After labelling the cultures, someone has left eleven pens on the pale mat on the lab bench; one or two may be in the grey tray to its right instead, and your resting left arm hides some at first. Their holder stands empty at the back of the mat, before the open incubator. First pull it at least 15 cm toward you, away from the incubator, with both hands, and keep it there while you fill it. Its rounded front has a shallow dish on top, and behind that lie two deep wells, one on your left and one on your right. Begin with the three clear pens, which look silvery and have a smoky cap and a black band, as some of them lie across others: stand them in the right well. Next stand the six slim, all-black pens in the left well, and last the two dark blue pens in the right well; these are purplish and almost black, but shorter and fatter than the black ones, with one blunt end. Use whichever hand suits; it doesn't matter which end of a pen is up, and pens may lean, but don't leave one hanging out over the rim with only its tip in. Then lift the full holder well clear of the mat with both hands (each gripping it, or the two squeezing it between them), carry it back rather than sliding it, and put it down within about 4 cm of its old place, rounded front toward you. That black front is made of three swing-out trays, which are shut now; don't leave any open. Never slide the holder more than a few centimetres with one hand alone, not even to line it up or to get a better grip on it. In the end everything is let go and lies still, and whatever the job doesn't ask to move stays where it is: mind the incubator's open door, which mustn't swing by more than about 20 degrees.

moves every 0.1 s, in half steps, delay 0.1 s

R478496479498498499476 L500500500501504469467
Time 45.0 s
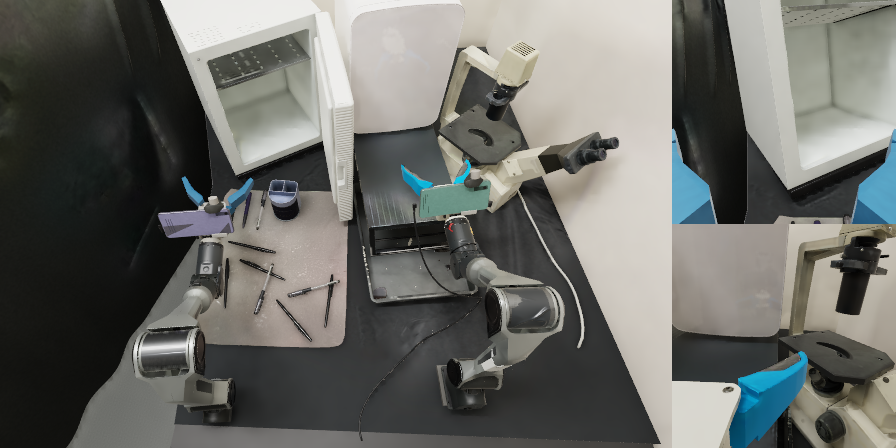C559 R566693414487506599599496513151 L423687401498490599600509503151

R457494457495496497476 L500500500503508436467
R445490443493496498488 L500500500502512415481
R440488438492492494500 L498500500504512404500
R442490438490490494500 L500500500503512403500
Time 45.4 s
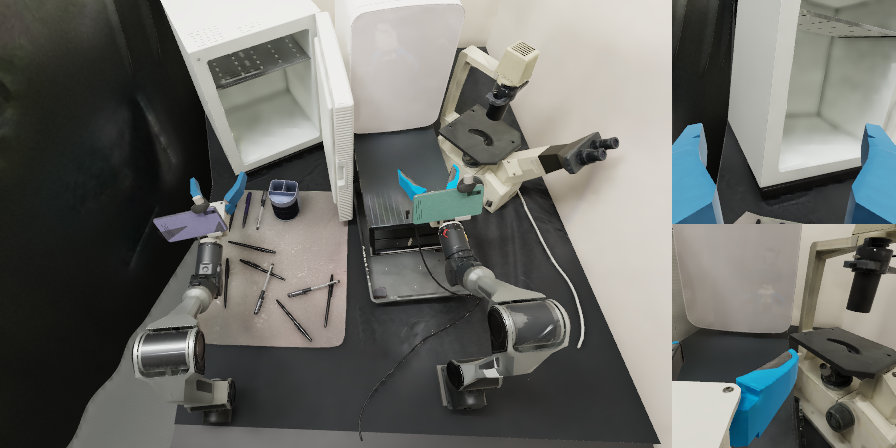C559 R559693407485509598599497516128 L423687401498490599597477500119

R442494440488488495500 L502500500503512403500
R438498441486486493500 L500498500505512402500
R438502439484484494500 L498498499505512400500
R440504438484482494500 L498496499505512402500
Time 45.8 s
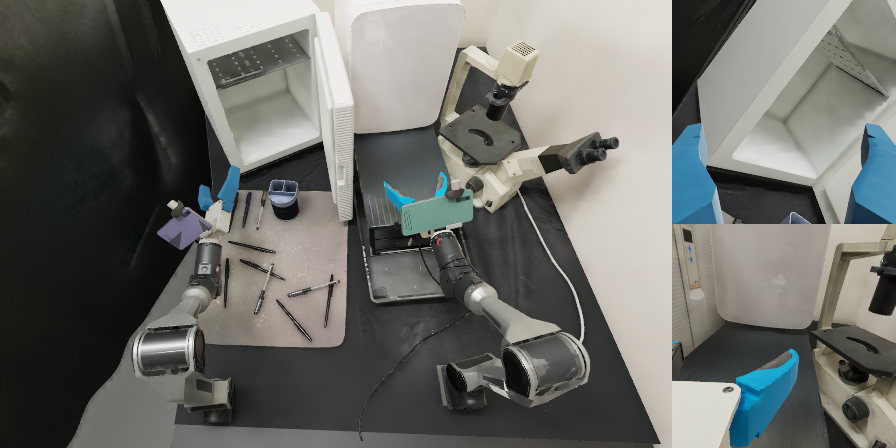C559 R549692397478516596597495523128 L422689402497490599571430495119

R438506439482480494500 L500492498505512402500
R434508440482478494500 L500490498507514402500
R434506442482478494500 L500492498507512404500
R432500442483476496500 L508498498497506427500
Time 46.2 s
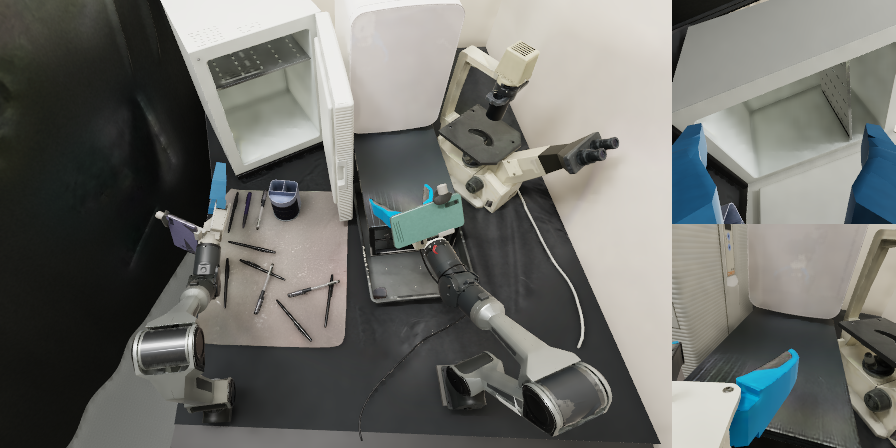C559 R538694387468527591594496535128 L422691402496491600524403492119

R432498442482474494500 L514502497488500449500
R436498448485476496500 L516504496482498469500
R434502448484474494500 L517498496481496472500
R433504446484474492500 L516496496480496470500
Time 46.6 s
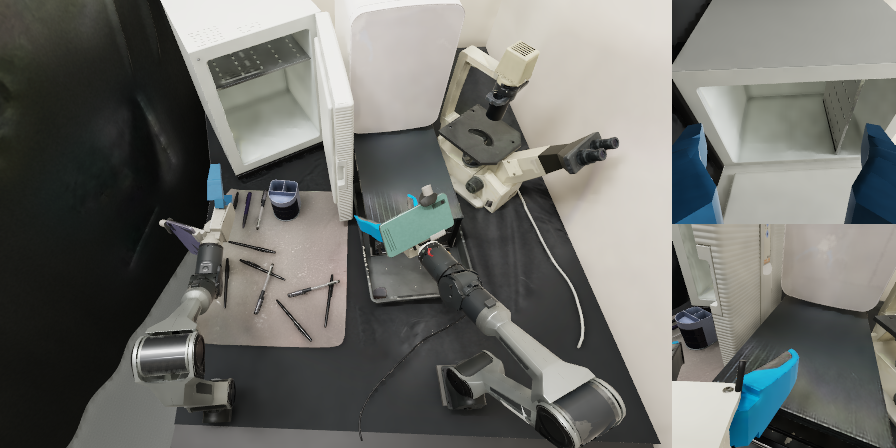C559 R527696377456539581587498549128 L425695401495502600497400501119

R441502453486476491500 L516496496481496472500
R439504451484476492500 L516498496480496470500
R436506450481474490500 L517498494480496468500
R442506456484478492500 L517496494483496471500
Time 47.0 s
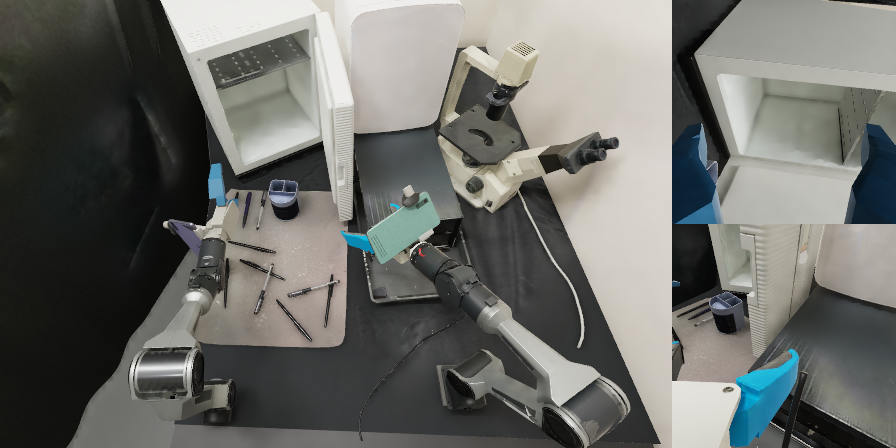C559 R518697370448547571581500559128 L426697400493514599485402513119

R440514455483478488500 L517496494483496471500
R437522452482476486500 L517496496482496469500
R442522456482478486500 L517494496482496469500
R441528459485482487500 L519494493482496467500
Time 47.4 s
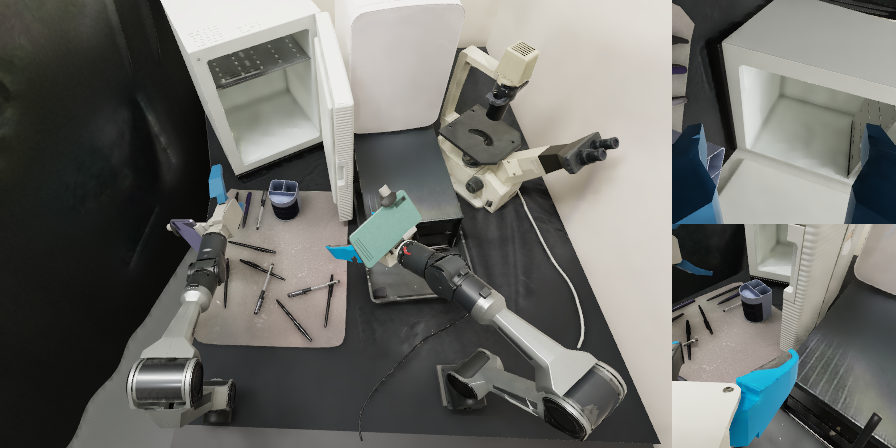C559 R508700362443557559572502569128 L428699399493527596471407524119

R435532460487486489500 L521494493479496466500
R443530469491490490500 L521494493482498469500
R467518483497494495500 L523496492479498466500
R486504495 L520496491476496462500
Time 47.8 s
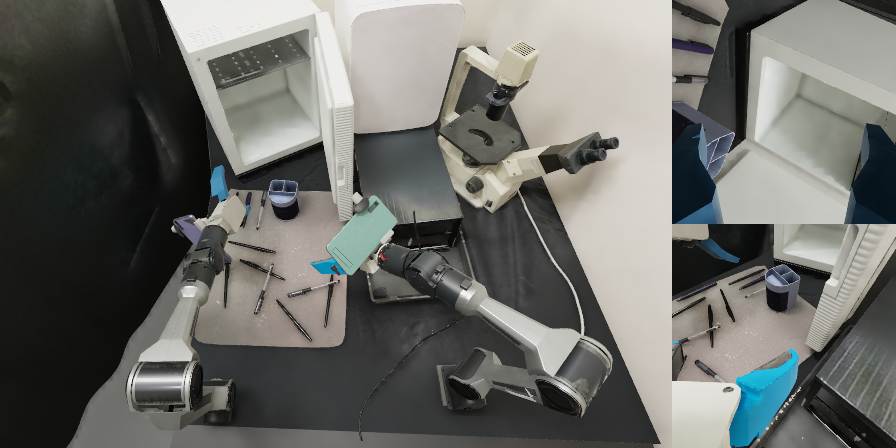C559 R497706355442565549566503575128 L432701398497541591456417535119

R497496503 L520498491473496457500
R499496502 L521504493470496454500
R499496502 L523512492468498454500
R497496503 L525516492466498455500
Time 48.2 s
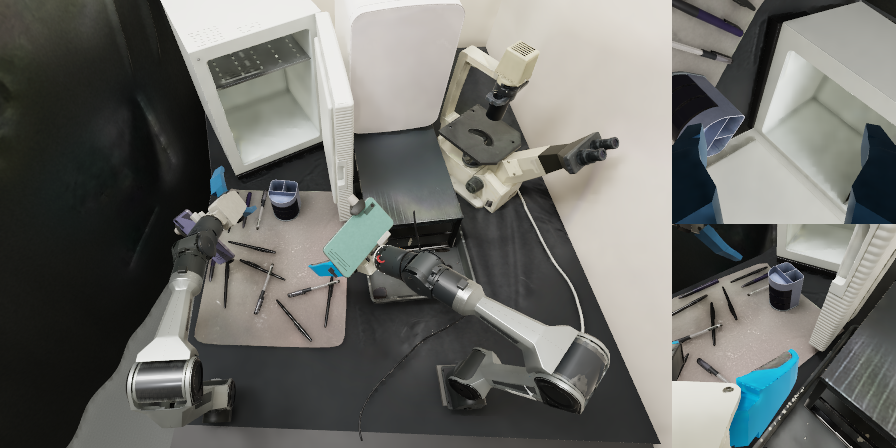C559 R497706355442565549566503575128 L434701396504552585441432544119

R499496502 L527514491466500455500
R499496502 L529514493466502455500
R499496502 L531514492467504457500
R499496502 L534512494467504457500
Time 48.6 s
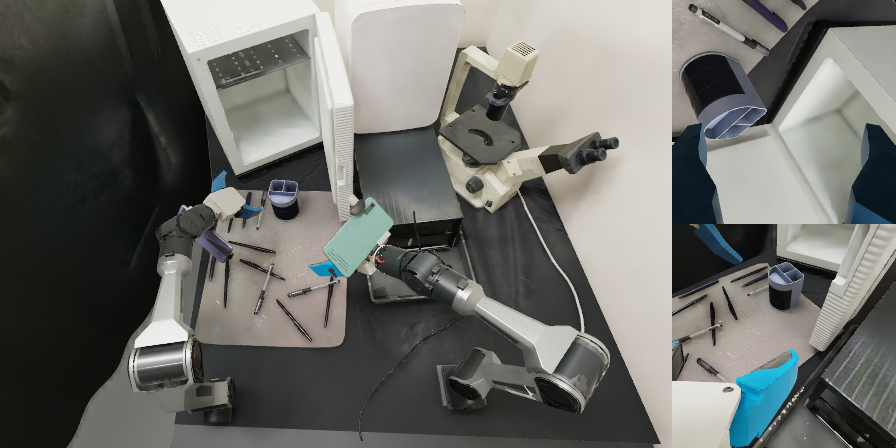C559 R497706355442565549566503575128 L437703395517565574429456555119

R499496502 L534512496467506457500
R499496502 L536512495468506454500
L535512500475506463500
L533508502481506472500
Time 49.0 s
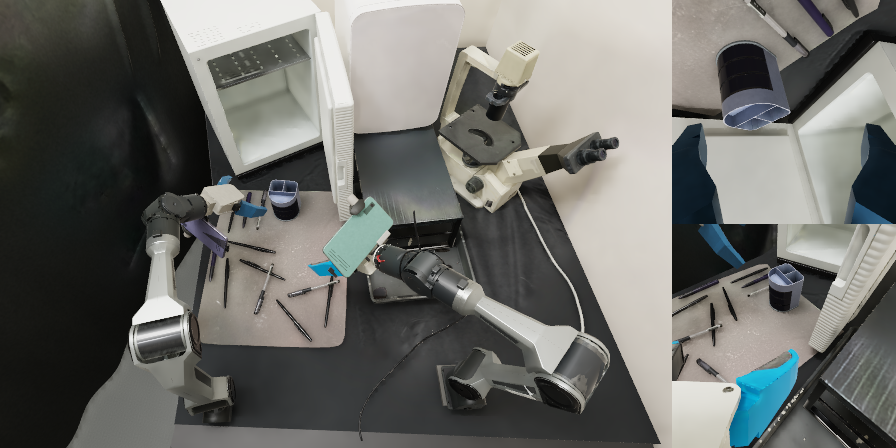C559 R497705355442565549565502576128 L441707395533572561424482562119

L530504503487506479500
L526500504491504482500
L524500505492504483500
L524498506492504483500
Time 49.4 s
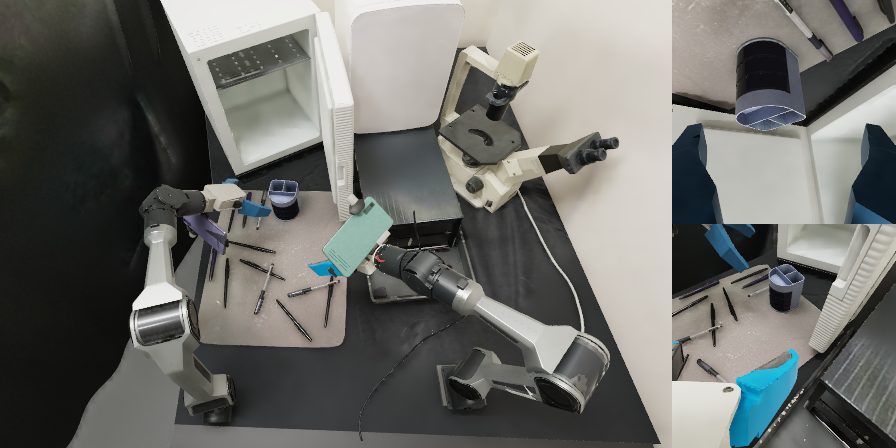C559 R497705355442565549565502576128 L444709395541573554424494565119

L522496505492502485500
L517492502495502489500
L514490499498500492500
L512488499501500494500
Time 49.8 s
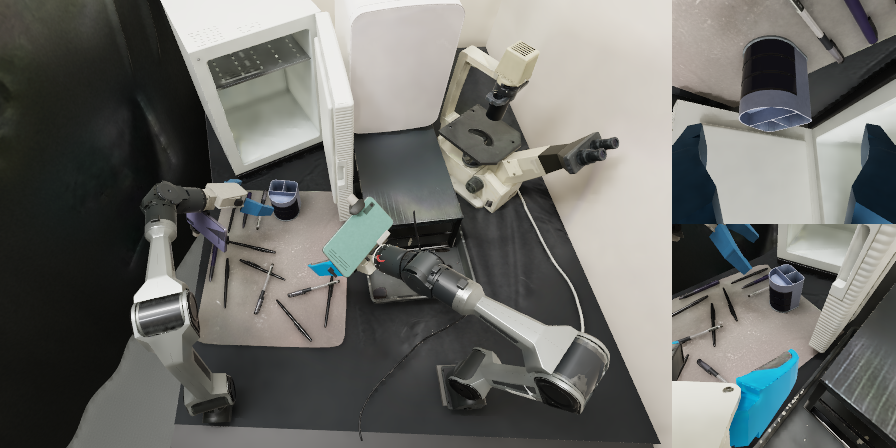C559 R497705355442565549565502576128 L445710396545574551425500566119

L510488500
L510488500
L510488500
L508490498
L505492497
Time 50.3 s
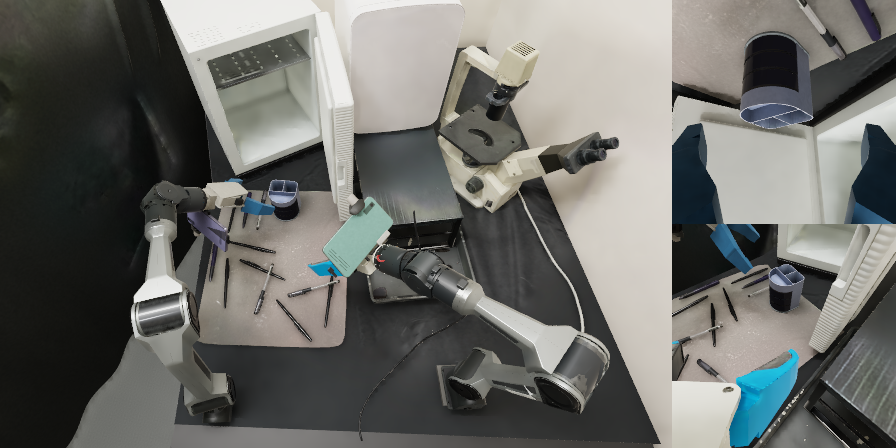C559 R497705355442565549565502576128 L446710396546573551425501566119

L503496497
L501496498
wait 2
R473504515501500504500 L508514508
R447510529500500510500 L514530517500498500500
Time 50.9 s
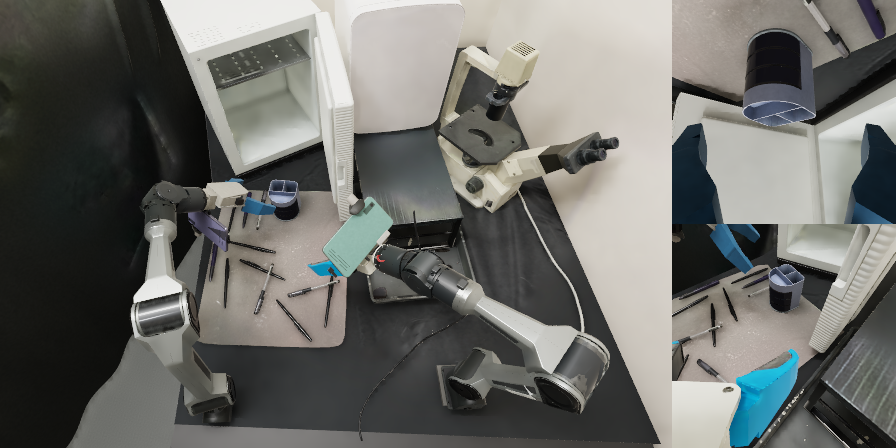C559 R497705355441565549565502576128 L447709396547572551425502566119

R434512534501498514500 L518542524
R429514540504500516500 L514536523
R426516543506500517500 L508526517
R432516543506502515500 L505516511
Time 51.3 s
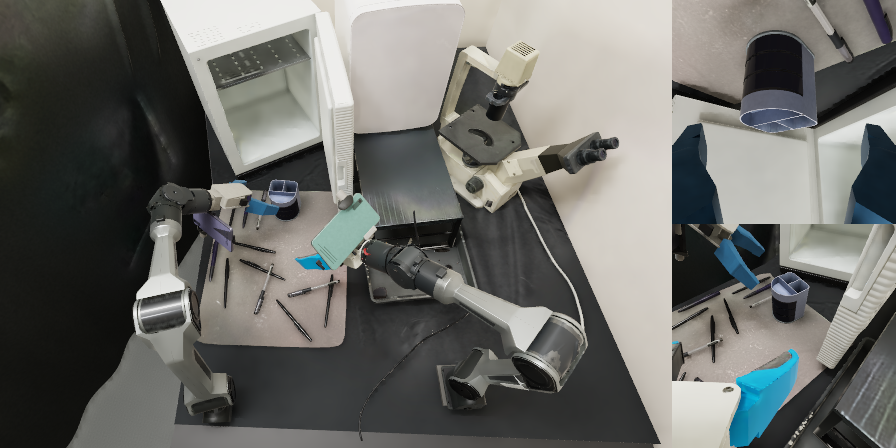C559 R487709362438561549566506575128 L449713398547572551424503565119

R438520548508504517500 L502512510
R440524552508506517500 L502512508
R446524548508508517500 L502512508
R457532552509512512500 L503510505
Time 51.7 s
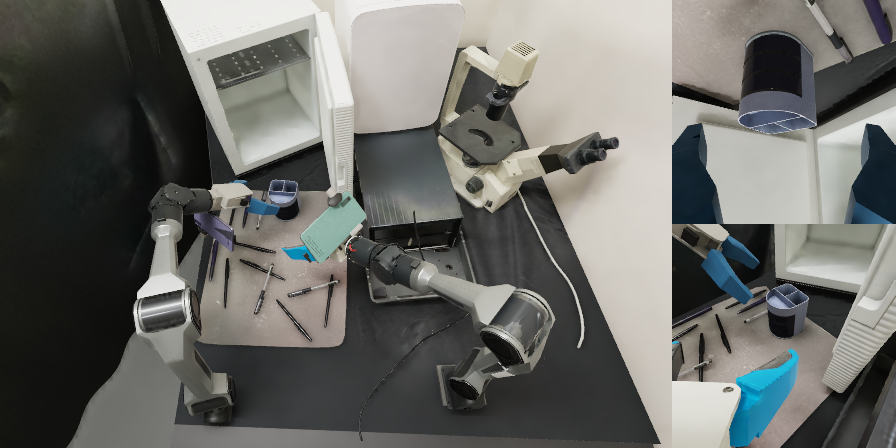C559 R478714371435554554567508573128 L449713398546572552424503565119

R465536558513514511500 L503508503
R472532556513512509500 L500504502
R481534558514514507500
R485534557514514505500
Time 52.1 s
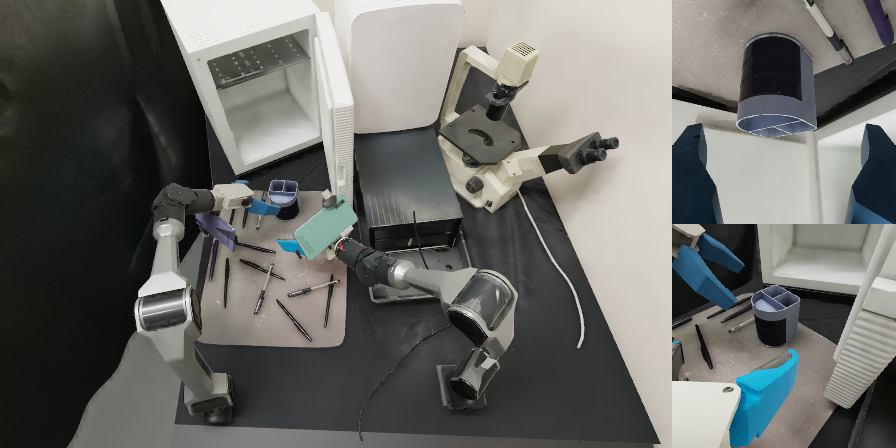C559 R474722381437548562573507568128 L449715399546572551424502565119

R489534556514514505500
R492522537509510504500
R491514529509506502500
R490510525507506502500
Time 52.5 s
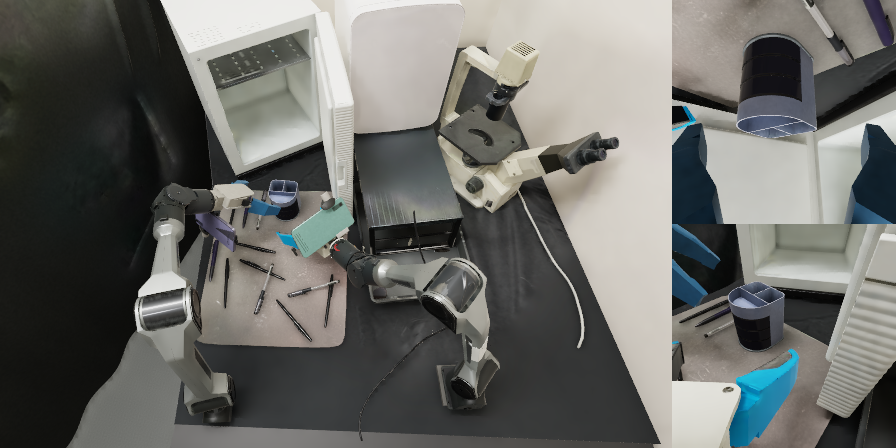C559 R473729389442543569578505562128 L449715399546572551424502565119

R488508526506504501500
R488510519506504501500
R489508515
R491506513
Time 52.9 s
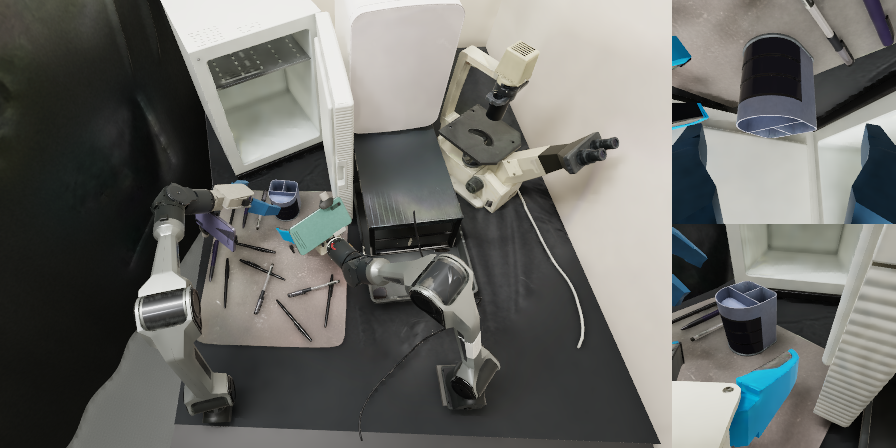C559 R473732394445541572580503560128 L449715399546572551424502565119

R490504511504500501500
R490502509504502501500
R490502509
R491500506
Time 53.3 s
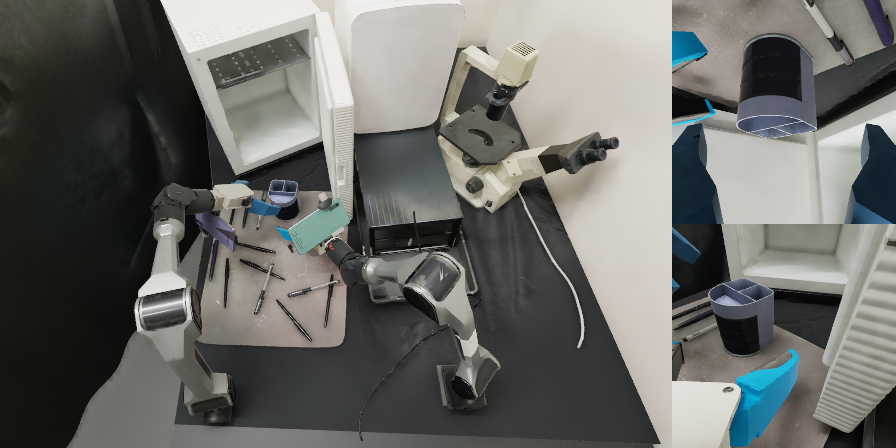C559 R472734397446540574581502559128 L449715399546572551424502565119

R492498502
R491494498
R493494496
R493494496
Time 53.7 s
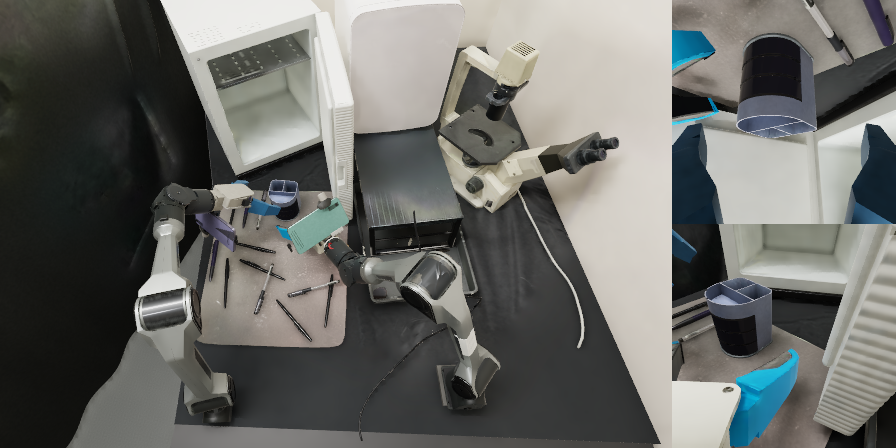C559 R472734398446540574581502558128 L449715399546572551424502565119

R495494497
R495496497
R497496497
R498496499
R498498499
R498498499
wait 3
R480502521 L520514516
R465504541502498500500 L536528530
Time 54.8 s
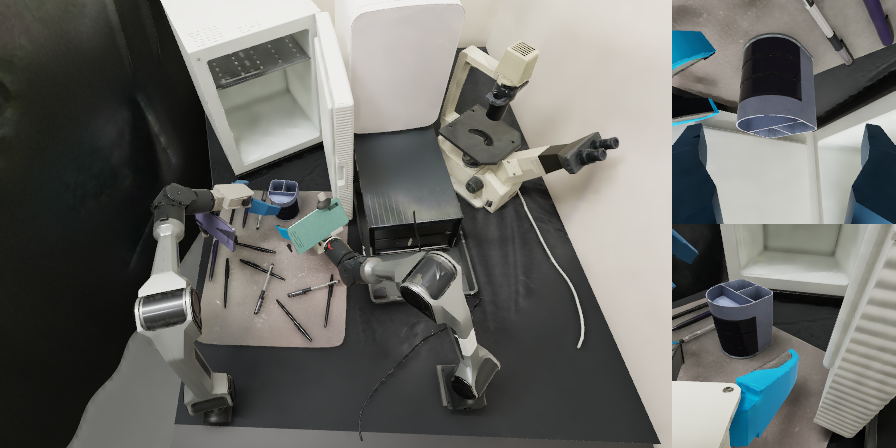C559 R471734398446539574581502559128 L449715399546572551424502565119

R470508536 L534526529
R476522535 L532528531
R481532533 L528524532
R485534539 L523524536
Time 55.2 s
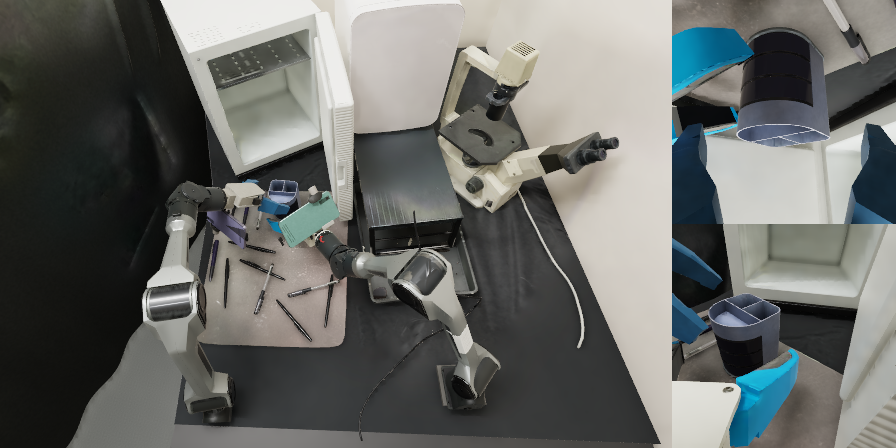C559 R464732403444537574580502560128 L455720403547573551425502566119

R492530533 L519520528
R495528530 L518516522
R498526525 L513512519
R499524521 L511510518
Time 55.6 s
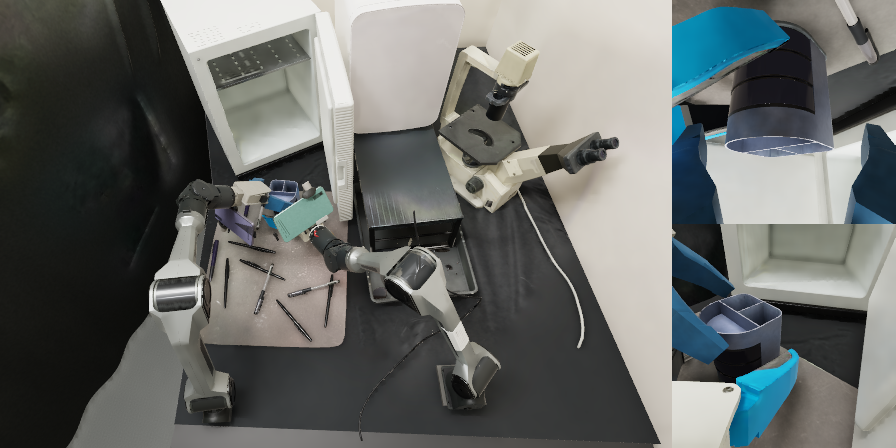C559 R461735408443537574580501560128 L458723407546573551425502566119

R503522520 L510510516
R503522520 L510510516
R503522520 L510508516
R503524520 L510508516
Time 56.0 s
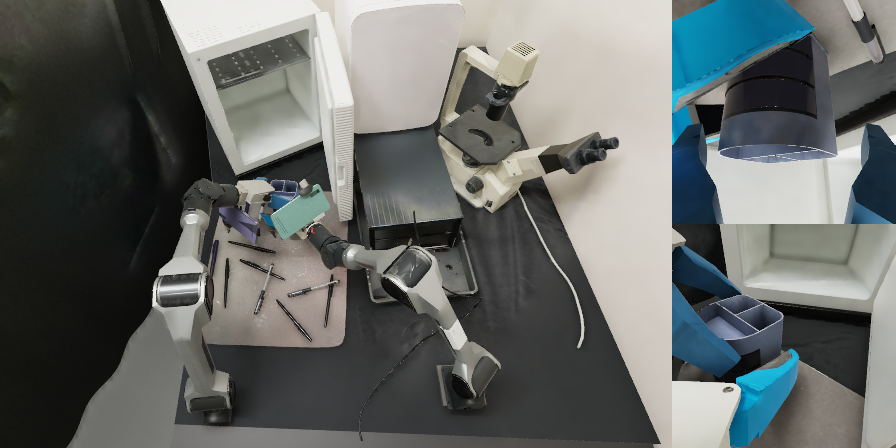C559 R459735410443537574579501561128 L460725409546573551425502566119

R508522515 L505506511
R511520510 L502502508
R512518507496502499495 L501500504502496500495
R512518507498502499495 L499500504502496500495
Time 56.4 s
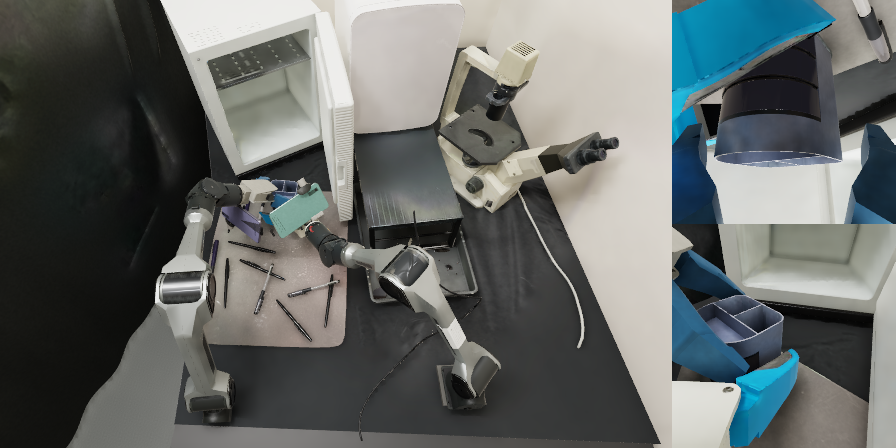C559 R458736412443537573579501561127 L461726411546573551425502566118

R512516507498502499490 L499500502500496500490
R512516505498502499490 L500500498500498500490
R510512506498502499490 L500500498500498500490
R507508502498502499490 L500500498500500500490
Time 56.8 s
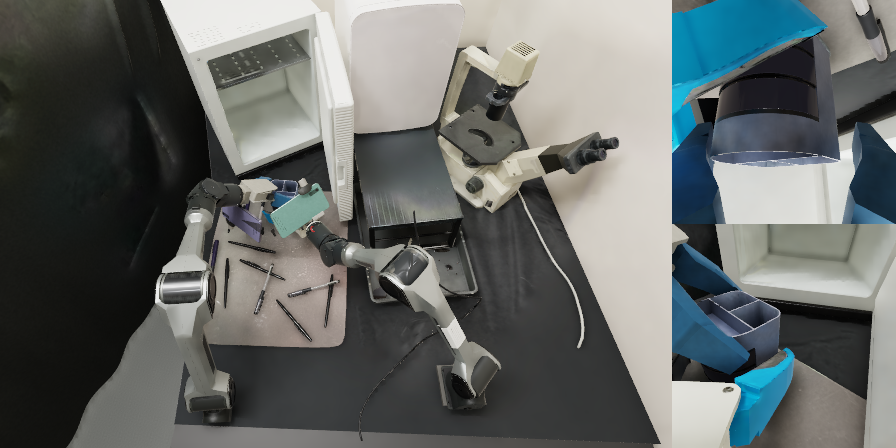C559 R459738412444538574580500560114 L461726411546572552424502565104

R502506501498500499490 L500496500500500500490
R500502500498500500490 L498494500502500500490
R500502500498500500490 L498496500502500500490
R500500500500500500490 L498496500500500500490
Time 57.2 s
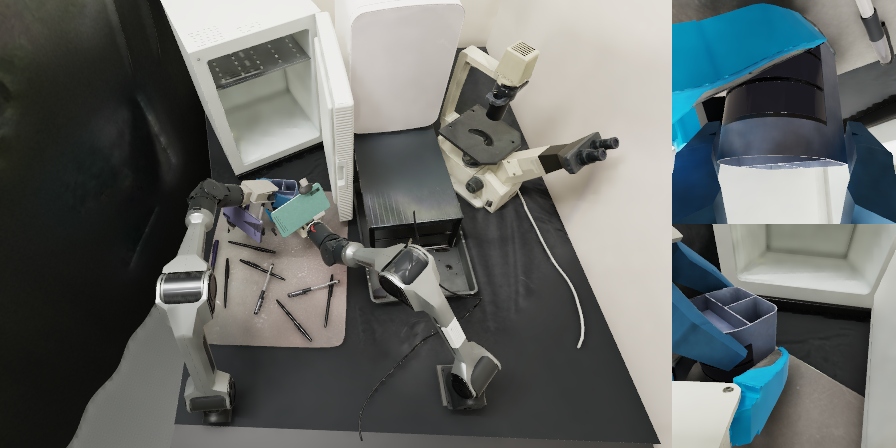C559 R460738413445539574580501560097 L462727411546572551424502565094

R498500499500500500490 L498496500500500500495
R495500497500498500490 L498496500500500500495
R495500495500498500490 L500496500500500500495
R497500497500500500495 L500496500500500500505
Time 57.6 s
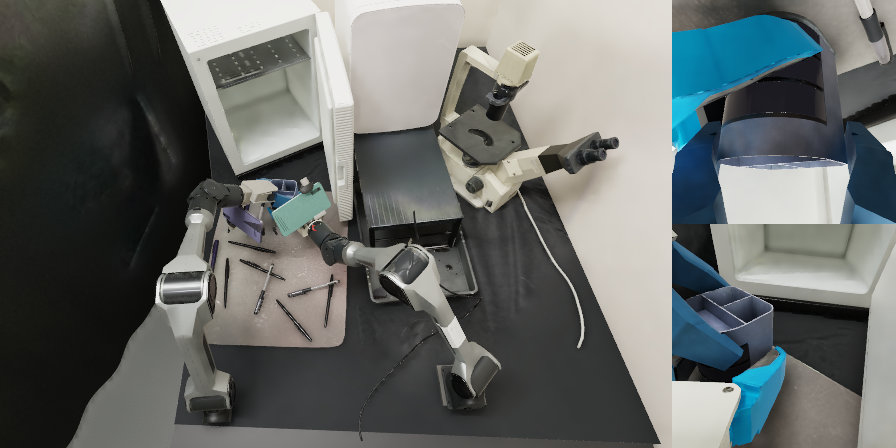C559 R460738413445539574580501560093 L462727411546572552424502565094

R495500497500500500495
R498500499500500500495
R500500500500500500505
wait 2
R507502488 L506498490
R513500478 L513498478
R524502461500496500500 L522498462500496500500
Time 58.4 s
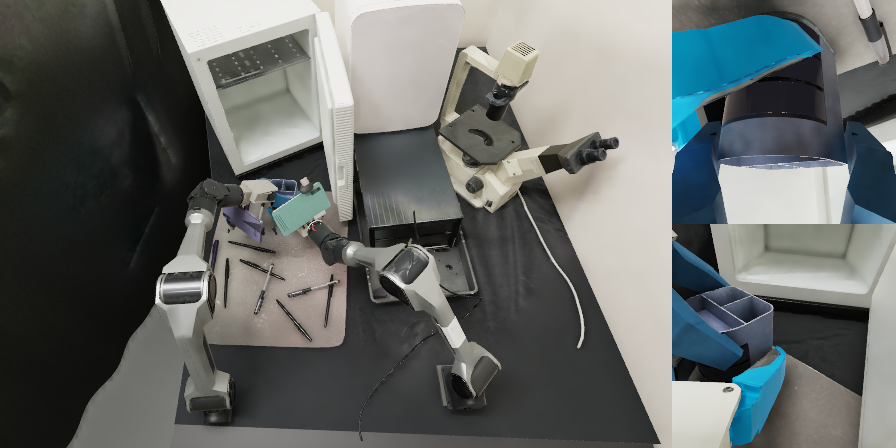C559 R460738412445539574580501560093 L462727410546573551424502565094

R531502451 L531498451
R538502435502492500500 L539498441502494500500
R544504428501492498500 L546498435502492500500
R534502444500494498500 L535498450502494500500
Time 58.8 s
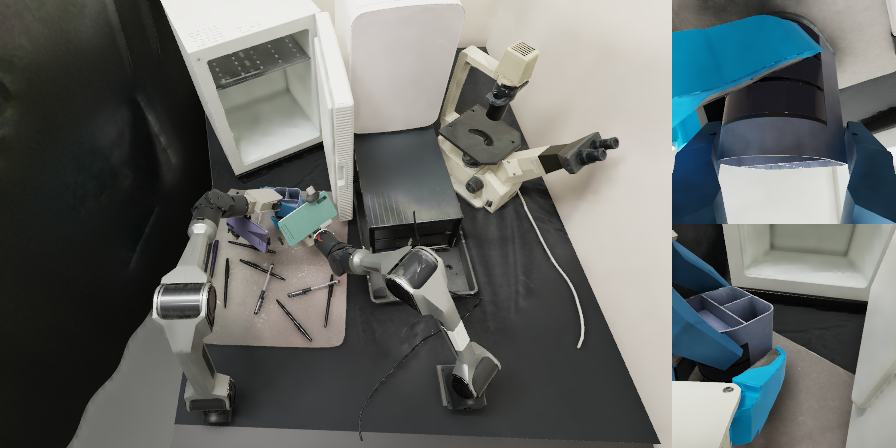C559 R464738404443539572579502562093 L466727402544573552422502563094

R535502442500494498500 L535498450504494499500
R538504435502492500500 L542496443504494499500
R534504444502494500500 L535498450504494499500
R535502442502492500500 L537496448504494499500
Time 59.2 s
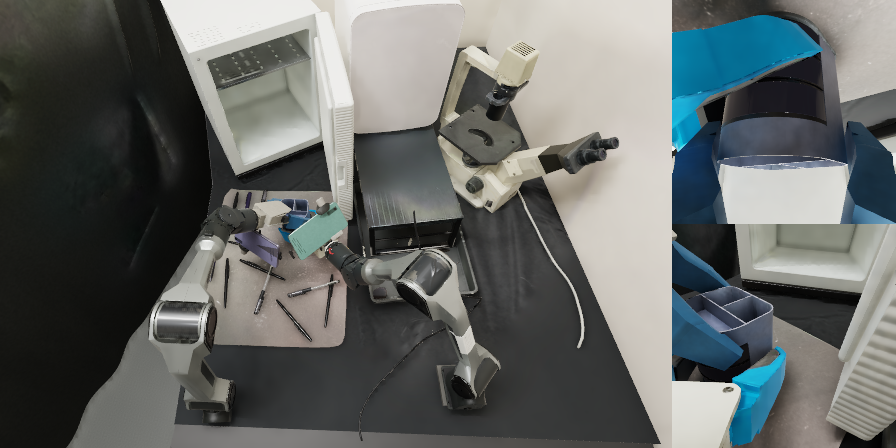C559 R470738394440539570577502564093 L472727392542573553420502560094

R537504433500492500500 L541496441502494500500
R533504442500494500500 L535496450502494500500
R534504438500494500500 L536498446502494500500
R534504438500494500500 L538496443502494500500
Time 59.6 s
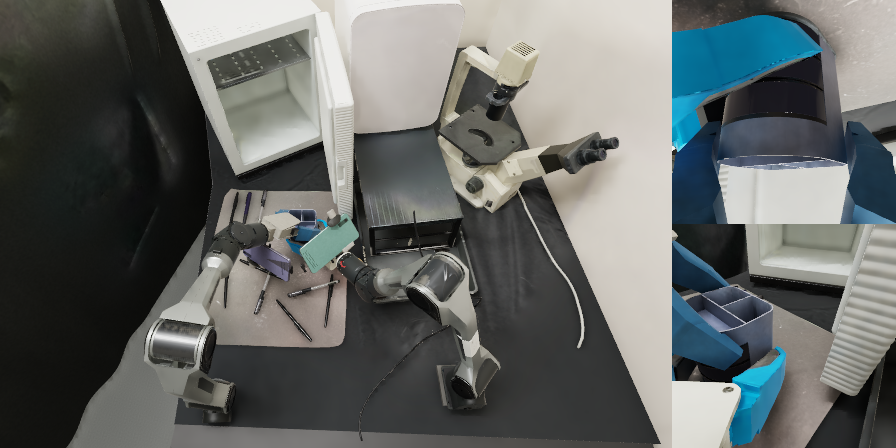C559 R476738385438539568575502567093 L478727383541573555418502558094

R531506443500494498500 L533498451502494500500
R529504450500494498500 L530498456502494500500
R526506455 L528498462504494499500
R525506459500496500500 L524498465503494497500
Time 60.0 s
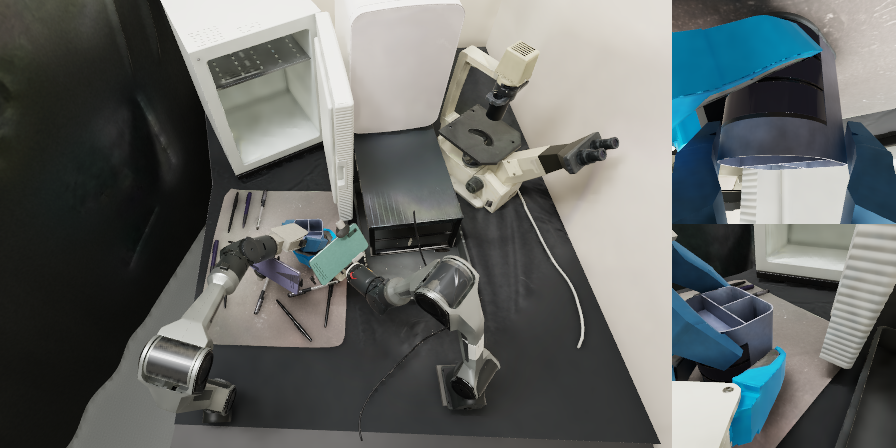C559 R481738377436539567573502568093 L482727375539573556417502555094

R518504471 L519496477
R514504474500496500500 L516496482
R513504476 L514496482
R515504476 L514498482
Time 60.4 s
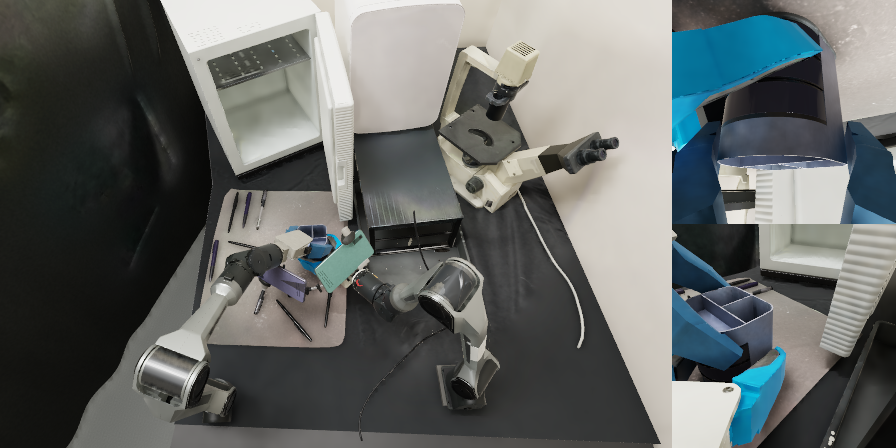C559 R483738373435539566572501570093 L485727371538573557416502554094

R513504476 L515498484
R513506478 L515498486502498500500
R513506478500498498500 L515498484
R512506481 L513498487
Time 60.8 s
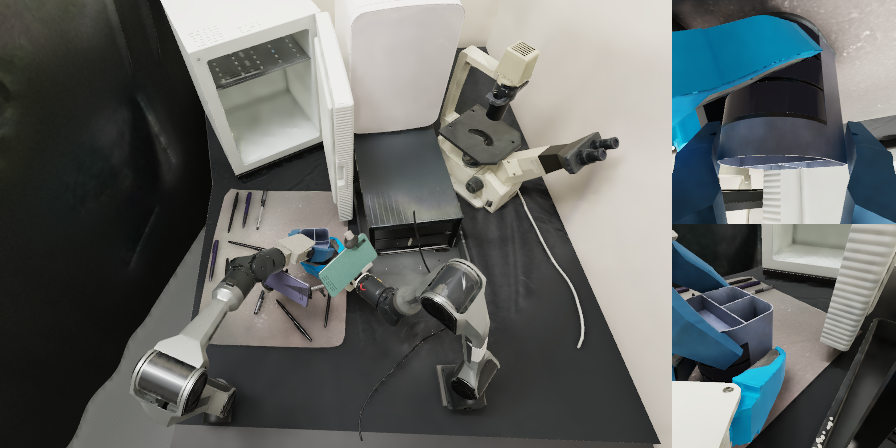C559 R485738370435538565571501570093 L486727368538573557416502553094

R509506486 L510498491
R508506490 L507498496
R506506492 L508498498
R506506492 L506498499
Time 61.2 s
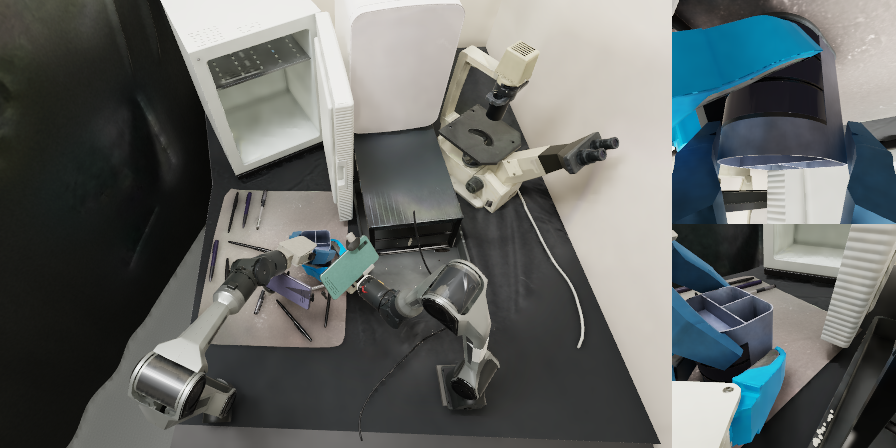C559 R485738369435538565571502570093 L487727367537573557415502553094

R507506494 L506498501
R507506494 L506498501
R505506495 L504498501
R503506495 L504498501
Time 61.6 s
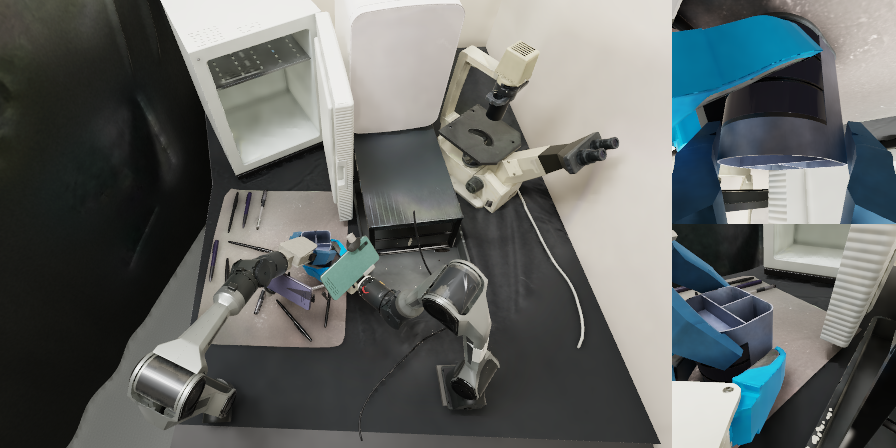C559 R486738369435538565571501570093 L488727366537573557415502553094

R501504496
R501504496
R500504498
R500504498
R500504498
R500504498
R500504498
R500504498
R500504498
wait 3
R500502498500498500529 L499498502500498500490
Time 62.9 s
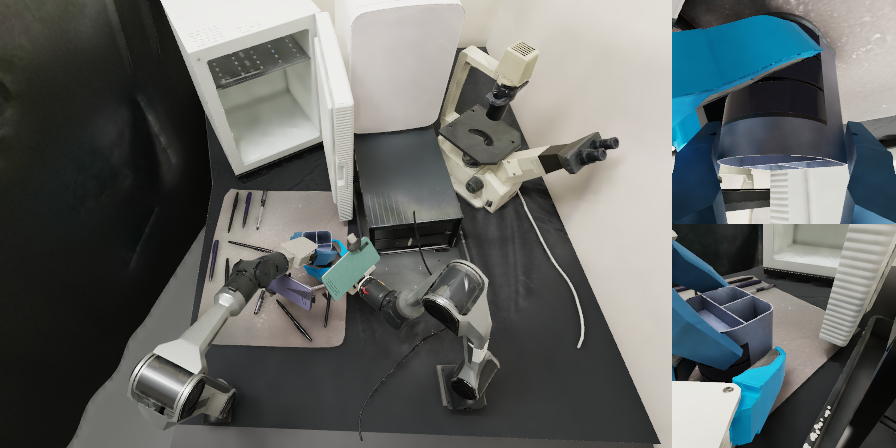C559 R486738368435538565571501570093 L488727366538573557415502553094

R500502498500498500529
R500498500500500500519
R499488506 L495500503
R500486508 L495500503
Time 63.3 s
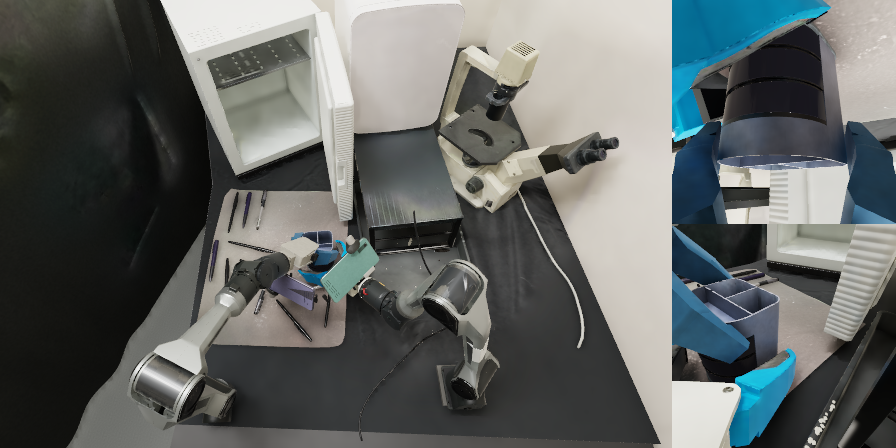C559 R486741367435541563570501572121 L489726366538573558414504552094

R498486509 L496500501
R498486509
R516480490
R532472470
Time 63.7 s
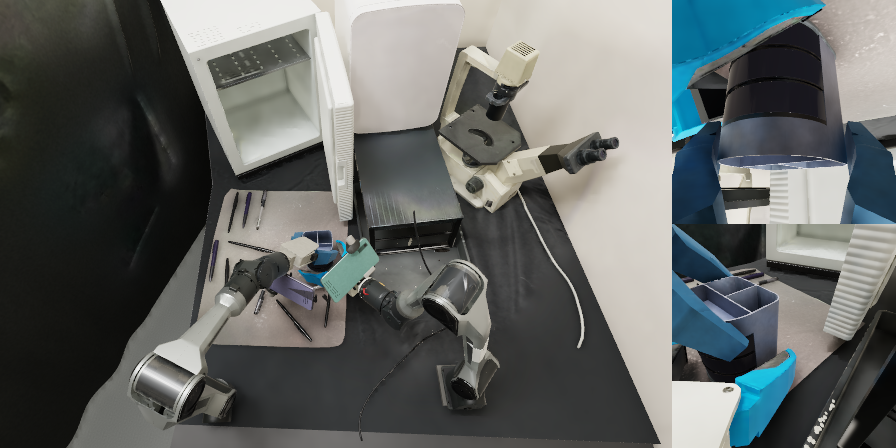C559 R487741367435541564570501571121 L489726366537573558415503552094

R548470451
R556472441
R557474439
R543462455500500500500 L500502500500500500520
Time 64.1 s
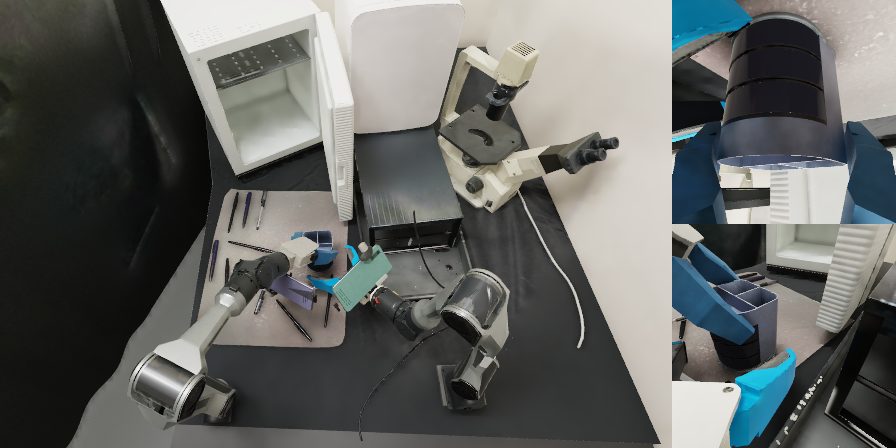C559 R494736359435540564570501571121 L489726366537573558415502552094

R530450470498498499500 L500502500500500500520
R525448475495498495500 L487488481500500500513
R530460470492496492500 L474478461
R530472472491496490500 L461470442
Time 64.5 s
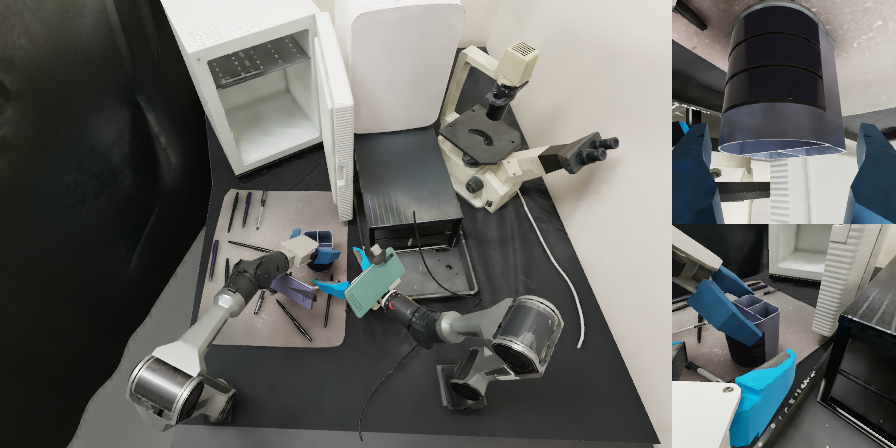C559 R499726353433539563569502572121 L488723367538570560415501553112

R530478478491498490500 L453478427492500502500
R528478481494498491500 L452482421488500503500
R531474476494498491500 L461492431487512513460
R535468473494496491500 L469500442485522522460
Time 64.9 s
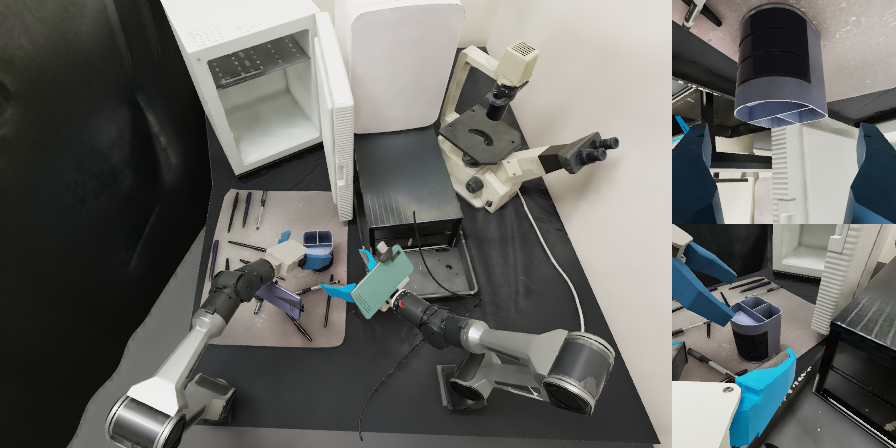C559 R503721349434544560568503573121 L482714358539569561415500553105

R536466469491496490500 L473516449484534529460
R540466468491496488500 L476526450487540530464
R539468464490494486500 L478540450484542529476
R540468461490494484500 L483548447481544523491
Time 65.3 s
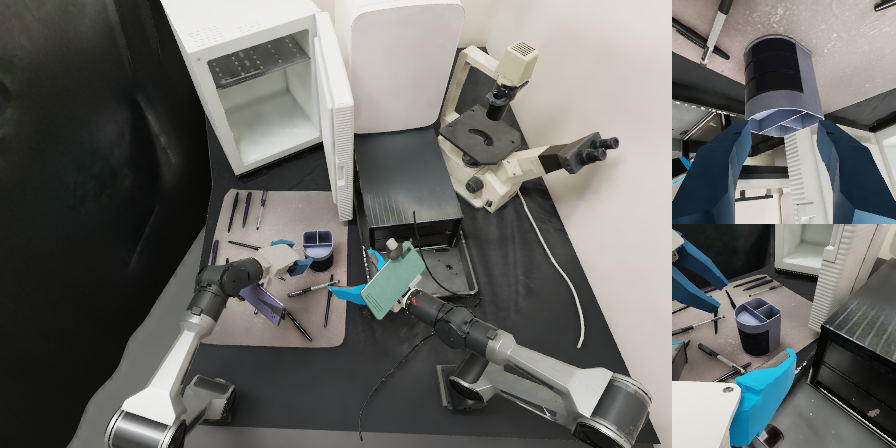C559 R508714344434549557567503574121 L477713352537577552426490567047

R540468461487494481500 L485556446478546520500
R542468463487492479500 L487560446477546516500
R542468463484494477500 L487566446476548510500
R540470461484492477500 L489568445476546504500
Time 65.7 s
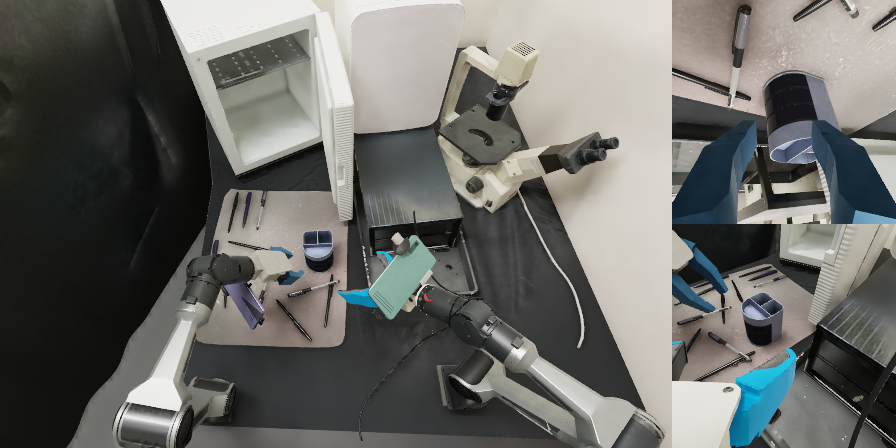C559 R514708338437558551564502577121 L472718346538584538446487583042

R527482469486494483500 L495552454480534501500
R525488477490496486500 L500550459481524496500
R519494483491496488500 L503552462480516495500
R517494486491496488500 L504554464482514494500
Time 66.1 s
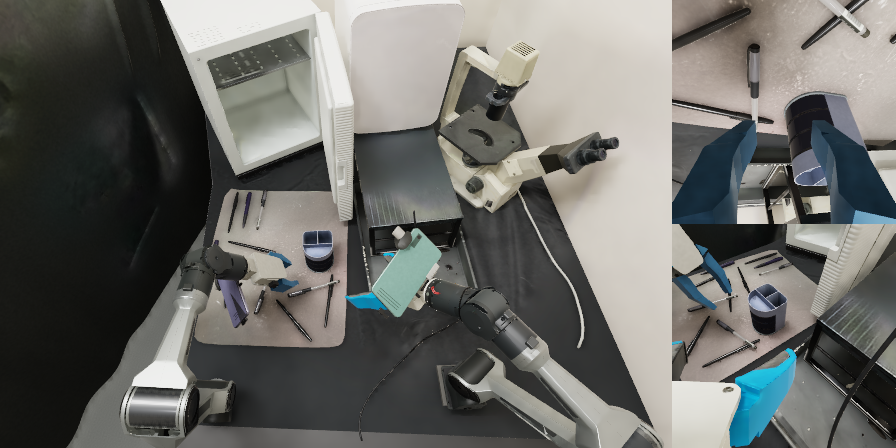C559 R518703334440566545562502579121 L469724343542587527461490592042

R516494490493496489500 L506550464482512494500
R512496491494496491500 L506542466484510494500
R510500491492496492500 L505536470484508494500
R508502490492498492500 L507534471484506494500
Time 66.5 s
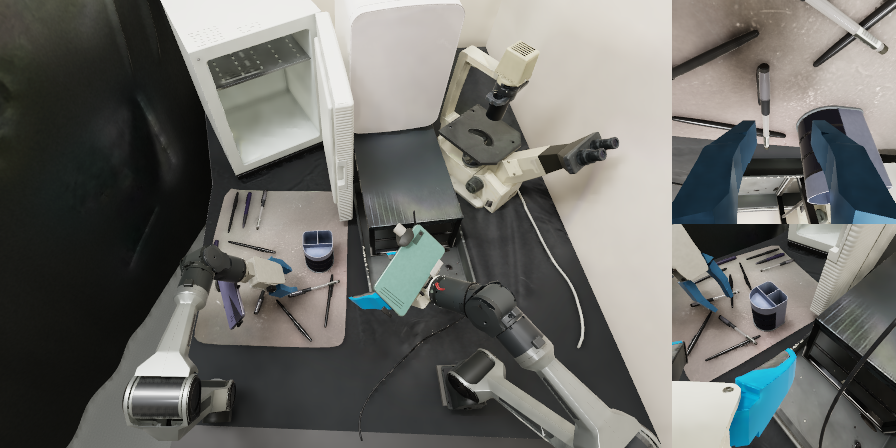C559 R520700333442569543560501580121 L469729341544587522467493594042

R508500490494498493500 L507534471484506494500
R508500492494498493500 L507534469484506494500
R506504492494498493500 L507530471486506493500
R505504495495498495500 L508524473486504495500
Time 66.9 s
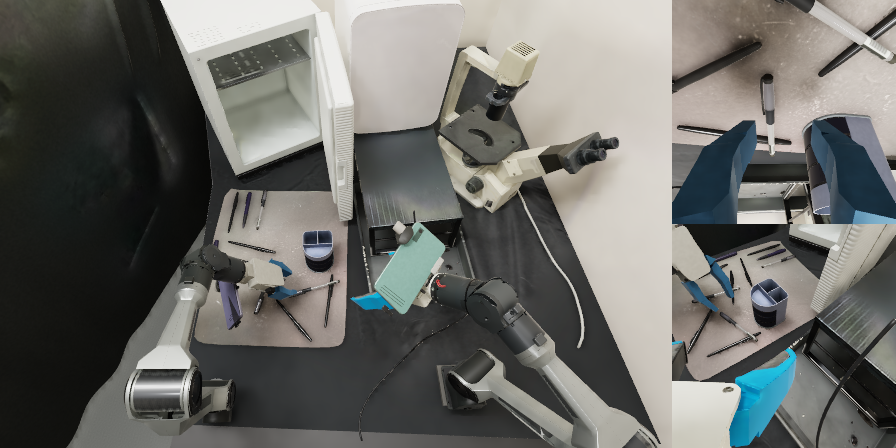C559 R521699332443571542560501580121 L468732341545587519470495595042

R503506495 L508518475486502495500
R503508497 L508516475486500495500
R503506497 L509516477486500495500
R503506497 L509516477488500495500
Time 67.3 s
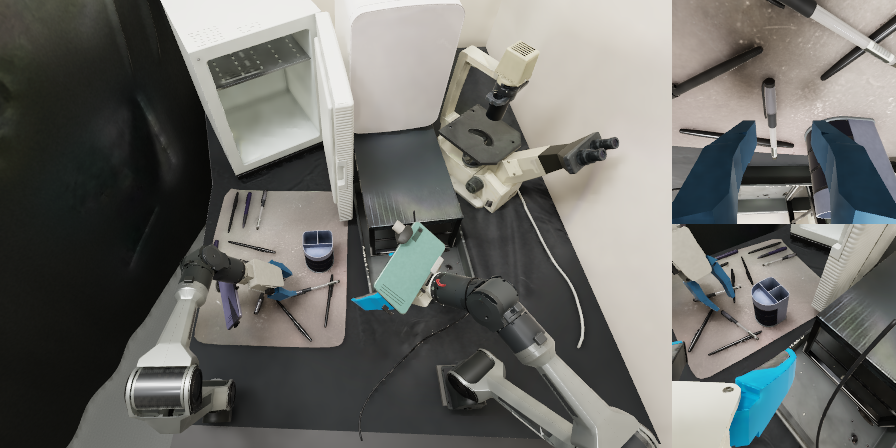C559 R521699331443571541559501580121 L468733340546587518471495596042

R501504498 L508512482491500496500
L506508484493500498500
L504502491
L502502493
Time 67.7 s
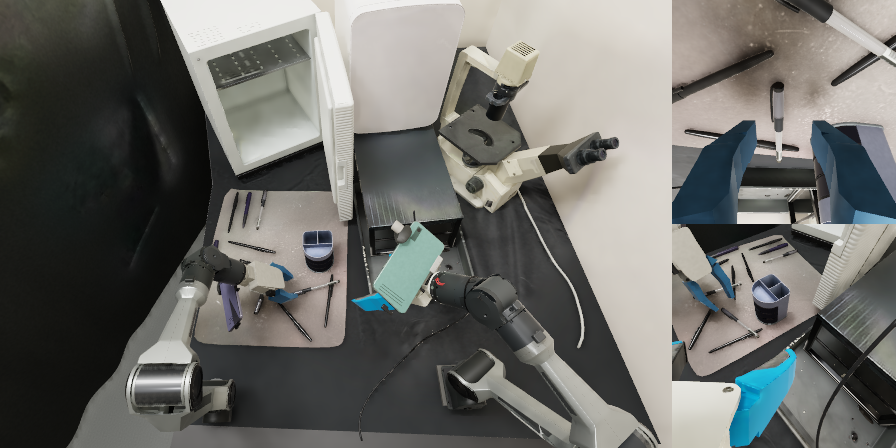C559 R522700331444573540559501581121 L469734339547587515471499596042

L503500495
hold
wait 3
L500514498
L499528496
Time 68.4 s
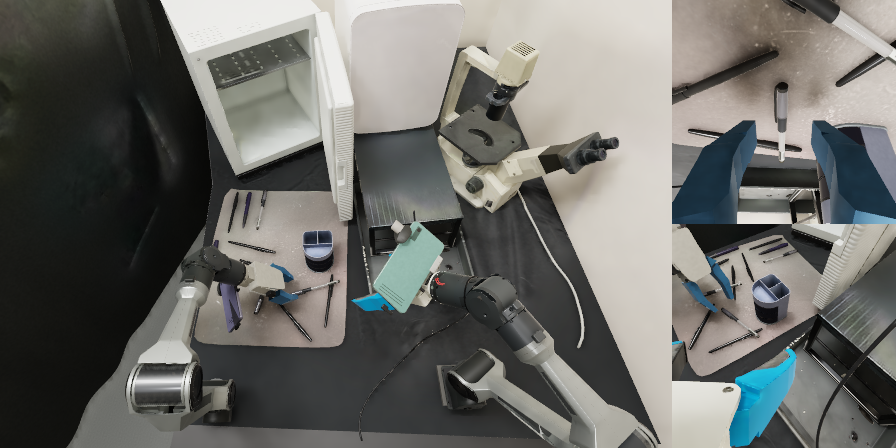C559 R522700331444573540559502581121 L469734338547587514471500596042

L500536498
L499538506
L499534513504500501500
L497530513
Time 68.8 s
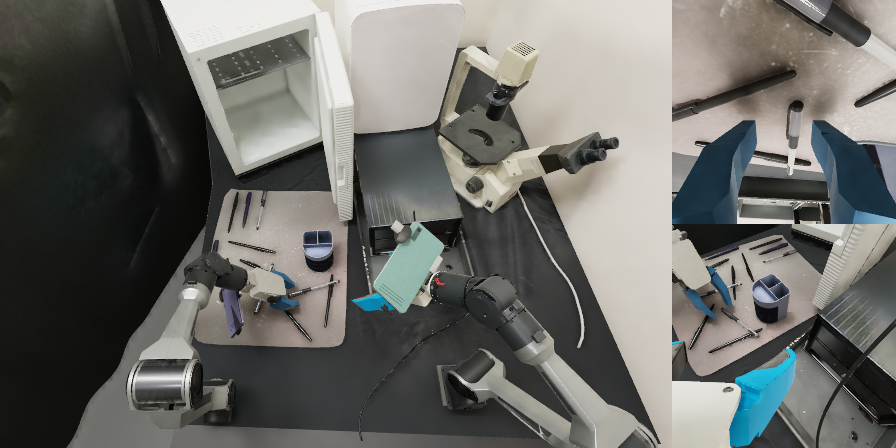C559 R522700331444573540559502581121 L469740335548587512471503596042

L497524513
L497518511
L498516511
L498516511
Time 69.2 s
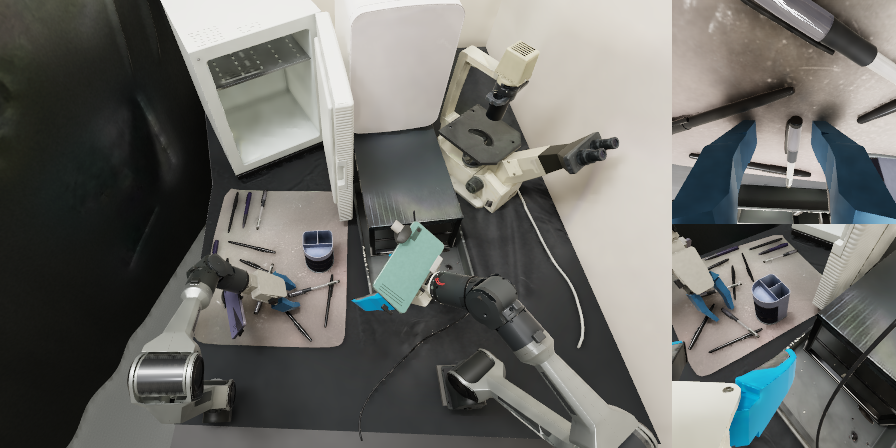C559 R522700331444573540559502581121 L470743336549587512471503596042

L496520507
L495524505
L493524504501502504460
L492522502499500504460
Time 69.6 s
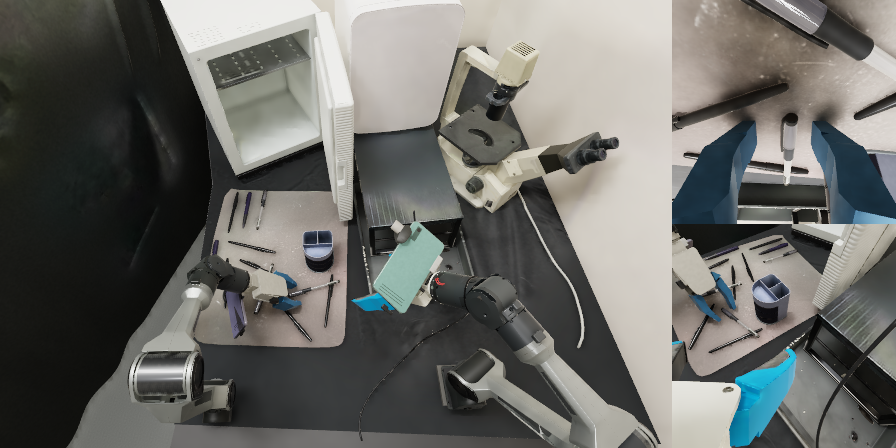C559 R522700331444573540559502581121 L470743337550586514471501596034

L491522498499502504473
L491520496499502504489
L491520496499502504489
L491520496499502504489
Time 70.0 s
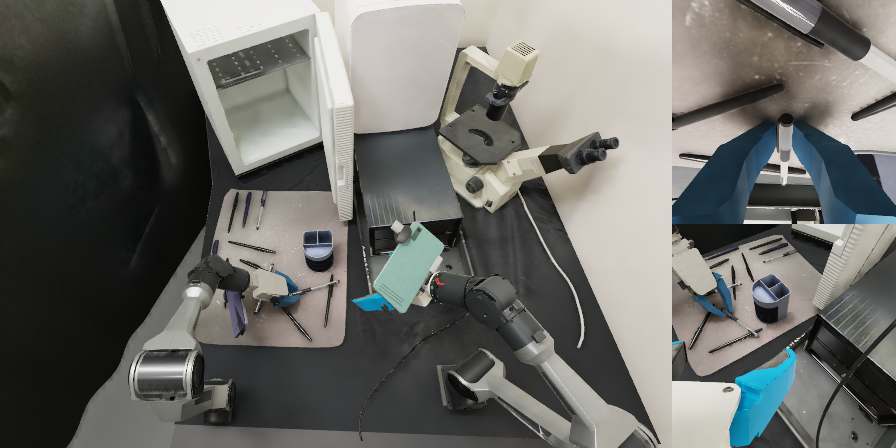C559 R522700331444573540559502581121 L471744338550585514471501596012

L491520496
L488520495
L488516495
L491510496
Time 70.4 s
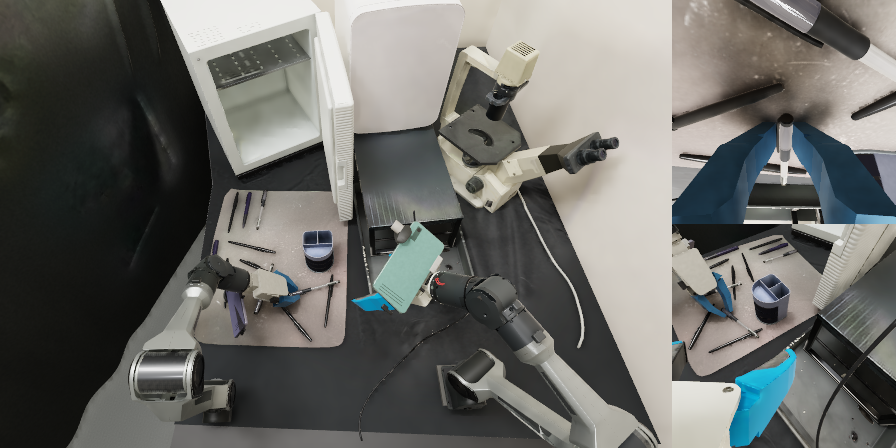C559 R522700331444573540559502581121 L471743338550585514471501596012

L493482498502504508490
L492454502507508513490
L498428509519516518490
L506410515528524522490
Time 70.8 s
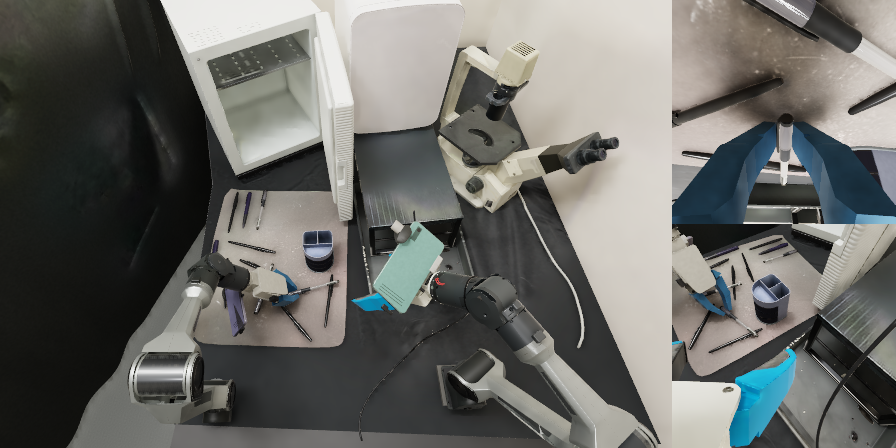C559 R522700331444573540559502581121 L470740338548587514473499596012

L511414518535526524490
L511422520537526524490
L511430522539526524490
L514432523539526524490
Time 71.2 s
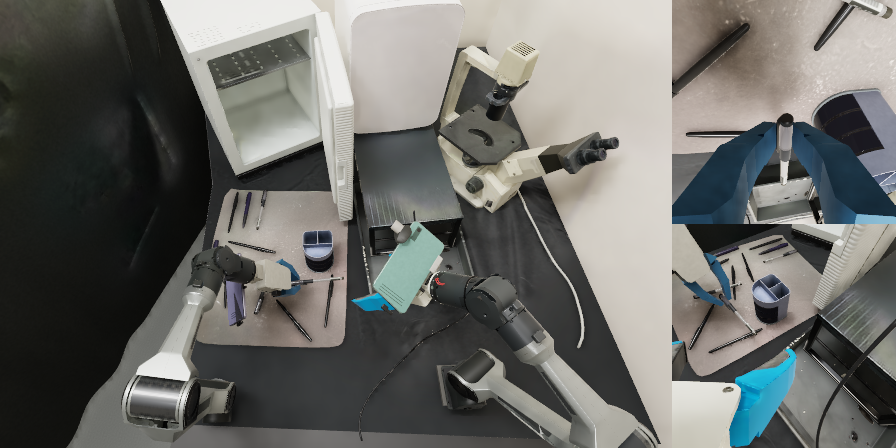C559 R522700331444573540559502581121 L472728340540589522488481597012

L515432527541526523490
L515432529542524521490
L517430535544524520490
L519426543546524520490
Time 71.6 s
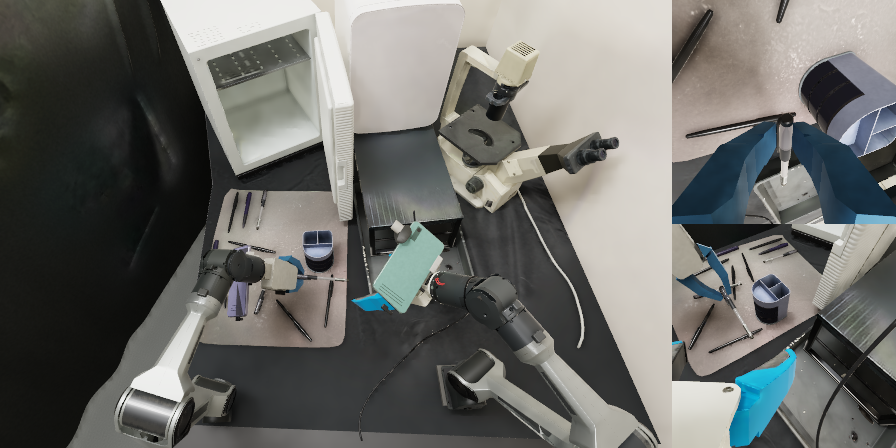C559 R522700331444573540559502581121 L475720342534589531506465593012

L520422547549522517490
L522418548549522517490
L524416548551522516490
L526412549551522516490
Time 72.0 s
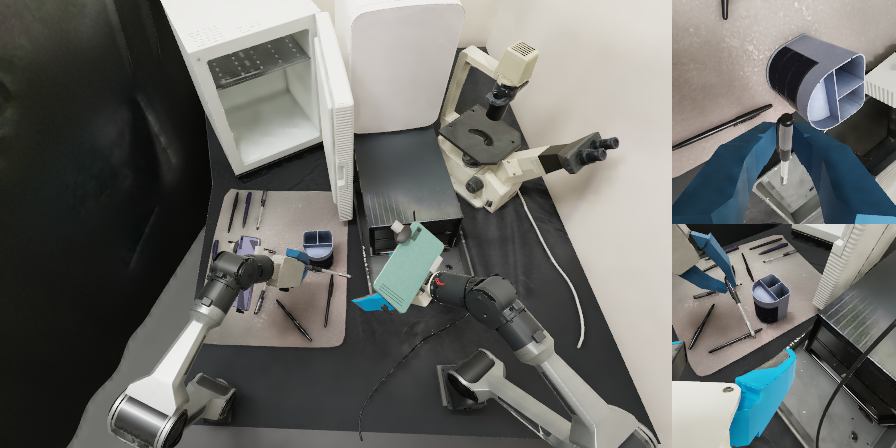C559 R522700331444573540559502581121 L479711347530584545525447581012

L526410549553522514490
L530404548552522512490
L532398548552522512490
L536392547554522512490
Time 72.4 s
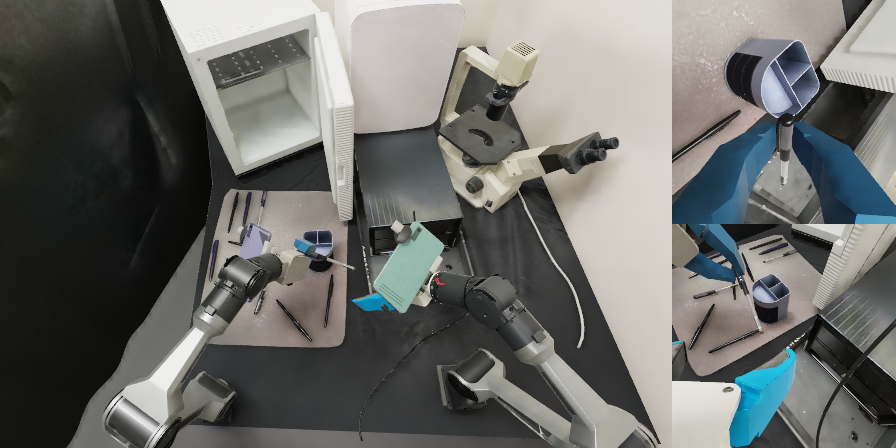C559 R522700331444573540559502581121 L482704352529577557538436567012

L537384549555522513490
L538378546557520513490
L527400537557544540490
L518430524558564568490
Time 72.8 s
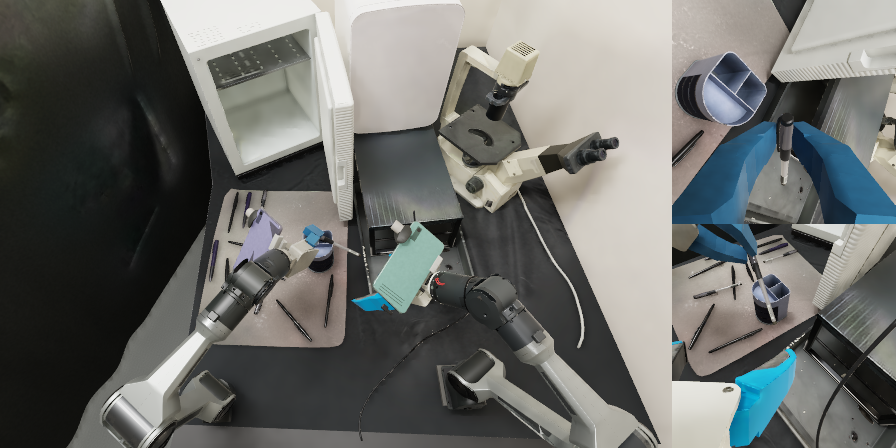C559 R522700331444573540559502581121 L487691358530565570552427545012

L512454516560582595490
L509466512560586605490
L509470512559588607490
L509470512559588607490
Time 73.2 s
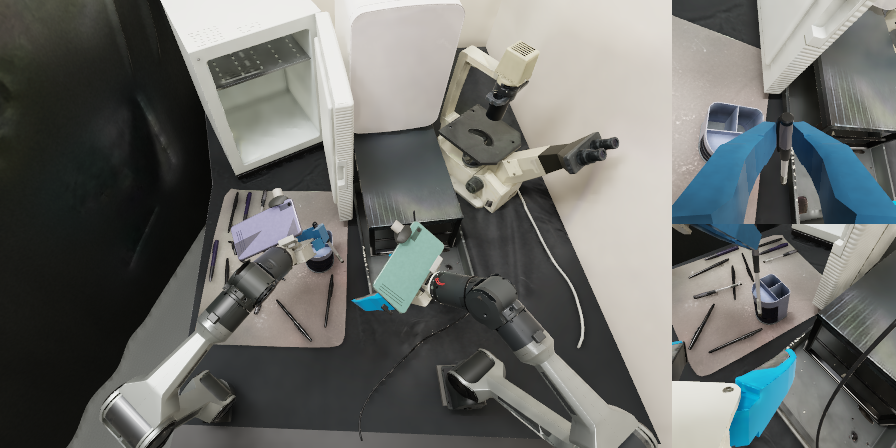C559 R522700331444573540559502581121 L488686360532561572590457497012

L507472513543560574490
L505474511528534539490
L505474511515512513490
L505476511511506503490
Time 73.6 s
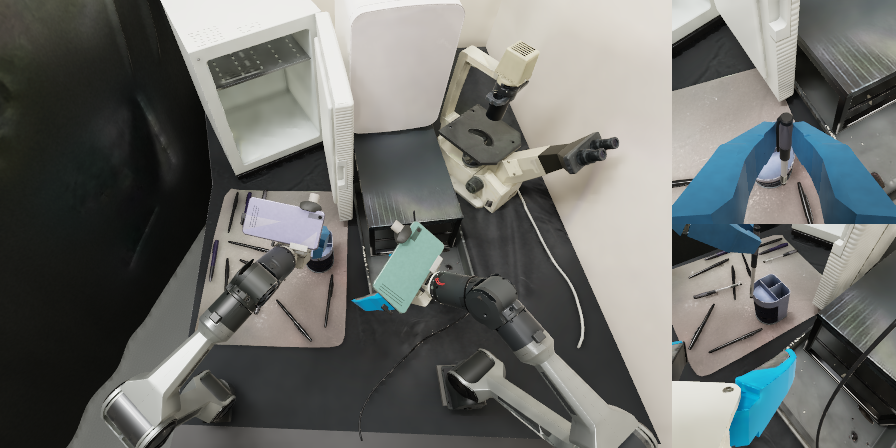C559 R522700331444573540559502581121 L490685360532561572592495462012

L505476511511504502490
L505476511511502502490
L504476509508502500490
L506480507508502498490
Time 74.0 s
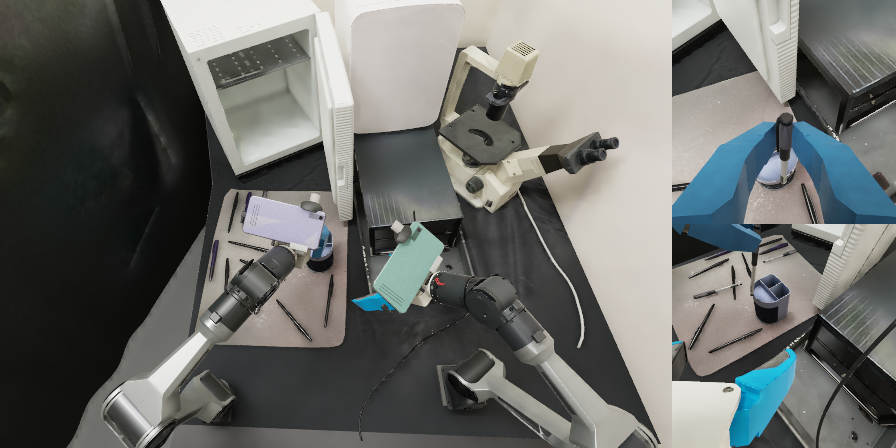C559 R522700331444573540559502581121 L489684361532560573592498461012

L505488505
L502496501
hold
L498504499
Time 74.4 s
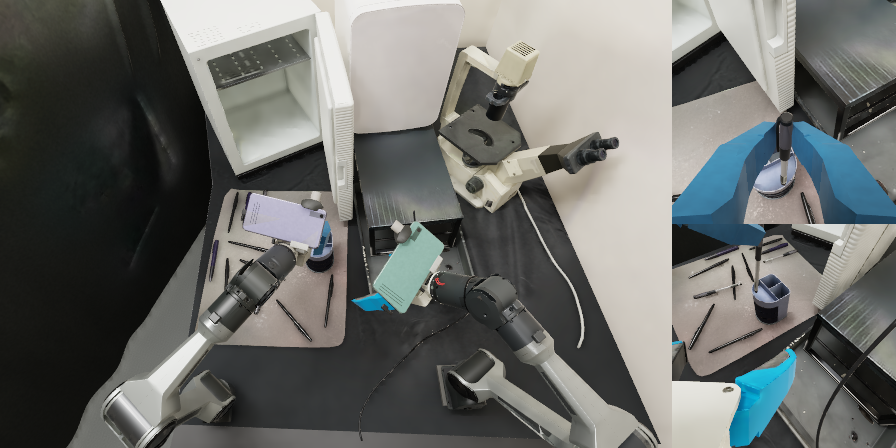C559 R522700331444573540559502581121 L490682362534558575592498460012

L498504499
L498504499
hold
hold
hold
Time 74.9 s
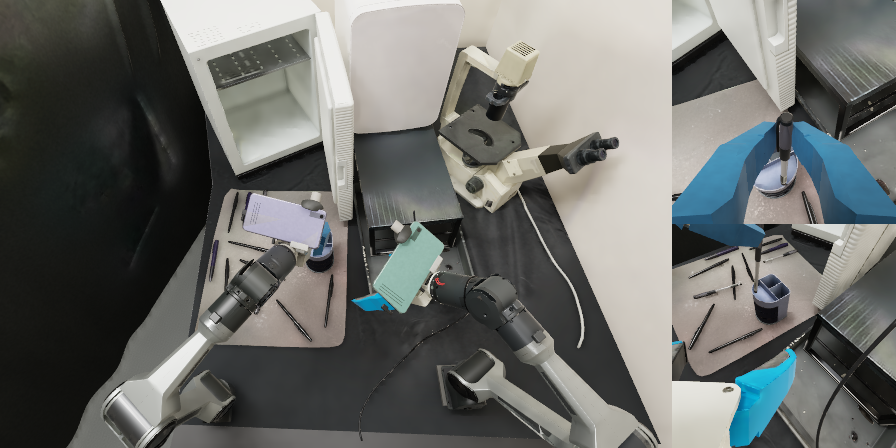C559 R522700331444573540559502581121 L490682362533558574592498461012

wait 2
L504498524
L509500545
L514506565
L517512572
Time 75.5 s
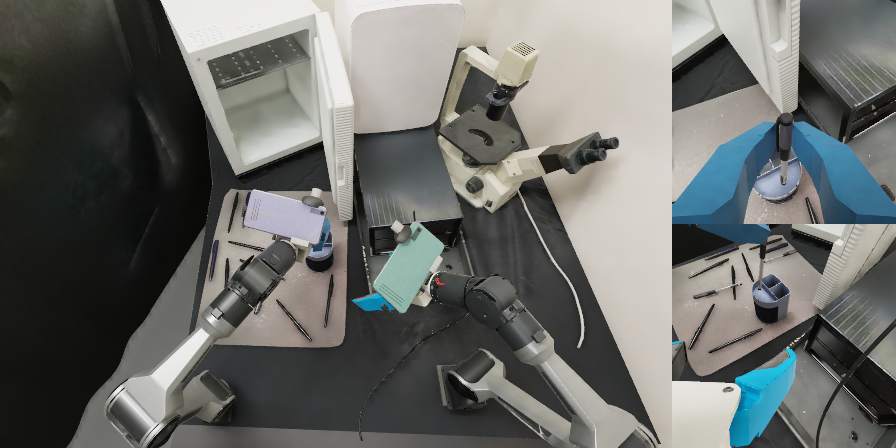C559 R522700331444573540559502581121 L490682366533557575592499460012

L515530560
L512544549
L507554529
L503564514
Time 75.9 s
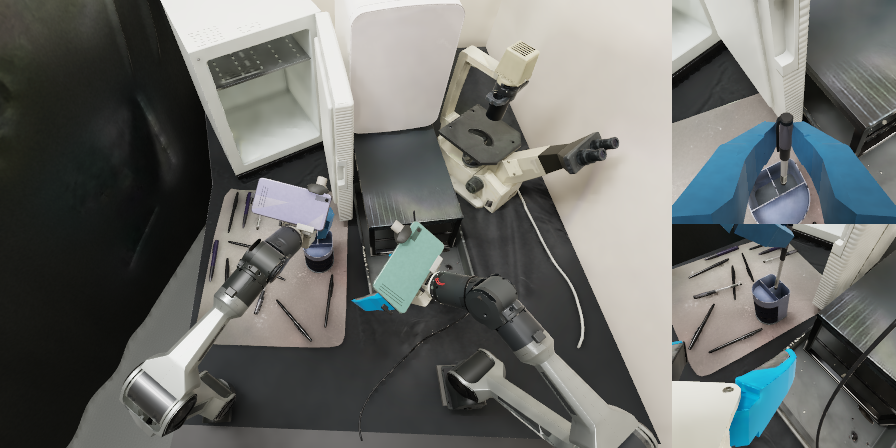C559 R522700331444573540559502581121 L493687375534557575591499459012

L499566504
L499564502
L500562500
L500560498
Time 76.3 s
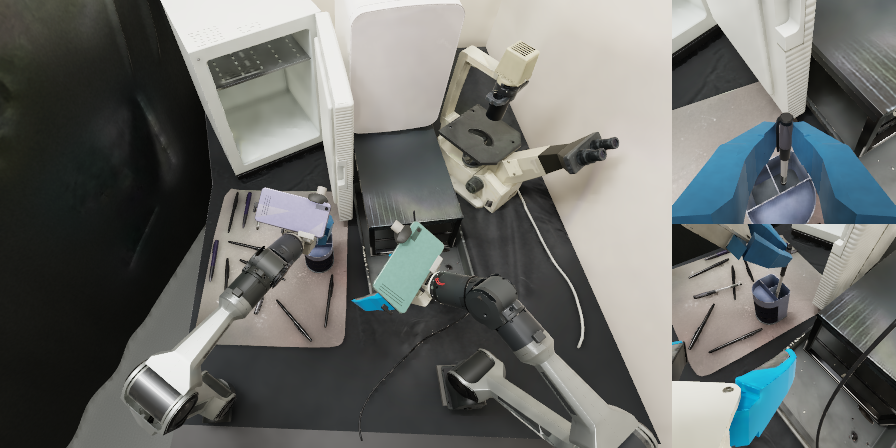C559 R522700331444573540559502581121 L492697375533558574592499460012

L501556498
L501548498
L504530499
L504516501
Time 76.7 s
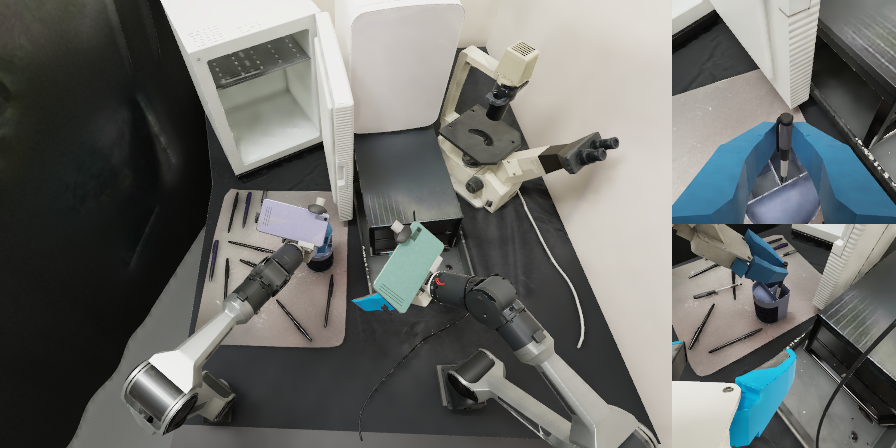C559 R522700331444573540559502581121 L491705374533558575592499460012

L504506501498500500514
L504506501498500500513
L502506500498500500510
L502506500
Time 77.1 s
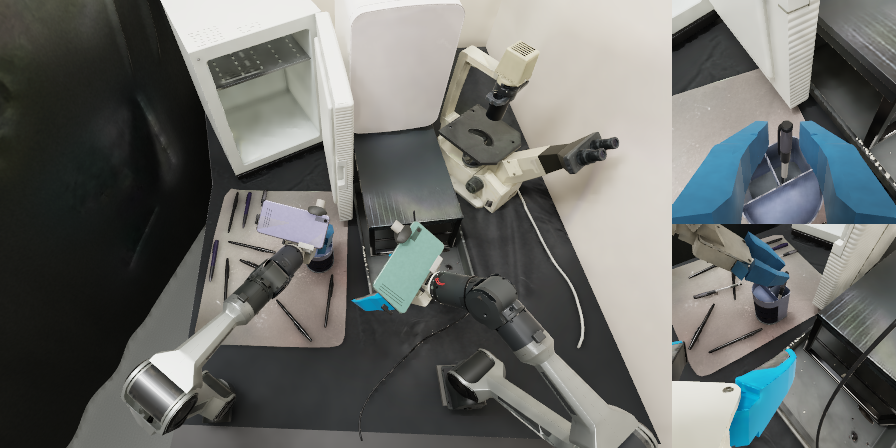C559 R522700331444573540559502581121 L491706374533557575592499460023

L502506501
L502506500
hold
hold
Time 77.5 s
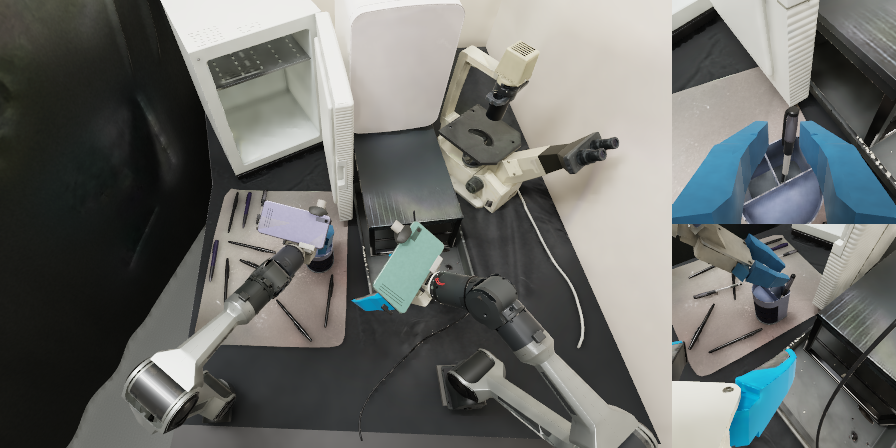C559 R522700331444573540559502581121 L491707374533558575592499460023

L496480491
L491460482
L479444456
L467432432
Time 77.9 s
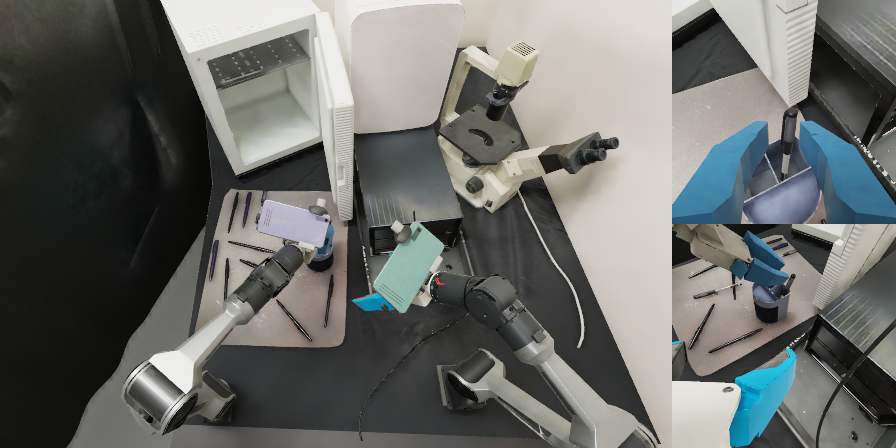C559 R522700331444573540559502581121 L491704373533558574592499460023

L447454461493492504518
L433480502486486510518
L434502524484484512509
L428524534481482513500
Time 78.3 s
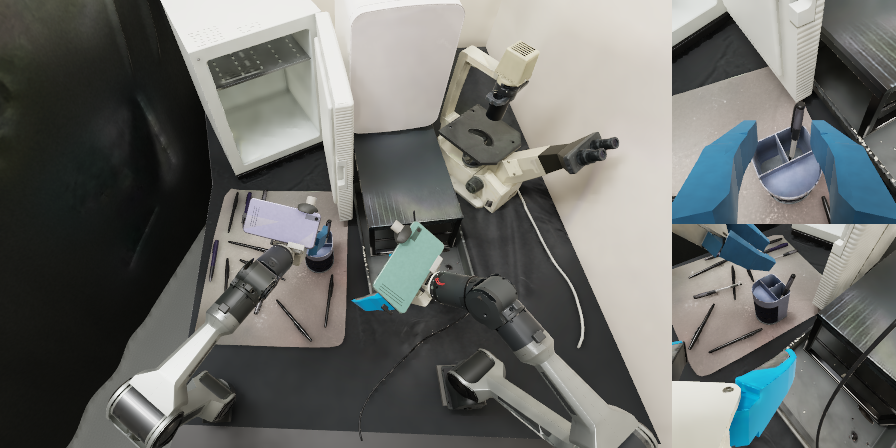C559 R522700331444573540559502581121 L485696369530560574593499463041

L427540538478482511500
L425544539478482511500
L427548538478482510500
L427548538477482508500
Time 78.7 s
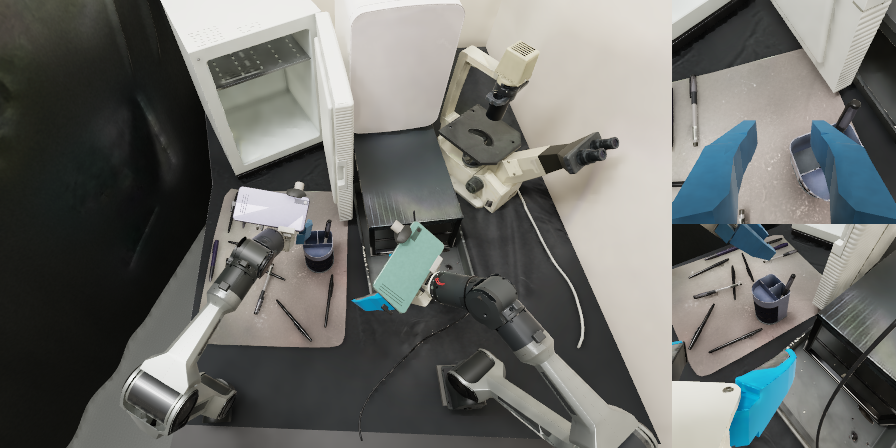C559 R522700331444573540559502581121 L474700376519569569596502472041

L431546537477484508500
L430548535477484506500
L430550535478486503500
L432550533478486503500
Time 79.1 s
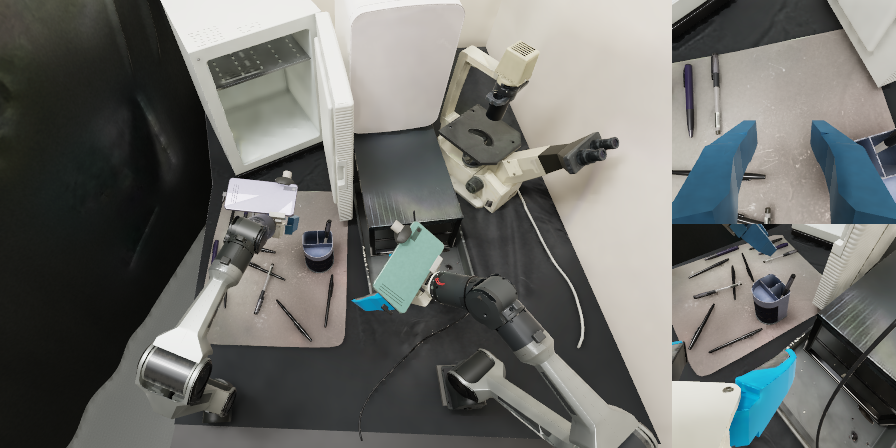C559 R522700331444573540559502581121 L464708383511577562598503480041

L432552533480488501500
L434554533480488501500
L435552530480488501500
L437554530481490498500
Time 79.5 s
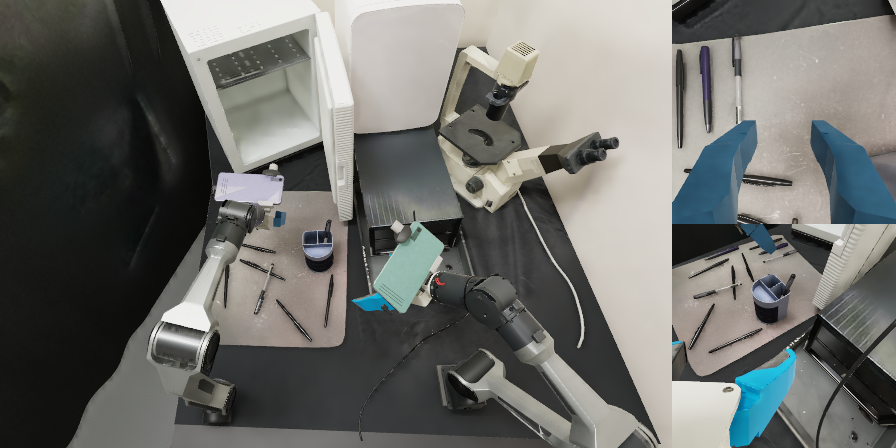C559 R522700331444573540559502581121 L454716390506583555599502486041

L441554527481490498500
L444552524483492498500
L460538514487494497500
L469536508491496498500
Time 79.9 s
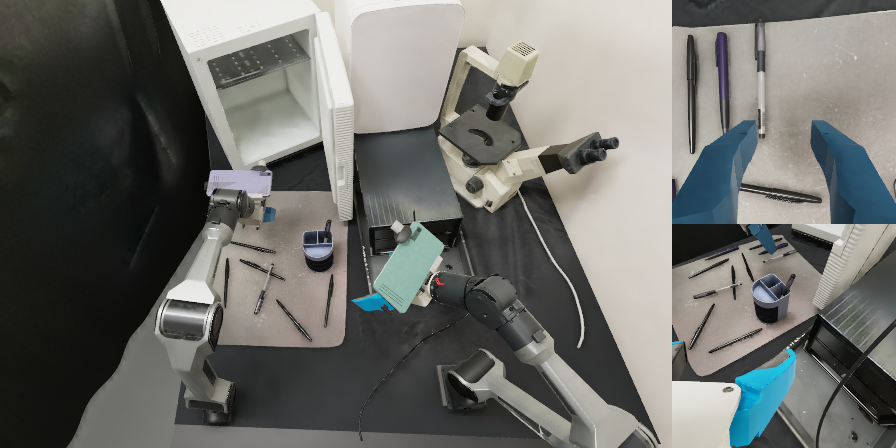C559 R522700331444573540559502581121 L445724395504588548600500491041

L476534504493496498500
L479532505493496498500
L479530507495496497500
L482524509
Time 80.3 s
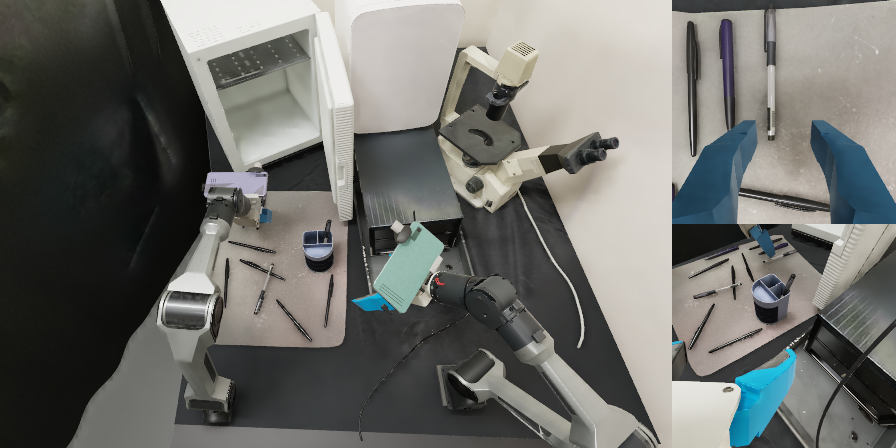C559 R522700331444573540559502581121 L442730396504590544600499492041

L483516508
L485514508498496499500
L485516506
L484518504
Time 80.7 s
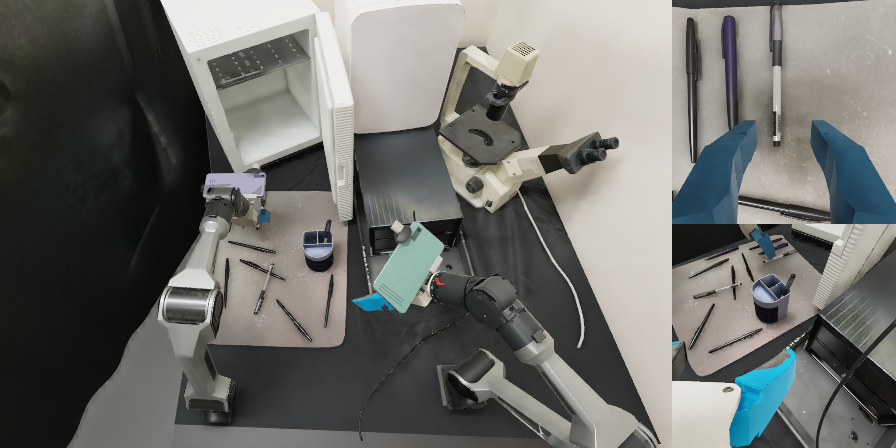C559 R522700331444573540559502581121 L440733398505590543600498493041

L484514502
L488508501
L490504500
L492504500
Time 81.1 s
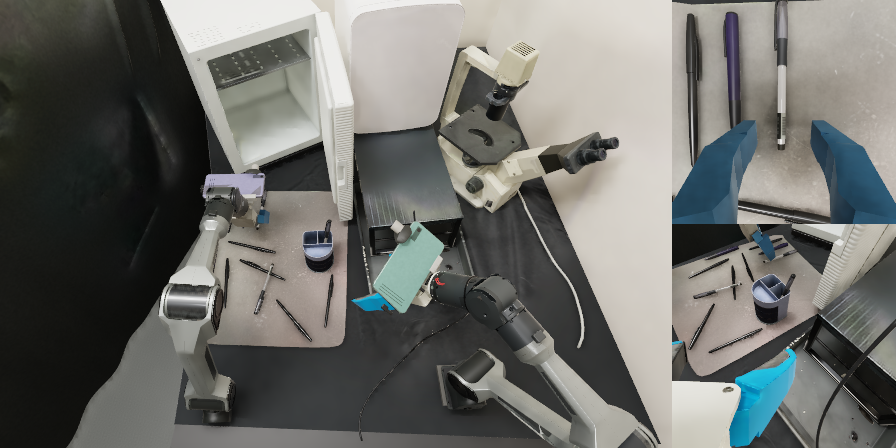C559 R522700331444573540559502581121 L439734398504590542600498493041

L493504498
L491504498
L491504498
L493504498
L497504497
hold
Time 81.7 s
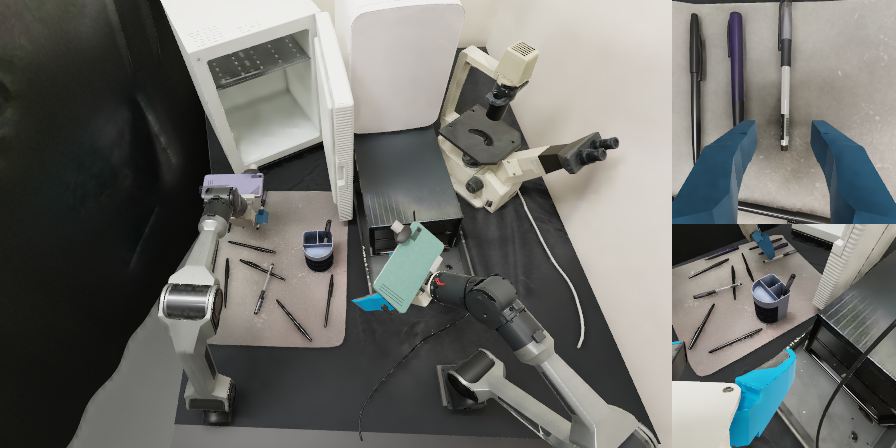C559 R522700331444573540559502581121 L439735399504590543600498494041

hold
hold
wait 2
L500514500
L500532502
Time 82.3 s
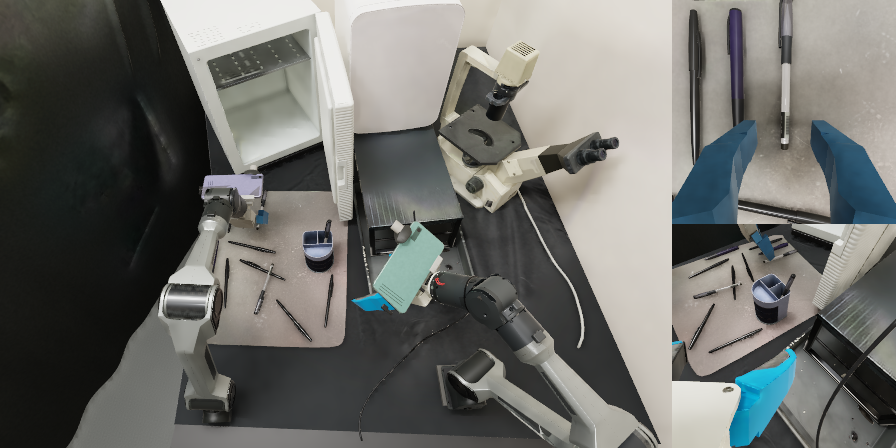C559 R522700331444573540559502581121 L438735398504591542600498494041

L500540502
L500540502
L502532501
L504526501
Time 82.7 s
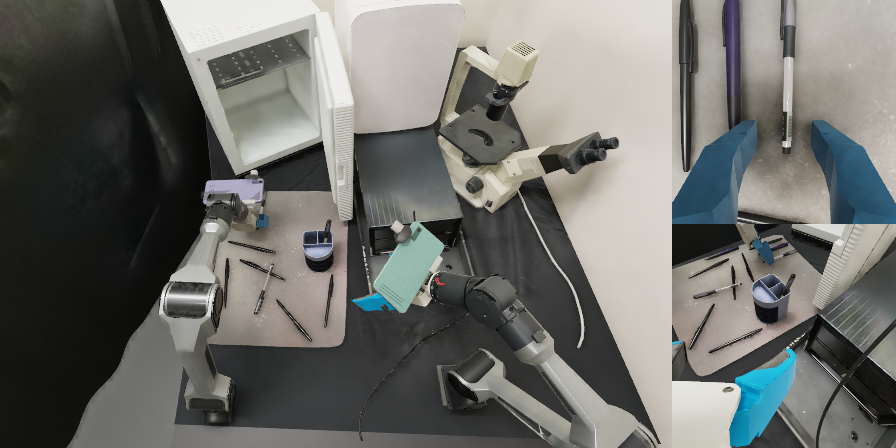C559 R522700331444573540559502581121 L438741398504590542600498495041

L504522501
L504524501
L503530497
L504536493
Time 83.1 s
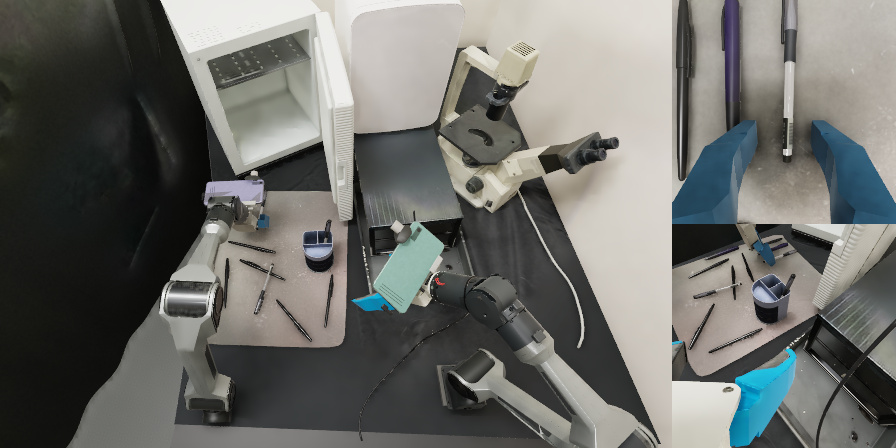C559 R522700331444573540559502581121 L438742400505589545600497495041

L503536489494502499460
L503534485492502500460
L502534481490502502474
L502532481490502502494
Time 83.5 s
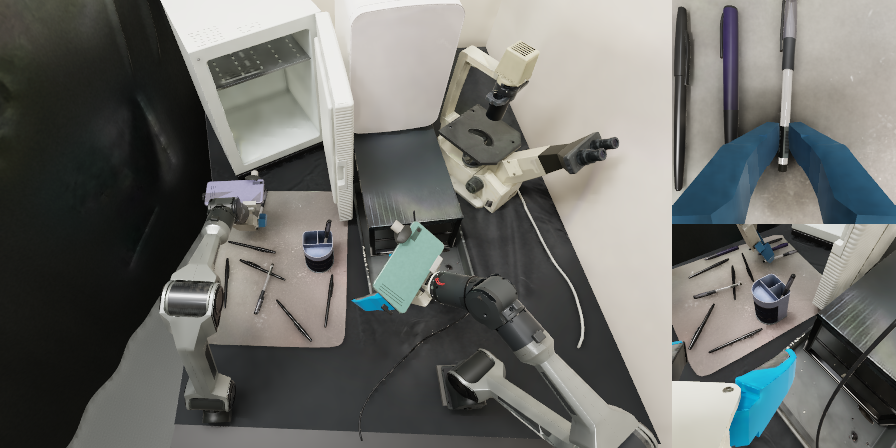C559 R522700331444573540559502581121 L438742401505588547600497495007

L501532479490502500495
L502530481490502502495
L502530481490502502495
L502530481490500500495
L500520482490502502495
L500510482490502502495
L507484478492500500495
L510454473492498500495
L528420462497490497495
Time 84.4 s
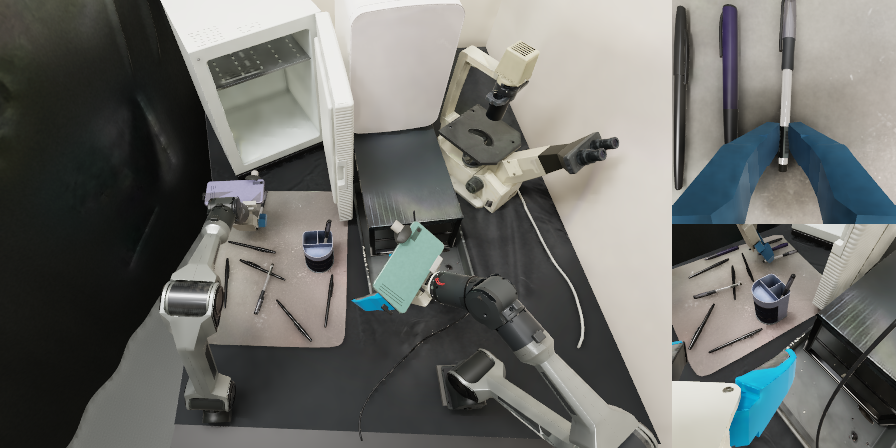C559 R522700331444573540559502581121 L439742400505589545600497495006

L543388457506482492495
L563368456518476488495
L574364455523472484495
L579378446523470478495
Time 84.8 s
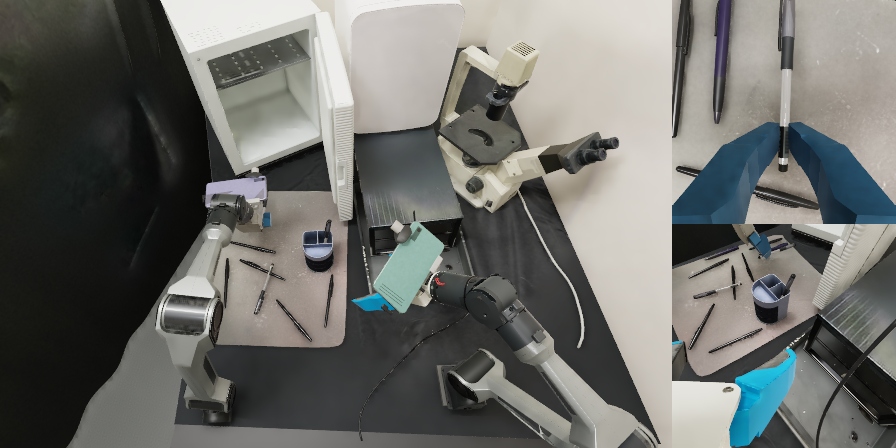C559 R522700331444573540559502581121 L446729392505589546600492505006

L580388441524468473495
L582396439525470469495
L583396443527472467495
L582396447528476462495
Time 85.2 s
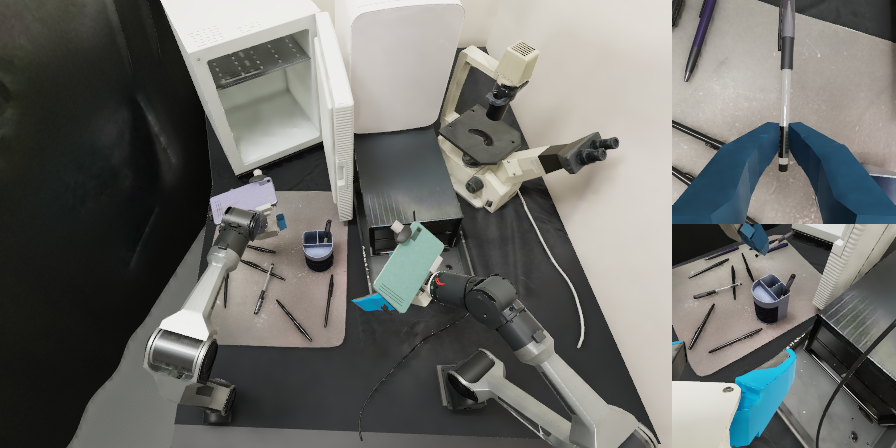C559 R522700331444573540559502581121 L459715381507583555595478520006

L583394451529478460495
L583396453528480456495
L581396453526482453495
L579396454523484451495
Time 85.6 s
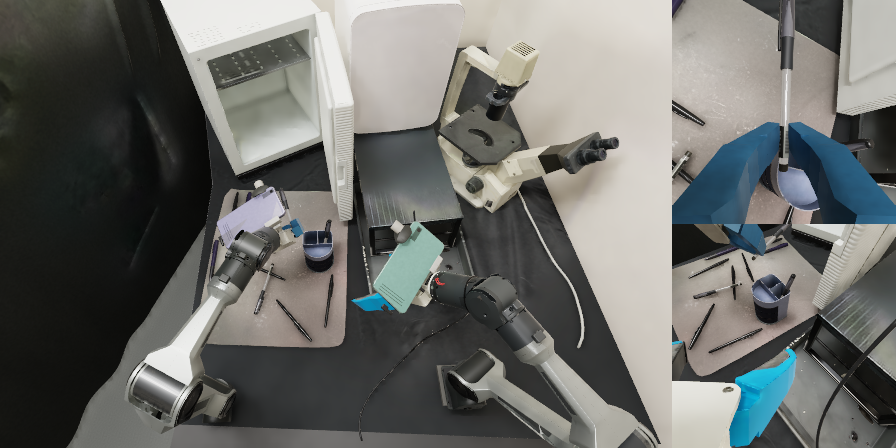C559 R522700331444573540559502581121 L471704371515574565586458529006

L579394452521486450495
L577390452518490448495
L575388453516490447495
L550412469500466426495
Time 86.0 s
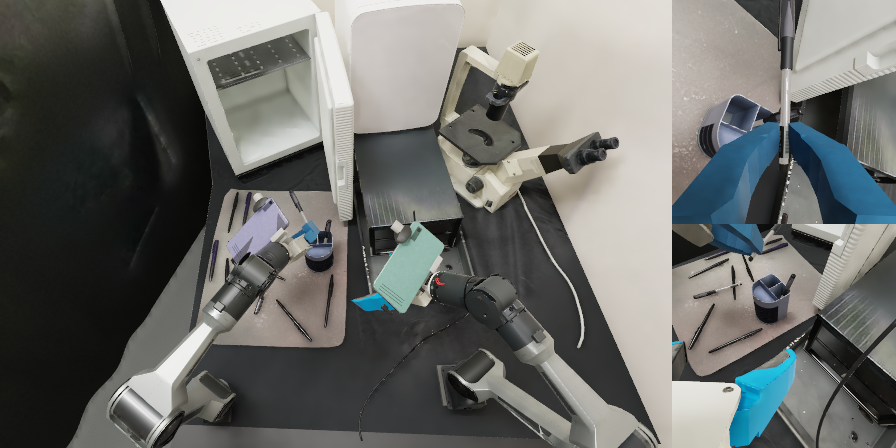C559 R522700331444573540559502581121 L483694363526565572570436532006

L528434487483442405495
L512452497467424391495
L506460501462420386495
L504462501461418384495
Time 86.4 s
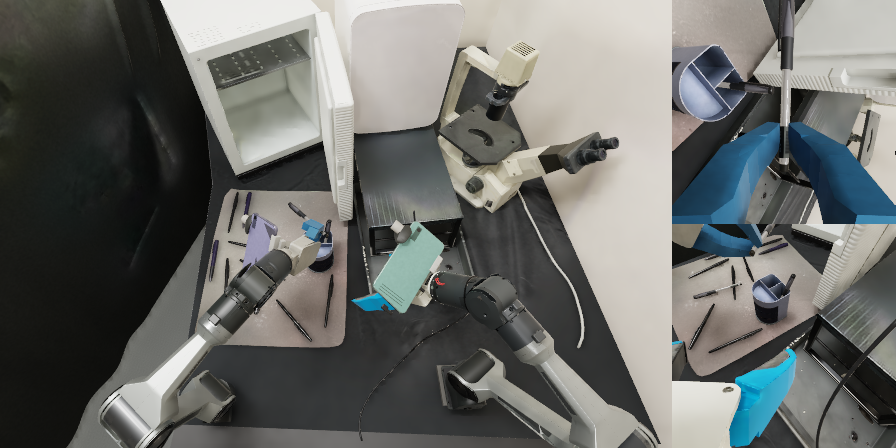C559 R522700331444573540559502581121 L488690359530560574521420557006

L504462501461418384495
L506458501461418384495
L508456500463418383495
L508456500463418383495
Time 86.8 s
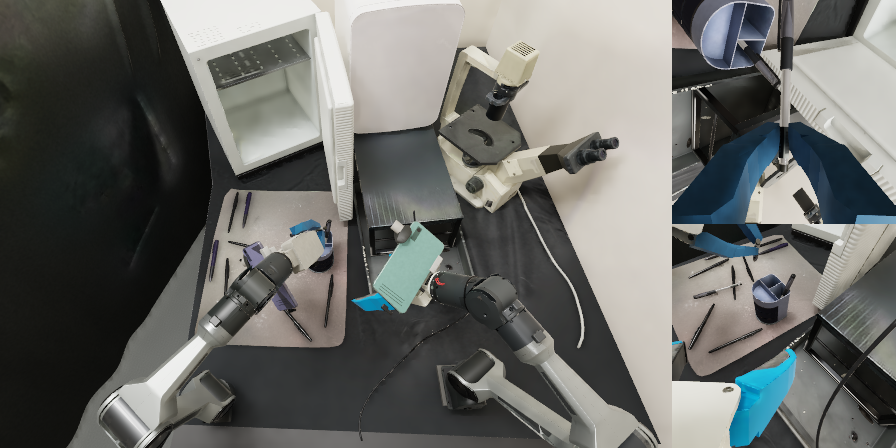C559 R522700331444573540559502581121 L489691358529561574447447566006

L506458501463418383495
L504458501478444419495
L504460501493472454495
L506460499504492481495
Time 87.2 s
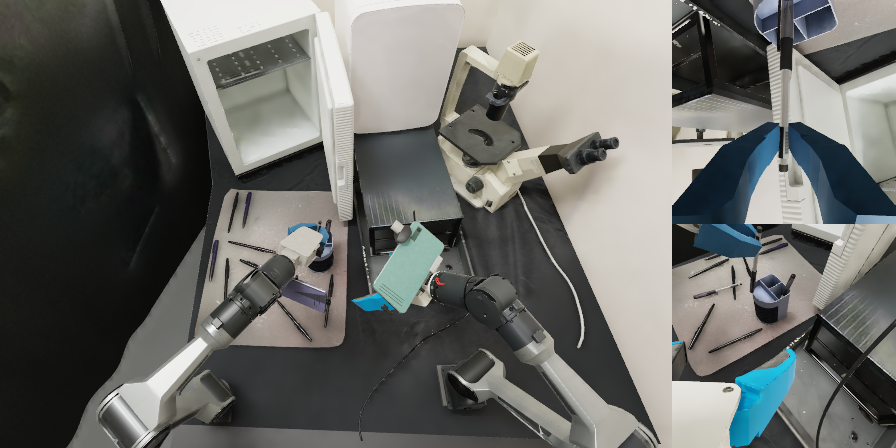C559 R522700331444573540559502581121 L491690358528562573408496539006

L504460501508500490495
L504460501508502492495
L506460501509502494495
L508464498509502494495
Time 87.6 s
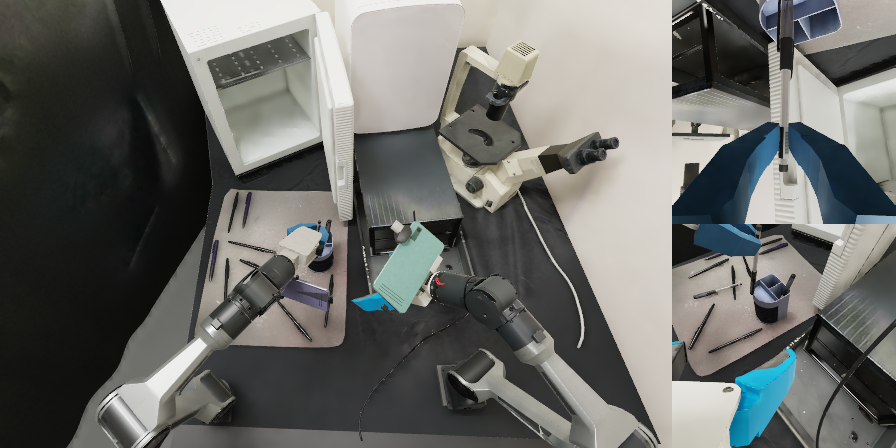C559 R522700331444573540559502581121 L491690358529561574407499537006

L506472501507500494495
L502480501505500497495
L502488501
L502496500
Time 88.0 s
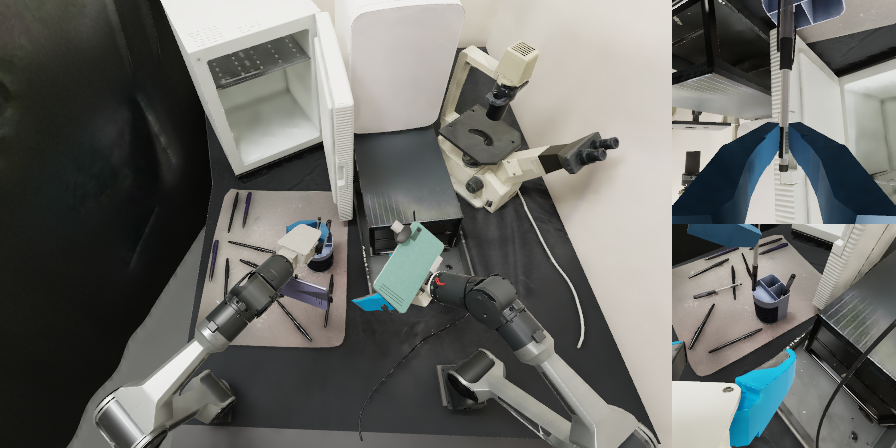C559 R522700331444573540559502581121 L492686358530558576407500537006

hold
hold
hold
hold
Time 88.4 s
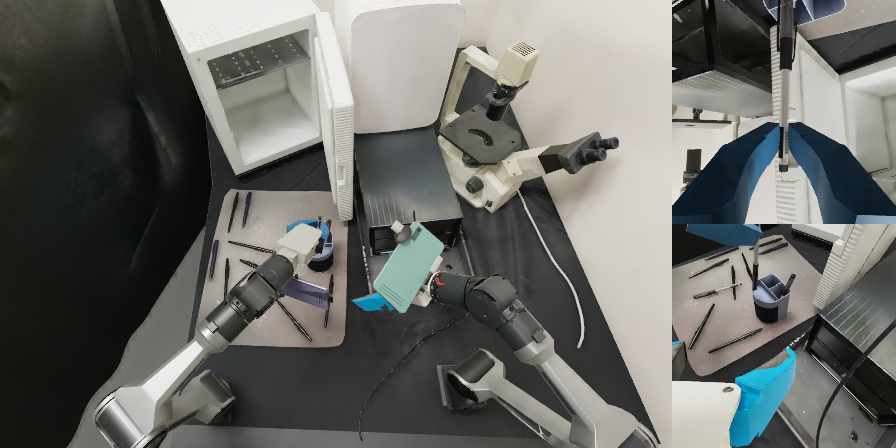C559 R522700331444573540559501581121 L492685358531557576407500537006

L505504519
L507506537
L513510552
L513518561
L513526561
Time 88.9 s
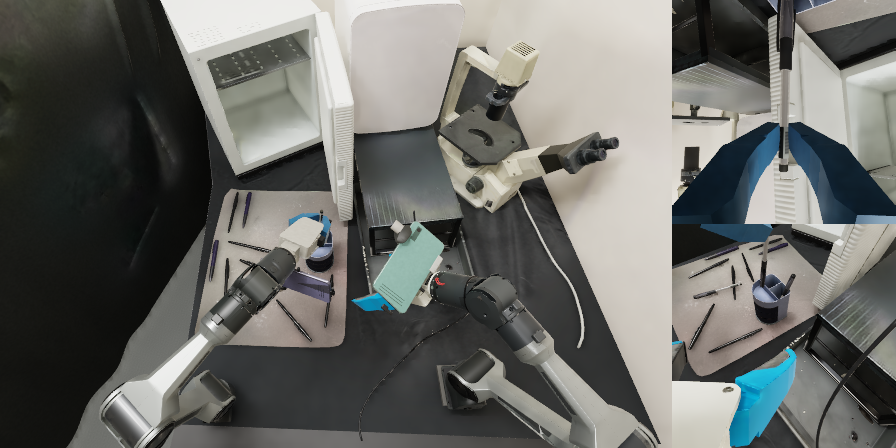C559 R522700331444573540559501581121 L493685363531556577407500538006

L512530559
L510542543
L505554530
L502562516
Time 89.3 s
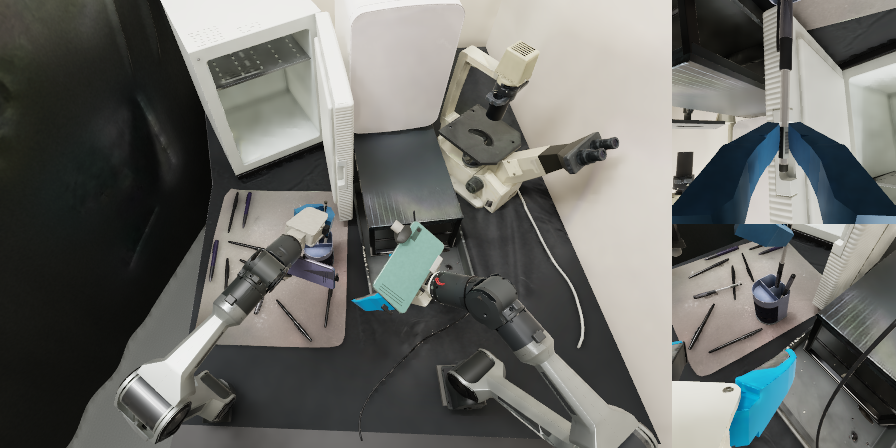C559 R522700331444573540559501581121 L495689371532556576408500538006

L494568510
R500500500524466480460 L491570506
R500500500550432461460 L493570504
R500500500571404444460 L494572501
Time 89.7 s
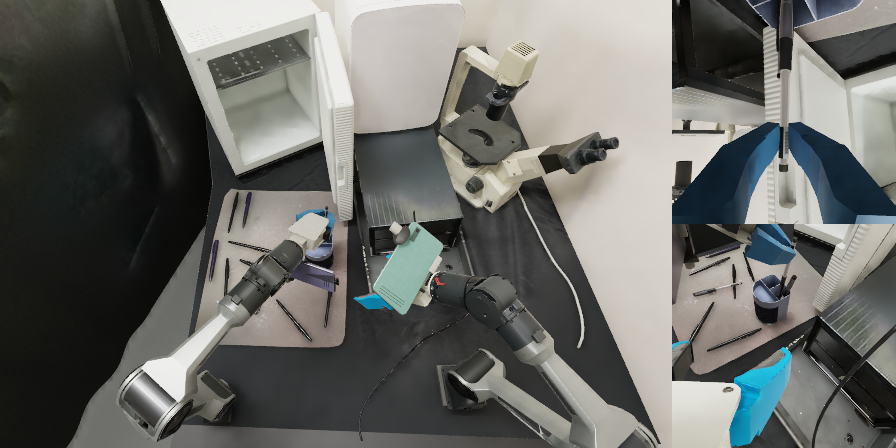C559 R522700332444573540553494585098 L495697372532556576407500538006

R499502496576394438460 L496574499
R499504496578392438466 L498570499
R499504494578392438482 L498566499
R500504492578390438495 L498548500
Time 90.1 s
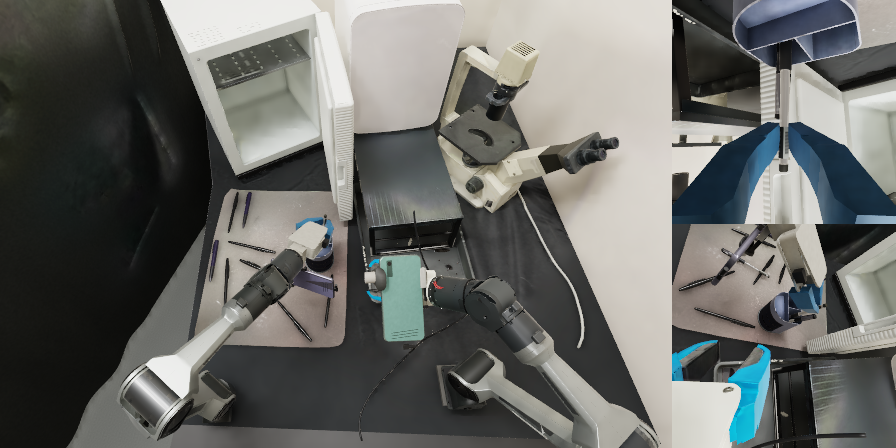C559 R521699333447575538491450586045 L494706372531556577407500537006

R503506495578392438500 L500532500
R487502487552412450500 L498522500496500501519
R468498479528432462500 L498518500496500501519
R457502475512452472500 L498520499495500503513
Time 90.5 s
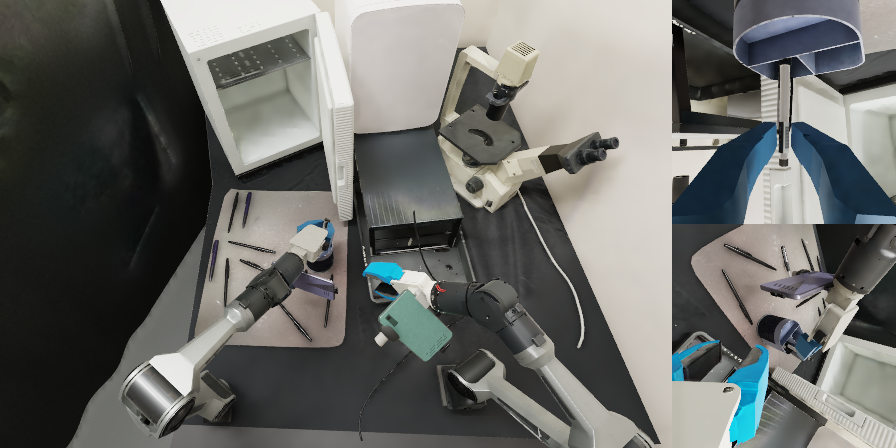C559 R520699332449577537435437542042 L495708372532555577407500538017

R454512478508456473500 L496522499495500503500
R456524478507456471500 L491498490
R456530478507456471500 L486472483
R458530479510460473500 L475452463
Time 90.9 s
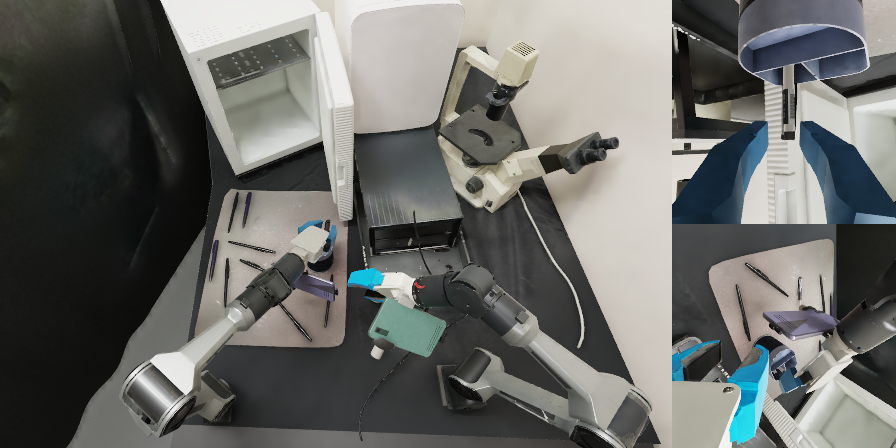C559 R511701328452584527418447522042 L495709371532557576408500539024

R463528482510462475500 L469436448
R470522487510470481500 L471440447
R466526486511468479500 L481462463517524535518
R459530483513462478500 L491478482532550571518
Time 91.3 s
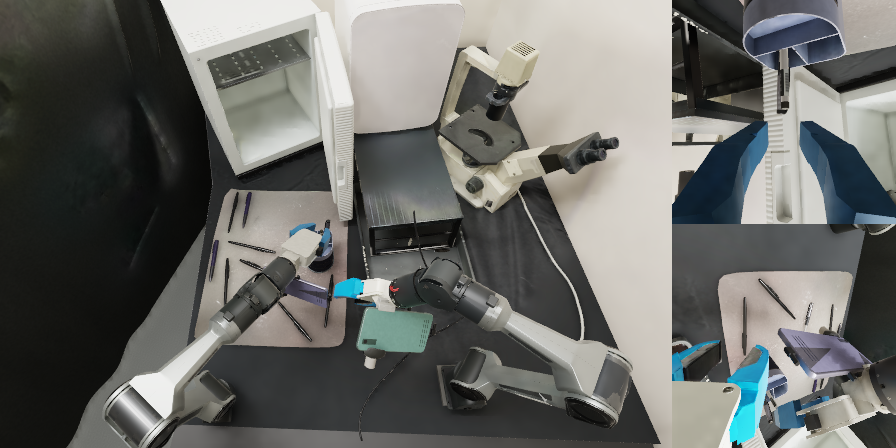C559 R504706325459589521410457504042 L491702364531558576408498539028

R452536481517458475500 L496488493544570598509
R450538481519456475500 L495490495549578608500
R446538482519456477500 L495488497549578609500
R443538485521456478500 L494486499551578609500
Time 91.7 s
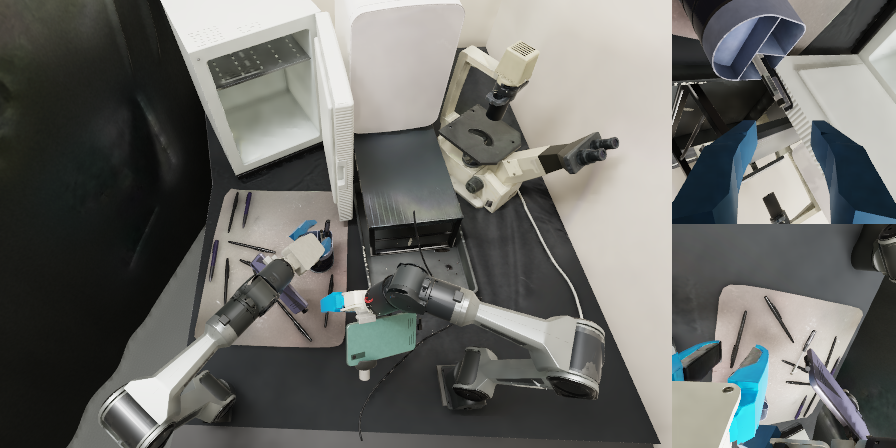C559 R496714320469593518406473478042 L489702362532558575451442565041

R441542486522456480500 L494486499551578609500
R439544484524456480500 L492488502549578609500
R439548484524458482500 L492488502549578609500
R436552483524458482500 L492492502549576608500
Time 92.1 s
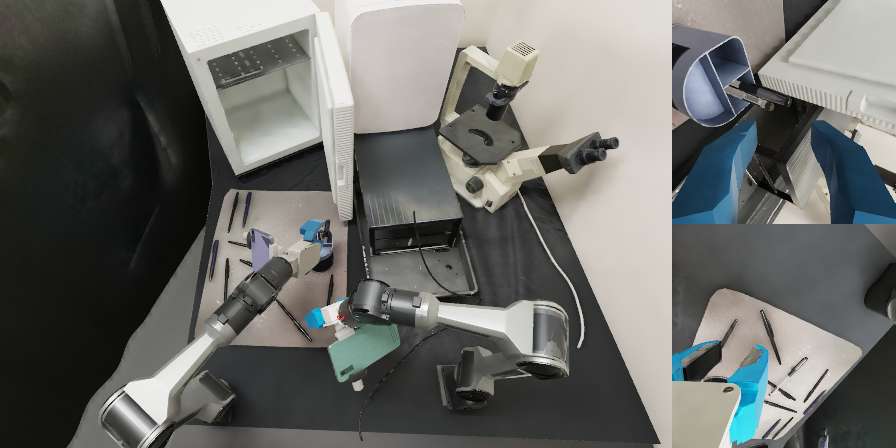C559 R487722316476595521412488454042 L488700363533556576525417550041

R455534492518470489500 L492496502532552574500
R459540493517474492500 L490500502529544567500
R461550493515474494500 L492500502526544566500
R459556491515474492500 L492502502527546570500
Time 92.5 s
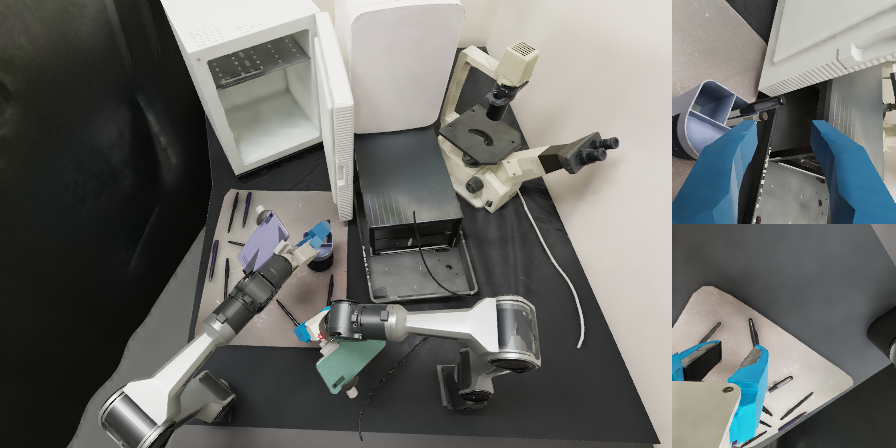C559 R480730314479595525420498440042 L488698364534555576570431519041

R473540492509480496500 L470502485517538562500
R487520499506488499500 L449504467506528550500
R497504503504494501500 L431518455496520542500
L426524448492518537500
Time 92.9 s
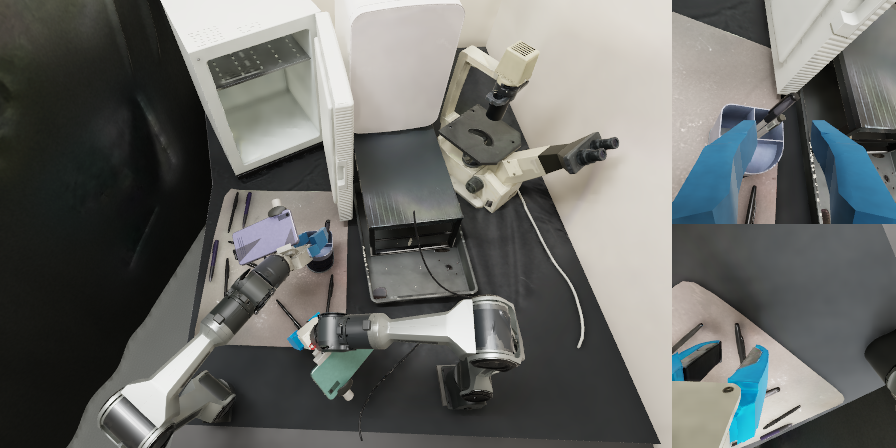C559 R476735312479594527424502435042 L484699362532560574588453500041

L440524457494514528500
L442534454492514527500
L437542453490514527500
L440540455490514527500
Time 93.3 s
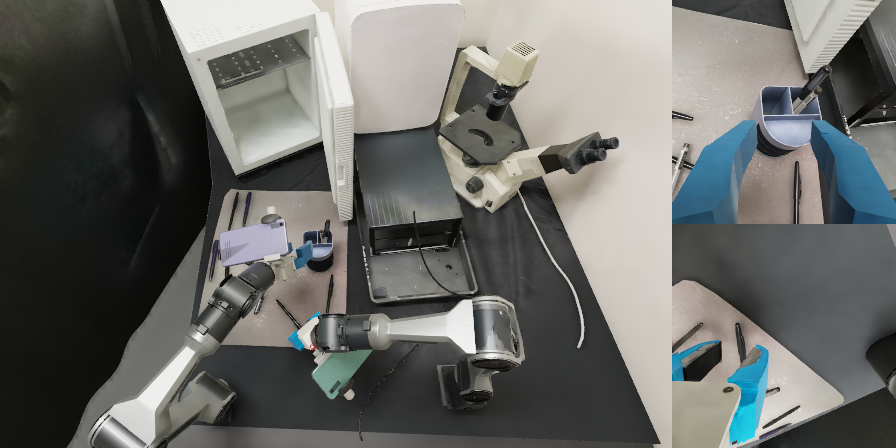C559 R476736313479594527425502434042 L475702356528566569594468492041

L439546453490514527500
L438548449488514526500
L436550448488516526500
L436554448487516524500
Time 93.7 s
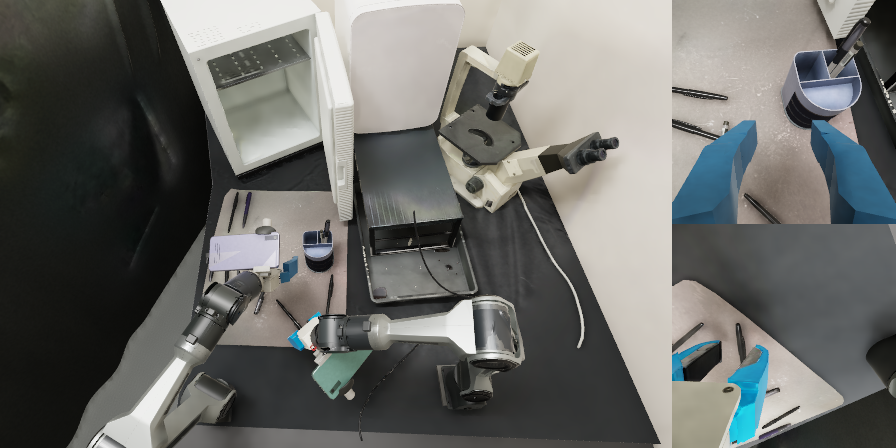C559 R476736313479594528425503434042 L466708350523573564597481486041

L438556447487516522500
L440556447486514520500
L442560446485512516500
L444560448485510514500
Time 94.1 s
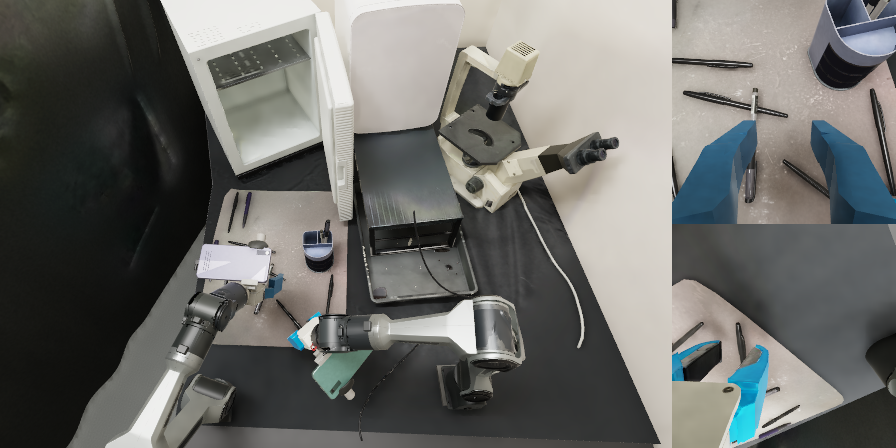C559 R476735313479594528425503434042 L456716343519579558597492479041

L449558451486508512500
L466542461490508509500
L476538469491506504500
L482536476492504502500
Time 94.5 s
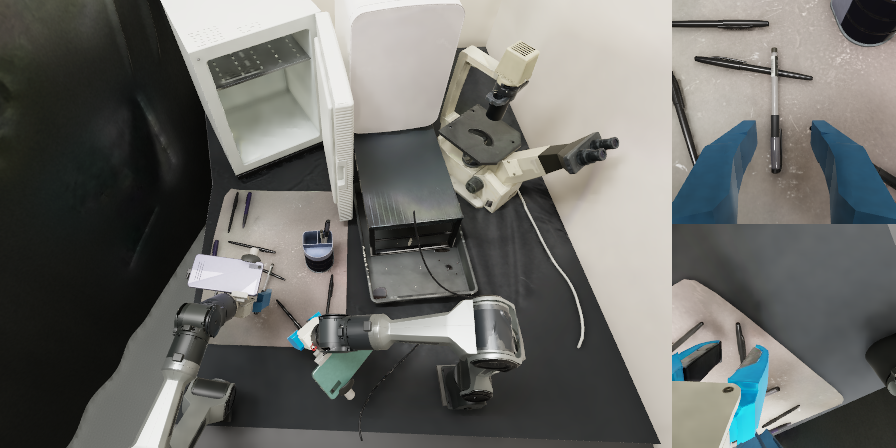C559 R476735313479594528425502434042 L448725337517584552597496475041

L484538477494502501500
L487532481
L488522486498500500500
L492516492
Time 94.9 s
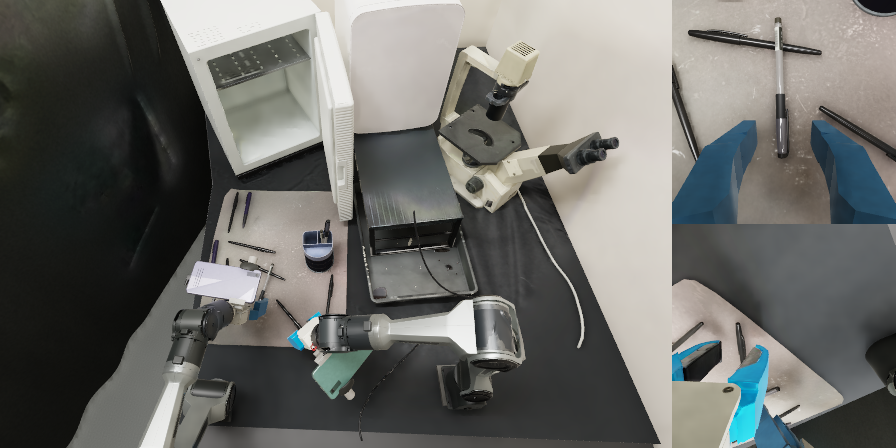C559 R476735313479594528425502434042 L446731334516586549596497474041

L492512494
L493514496500500500500
L492514494
L495512495498500500500
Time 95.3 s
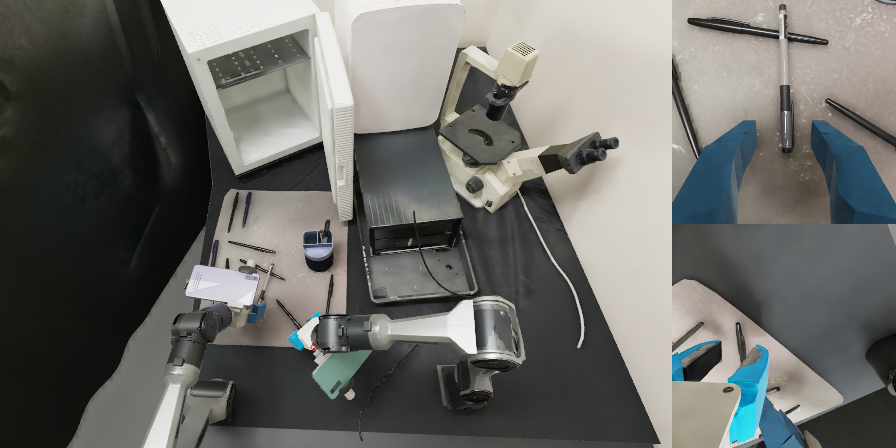C559 R476735313479594528425502434042 L444733333516586548597497474041

L497506497
hold
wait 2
L500518498
L500536498
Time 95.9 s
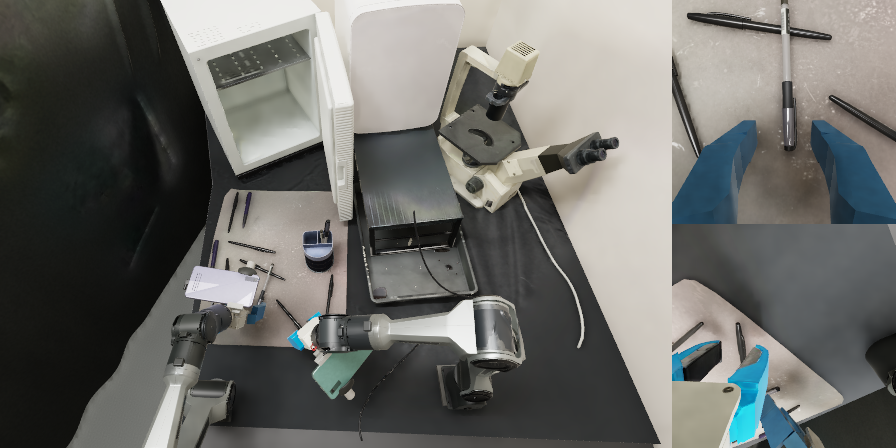C559 R476735313479594528425502434042 L444734332515586548597497474041

L500542498
L502538500
L502528501
L504524501
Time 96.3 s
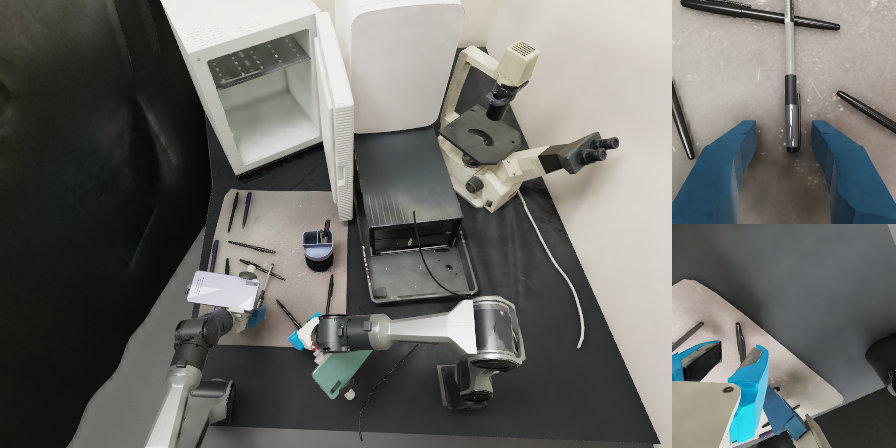C559 R476735313479594528425502434042 L443740332515586549597497475041

L504522499
L504522499
L505522497
L504528493
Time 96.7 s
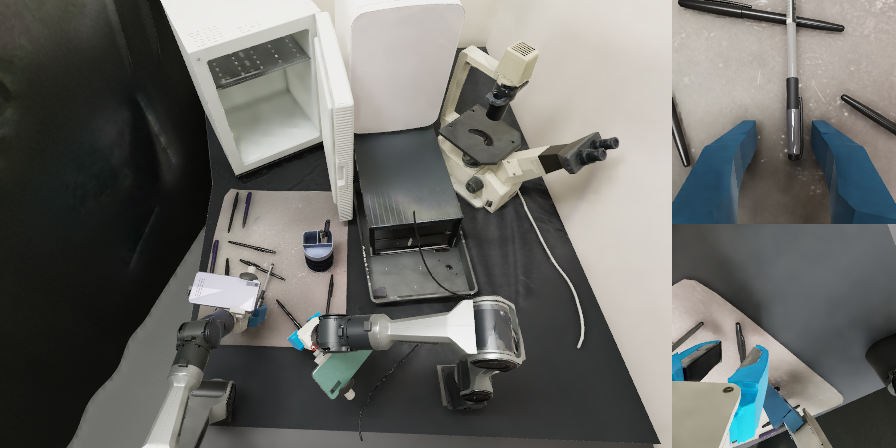C559 R476735313479594528425502434042 L443741334515585551597497475041

L503528487494502501460
L502526483492502502460
L499526478490502502474
L497524478490502502489
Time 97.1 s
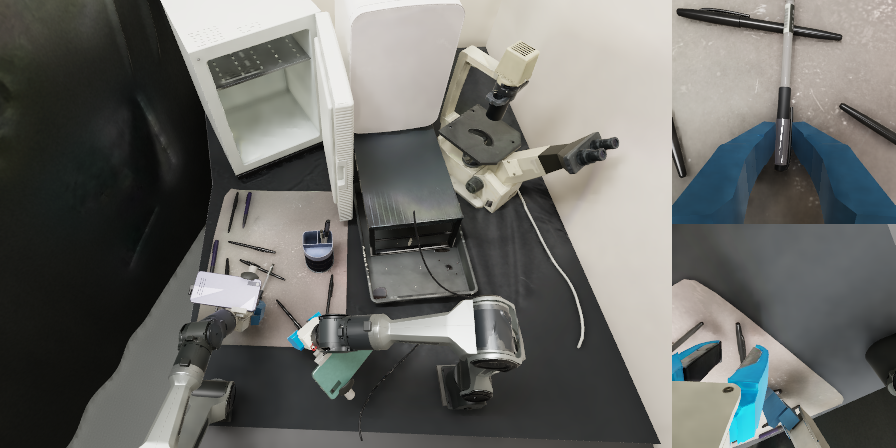C559 R476735313479594528425502434042 L444742335516583553597497475012

L497524478490502502489
L497524478490502502489
L497524480490502502490
L497522480492502502490
L497514480492502502490
L497508480492502502490
L502480483492500500490
L506450484491500496490
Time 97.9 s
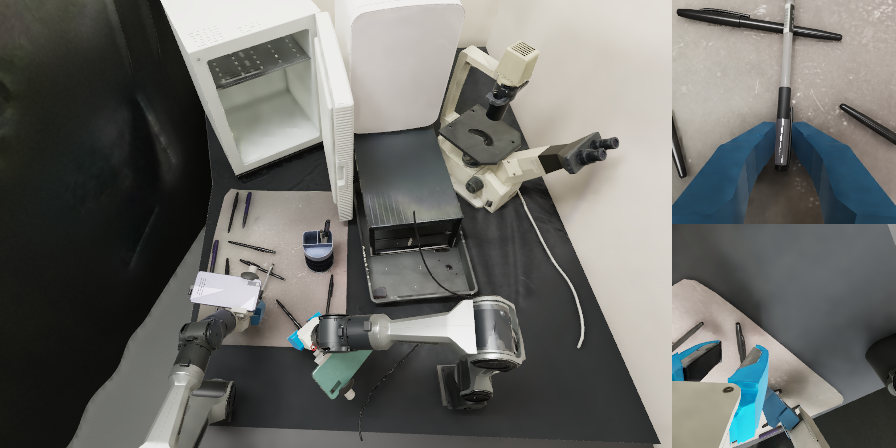C559 R476735313479594528425502434042 L444741335516583553597497475012

L525412500493494487490
L540386521499490480490
L557372542505484468490
L570376549505480460490
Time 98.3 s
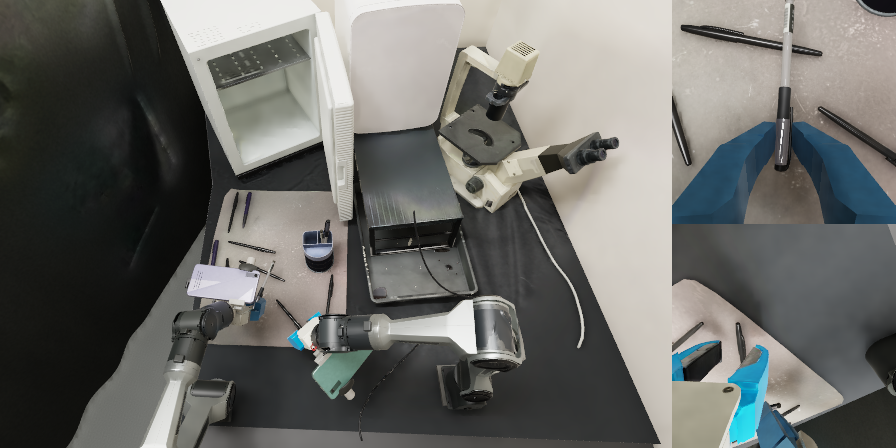C559 R476735313479594528425502434042 L447730335519585549597491477012

L580388550501480454490
L583394552500480451490
L585398553500480451490
L585398553500482449490
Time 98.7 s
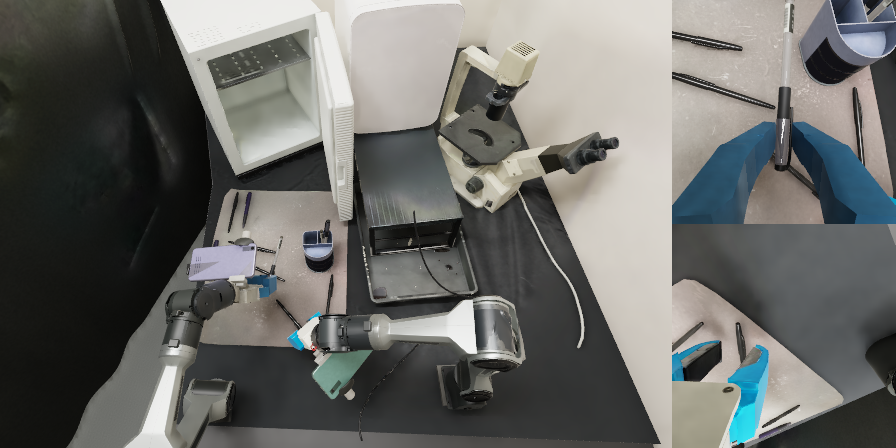C559 R476735313479594528425502434042 L458715343532579552594470487012

L585398555498482449490
L587400553495486448490
L589396552495486448490
L591394552494490448490
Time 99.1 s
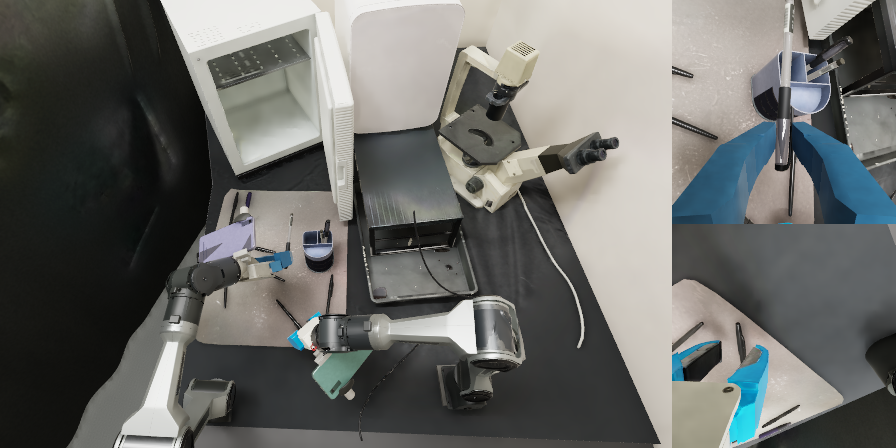C559 R476735313479594528425502434042 L470703352546571554584446498012

L590388550492492449490
L588382549492494449490
L564412528466470438490
L540444511441446428490
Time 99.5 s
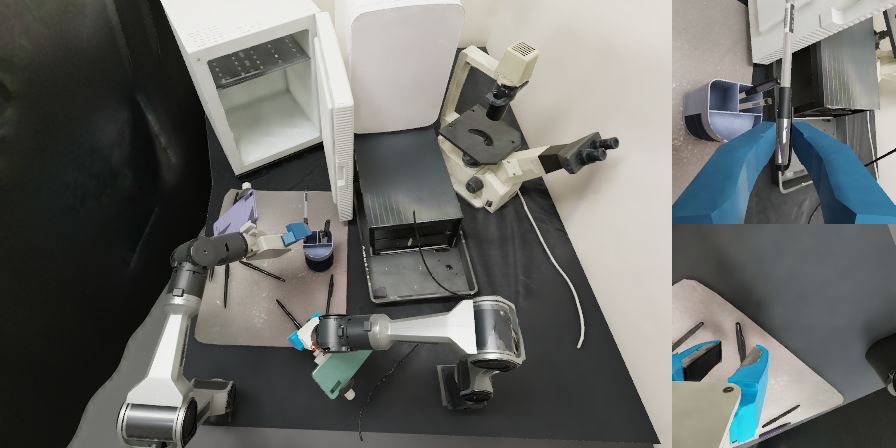C559 R476735313479594528425502434042 L482690361559560554567427508012

L520468497419428421490
L514476497412422418490
L511478495410420417490
L509480496410418417490
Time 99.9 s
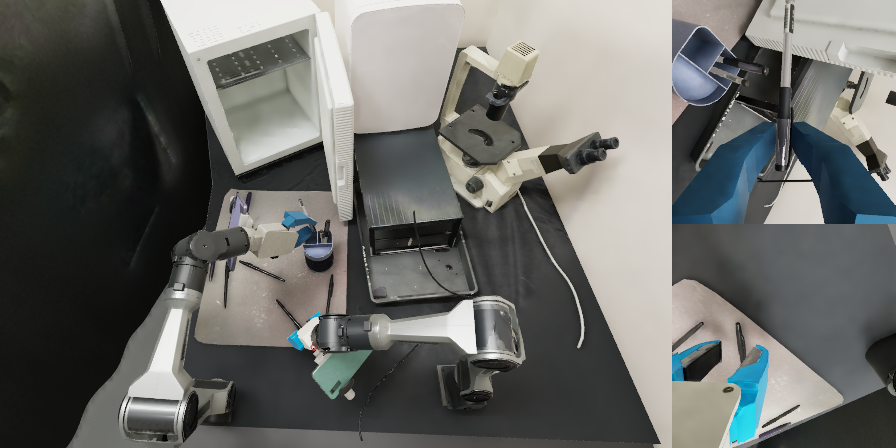C559 R476735313479594528425502434042 L485688361561558553522422559012

L509480496410418417490
L509476496412416416490
L509474496412416416490
L509472496414416416490
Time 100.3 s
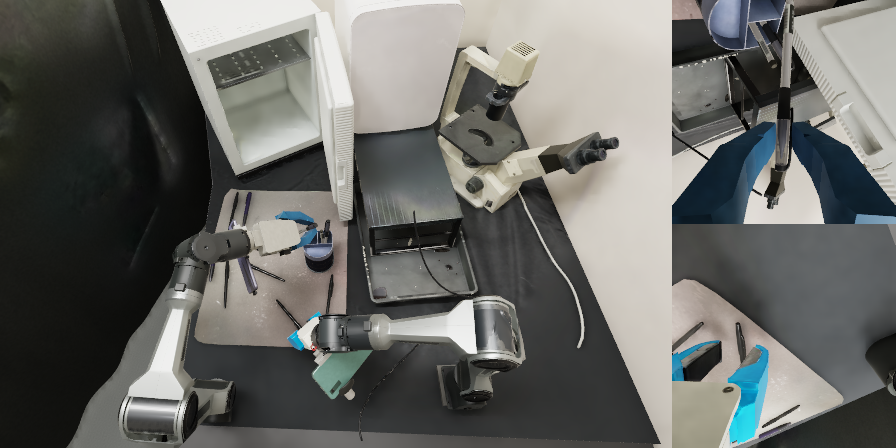C559 R476735313479594528425502434042 L486690359561560552460466585012

L506470499445442441490
L504468499475470467490
L504466501499490488490
L506464501506496492490
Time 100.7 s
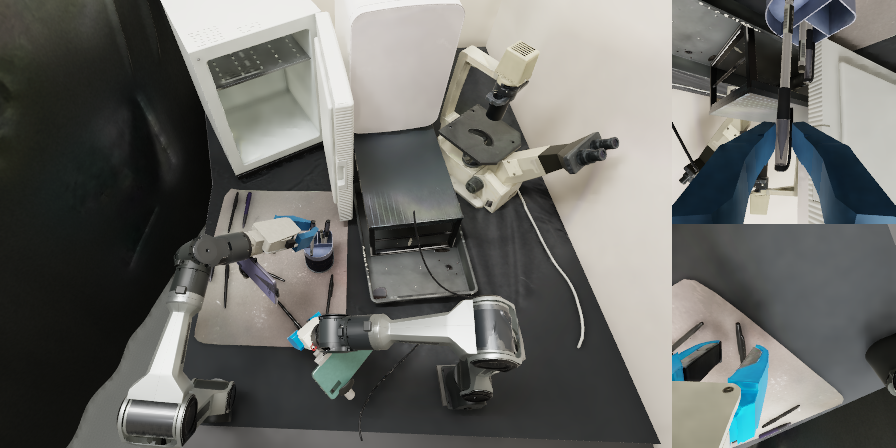C559 R476735313479594528425502434042 L487690358561561551432508572012

L506464501507498494490
L505464503507498494490
L505470503507498496490
L505476503505500497490
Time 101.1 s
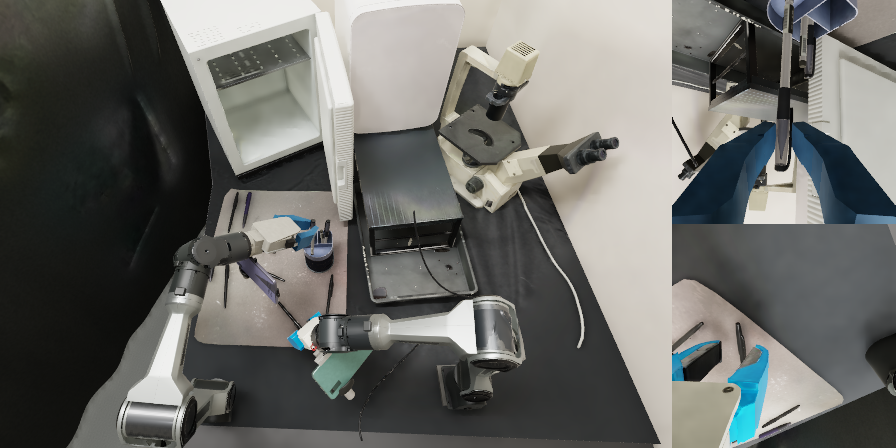C559 R476735313479594528425502434042 L487688358561560552431508572012

L502484501
L502492501
hold
hold
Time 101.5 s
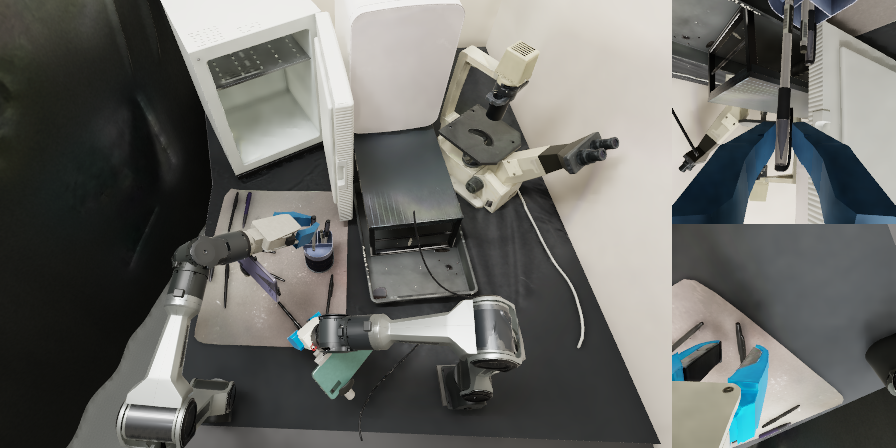C559 R476735313479594528425502434042 L488685359562558553431508572012

hold
L500504498
L500504498
L500504498
L501504498
L501504498
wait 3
L509504520
L519506543
L525508560
L528510571
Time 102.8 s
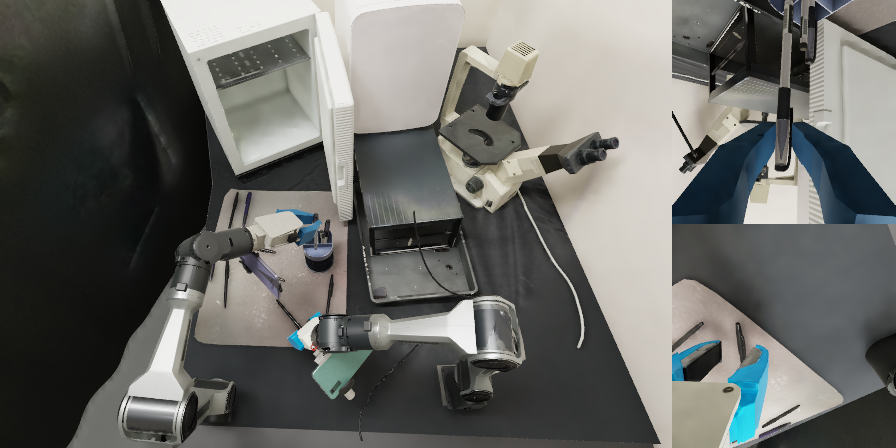C559 R476735313479594528425502434042 L490686361562558552432508573012

L521524563
L515540554
R500518498 L506552534
R500534498 L500560518
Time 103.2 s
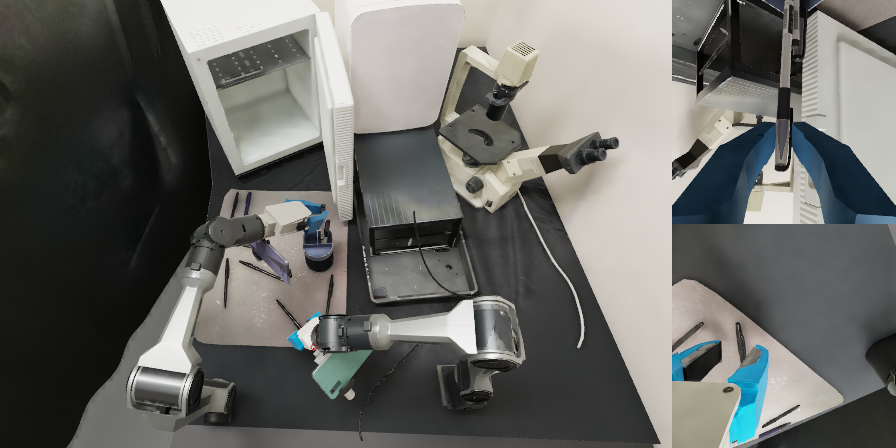C559 R476736313479594528425502434042 L493690370562558552432508573012

R498542499 L498562509
R498544500 L498560507
R498536500 L496560507
R498530500 L495564505
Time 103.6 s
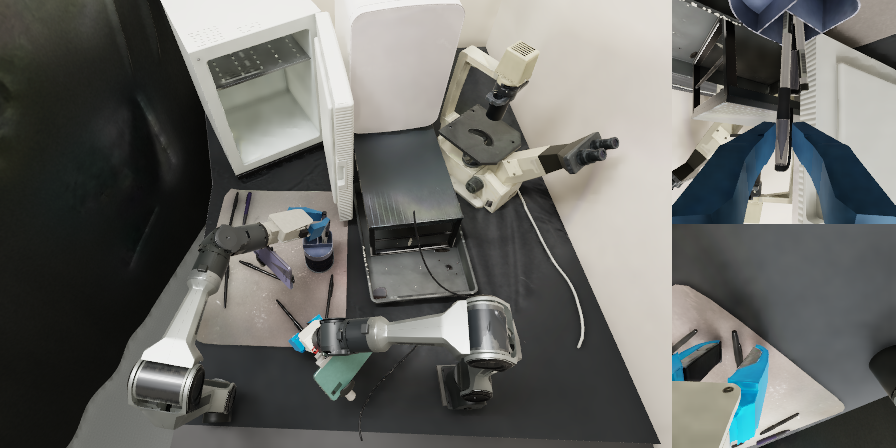C559 R476741312478594528426503433042 L493700370563558552432508573012

R498526500 L495560505
R500528500 L495554505
R504532499 L497534505
R508538498 L498520507
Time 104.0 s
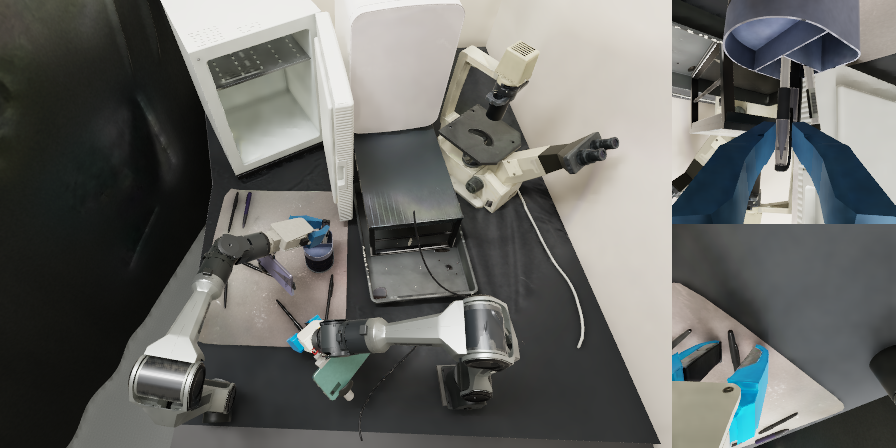C559 R475741313476593529426502433042 L493708370563558552432508573012

R511538495496502493460 L497510505500496500514
R515538494496502493460 L497510505500496500513
R517536492496502493472 L497510503498498500510
R515532492496504493490 L499508502
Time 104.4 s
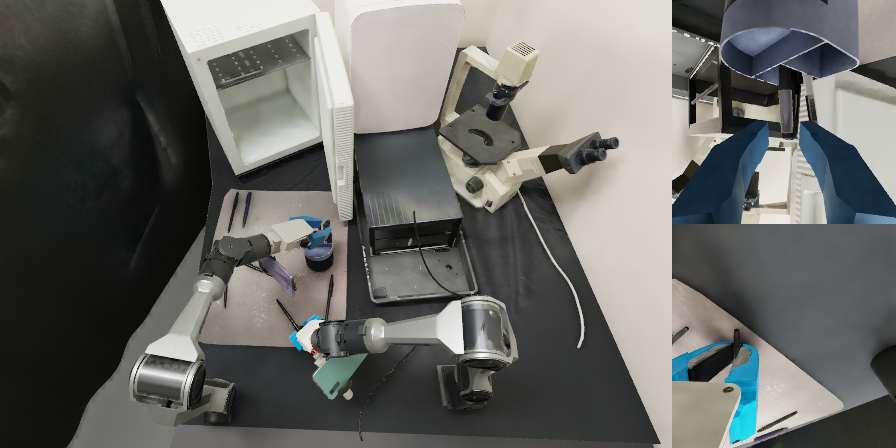C559 R474742314475592529426502432011 L493709370563557553431508572023

R517532492496504493490 L499506502
R517532492496502493490 L499506502
R517532492496502493490 L499504502
R517532492496502493490 L499502502
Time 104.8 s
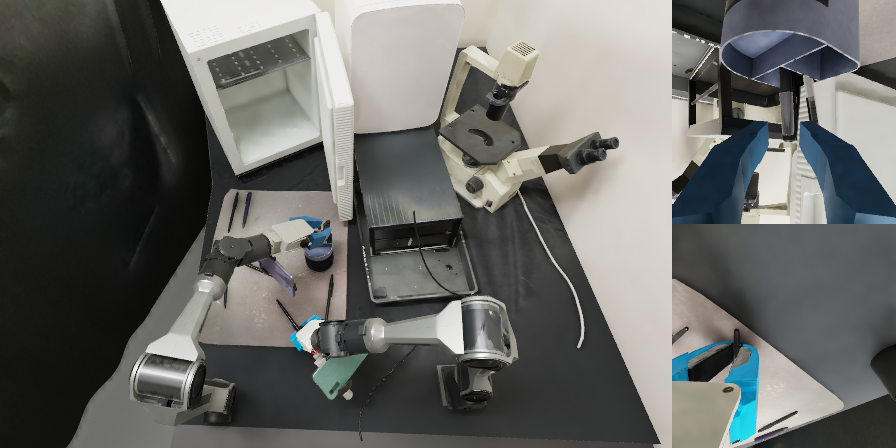C559 R474742314475592529426502433011 L493709370563557553431508572023

R517526492496502493490 L491482496
R517520492496502493490 L483462490
R518490498498500492490 L463442468
R519460502501500494490 L445426450
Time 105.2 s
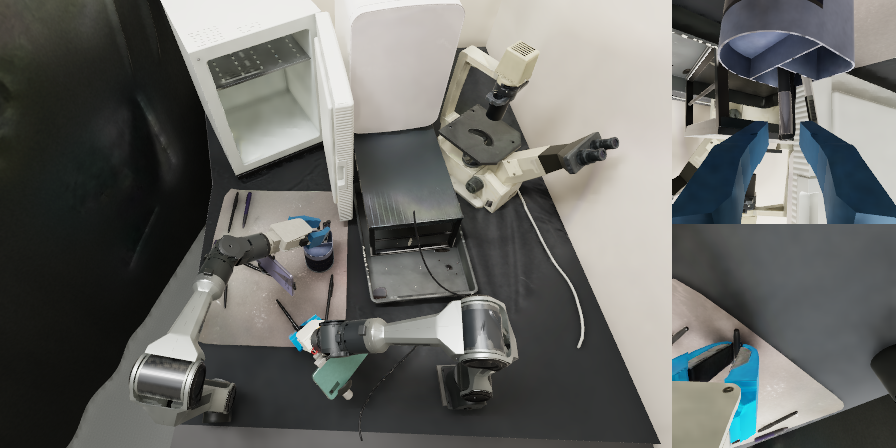C559 R474742314475592529426502432011 L491708370561558553430508571023

R516436517507494494490 L434444467497494503518
R511418530514490499490 L434470489491488506518
R506414540518486500490 L433490510486484510509
R504440532516488498490 L451494510491488506500
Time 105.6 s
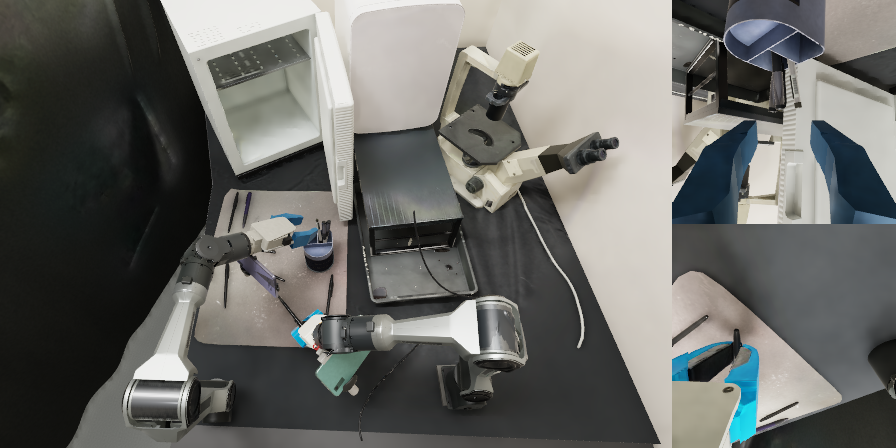C559 R476733315476592532429506430011 L481700367558560554427509568041

R505444538520488497490 L448508515487486507500
R507444546524486496490 L439524519483482508500
R506438552526484498490 L430528523482478509500
R505436556528482497490 L422532527482476509500
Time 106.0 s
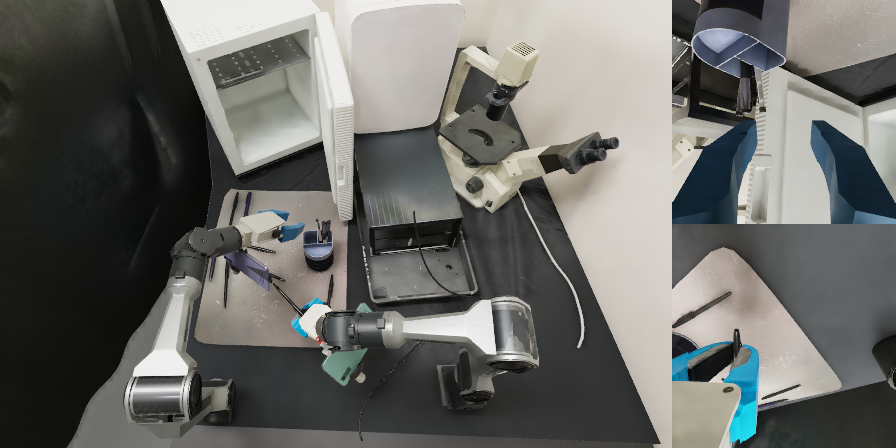C559 R477724321474588539435514425011 L473701371551566556421510560041

R505436556530484497490 L420534528482476509500
R506440558530486495490 L422534527482476509500
R506440560530486495490 L422534525482476509500
R506442560529486493490 L420536526482476509500
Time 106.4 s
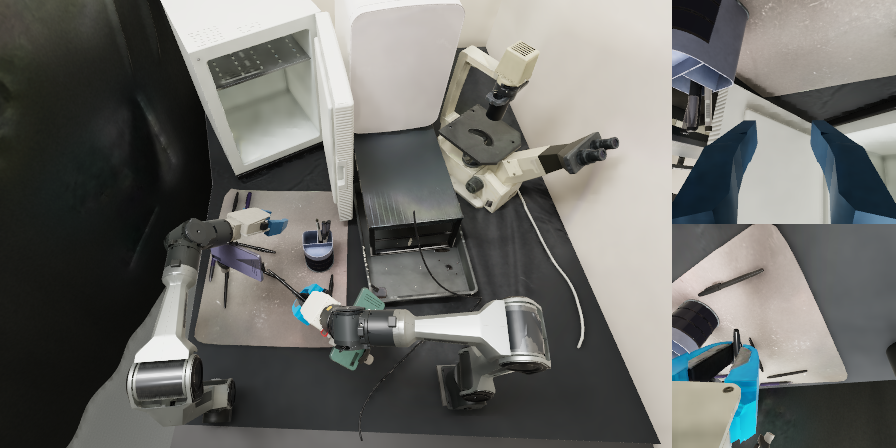C559 R477715328471582549444527422011 L461707376540573556413511548041

R508444560529488493490 L422536525482478509500
R509444562531488492490 L420538526482478511500
R509442564533490492490 L420540526482476511500
R509444564531490491490 L422538525484476510500
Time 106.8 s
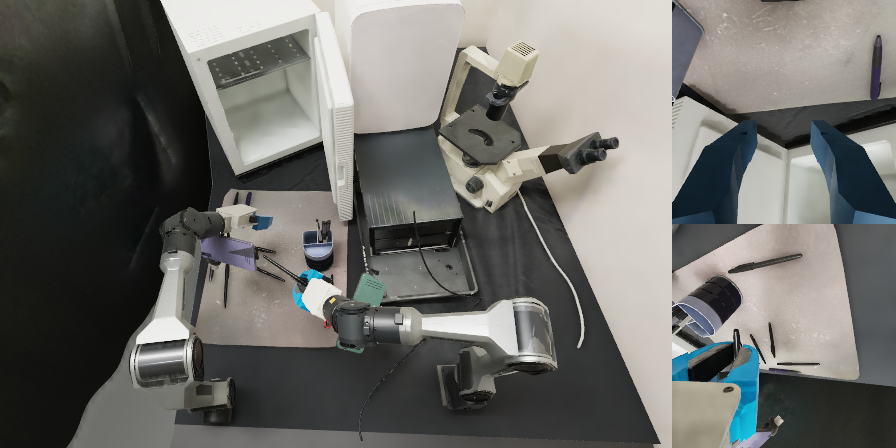C559 R477707336469574559452541423011 L450713381529580553407510535041

R511444563530492489490 L422540525484476510500
R511442563532492488490 L420542526486478510500
R511442561532492488490 L421540523486478510500
R511438563532494488490 L421544523488478509500
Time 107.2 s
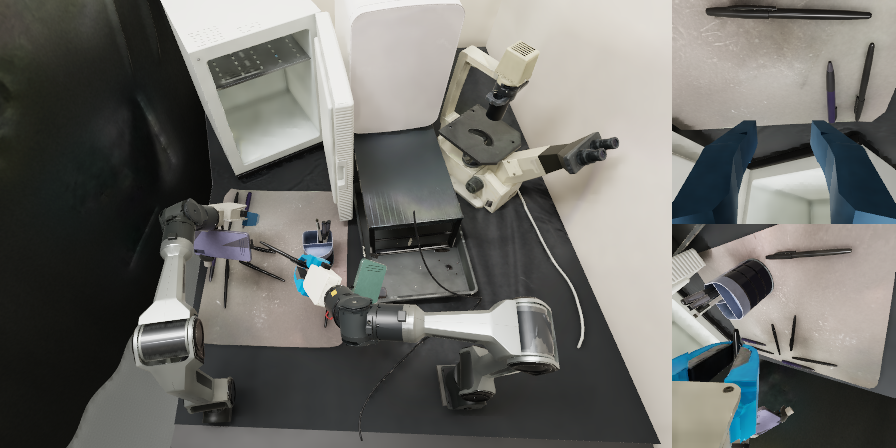C559 R478700344468566568460556427011 L439720386519585549403508523041

R511438563532496488490 L422542525490478509500
R513440561530496489490 L426540526490480511500
R511454547520498491490 L442524522496484507500
R510460541517500492490 L453520518498488507500
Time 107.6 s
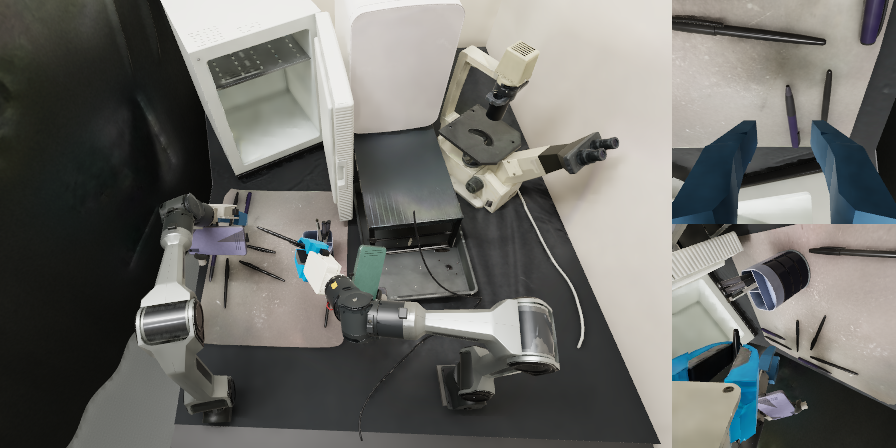C559 R478692352468556576468569435011 L429728390510589543401505512041

R509462537515502494490 L461520516499490506500
R510464535515504494490 L463522515499492506500
R512468532515504494490 L466518512501492506500
R511474530513504493490 L470514511501494504500
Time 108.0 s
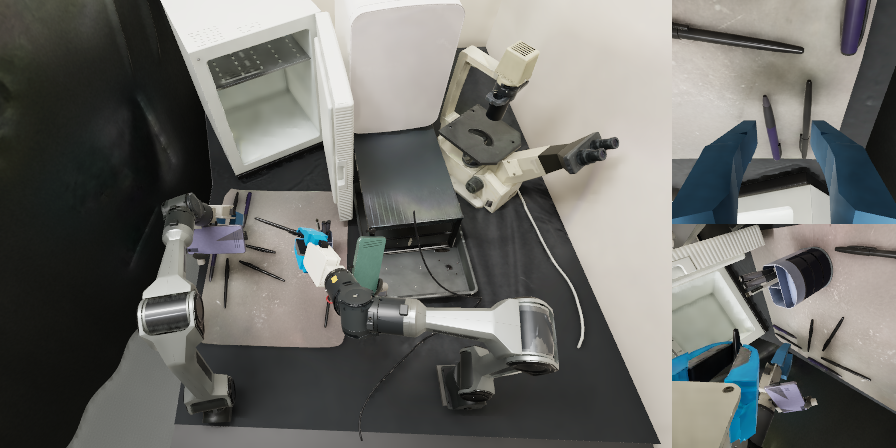C559 R478687355468551580471575440011 L425733392506590542400503508041

R509480527509504494490 L471510509501494504500
R508484525509504494490 L474512504499494504500
R508484523507504496490 L474510504499494504500
R510486522507504496490 L475510506501494504500
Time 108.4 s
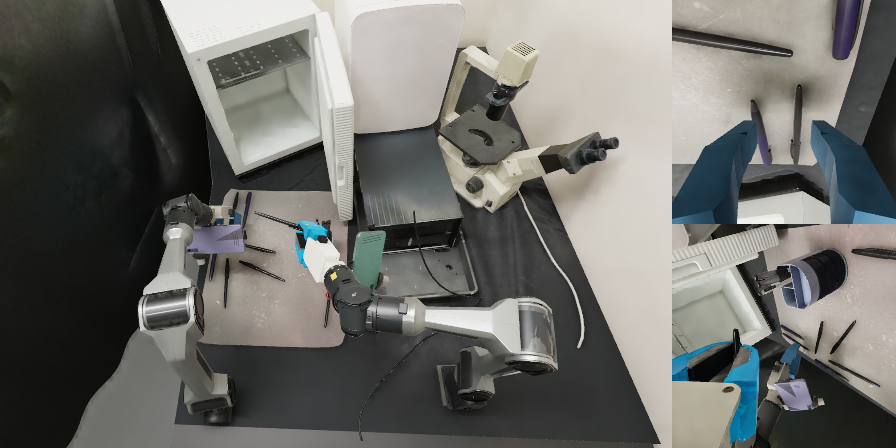C559 R478683358469548582474579444011 L422736393504591542400503505041

R510488522507504496490 L479506505
R509490518521482458490 L483502504
R508494517534460422490 L484500500
R508496515543444391490 L485500497
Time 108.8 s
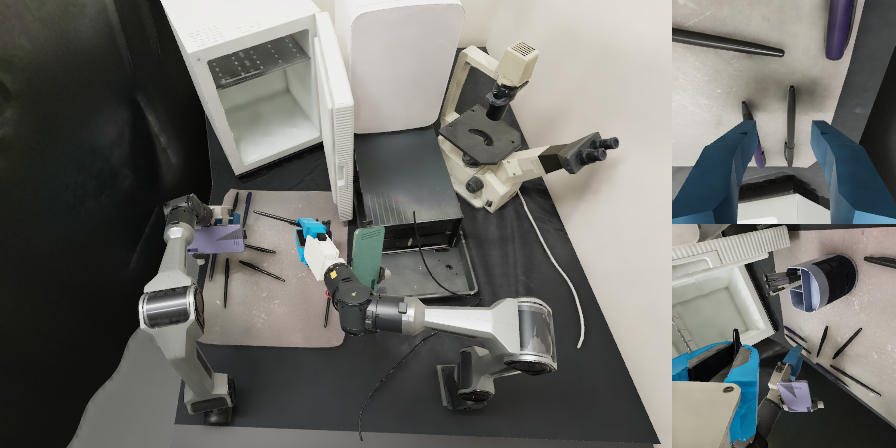C559 R478682359468546583486584448011 L421737394503591542400502504041

R510496514547440381490 L485500497
R510498514549438379490 L487500497
R509498512549438379490 L489500498
R507498511549436379490 L493498498
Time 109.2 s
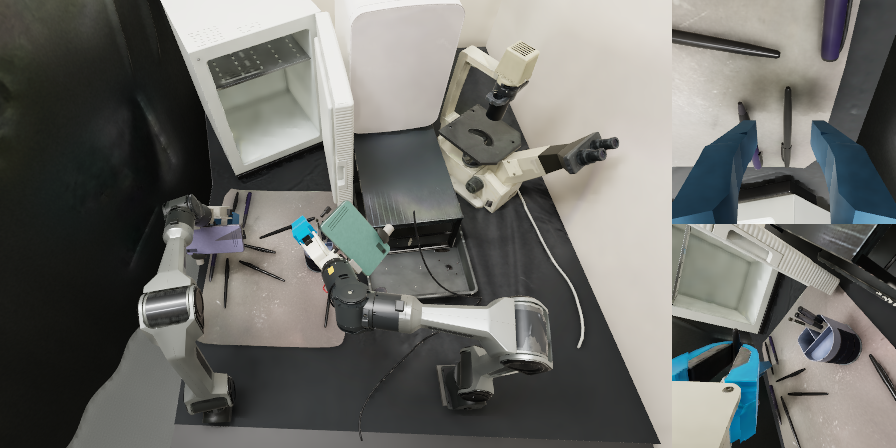C559 R479683359466545583555580478011 L420737394503591542400502504041

R506498509549436379490 L496498499
R506498509549436379490
R501496506547436380490
R499496504532456418490
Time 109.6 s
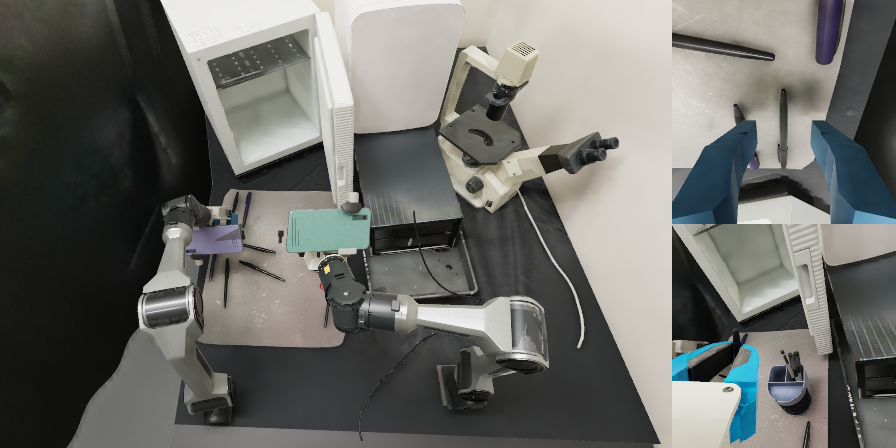C559 R482684360467546582593527523010 L420737394502591542400501503041

R495496503518476456490
R493496504507492488490
R495498503
R495500503
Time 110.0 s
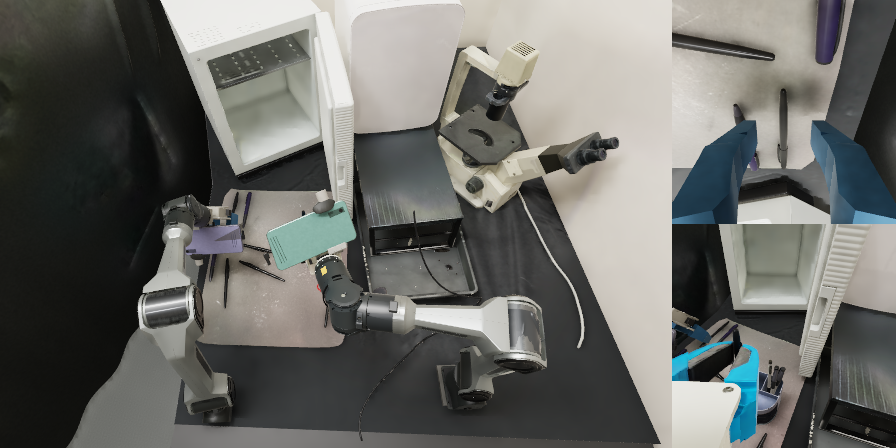C559 R483683361466547582592499538010 L420737394502591542400501503041

R497502503
R497502503
hold
hold
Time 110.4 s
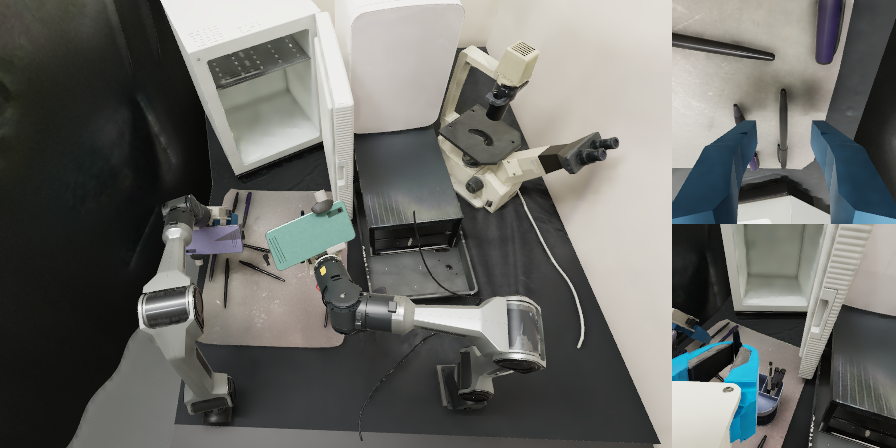C559 R482683361466547582592498539010 L420737394502591542400501503041

hold
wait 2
R496504519498500499490
R494512536495498497490
R491518547494498493490
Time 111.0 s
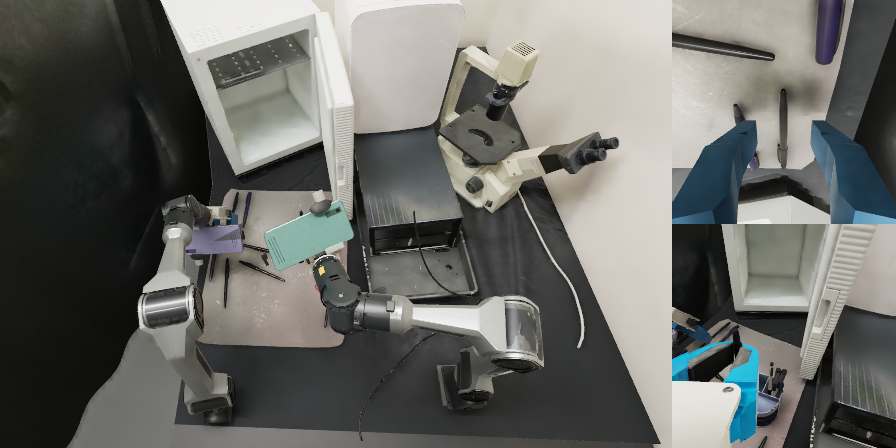C559 R481683362466547581592498540010 L420737394502591542400501503041

R494524553493498489490
R496530550493496489490
R495534547492496492490
R497544532495498495490
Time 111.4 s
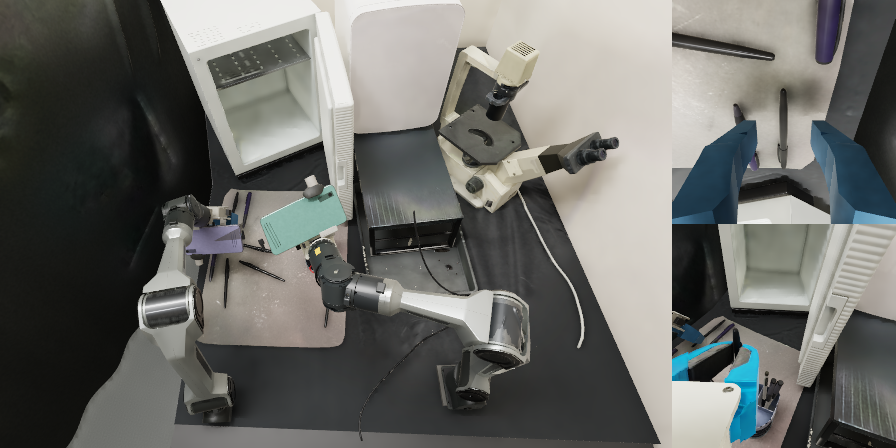C559 R480687370467551580591495541010 L420737394502591542400501503041

R496552519
R499554506
R503554503
R509554502 L501518496498498500500
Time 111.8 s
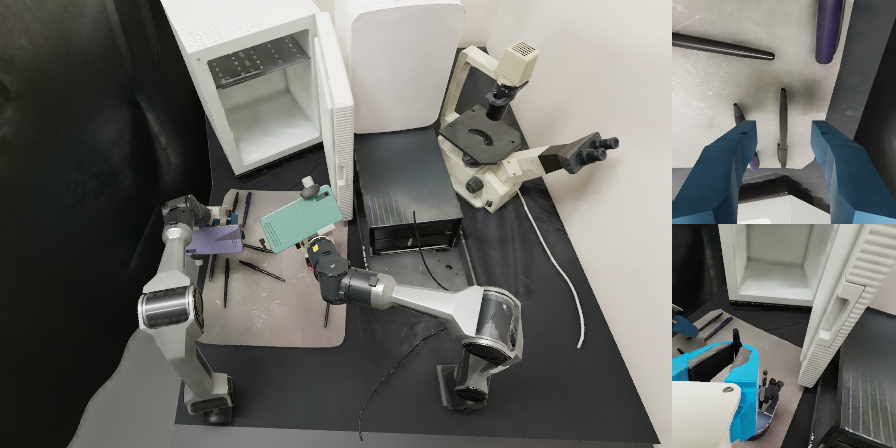C559 R479695373467553578590493543010 L420737394502591542400501503041

R511552502 L501534494
R511556502 L501542494
R511558502 L503542497
R508554500 L506534501
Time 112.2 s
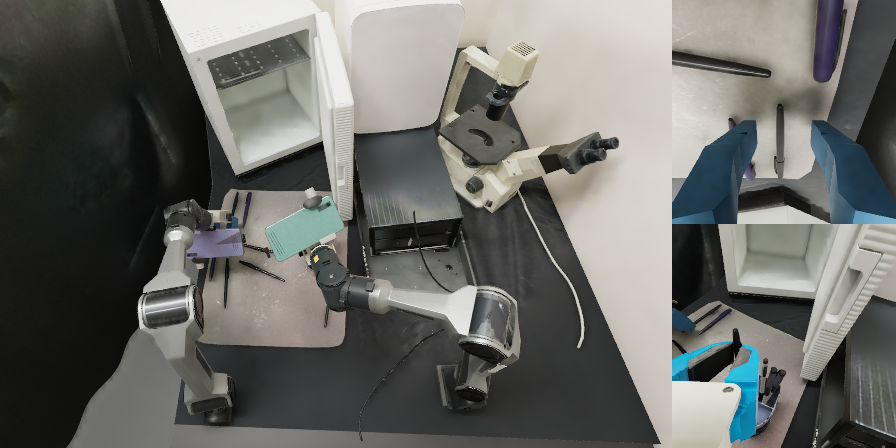C559 R479703373467553578590494543010 L419741392501591542400501502041

R508548500 L507530502
R509530502 L509530502
R507514502 L511530502
R507504502498502500514 L510532500
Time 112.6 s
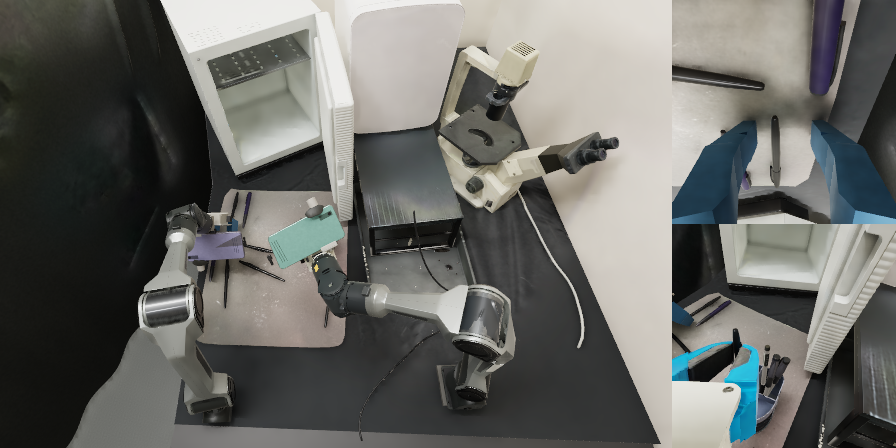C559 R479710372466553578590494543010 L418743393500590543400500501041

R509502502500502498514 L512536497
R509502502500502498511 L511536495495500497460
R509502502 L512536491493500498460
R509502502 L512534489491502498474
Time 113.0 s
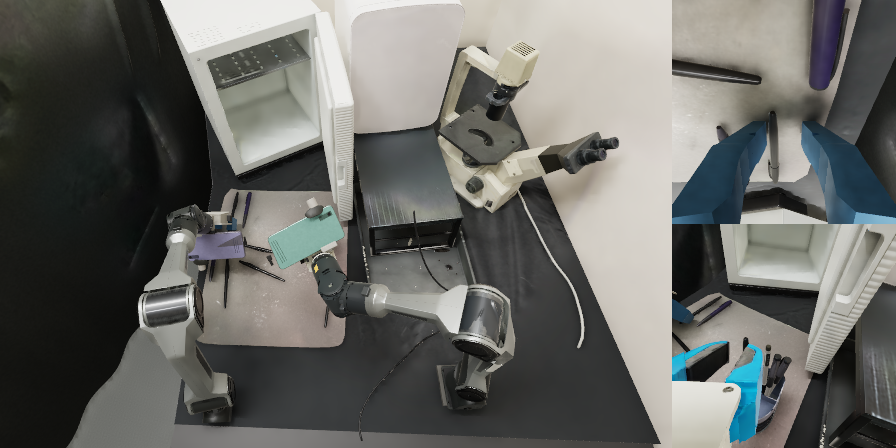C559 R479710372466553578590494543023 L418744394500589545400499501016

R509502502 L511532487491502498494
R509502502 L511530487491502498495
R507500502 L511532487491502498495
R507500502 L511530487491502498495
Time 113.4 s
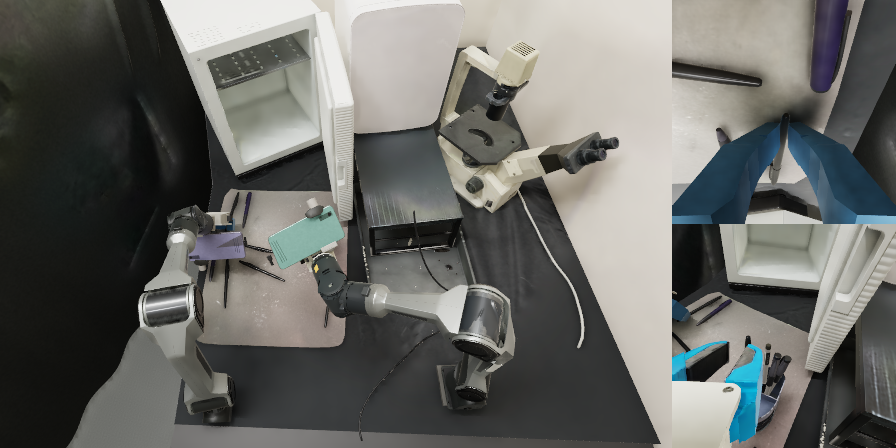C559 R479711372466553578590494543023 L418744394500589545400499501006

R509476494 L510528489493502498495
R511450485 L510528489493500498495
R514432466 L509524487491502498495
R514422449 L509518487491500498495
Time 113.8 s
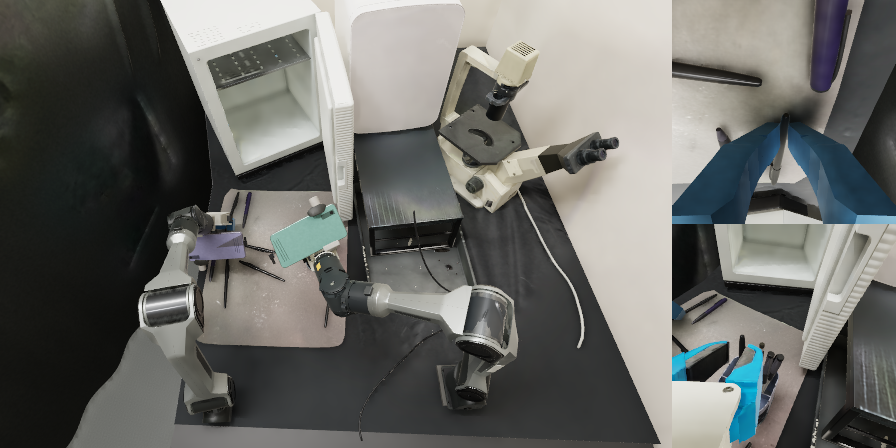C559 R483707371469554578591493541023 L418744394500589546400499501006

R512426438 L509514487493502498495
R508456430487504507513 L515484484493500496495
R507482426476510512513 L520456481494498493495
R501496444478508511507 L519458483494498493495
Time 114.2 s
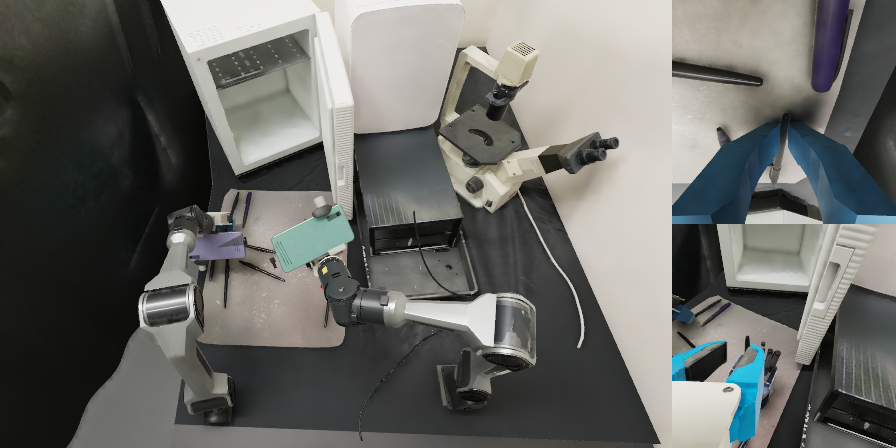C559 R485699363469556577592496540032 L418744394500590544400500501006

R500512449480508509500 L528438481500496490495
R498520451480510509500 L535416481507494486495
R497524445478510510500 L541398482512490481495
R496530441476512510500 L553394479514488474495
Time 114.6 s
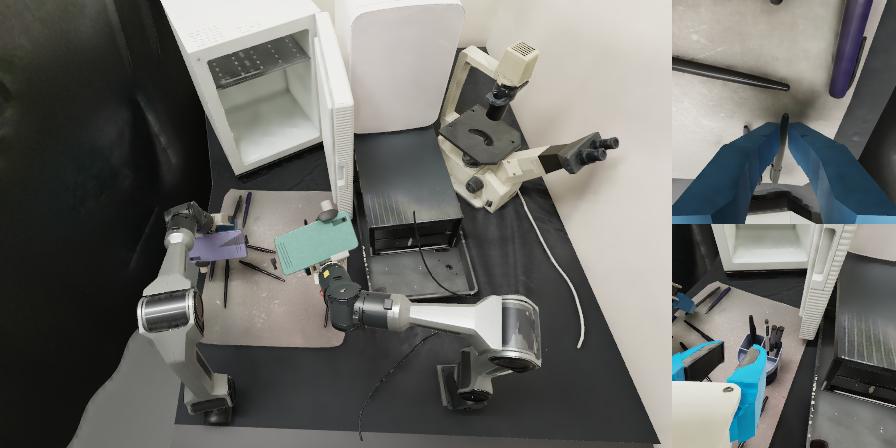C559 R487701354472564572594503534035 L422739389505591541400506498006

R496536441474514510500 L560400475513486470495
R496538441473516509500 L561408471511486470495
R498544441473516507500 L562414466511486469495
R497548439473518507500 L563416464512486466495
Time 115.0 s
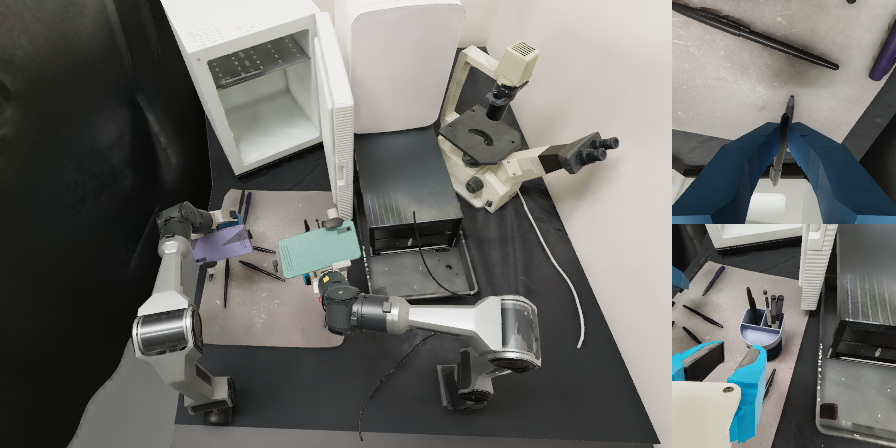C559 R488707346476572565596510525035 L431726385514588546402520492006

R496546441475516506500 L561422465513486468495
R496548441474518504500 L561424465512486466495
R496552439474518502500 L561422465512488464495
R495548444476518502500 L560426467510490467495
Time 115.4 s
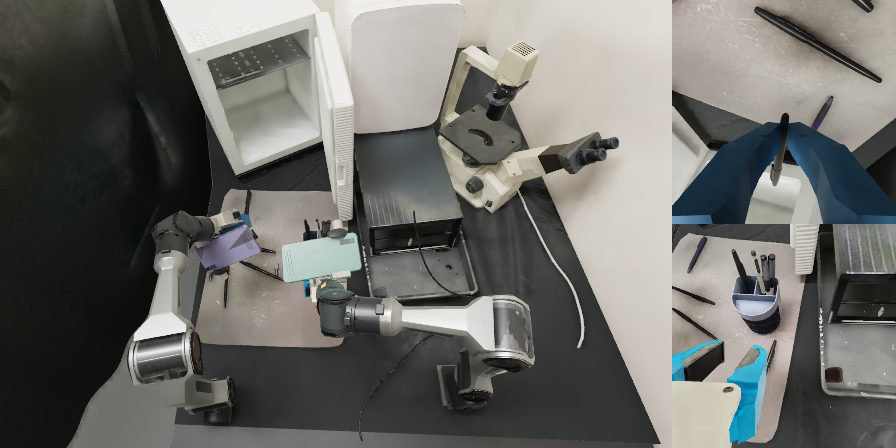C559 R490714337481581556598514513035 L441717379525583551408536486006

R496554443476518502500 L561424465510490467495
R496560441476520502500 L563424464512490464495
R496558443478518501500 L559428465510490467495
R497566447479518499500 L561426465510492467495
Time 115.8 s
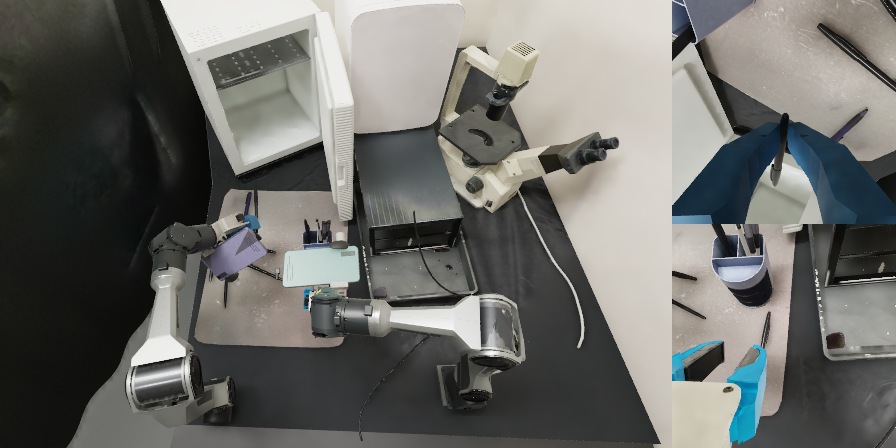C559 R491723329487588547599514501035 L450709374535576555416552482006

R498576451481518496500 L563424462510494465495
R500578457482516494500 L563426462510496467495
R496556468489510497500 L567424461510498465495
R491530482494506501500 L567422461510498465495
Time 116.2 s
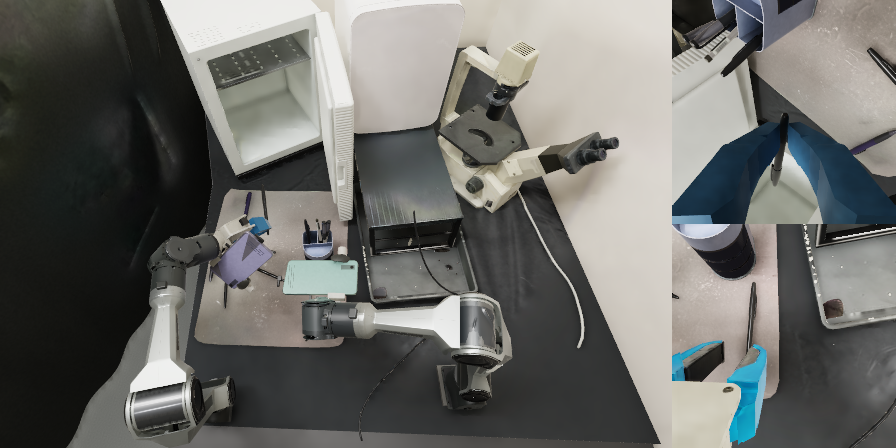C559 R492734323496592539599509490035 L459701369545567559427566480006

R487510491 L565424462510498467495
R486504493 L550438469508500475495
R488504493 L543444473507502480495
R488504493 L538446476508504482495
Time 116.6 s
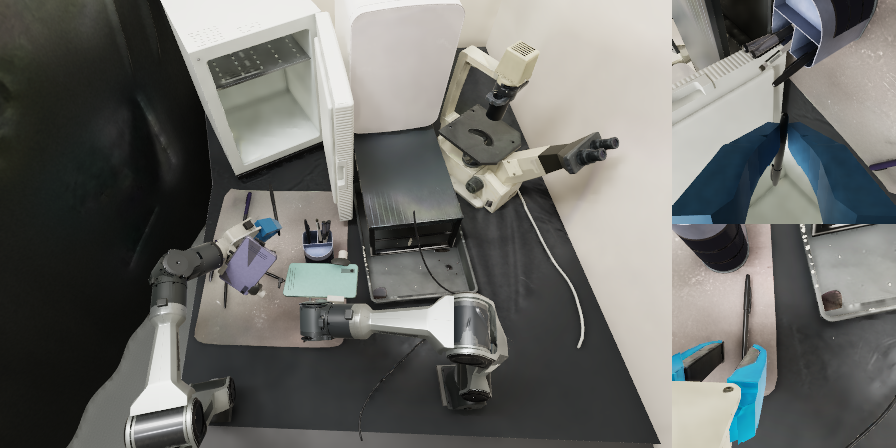C559 R493736322497593538599509487035 L467694364553558562439576480006

R490504494 L538448476506504482495
R492502494 L534450477506504484495
R495502497 L530454480507504486495
L526458481507504488495
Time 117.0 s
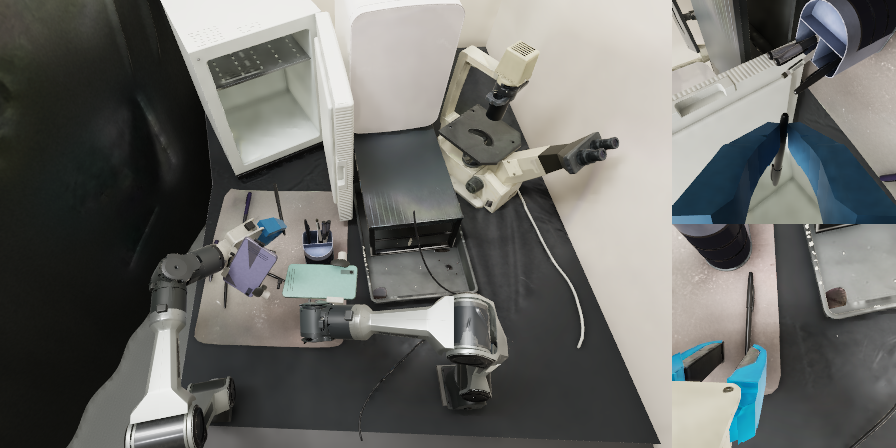C559 R491736321495593537599510487035 L470690362557554562445581481006

L524460482506504490495
L524460482506504490495
L524460482506504490495
L523460484506504492495
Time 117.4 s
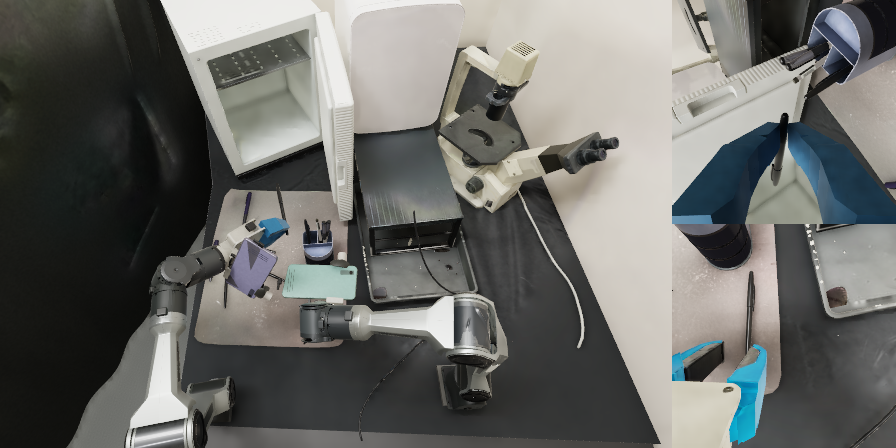C559 R491736321495593537599510488035 L472688361560551562448583481006

L519466485477482464495
L516470488448460437495
L514470488426444415495
L512468491420438408495
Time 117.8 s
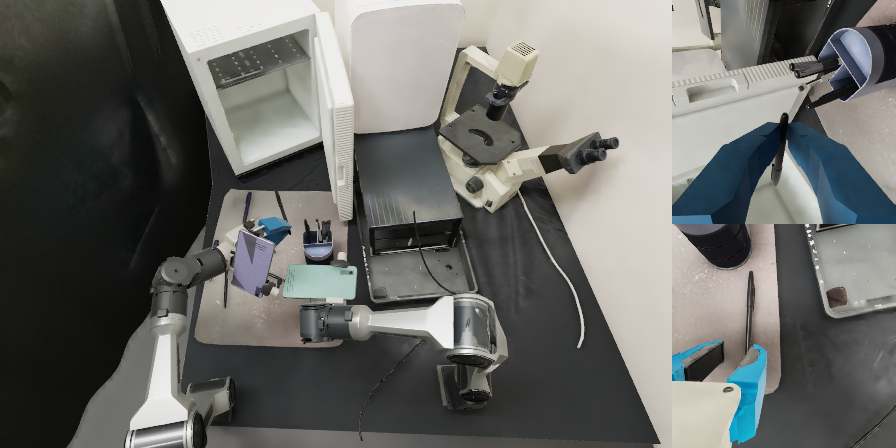C559 R491736321495593537599510488035 L473687360561550561470586459006

L512466491418436407495
L511466493418436407495
L509468494416436407495
L509472494416436407495
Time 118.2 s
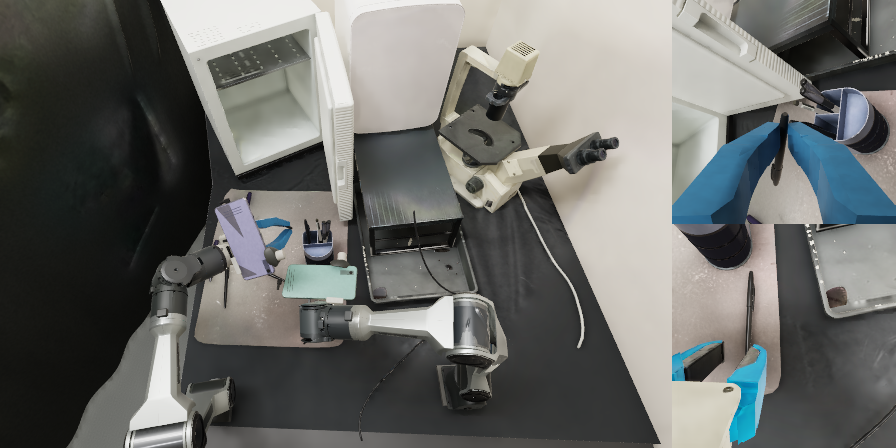C559 R491736321495593537599510488035 L473685361562548561532556423006

L507476494414438408495
L505480497414438408495
L505478497443458436495
L503478497473478465495
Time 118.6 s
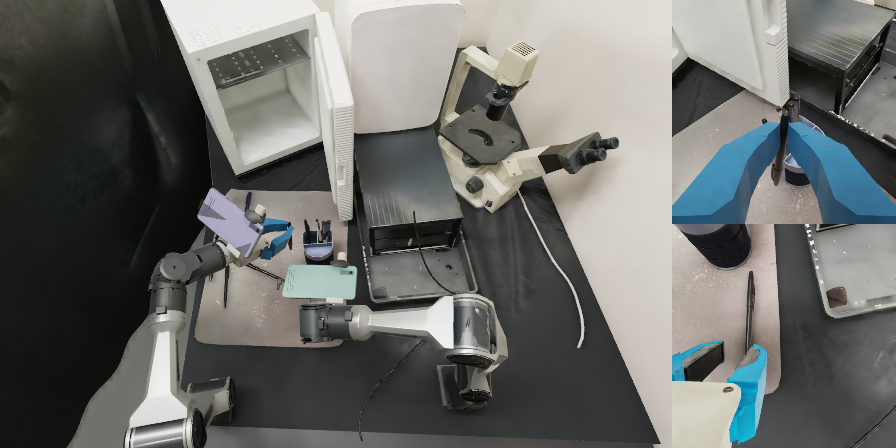C559 R491736321495593537599510488035 L472685362563548561572492432006

L503476497495494487495
L503476497501498494495
L505476497
L505476497
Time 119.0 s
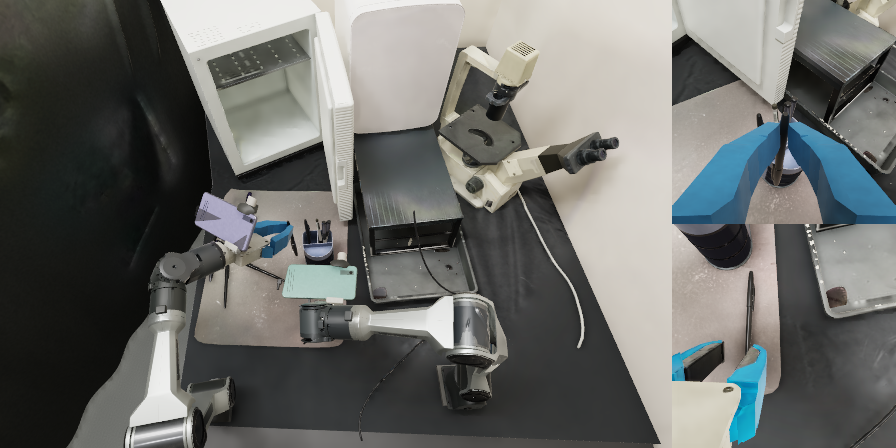C559 R491736321495593537599510488035 L472686362563548561576479438006

L503478497
L503482497
L501488498
L501492498
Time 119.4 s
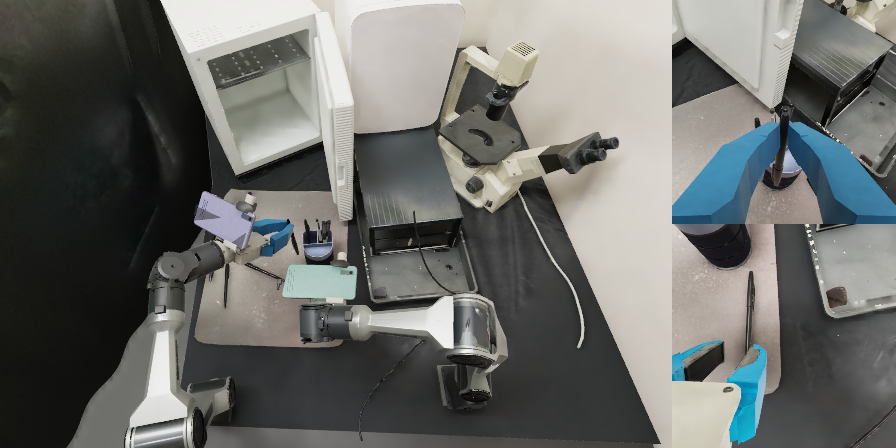C559 R491736321495593537599510488035 L472684362564547561575478438006

L502496500
L500498500
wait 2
R500518500 L507500519
R500534500 L513502536
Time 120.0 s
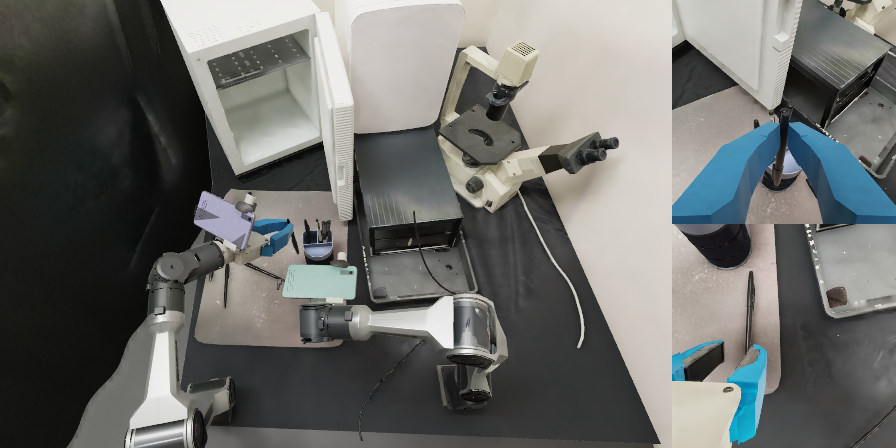C559 R491736321495593537599510488035 L473683362564546562575479438006

R500542500 L517506553
R500540502502498500500 L516512564500498500495
R499528504 L516520564
R499520506 L515524562
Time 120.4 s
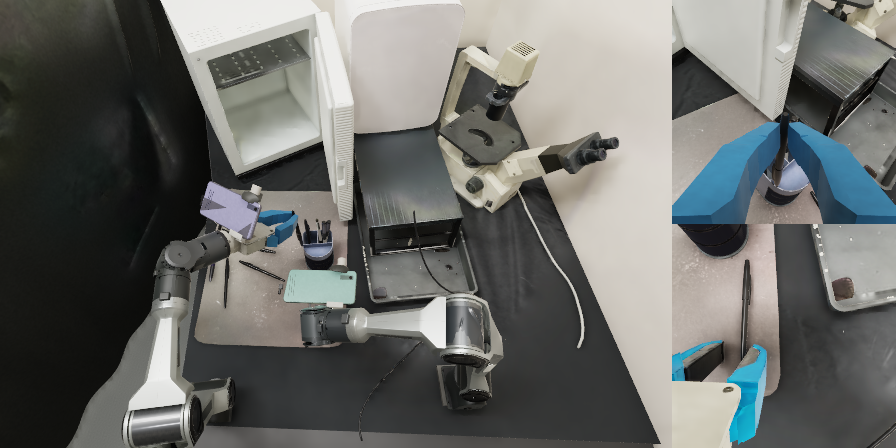C559 R491743320495593536599510488035 L475683368564546561575479437006

R499514506 L514538548
R499514504 L509550537
R503516503 L505558521
R503520503 L503566512
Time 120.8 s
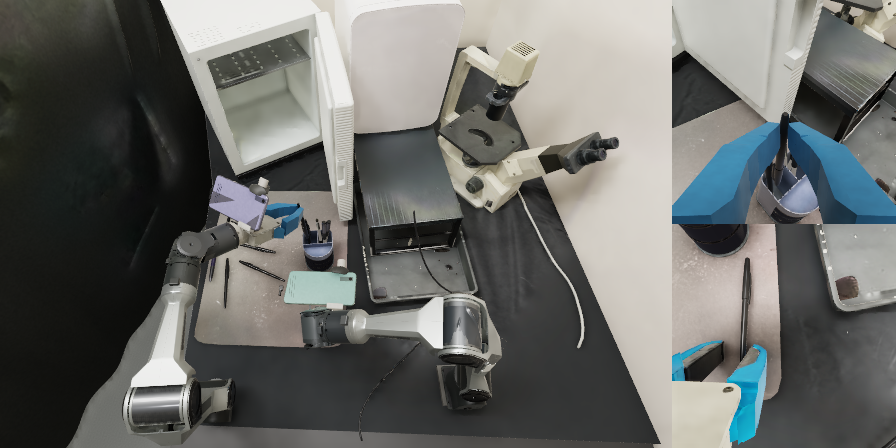C559 R491744320494593537599511488035 L478687374564545562575479437006

R503520503501500498464 L501568506
R502520501500500498464 L501568504
R500518500500500500478 L502570501
R500514500500500500494 L502572501
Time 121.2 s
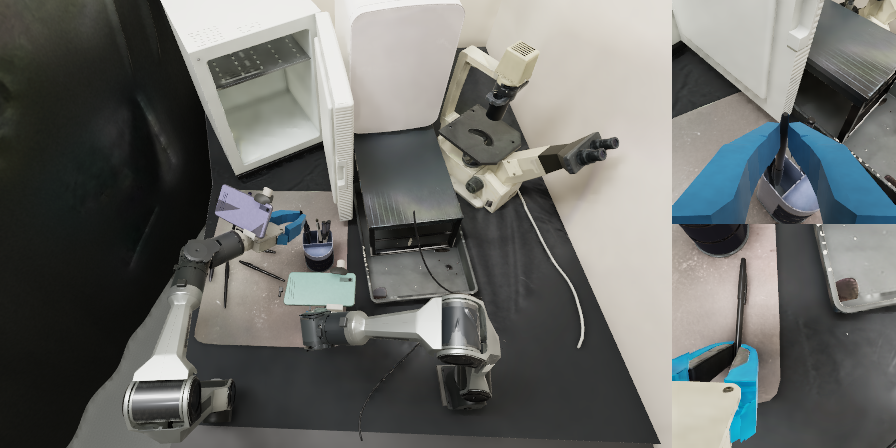C559 R491745321495592538599510489007 L478695375565544562575479437006

R500510500498500500494 L502568501
R501506498498500500494 L502564501
R500476502500500502494 L500546502
R499446506503502503494 L500532502
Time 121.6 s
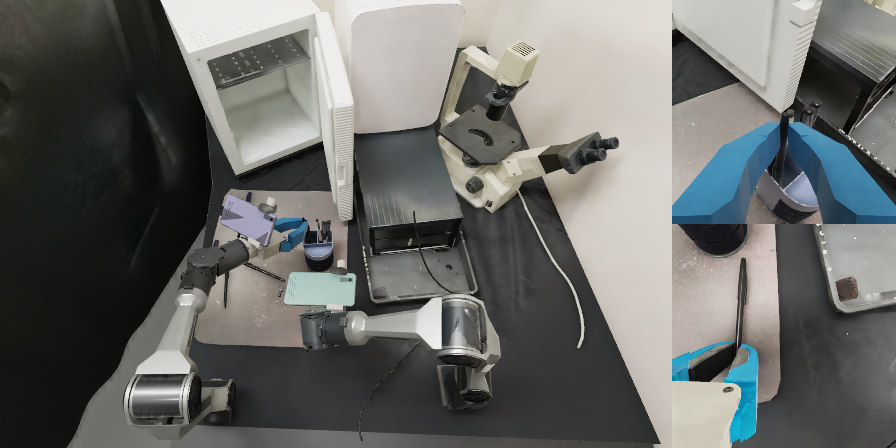C559 R491745321495592538599510489007 L479703374565544563575479437006

R499450506 L498524500
R498432517506504509494 L498522500497502503519
R498424527511508512494 L498522500497502503519
R498410533514510515494 L500522500497502503513
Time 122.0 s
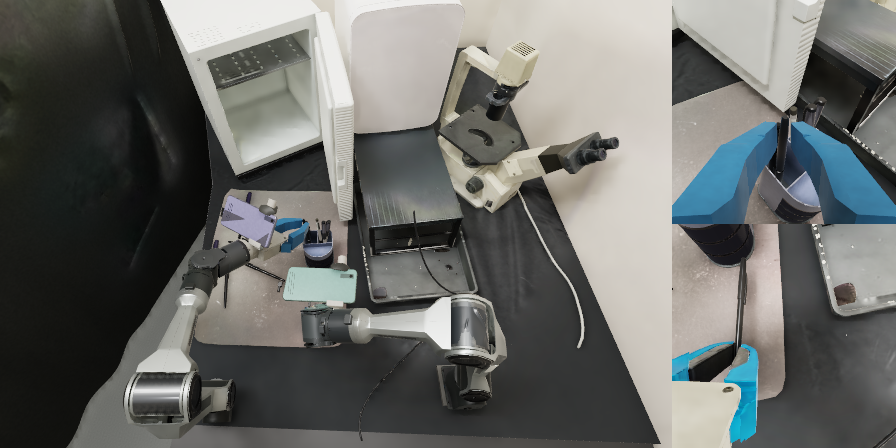C559 R490738321492592539598514487007 L479704375564544563575480438016

R499430529511508512494 L501516498
R497430538516510515494 L500512498
R494428545519512520494 L500506498
R493424549520514522494
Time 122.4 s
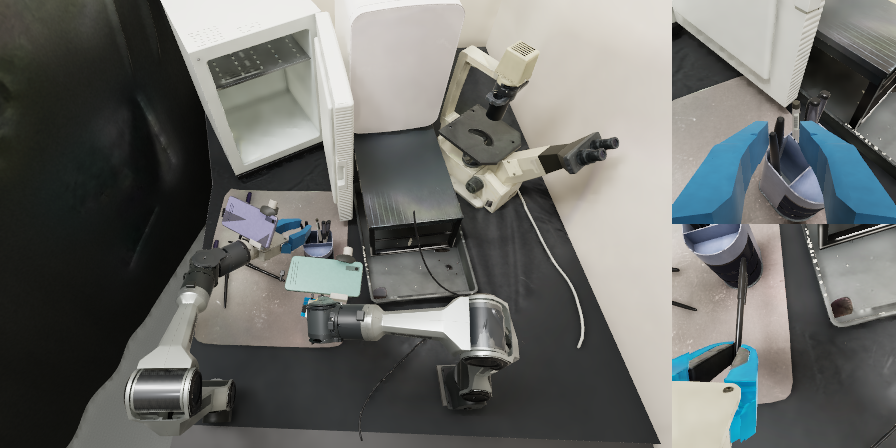C559 R488728326487588545596522484007 L479706375564545562575480437023

R494414559523516527494 L494484491
R491408566528518530494 L484464485
R489402573529520534494 L467446465
R487402575529522536494 L448430449
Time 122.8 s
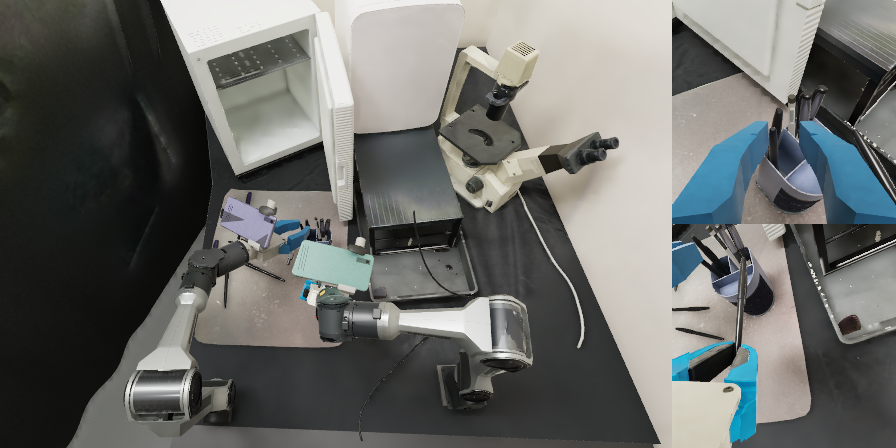C559 R487716334480580556590537479007 L477705374564546562576479438023

R486406571527520537494 L449442453509504512513
R484410568527518537494 L459462465514508525513
R487428555522512530494 L472478478515508527506
R488428552519512528494 L471490482515510529500
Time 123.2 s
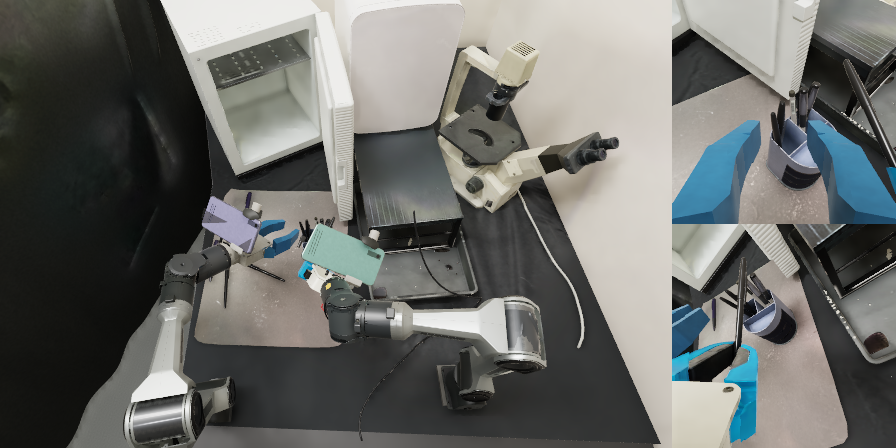C559 R484703344473567569580556477007 L470697368562547562575486436035

R489422556519514528494 L469496483518510533500
R492426553519514526494 L472498486518510531500
R491418556519514528494 L470500487518512533500
R489408558520514532494 L468502485518512533500
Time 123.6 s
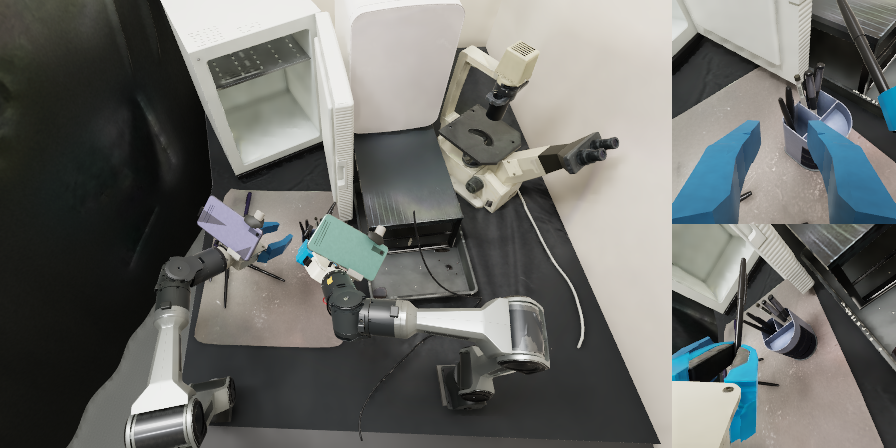C559 R483696352471557576571566477007 L467698365558552563573502431036

R488408554520514530494 L468504485516512531500
R493430539500532560494 L465506482517514537500
R495452524480550589494 L460512479518516541500
R499470513464564614494 L456516478520518547500
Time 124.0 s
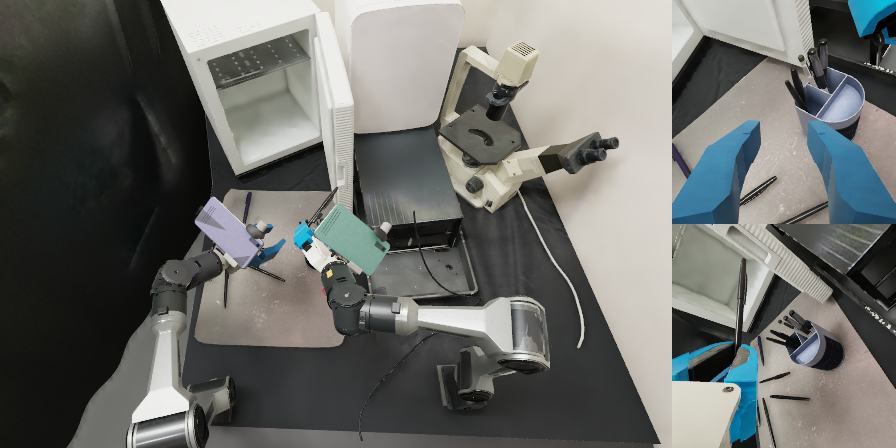C559 R480686358469547582553581473007 L462699363553556564566520427036

R502480508458570623494 L453520476520518549500
R505486505454572624494 L451520477518520549500
R505488505454572624494 L449520477516520550500
R503486503458566617494 L452516481513520546500
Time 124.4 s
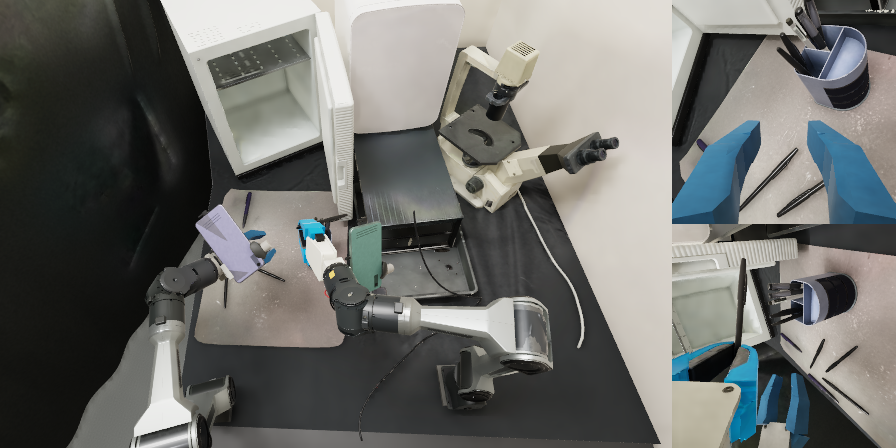C559 R480684359472547584481583447007 L457702360546562563550541424036

R503486503463558604494 L458514481512518540500
R502486501470548588494 L465512482508514535500
R502486501483528556494 L474506488508508523500
R502486501487524546494 L479504489505508519500
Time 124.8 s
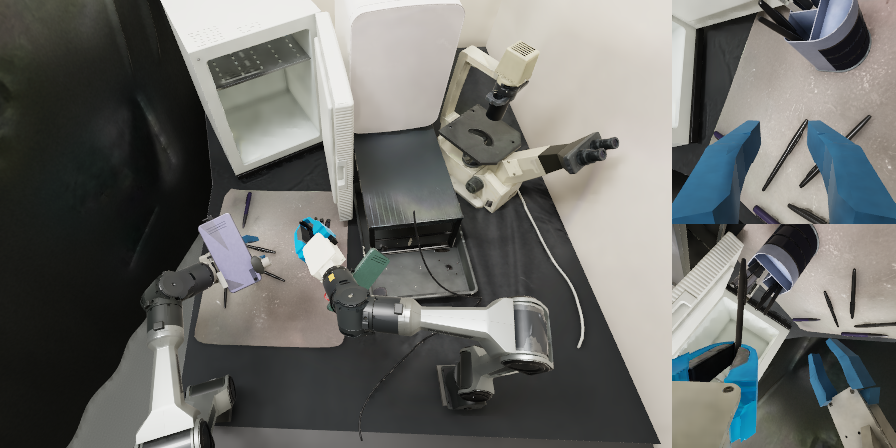C559 R481683361474549583424543451007 L451705357539567563532554422036

R500486500488522542494 L479502491505508519500
R500484500487524546494 L477502491505508521500
R498484500485524549494 L475500490507508521500
R498484500485524549494 L475500490507508521500
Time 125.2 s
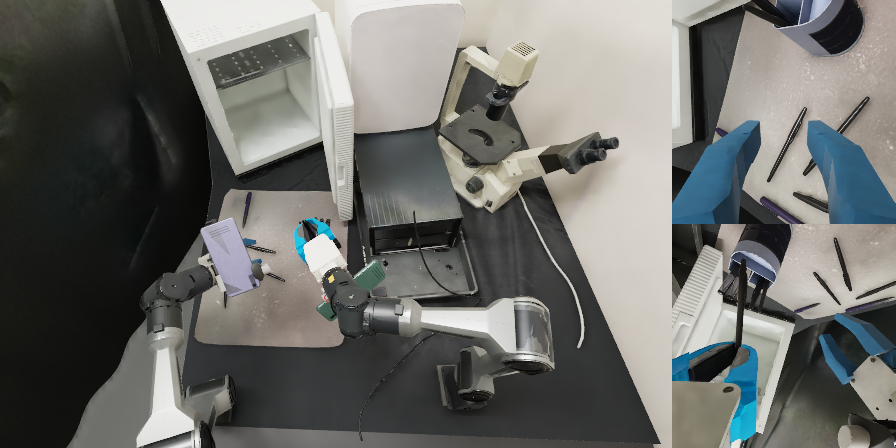C559 R481683361474550582412524458007 L450706356537569562525557422036

R498484500491518537494 L480500493506506517500
R498484500497510521494 L486500493519536543500
R498484500502502508494 L488498495533566568500
R499484502 L491496496545590590500
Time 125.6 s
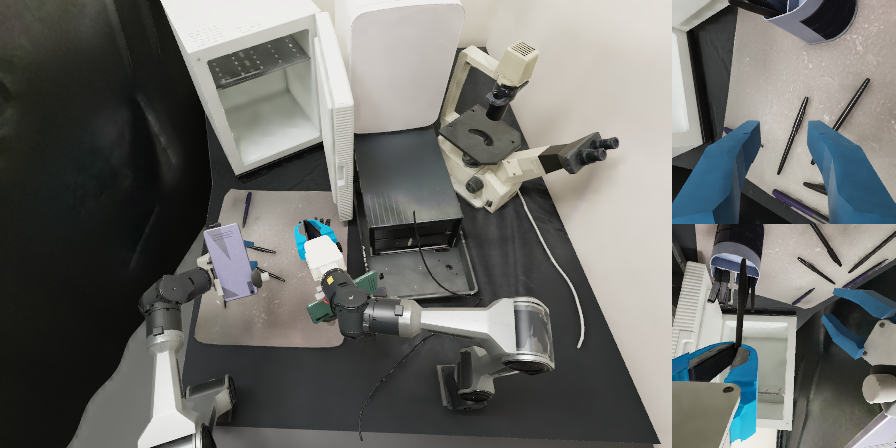C559 R481683361474551582406504467007 L448707355534570562508564423036

R499484502 L491496496548598597500
R499484502 L493496498551600599500
R499486502 L493494498551600599500
R498490500 L495494497551600599500
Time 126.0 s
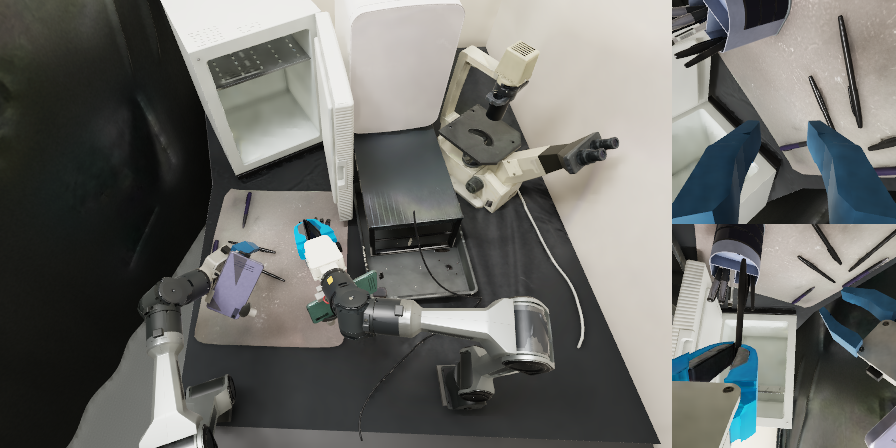C559 R481682361474550582406505467007 L448708353532571562431563464036

R500492500 L496492499550600597500
L496492499550600597500
L498492499550600595500
L498494499550600595500
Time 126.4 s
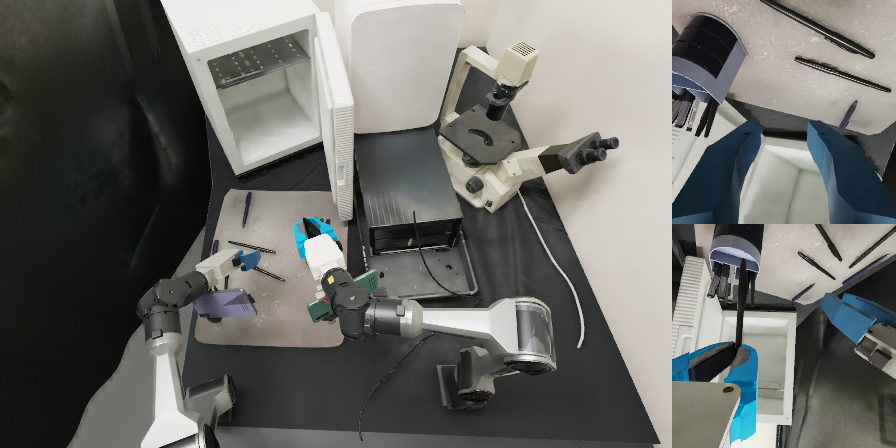C559 R481681361473550583406504467007 L447709352531571563405526518036

L500494498547600593500
L500496498547600593500
L500498500547598593500
L499494502534566564500
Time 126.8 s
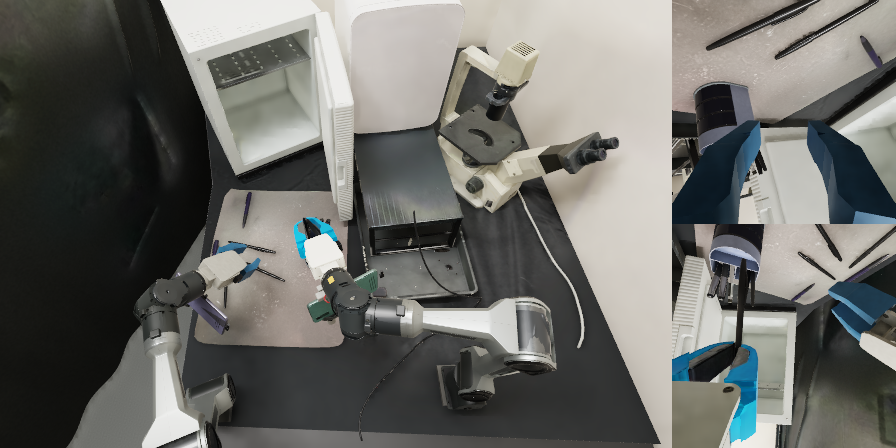C559 R481681361473550583406504467007 L446710351531570564432469567036

L497492505518534533500
L495490505506510509500
L495490505
L497490505
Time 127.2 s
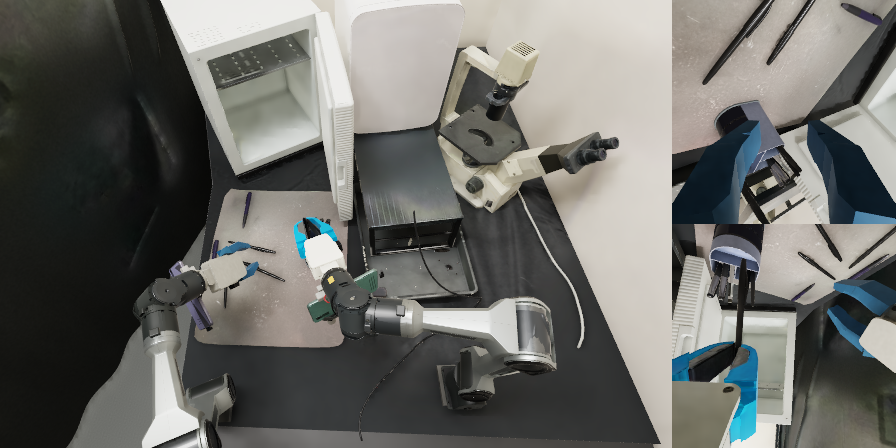C559 R481681361473550583406505466007 L445711352532570564457451576036

L499492504
L499494502
L499496502
hold
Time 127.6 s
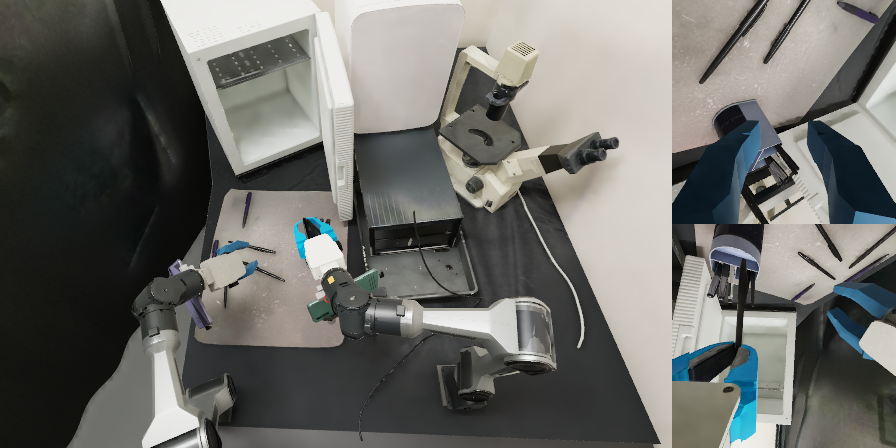C559 R481681361473550583406505466007 L445710352532570564457450575036

hold
L500500500516532531500
L500500500530564563500
L500500500541588585500
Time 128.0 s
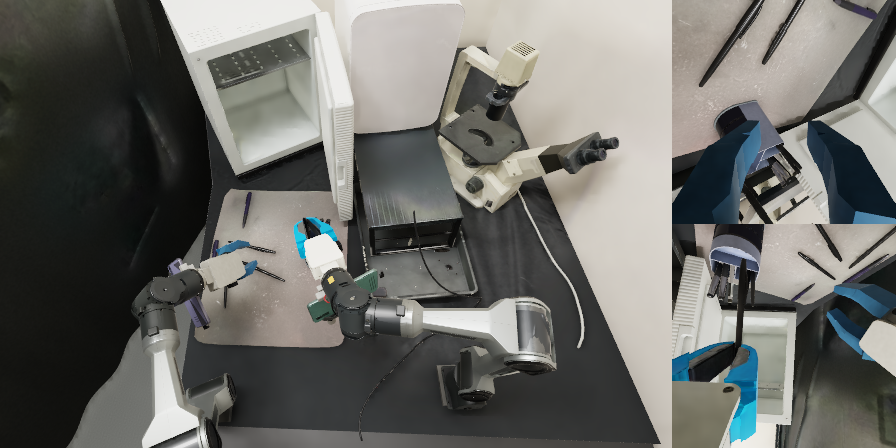C559 R481681361473550583406505466007 L444709352532569564467444576036

L500500500545598594500
L487516489532576581500
L474532479518554566500
L464540472506534552500
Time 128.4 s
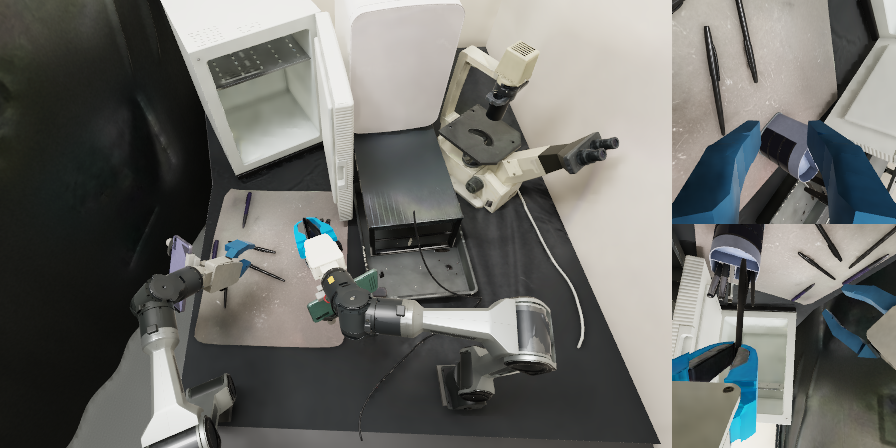C559 R481681361473550583406505466007 L442709353532569565530428563036

L459544469502528549500
L457542467502528549500
L457540467501528547500
L457538467499530548500
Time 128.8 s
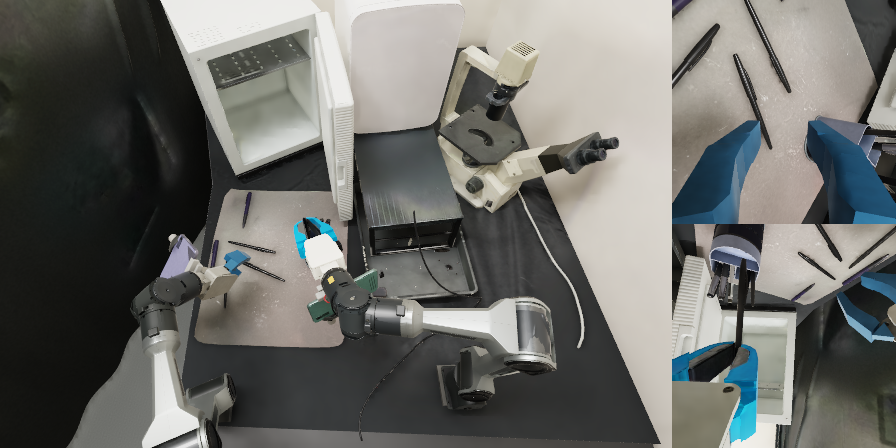C559 R481681361473550583406505466007 L436715348524577560560440553036

L456536470499530546500
L456538470497530546500
L457538467494532545500
L457540467494534545500
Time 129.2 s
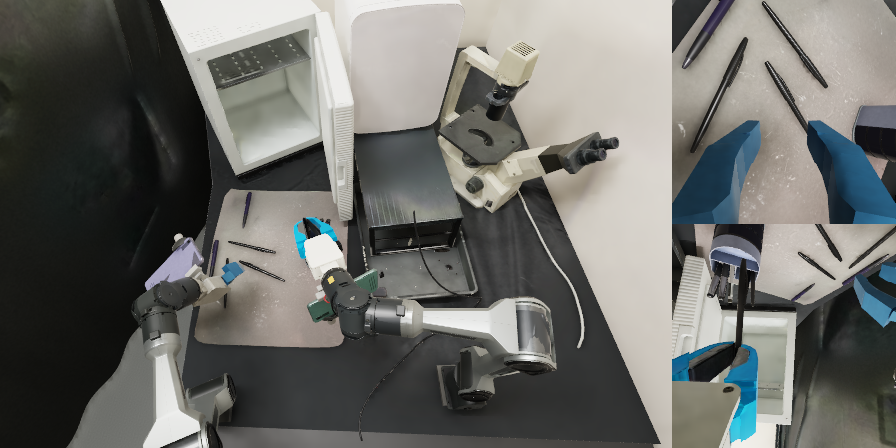C559 R481681361473550583406505466007 L431720345517581555577454544036

L458538469494534545500
L458542469492536543500
L458540473491534539500
L467530481495526530500
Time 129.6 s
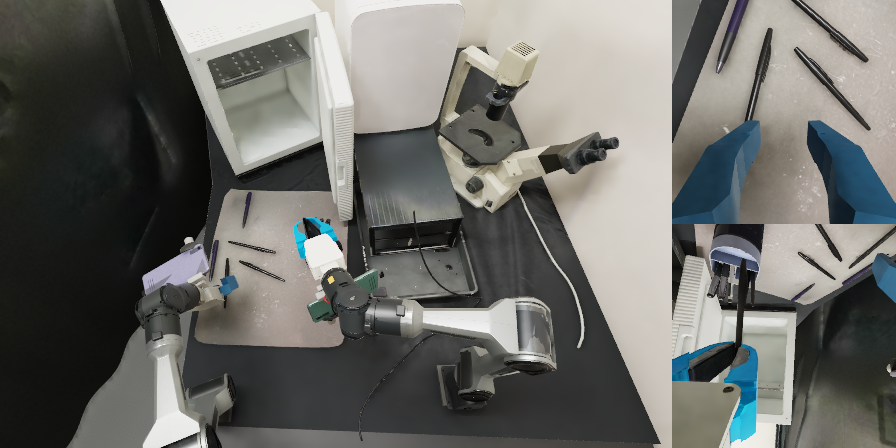C559 R481681361473550583406505466007 L426725340510587549591473530036

L474530488495520524500
L477530491496514519500
L480530493498514517500
L482528494497512515500
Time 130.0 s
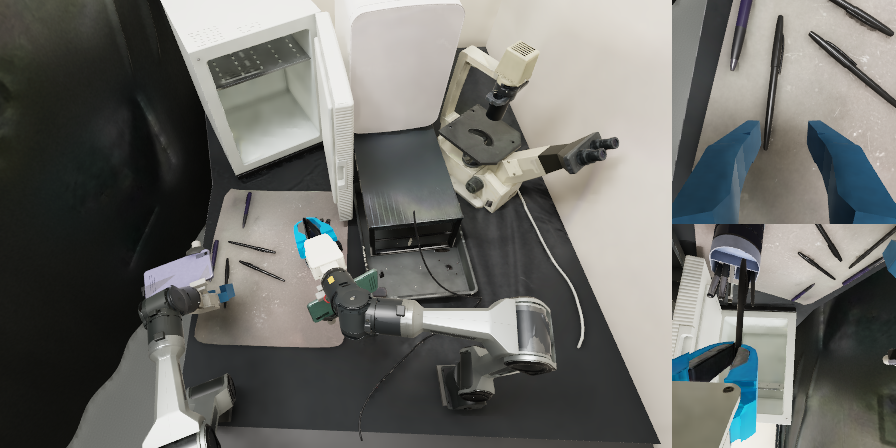C559 R481681361473550583406505466007 L423729338506589546596483521036

L485526496497510513500
L483524496497510513500
L483522496497510513500
L485522496497510513500
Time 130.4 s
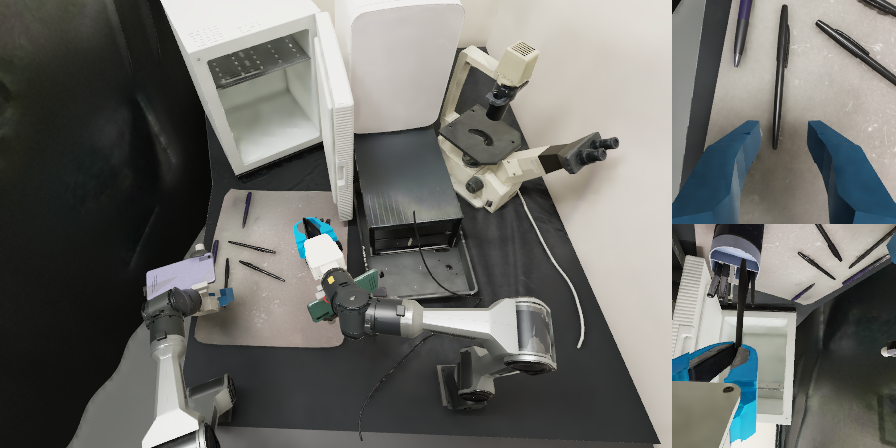C559 R481681361473550583406505466007 L422732337504590544598487518036

L487518497498508511500
L489514498500506508500
L492510500499504506500
L492508500499504506500
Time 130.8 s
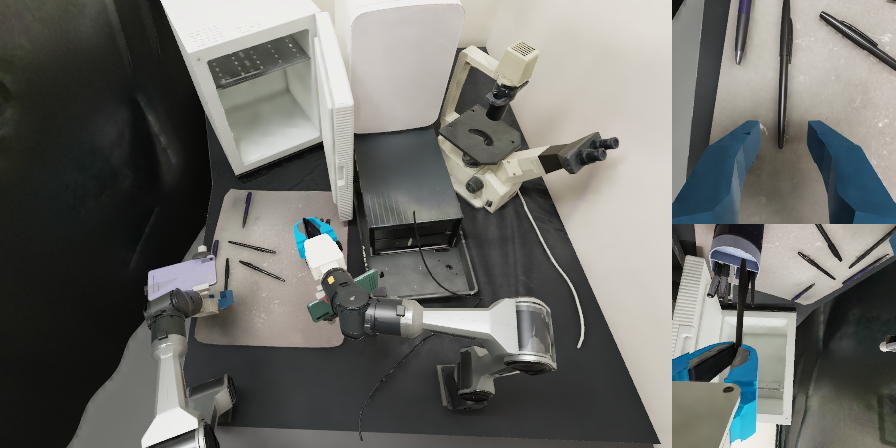C559 R481681361473550583406505466007 L421734337503590543598489515036

L492506500499504506500
L492506500501504506500
L494504499
L496504499
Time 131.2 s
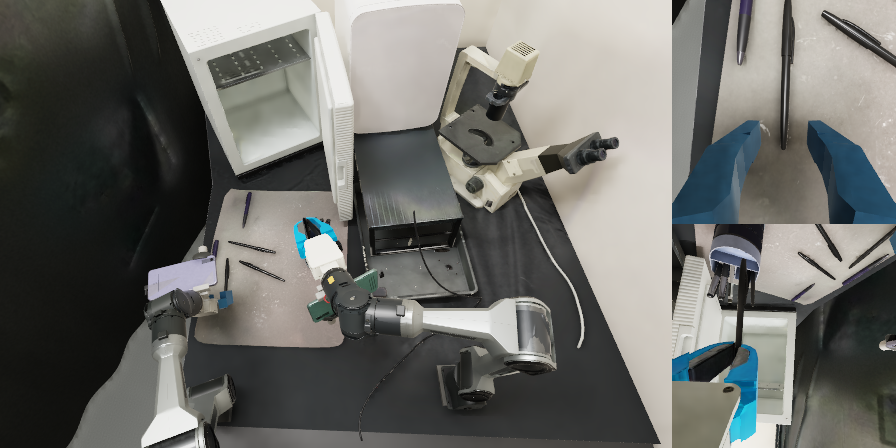C559 R481681361473550583406505466007 L421735337502590543599491514036

hold
hold
hold
hold
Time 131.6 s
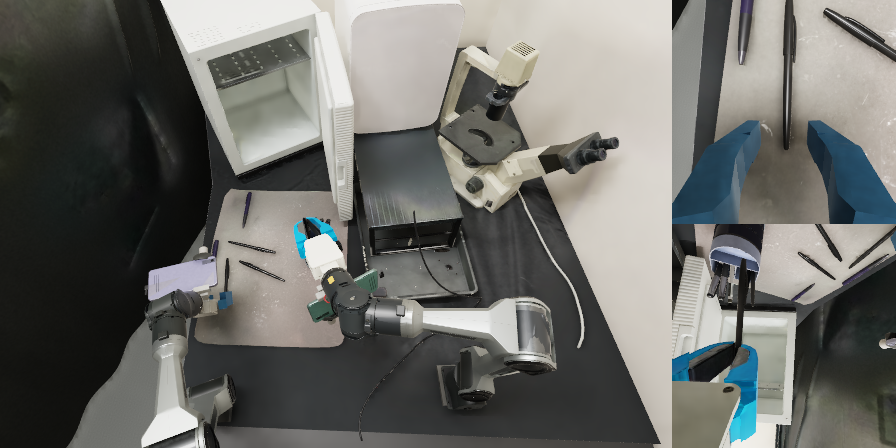C559 R481681361473550583406505466007 L420735336502590543599492513036

R496500519 L500514502
R491500539 L501530504
R487500555 L501536504
R487500565 L503536503
R486508563 L505528505
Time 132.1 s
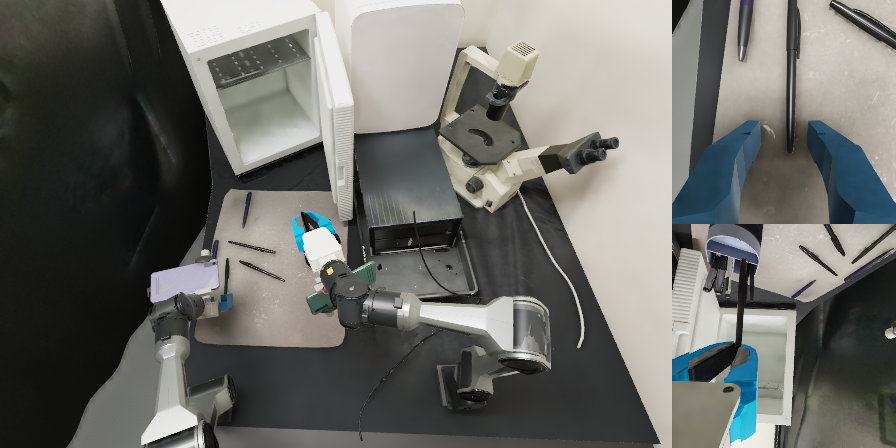C559 R479681367472549583406505466007 L419740336500590543599493513036

R486512561501502498494 L507522504
R489530548 L507518504
R492544535 L507518502
R497550521 L508522498
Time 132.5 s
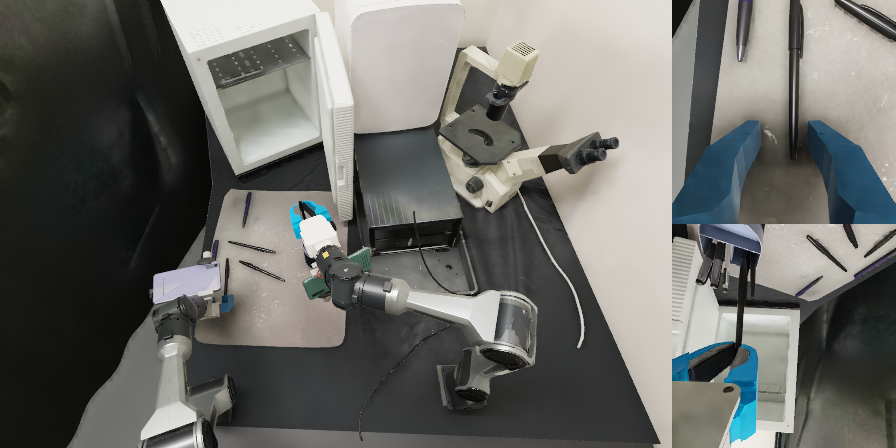C559 R478684374473549583406506466007 L419741338500589545599494513036

R501556512 L509526496495498495500
R504558507 L511524493495498495464
R505558505 L512522489495498495464
R505558505 L513520487492498494479
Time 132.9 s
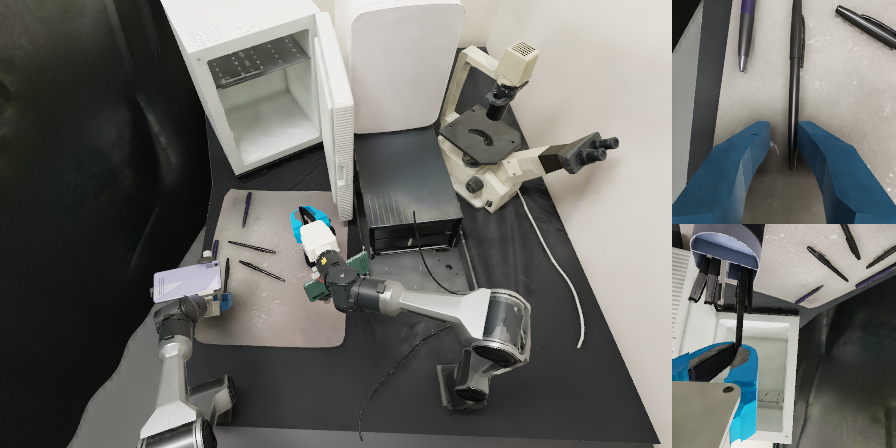C559 R477692375473549583406506465007 L419742339499588547599495512014

R507560504 L513516487492498494495
R505556505 L513510487492498494495
R505552505 L513504487492498494495
R506532507 L518474488494496491495
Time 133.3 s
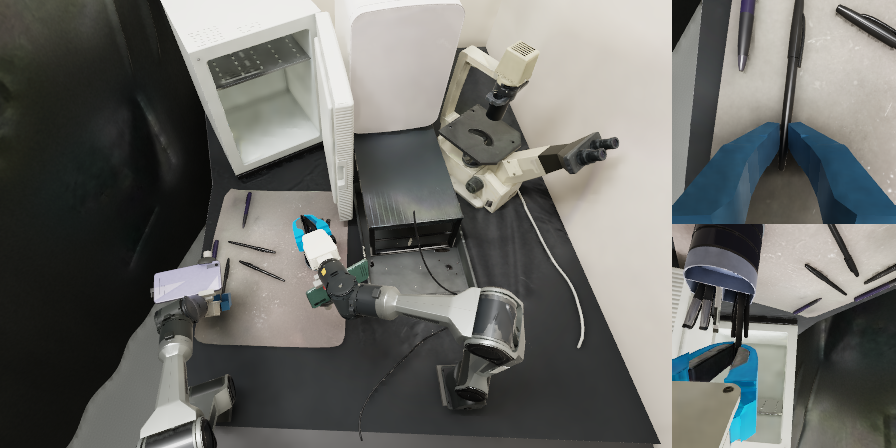C559 R477701375472549582407506465007 L419742339499588547599495512006

R506518507 L522446490498496490495
R504508507 L518450491498496492495
R506506507500502500518 L524436505505492488495
R506506507500502498518 L530426513510488483495
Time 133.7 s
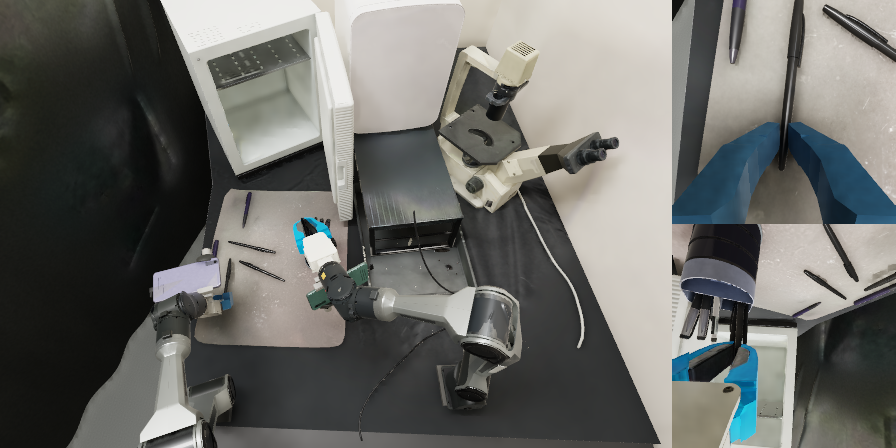C559 R477703375471549583407505465009 L422738338503590544598490515006

R508508506500504498513 L540416519513486478495
R508506506 L551412525518484471495
R508504506 L558414527519482467495
R508500506 L551430523515484470495
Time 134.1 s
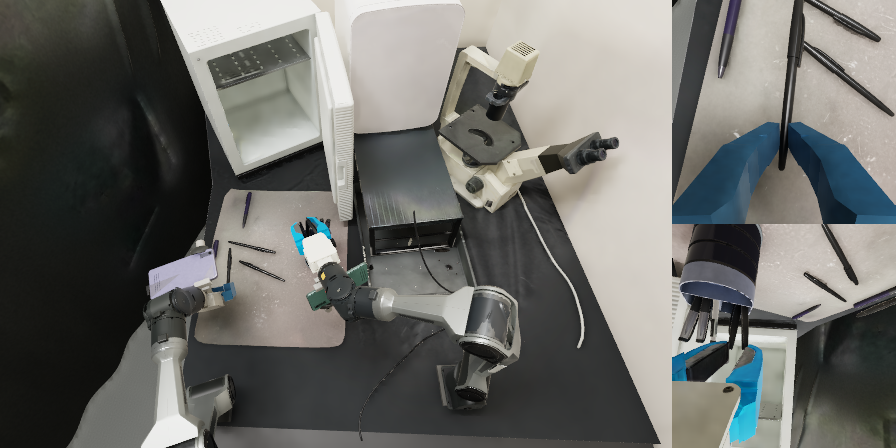C559 R477704375472549582407506464023 L427727340508586550595479521006

R509480496 L558430525514484466495
R513462485 L562426528515482461495
R517450459 L569422531516482455495
R520440438 L571420530516482455495
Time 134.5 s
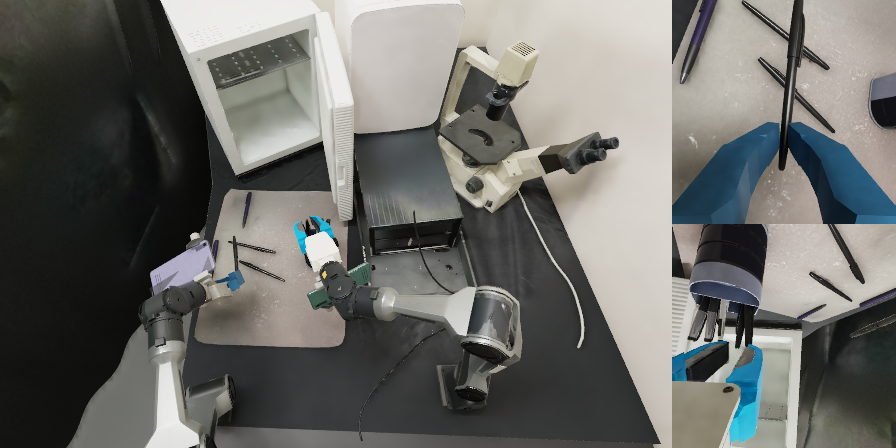C559 R480702375475550583406506467023 L435718344518580557588460528006

R513452441 L557436523512488464495
R517466451490500509500 L555436524509488463495
R519474460479504515500 L562432526509488459495
R516482471481504515500 L553442522506492466495
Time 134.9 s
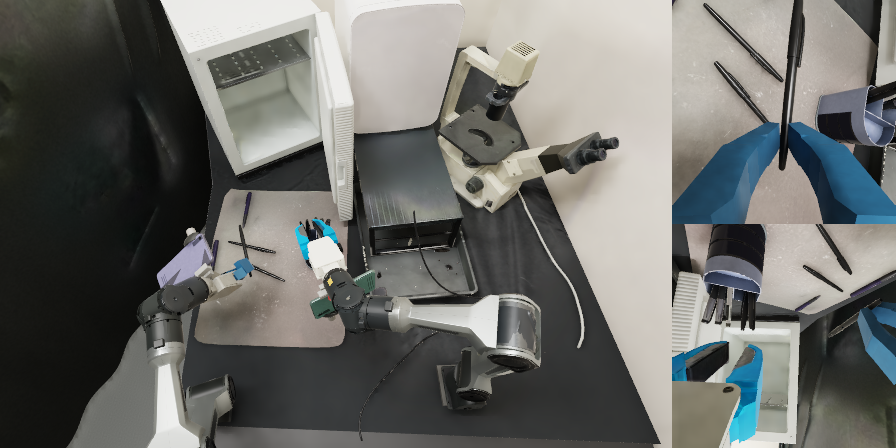C559 R482694366473550582405502468023 L443711348528572563575443532006

R514486472478506518500 L557440523505492462495
R518490473474508521500 L562438526502492458495
R513492478480506517500 L552448520502494465495
R515494476478508520500 L555442524499496461495
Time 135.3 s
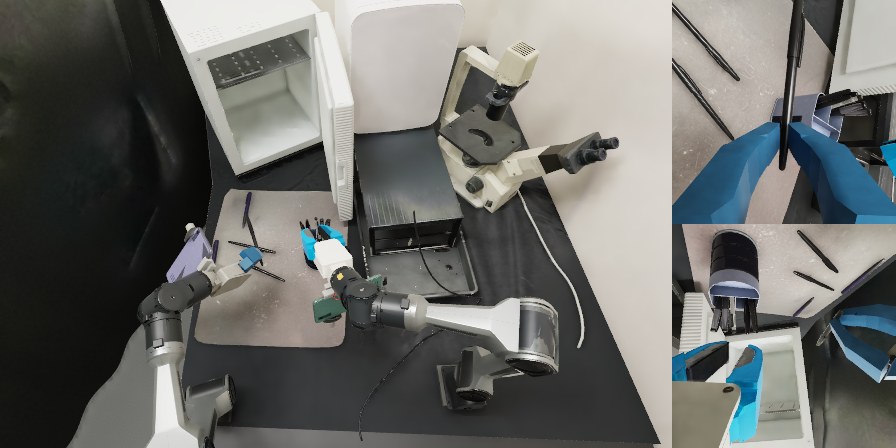C559 R486693362472558576404489474023 L451703351537564567562429534006

R516498473477510522500 L560438527498496457495
R513496478482506519500 L552446520499498463495
R513496476480508521500 L557442521497498462495
R514498474477508522500 L561436522496498458495
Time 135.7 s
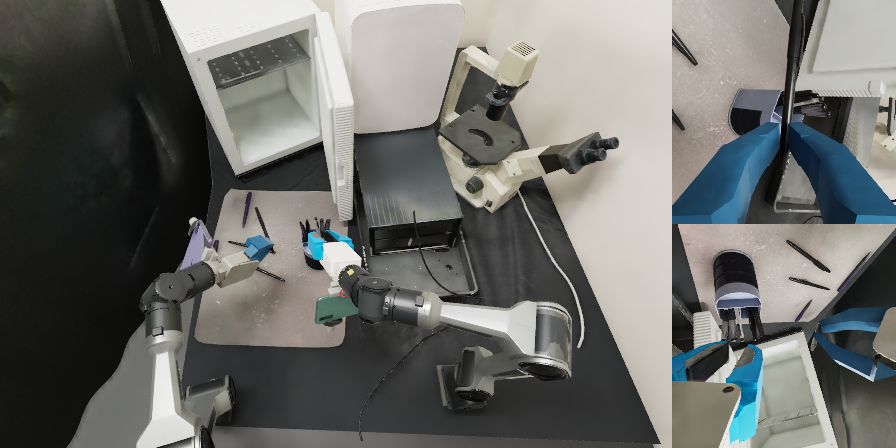C559 R490694360471564571404477482023 L458698355547558567546419537006

R509500477480506519500 L552442518495500464495
R510502473478506520500 L554436520493500463495
R509502471477508522500 L559430521492502459495
R506500476482506521500 L553436516493502465495
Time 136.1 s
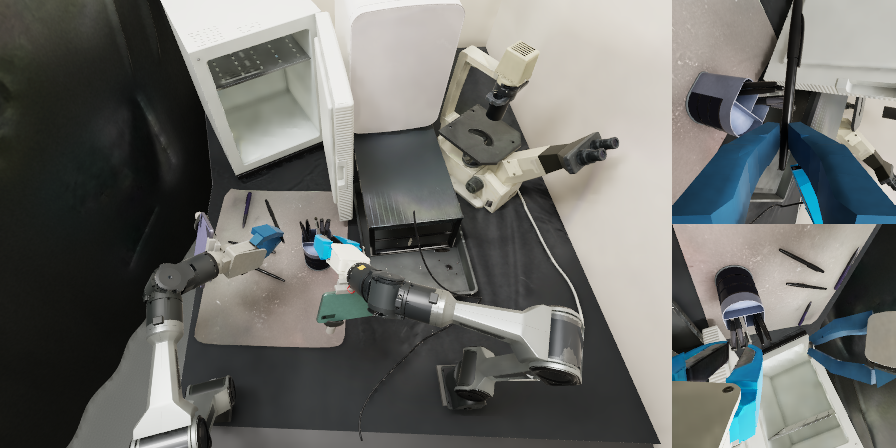C559 R493694357469570565406465493023 L466691359556551566531414541006

R507502471479508522500 L537454508468480444495
R511504469476510527500 L521470501441460426495
R514504466473512531500 L512480499418444409495
R514504464471514532500 L510484498410440402495
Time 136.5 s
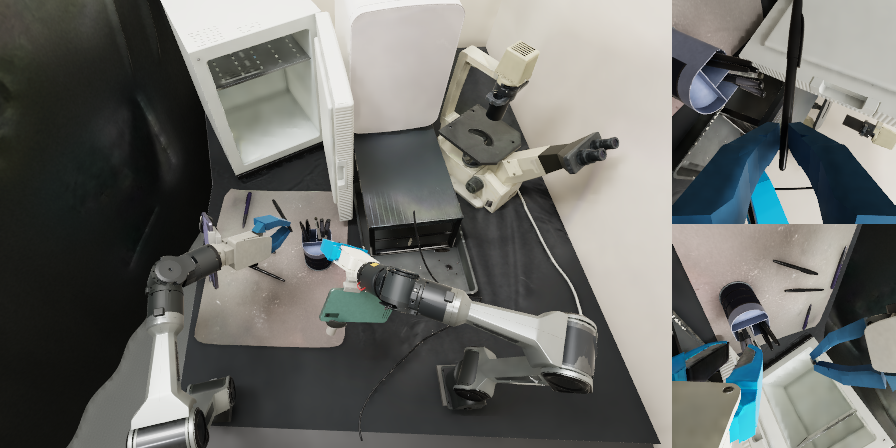C559 R498696353466574558411455506023 L471687361561546565498419559006

R512502464473514531500 L510486498410438400495
R512500464473516533500 L509488496408436401495
R510500467475514533500 L509488496413440406495
R507498471478514530500 L507484496424446416495
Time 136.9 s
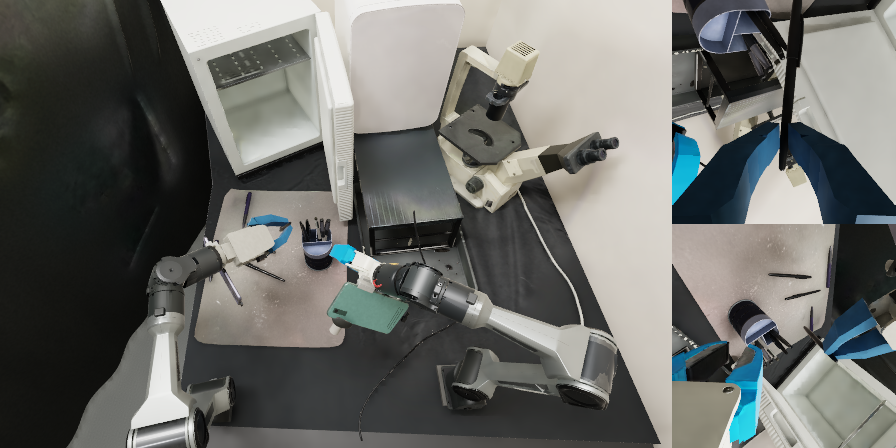C559 R503698347461578549421444524023 L472687360561547564442472576006

R503494477483510525500 L505482495440456432495
R500490482487508522500 L507480494465472457495
R499490486491508521500 L507480496486488477495
R499490486492506518500 L507482496498496490495
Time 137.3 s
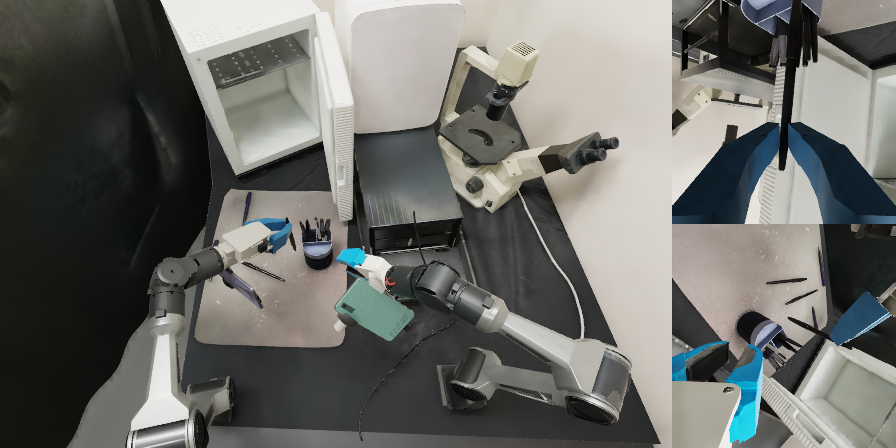C559 R506699344456578543430440538023 L473687359561548563423517561006

R499490486492506518500 L505482497
R498488490494506518500 L506480499
R492488494474538535500 L504480499
R489488498455568552500 L504482499
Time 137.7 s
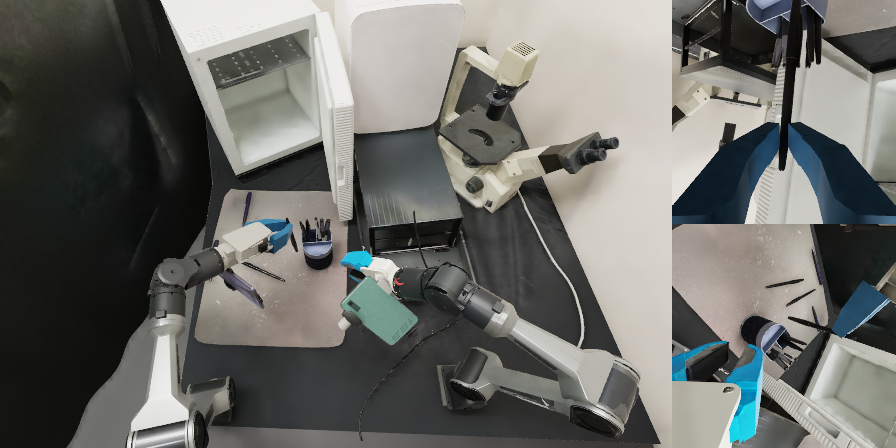C559 R507700341453578541437438546023 L474687359561548563423520560006

R488486503438596567500 L502484500
R487484505433602570500 L502488500
R487482505431604570500 L500492500
R483482506431604570500 L500496500
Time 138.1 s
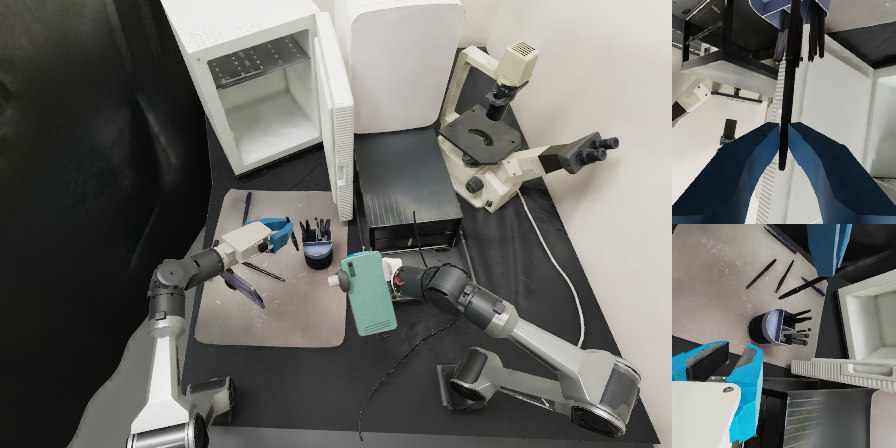C559 R509701340450577540491449586023 L474685358562546564423520560006

R483486506431604570500
R485488506431604570500
R487490505455570550500
R489488507476538528500
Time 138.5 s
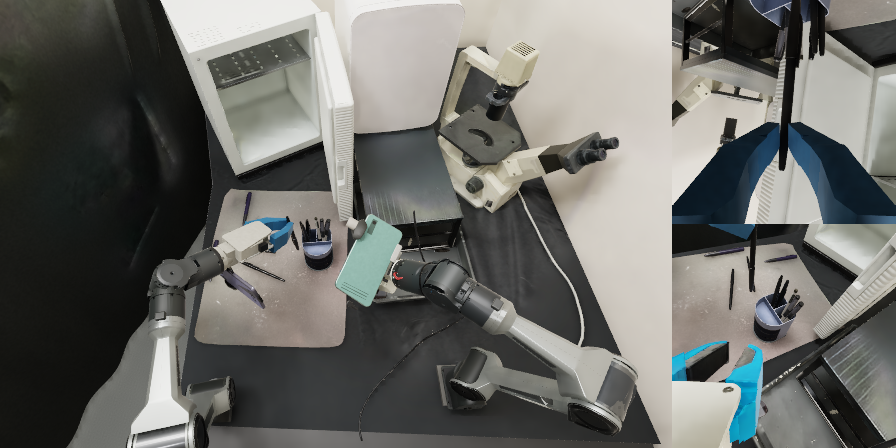C559 R508701339447574541554492584023 L474685359562546564423520561006

R491490506495510512500
R491490504
R488490503
R488490501
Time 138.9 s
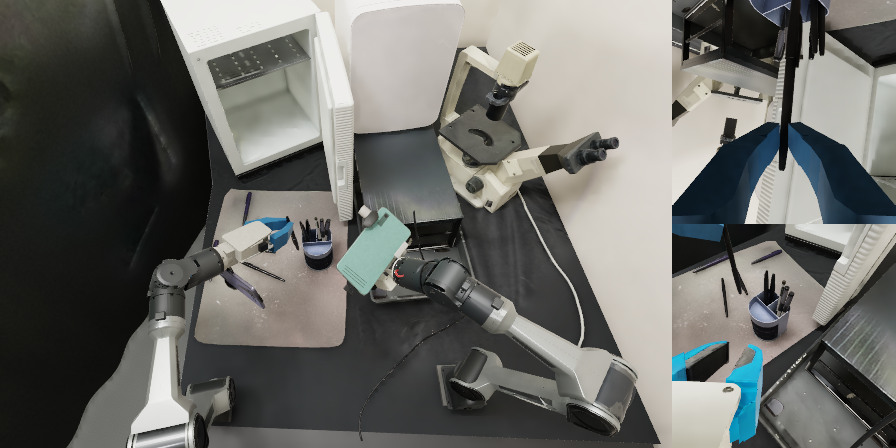C559 R508701340447574543564501577023 L474685359562546564423520561006

R488492501
R490492502
R492494502
R496498501
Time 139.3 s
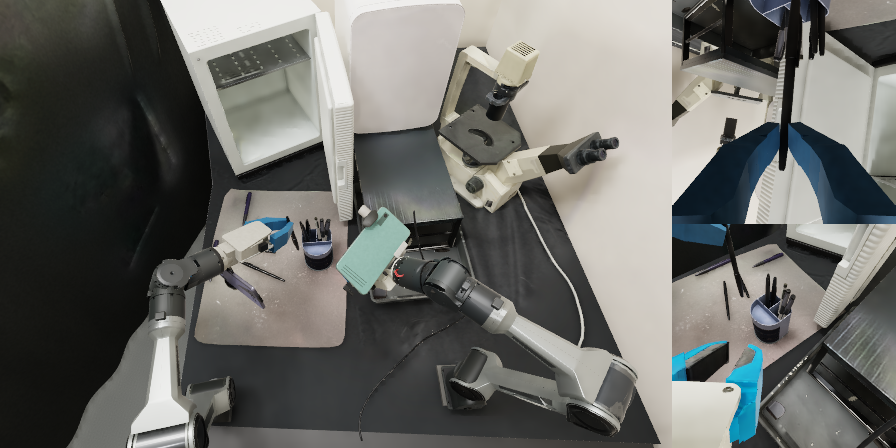C559 R507700340446573543563502577023 L474685359562546564423520561006

hold
hold
hold
L508504523
L517508543
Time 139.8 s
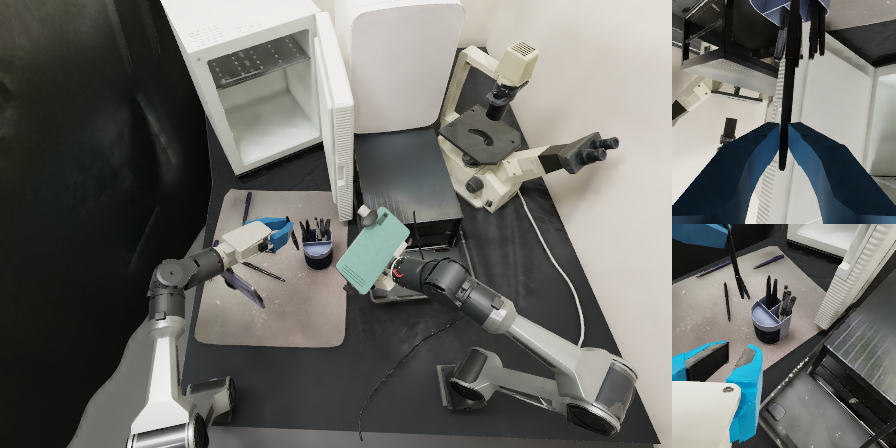C559 R507700340446572543563502578023 L474685359562546564423520561006

L519514563
L518522576
L514538567
L511552553
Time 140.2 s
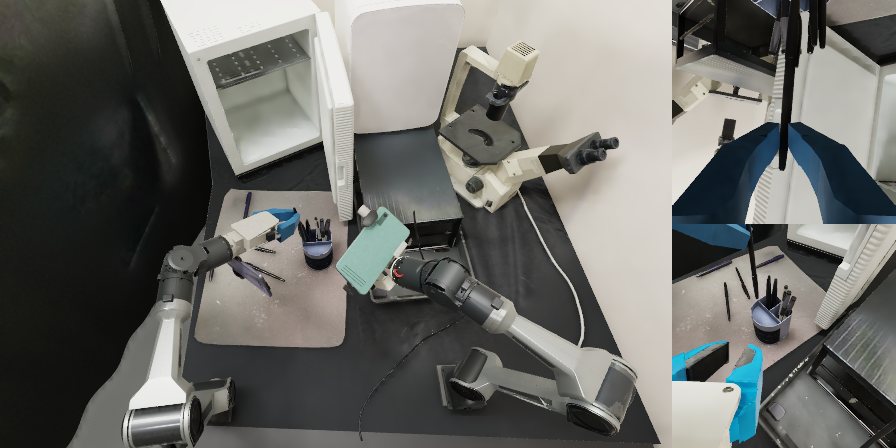C559 R507700340446572543563502578023 L478686366563546563424520562006

L506562534
L502572518
L500572508
L499570504
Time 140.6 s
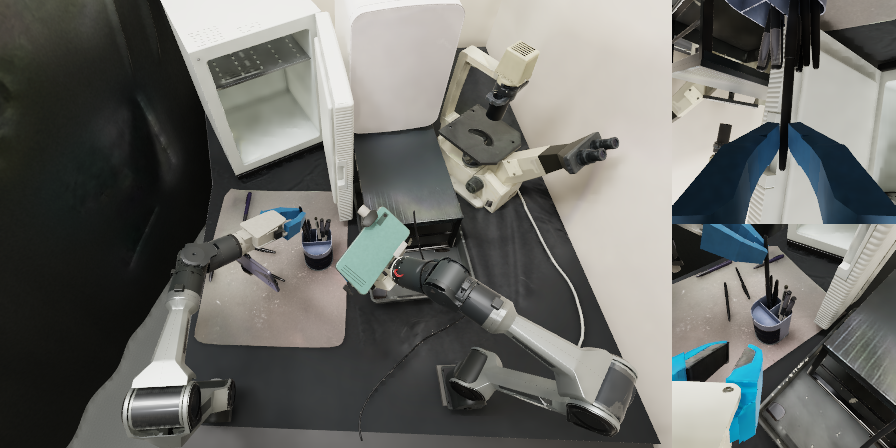C559 R507700340446572543563502578023 L480694370563545563424520562006

L497570505
L497572505
L497570505
L497564503
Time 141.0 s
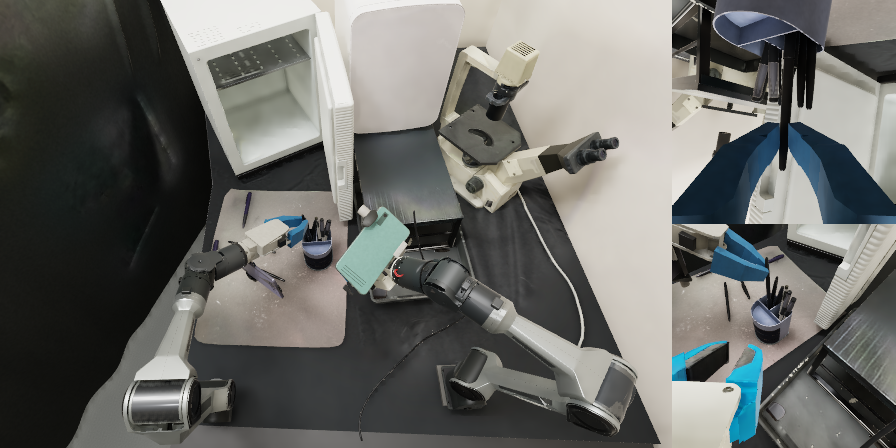C559 R507700340446572543563502578023 L481703370563544564424520562006

L497546503
L495532503
L495522503497500503519
L496522501497500503519
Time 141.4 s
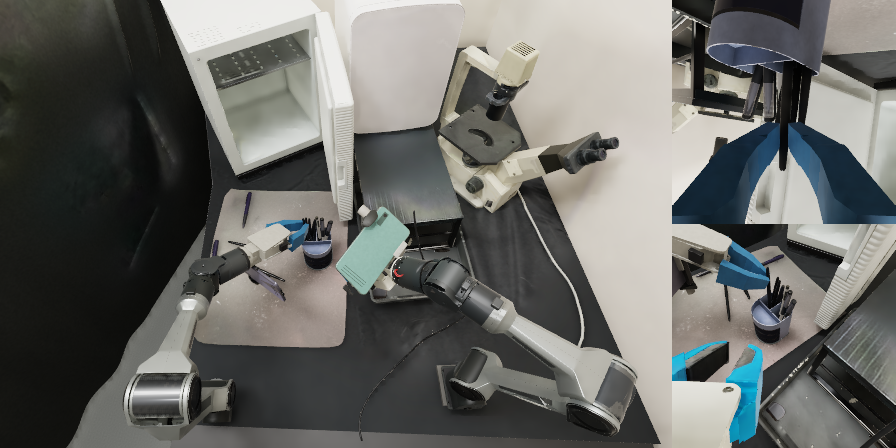C559 R507700340446572543563502578023 L481707371562544564423519561008

L496520501496500501513
L498518500
L498516500
L498512499
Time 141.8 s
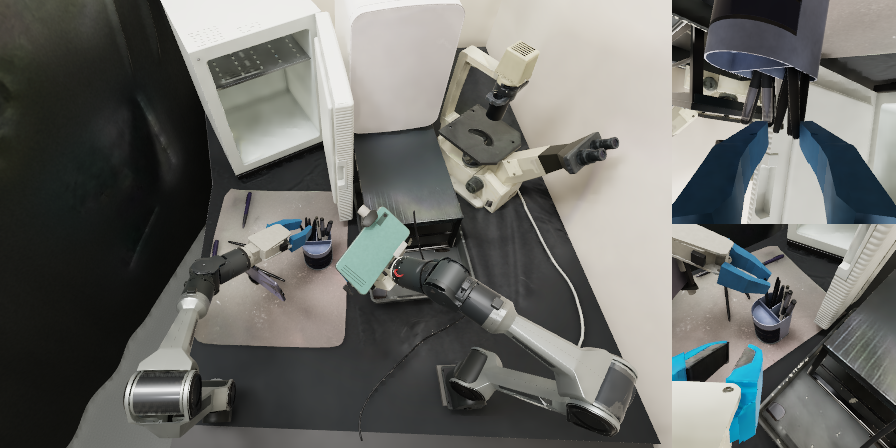C559 R507700340446572543563502578023 L481709371562545564423519561024

L498506499
hold
L492480494
L485460487
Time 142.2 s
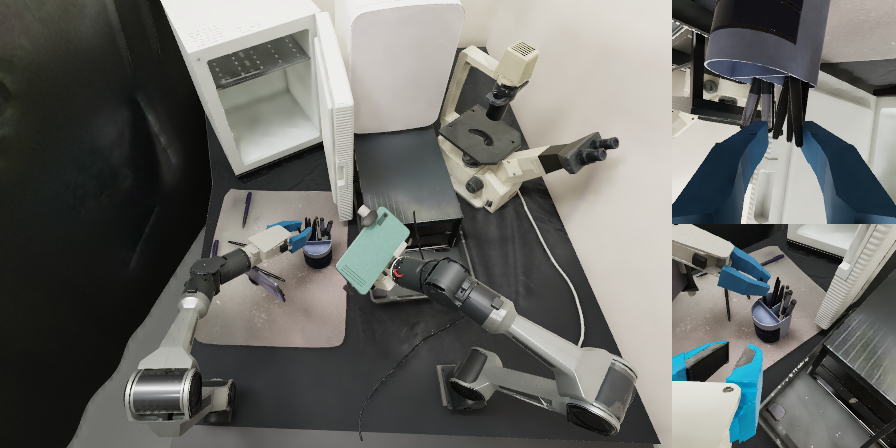C559 R507700340446572543563502578023 L481710371562546563423520561024

L472444470
L464432453
L466440453
R490474502499498496518 L454450462508500517500
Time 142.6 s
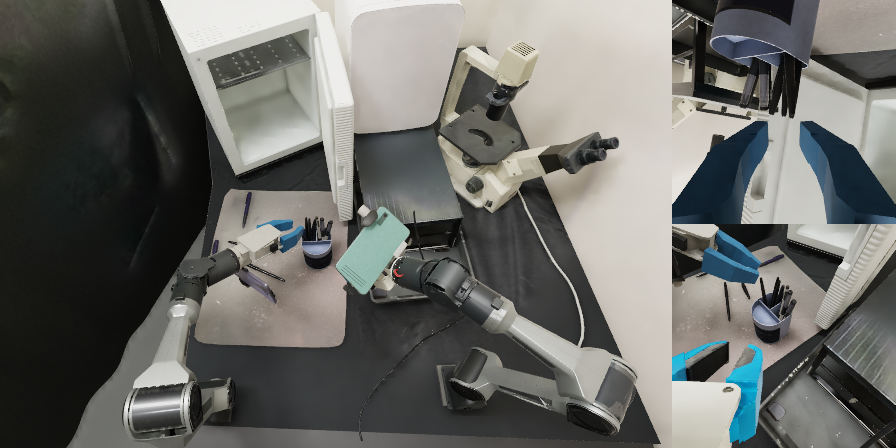C559 R507700340446572543563502578023 L475703367562546564422521560024

R481448505496498493518 L440454471513496530500
R461452507491494488510 L426464477518494539500
R444472507488490484500 L419476479519492543500
R434506508487486481500 L423486478516492541500
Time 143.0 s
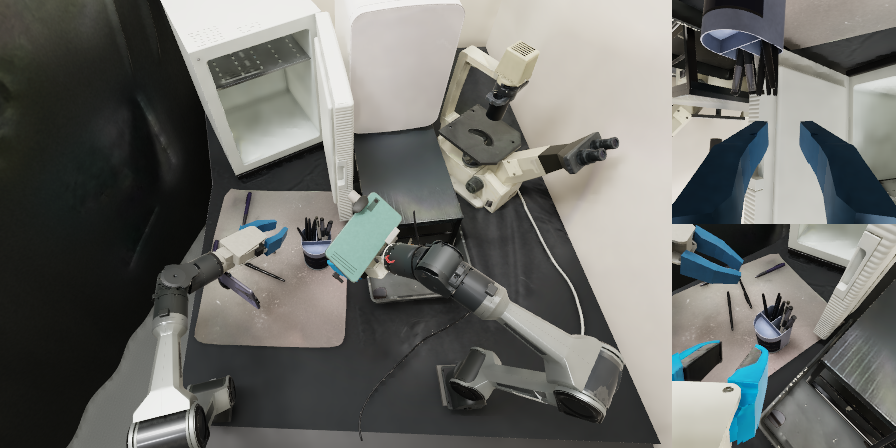C559 R501691343447574541562501578041 L465697363553549569419506558024

R427528505485484479500 L427490481516492541500
R439532503488486482500 L440490484512494534500
R441538502490488484500 L445490485512496532500
R439544503490488486500 L443492485510494533500
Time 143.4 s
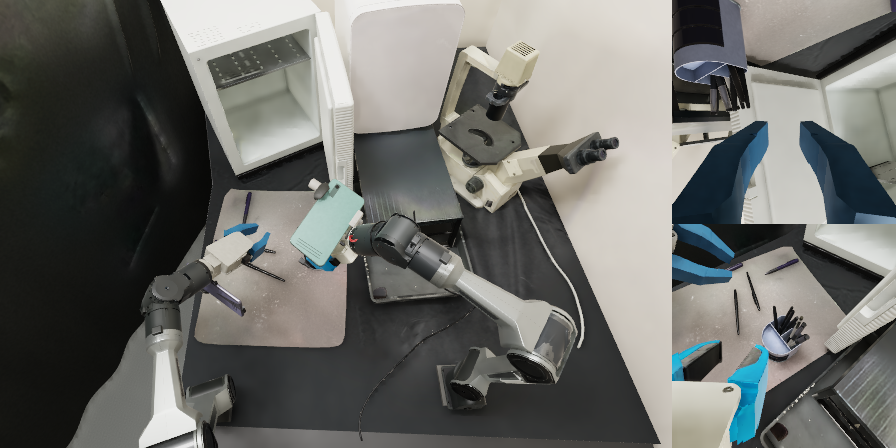C559 R489694347451581533557501582041 L454696360541554574418486555024

R437546503490488486500 L443490485510494535500
R437552505493488487500 L439492486508494535500
R439556503493488489500 L433490487508494535500
R441556502493488489500 L434488489508492535500
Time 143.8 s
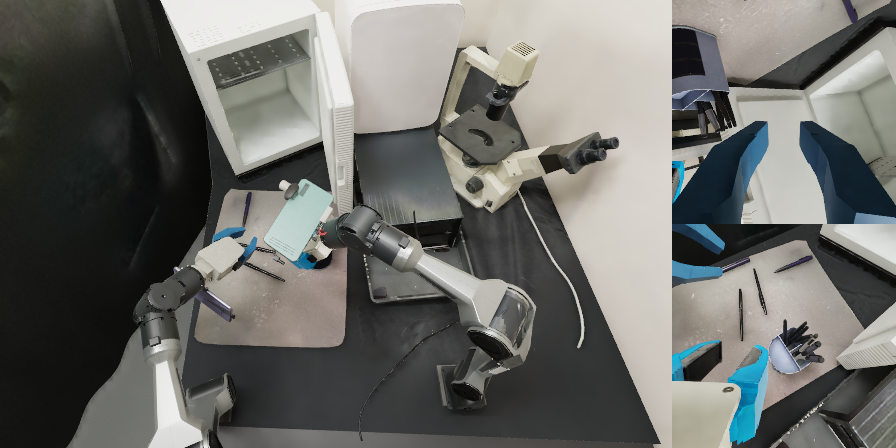C559 R478701349455585527552501586041 L446697358530557577420471552024

R439560504494488491500 L433488487507492537500
R439560504496490493500 L433488485507492537500
R445562503497490495500 L427486489507492537500
R447566503497490497500 L425486489505492538500
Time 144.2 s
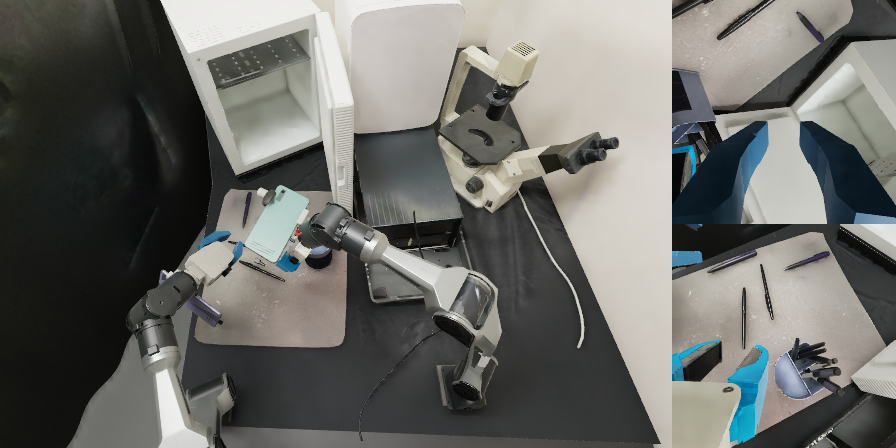C559 R469712352458588522547501588041 L437698356518560578425457550024

R450568504498492499500 L423484490505492538500
R451568504500492498500 L423484490505492536500
R459572502500494500500 L421482490503492536500
R467576498500494500500 L421482490501492539500
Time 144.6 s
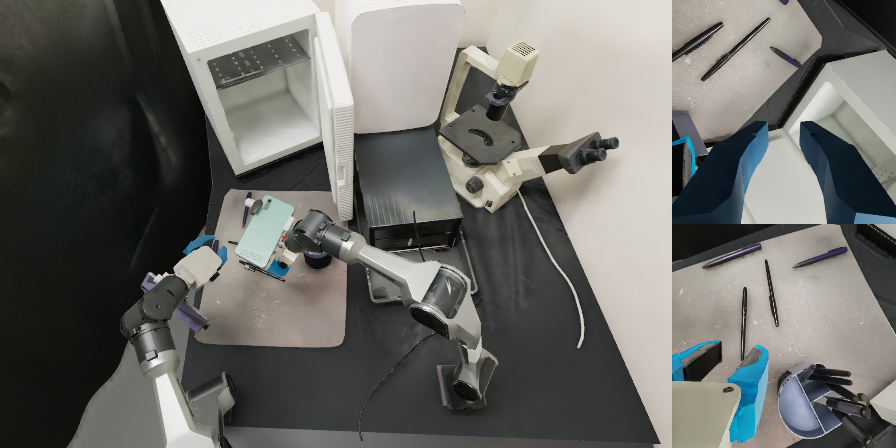C559 R461724354459589519544501590041 L426699353506563578432446549024

R473576498 L423480488501492539500
R486556493 L412482486498492542500
R493530489 L402480485496490544500
R499508488 L421480488498492535500
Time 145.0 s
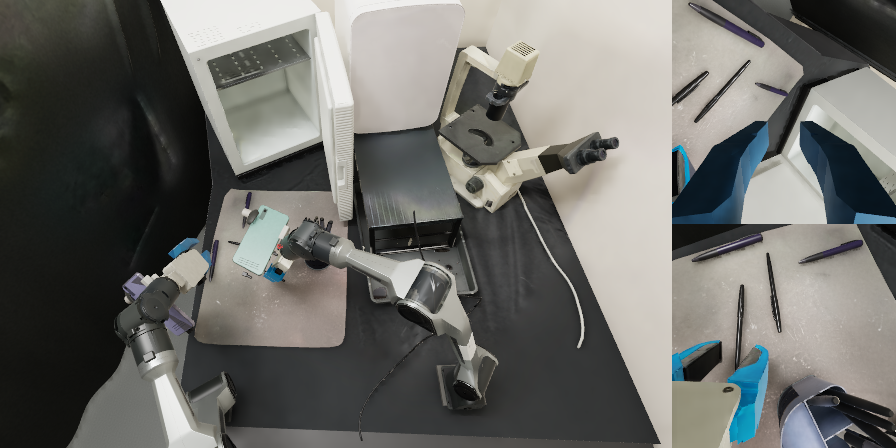C559 R457735355458589518543501590041 L415699351493565576442435550024

R499500488 L421482488494494534500
R500500490 L423484490493494532500
R502500489 L423482490494494534500
R502500489 L445486493495494524500
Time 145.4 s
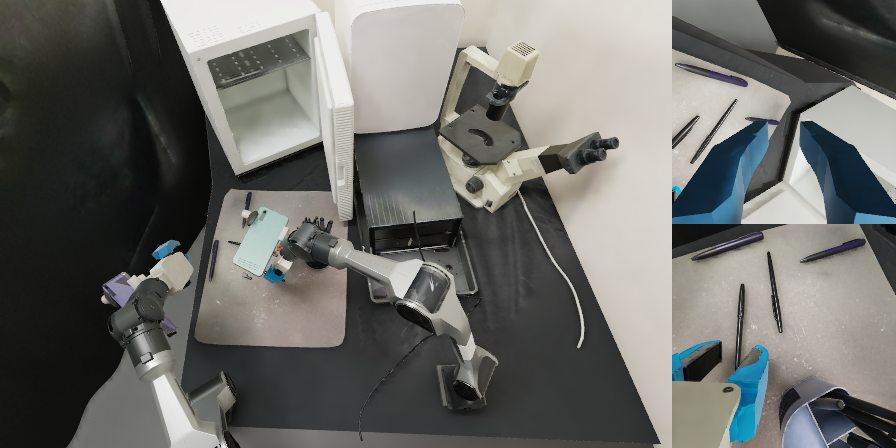C559 R457735355458589518543501590041 L405697348480565573453428551024

R502498493 L450486496495496522500
R501496496 L452484497496496519500
R500494500 L454484497496496519500
L456484496498496517500
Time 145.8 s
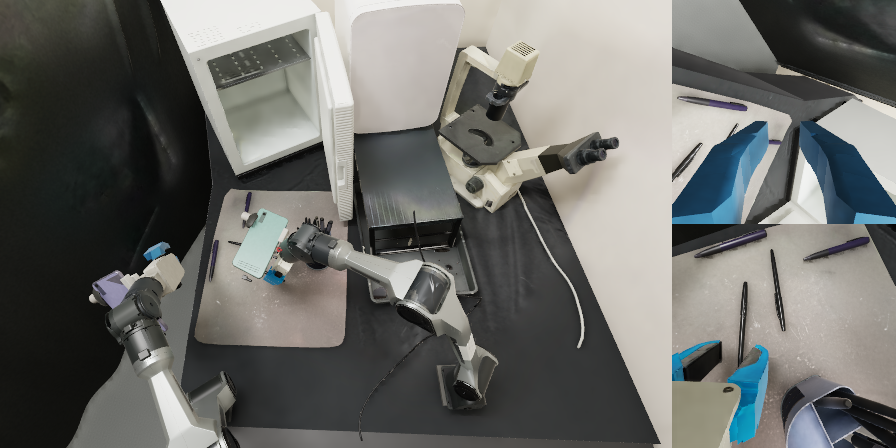C559 R457736353458589518542502591041 L399697347474566570459426554024

L460482497497496515500
L463482499499496515500
L465482500499496515500
L465484498499496515500
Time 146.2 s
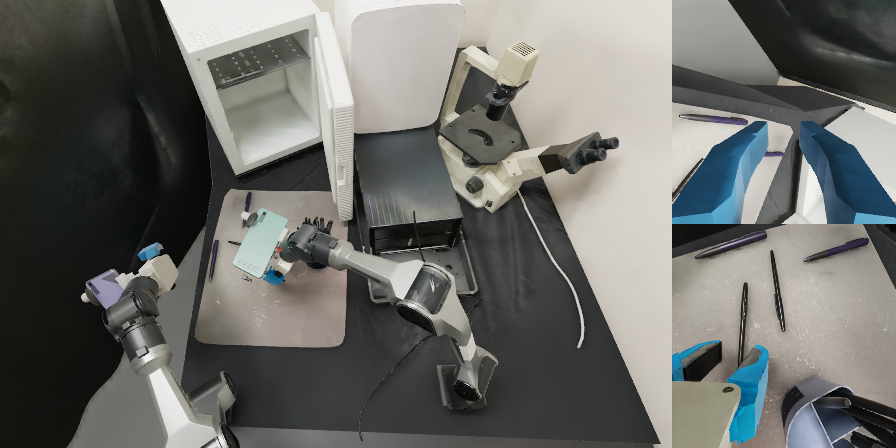C559 R457735353458589518542502591041 L395697346470567568463426556024

L467482500499496513500
L474480502502498510500
L480482503504498509500
L484484504504498507500
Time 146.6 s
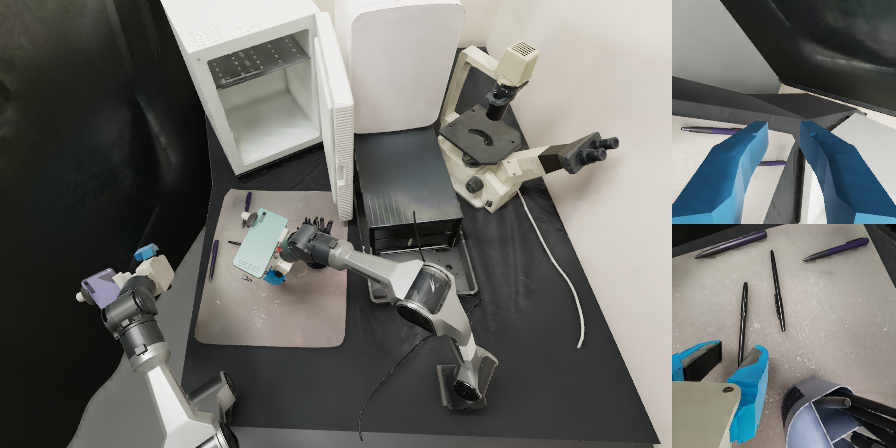C559 R457735353458589518542502591041 L392697345467567566465426557024

L487486505503498505500
L486488503
L488488503
L492490502
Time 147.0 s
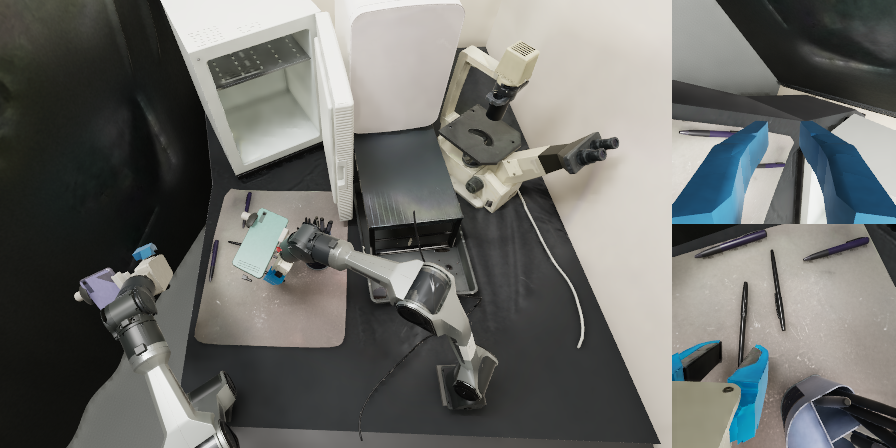C559 R457735353458589518542502591041 L392696346466566567466425557024

L494492501
L496496501
hold
hold
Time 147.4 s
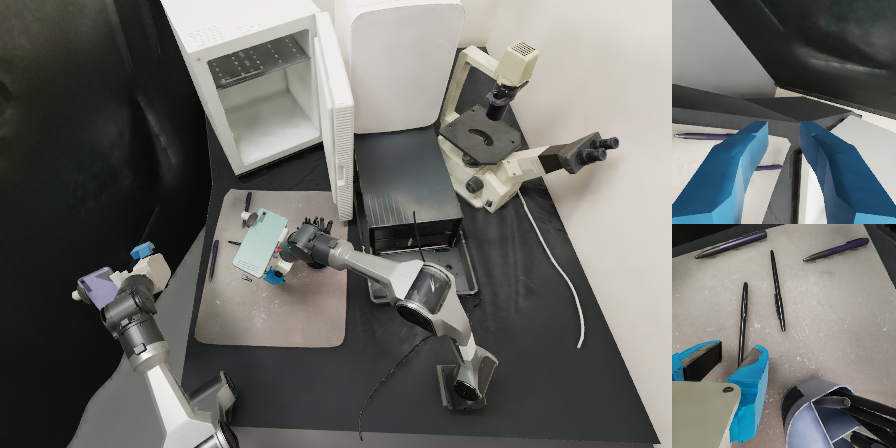C559 R457735353458589518542502591041 L391695346465565567466424556024

hold
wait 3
R501518498
R503536497
R503546497
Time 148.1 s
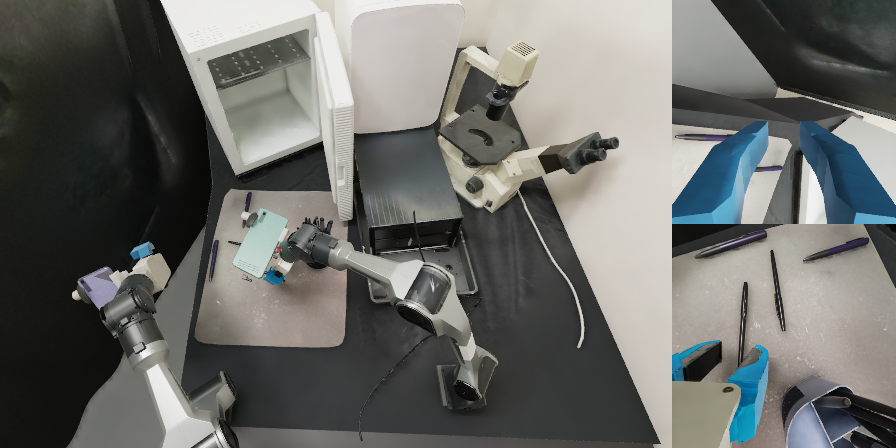C559 R457736353458589518542502591041 L390696346465566567466425556024

R501546498
R498538500
R496534501500498500500
R498532500
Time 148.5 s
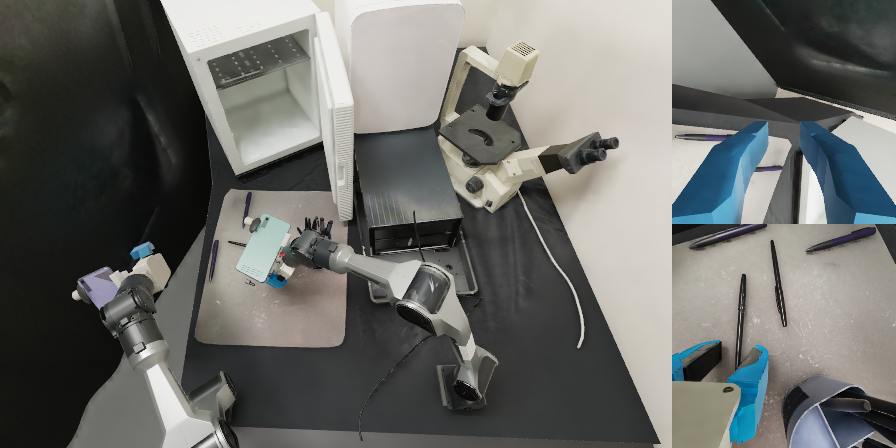C559 R458741353458589518542501591041 L390696346465566567466425556024

R500532500
R502534500
R502534500
R502528500500500500460
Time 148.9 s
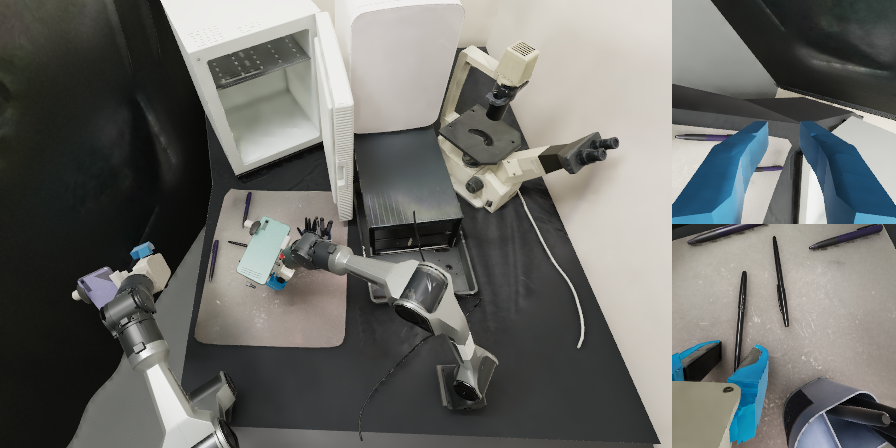C559 R457743353458589518541502591041 L390696346465566567466425556024

R502524500500500500460
R504524499498500499473
R504520499498500499492
R504518499499500496493
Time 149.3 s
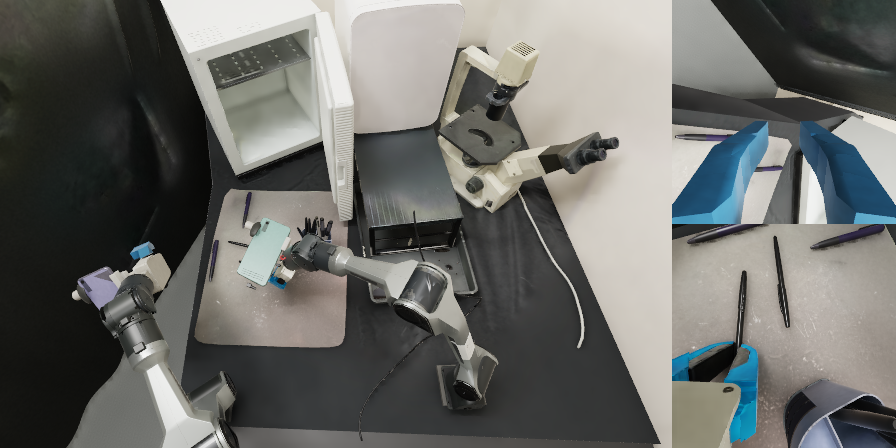C559 R457744353457588518541502591007 L390696346465566567466425556024

R504518499499500496493
R506518499499500496493
R506516499
R506516499
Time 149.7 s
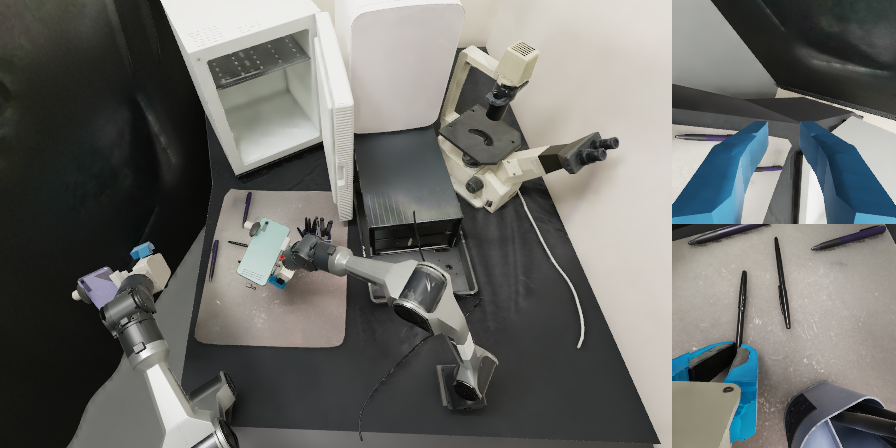C559 R456744353456588518540502591007 L390696346465566567466425556024

R508508498
R508500498
R512470497501500496493
R516440496503498495493
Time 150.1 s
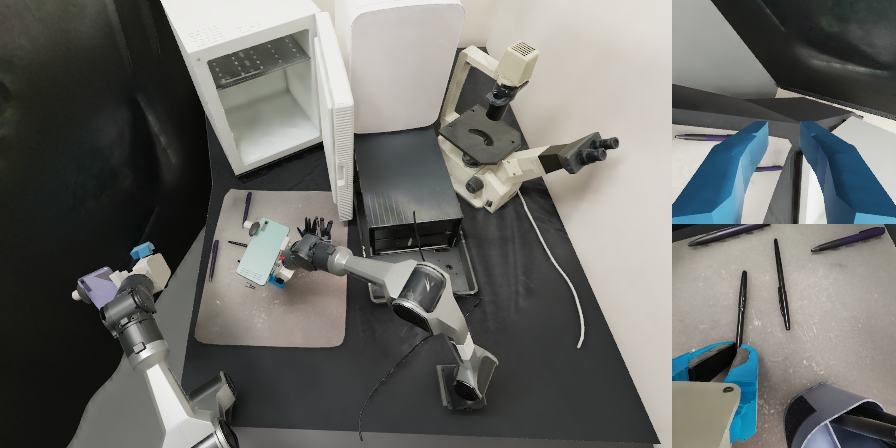C559 R456744353457588518540502591007 L390696346465566567466425556024

R527402502517490492493
R531368509528484489493
R527352516539480491493
R525354519543478492493
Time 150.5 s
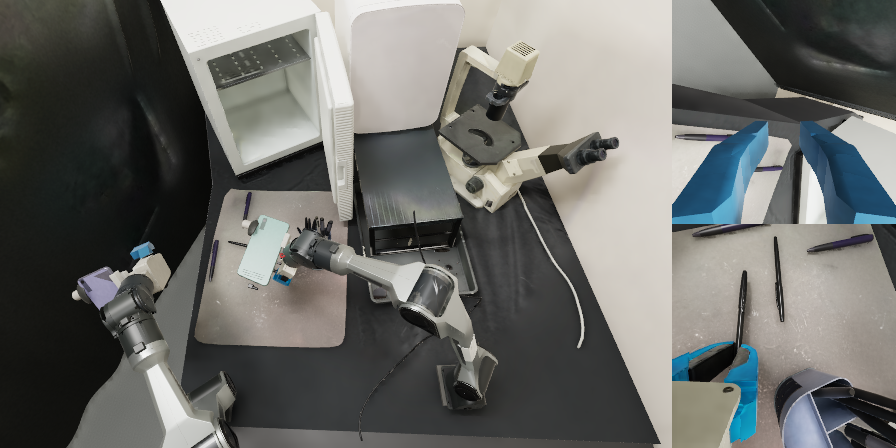C559 R462735353463590522535492593007 L390696346465566567466425556024

R529372518545478489493
R535386516544478487493
R539396515546478485493
R541402515545478483493
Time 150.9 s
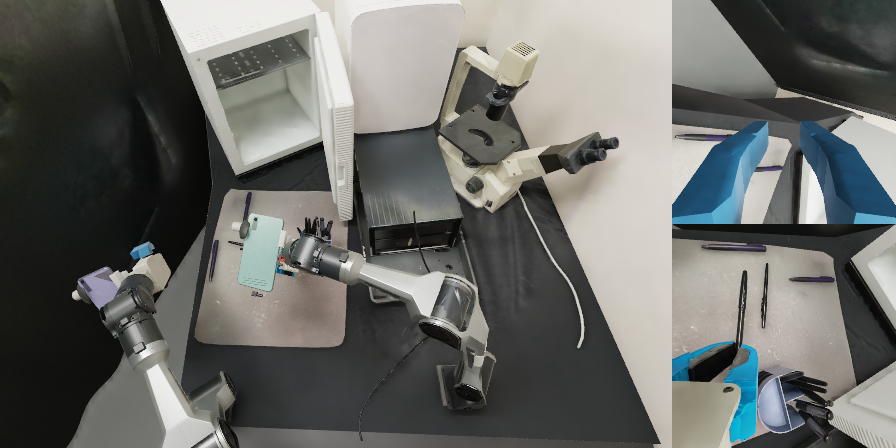C559 R466718356466586537522469593007 L390696346465566567466425556024

R541404517545480483493
R541402517545480483493
R542402519545480483493
R544400518545480483493
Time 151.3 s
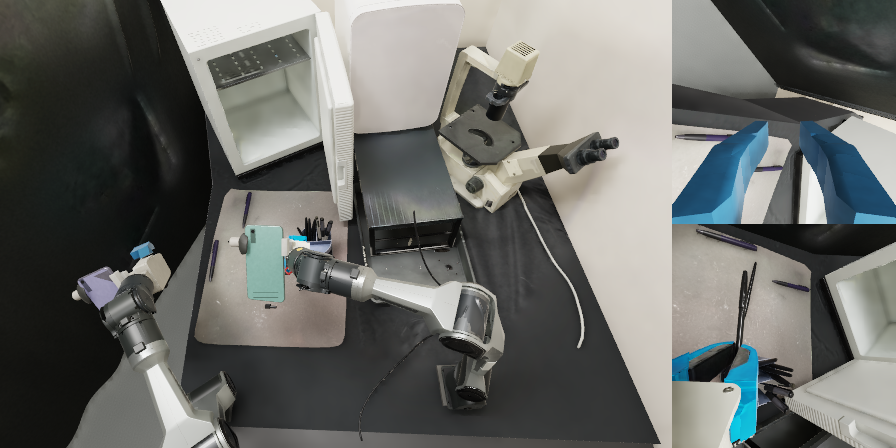C559 R472707358470580552506447585007 L390696346465566567466425556024

R544398518545480483493
R544396518547482482493
R544390518547484482493
R544386518550486484493
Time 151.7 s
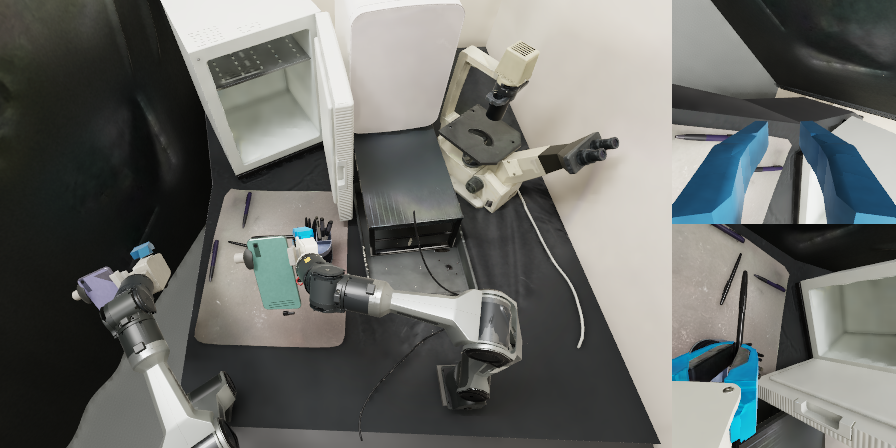C559 R478695360471570566491430570007 L390696346465566567466425556024

R532412513549462455493
R521438509548442425493
R512460505547426398493
R506470501547420390493
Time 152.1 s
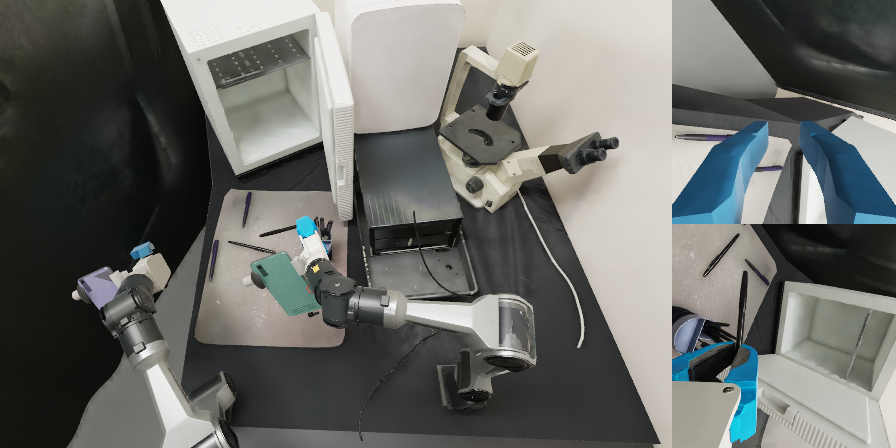C559 R481685362473560575456423546007 L390696346465566567466425556024

R508476498547418388493
R508476498545420388493
R508476500545420388493
R508474500545420388493
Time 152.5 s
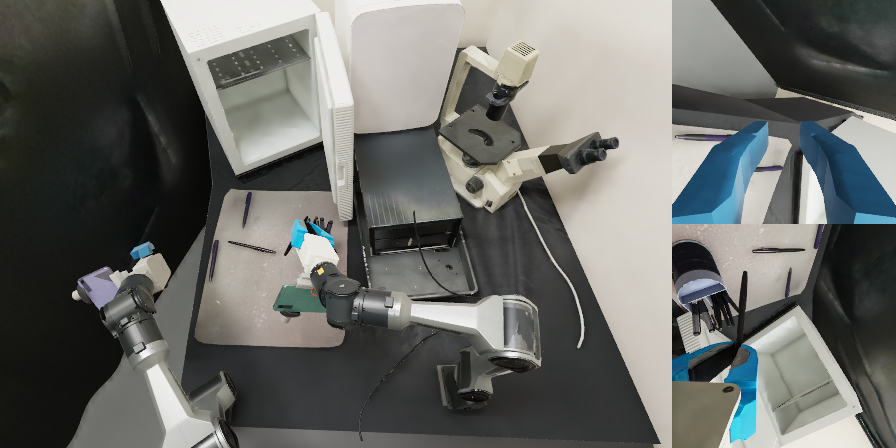C559 R480684362475559577407464498007 L390696346465566567466425556024

R511474502531446425493
R513476503518472463493
R514474505506494492493
R512474505
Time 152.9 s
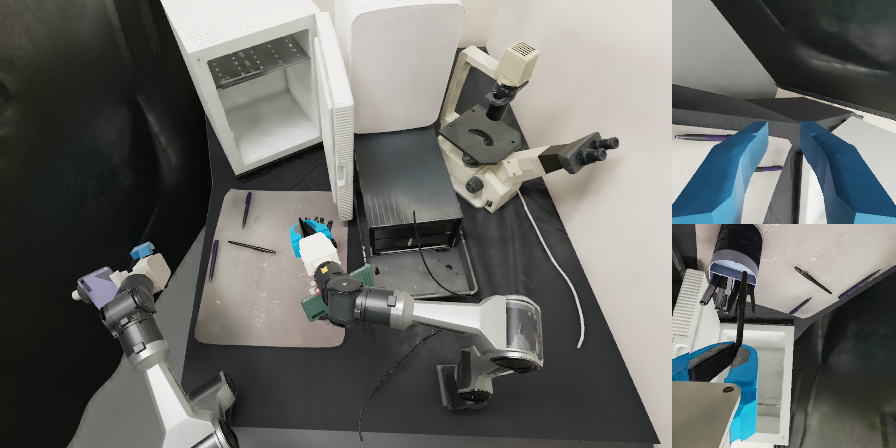C559 R479685361476558578406506466007 L390696346465566567466425556024

R510474506
R510472506
R509476504
R505482503
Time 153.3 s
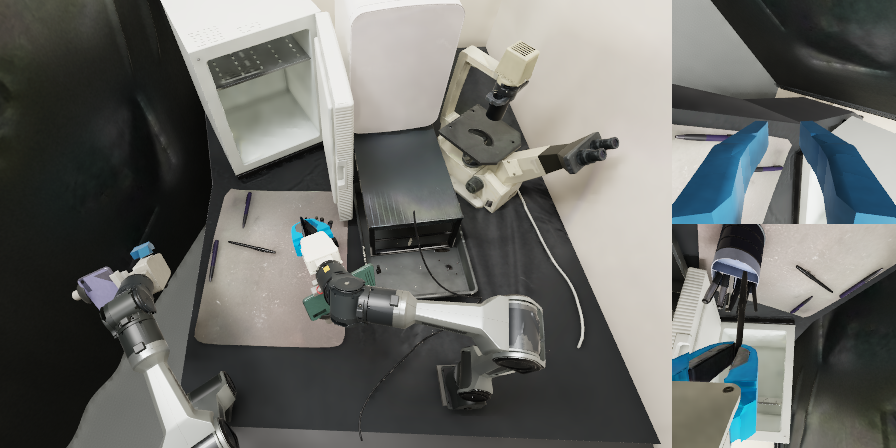C559 R480683361476558578406506466007 L390696346465566567466425556024

R500488502
R498494500
hold
hold
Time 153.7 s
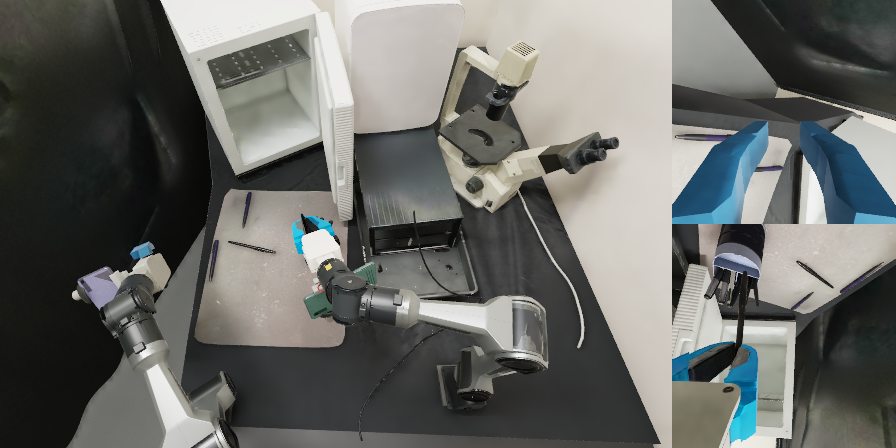C559 R481681362475557578406505467007 L390696346465566567466425556024

hold
R497504523 L518512506495498487512
R495506547 L534526512491496473512
R490510560502498500493 L547550515487492464506
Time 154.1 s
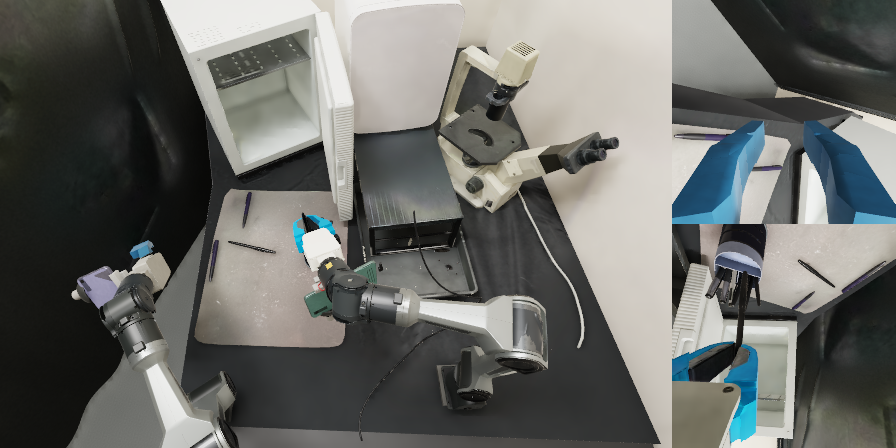C559 R481681364476557579406505468007 L391695347466566567465425556032

R481518558 L555572513485492463500
R477520543 L550572512486494466500
R478530530 L546580510484494469500
R480538521 L547584509482494469500
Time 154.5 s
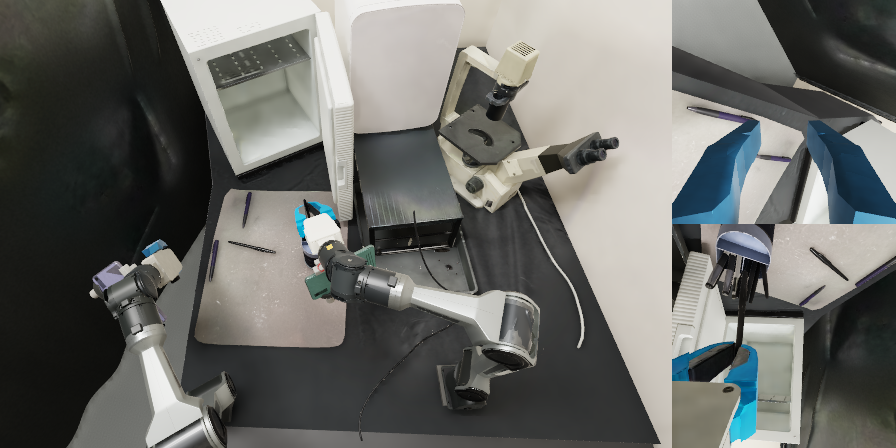C559 R481683373477556579405506468007 L397704349475575561450436559035

R482544519 L549586509482494469500
R486552512500496498493 L549590509482492469500
R491554504 L547592509481492472500
R491552498 L546590511483492473500
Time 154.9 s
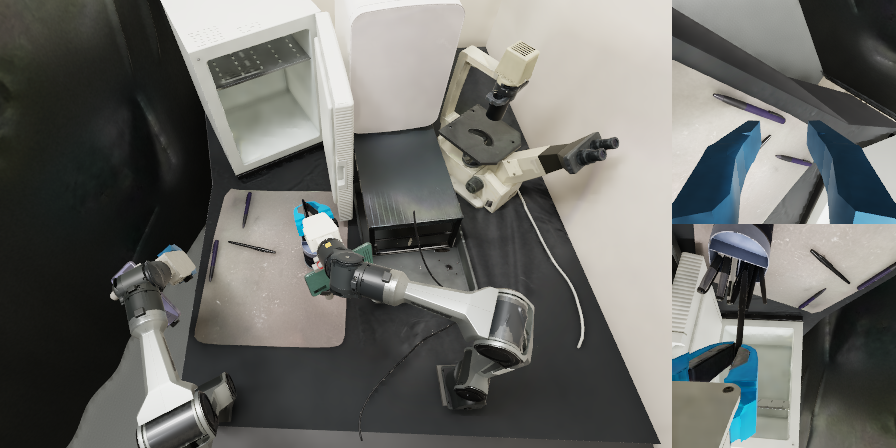C559 R480688376476556579406506467007 L403716351484584552440450562035

R493552496 L540590511486492477500
R491550496 L533592510489492482500
R491546496 L529584507490494486500
R490554494 L522556505496454468500
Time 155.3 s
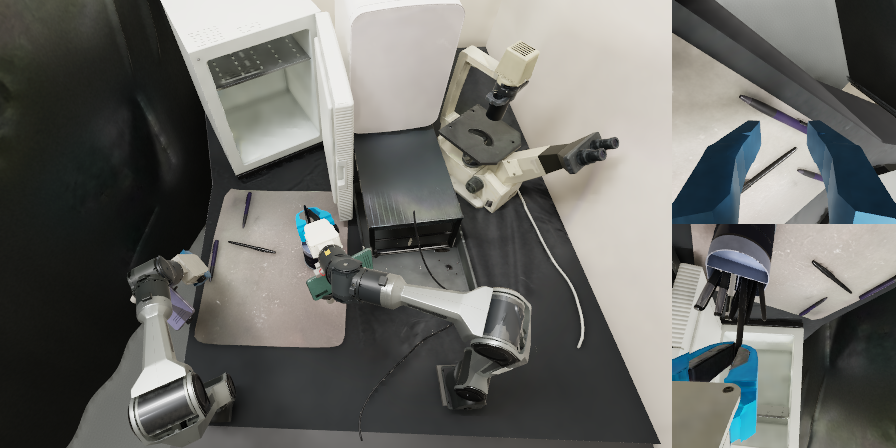C559 R481694376476556579406507467007 L407730352491589545433461563035

R492562494 L515528503502414450500
R494564493 L512512499507384437500
R494560491 L514510497508372432500
R492542494 L514508497505412453500
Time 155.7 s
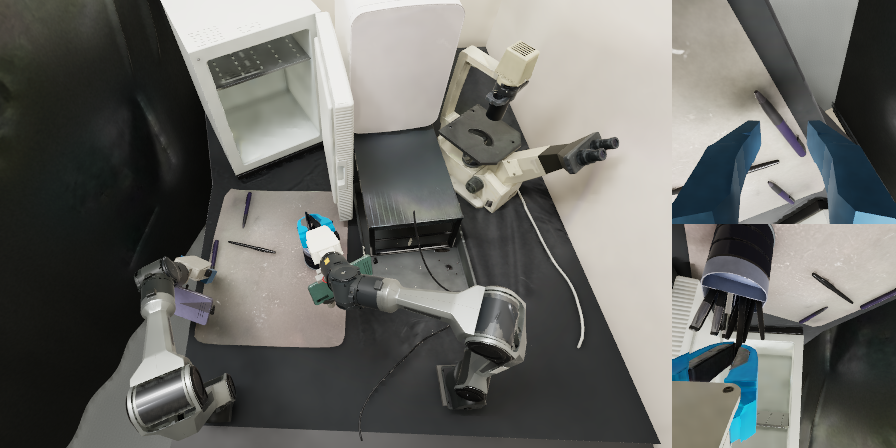C559 R481702376476556579406507467007 L409735353493590543405480525035

R492526494 L512504499502454475500
R492518494498498499517 L508500498502486491500
R494516493498498499517 L508500498
R494516493498498499513 L508500498
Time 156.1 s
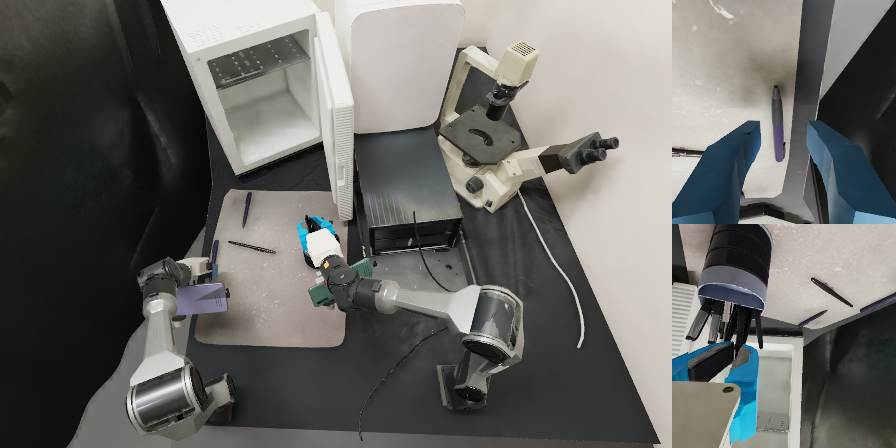C559 R481704376476556579406506467016 L411735353493591542400495496035

R492516494 L508500498
R494514493 L506500499
R497510495 L506500499
R499506496 L504500501
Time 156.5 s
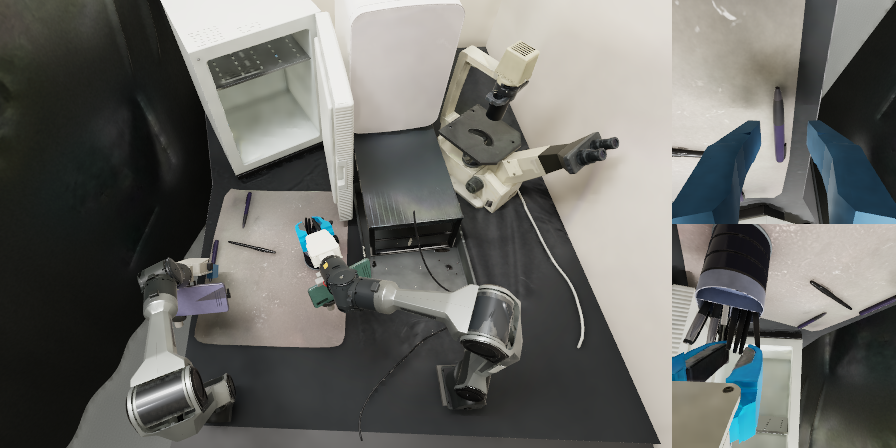C559 R480705376476556579406506467023 L411735353494591542400495496035

hold
hold
R504480491
R506460482
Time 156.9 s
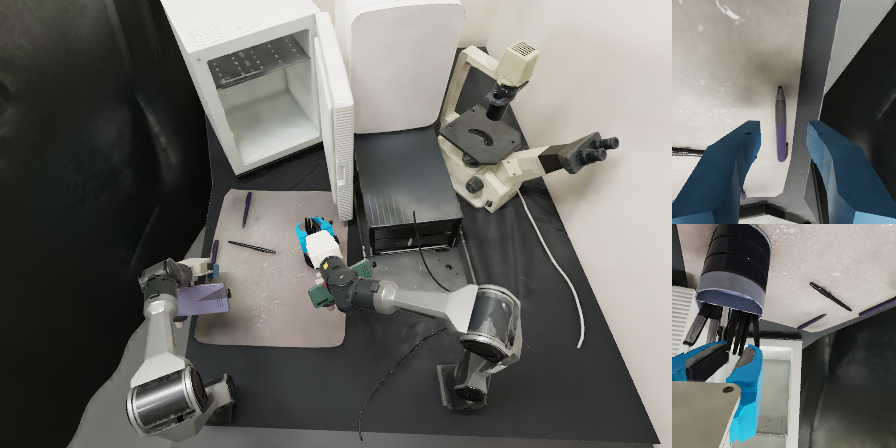C559 R480706375476557579406506467023 L412735353494590542400495496035

R511442460
R520428448
R523434449
R519456469487528538500
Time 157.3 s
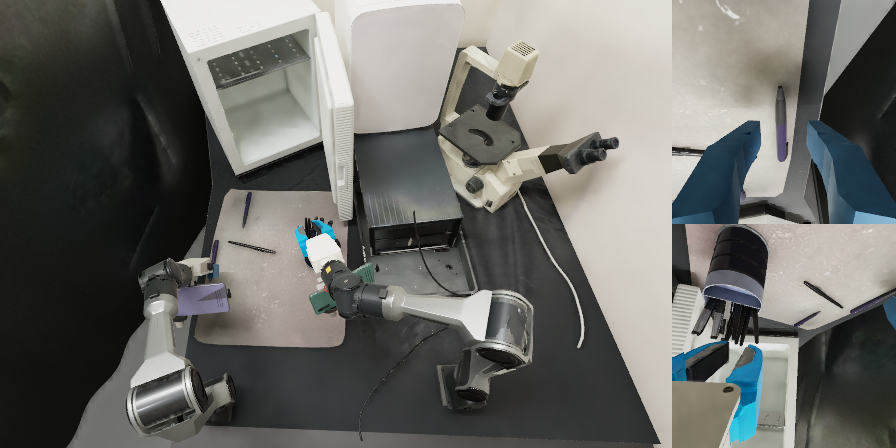C559 R481700369475557578406506465023 L412735353494590542400495496035

R511474487473552575500
R508482498461572604500
R502484500460580615500
R498482500460580617500
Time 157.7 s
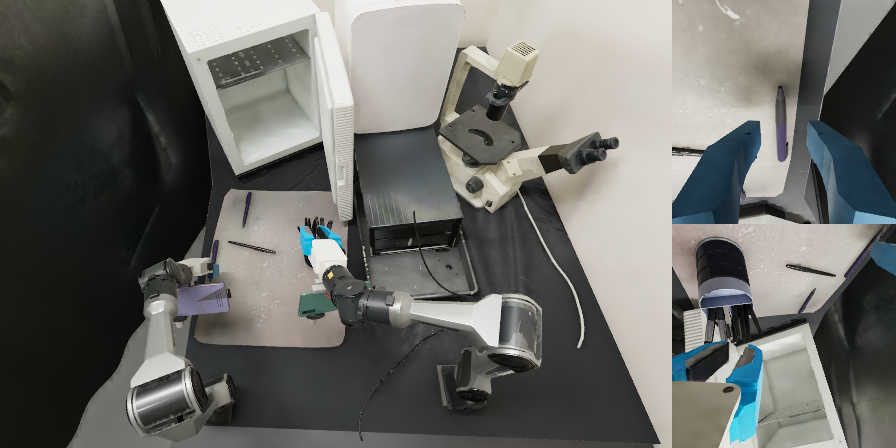C559 R485697366476559577405468495023 L412735353494590542400495496035

R494482501461580619500
R495486503460578617500
R495488503460578615500
R486462503470556579500
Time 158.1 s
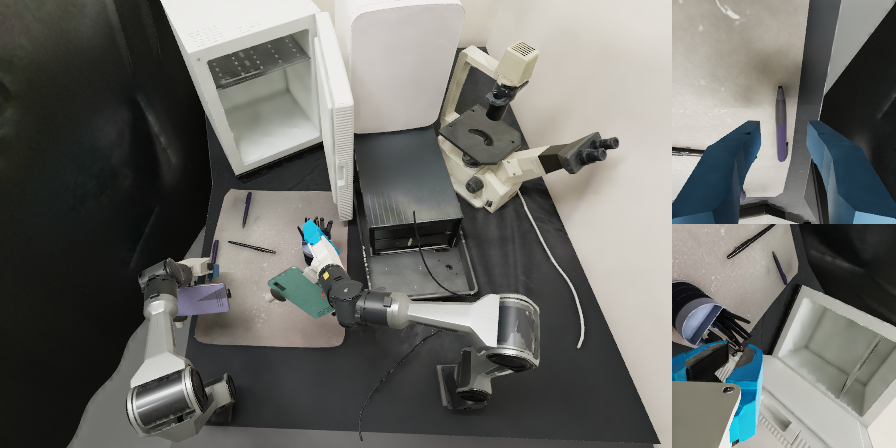C559 R486697366473560576452424543023 L412735353494590542400495496035

R483438506480534544500
R478438510482520519500
R478460511478518510500
R472490511471518509500
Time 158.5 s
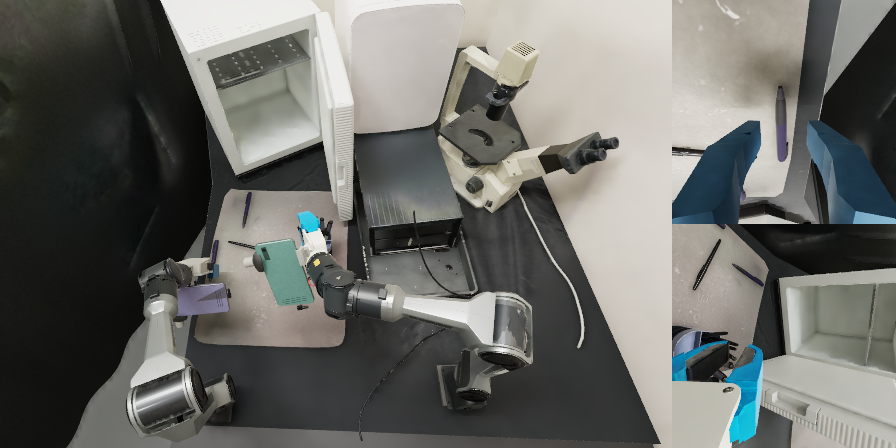C559 R480689366470561573487422561023 L412735353494590542400495496035

R470510513469518508500
R464524515465518510500
R458532514462518513500
R454544515461516516500
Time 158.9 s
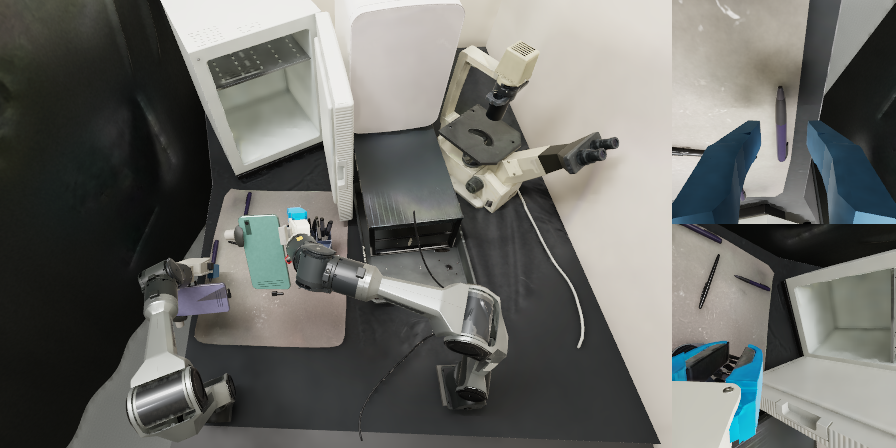C559 R473690368473572564499433574023 L412735353494590542400495496035

R452552514459514516500
R449560512461512516500
R449566510461510516500
R462550505472506511500
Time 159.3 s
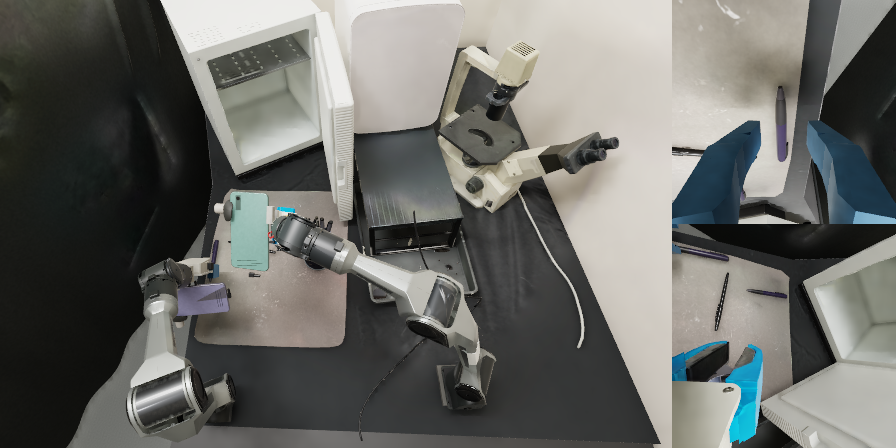C559 R464699371471582550512452587023 L412735353494590542400495496035

R466552504474504512500
R462556505474504512500
R459556508475504514500
R459562510477504514500
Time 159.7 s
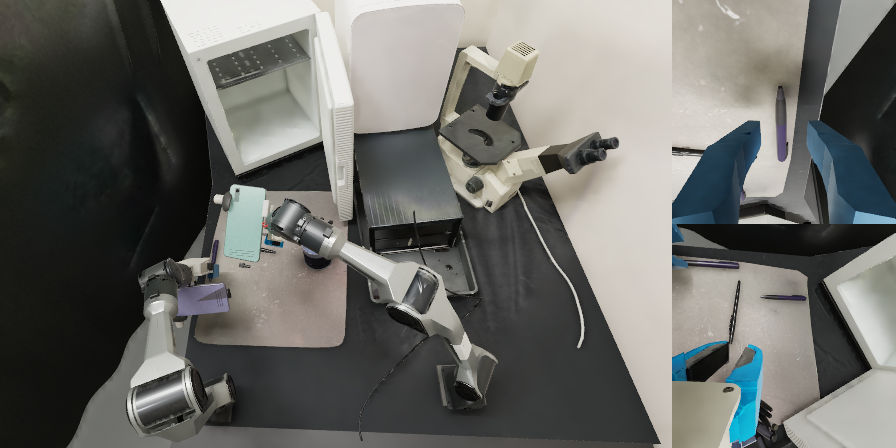C559 R458710371467587538518467592023 L412735353494590542400495496035

R463566509479504513500
R461562509481504513500
R467538508488502511500
R475528508492500510500
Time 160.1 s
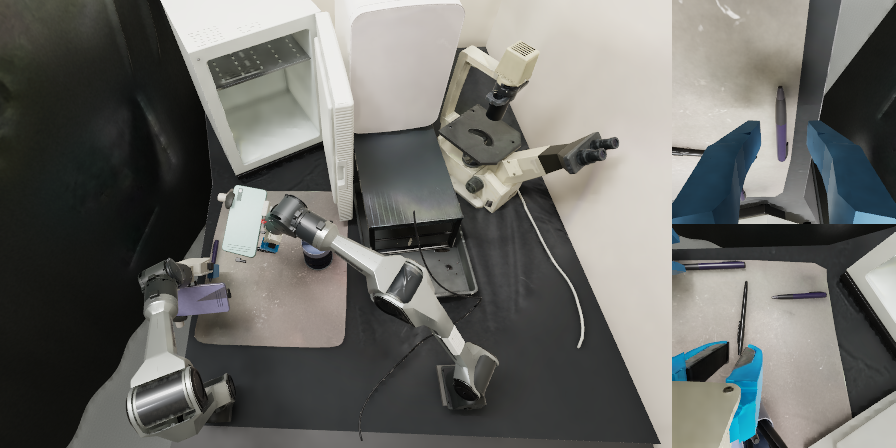C559 R453723372464589527523480595023 L412735353494590542400495496035

R481522507496500509500
R483520508498500509500
R489524507
R491522504
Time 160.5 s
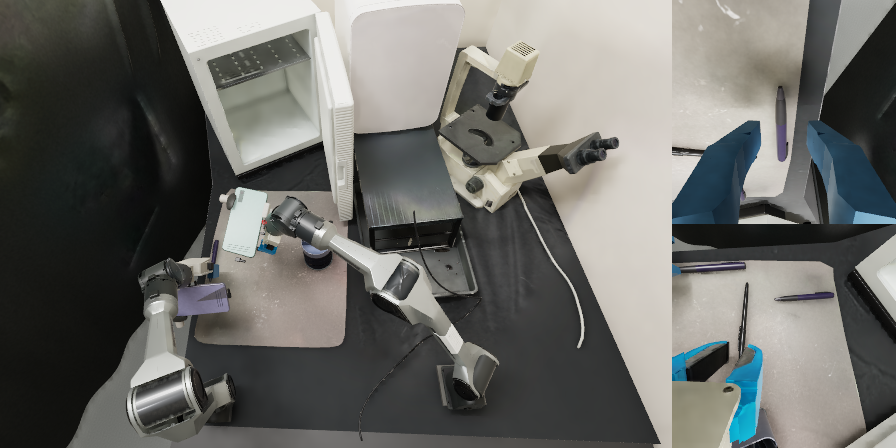C559 R451728373462589526524483596023 L412735353494590542400495496035

R491518504499500502500
R493514504
R493512504497500505500
R491508504497500505500
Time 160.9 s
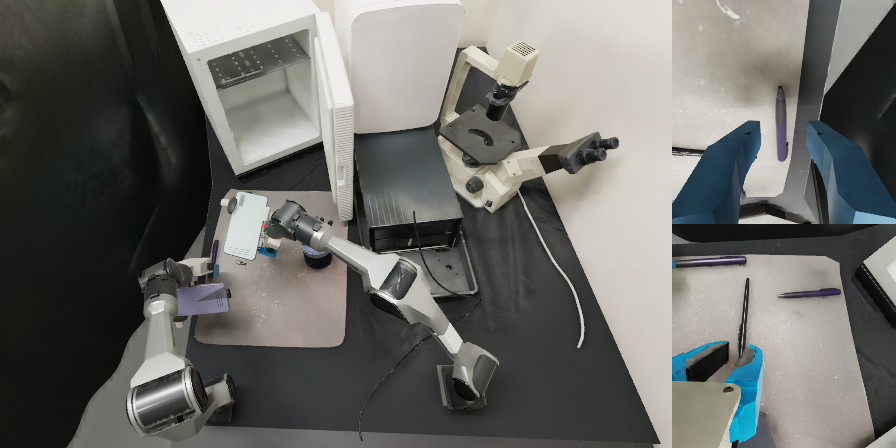C559 R451733373462589525524484596023 L412735353494590542400495496035

R491508506
R495504505
R495496505
R496490507
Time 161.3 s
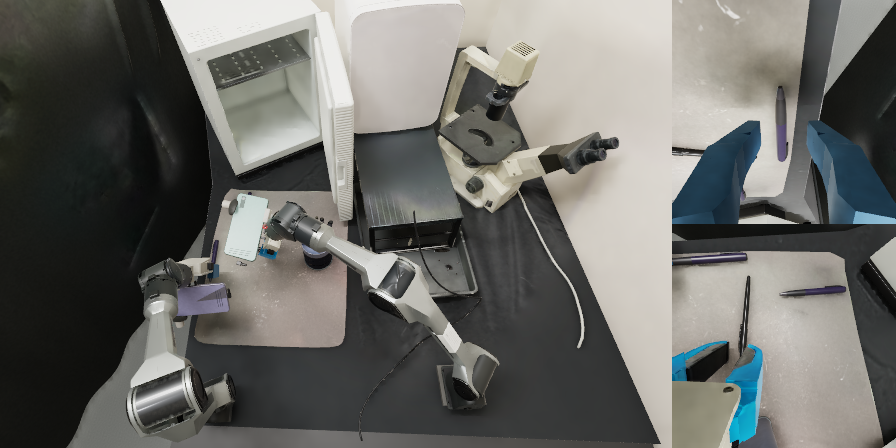C559 R450735372462589523524485596023 L412735353494590542400495496035

R495490505
R497490505
R497490505
R497492503
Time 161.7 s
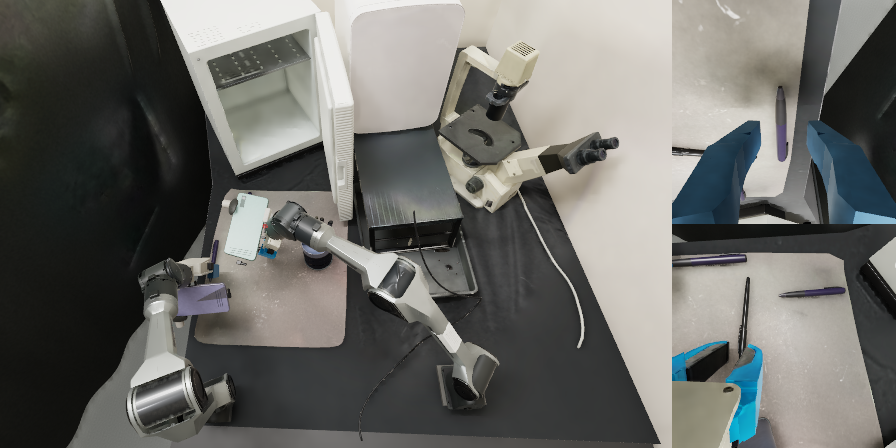C559 R450735373461589523524485596023 L412735353494590542400495496035

R499492502
R499494502
R498494500
R498494500
R498496500
hold
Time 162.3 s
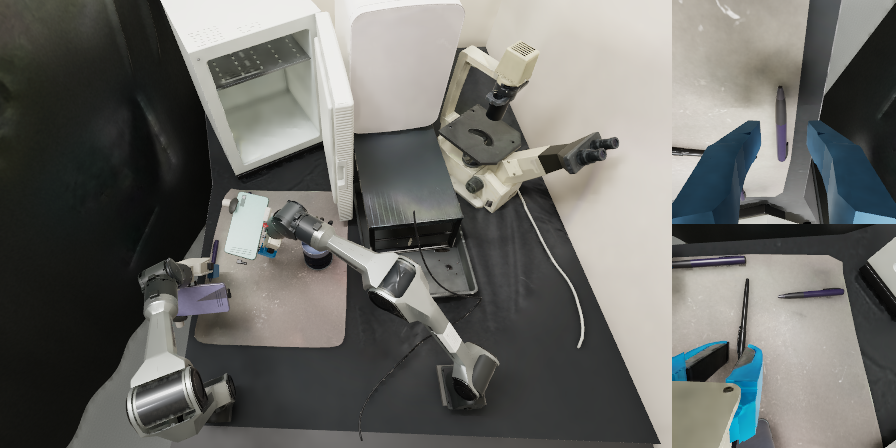C559 R450735373461589523524486596023 L412735353494590542400495496035

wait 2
R498514500
R498532500
R500542500
R501546498
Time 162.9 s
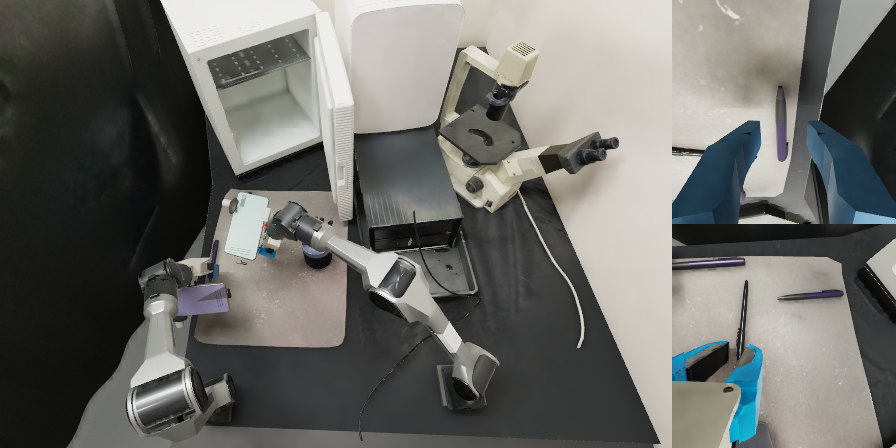C559 R449736374460588524524485596023 L412735353494590542400495496035

R503540497
R501534498
R503534497
R503534497
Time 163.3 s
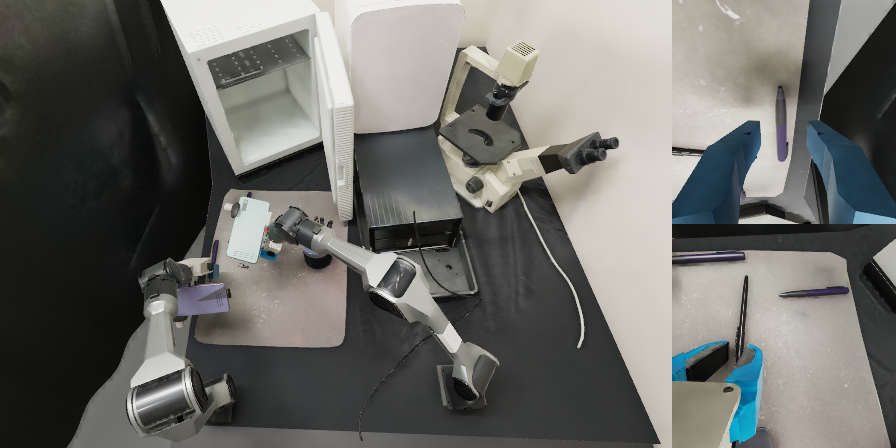C559 R449740374459588524524485596023 L412735353494590542400495496035

R505536497
R505538497
R507534496497502497476
R507528496497502497476
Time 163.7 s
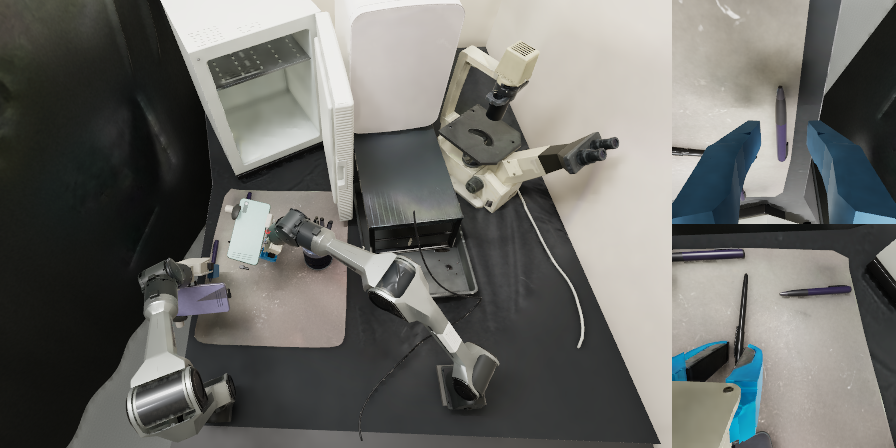C559 R448742374459588525524485596017 L412735353494590542400495496035

R507524496497502497490
R507522494
R507522494
R507522494
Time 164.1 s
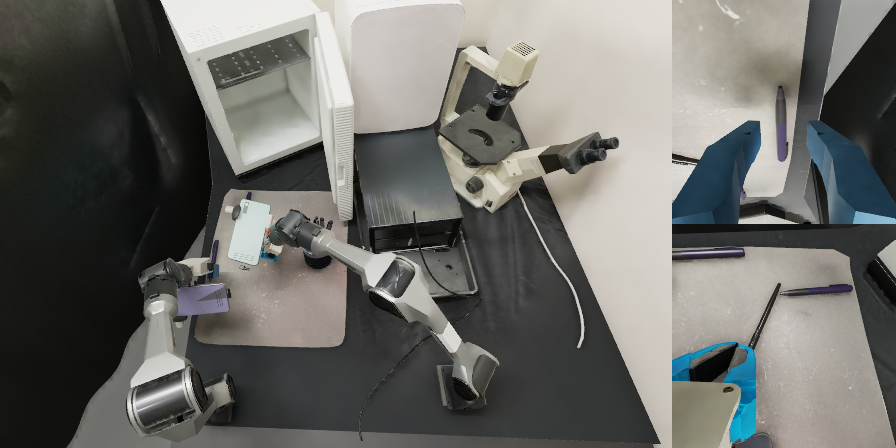C559 R448743374459588525525485596000 L412735353494590542400495496035

R505520495
R503514497
R501500498
R503494497
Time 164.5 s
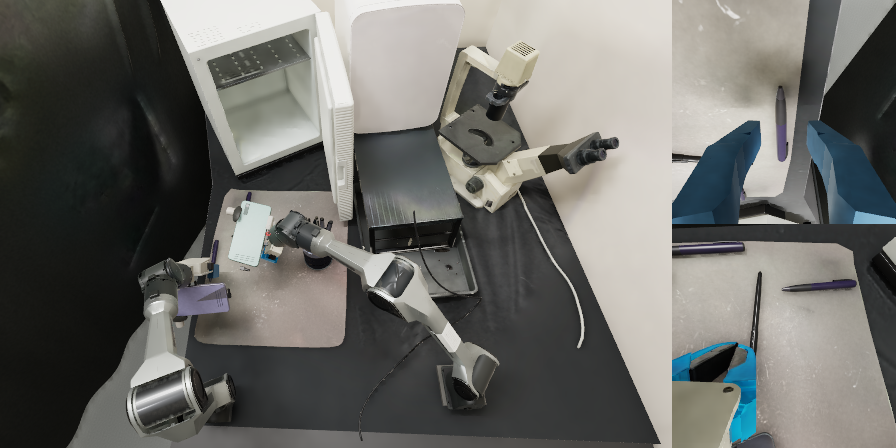C559 R449744373460588524525486596000 L412735353494590542400495496035

R505462497
R509432496501498498500
R517392494509496496500
R523362492515494494500
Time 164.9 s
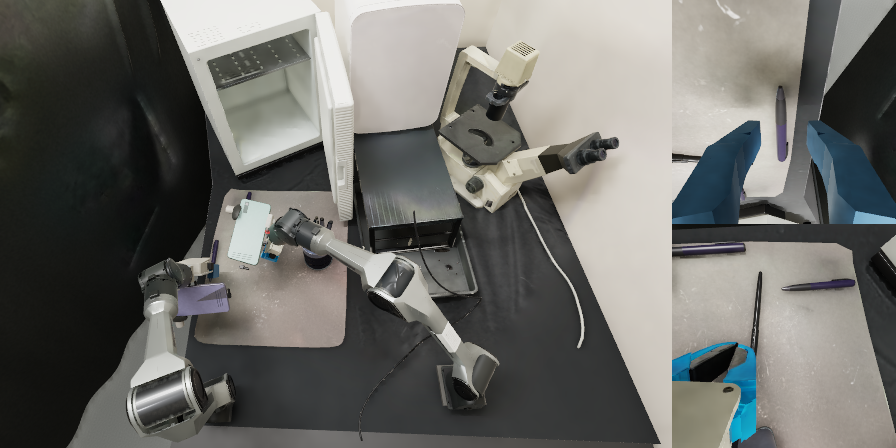C559 R451739373462589523525486596000 L412735353494590542400495496035

R535346492525492492500
R539342484528490489500
R548350478534488486500
R556358476537490481500
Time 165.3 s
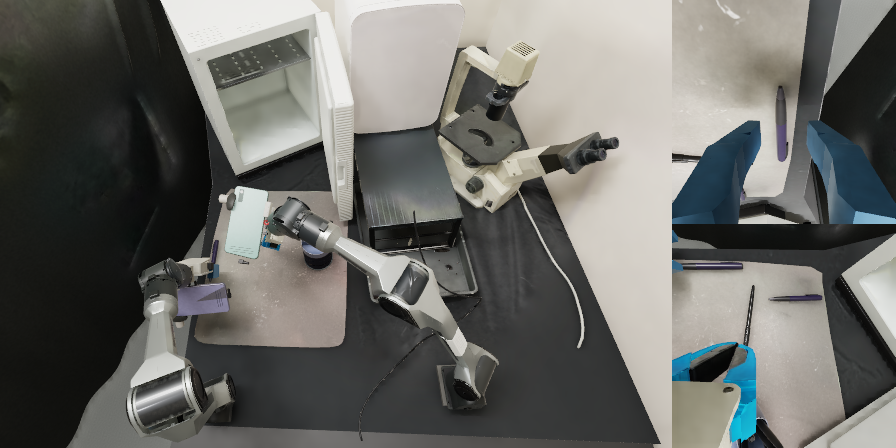C559 R455719373464587533520473594000 L412735353494590542400495496035

R566368476540488480500
R572376474542490477500
R574390474544488477500
R572398476544488477500
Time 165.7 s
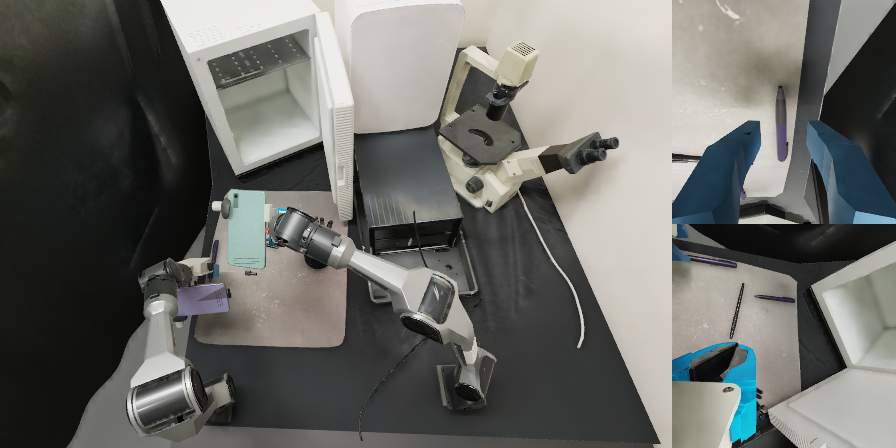C559 R464698369469582549510452587000 L412735353494590542400495496035

R571410479544486479500
R569418481544486479500
R560434483541486482500
R542448488536486487500
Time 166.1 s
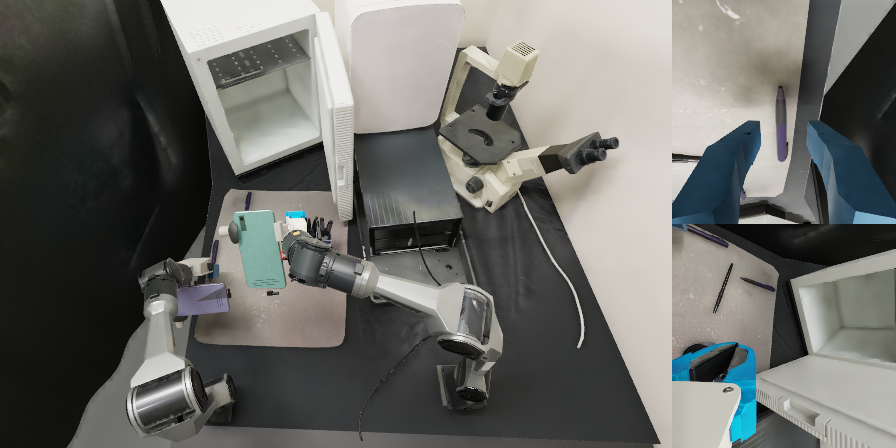C559 R475685364475573564496433574000 L412735353494590542400495496035

R531458491529486491500
R519466495521490495500
R514478497517492496500
R510488498514492499500
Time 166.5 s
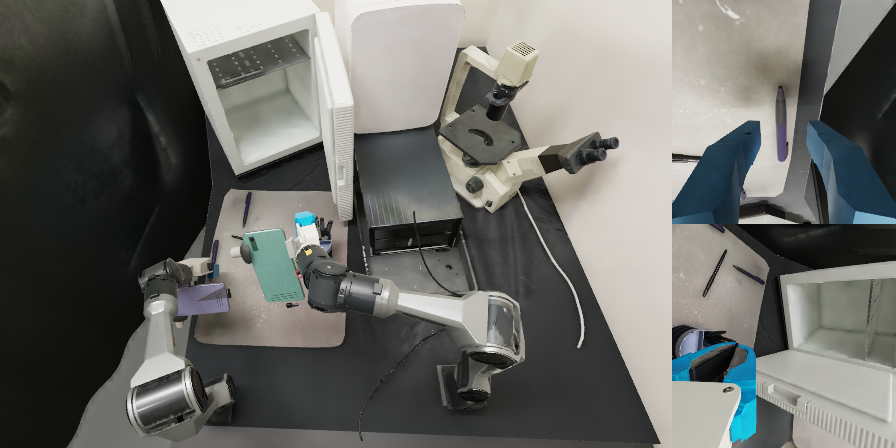C559 R481681363475565572487424564000 L412735353494590542400495496035

R509494496512492499500
R509496496512494497500
R507494496512494497500
R506492499512494499500
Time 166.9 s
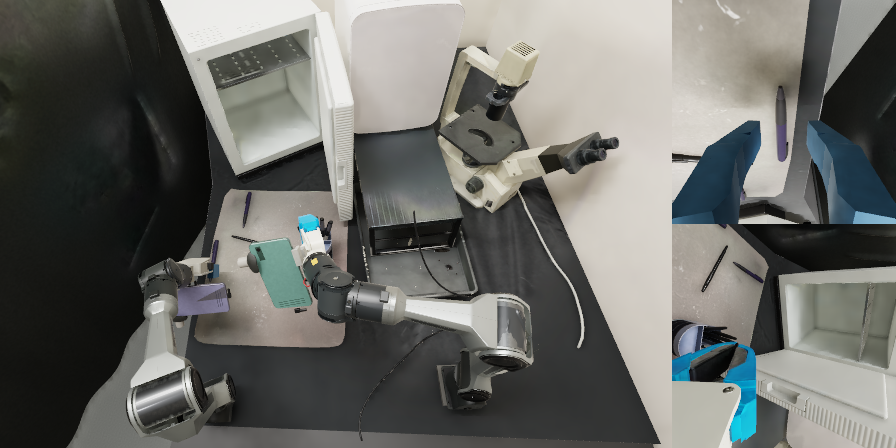C559 R482683362474562574484421560000 L412735353494590542400495496035

R504488499522470464500
R500484500532444428500
R498482499543426397500
R498484499544418386500
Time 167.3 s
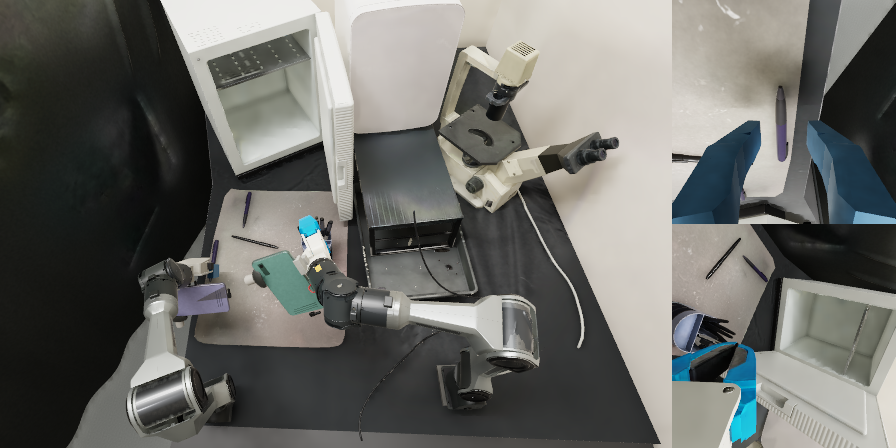C559 R483683362474560576449425541000 L412735353494590542400495496035

R500488498544418384500
R501490498543418382500
R501490498544418384500
R509490502545420382500
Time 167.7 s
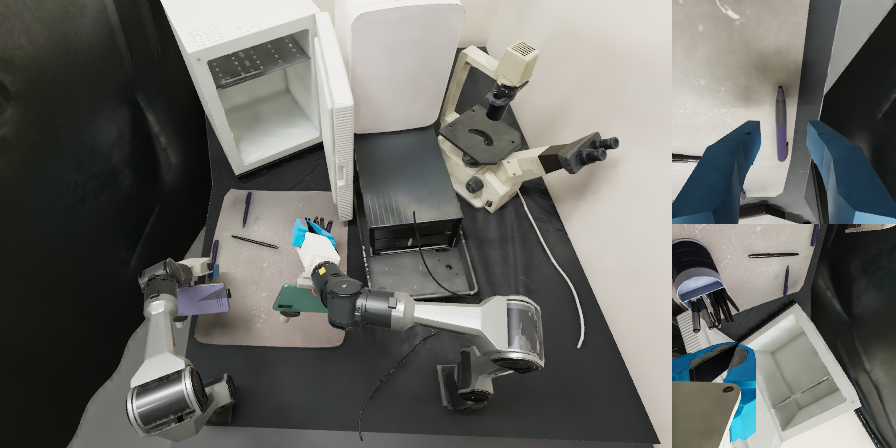C559 R480682361474559577408462498000 L412735353494590542400495496035

R514490505532448420500
R515490504518474456500
R514492505507494486500
R512490505
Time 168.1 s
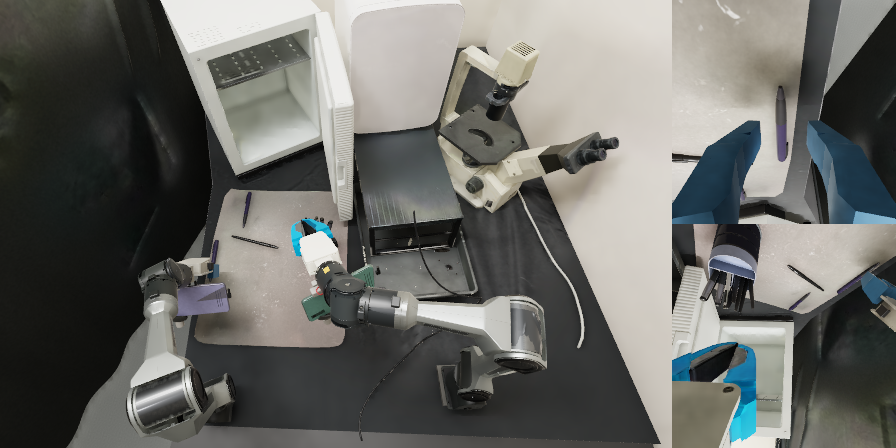C559 R479682361475557578406504466000 L412735353494590542400495496035

R512490505
R512490505
R511492503
R509492504
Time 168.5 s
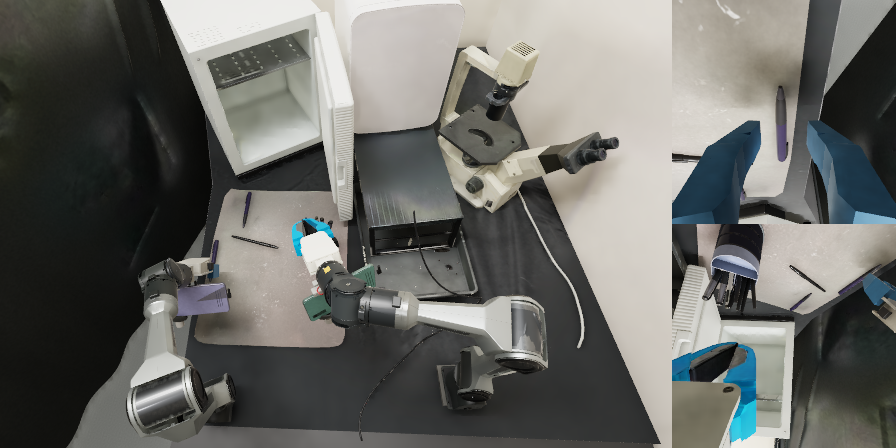C559 R480682361475557578406505466000 L412735353494590542400495496035

R505494503
hold
hold
hold
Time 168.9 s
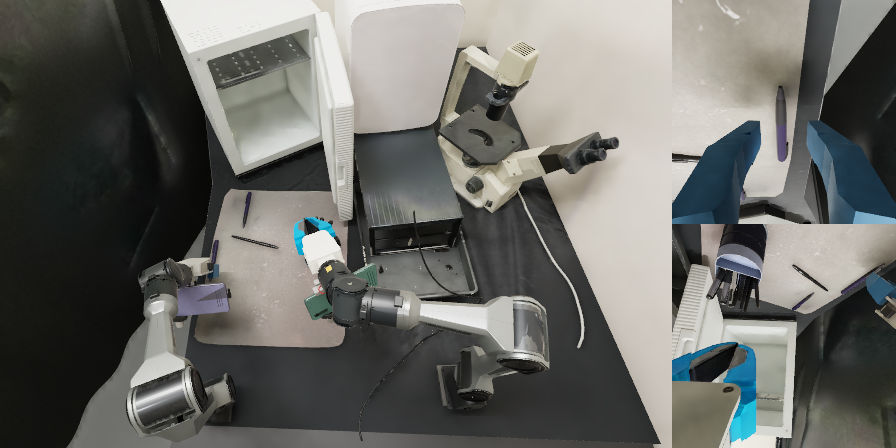C559 R481681361476557579406506467000 L412735353494590542400495496035

hold
R498498500487526538530 L500472498500502498507
R498498500473550575530 L500442498499502496507
R498498499462570606520 L500476498498502492500
R489500497458576615500 L499522496498502490500
R485500496459576619500 L501538494498502492500
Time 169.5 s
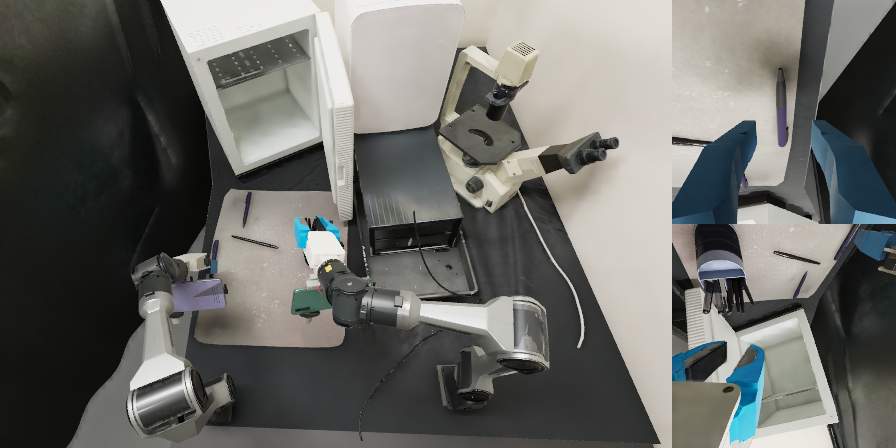C559 R484681363477558578405468496029 L412731354496590543400498496042

R482502494459576619500 L499530496
R482502492459574619500 L496512501
R480502493458574617500 L494504501
R467506500464558581500 L494504499
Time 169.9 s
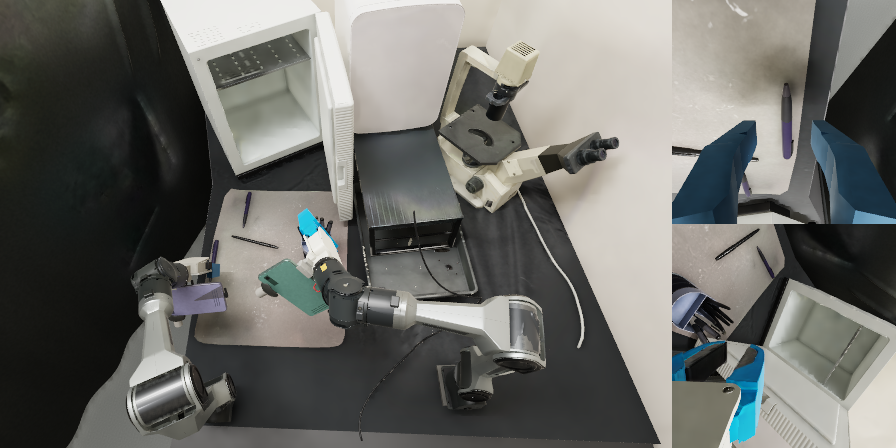C559 R485681363475559577453423543029 L413734353499591542400500497042

R456510506466540547500 L494506499
R450532514466526521500 L496504499
R453554518462524511500
R453572520459522510500
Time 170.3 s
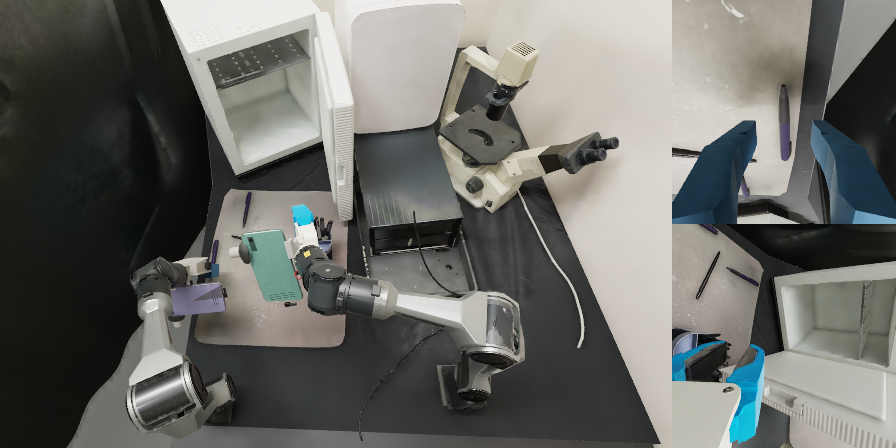C559 R478681364474564572491424564029 L412735353499591542400500497042

R451582518457520510500
R447584519458518514500
R445584518458516514500
R459564508470510511500
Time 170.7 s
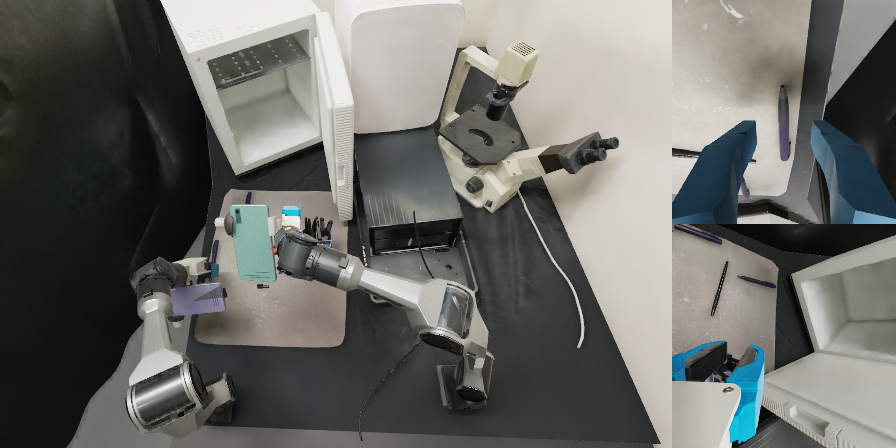C559 R470693369478577560505440580029 L412735353499591542400500497042

R458564506472508511500
R455568509471508515500
R455562509473506515500
R453568511471506515500
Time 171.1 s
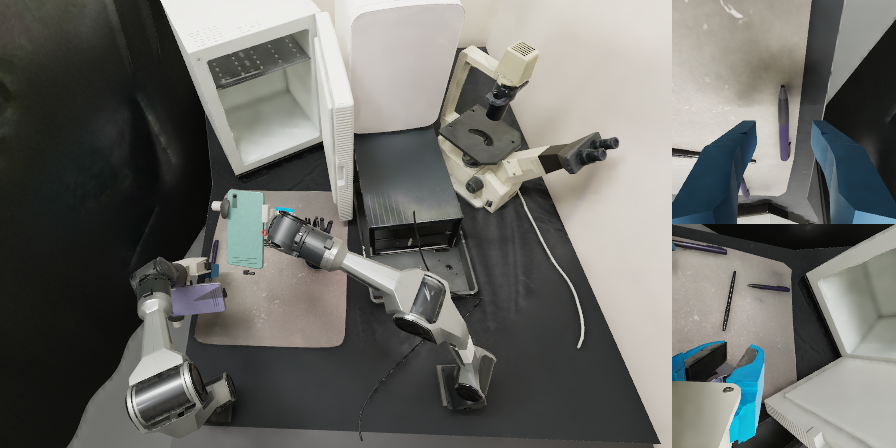C559 R464702372475584549514453587029 L412735353499591542400500497042

R447572511471504517500
R450568508471504517500
R450574508471504517500
R447574509472502519500
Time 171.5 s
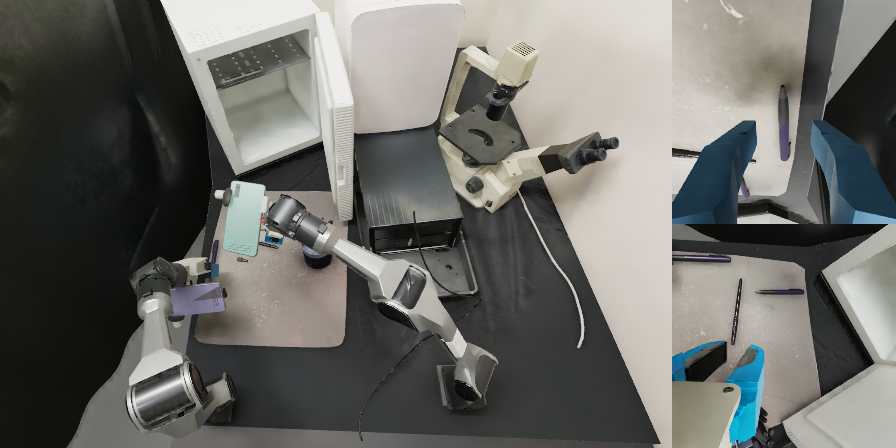C559 R459713375470588538522468592029 L412735353499591542400500497042

R449570508474502519500
R458552504481502513500
R461542501486500512500
R468538497488500511500
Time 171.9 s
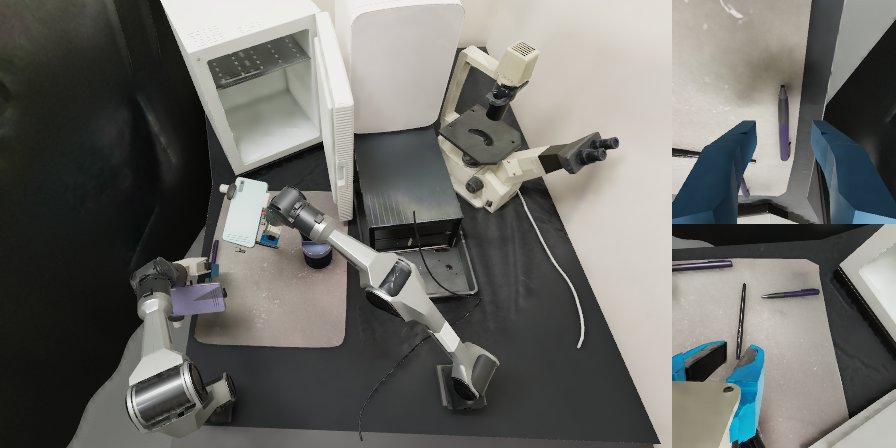C559 R453724378465590527526481595029 L412735353499591542400500497042

R472538494490500509500
R473536498490500509500
R477534497492500508500
R477526499494500508500
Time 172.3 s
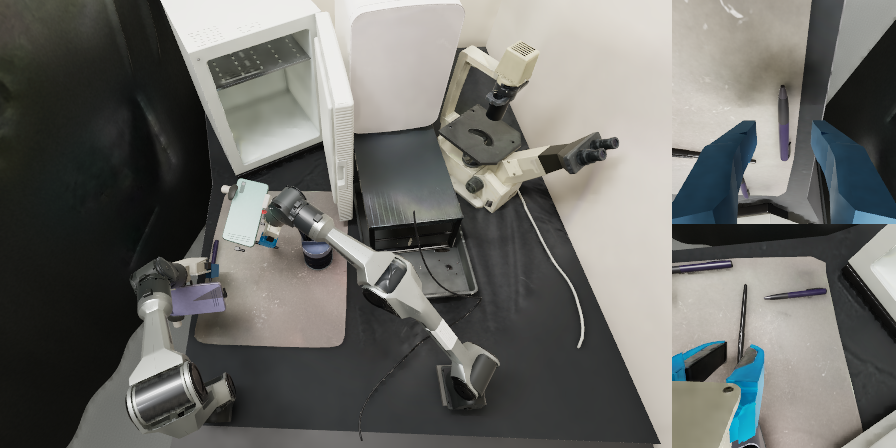C559 R451729378463590524527486595029 L412735353499591542400500497042

R477520499496500507500
R477518499496500507500
R477518497494500508500
R477514499496500507500
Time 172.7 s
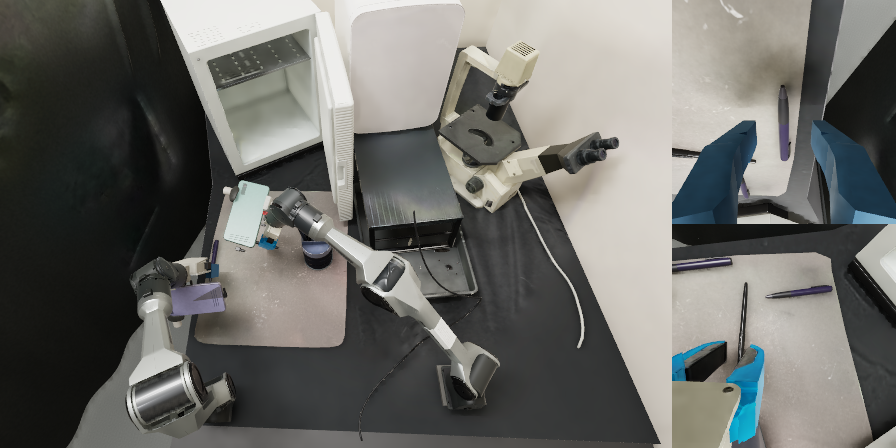C559 R450733378462590522527488596029 L412735353499591542400500497042

R479508499496500507500
R483504498498500507500
R485502497498500507500
R485502497
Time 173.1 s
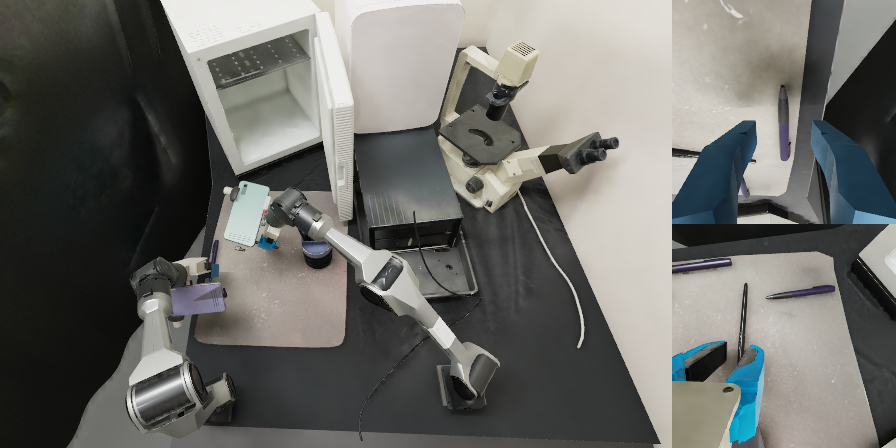C559 R450734378461590521528490596029 L412735353499591542400500497042

R486498495
R486496495
R487496497
R491498498
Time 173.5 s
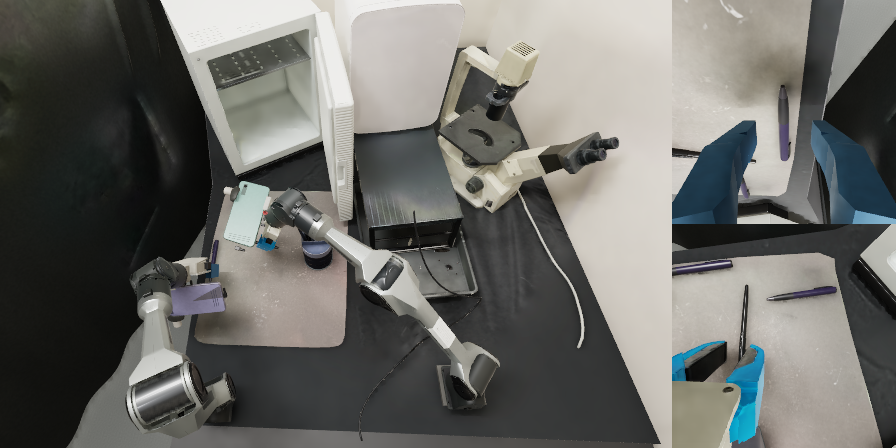C559 R449735378460589520528491596029 L412735353499591542400500497042

R496498499
hold
hold
hold
hold
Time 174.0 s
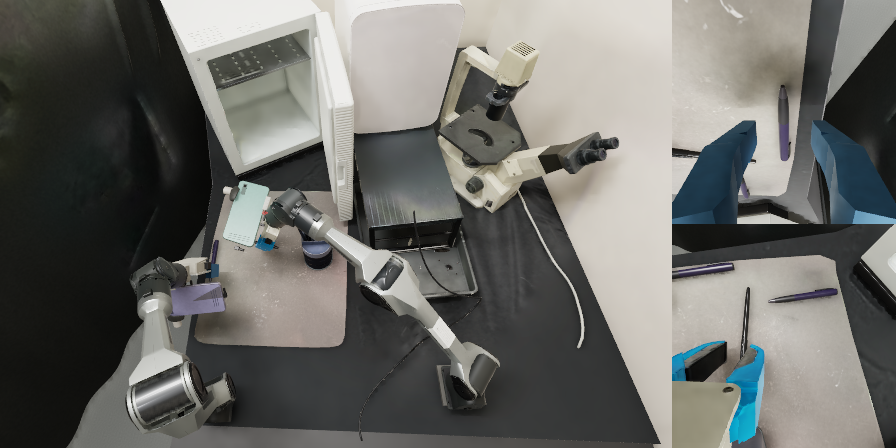C559 R448734378459589520528492596029 L412735353499591542400500497042

hold
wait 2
R502504500
R500520500
R499538502
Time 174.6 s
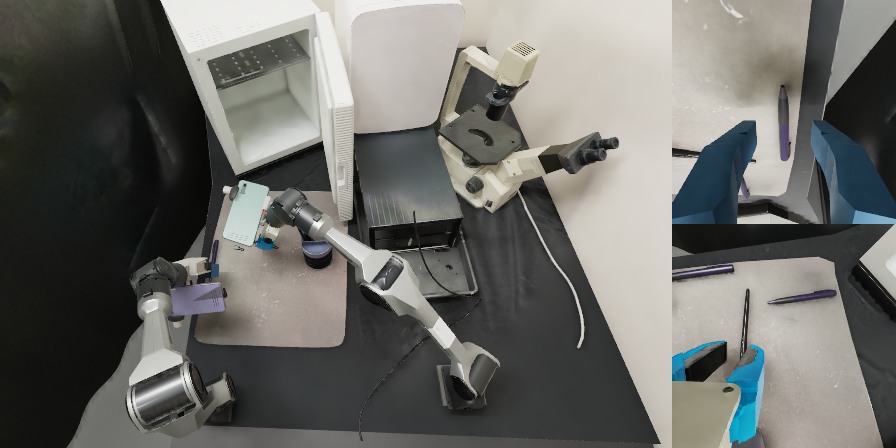C559 R448734378459589520528491596029 L412735353499591542400500497042

R500546502
R500542500
R500530500
R500518502
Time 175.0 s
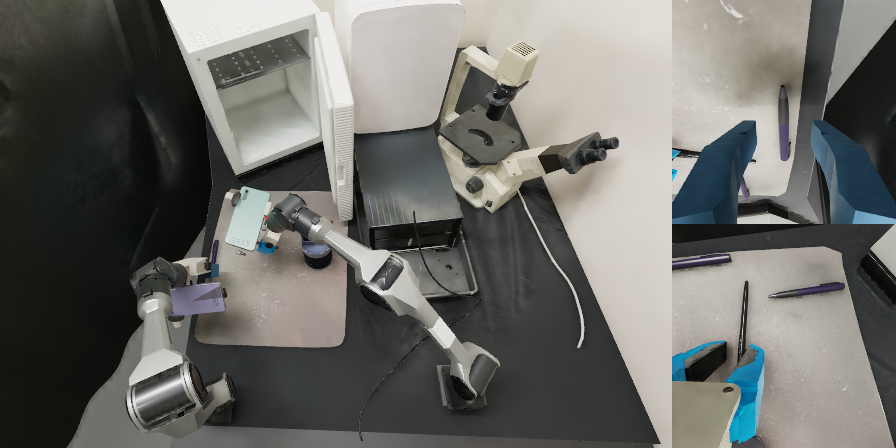C559 R448741378459589520528492596029 L412735353499591542400500497042

R500514502
R500514502
R502516500
R502518500
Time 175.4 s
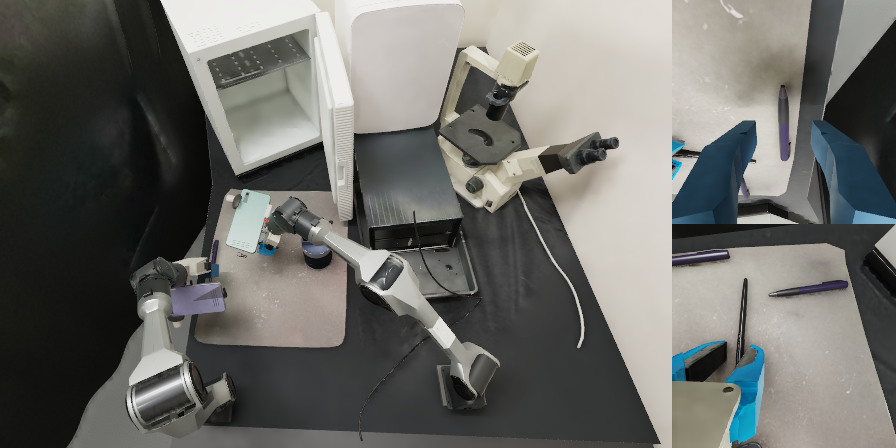C559 R447743378459589520528491596029 L412735353499591542400500497042

R506518499499500496471
R507518496499500496471
R509516496499500496485
R509512494499500496492
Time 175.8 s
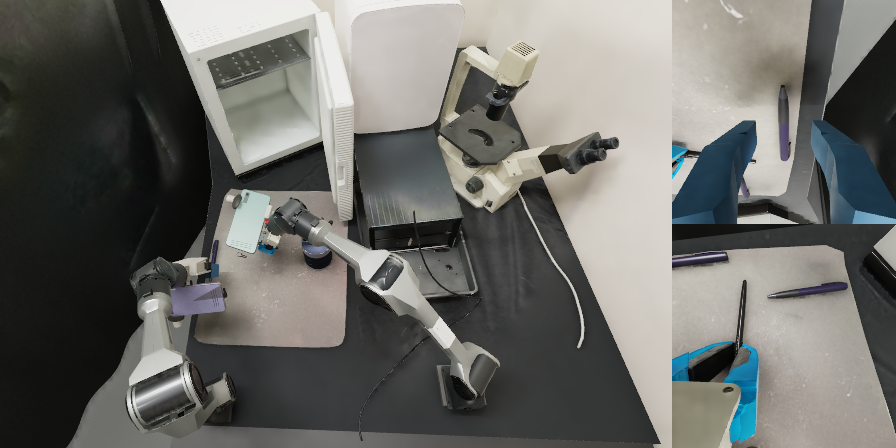C559 R446744379458588521528491596009 L412735353499591542400500497042

R509512494499500496492
R509512494499500496492
R507512494
R507512494
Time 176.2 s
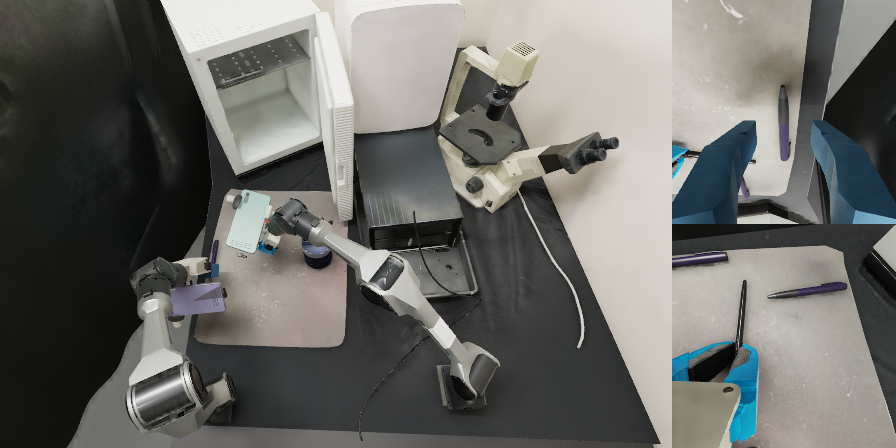C559 R446744379458588521528491595009 L412735353499591542400500497042

R507504496
R509496496
R511466495499498496492
R513436493501498494492
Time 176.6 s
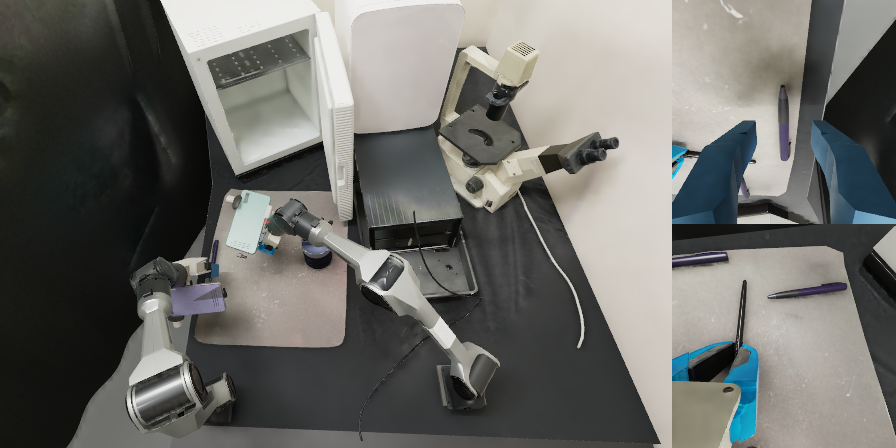C559 R447744379458588521528491596009 L412735353499591542400500497042

R520396491508494492492
R523364492519492493492
R530350487529486491492
R532342480536482489492
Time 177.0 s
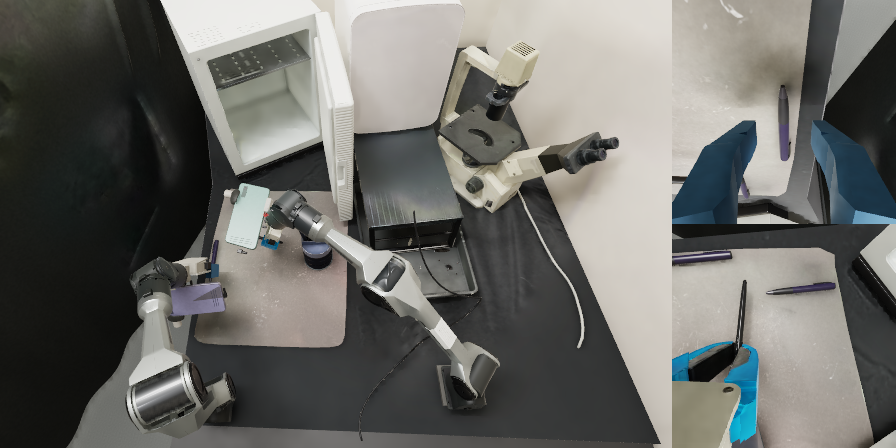C559 R452732378464590523525485596009 L412735353499591542400500497042

R538354476539478484492
R545372475540478480492
R550392476540478478492
R550402478539478476492
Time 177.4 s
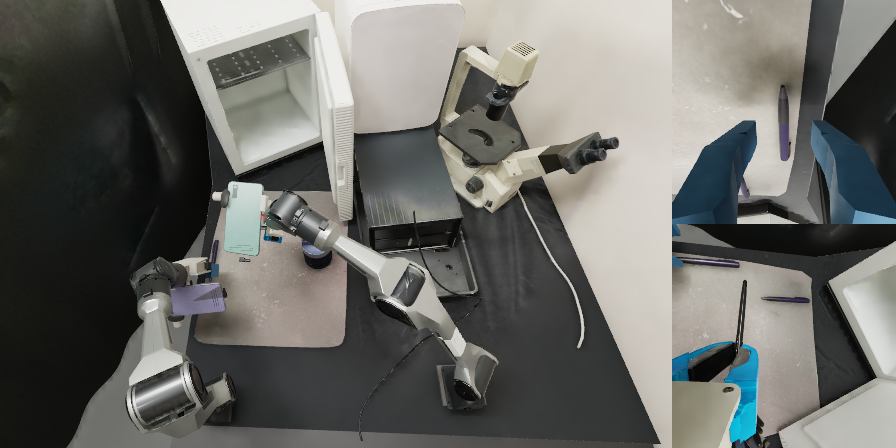C559 R458710374469587537512465593009 L412735353499591542400500497042

R549408480539476476492
R545410481539476476492
R545416481539476474492
R543420481539476474492
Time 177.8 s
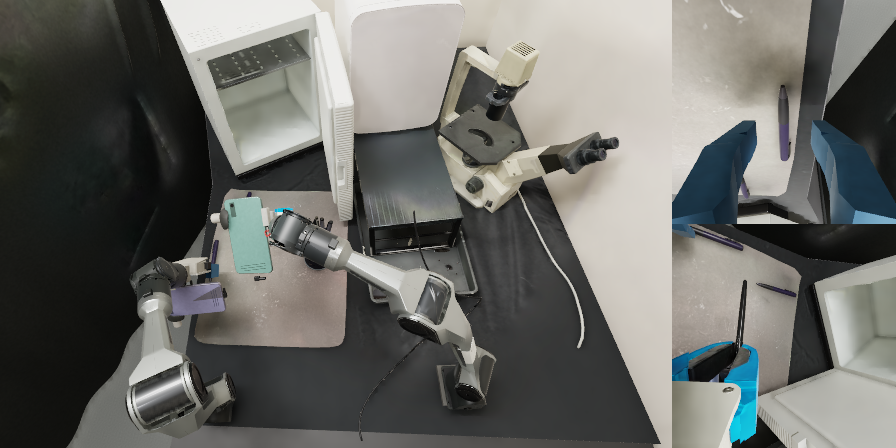C559 R467698370476583550493447584009 L412735353499591542400500497042

R541430482537474475492
R541436482538472476492
R537442483538470478492
R529442483538470480492
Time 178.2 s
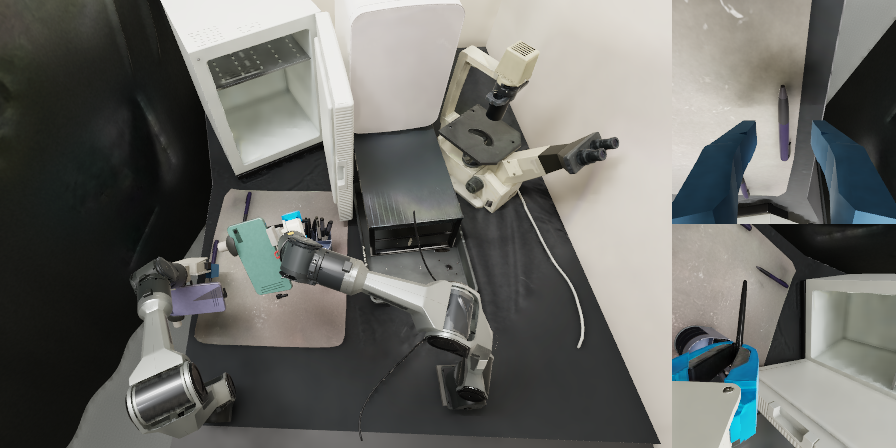C559 R475690366482576562473435571009 L412735353499591542400500497042

R512452491528478489492
R508460492526476490492
R510466489524476490492
R510470489522478490492
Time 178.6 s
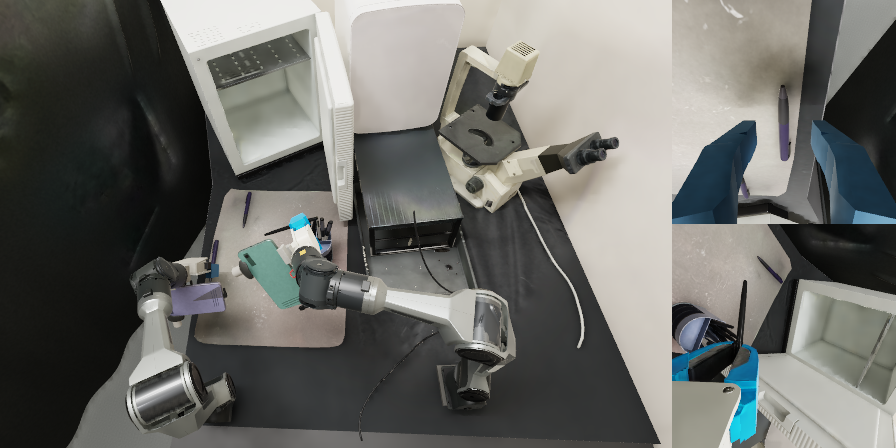C559 R480686364480568570458429557009 L412735353499591542400500497042

R504478491519482495492
R499484494516484498492
R497488495512486499492
R495490495511488502492
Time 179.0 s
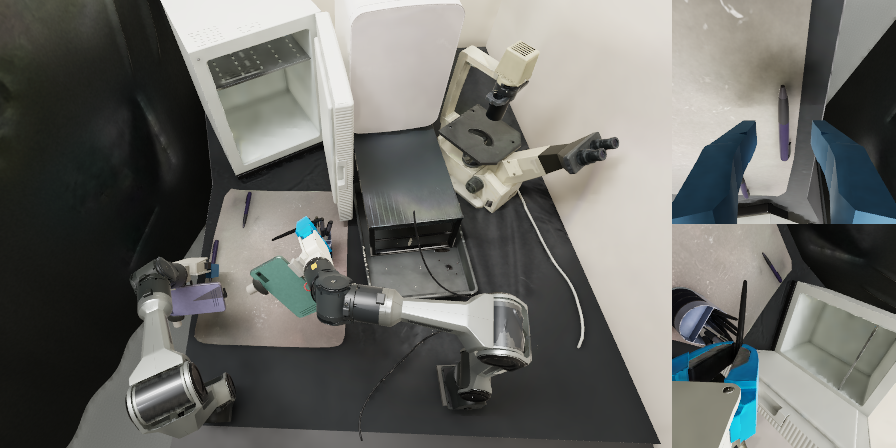C559 R483686362478563574448428546009 L412735353499591542400500497042

R495490495511490502492
R495490495511490502492
R491486496521466466492
R489482498531444431492
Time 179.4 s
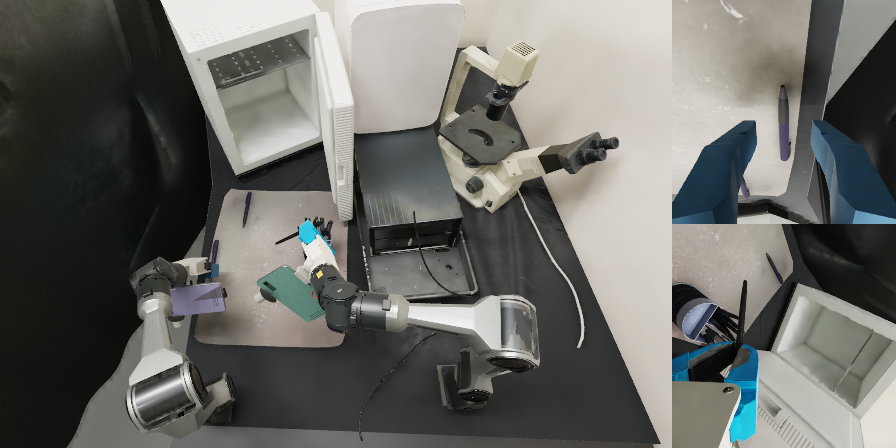C559 R485688362476561576443428540009 L412735353499591542400500497042

R487480499540424402492
R489482498541418391492
R493486498541418389492
R493486498543418389492
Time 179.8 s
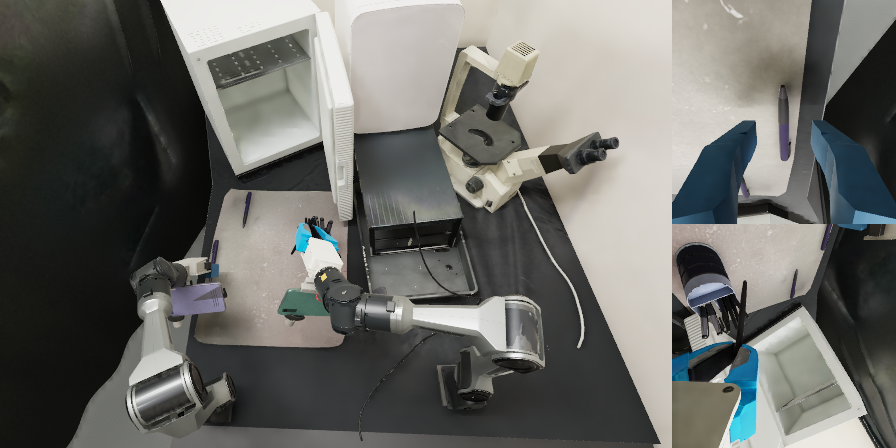C559 R482687361476559577407464498009 L412735353499591542400500497042

R500486502529446425492
R503486503515472461492
R505486505506494490492
R505484505
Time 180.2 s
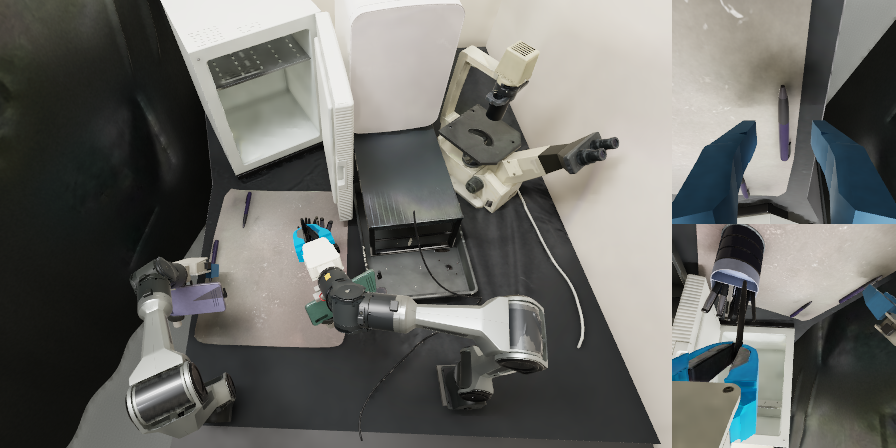C559 R481688360476558578406507466009 L412735353499591542400500497042

R503482505
R503482503
R501484504
R501486504
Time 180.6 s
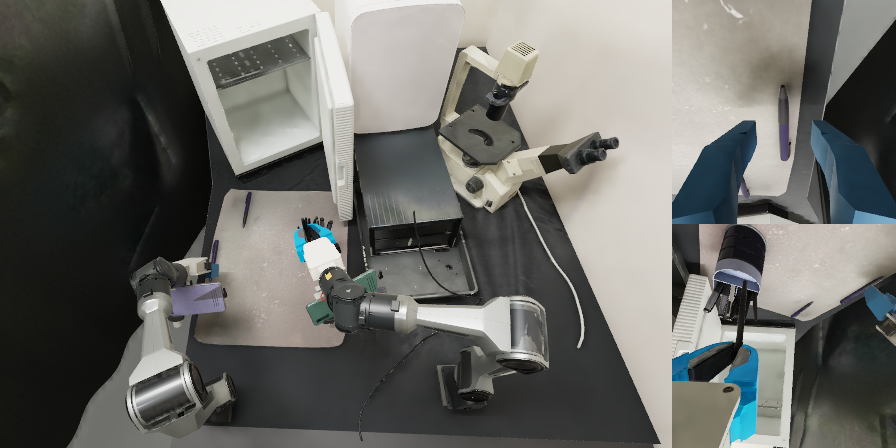C559 R481687360476557578406507466009 L412735353499591542400500497042

R499488504
R499492502
R499494502
hold
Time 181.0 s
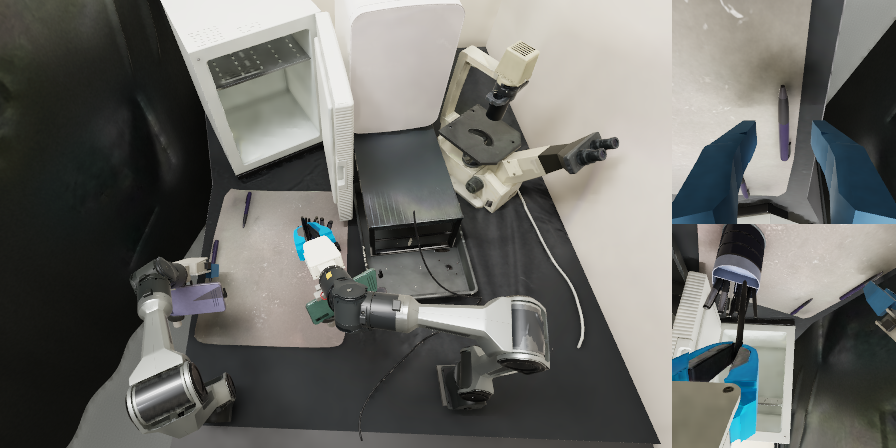C559 R481686360475557579406506466009 L412735353499591542400500497042

hold
hold
hold
hold
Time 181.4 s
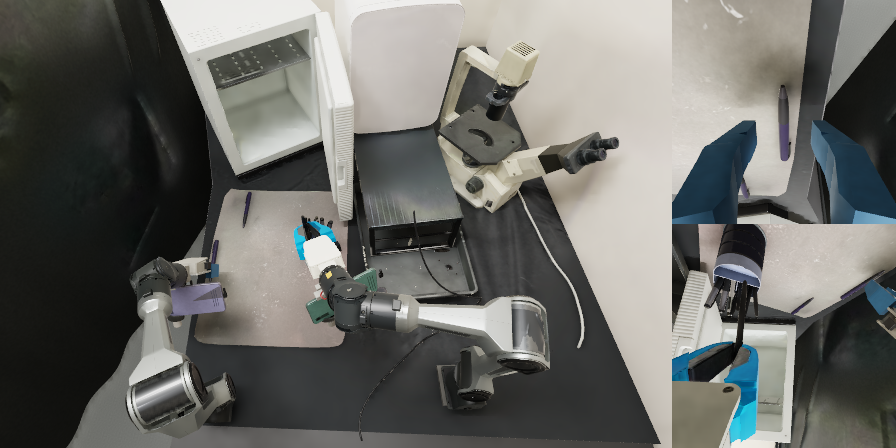C559 R481686361475557579406506466009 L412735353499591542400500497042

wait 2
R497502521500494502492
R494502543503490505492
R493510555504484509492
R490522554505480511492
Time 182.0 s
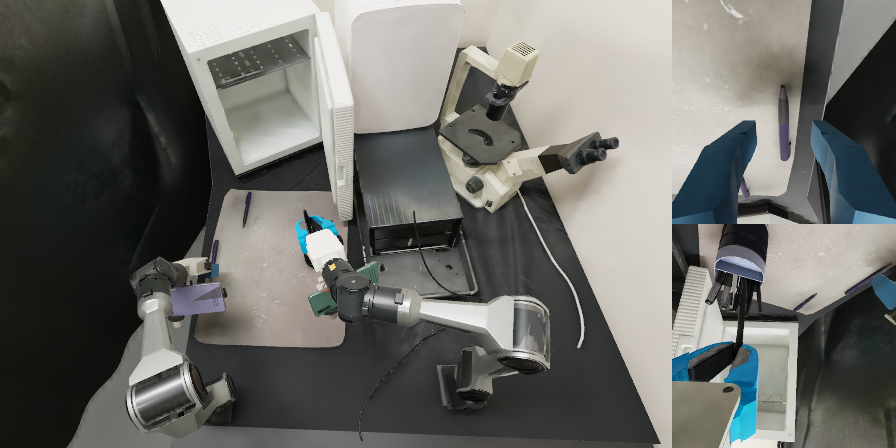C559 R482685366474555579406504466009 L412735353499591542400500497042

R488538542504482507492
R485548530503486503492
R483556514500492502492 L500518500
R484566504 L499534502
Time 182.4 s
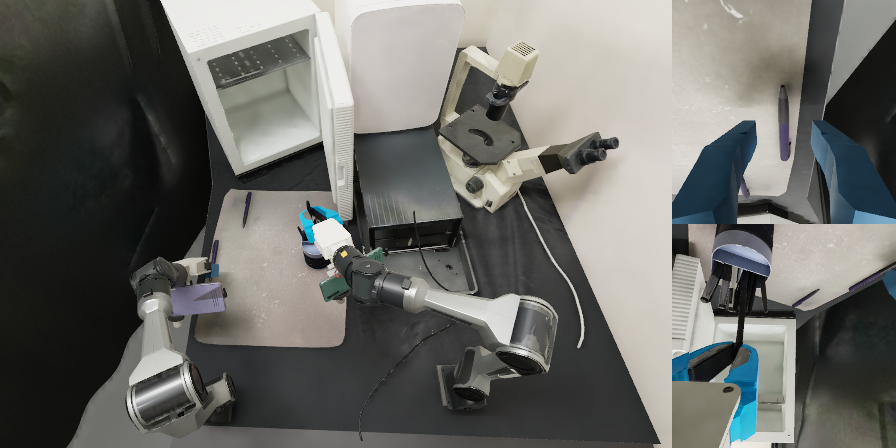C559 R483690374467552579408502460009 L412735353499591542400500497042

R489568497 L499542502
R494568493 L497540503
R498566490 L497528505
R500568490 L497522505
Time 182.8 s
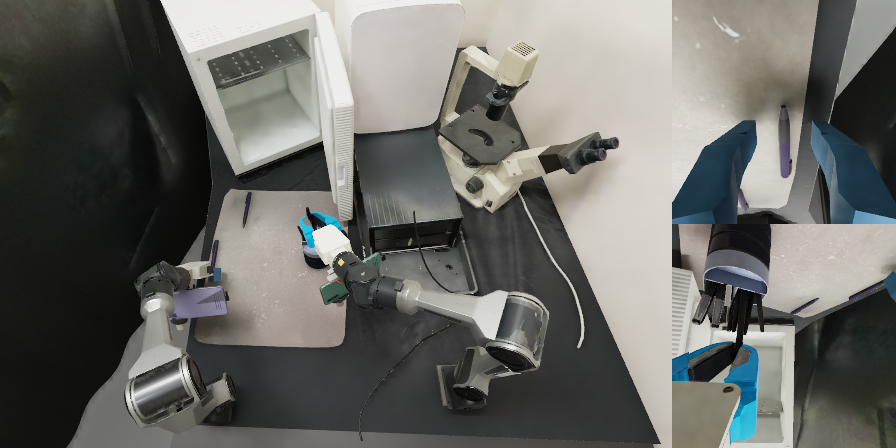C559 R482699375466551579409501459009 L412741353500591541400501497042

R500564490 L499518504
R499566488 L499520502
R498546490 L499520502
R498528490 L500520502
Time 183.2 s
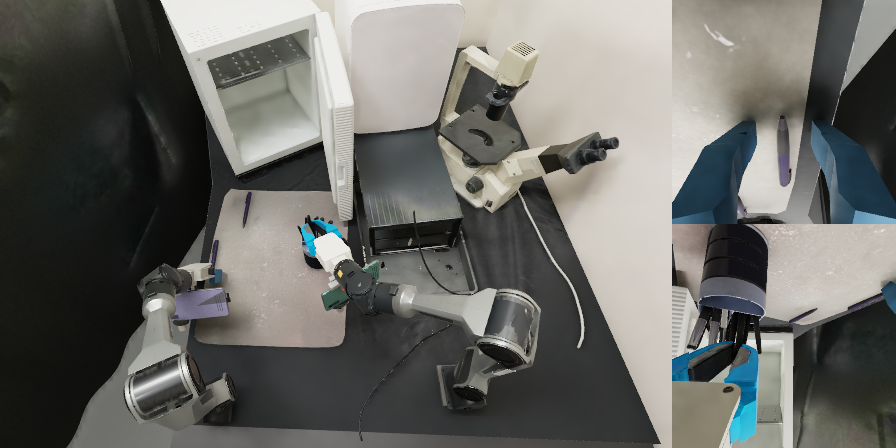C559 R482706374465551578409500459009 L412743353499591542400501497042

R498520490497498497514 L500520498498502500460
R498518490497498497509 L501520494496502501460
R498518490497498497505 L502518491496502501473
R498518490 L500516490496502501493
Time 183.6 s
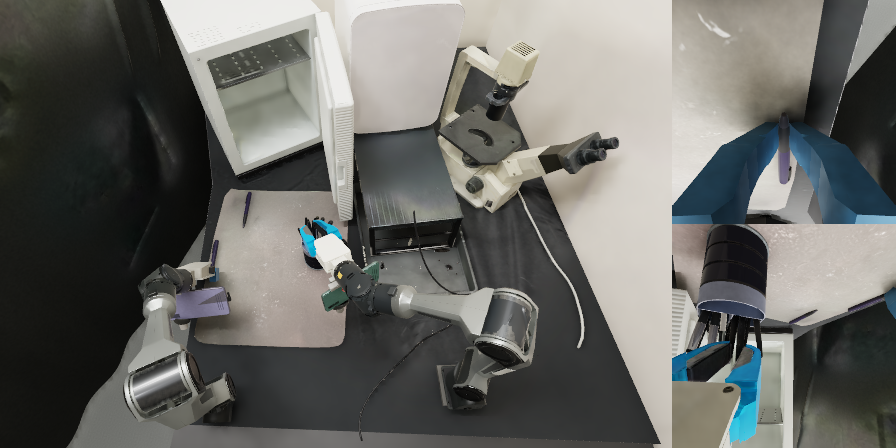C559 R482707374465551578409500459018 L412744355499590544400501496008

R498516492 L502516489496502501493
R501512494 L502516489496502501493
R501508496 L502516489
R499504496 L502514489
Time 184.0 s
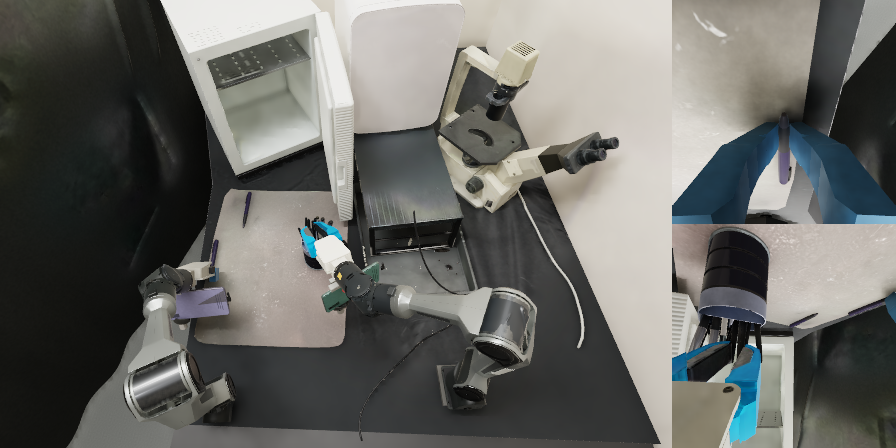C559 R482709374465552578409501459017 L411744355499590544400501497008

L502514489
R502476491 L502508489
R506450484 L502502489
R519420458 L508472490496504501493
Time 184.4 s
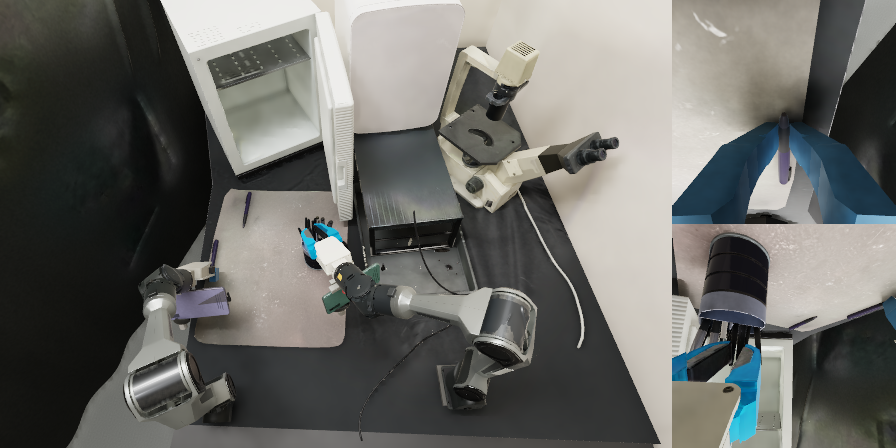C559 R482709372465554577409501458017 L411744355499590544400501497008

R529394440 L512444491497506503493
R537412448496506507500 L521420495498514509493
R539438464488510509500 L529402501502520516493
R534460479484512512500 L532404505504522517493
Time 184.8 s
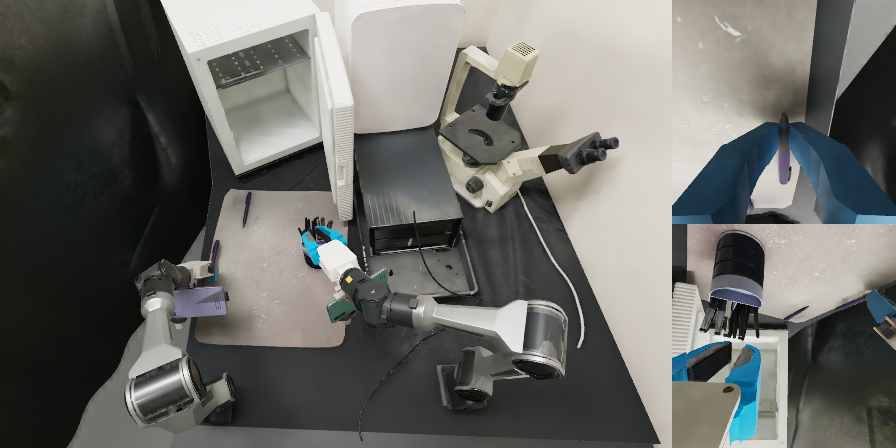C559 R485696363464554576409499458017 L413738353499591541400499501008

R538474478479514513500 L540408503505526521493
R541482474473516517500 L548412501504528524493
R532486478477512516500 L539428501505524519493
R536490477476514518500 L542428502505526521493
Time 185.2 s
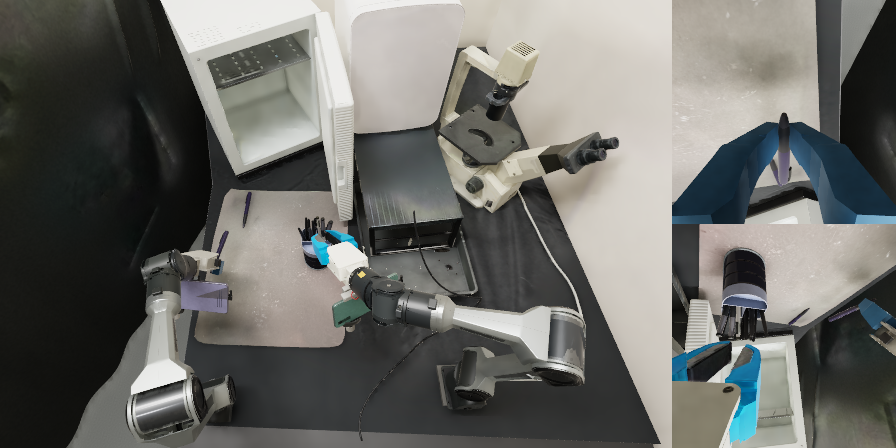C559 R491694358466562571407489465017 L419726354496591542402488516008

R541492476472518519500 L548426503508530525493
R549494472468520522500 L559420504511534528493
R550496469464522523500 L561418504513536528493
R550500467464520523500 L563420503513536528493
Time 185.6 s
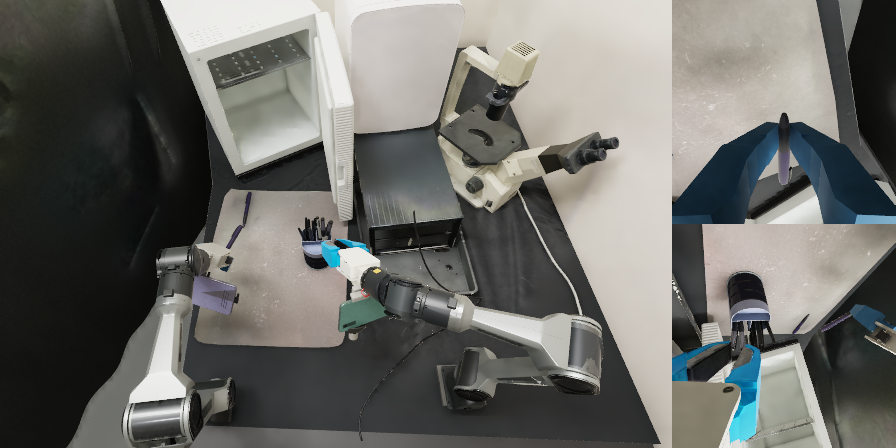C559 R497695353466570563406475477017 L427717354492589545409475533008

R547500466464520523500 L563422503512536526493
R545500464467522525500 L565424505514536525493
R545502464467522525500 L567426504516536525493
R545504464467522526500 L571428503518536524493
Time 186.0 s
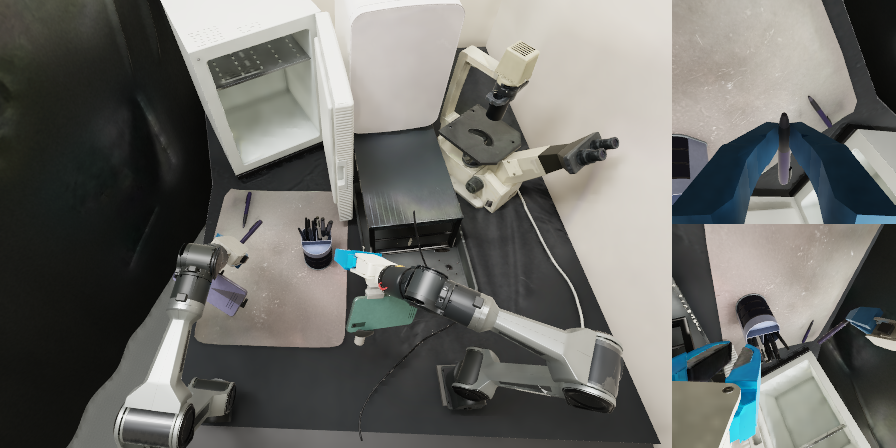C559 R505696347463577552408460494017 L437708355490586550423461550008

R544508462467522525500 L571428503518536524493
R542508461469524526500 L573428503520536524493
R540508461469524526500 L573428503520536522493
R527504475480518519500 L548444503516524515493
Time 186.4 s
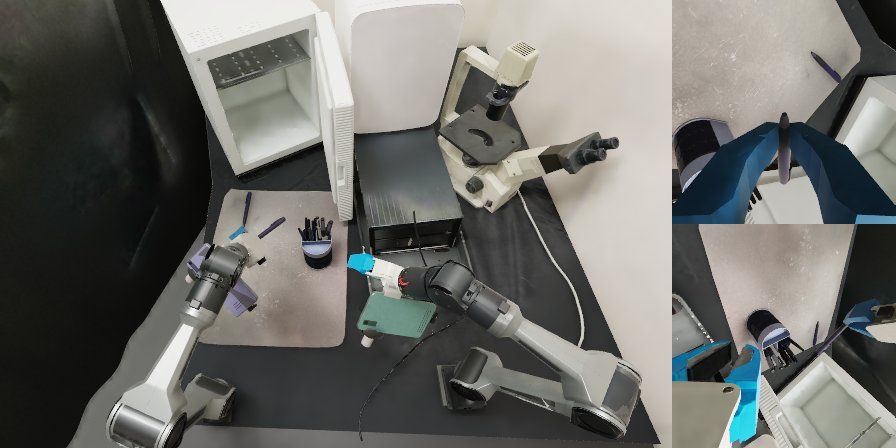C559 R512698341459580543415449515017 L449701356491581559442448562008

R525502475482516521500 L550446502516522515493
R529500474483520523500 L558448502516526517493
R524498482488516519500 L548454503515522513493
R523500478487518522500 L553454506515522513493
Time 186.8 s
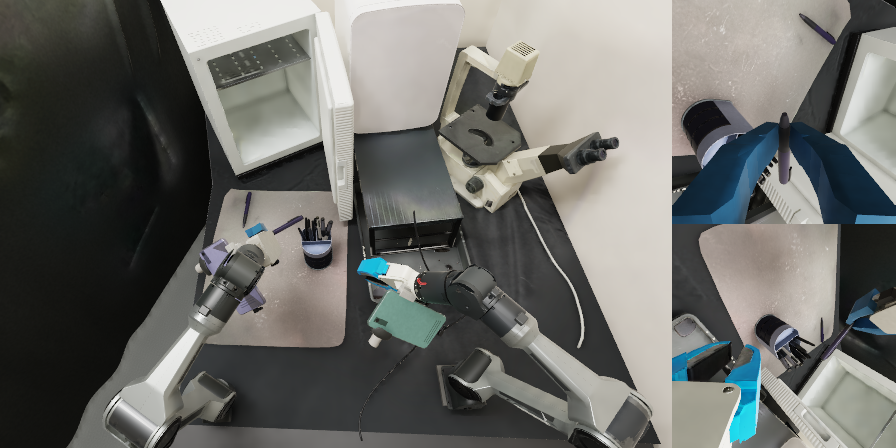C559 R517700337454580539424442529017 L458695356493576565456439566008

R525498477487522524500 L563454507518526516493
R522498480490518519500 L557456507516522515493
R512496489474542529500 L561456506518522514493
R503494497457566541500 L570454508520526516493
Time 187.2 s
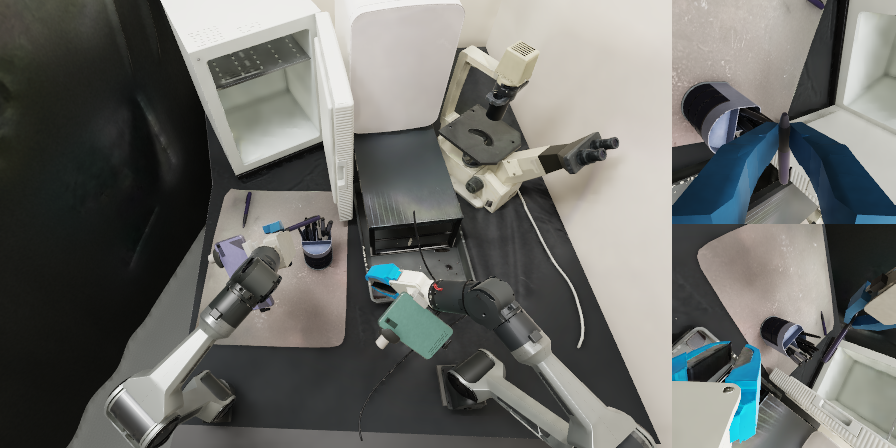C559 R521701333450578538434437541017 L467691357496571570471432567008

R500492502457566541500 L557460507517522512493
R500488508455570542500 L562462508519520512493
R500488510458568539500 L566462509521520511493
R498488511458568539500 L568462508521522509493
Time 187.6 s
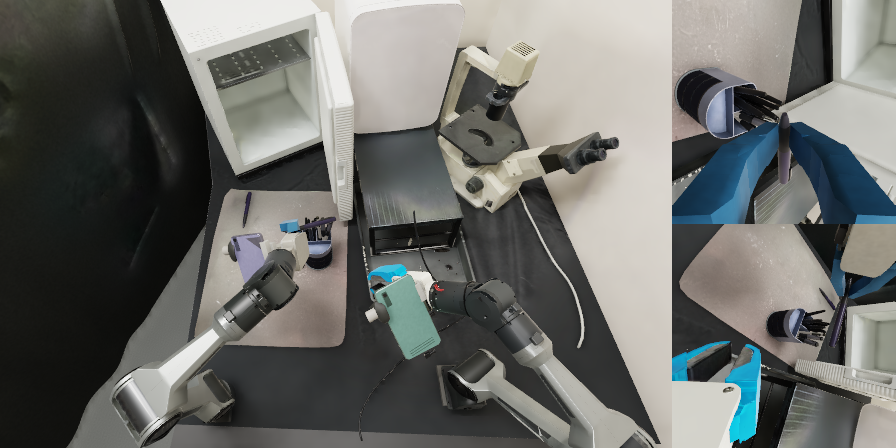C559 R522702332448577536467443575017 L476689358499566575486426565008

R499484513472550529500 L551464508517516504493
R497482515478542526500 L543472506515512501493
R497484513481536523500 L538480505513510501493
R497484513480536521500 L536484506513510501493
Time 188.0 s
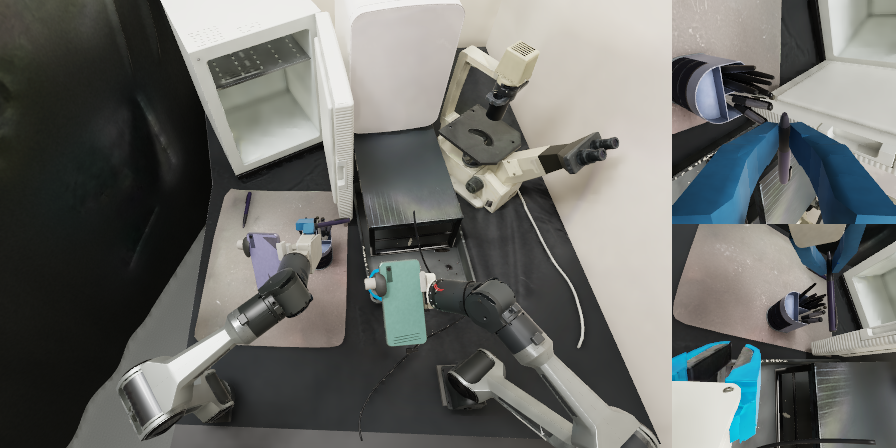C559 R522702331446576536501457590017 L484687359502561579496421561008

R497484513482532521500 L530490505513508501493
R499484515486528518500 L526490504511508502493
R497486513487524515500 L524490505510506500493
R497486511487526515500 L526488504508506500493
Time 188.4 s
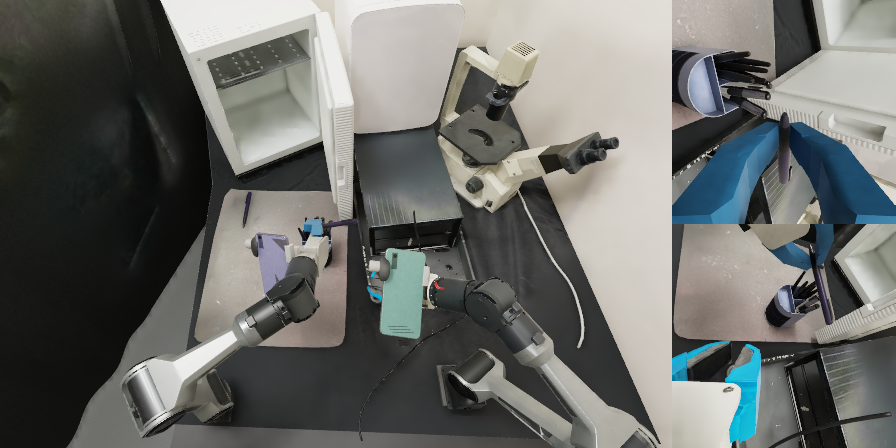C559 R522701331446575537517467593017 L487689359504558581501419558008

R497486511487526515500 L525490502508506500493
R499488513491522513500 L521488503508506498493
R497488513472548527500 L515484503510530535493
R497486513451576545500 L511482502514554573493
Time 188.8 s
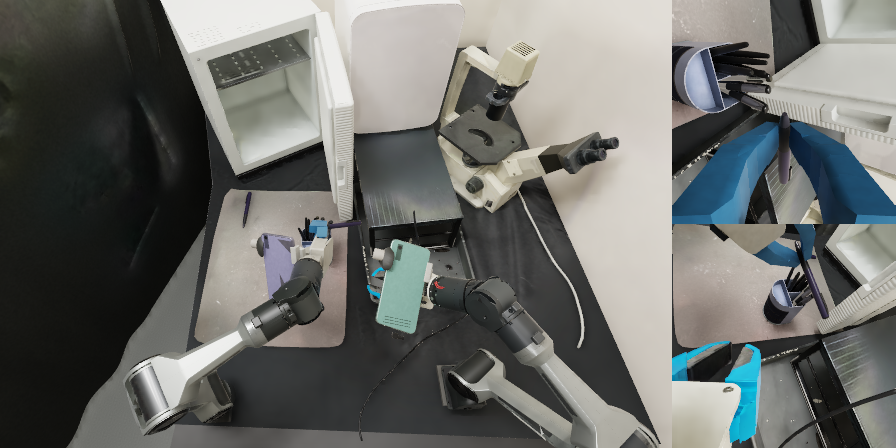C559 R522702331446575538530476592017 L490690360505557582505418557008

R497486513458566539500 L509482502515574605493
R497486513477540524500 L509478502518582615493
R499488513494516510500 L507476502518584617493
R499488513501508504500 L507476502518584617493
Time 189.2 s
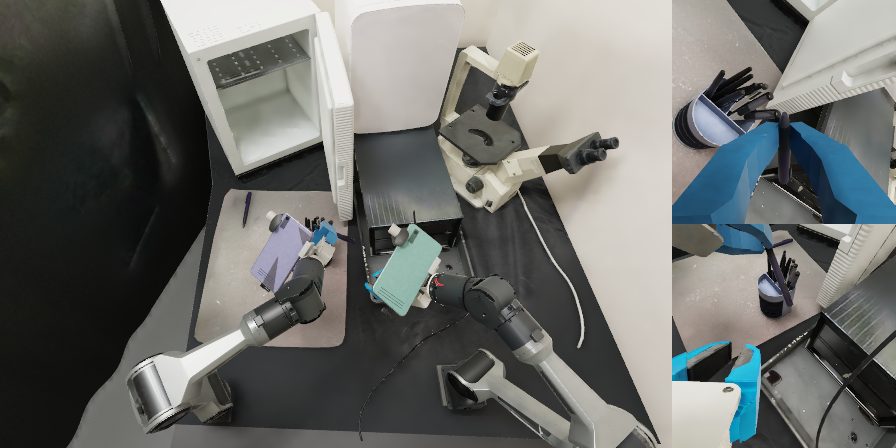C559 R522702330444574538557501582017 L489689360506557582566436540008

R499488513503506503500 L507476502516582617493
R499488515503504503500 L509476502516582617493
R497488511 L507476502513556579493
R495492505 L502478501510530541493
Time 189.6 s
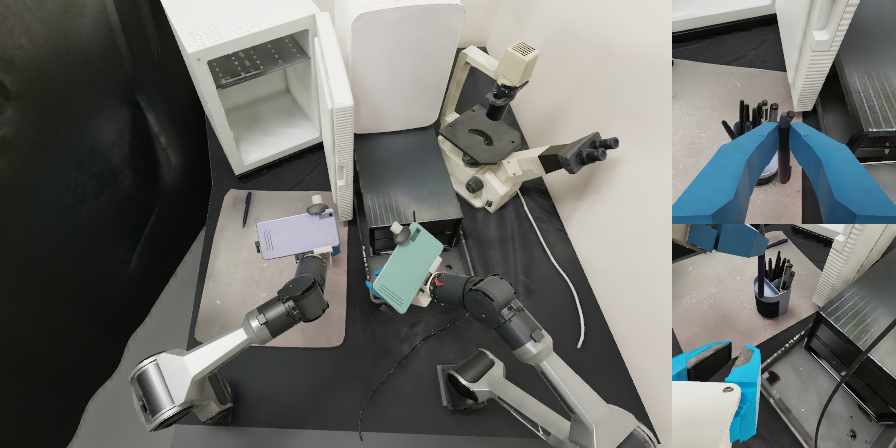C559 R522701331445573540559501581017 L491688362507558581600491497008

R497496503 L500480500507510511493
L500480500505502503493
L500480500
L500478500
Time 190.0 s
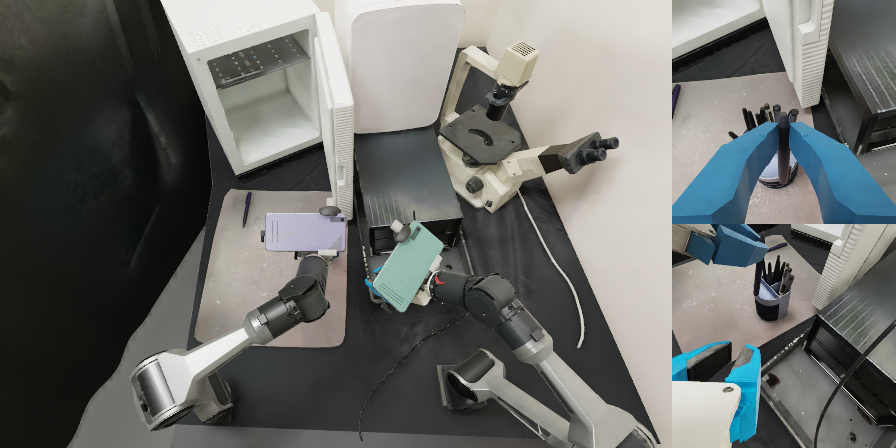C559 R522700332444573540559501581017 L491687362508558581599503489008

L498482500
L498486500
L498492499
L498496499
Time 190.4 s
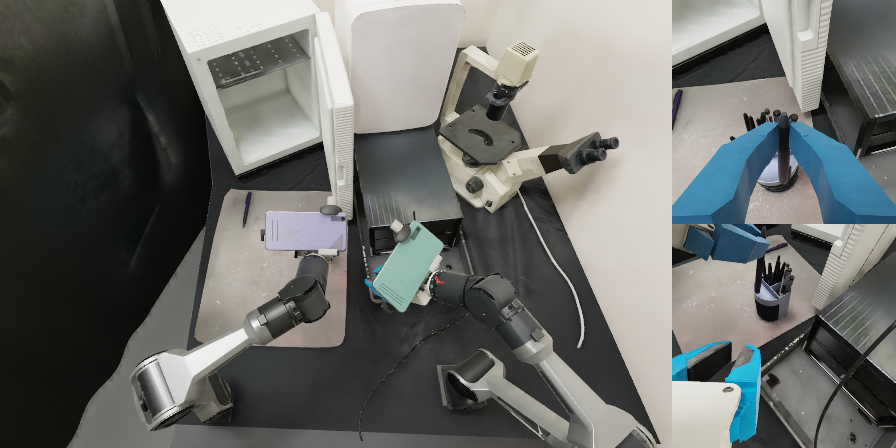C559 R522700332444573540559501581017 L492685362508556582599503489008

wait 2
L499496521503500497493
L498496542509502494493
L497502556512502491493
L499512564512502491493
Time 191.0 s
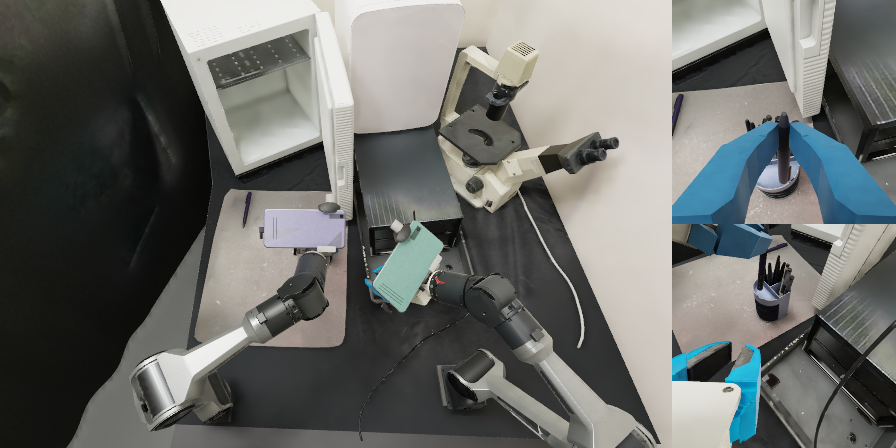C559 R522700332444573540559501581017 L491685365508554584599502489008

L501530555508502492493
L505546546505502495493
L508560531
L507564519
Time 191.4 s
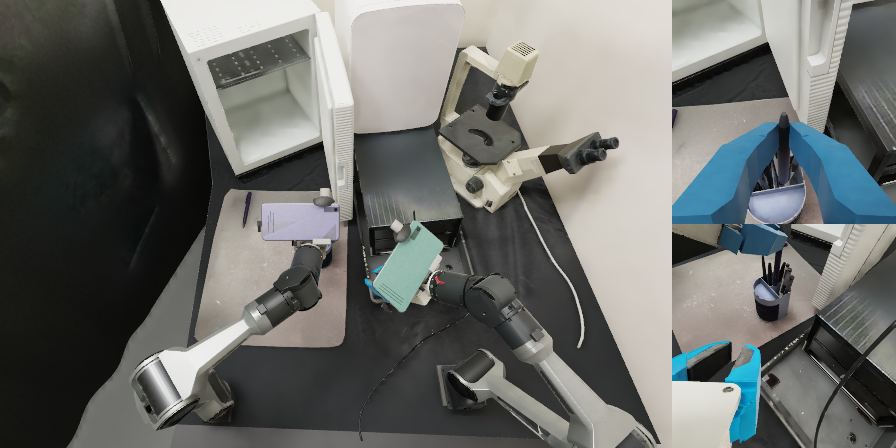C559 R522700332444573540559501581017 L490688373510549586599500488008

L507562511
L503560505
L504562501
L506566499
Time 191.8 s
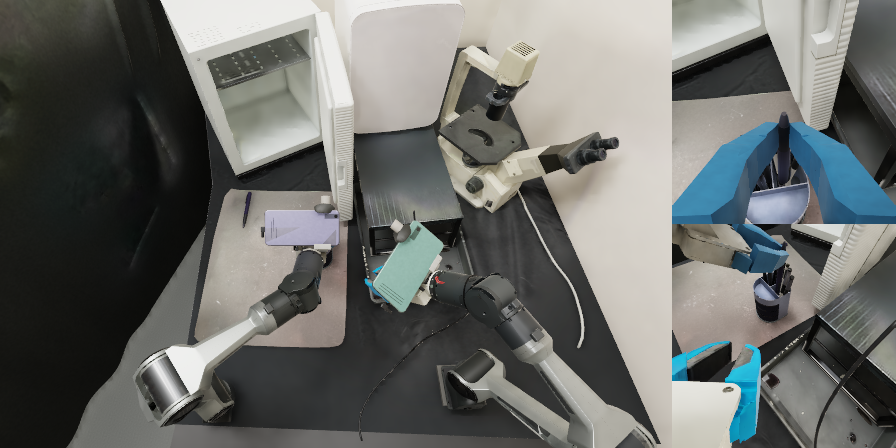C559 R522700332444573540559501581017 L489697374510549587599500489008

L506562499
L507558496
L508540498
L508526498
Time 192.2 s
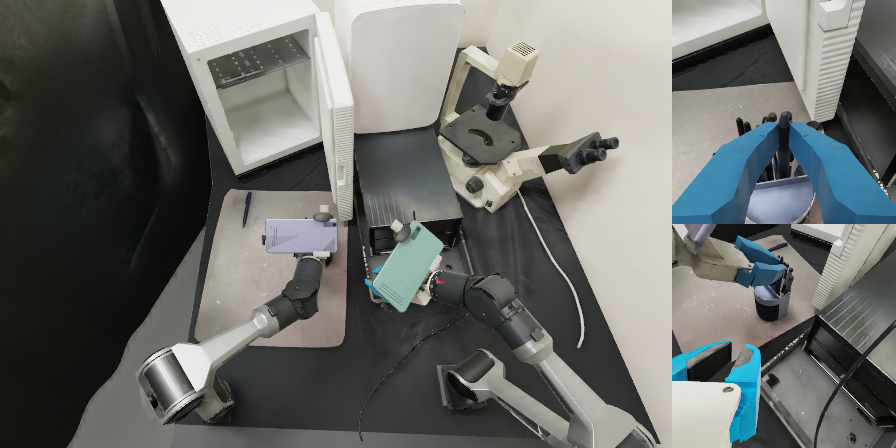C559 R522700332444573540559501581017 L489704374510548587599500489008

L508518498496502499514
L508516498496500499508
L506516499496500499505
L505514497
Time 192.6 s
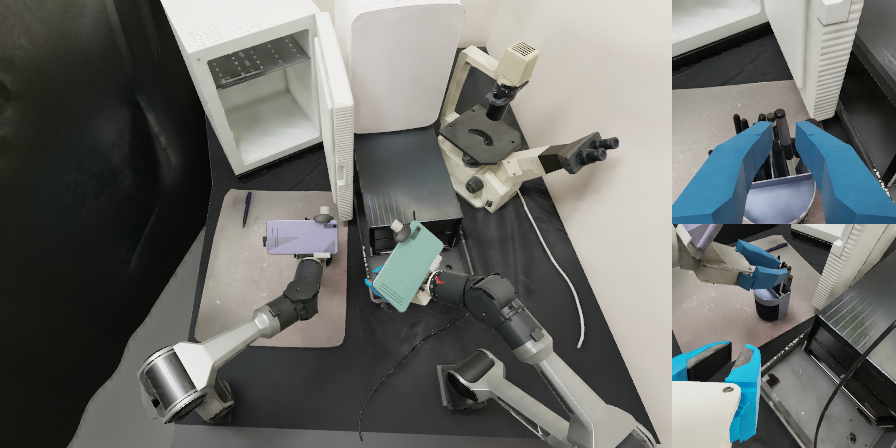C559 R522700332444573540559501581017 L489705374510548587599500489016

L503508497
L501506498
L501504498
hold
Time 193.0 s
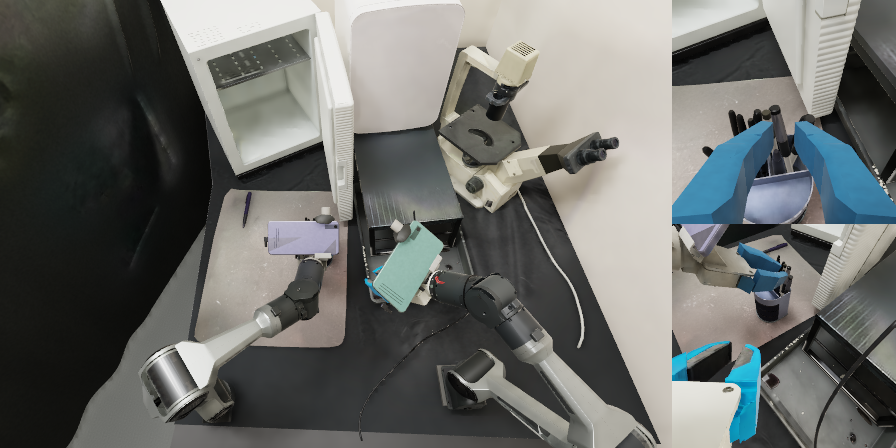C559 R522700332444573540559501581017 L490706374510549586599500488016

hold
L498476492
L498454484
L495428454
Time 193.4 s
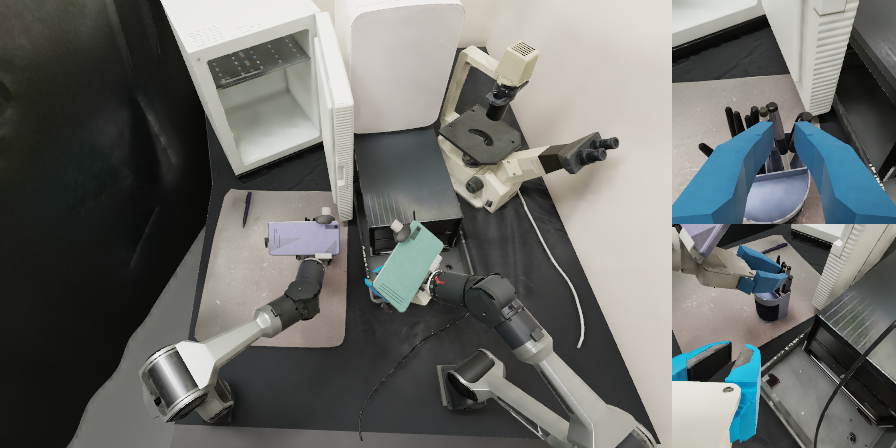C559 R522700332444573540559501581017 L491706373511550586599498488016

L484410428
L462404454497494505526
L442406491492490508526
L424438525483486514514
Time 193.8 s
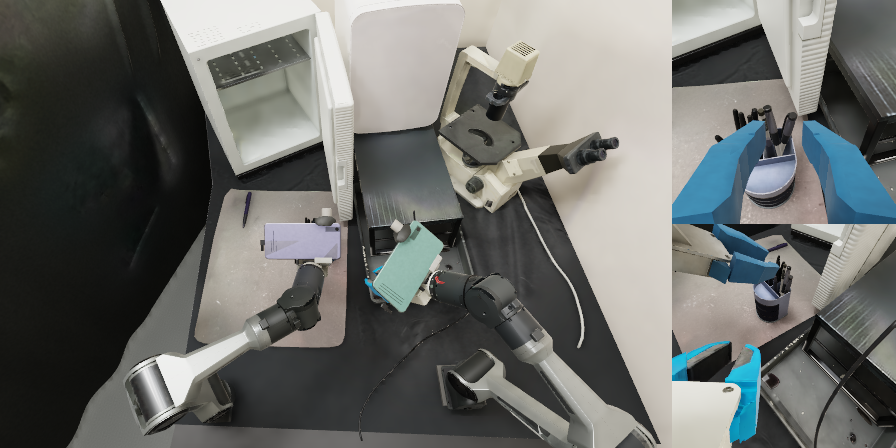C559 R522700332444573540559501581017 L491693365511551585599498488034

L410468538480484517500
L409494541476484518500
L413516542473486517500
L415524539473488515500
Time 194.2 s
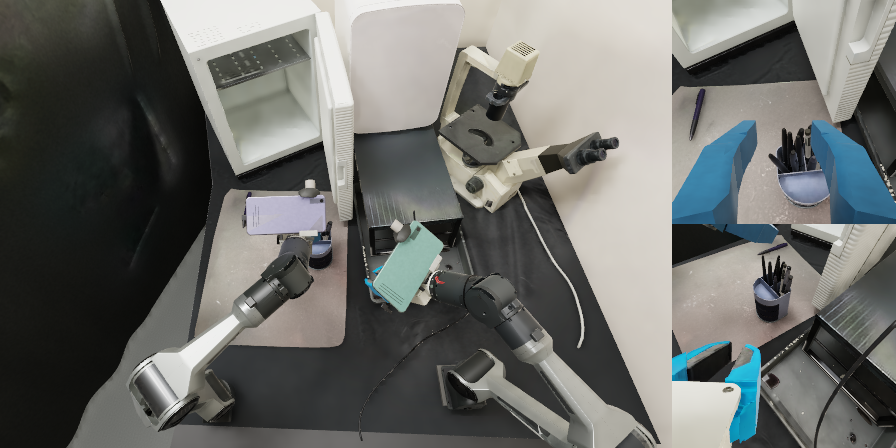C559 R522700332444573540559501581017 L477687373499562579600505497041

L417526539474490512500
L419532538475492508500
L421534538475494506500
L423536537475494506500
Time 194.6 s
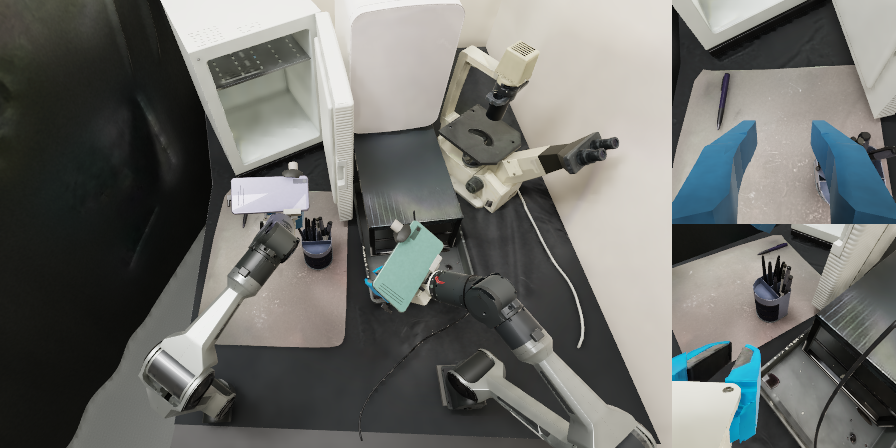C559 R522700332444573540559501581017 L466691379493571571600509501041

L425538537476496504500
L427542536478498501500
L428542534478498501500
L430544533479500499500
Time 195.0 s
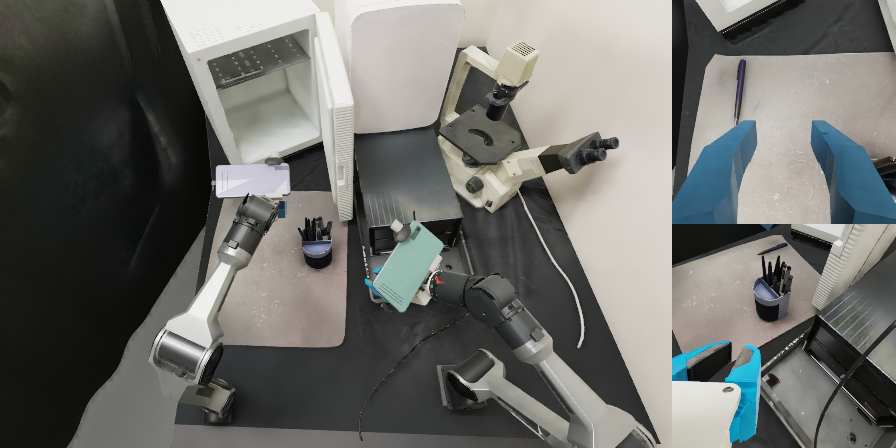C559 R522700332444573540559501581017 L454698386491579561600510503041

L432548533481502496500
L433548531483502496500
L438550532484504494500
L440552533486504493500
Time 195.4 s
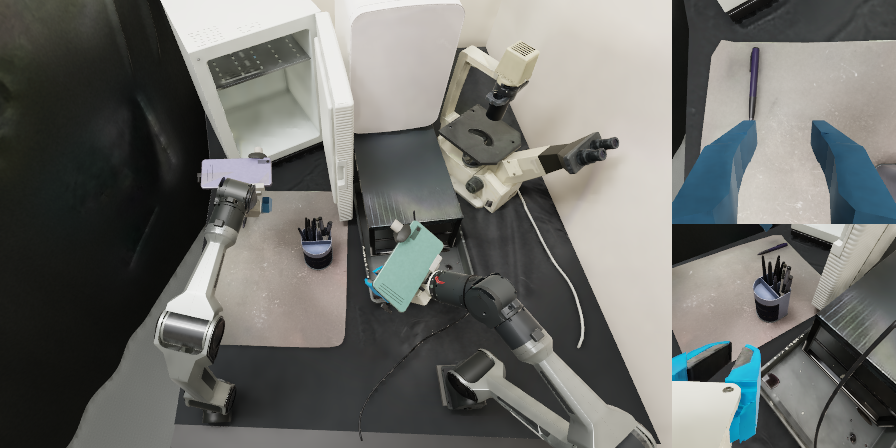C559 R522700332444573540559501581017 L444706392492585552600508502041

L444552532488504493500
L448556533492504492500
L453558534494504491500
L457554533496504491500
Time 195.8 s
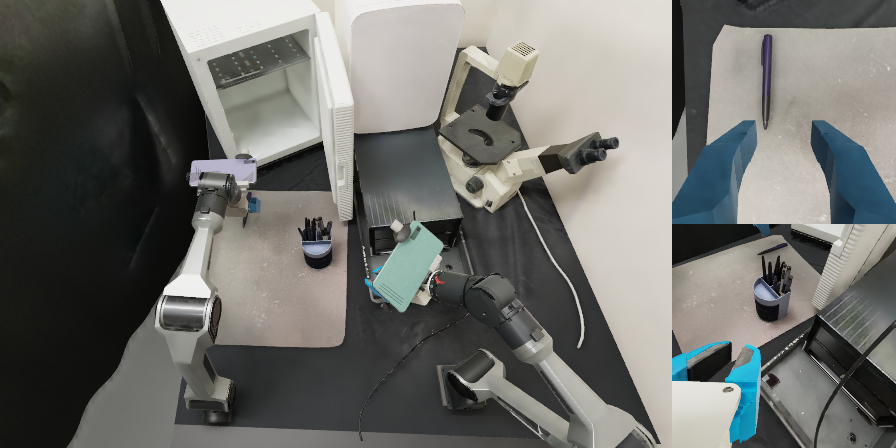C559 R522700332444573540559501581017 L434718397498590544600502500041

L468540522498502492500
L477536516
L484532512
L486534510500500498500
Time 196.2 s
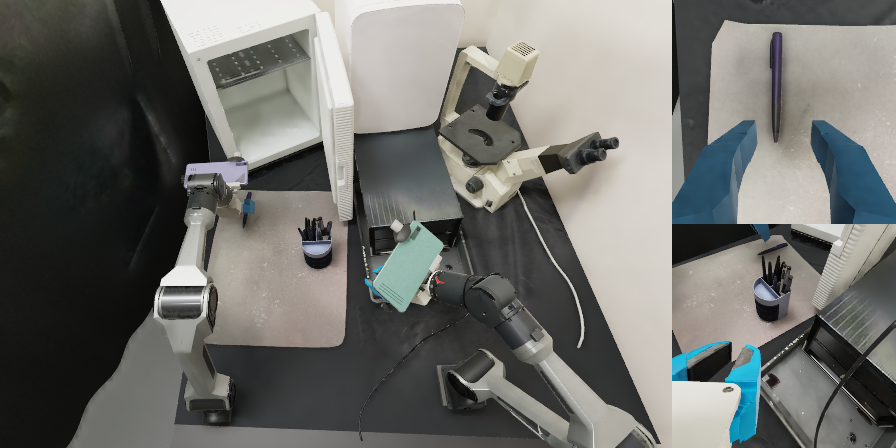C559 R522700332444573540559501581017 L430724400501590543600499499041

L485532508
L487528505
L489522505
L489518505
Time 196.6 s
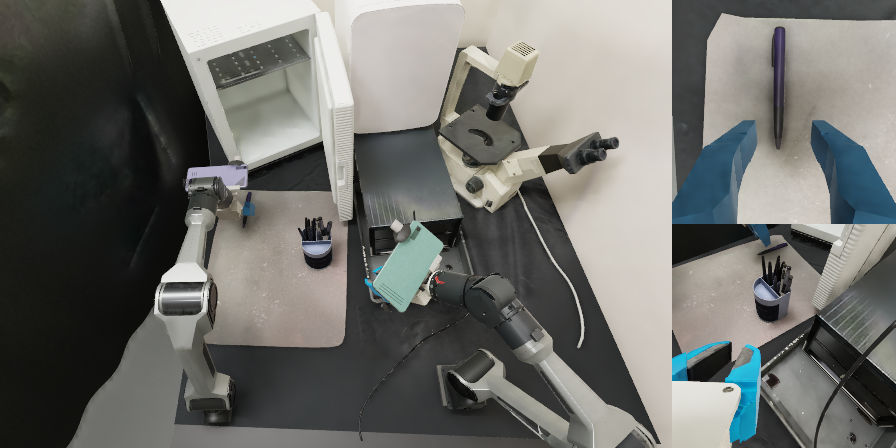C559 R522700332444573540559501581017 L429729401502591542600499499041

L489516505501500498500
L489518505
L488516503
L490510502
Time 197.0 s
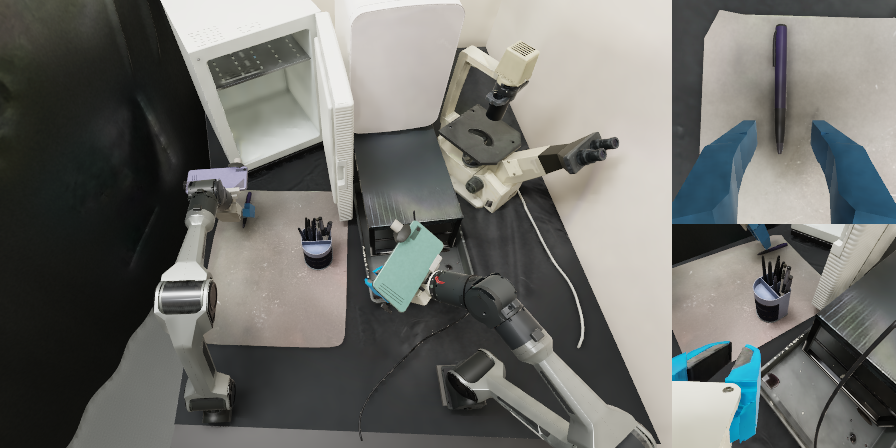C559 R522700332444573540559501581017 L429732401502591542600498499041

L492504502
L492502500
L492500500
L492500500
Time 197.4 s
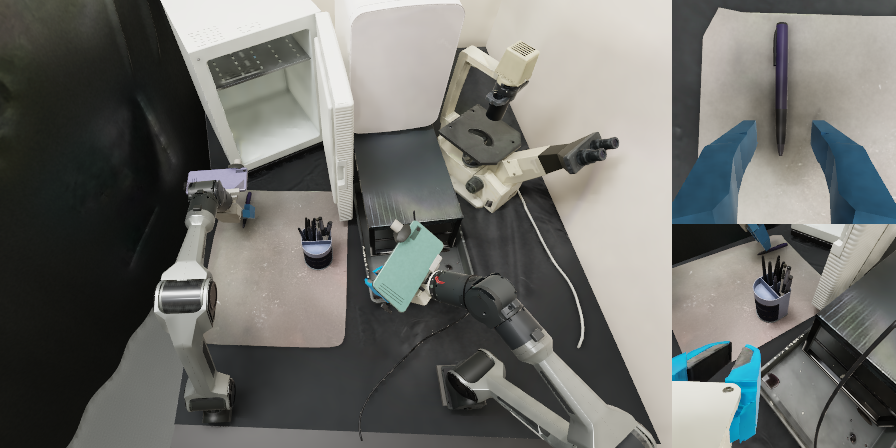C559 R522700332444573540559501581017 L428733401503591542600498499041

L494500499
hold
hold
hold
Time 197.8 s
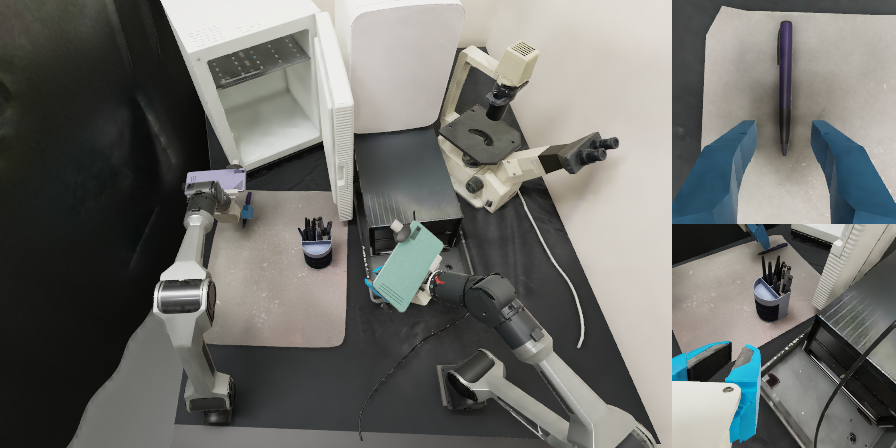C559 R522700332444573540559501581017 L427734401503591542600497499041

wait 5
L500514502
L500530502
L500538502
L500540502
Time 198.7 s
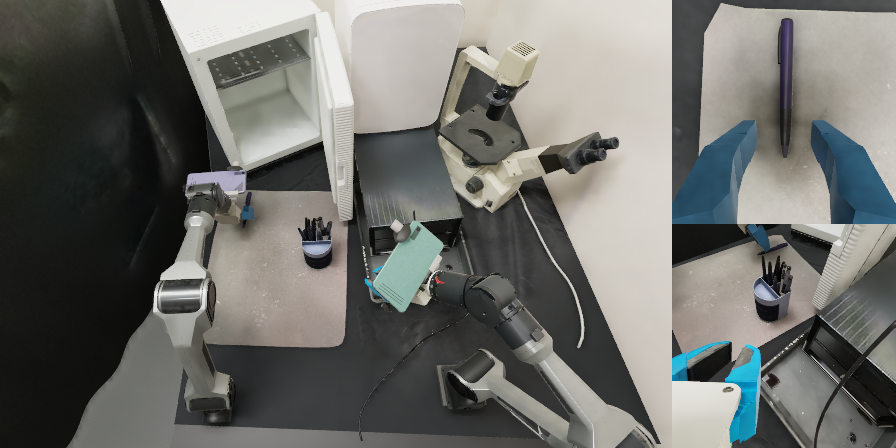C559 R522700332444573540559501581017 L427736401503590543600497500041

L502534501
L502530501
L502528501
L504526501
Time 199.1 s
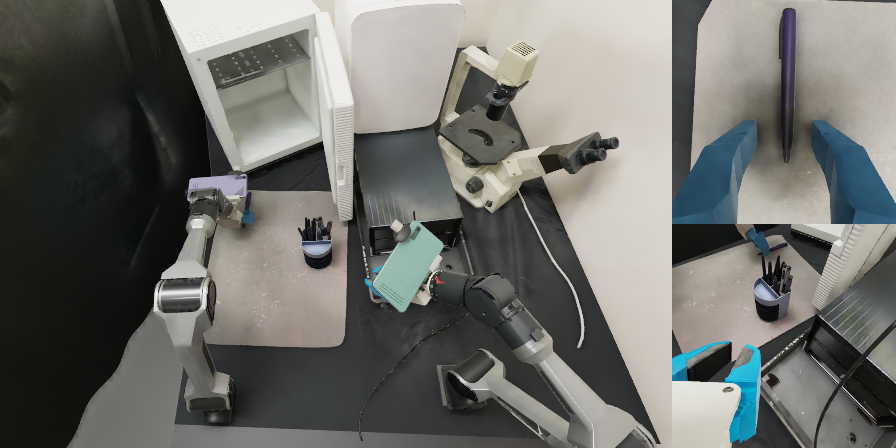C559 R522700332444573540559501581017 L427740402503590543600497500041

L504526501
L504526499
L504522499498502499460
L506518499496502499460
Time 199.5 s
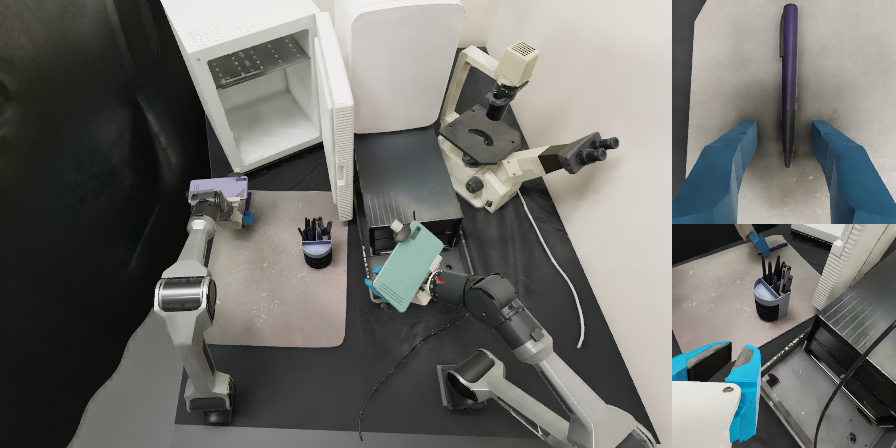C559 R522700332444573540559501581017 L427742402503590544600497500034

L505518495496502501474
L503516495496500501493
L503516495496500501493
L502516493496502501493
L503514495
L501514496
L501506494
L501498494
L504470493
L506444490496498501493
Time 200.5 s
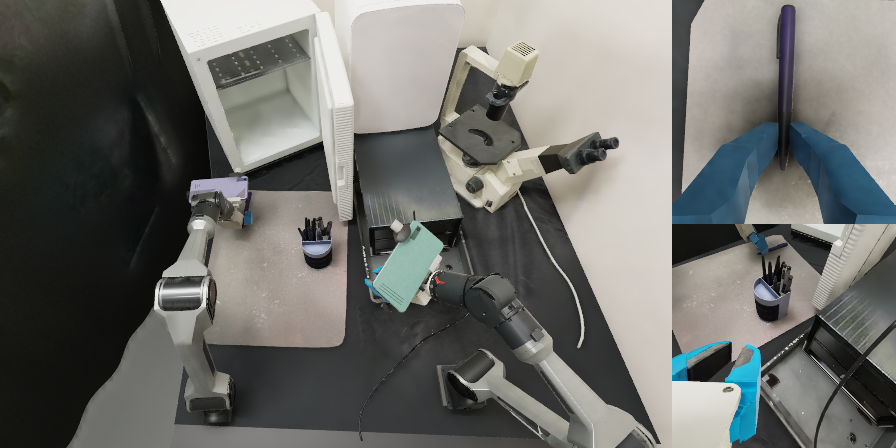C559 R522700332444573540559501581017 L427742402503590544600497499008

L518408481500494500493
L528378479506488499493
L544360471512482497493
L554354466516478496493
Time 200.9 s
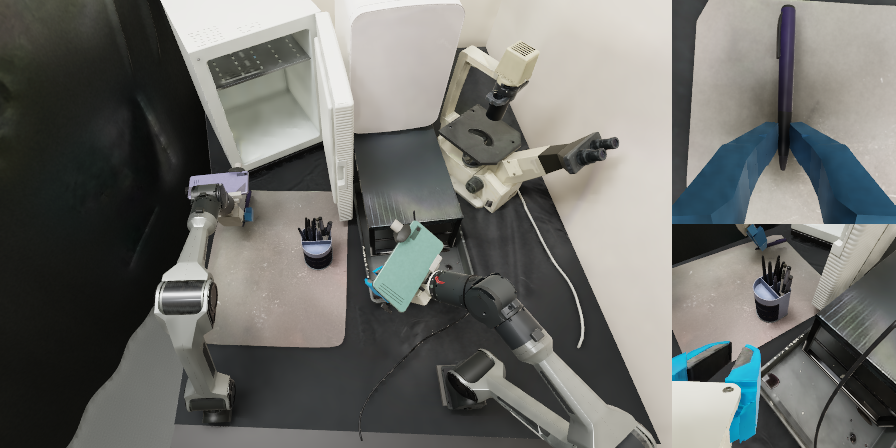C559 R522700332444573540559501581017 L430733399502591542600496503008

L562362458517474494493
L567370453518470491493
L572378448521468487493
L575382445525468484493
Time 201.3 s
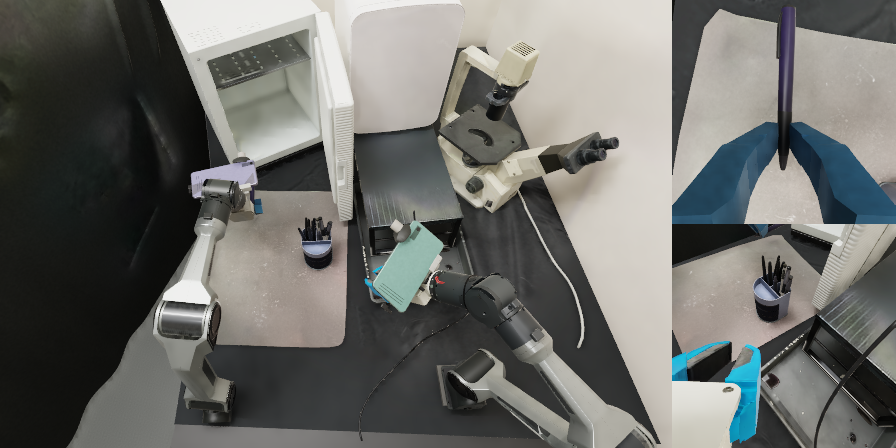C559 R522700332444573540559501581017 L443713392498587549598492519008

L578390442528468479493
L579398437527468475493
L572414441524472473493
L563422448524476473493
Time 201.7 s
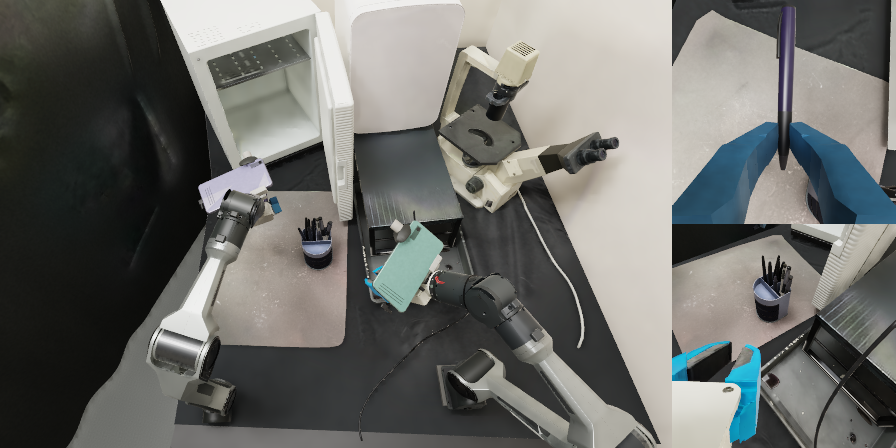C559 R522700332444573540559501581017 L457699383498580560592478532008

L551434457521480476493
L550438459521482474493
L556436460522482472493
L549440465522486474493
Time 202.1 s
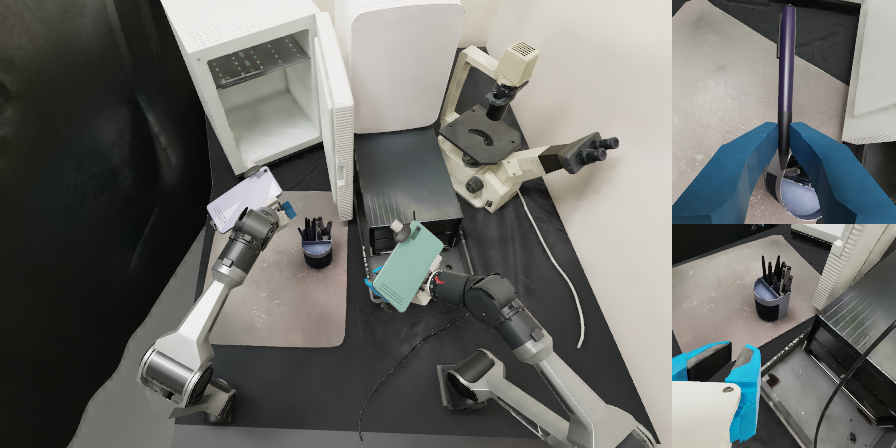C559 R522700332444573540559501581017 L465693376500576565586467538008

L556440466523488470493
L561440465524488465493
L549444472521490468493
L551448471519492467493
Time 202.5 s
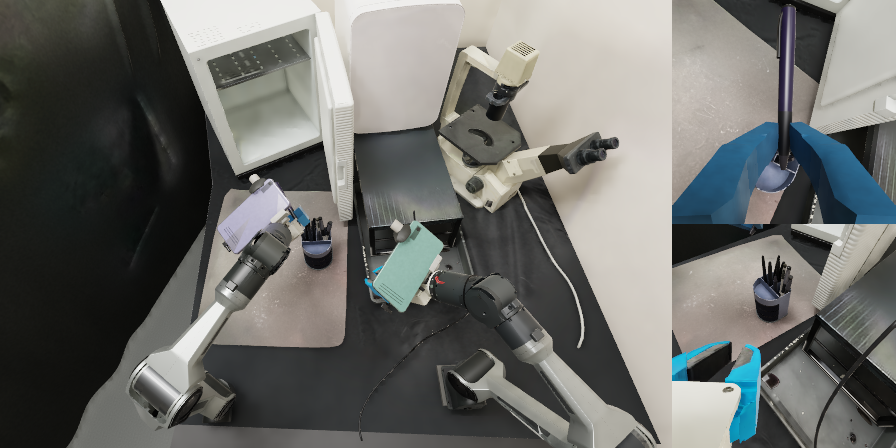C559 R522700332444573540559501581017 L474689369505569572578452541008

L547452472517494469493
L547456472517494469493
L534458479514496474493
L525466486513498478493
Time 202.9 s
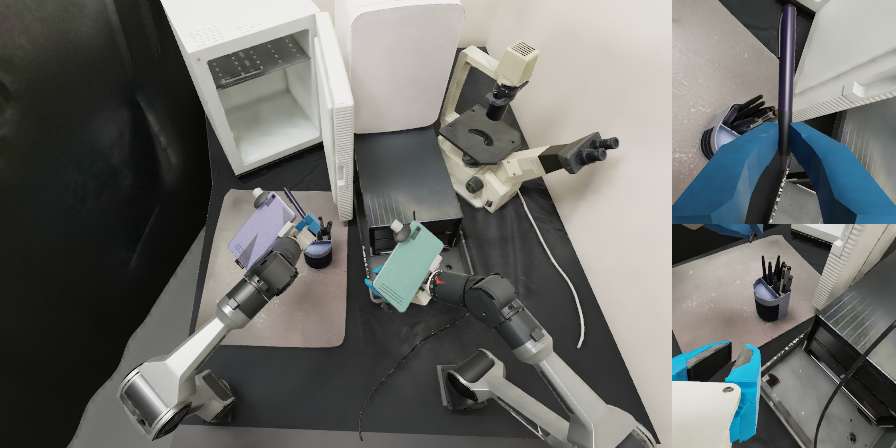C559 R522700332444573540559501581017 L482687364511564576569440541008

L521474487512500481493
L520478489510500481493
L520478489510500483493
L518476491510500483493
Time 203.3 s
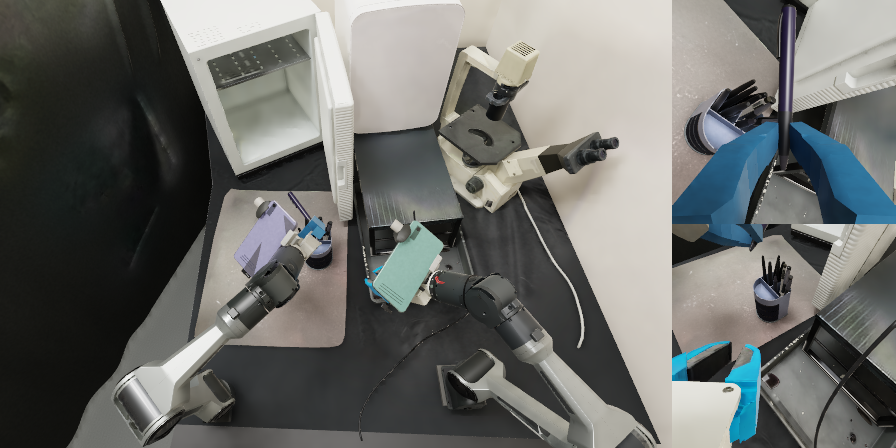C559 R522700332444573540559501581017 L485689362514562577564434541008

L517474492511500485493
L517474492509500486493
L517472492509500486493
L511470495500474451493
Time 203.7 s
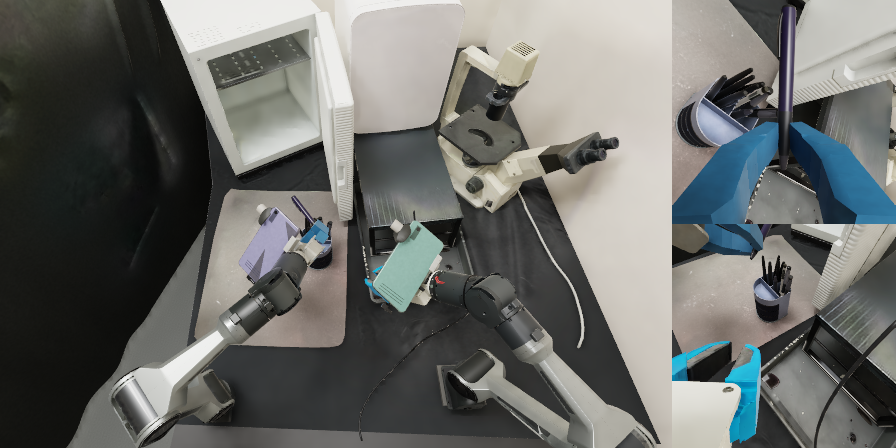C559 R522700332444573540559501581017 L487690361516560578560431540008

L508468498489448414493
L504466499481426387493
L502466500479420378493
L502468500478418376493
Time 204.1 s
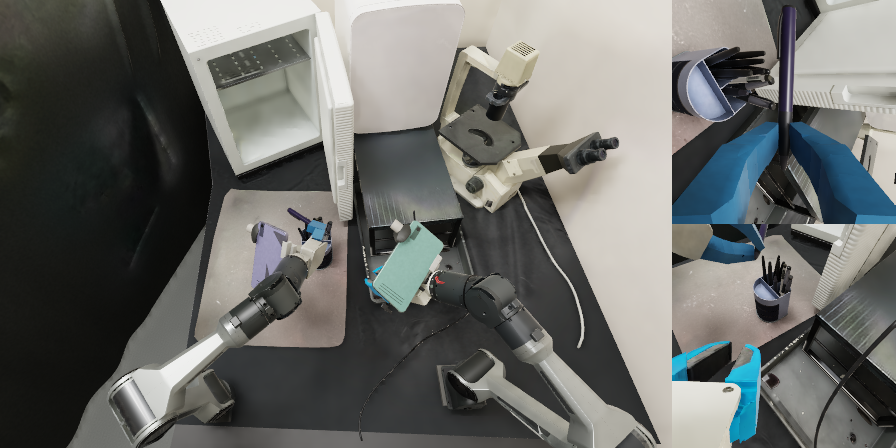C559 R522700332444573540559501581017 L489691360517559579515419557008

L500468500478418376493
L502466500478420376493
L504464499478420376493
L504464499479420378493
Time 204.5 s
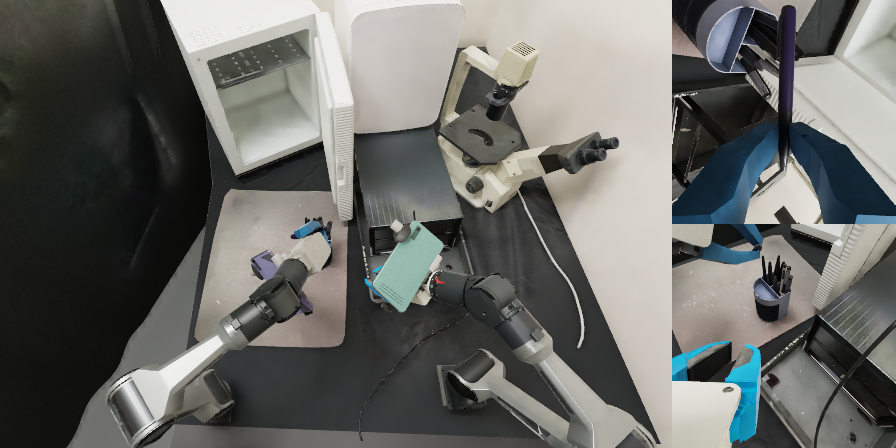C559 R522700332444573540559501581017 L490692359516560579439443555008

L504466499479418378493
L502468500487444415493
L500470500496470451493
L498472500502490483493
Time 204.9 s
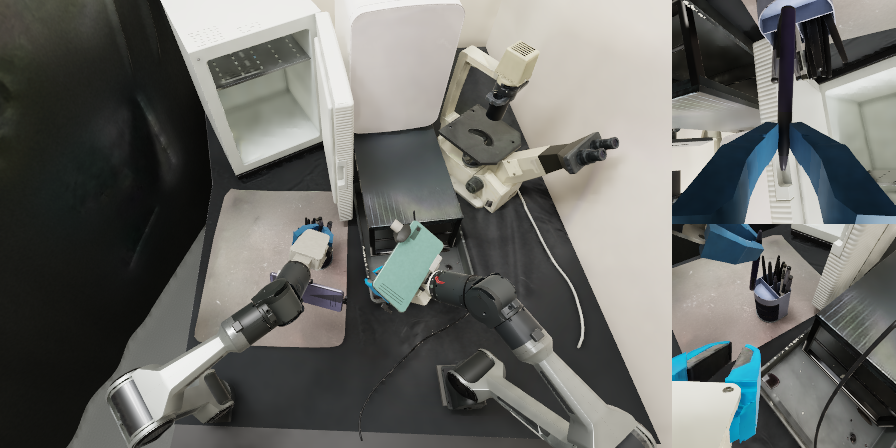C559 R522700332444573540559501581017 L492691359517559579404494525008

L496472501504498493493
L496474501505500495493
L496474501505500495493
L500474500505500495493
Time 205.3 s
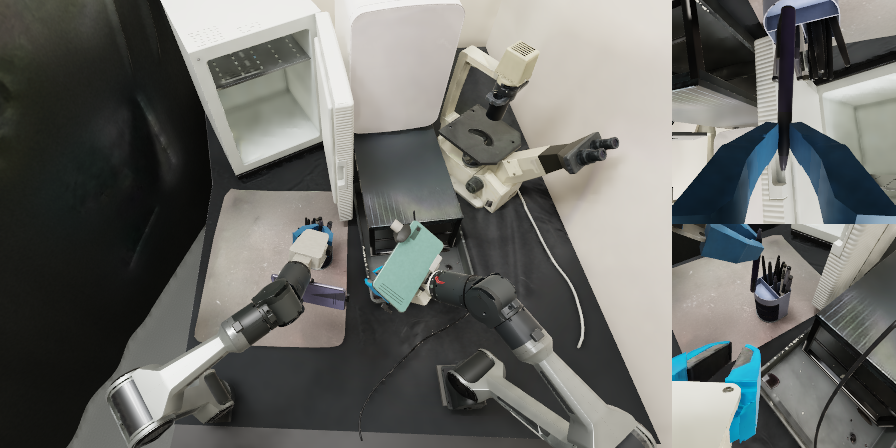C559 R522700332444573540559501581017 L492691359517559579403497523008

L500478500
L500484502
L500492502
L500496502
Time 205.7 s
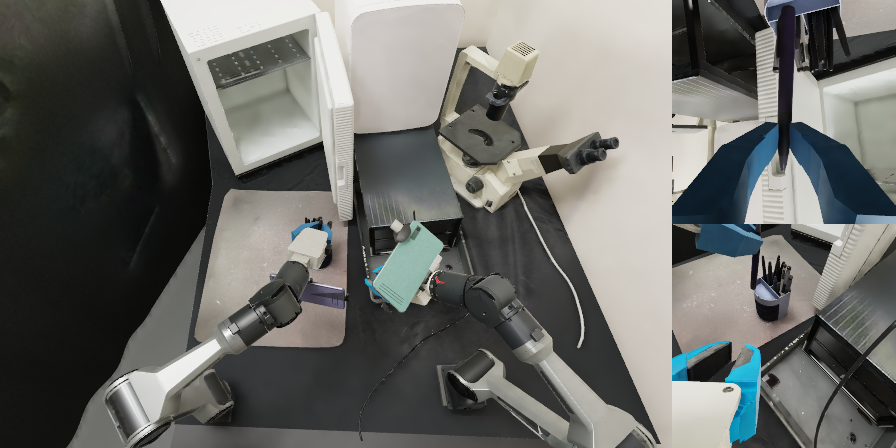C559 R522700332444573540559501581017 L492688358518557580403498523008

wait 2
L511498518509496502493
L523498536517492502493
L528510549521490503493
L531526550522492505493
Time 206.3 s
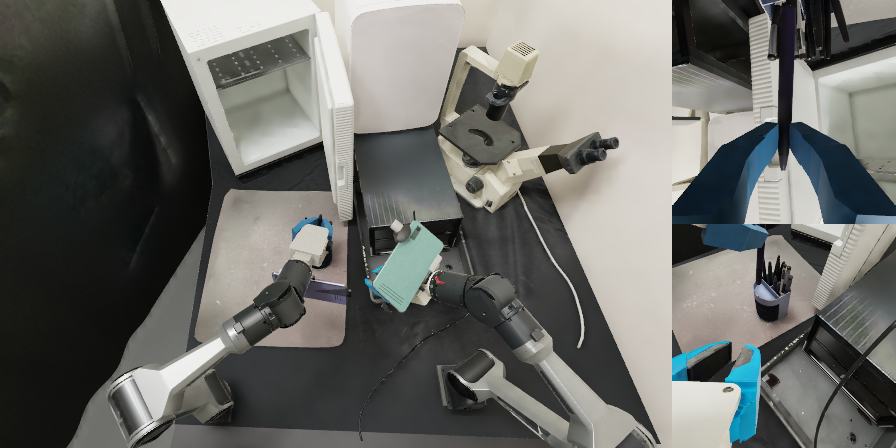C559 R522700332444573540559501581017 L493686362515552584402497520008

L523548542514496505493
L513564536505498505493
L508572523
L501574514
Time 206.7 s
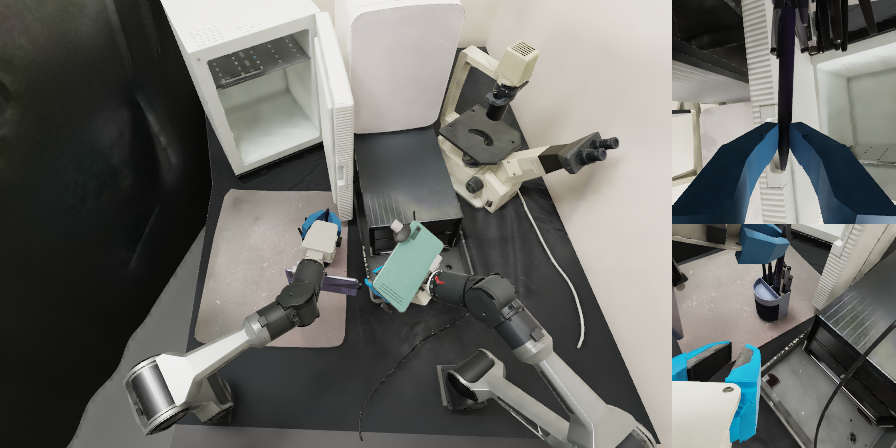C559 R522700332444573540559501581017 L497691369513545589402494517008

L494570510
L491568506
L489568505
L488570503
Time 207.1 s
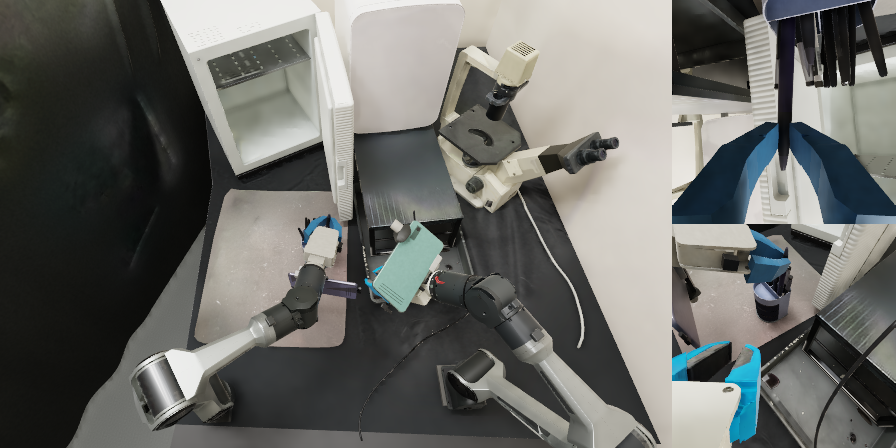C559 R522700332444573540559501581017 L497700370513545589402495518008

L490566500
L490560500
L492544500
L494532499
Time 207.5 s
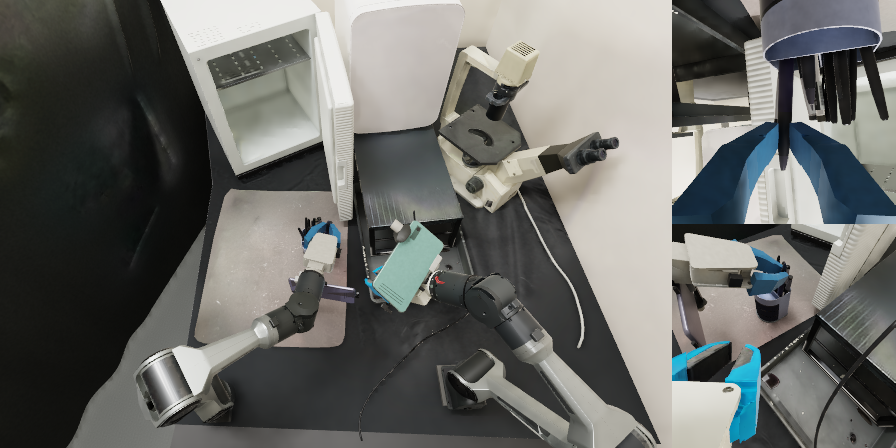C559 R522700332444573540559501581017 L496707370514545588402495518008

L496522499497498505514
L496522499498498507507
L496522499498498507500
L494520499497498505500
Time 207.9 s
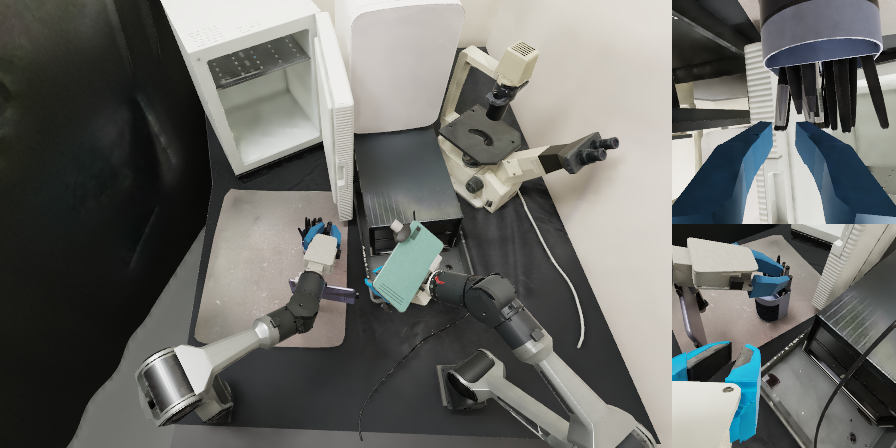C559 R522700332444573540559501581017 L496709370514545588402495518015

L492514500
L492510500
L494508499
L494506499
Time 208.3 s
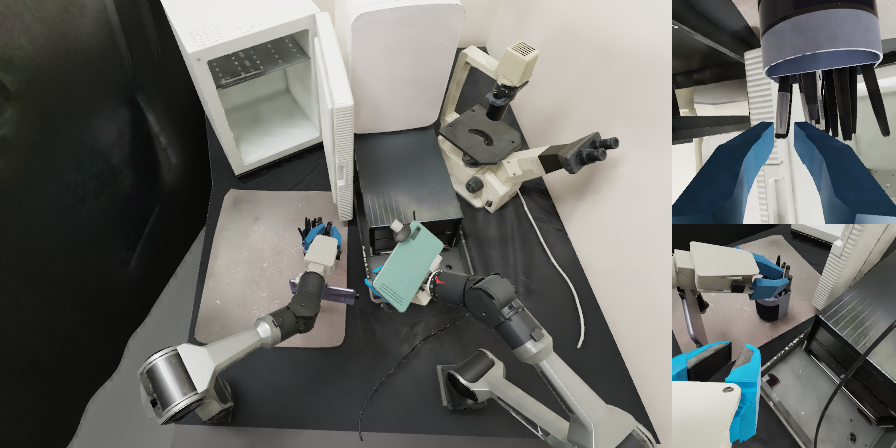C559 R522700332444573540559501581017 L496710370513545588402494518015

L496502499
L496476491
L495454481
L493434463
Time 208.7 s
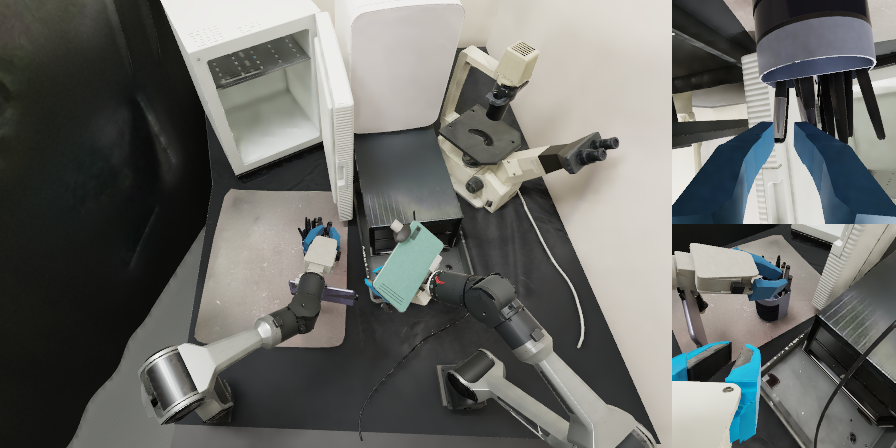C559 R522700332444573540559501581017 L495710369512546588402492517015

L493420446
L494424440
R490512509503508514540 L487442454492504502540
R481524517508516525540 L481456472482506509540
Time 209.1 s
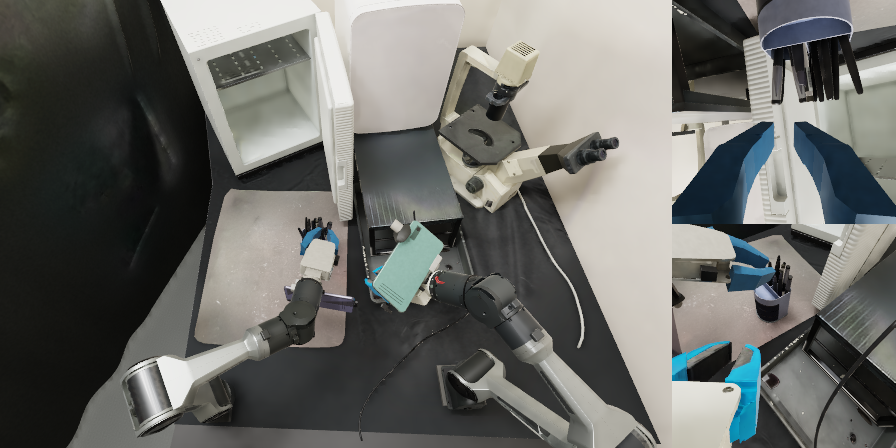C559 R521700332444572540559501581023 L494700362512547588402492517022

R473536525510520533540 L475476481475512514540
R470528530511522538540 L470492485471516515540
R466520531511520538540 L469504483470520513540
R466518529509518539540 L471506484472524511540
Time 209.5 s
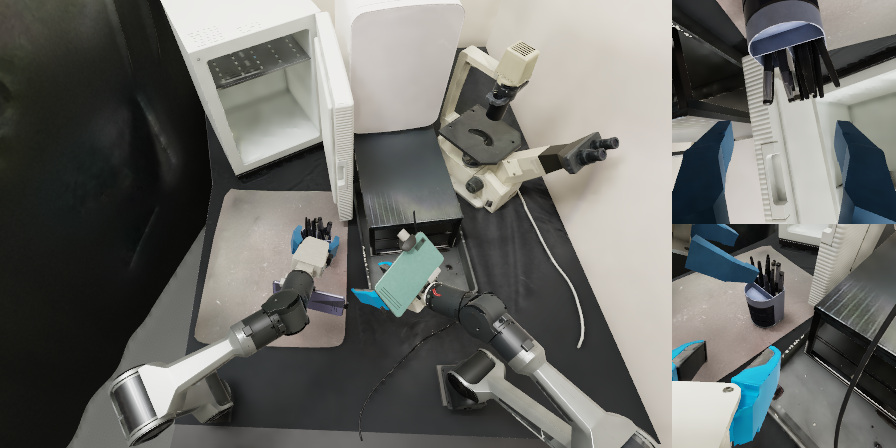C559 R518709335439563548567508574086 L489698358511560579404486524086

R467516526508516533533 L473508484475526506524
R470516528507516529519 L478506487478530503509
R470518528506514525506 L481506488483530498500
R470522528505514521500 L485504489486532493500
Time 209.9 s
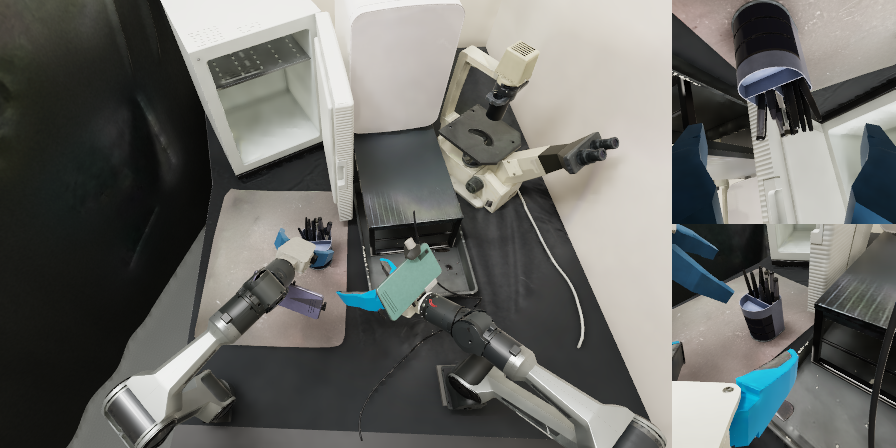C559 R513714339434550556571517569127 L482703355515574565409485538118

R469526526504514516500 L487504491491530488500
R469526526505512511500 L486510493495528487500
R470526530508512506500 L489514497500526482500
R472528529510510500500 L488512503505524478500
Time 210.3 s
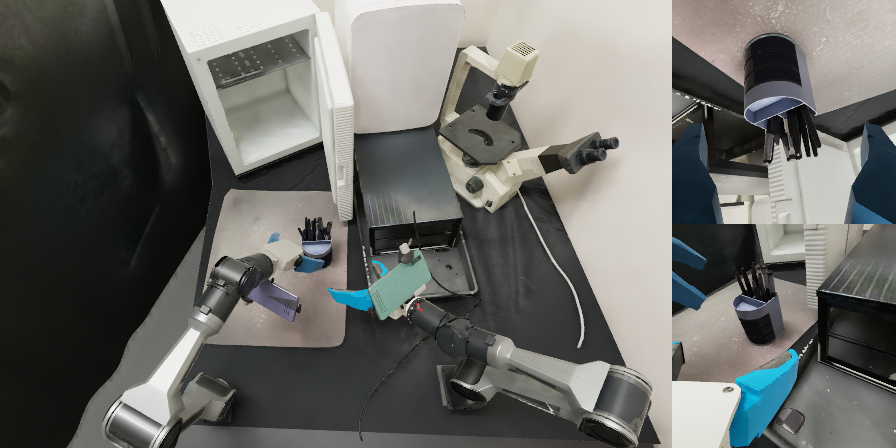C559 R508721342435546560574521564127 L477708352527580554415493553118

R470524528514510499500 L498516519511518477500
R470524528517508496500 L504520534517514477500
R480512521514506499500 L507506535516506482500
R480510521516506496500 L502492533514500488500
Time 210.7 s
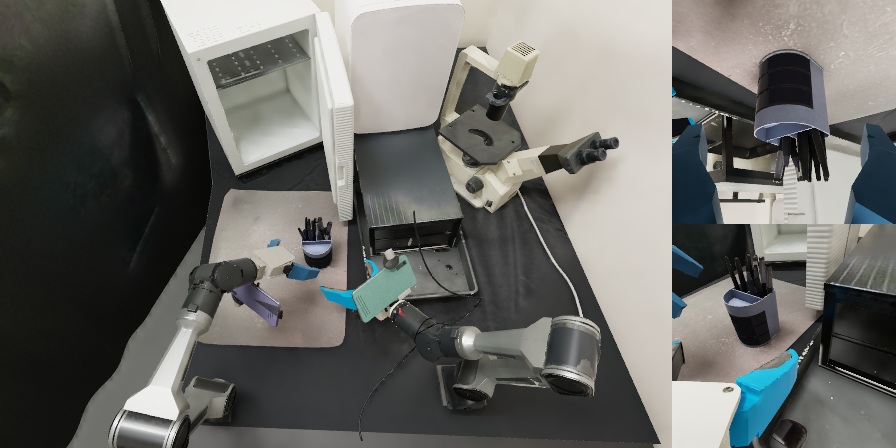C559 R504727347439544566577514562127 L476715351542577549422502563118

R478512520515504494500 L498484525511496493500
R478508518513502495500 L495482522509494496500
R476498520512502499500 L495484522507494496500
R476494518511500502500 L495482522507494496500
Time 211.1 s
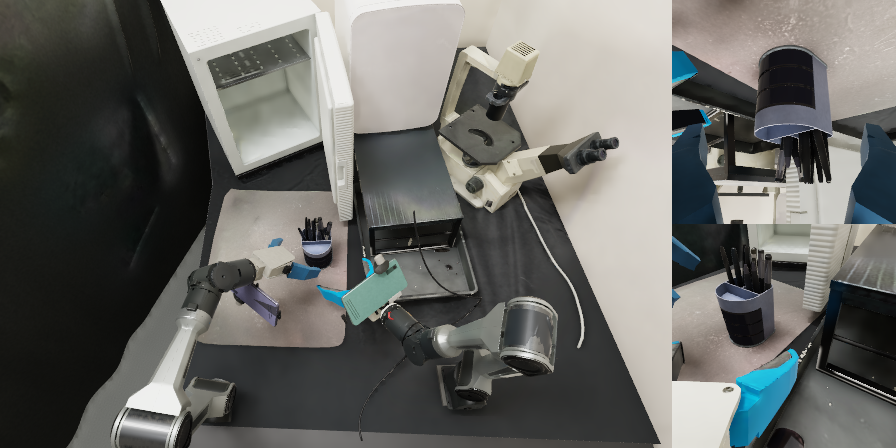C559 R502731350443544570579505561127 L477716353544574550423503564118

R477496516509500502500 L496484517507496496500
R477494514507500502500 L498488511
R476494512507498502500 L499494506
R476492510509498502500
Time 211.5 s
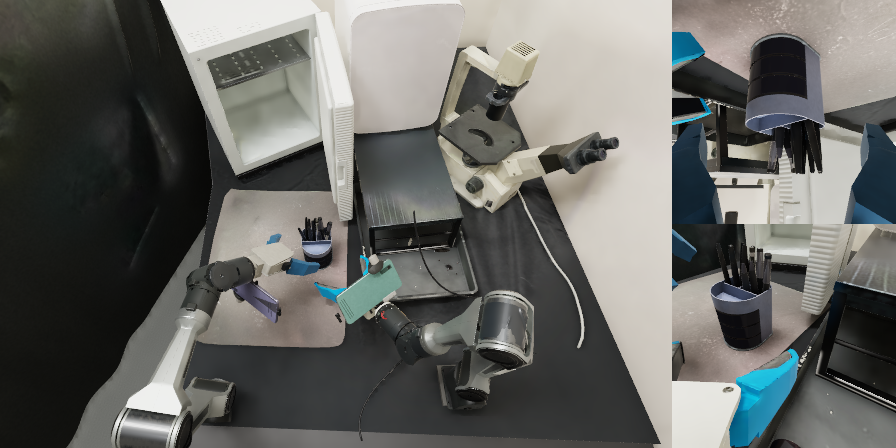C559 R501733353445542572580502559127 L476714355544572553422502562118

R476492510509498502500
R477490508507498504500
R483488504505498505500
R485486499503496505500
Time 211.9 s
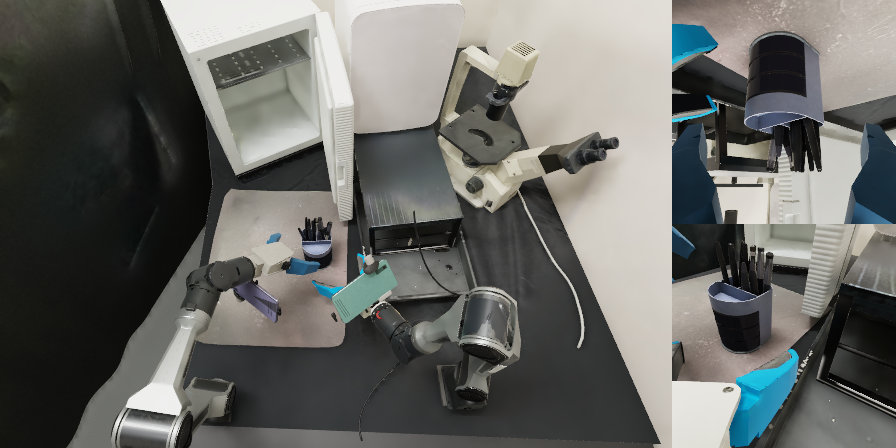C559 R499734355446541574581500559127 L476714355545572554422502562118

R485486499503496503500
R485486497503496503500
R487486497
R489488498
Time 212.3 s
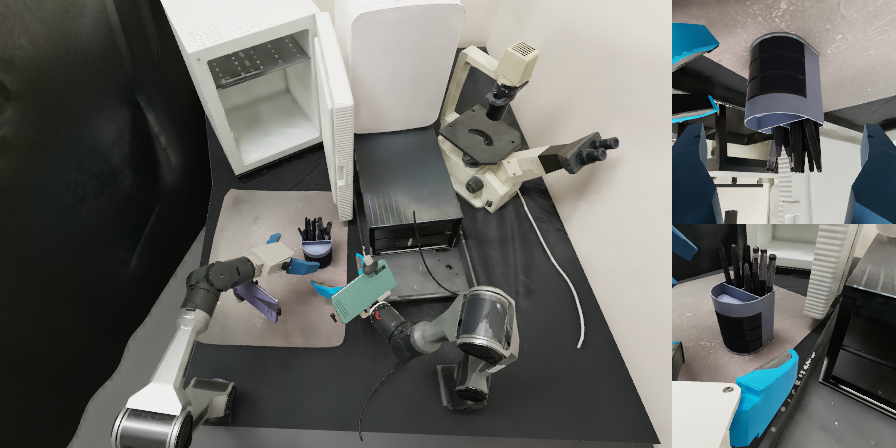C559 R498734354445540573580500560127 L476714355544572553422502562118

R492490500
R494490501
R498494500
R500496500
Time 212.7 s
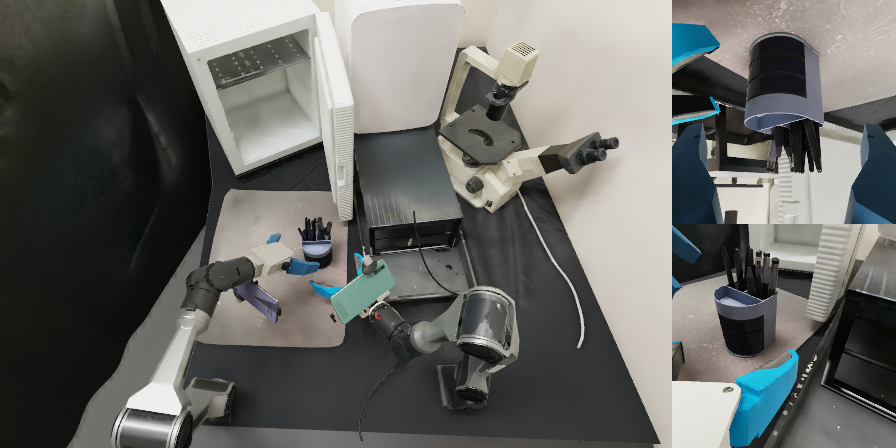C559 R497733354444539573580500561127 L476714355544572553422502562118

hold
hold
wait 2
R490506519 L510510516
R479512540500502500500 L519522535500502502500
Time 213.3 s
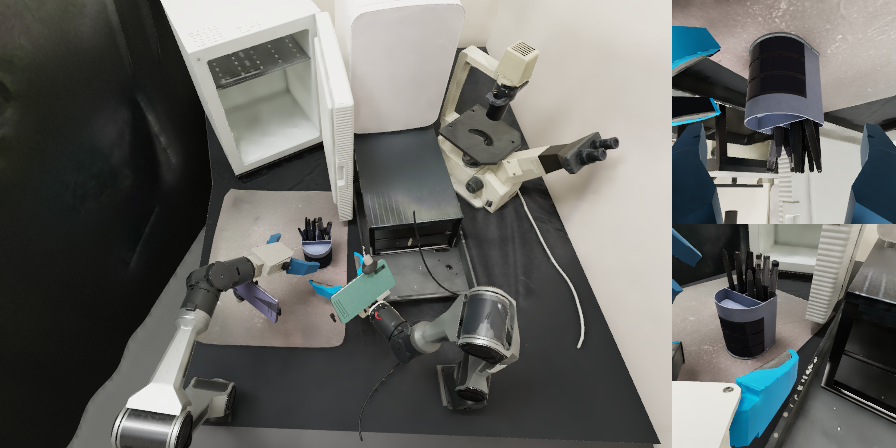C559 R497733355444539573580500561127 L476714355544572554422502562118

R466518556 L530534548
R464526556 L539536550
R476524539 L532522538
R481526531 L528516532
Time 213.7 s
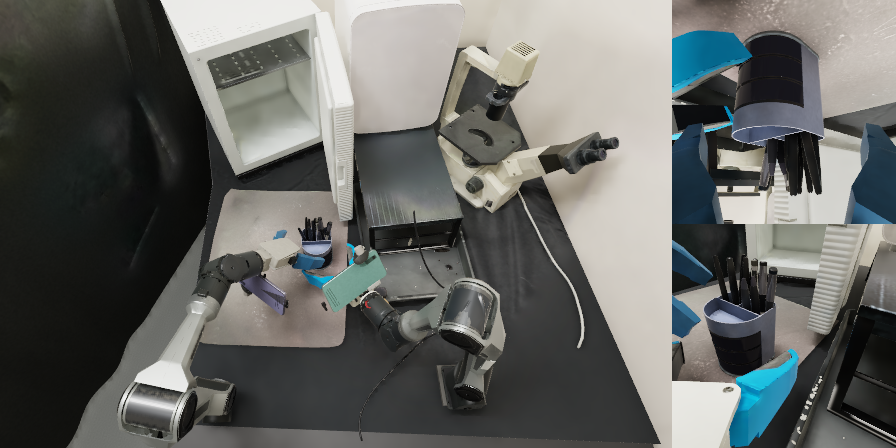C559 R491733363444537574580501560127 L479720361544573553422502562118

R484528529 L528516530
R484528529 L529516528
R487526524 L527514524
R490524519 L522510521
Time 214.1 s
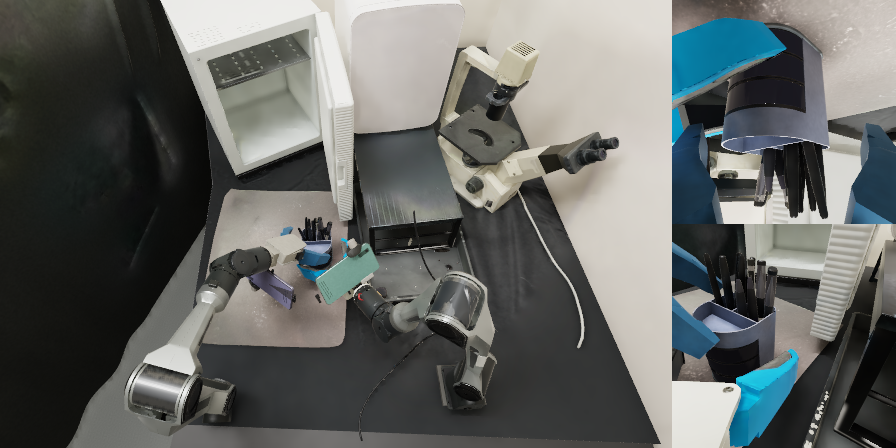C559 R488735368444537574580501560127 L483723365544572553422502562118

R494524516 L519510518
R496524515 L518508516
R496522515 L518508516
R496522515 L520508516
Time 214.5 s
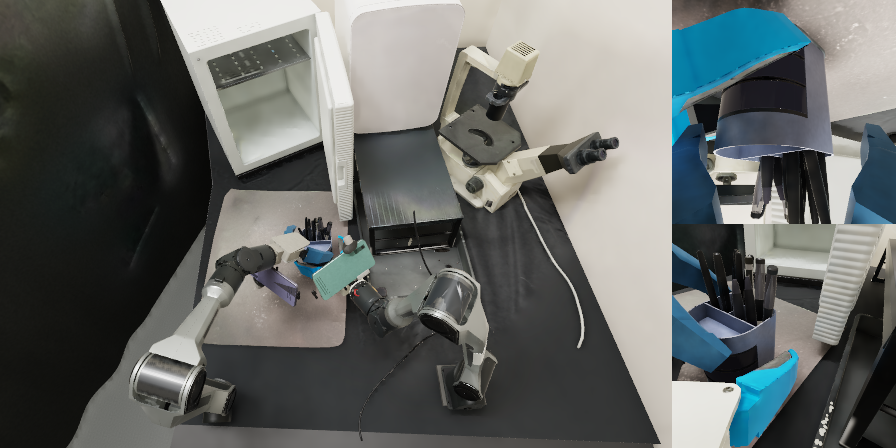C559 R486736370444537574580501560127 L484725368544572553421502562118

R495522514 L518508514
R498520509 L515504511
R503518505 L512500507
R505518503498502499495 L511498503500502500495
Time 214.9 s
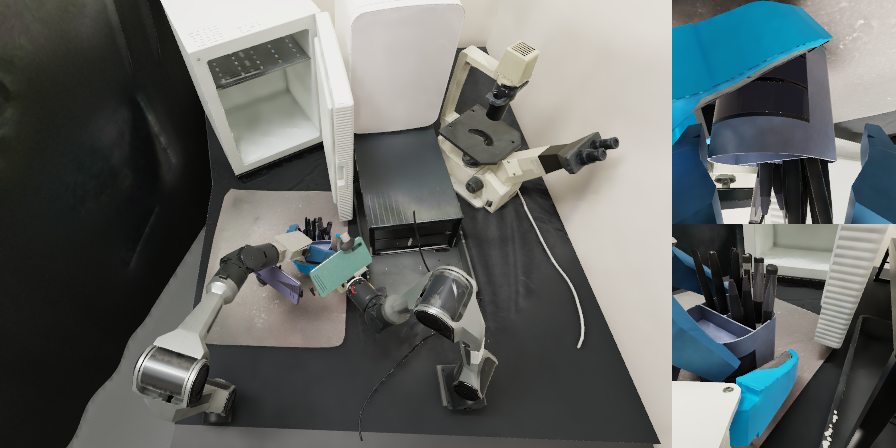C559 R484737372444537574580501560127 L486726369544572553421502562118

R504518501498502499495 L509498504500502500495
R504516501498502499490 L509500502500502500490
R504510501498500499490 L509500502500502500490
R502506501500500498490 L508500500500502500490
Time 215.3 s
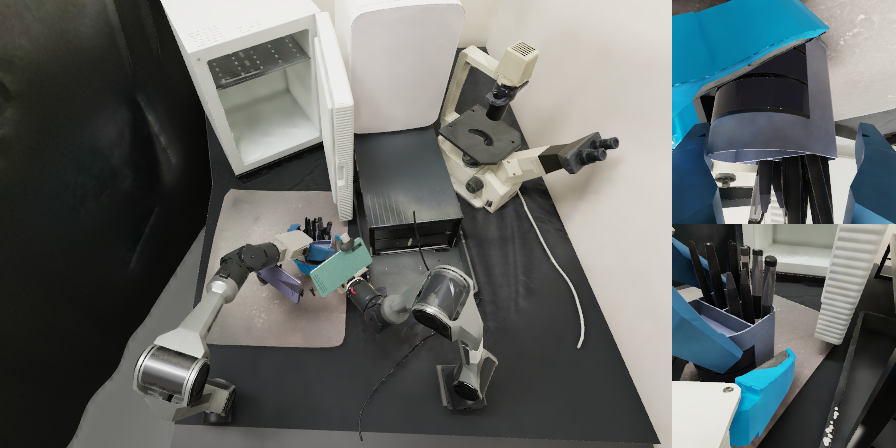C559 R485738372444538574580501560117 L486726370544572553422502562108

R502504501500500498490 L504502501500500500490
R502504501500500498490 L500502500500500500490
R502504501500500498490 L498502500500500500490
R502504500500500498490 L499502502500500500490
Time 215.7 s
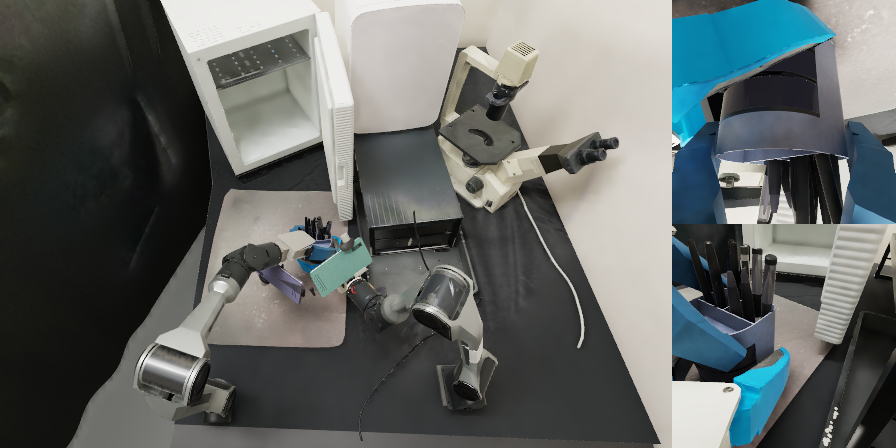C559 R485739372444538574580501560102 L488726370545572553422502563094

R502504500500500498490 L498502500500500500490
R502502500498500500490 L498500500500500500495
R500502498498500500490 L498500500500500500495
R500502498500500500495 L498502500500500500495
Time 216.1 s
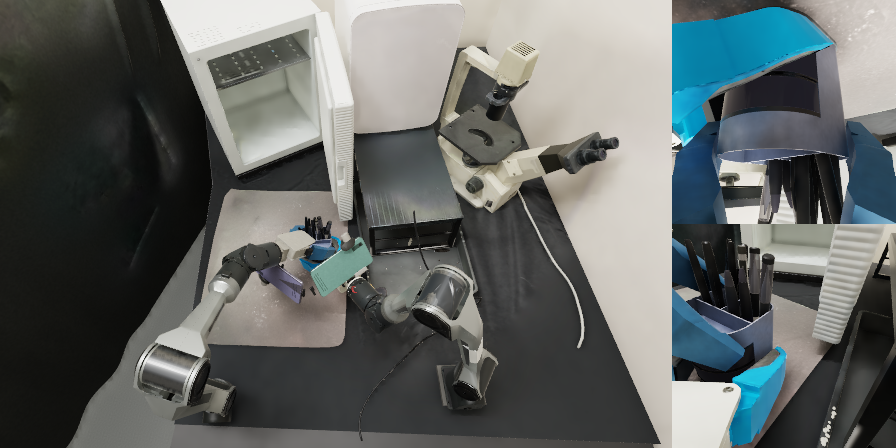C559 R485739373444538574580501560094 L488726370545572553422502563093

R500504498500500498495 L498502500500500500505
R500502498500500498495
R499502496500500500505
hold
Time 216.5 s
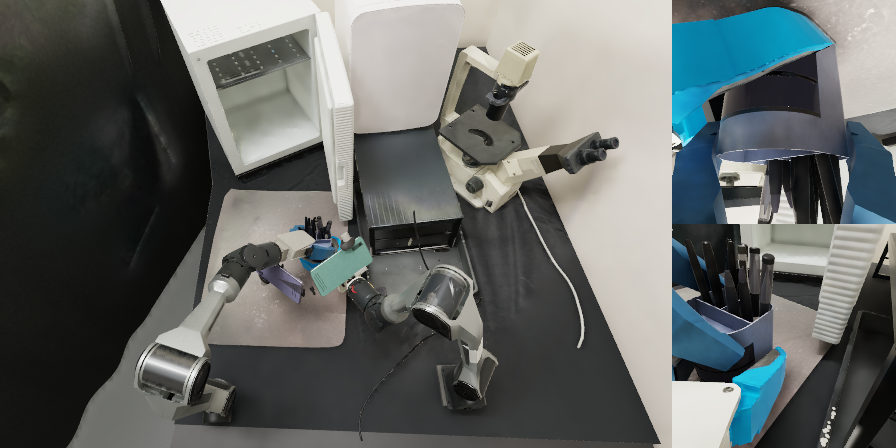C559 R485739373445538574580501560094 L488726370545572553423502563093

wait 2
R502490500 L498488500
R502476500 L498476499
R502456500 L498454499
R502436501 L498434500
R495406520 L491406514
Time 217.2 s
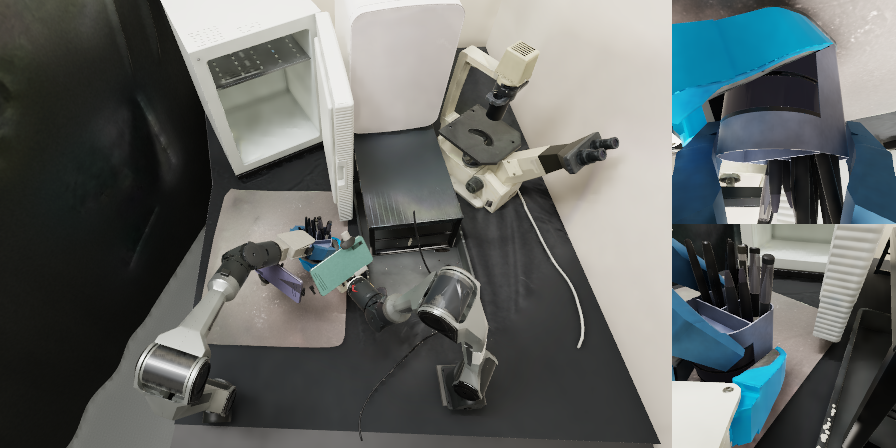C559 R486737371445541573580502560094 L488724369545573551423504563093

R486386534508500500500 L482388527506498501500
R470402555508500500500 L465404550506498501500
R462428571508500500500 L456428564506498501500
R463454569506500501500 L458456566
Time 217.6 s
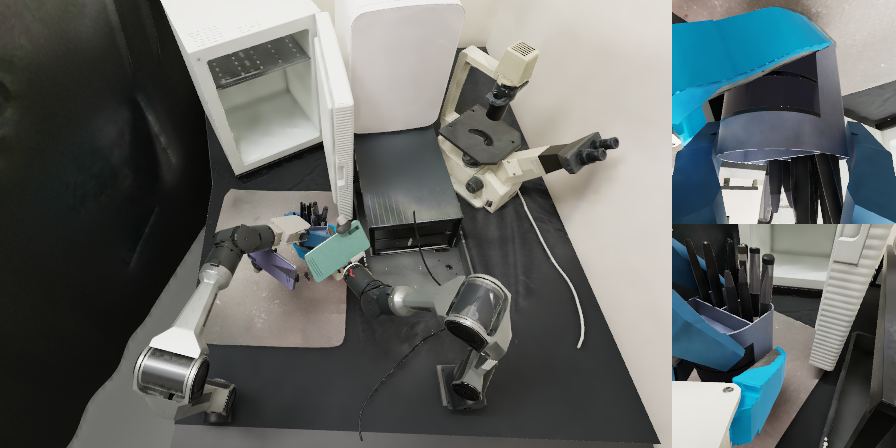C559 R482725376445540573580502559094 L485712374545573551423503563093

R462470571 L457472568
R459476578506500499500 L456478572
R461474575508500498500 L455478571506498499500
R461474577508498500500 L456476572506498501500
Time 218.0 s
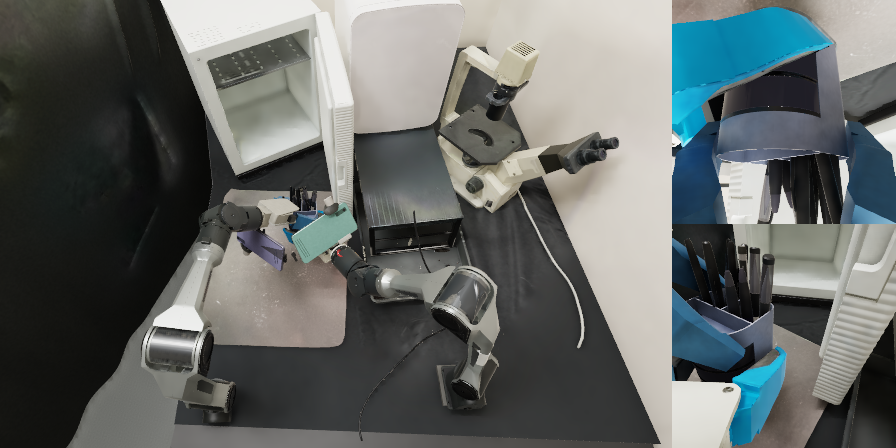C559 R475723387445541573581503559093 L478710384545574550423504563093

R460472582508498500500 L454476575506498501500
R463472577508500500500 L457476570506498501500
R461474577508500500500 L455478571506498501500
R460476580508500500500 L454480573506500499500
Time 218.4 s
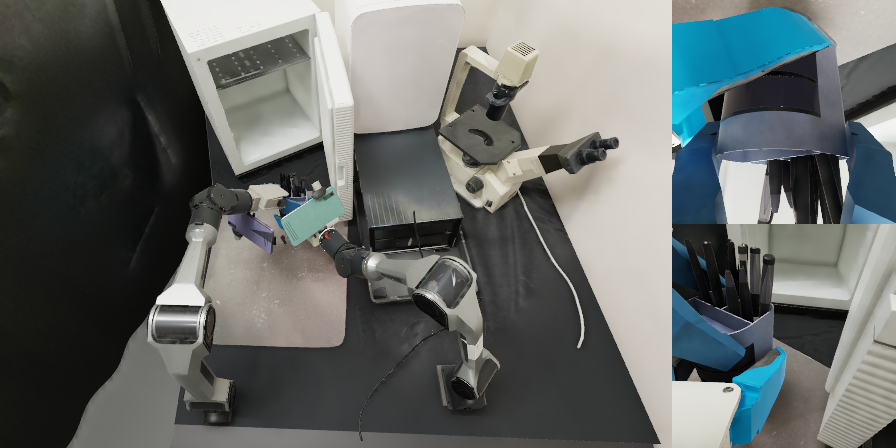C559 R468723398445541573580503560093 L471711395544574551422503563093

R465478576508500500500 L457482570506500499500
R468496570508500500500 L462502563506500499500
R472512562508500500500 L466518556506500501500
R477514551506500501500 L472520546506500501500
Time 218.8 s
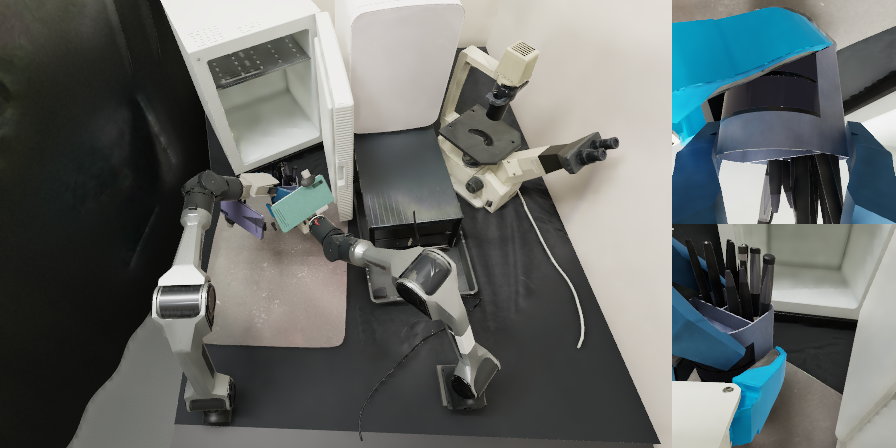C559 R461726408445541573580502560093 L464713406544574551422504562093

R488518536508500500500 L483522531506500501500
R496512526508500500500 L493516520508500500500
R499506521511500502500 L496510515511500502500
R500494518511500502500 L497498513511500502500
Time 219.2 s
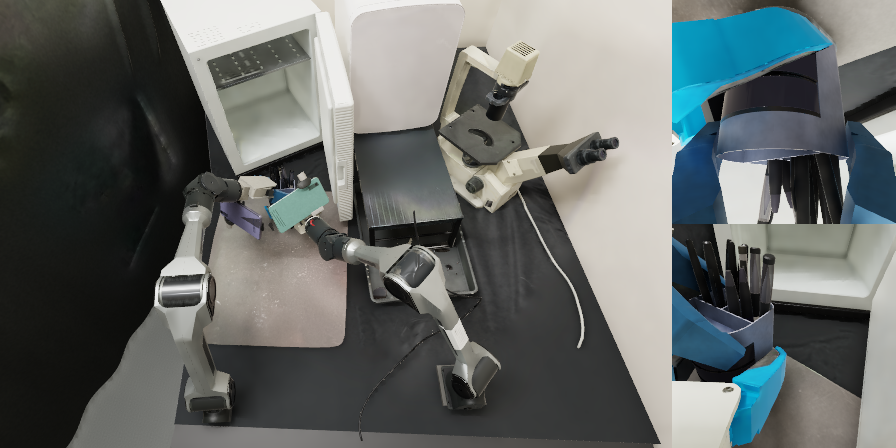C559 R459735411445542572580503560093 L462722409545575550422505562093

R502490518511500502500 L497494511511500502500
R502488518511500502500 L498492511509500502500
R504488516509500502500 L498492511509500502500
R504488516509500502500 L500492510509500502500
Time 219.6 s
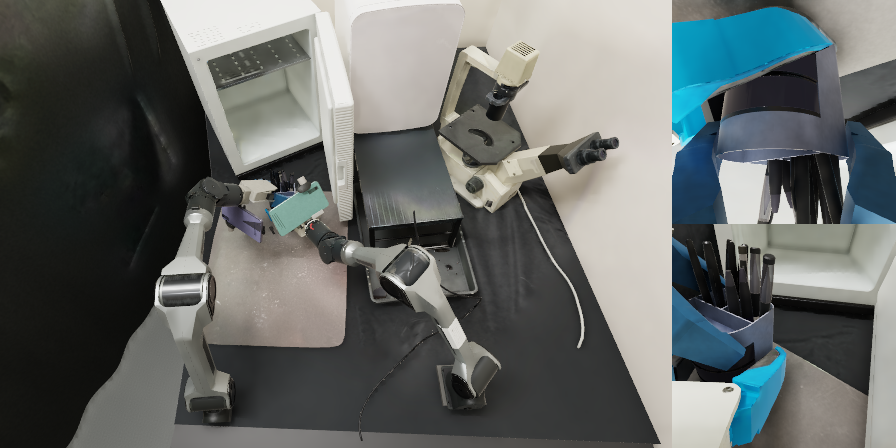C559 R459738412445541572580502560093 L461725409544574550422505562093

R504490516509500502500 L500494510509500502500
R503496512506500501500 L500500508507500502500
R504500509 L499504504
R504500507 L501504504
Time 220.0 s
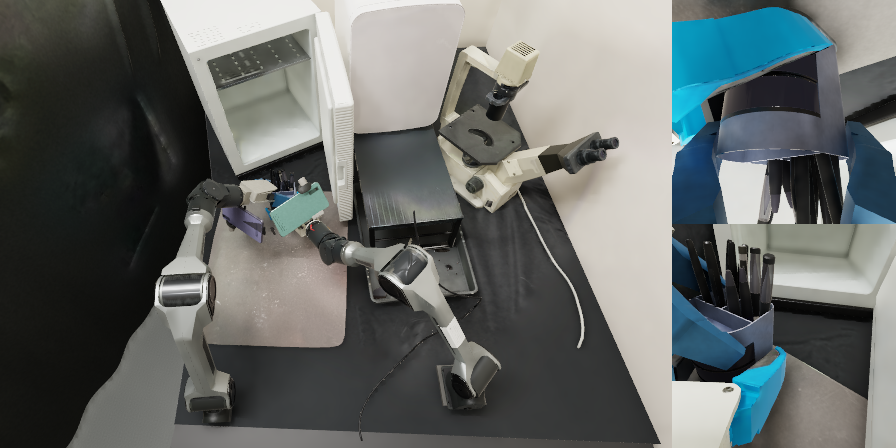C559 R459738413444539573580501560093 L461726410545573552422504562093

R503500505 L500504502
R503500505
R503500503
R503500503
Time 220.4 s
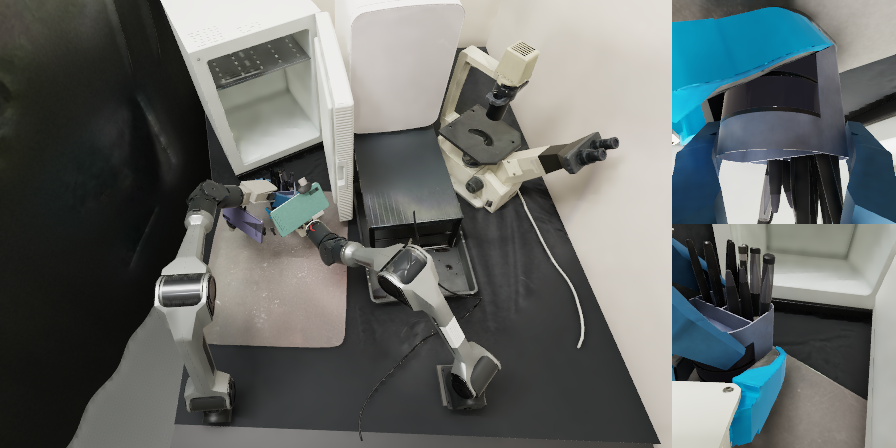C559 R459738413444539574580501560093 L461726411545572553422503562093

R503500503
R503498503
hold
hold
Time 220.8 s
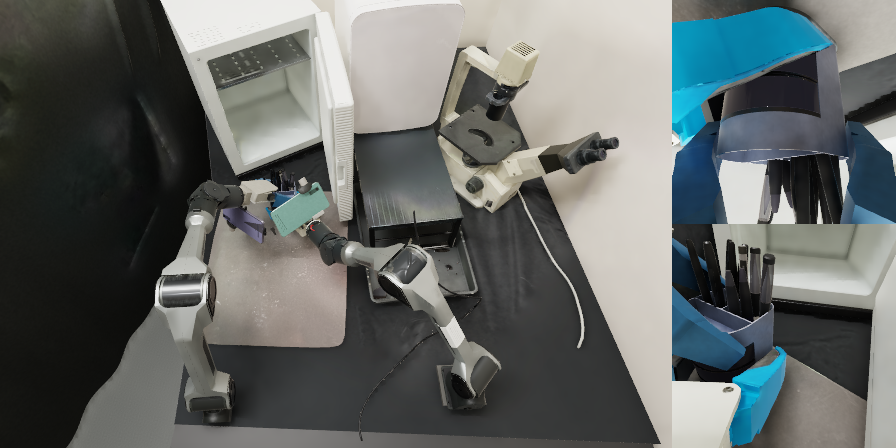C559 R459739413444538573580501560093 L461726411544572553422502562093

hold
hold
R502498501500500500529 L500502500500500500520
R502498501500500500529 L498500500500500500520
R500498500500500500518 L500498500500502500512
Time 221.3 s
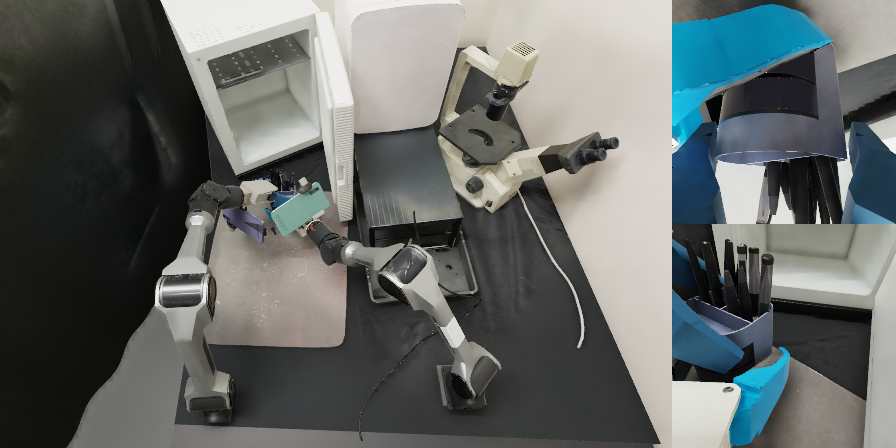C559 R459739414444538574580501560111 L461726411543572554421501562106

L503496497
L505494497
L505494497
L503494497
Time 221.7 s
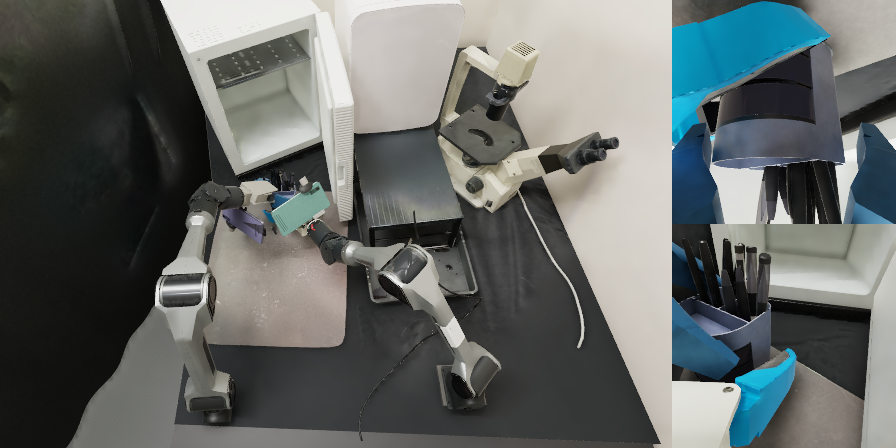C559 R459739414444539574580501560121 L461727411543573554422501562112

R511492477 L489480482
R525486457 L476468469
R537476442 L460454452
R536462438 L454446445
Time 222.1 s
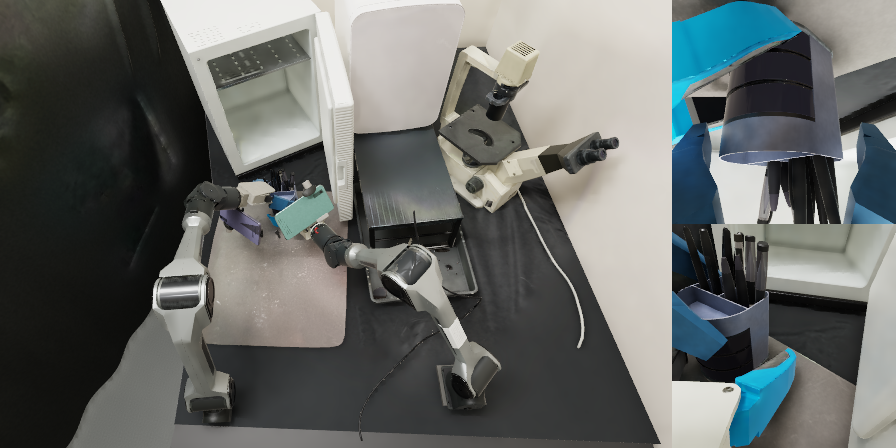C559 R464740410446541573580500560121 L459725408544573553422502562112

R531454441506500507500 L458448444
R515460461506500507500 L472466461
R513464468503500505500 L477474464
R511470470 L479480466
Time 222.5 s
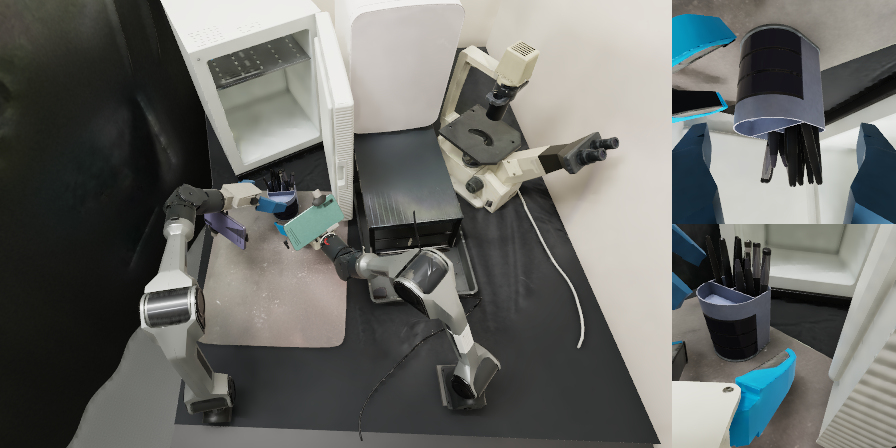C559 R470737401446541573580500560121 L452717402544572554422502562112

R513472468 L479480466
R512474472503500505500 L480480470
R509476479503500505500 L483482473
R508476484503502505500 L486486477
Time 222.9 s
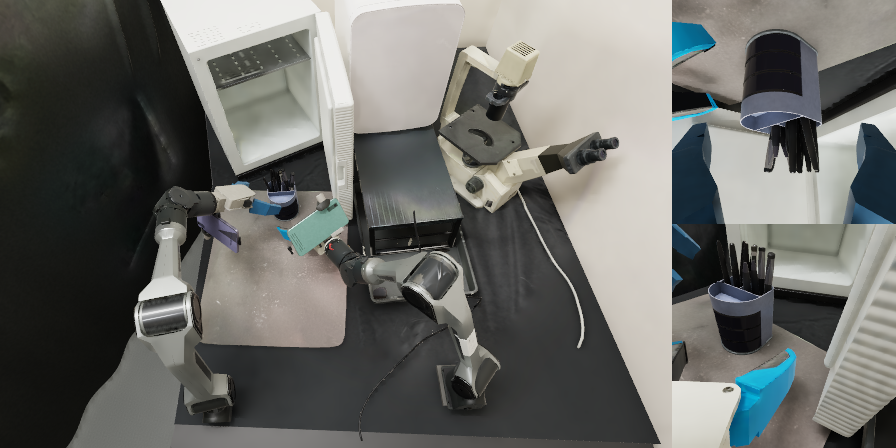C559 R473735396445541573580499560121 L449714398545572554422502562112

R505476486503500505500 L487488479
R503476485 L489490480
R505478486 L489490480
R503480487 L489490482
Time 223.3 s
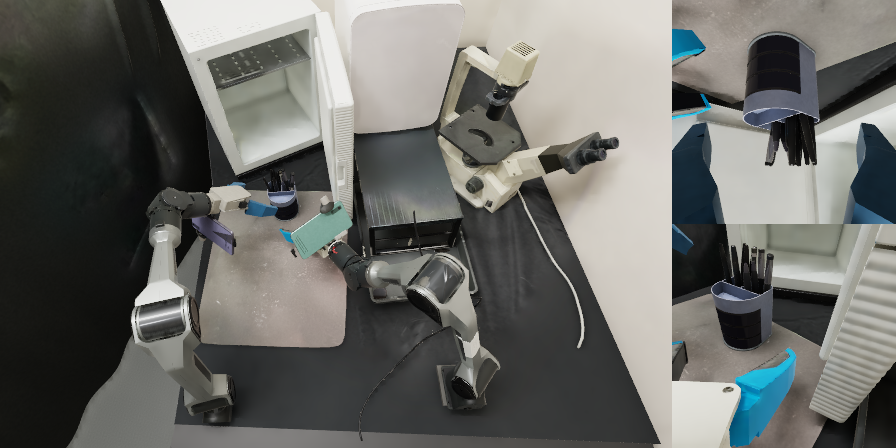C559 R475733394445540573580500560121 L448712396545572554422502562112

R498480490 L492492485
R495482495 L495496489
R493482498 L498498490
R494484499 L498498492
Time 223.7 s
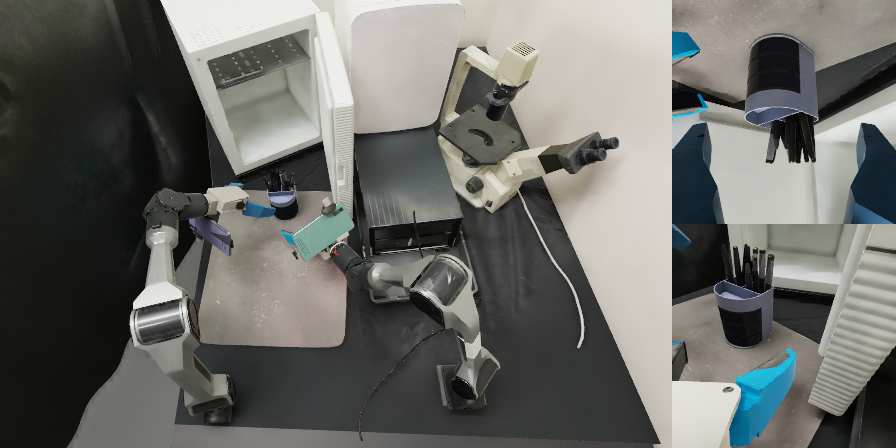C559 R475733392445540573580500560121 L447711394545572553422502562112

R494484499 L499498494
R494484499
R496486499
R498490500
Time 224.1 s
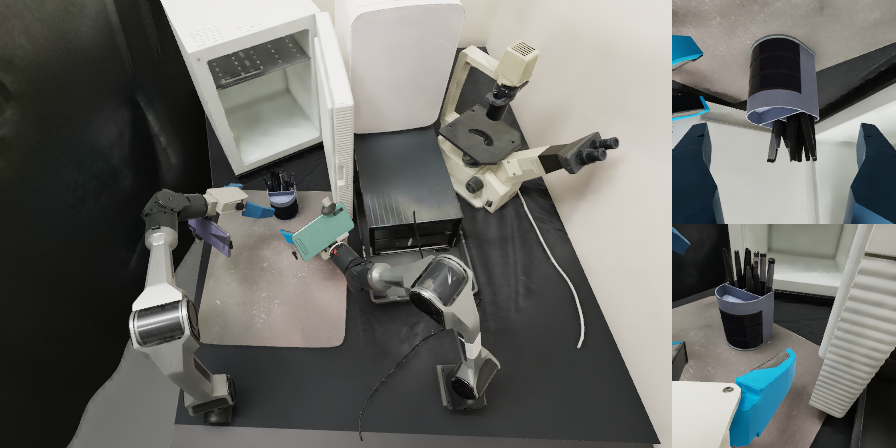C559 R475732392445539573580500560121 L446710394544572553422502562112

hold
hold
hold
hold
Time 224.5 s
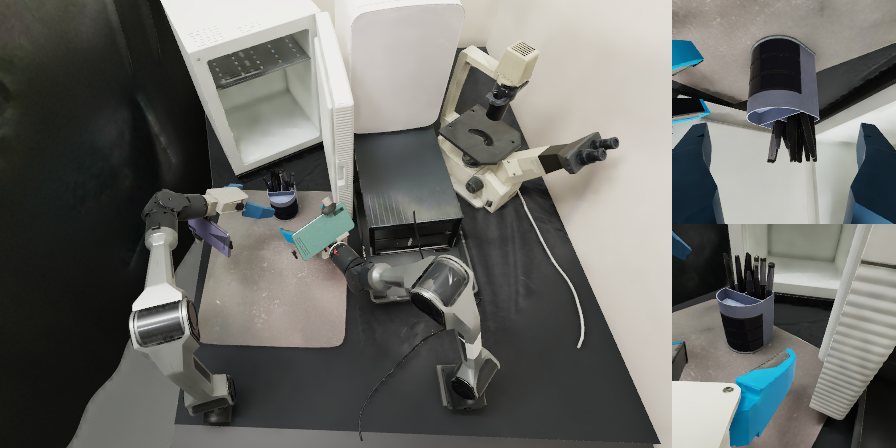C559 R475731392444538574580500560121 L446711394544572553422502562112

hold
hold
hold
hold
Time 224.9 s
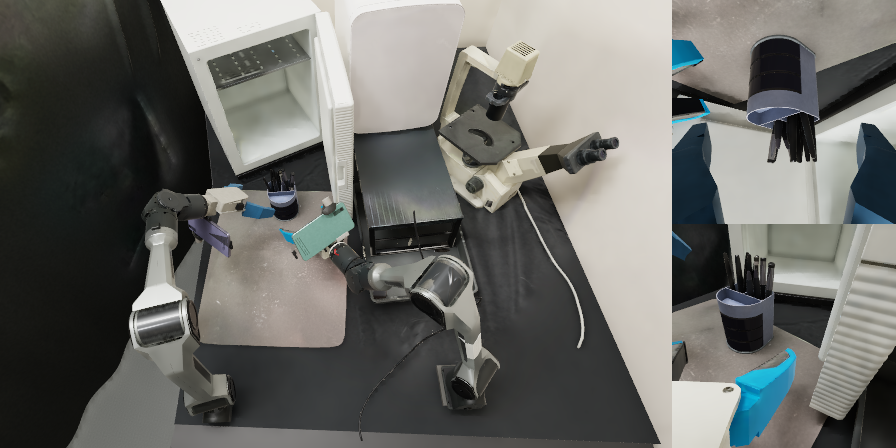C559 R475731392444538574580500560121 L446711394544572553422502562112

hold
hold
hold
hold
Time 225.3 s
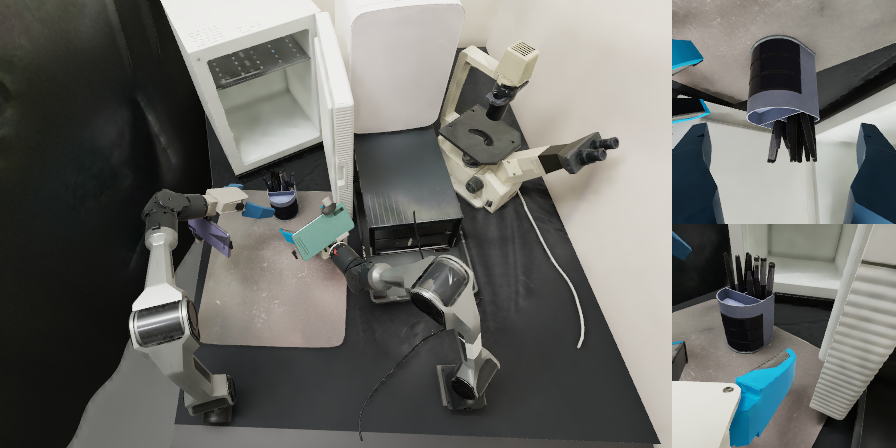C559 R475731392444538574580500560121 L446711394544572553422502562112

hold
hold
hold
hold
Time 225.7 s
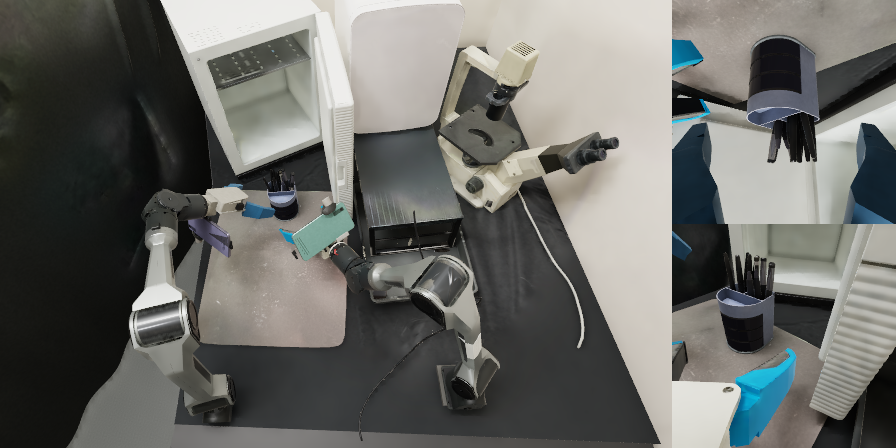C559 R475731392444538574580500560121 L446711394544572553422502562112

done
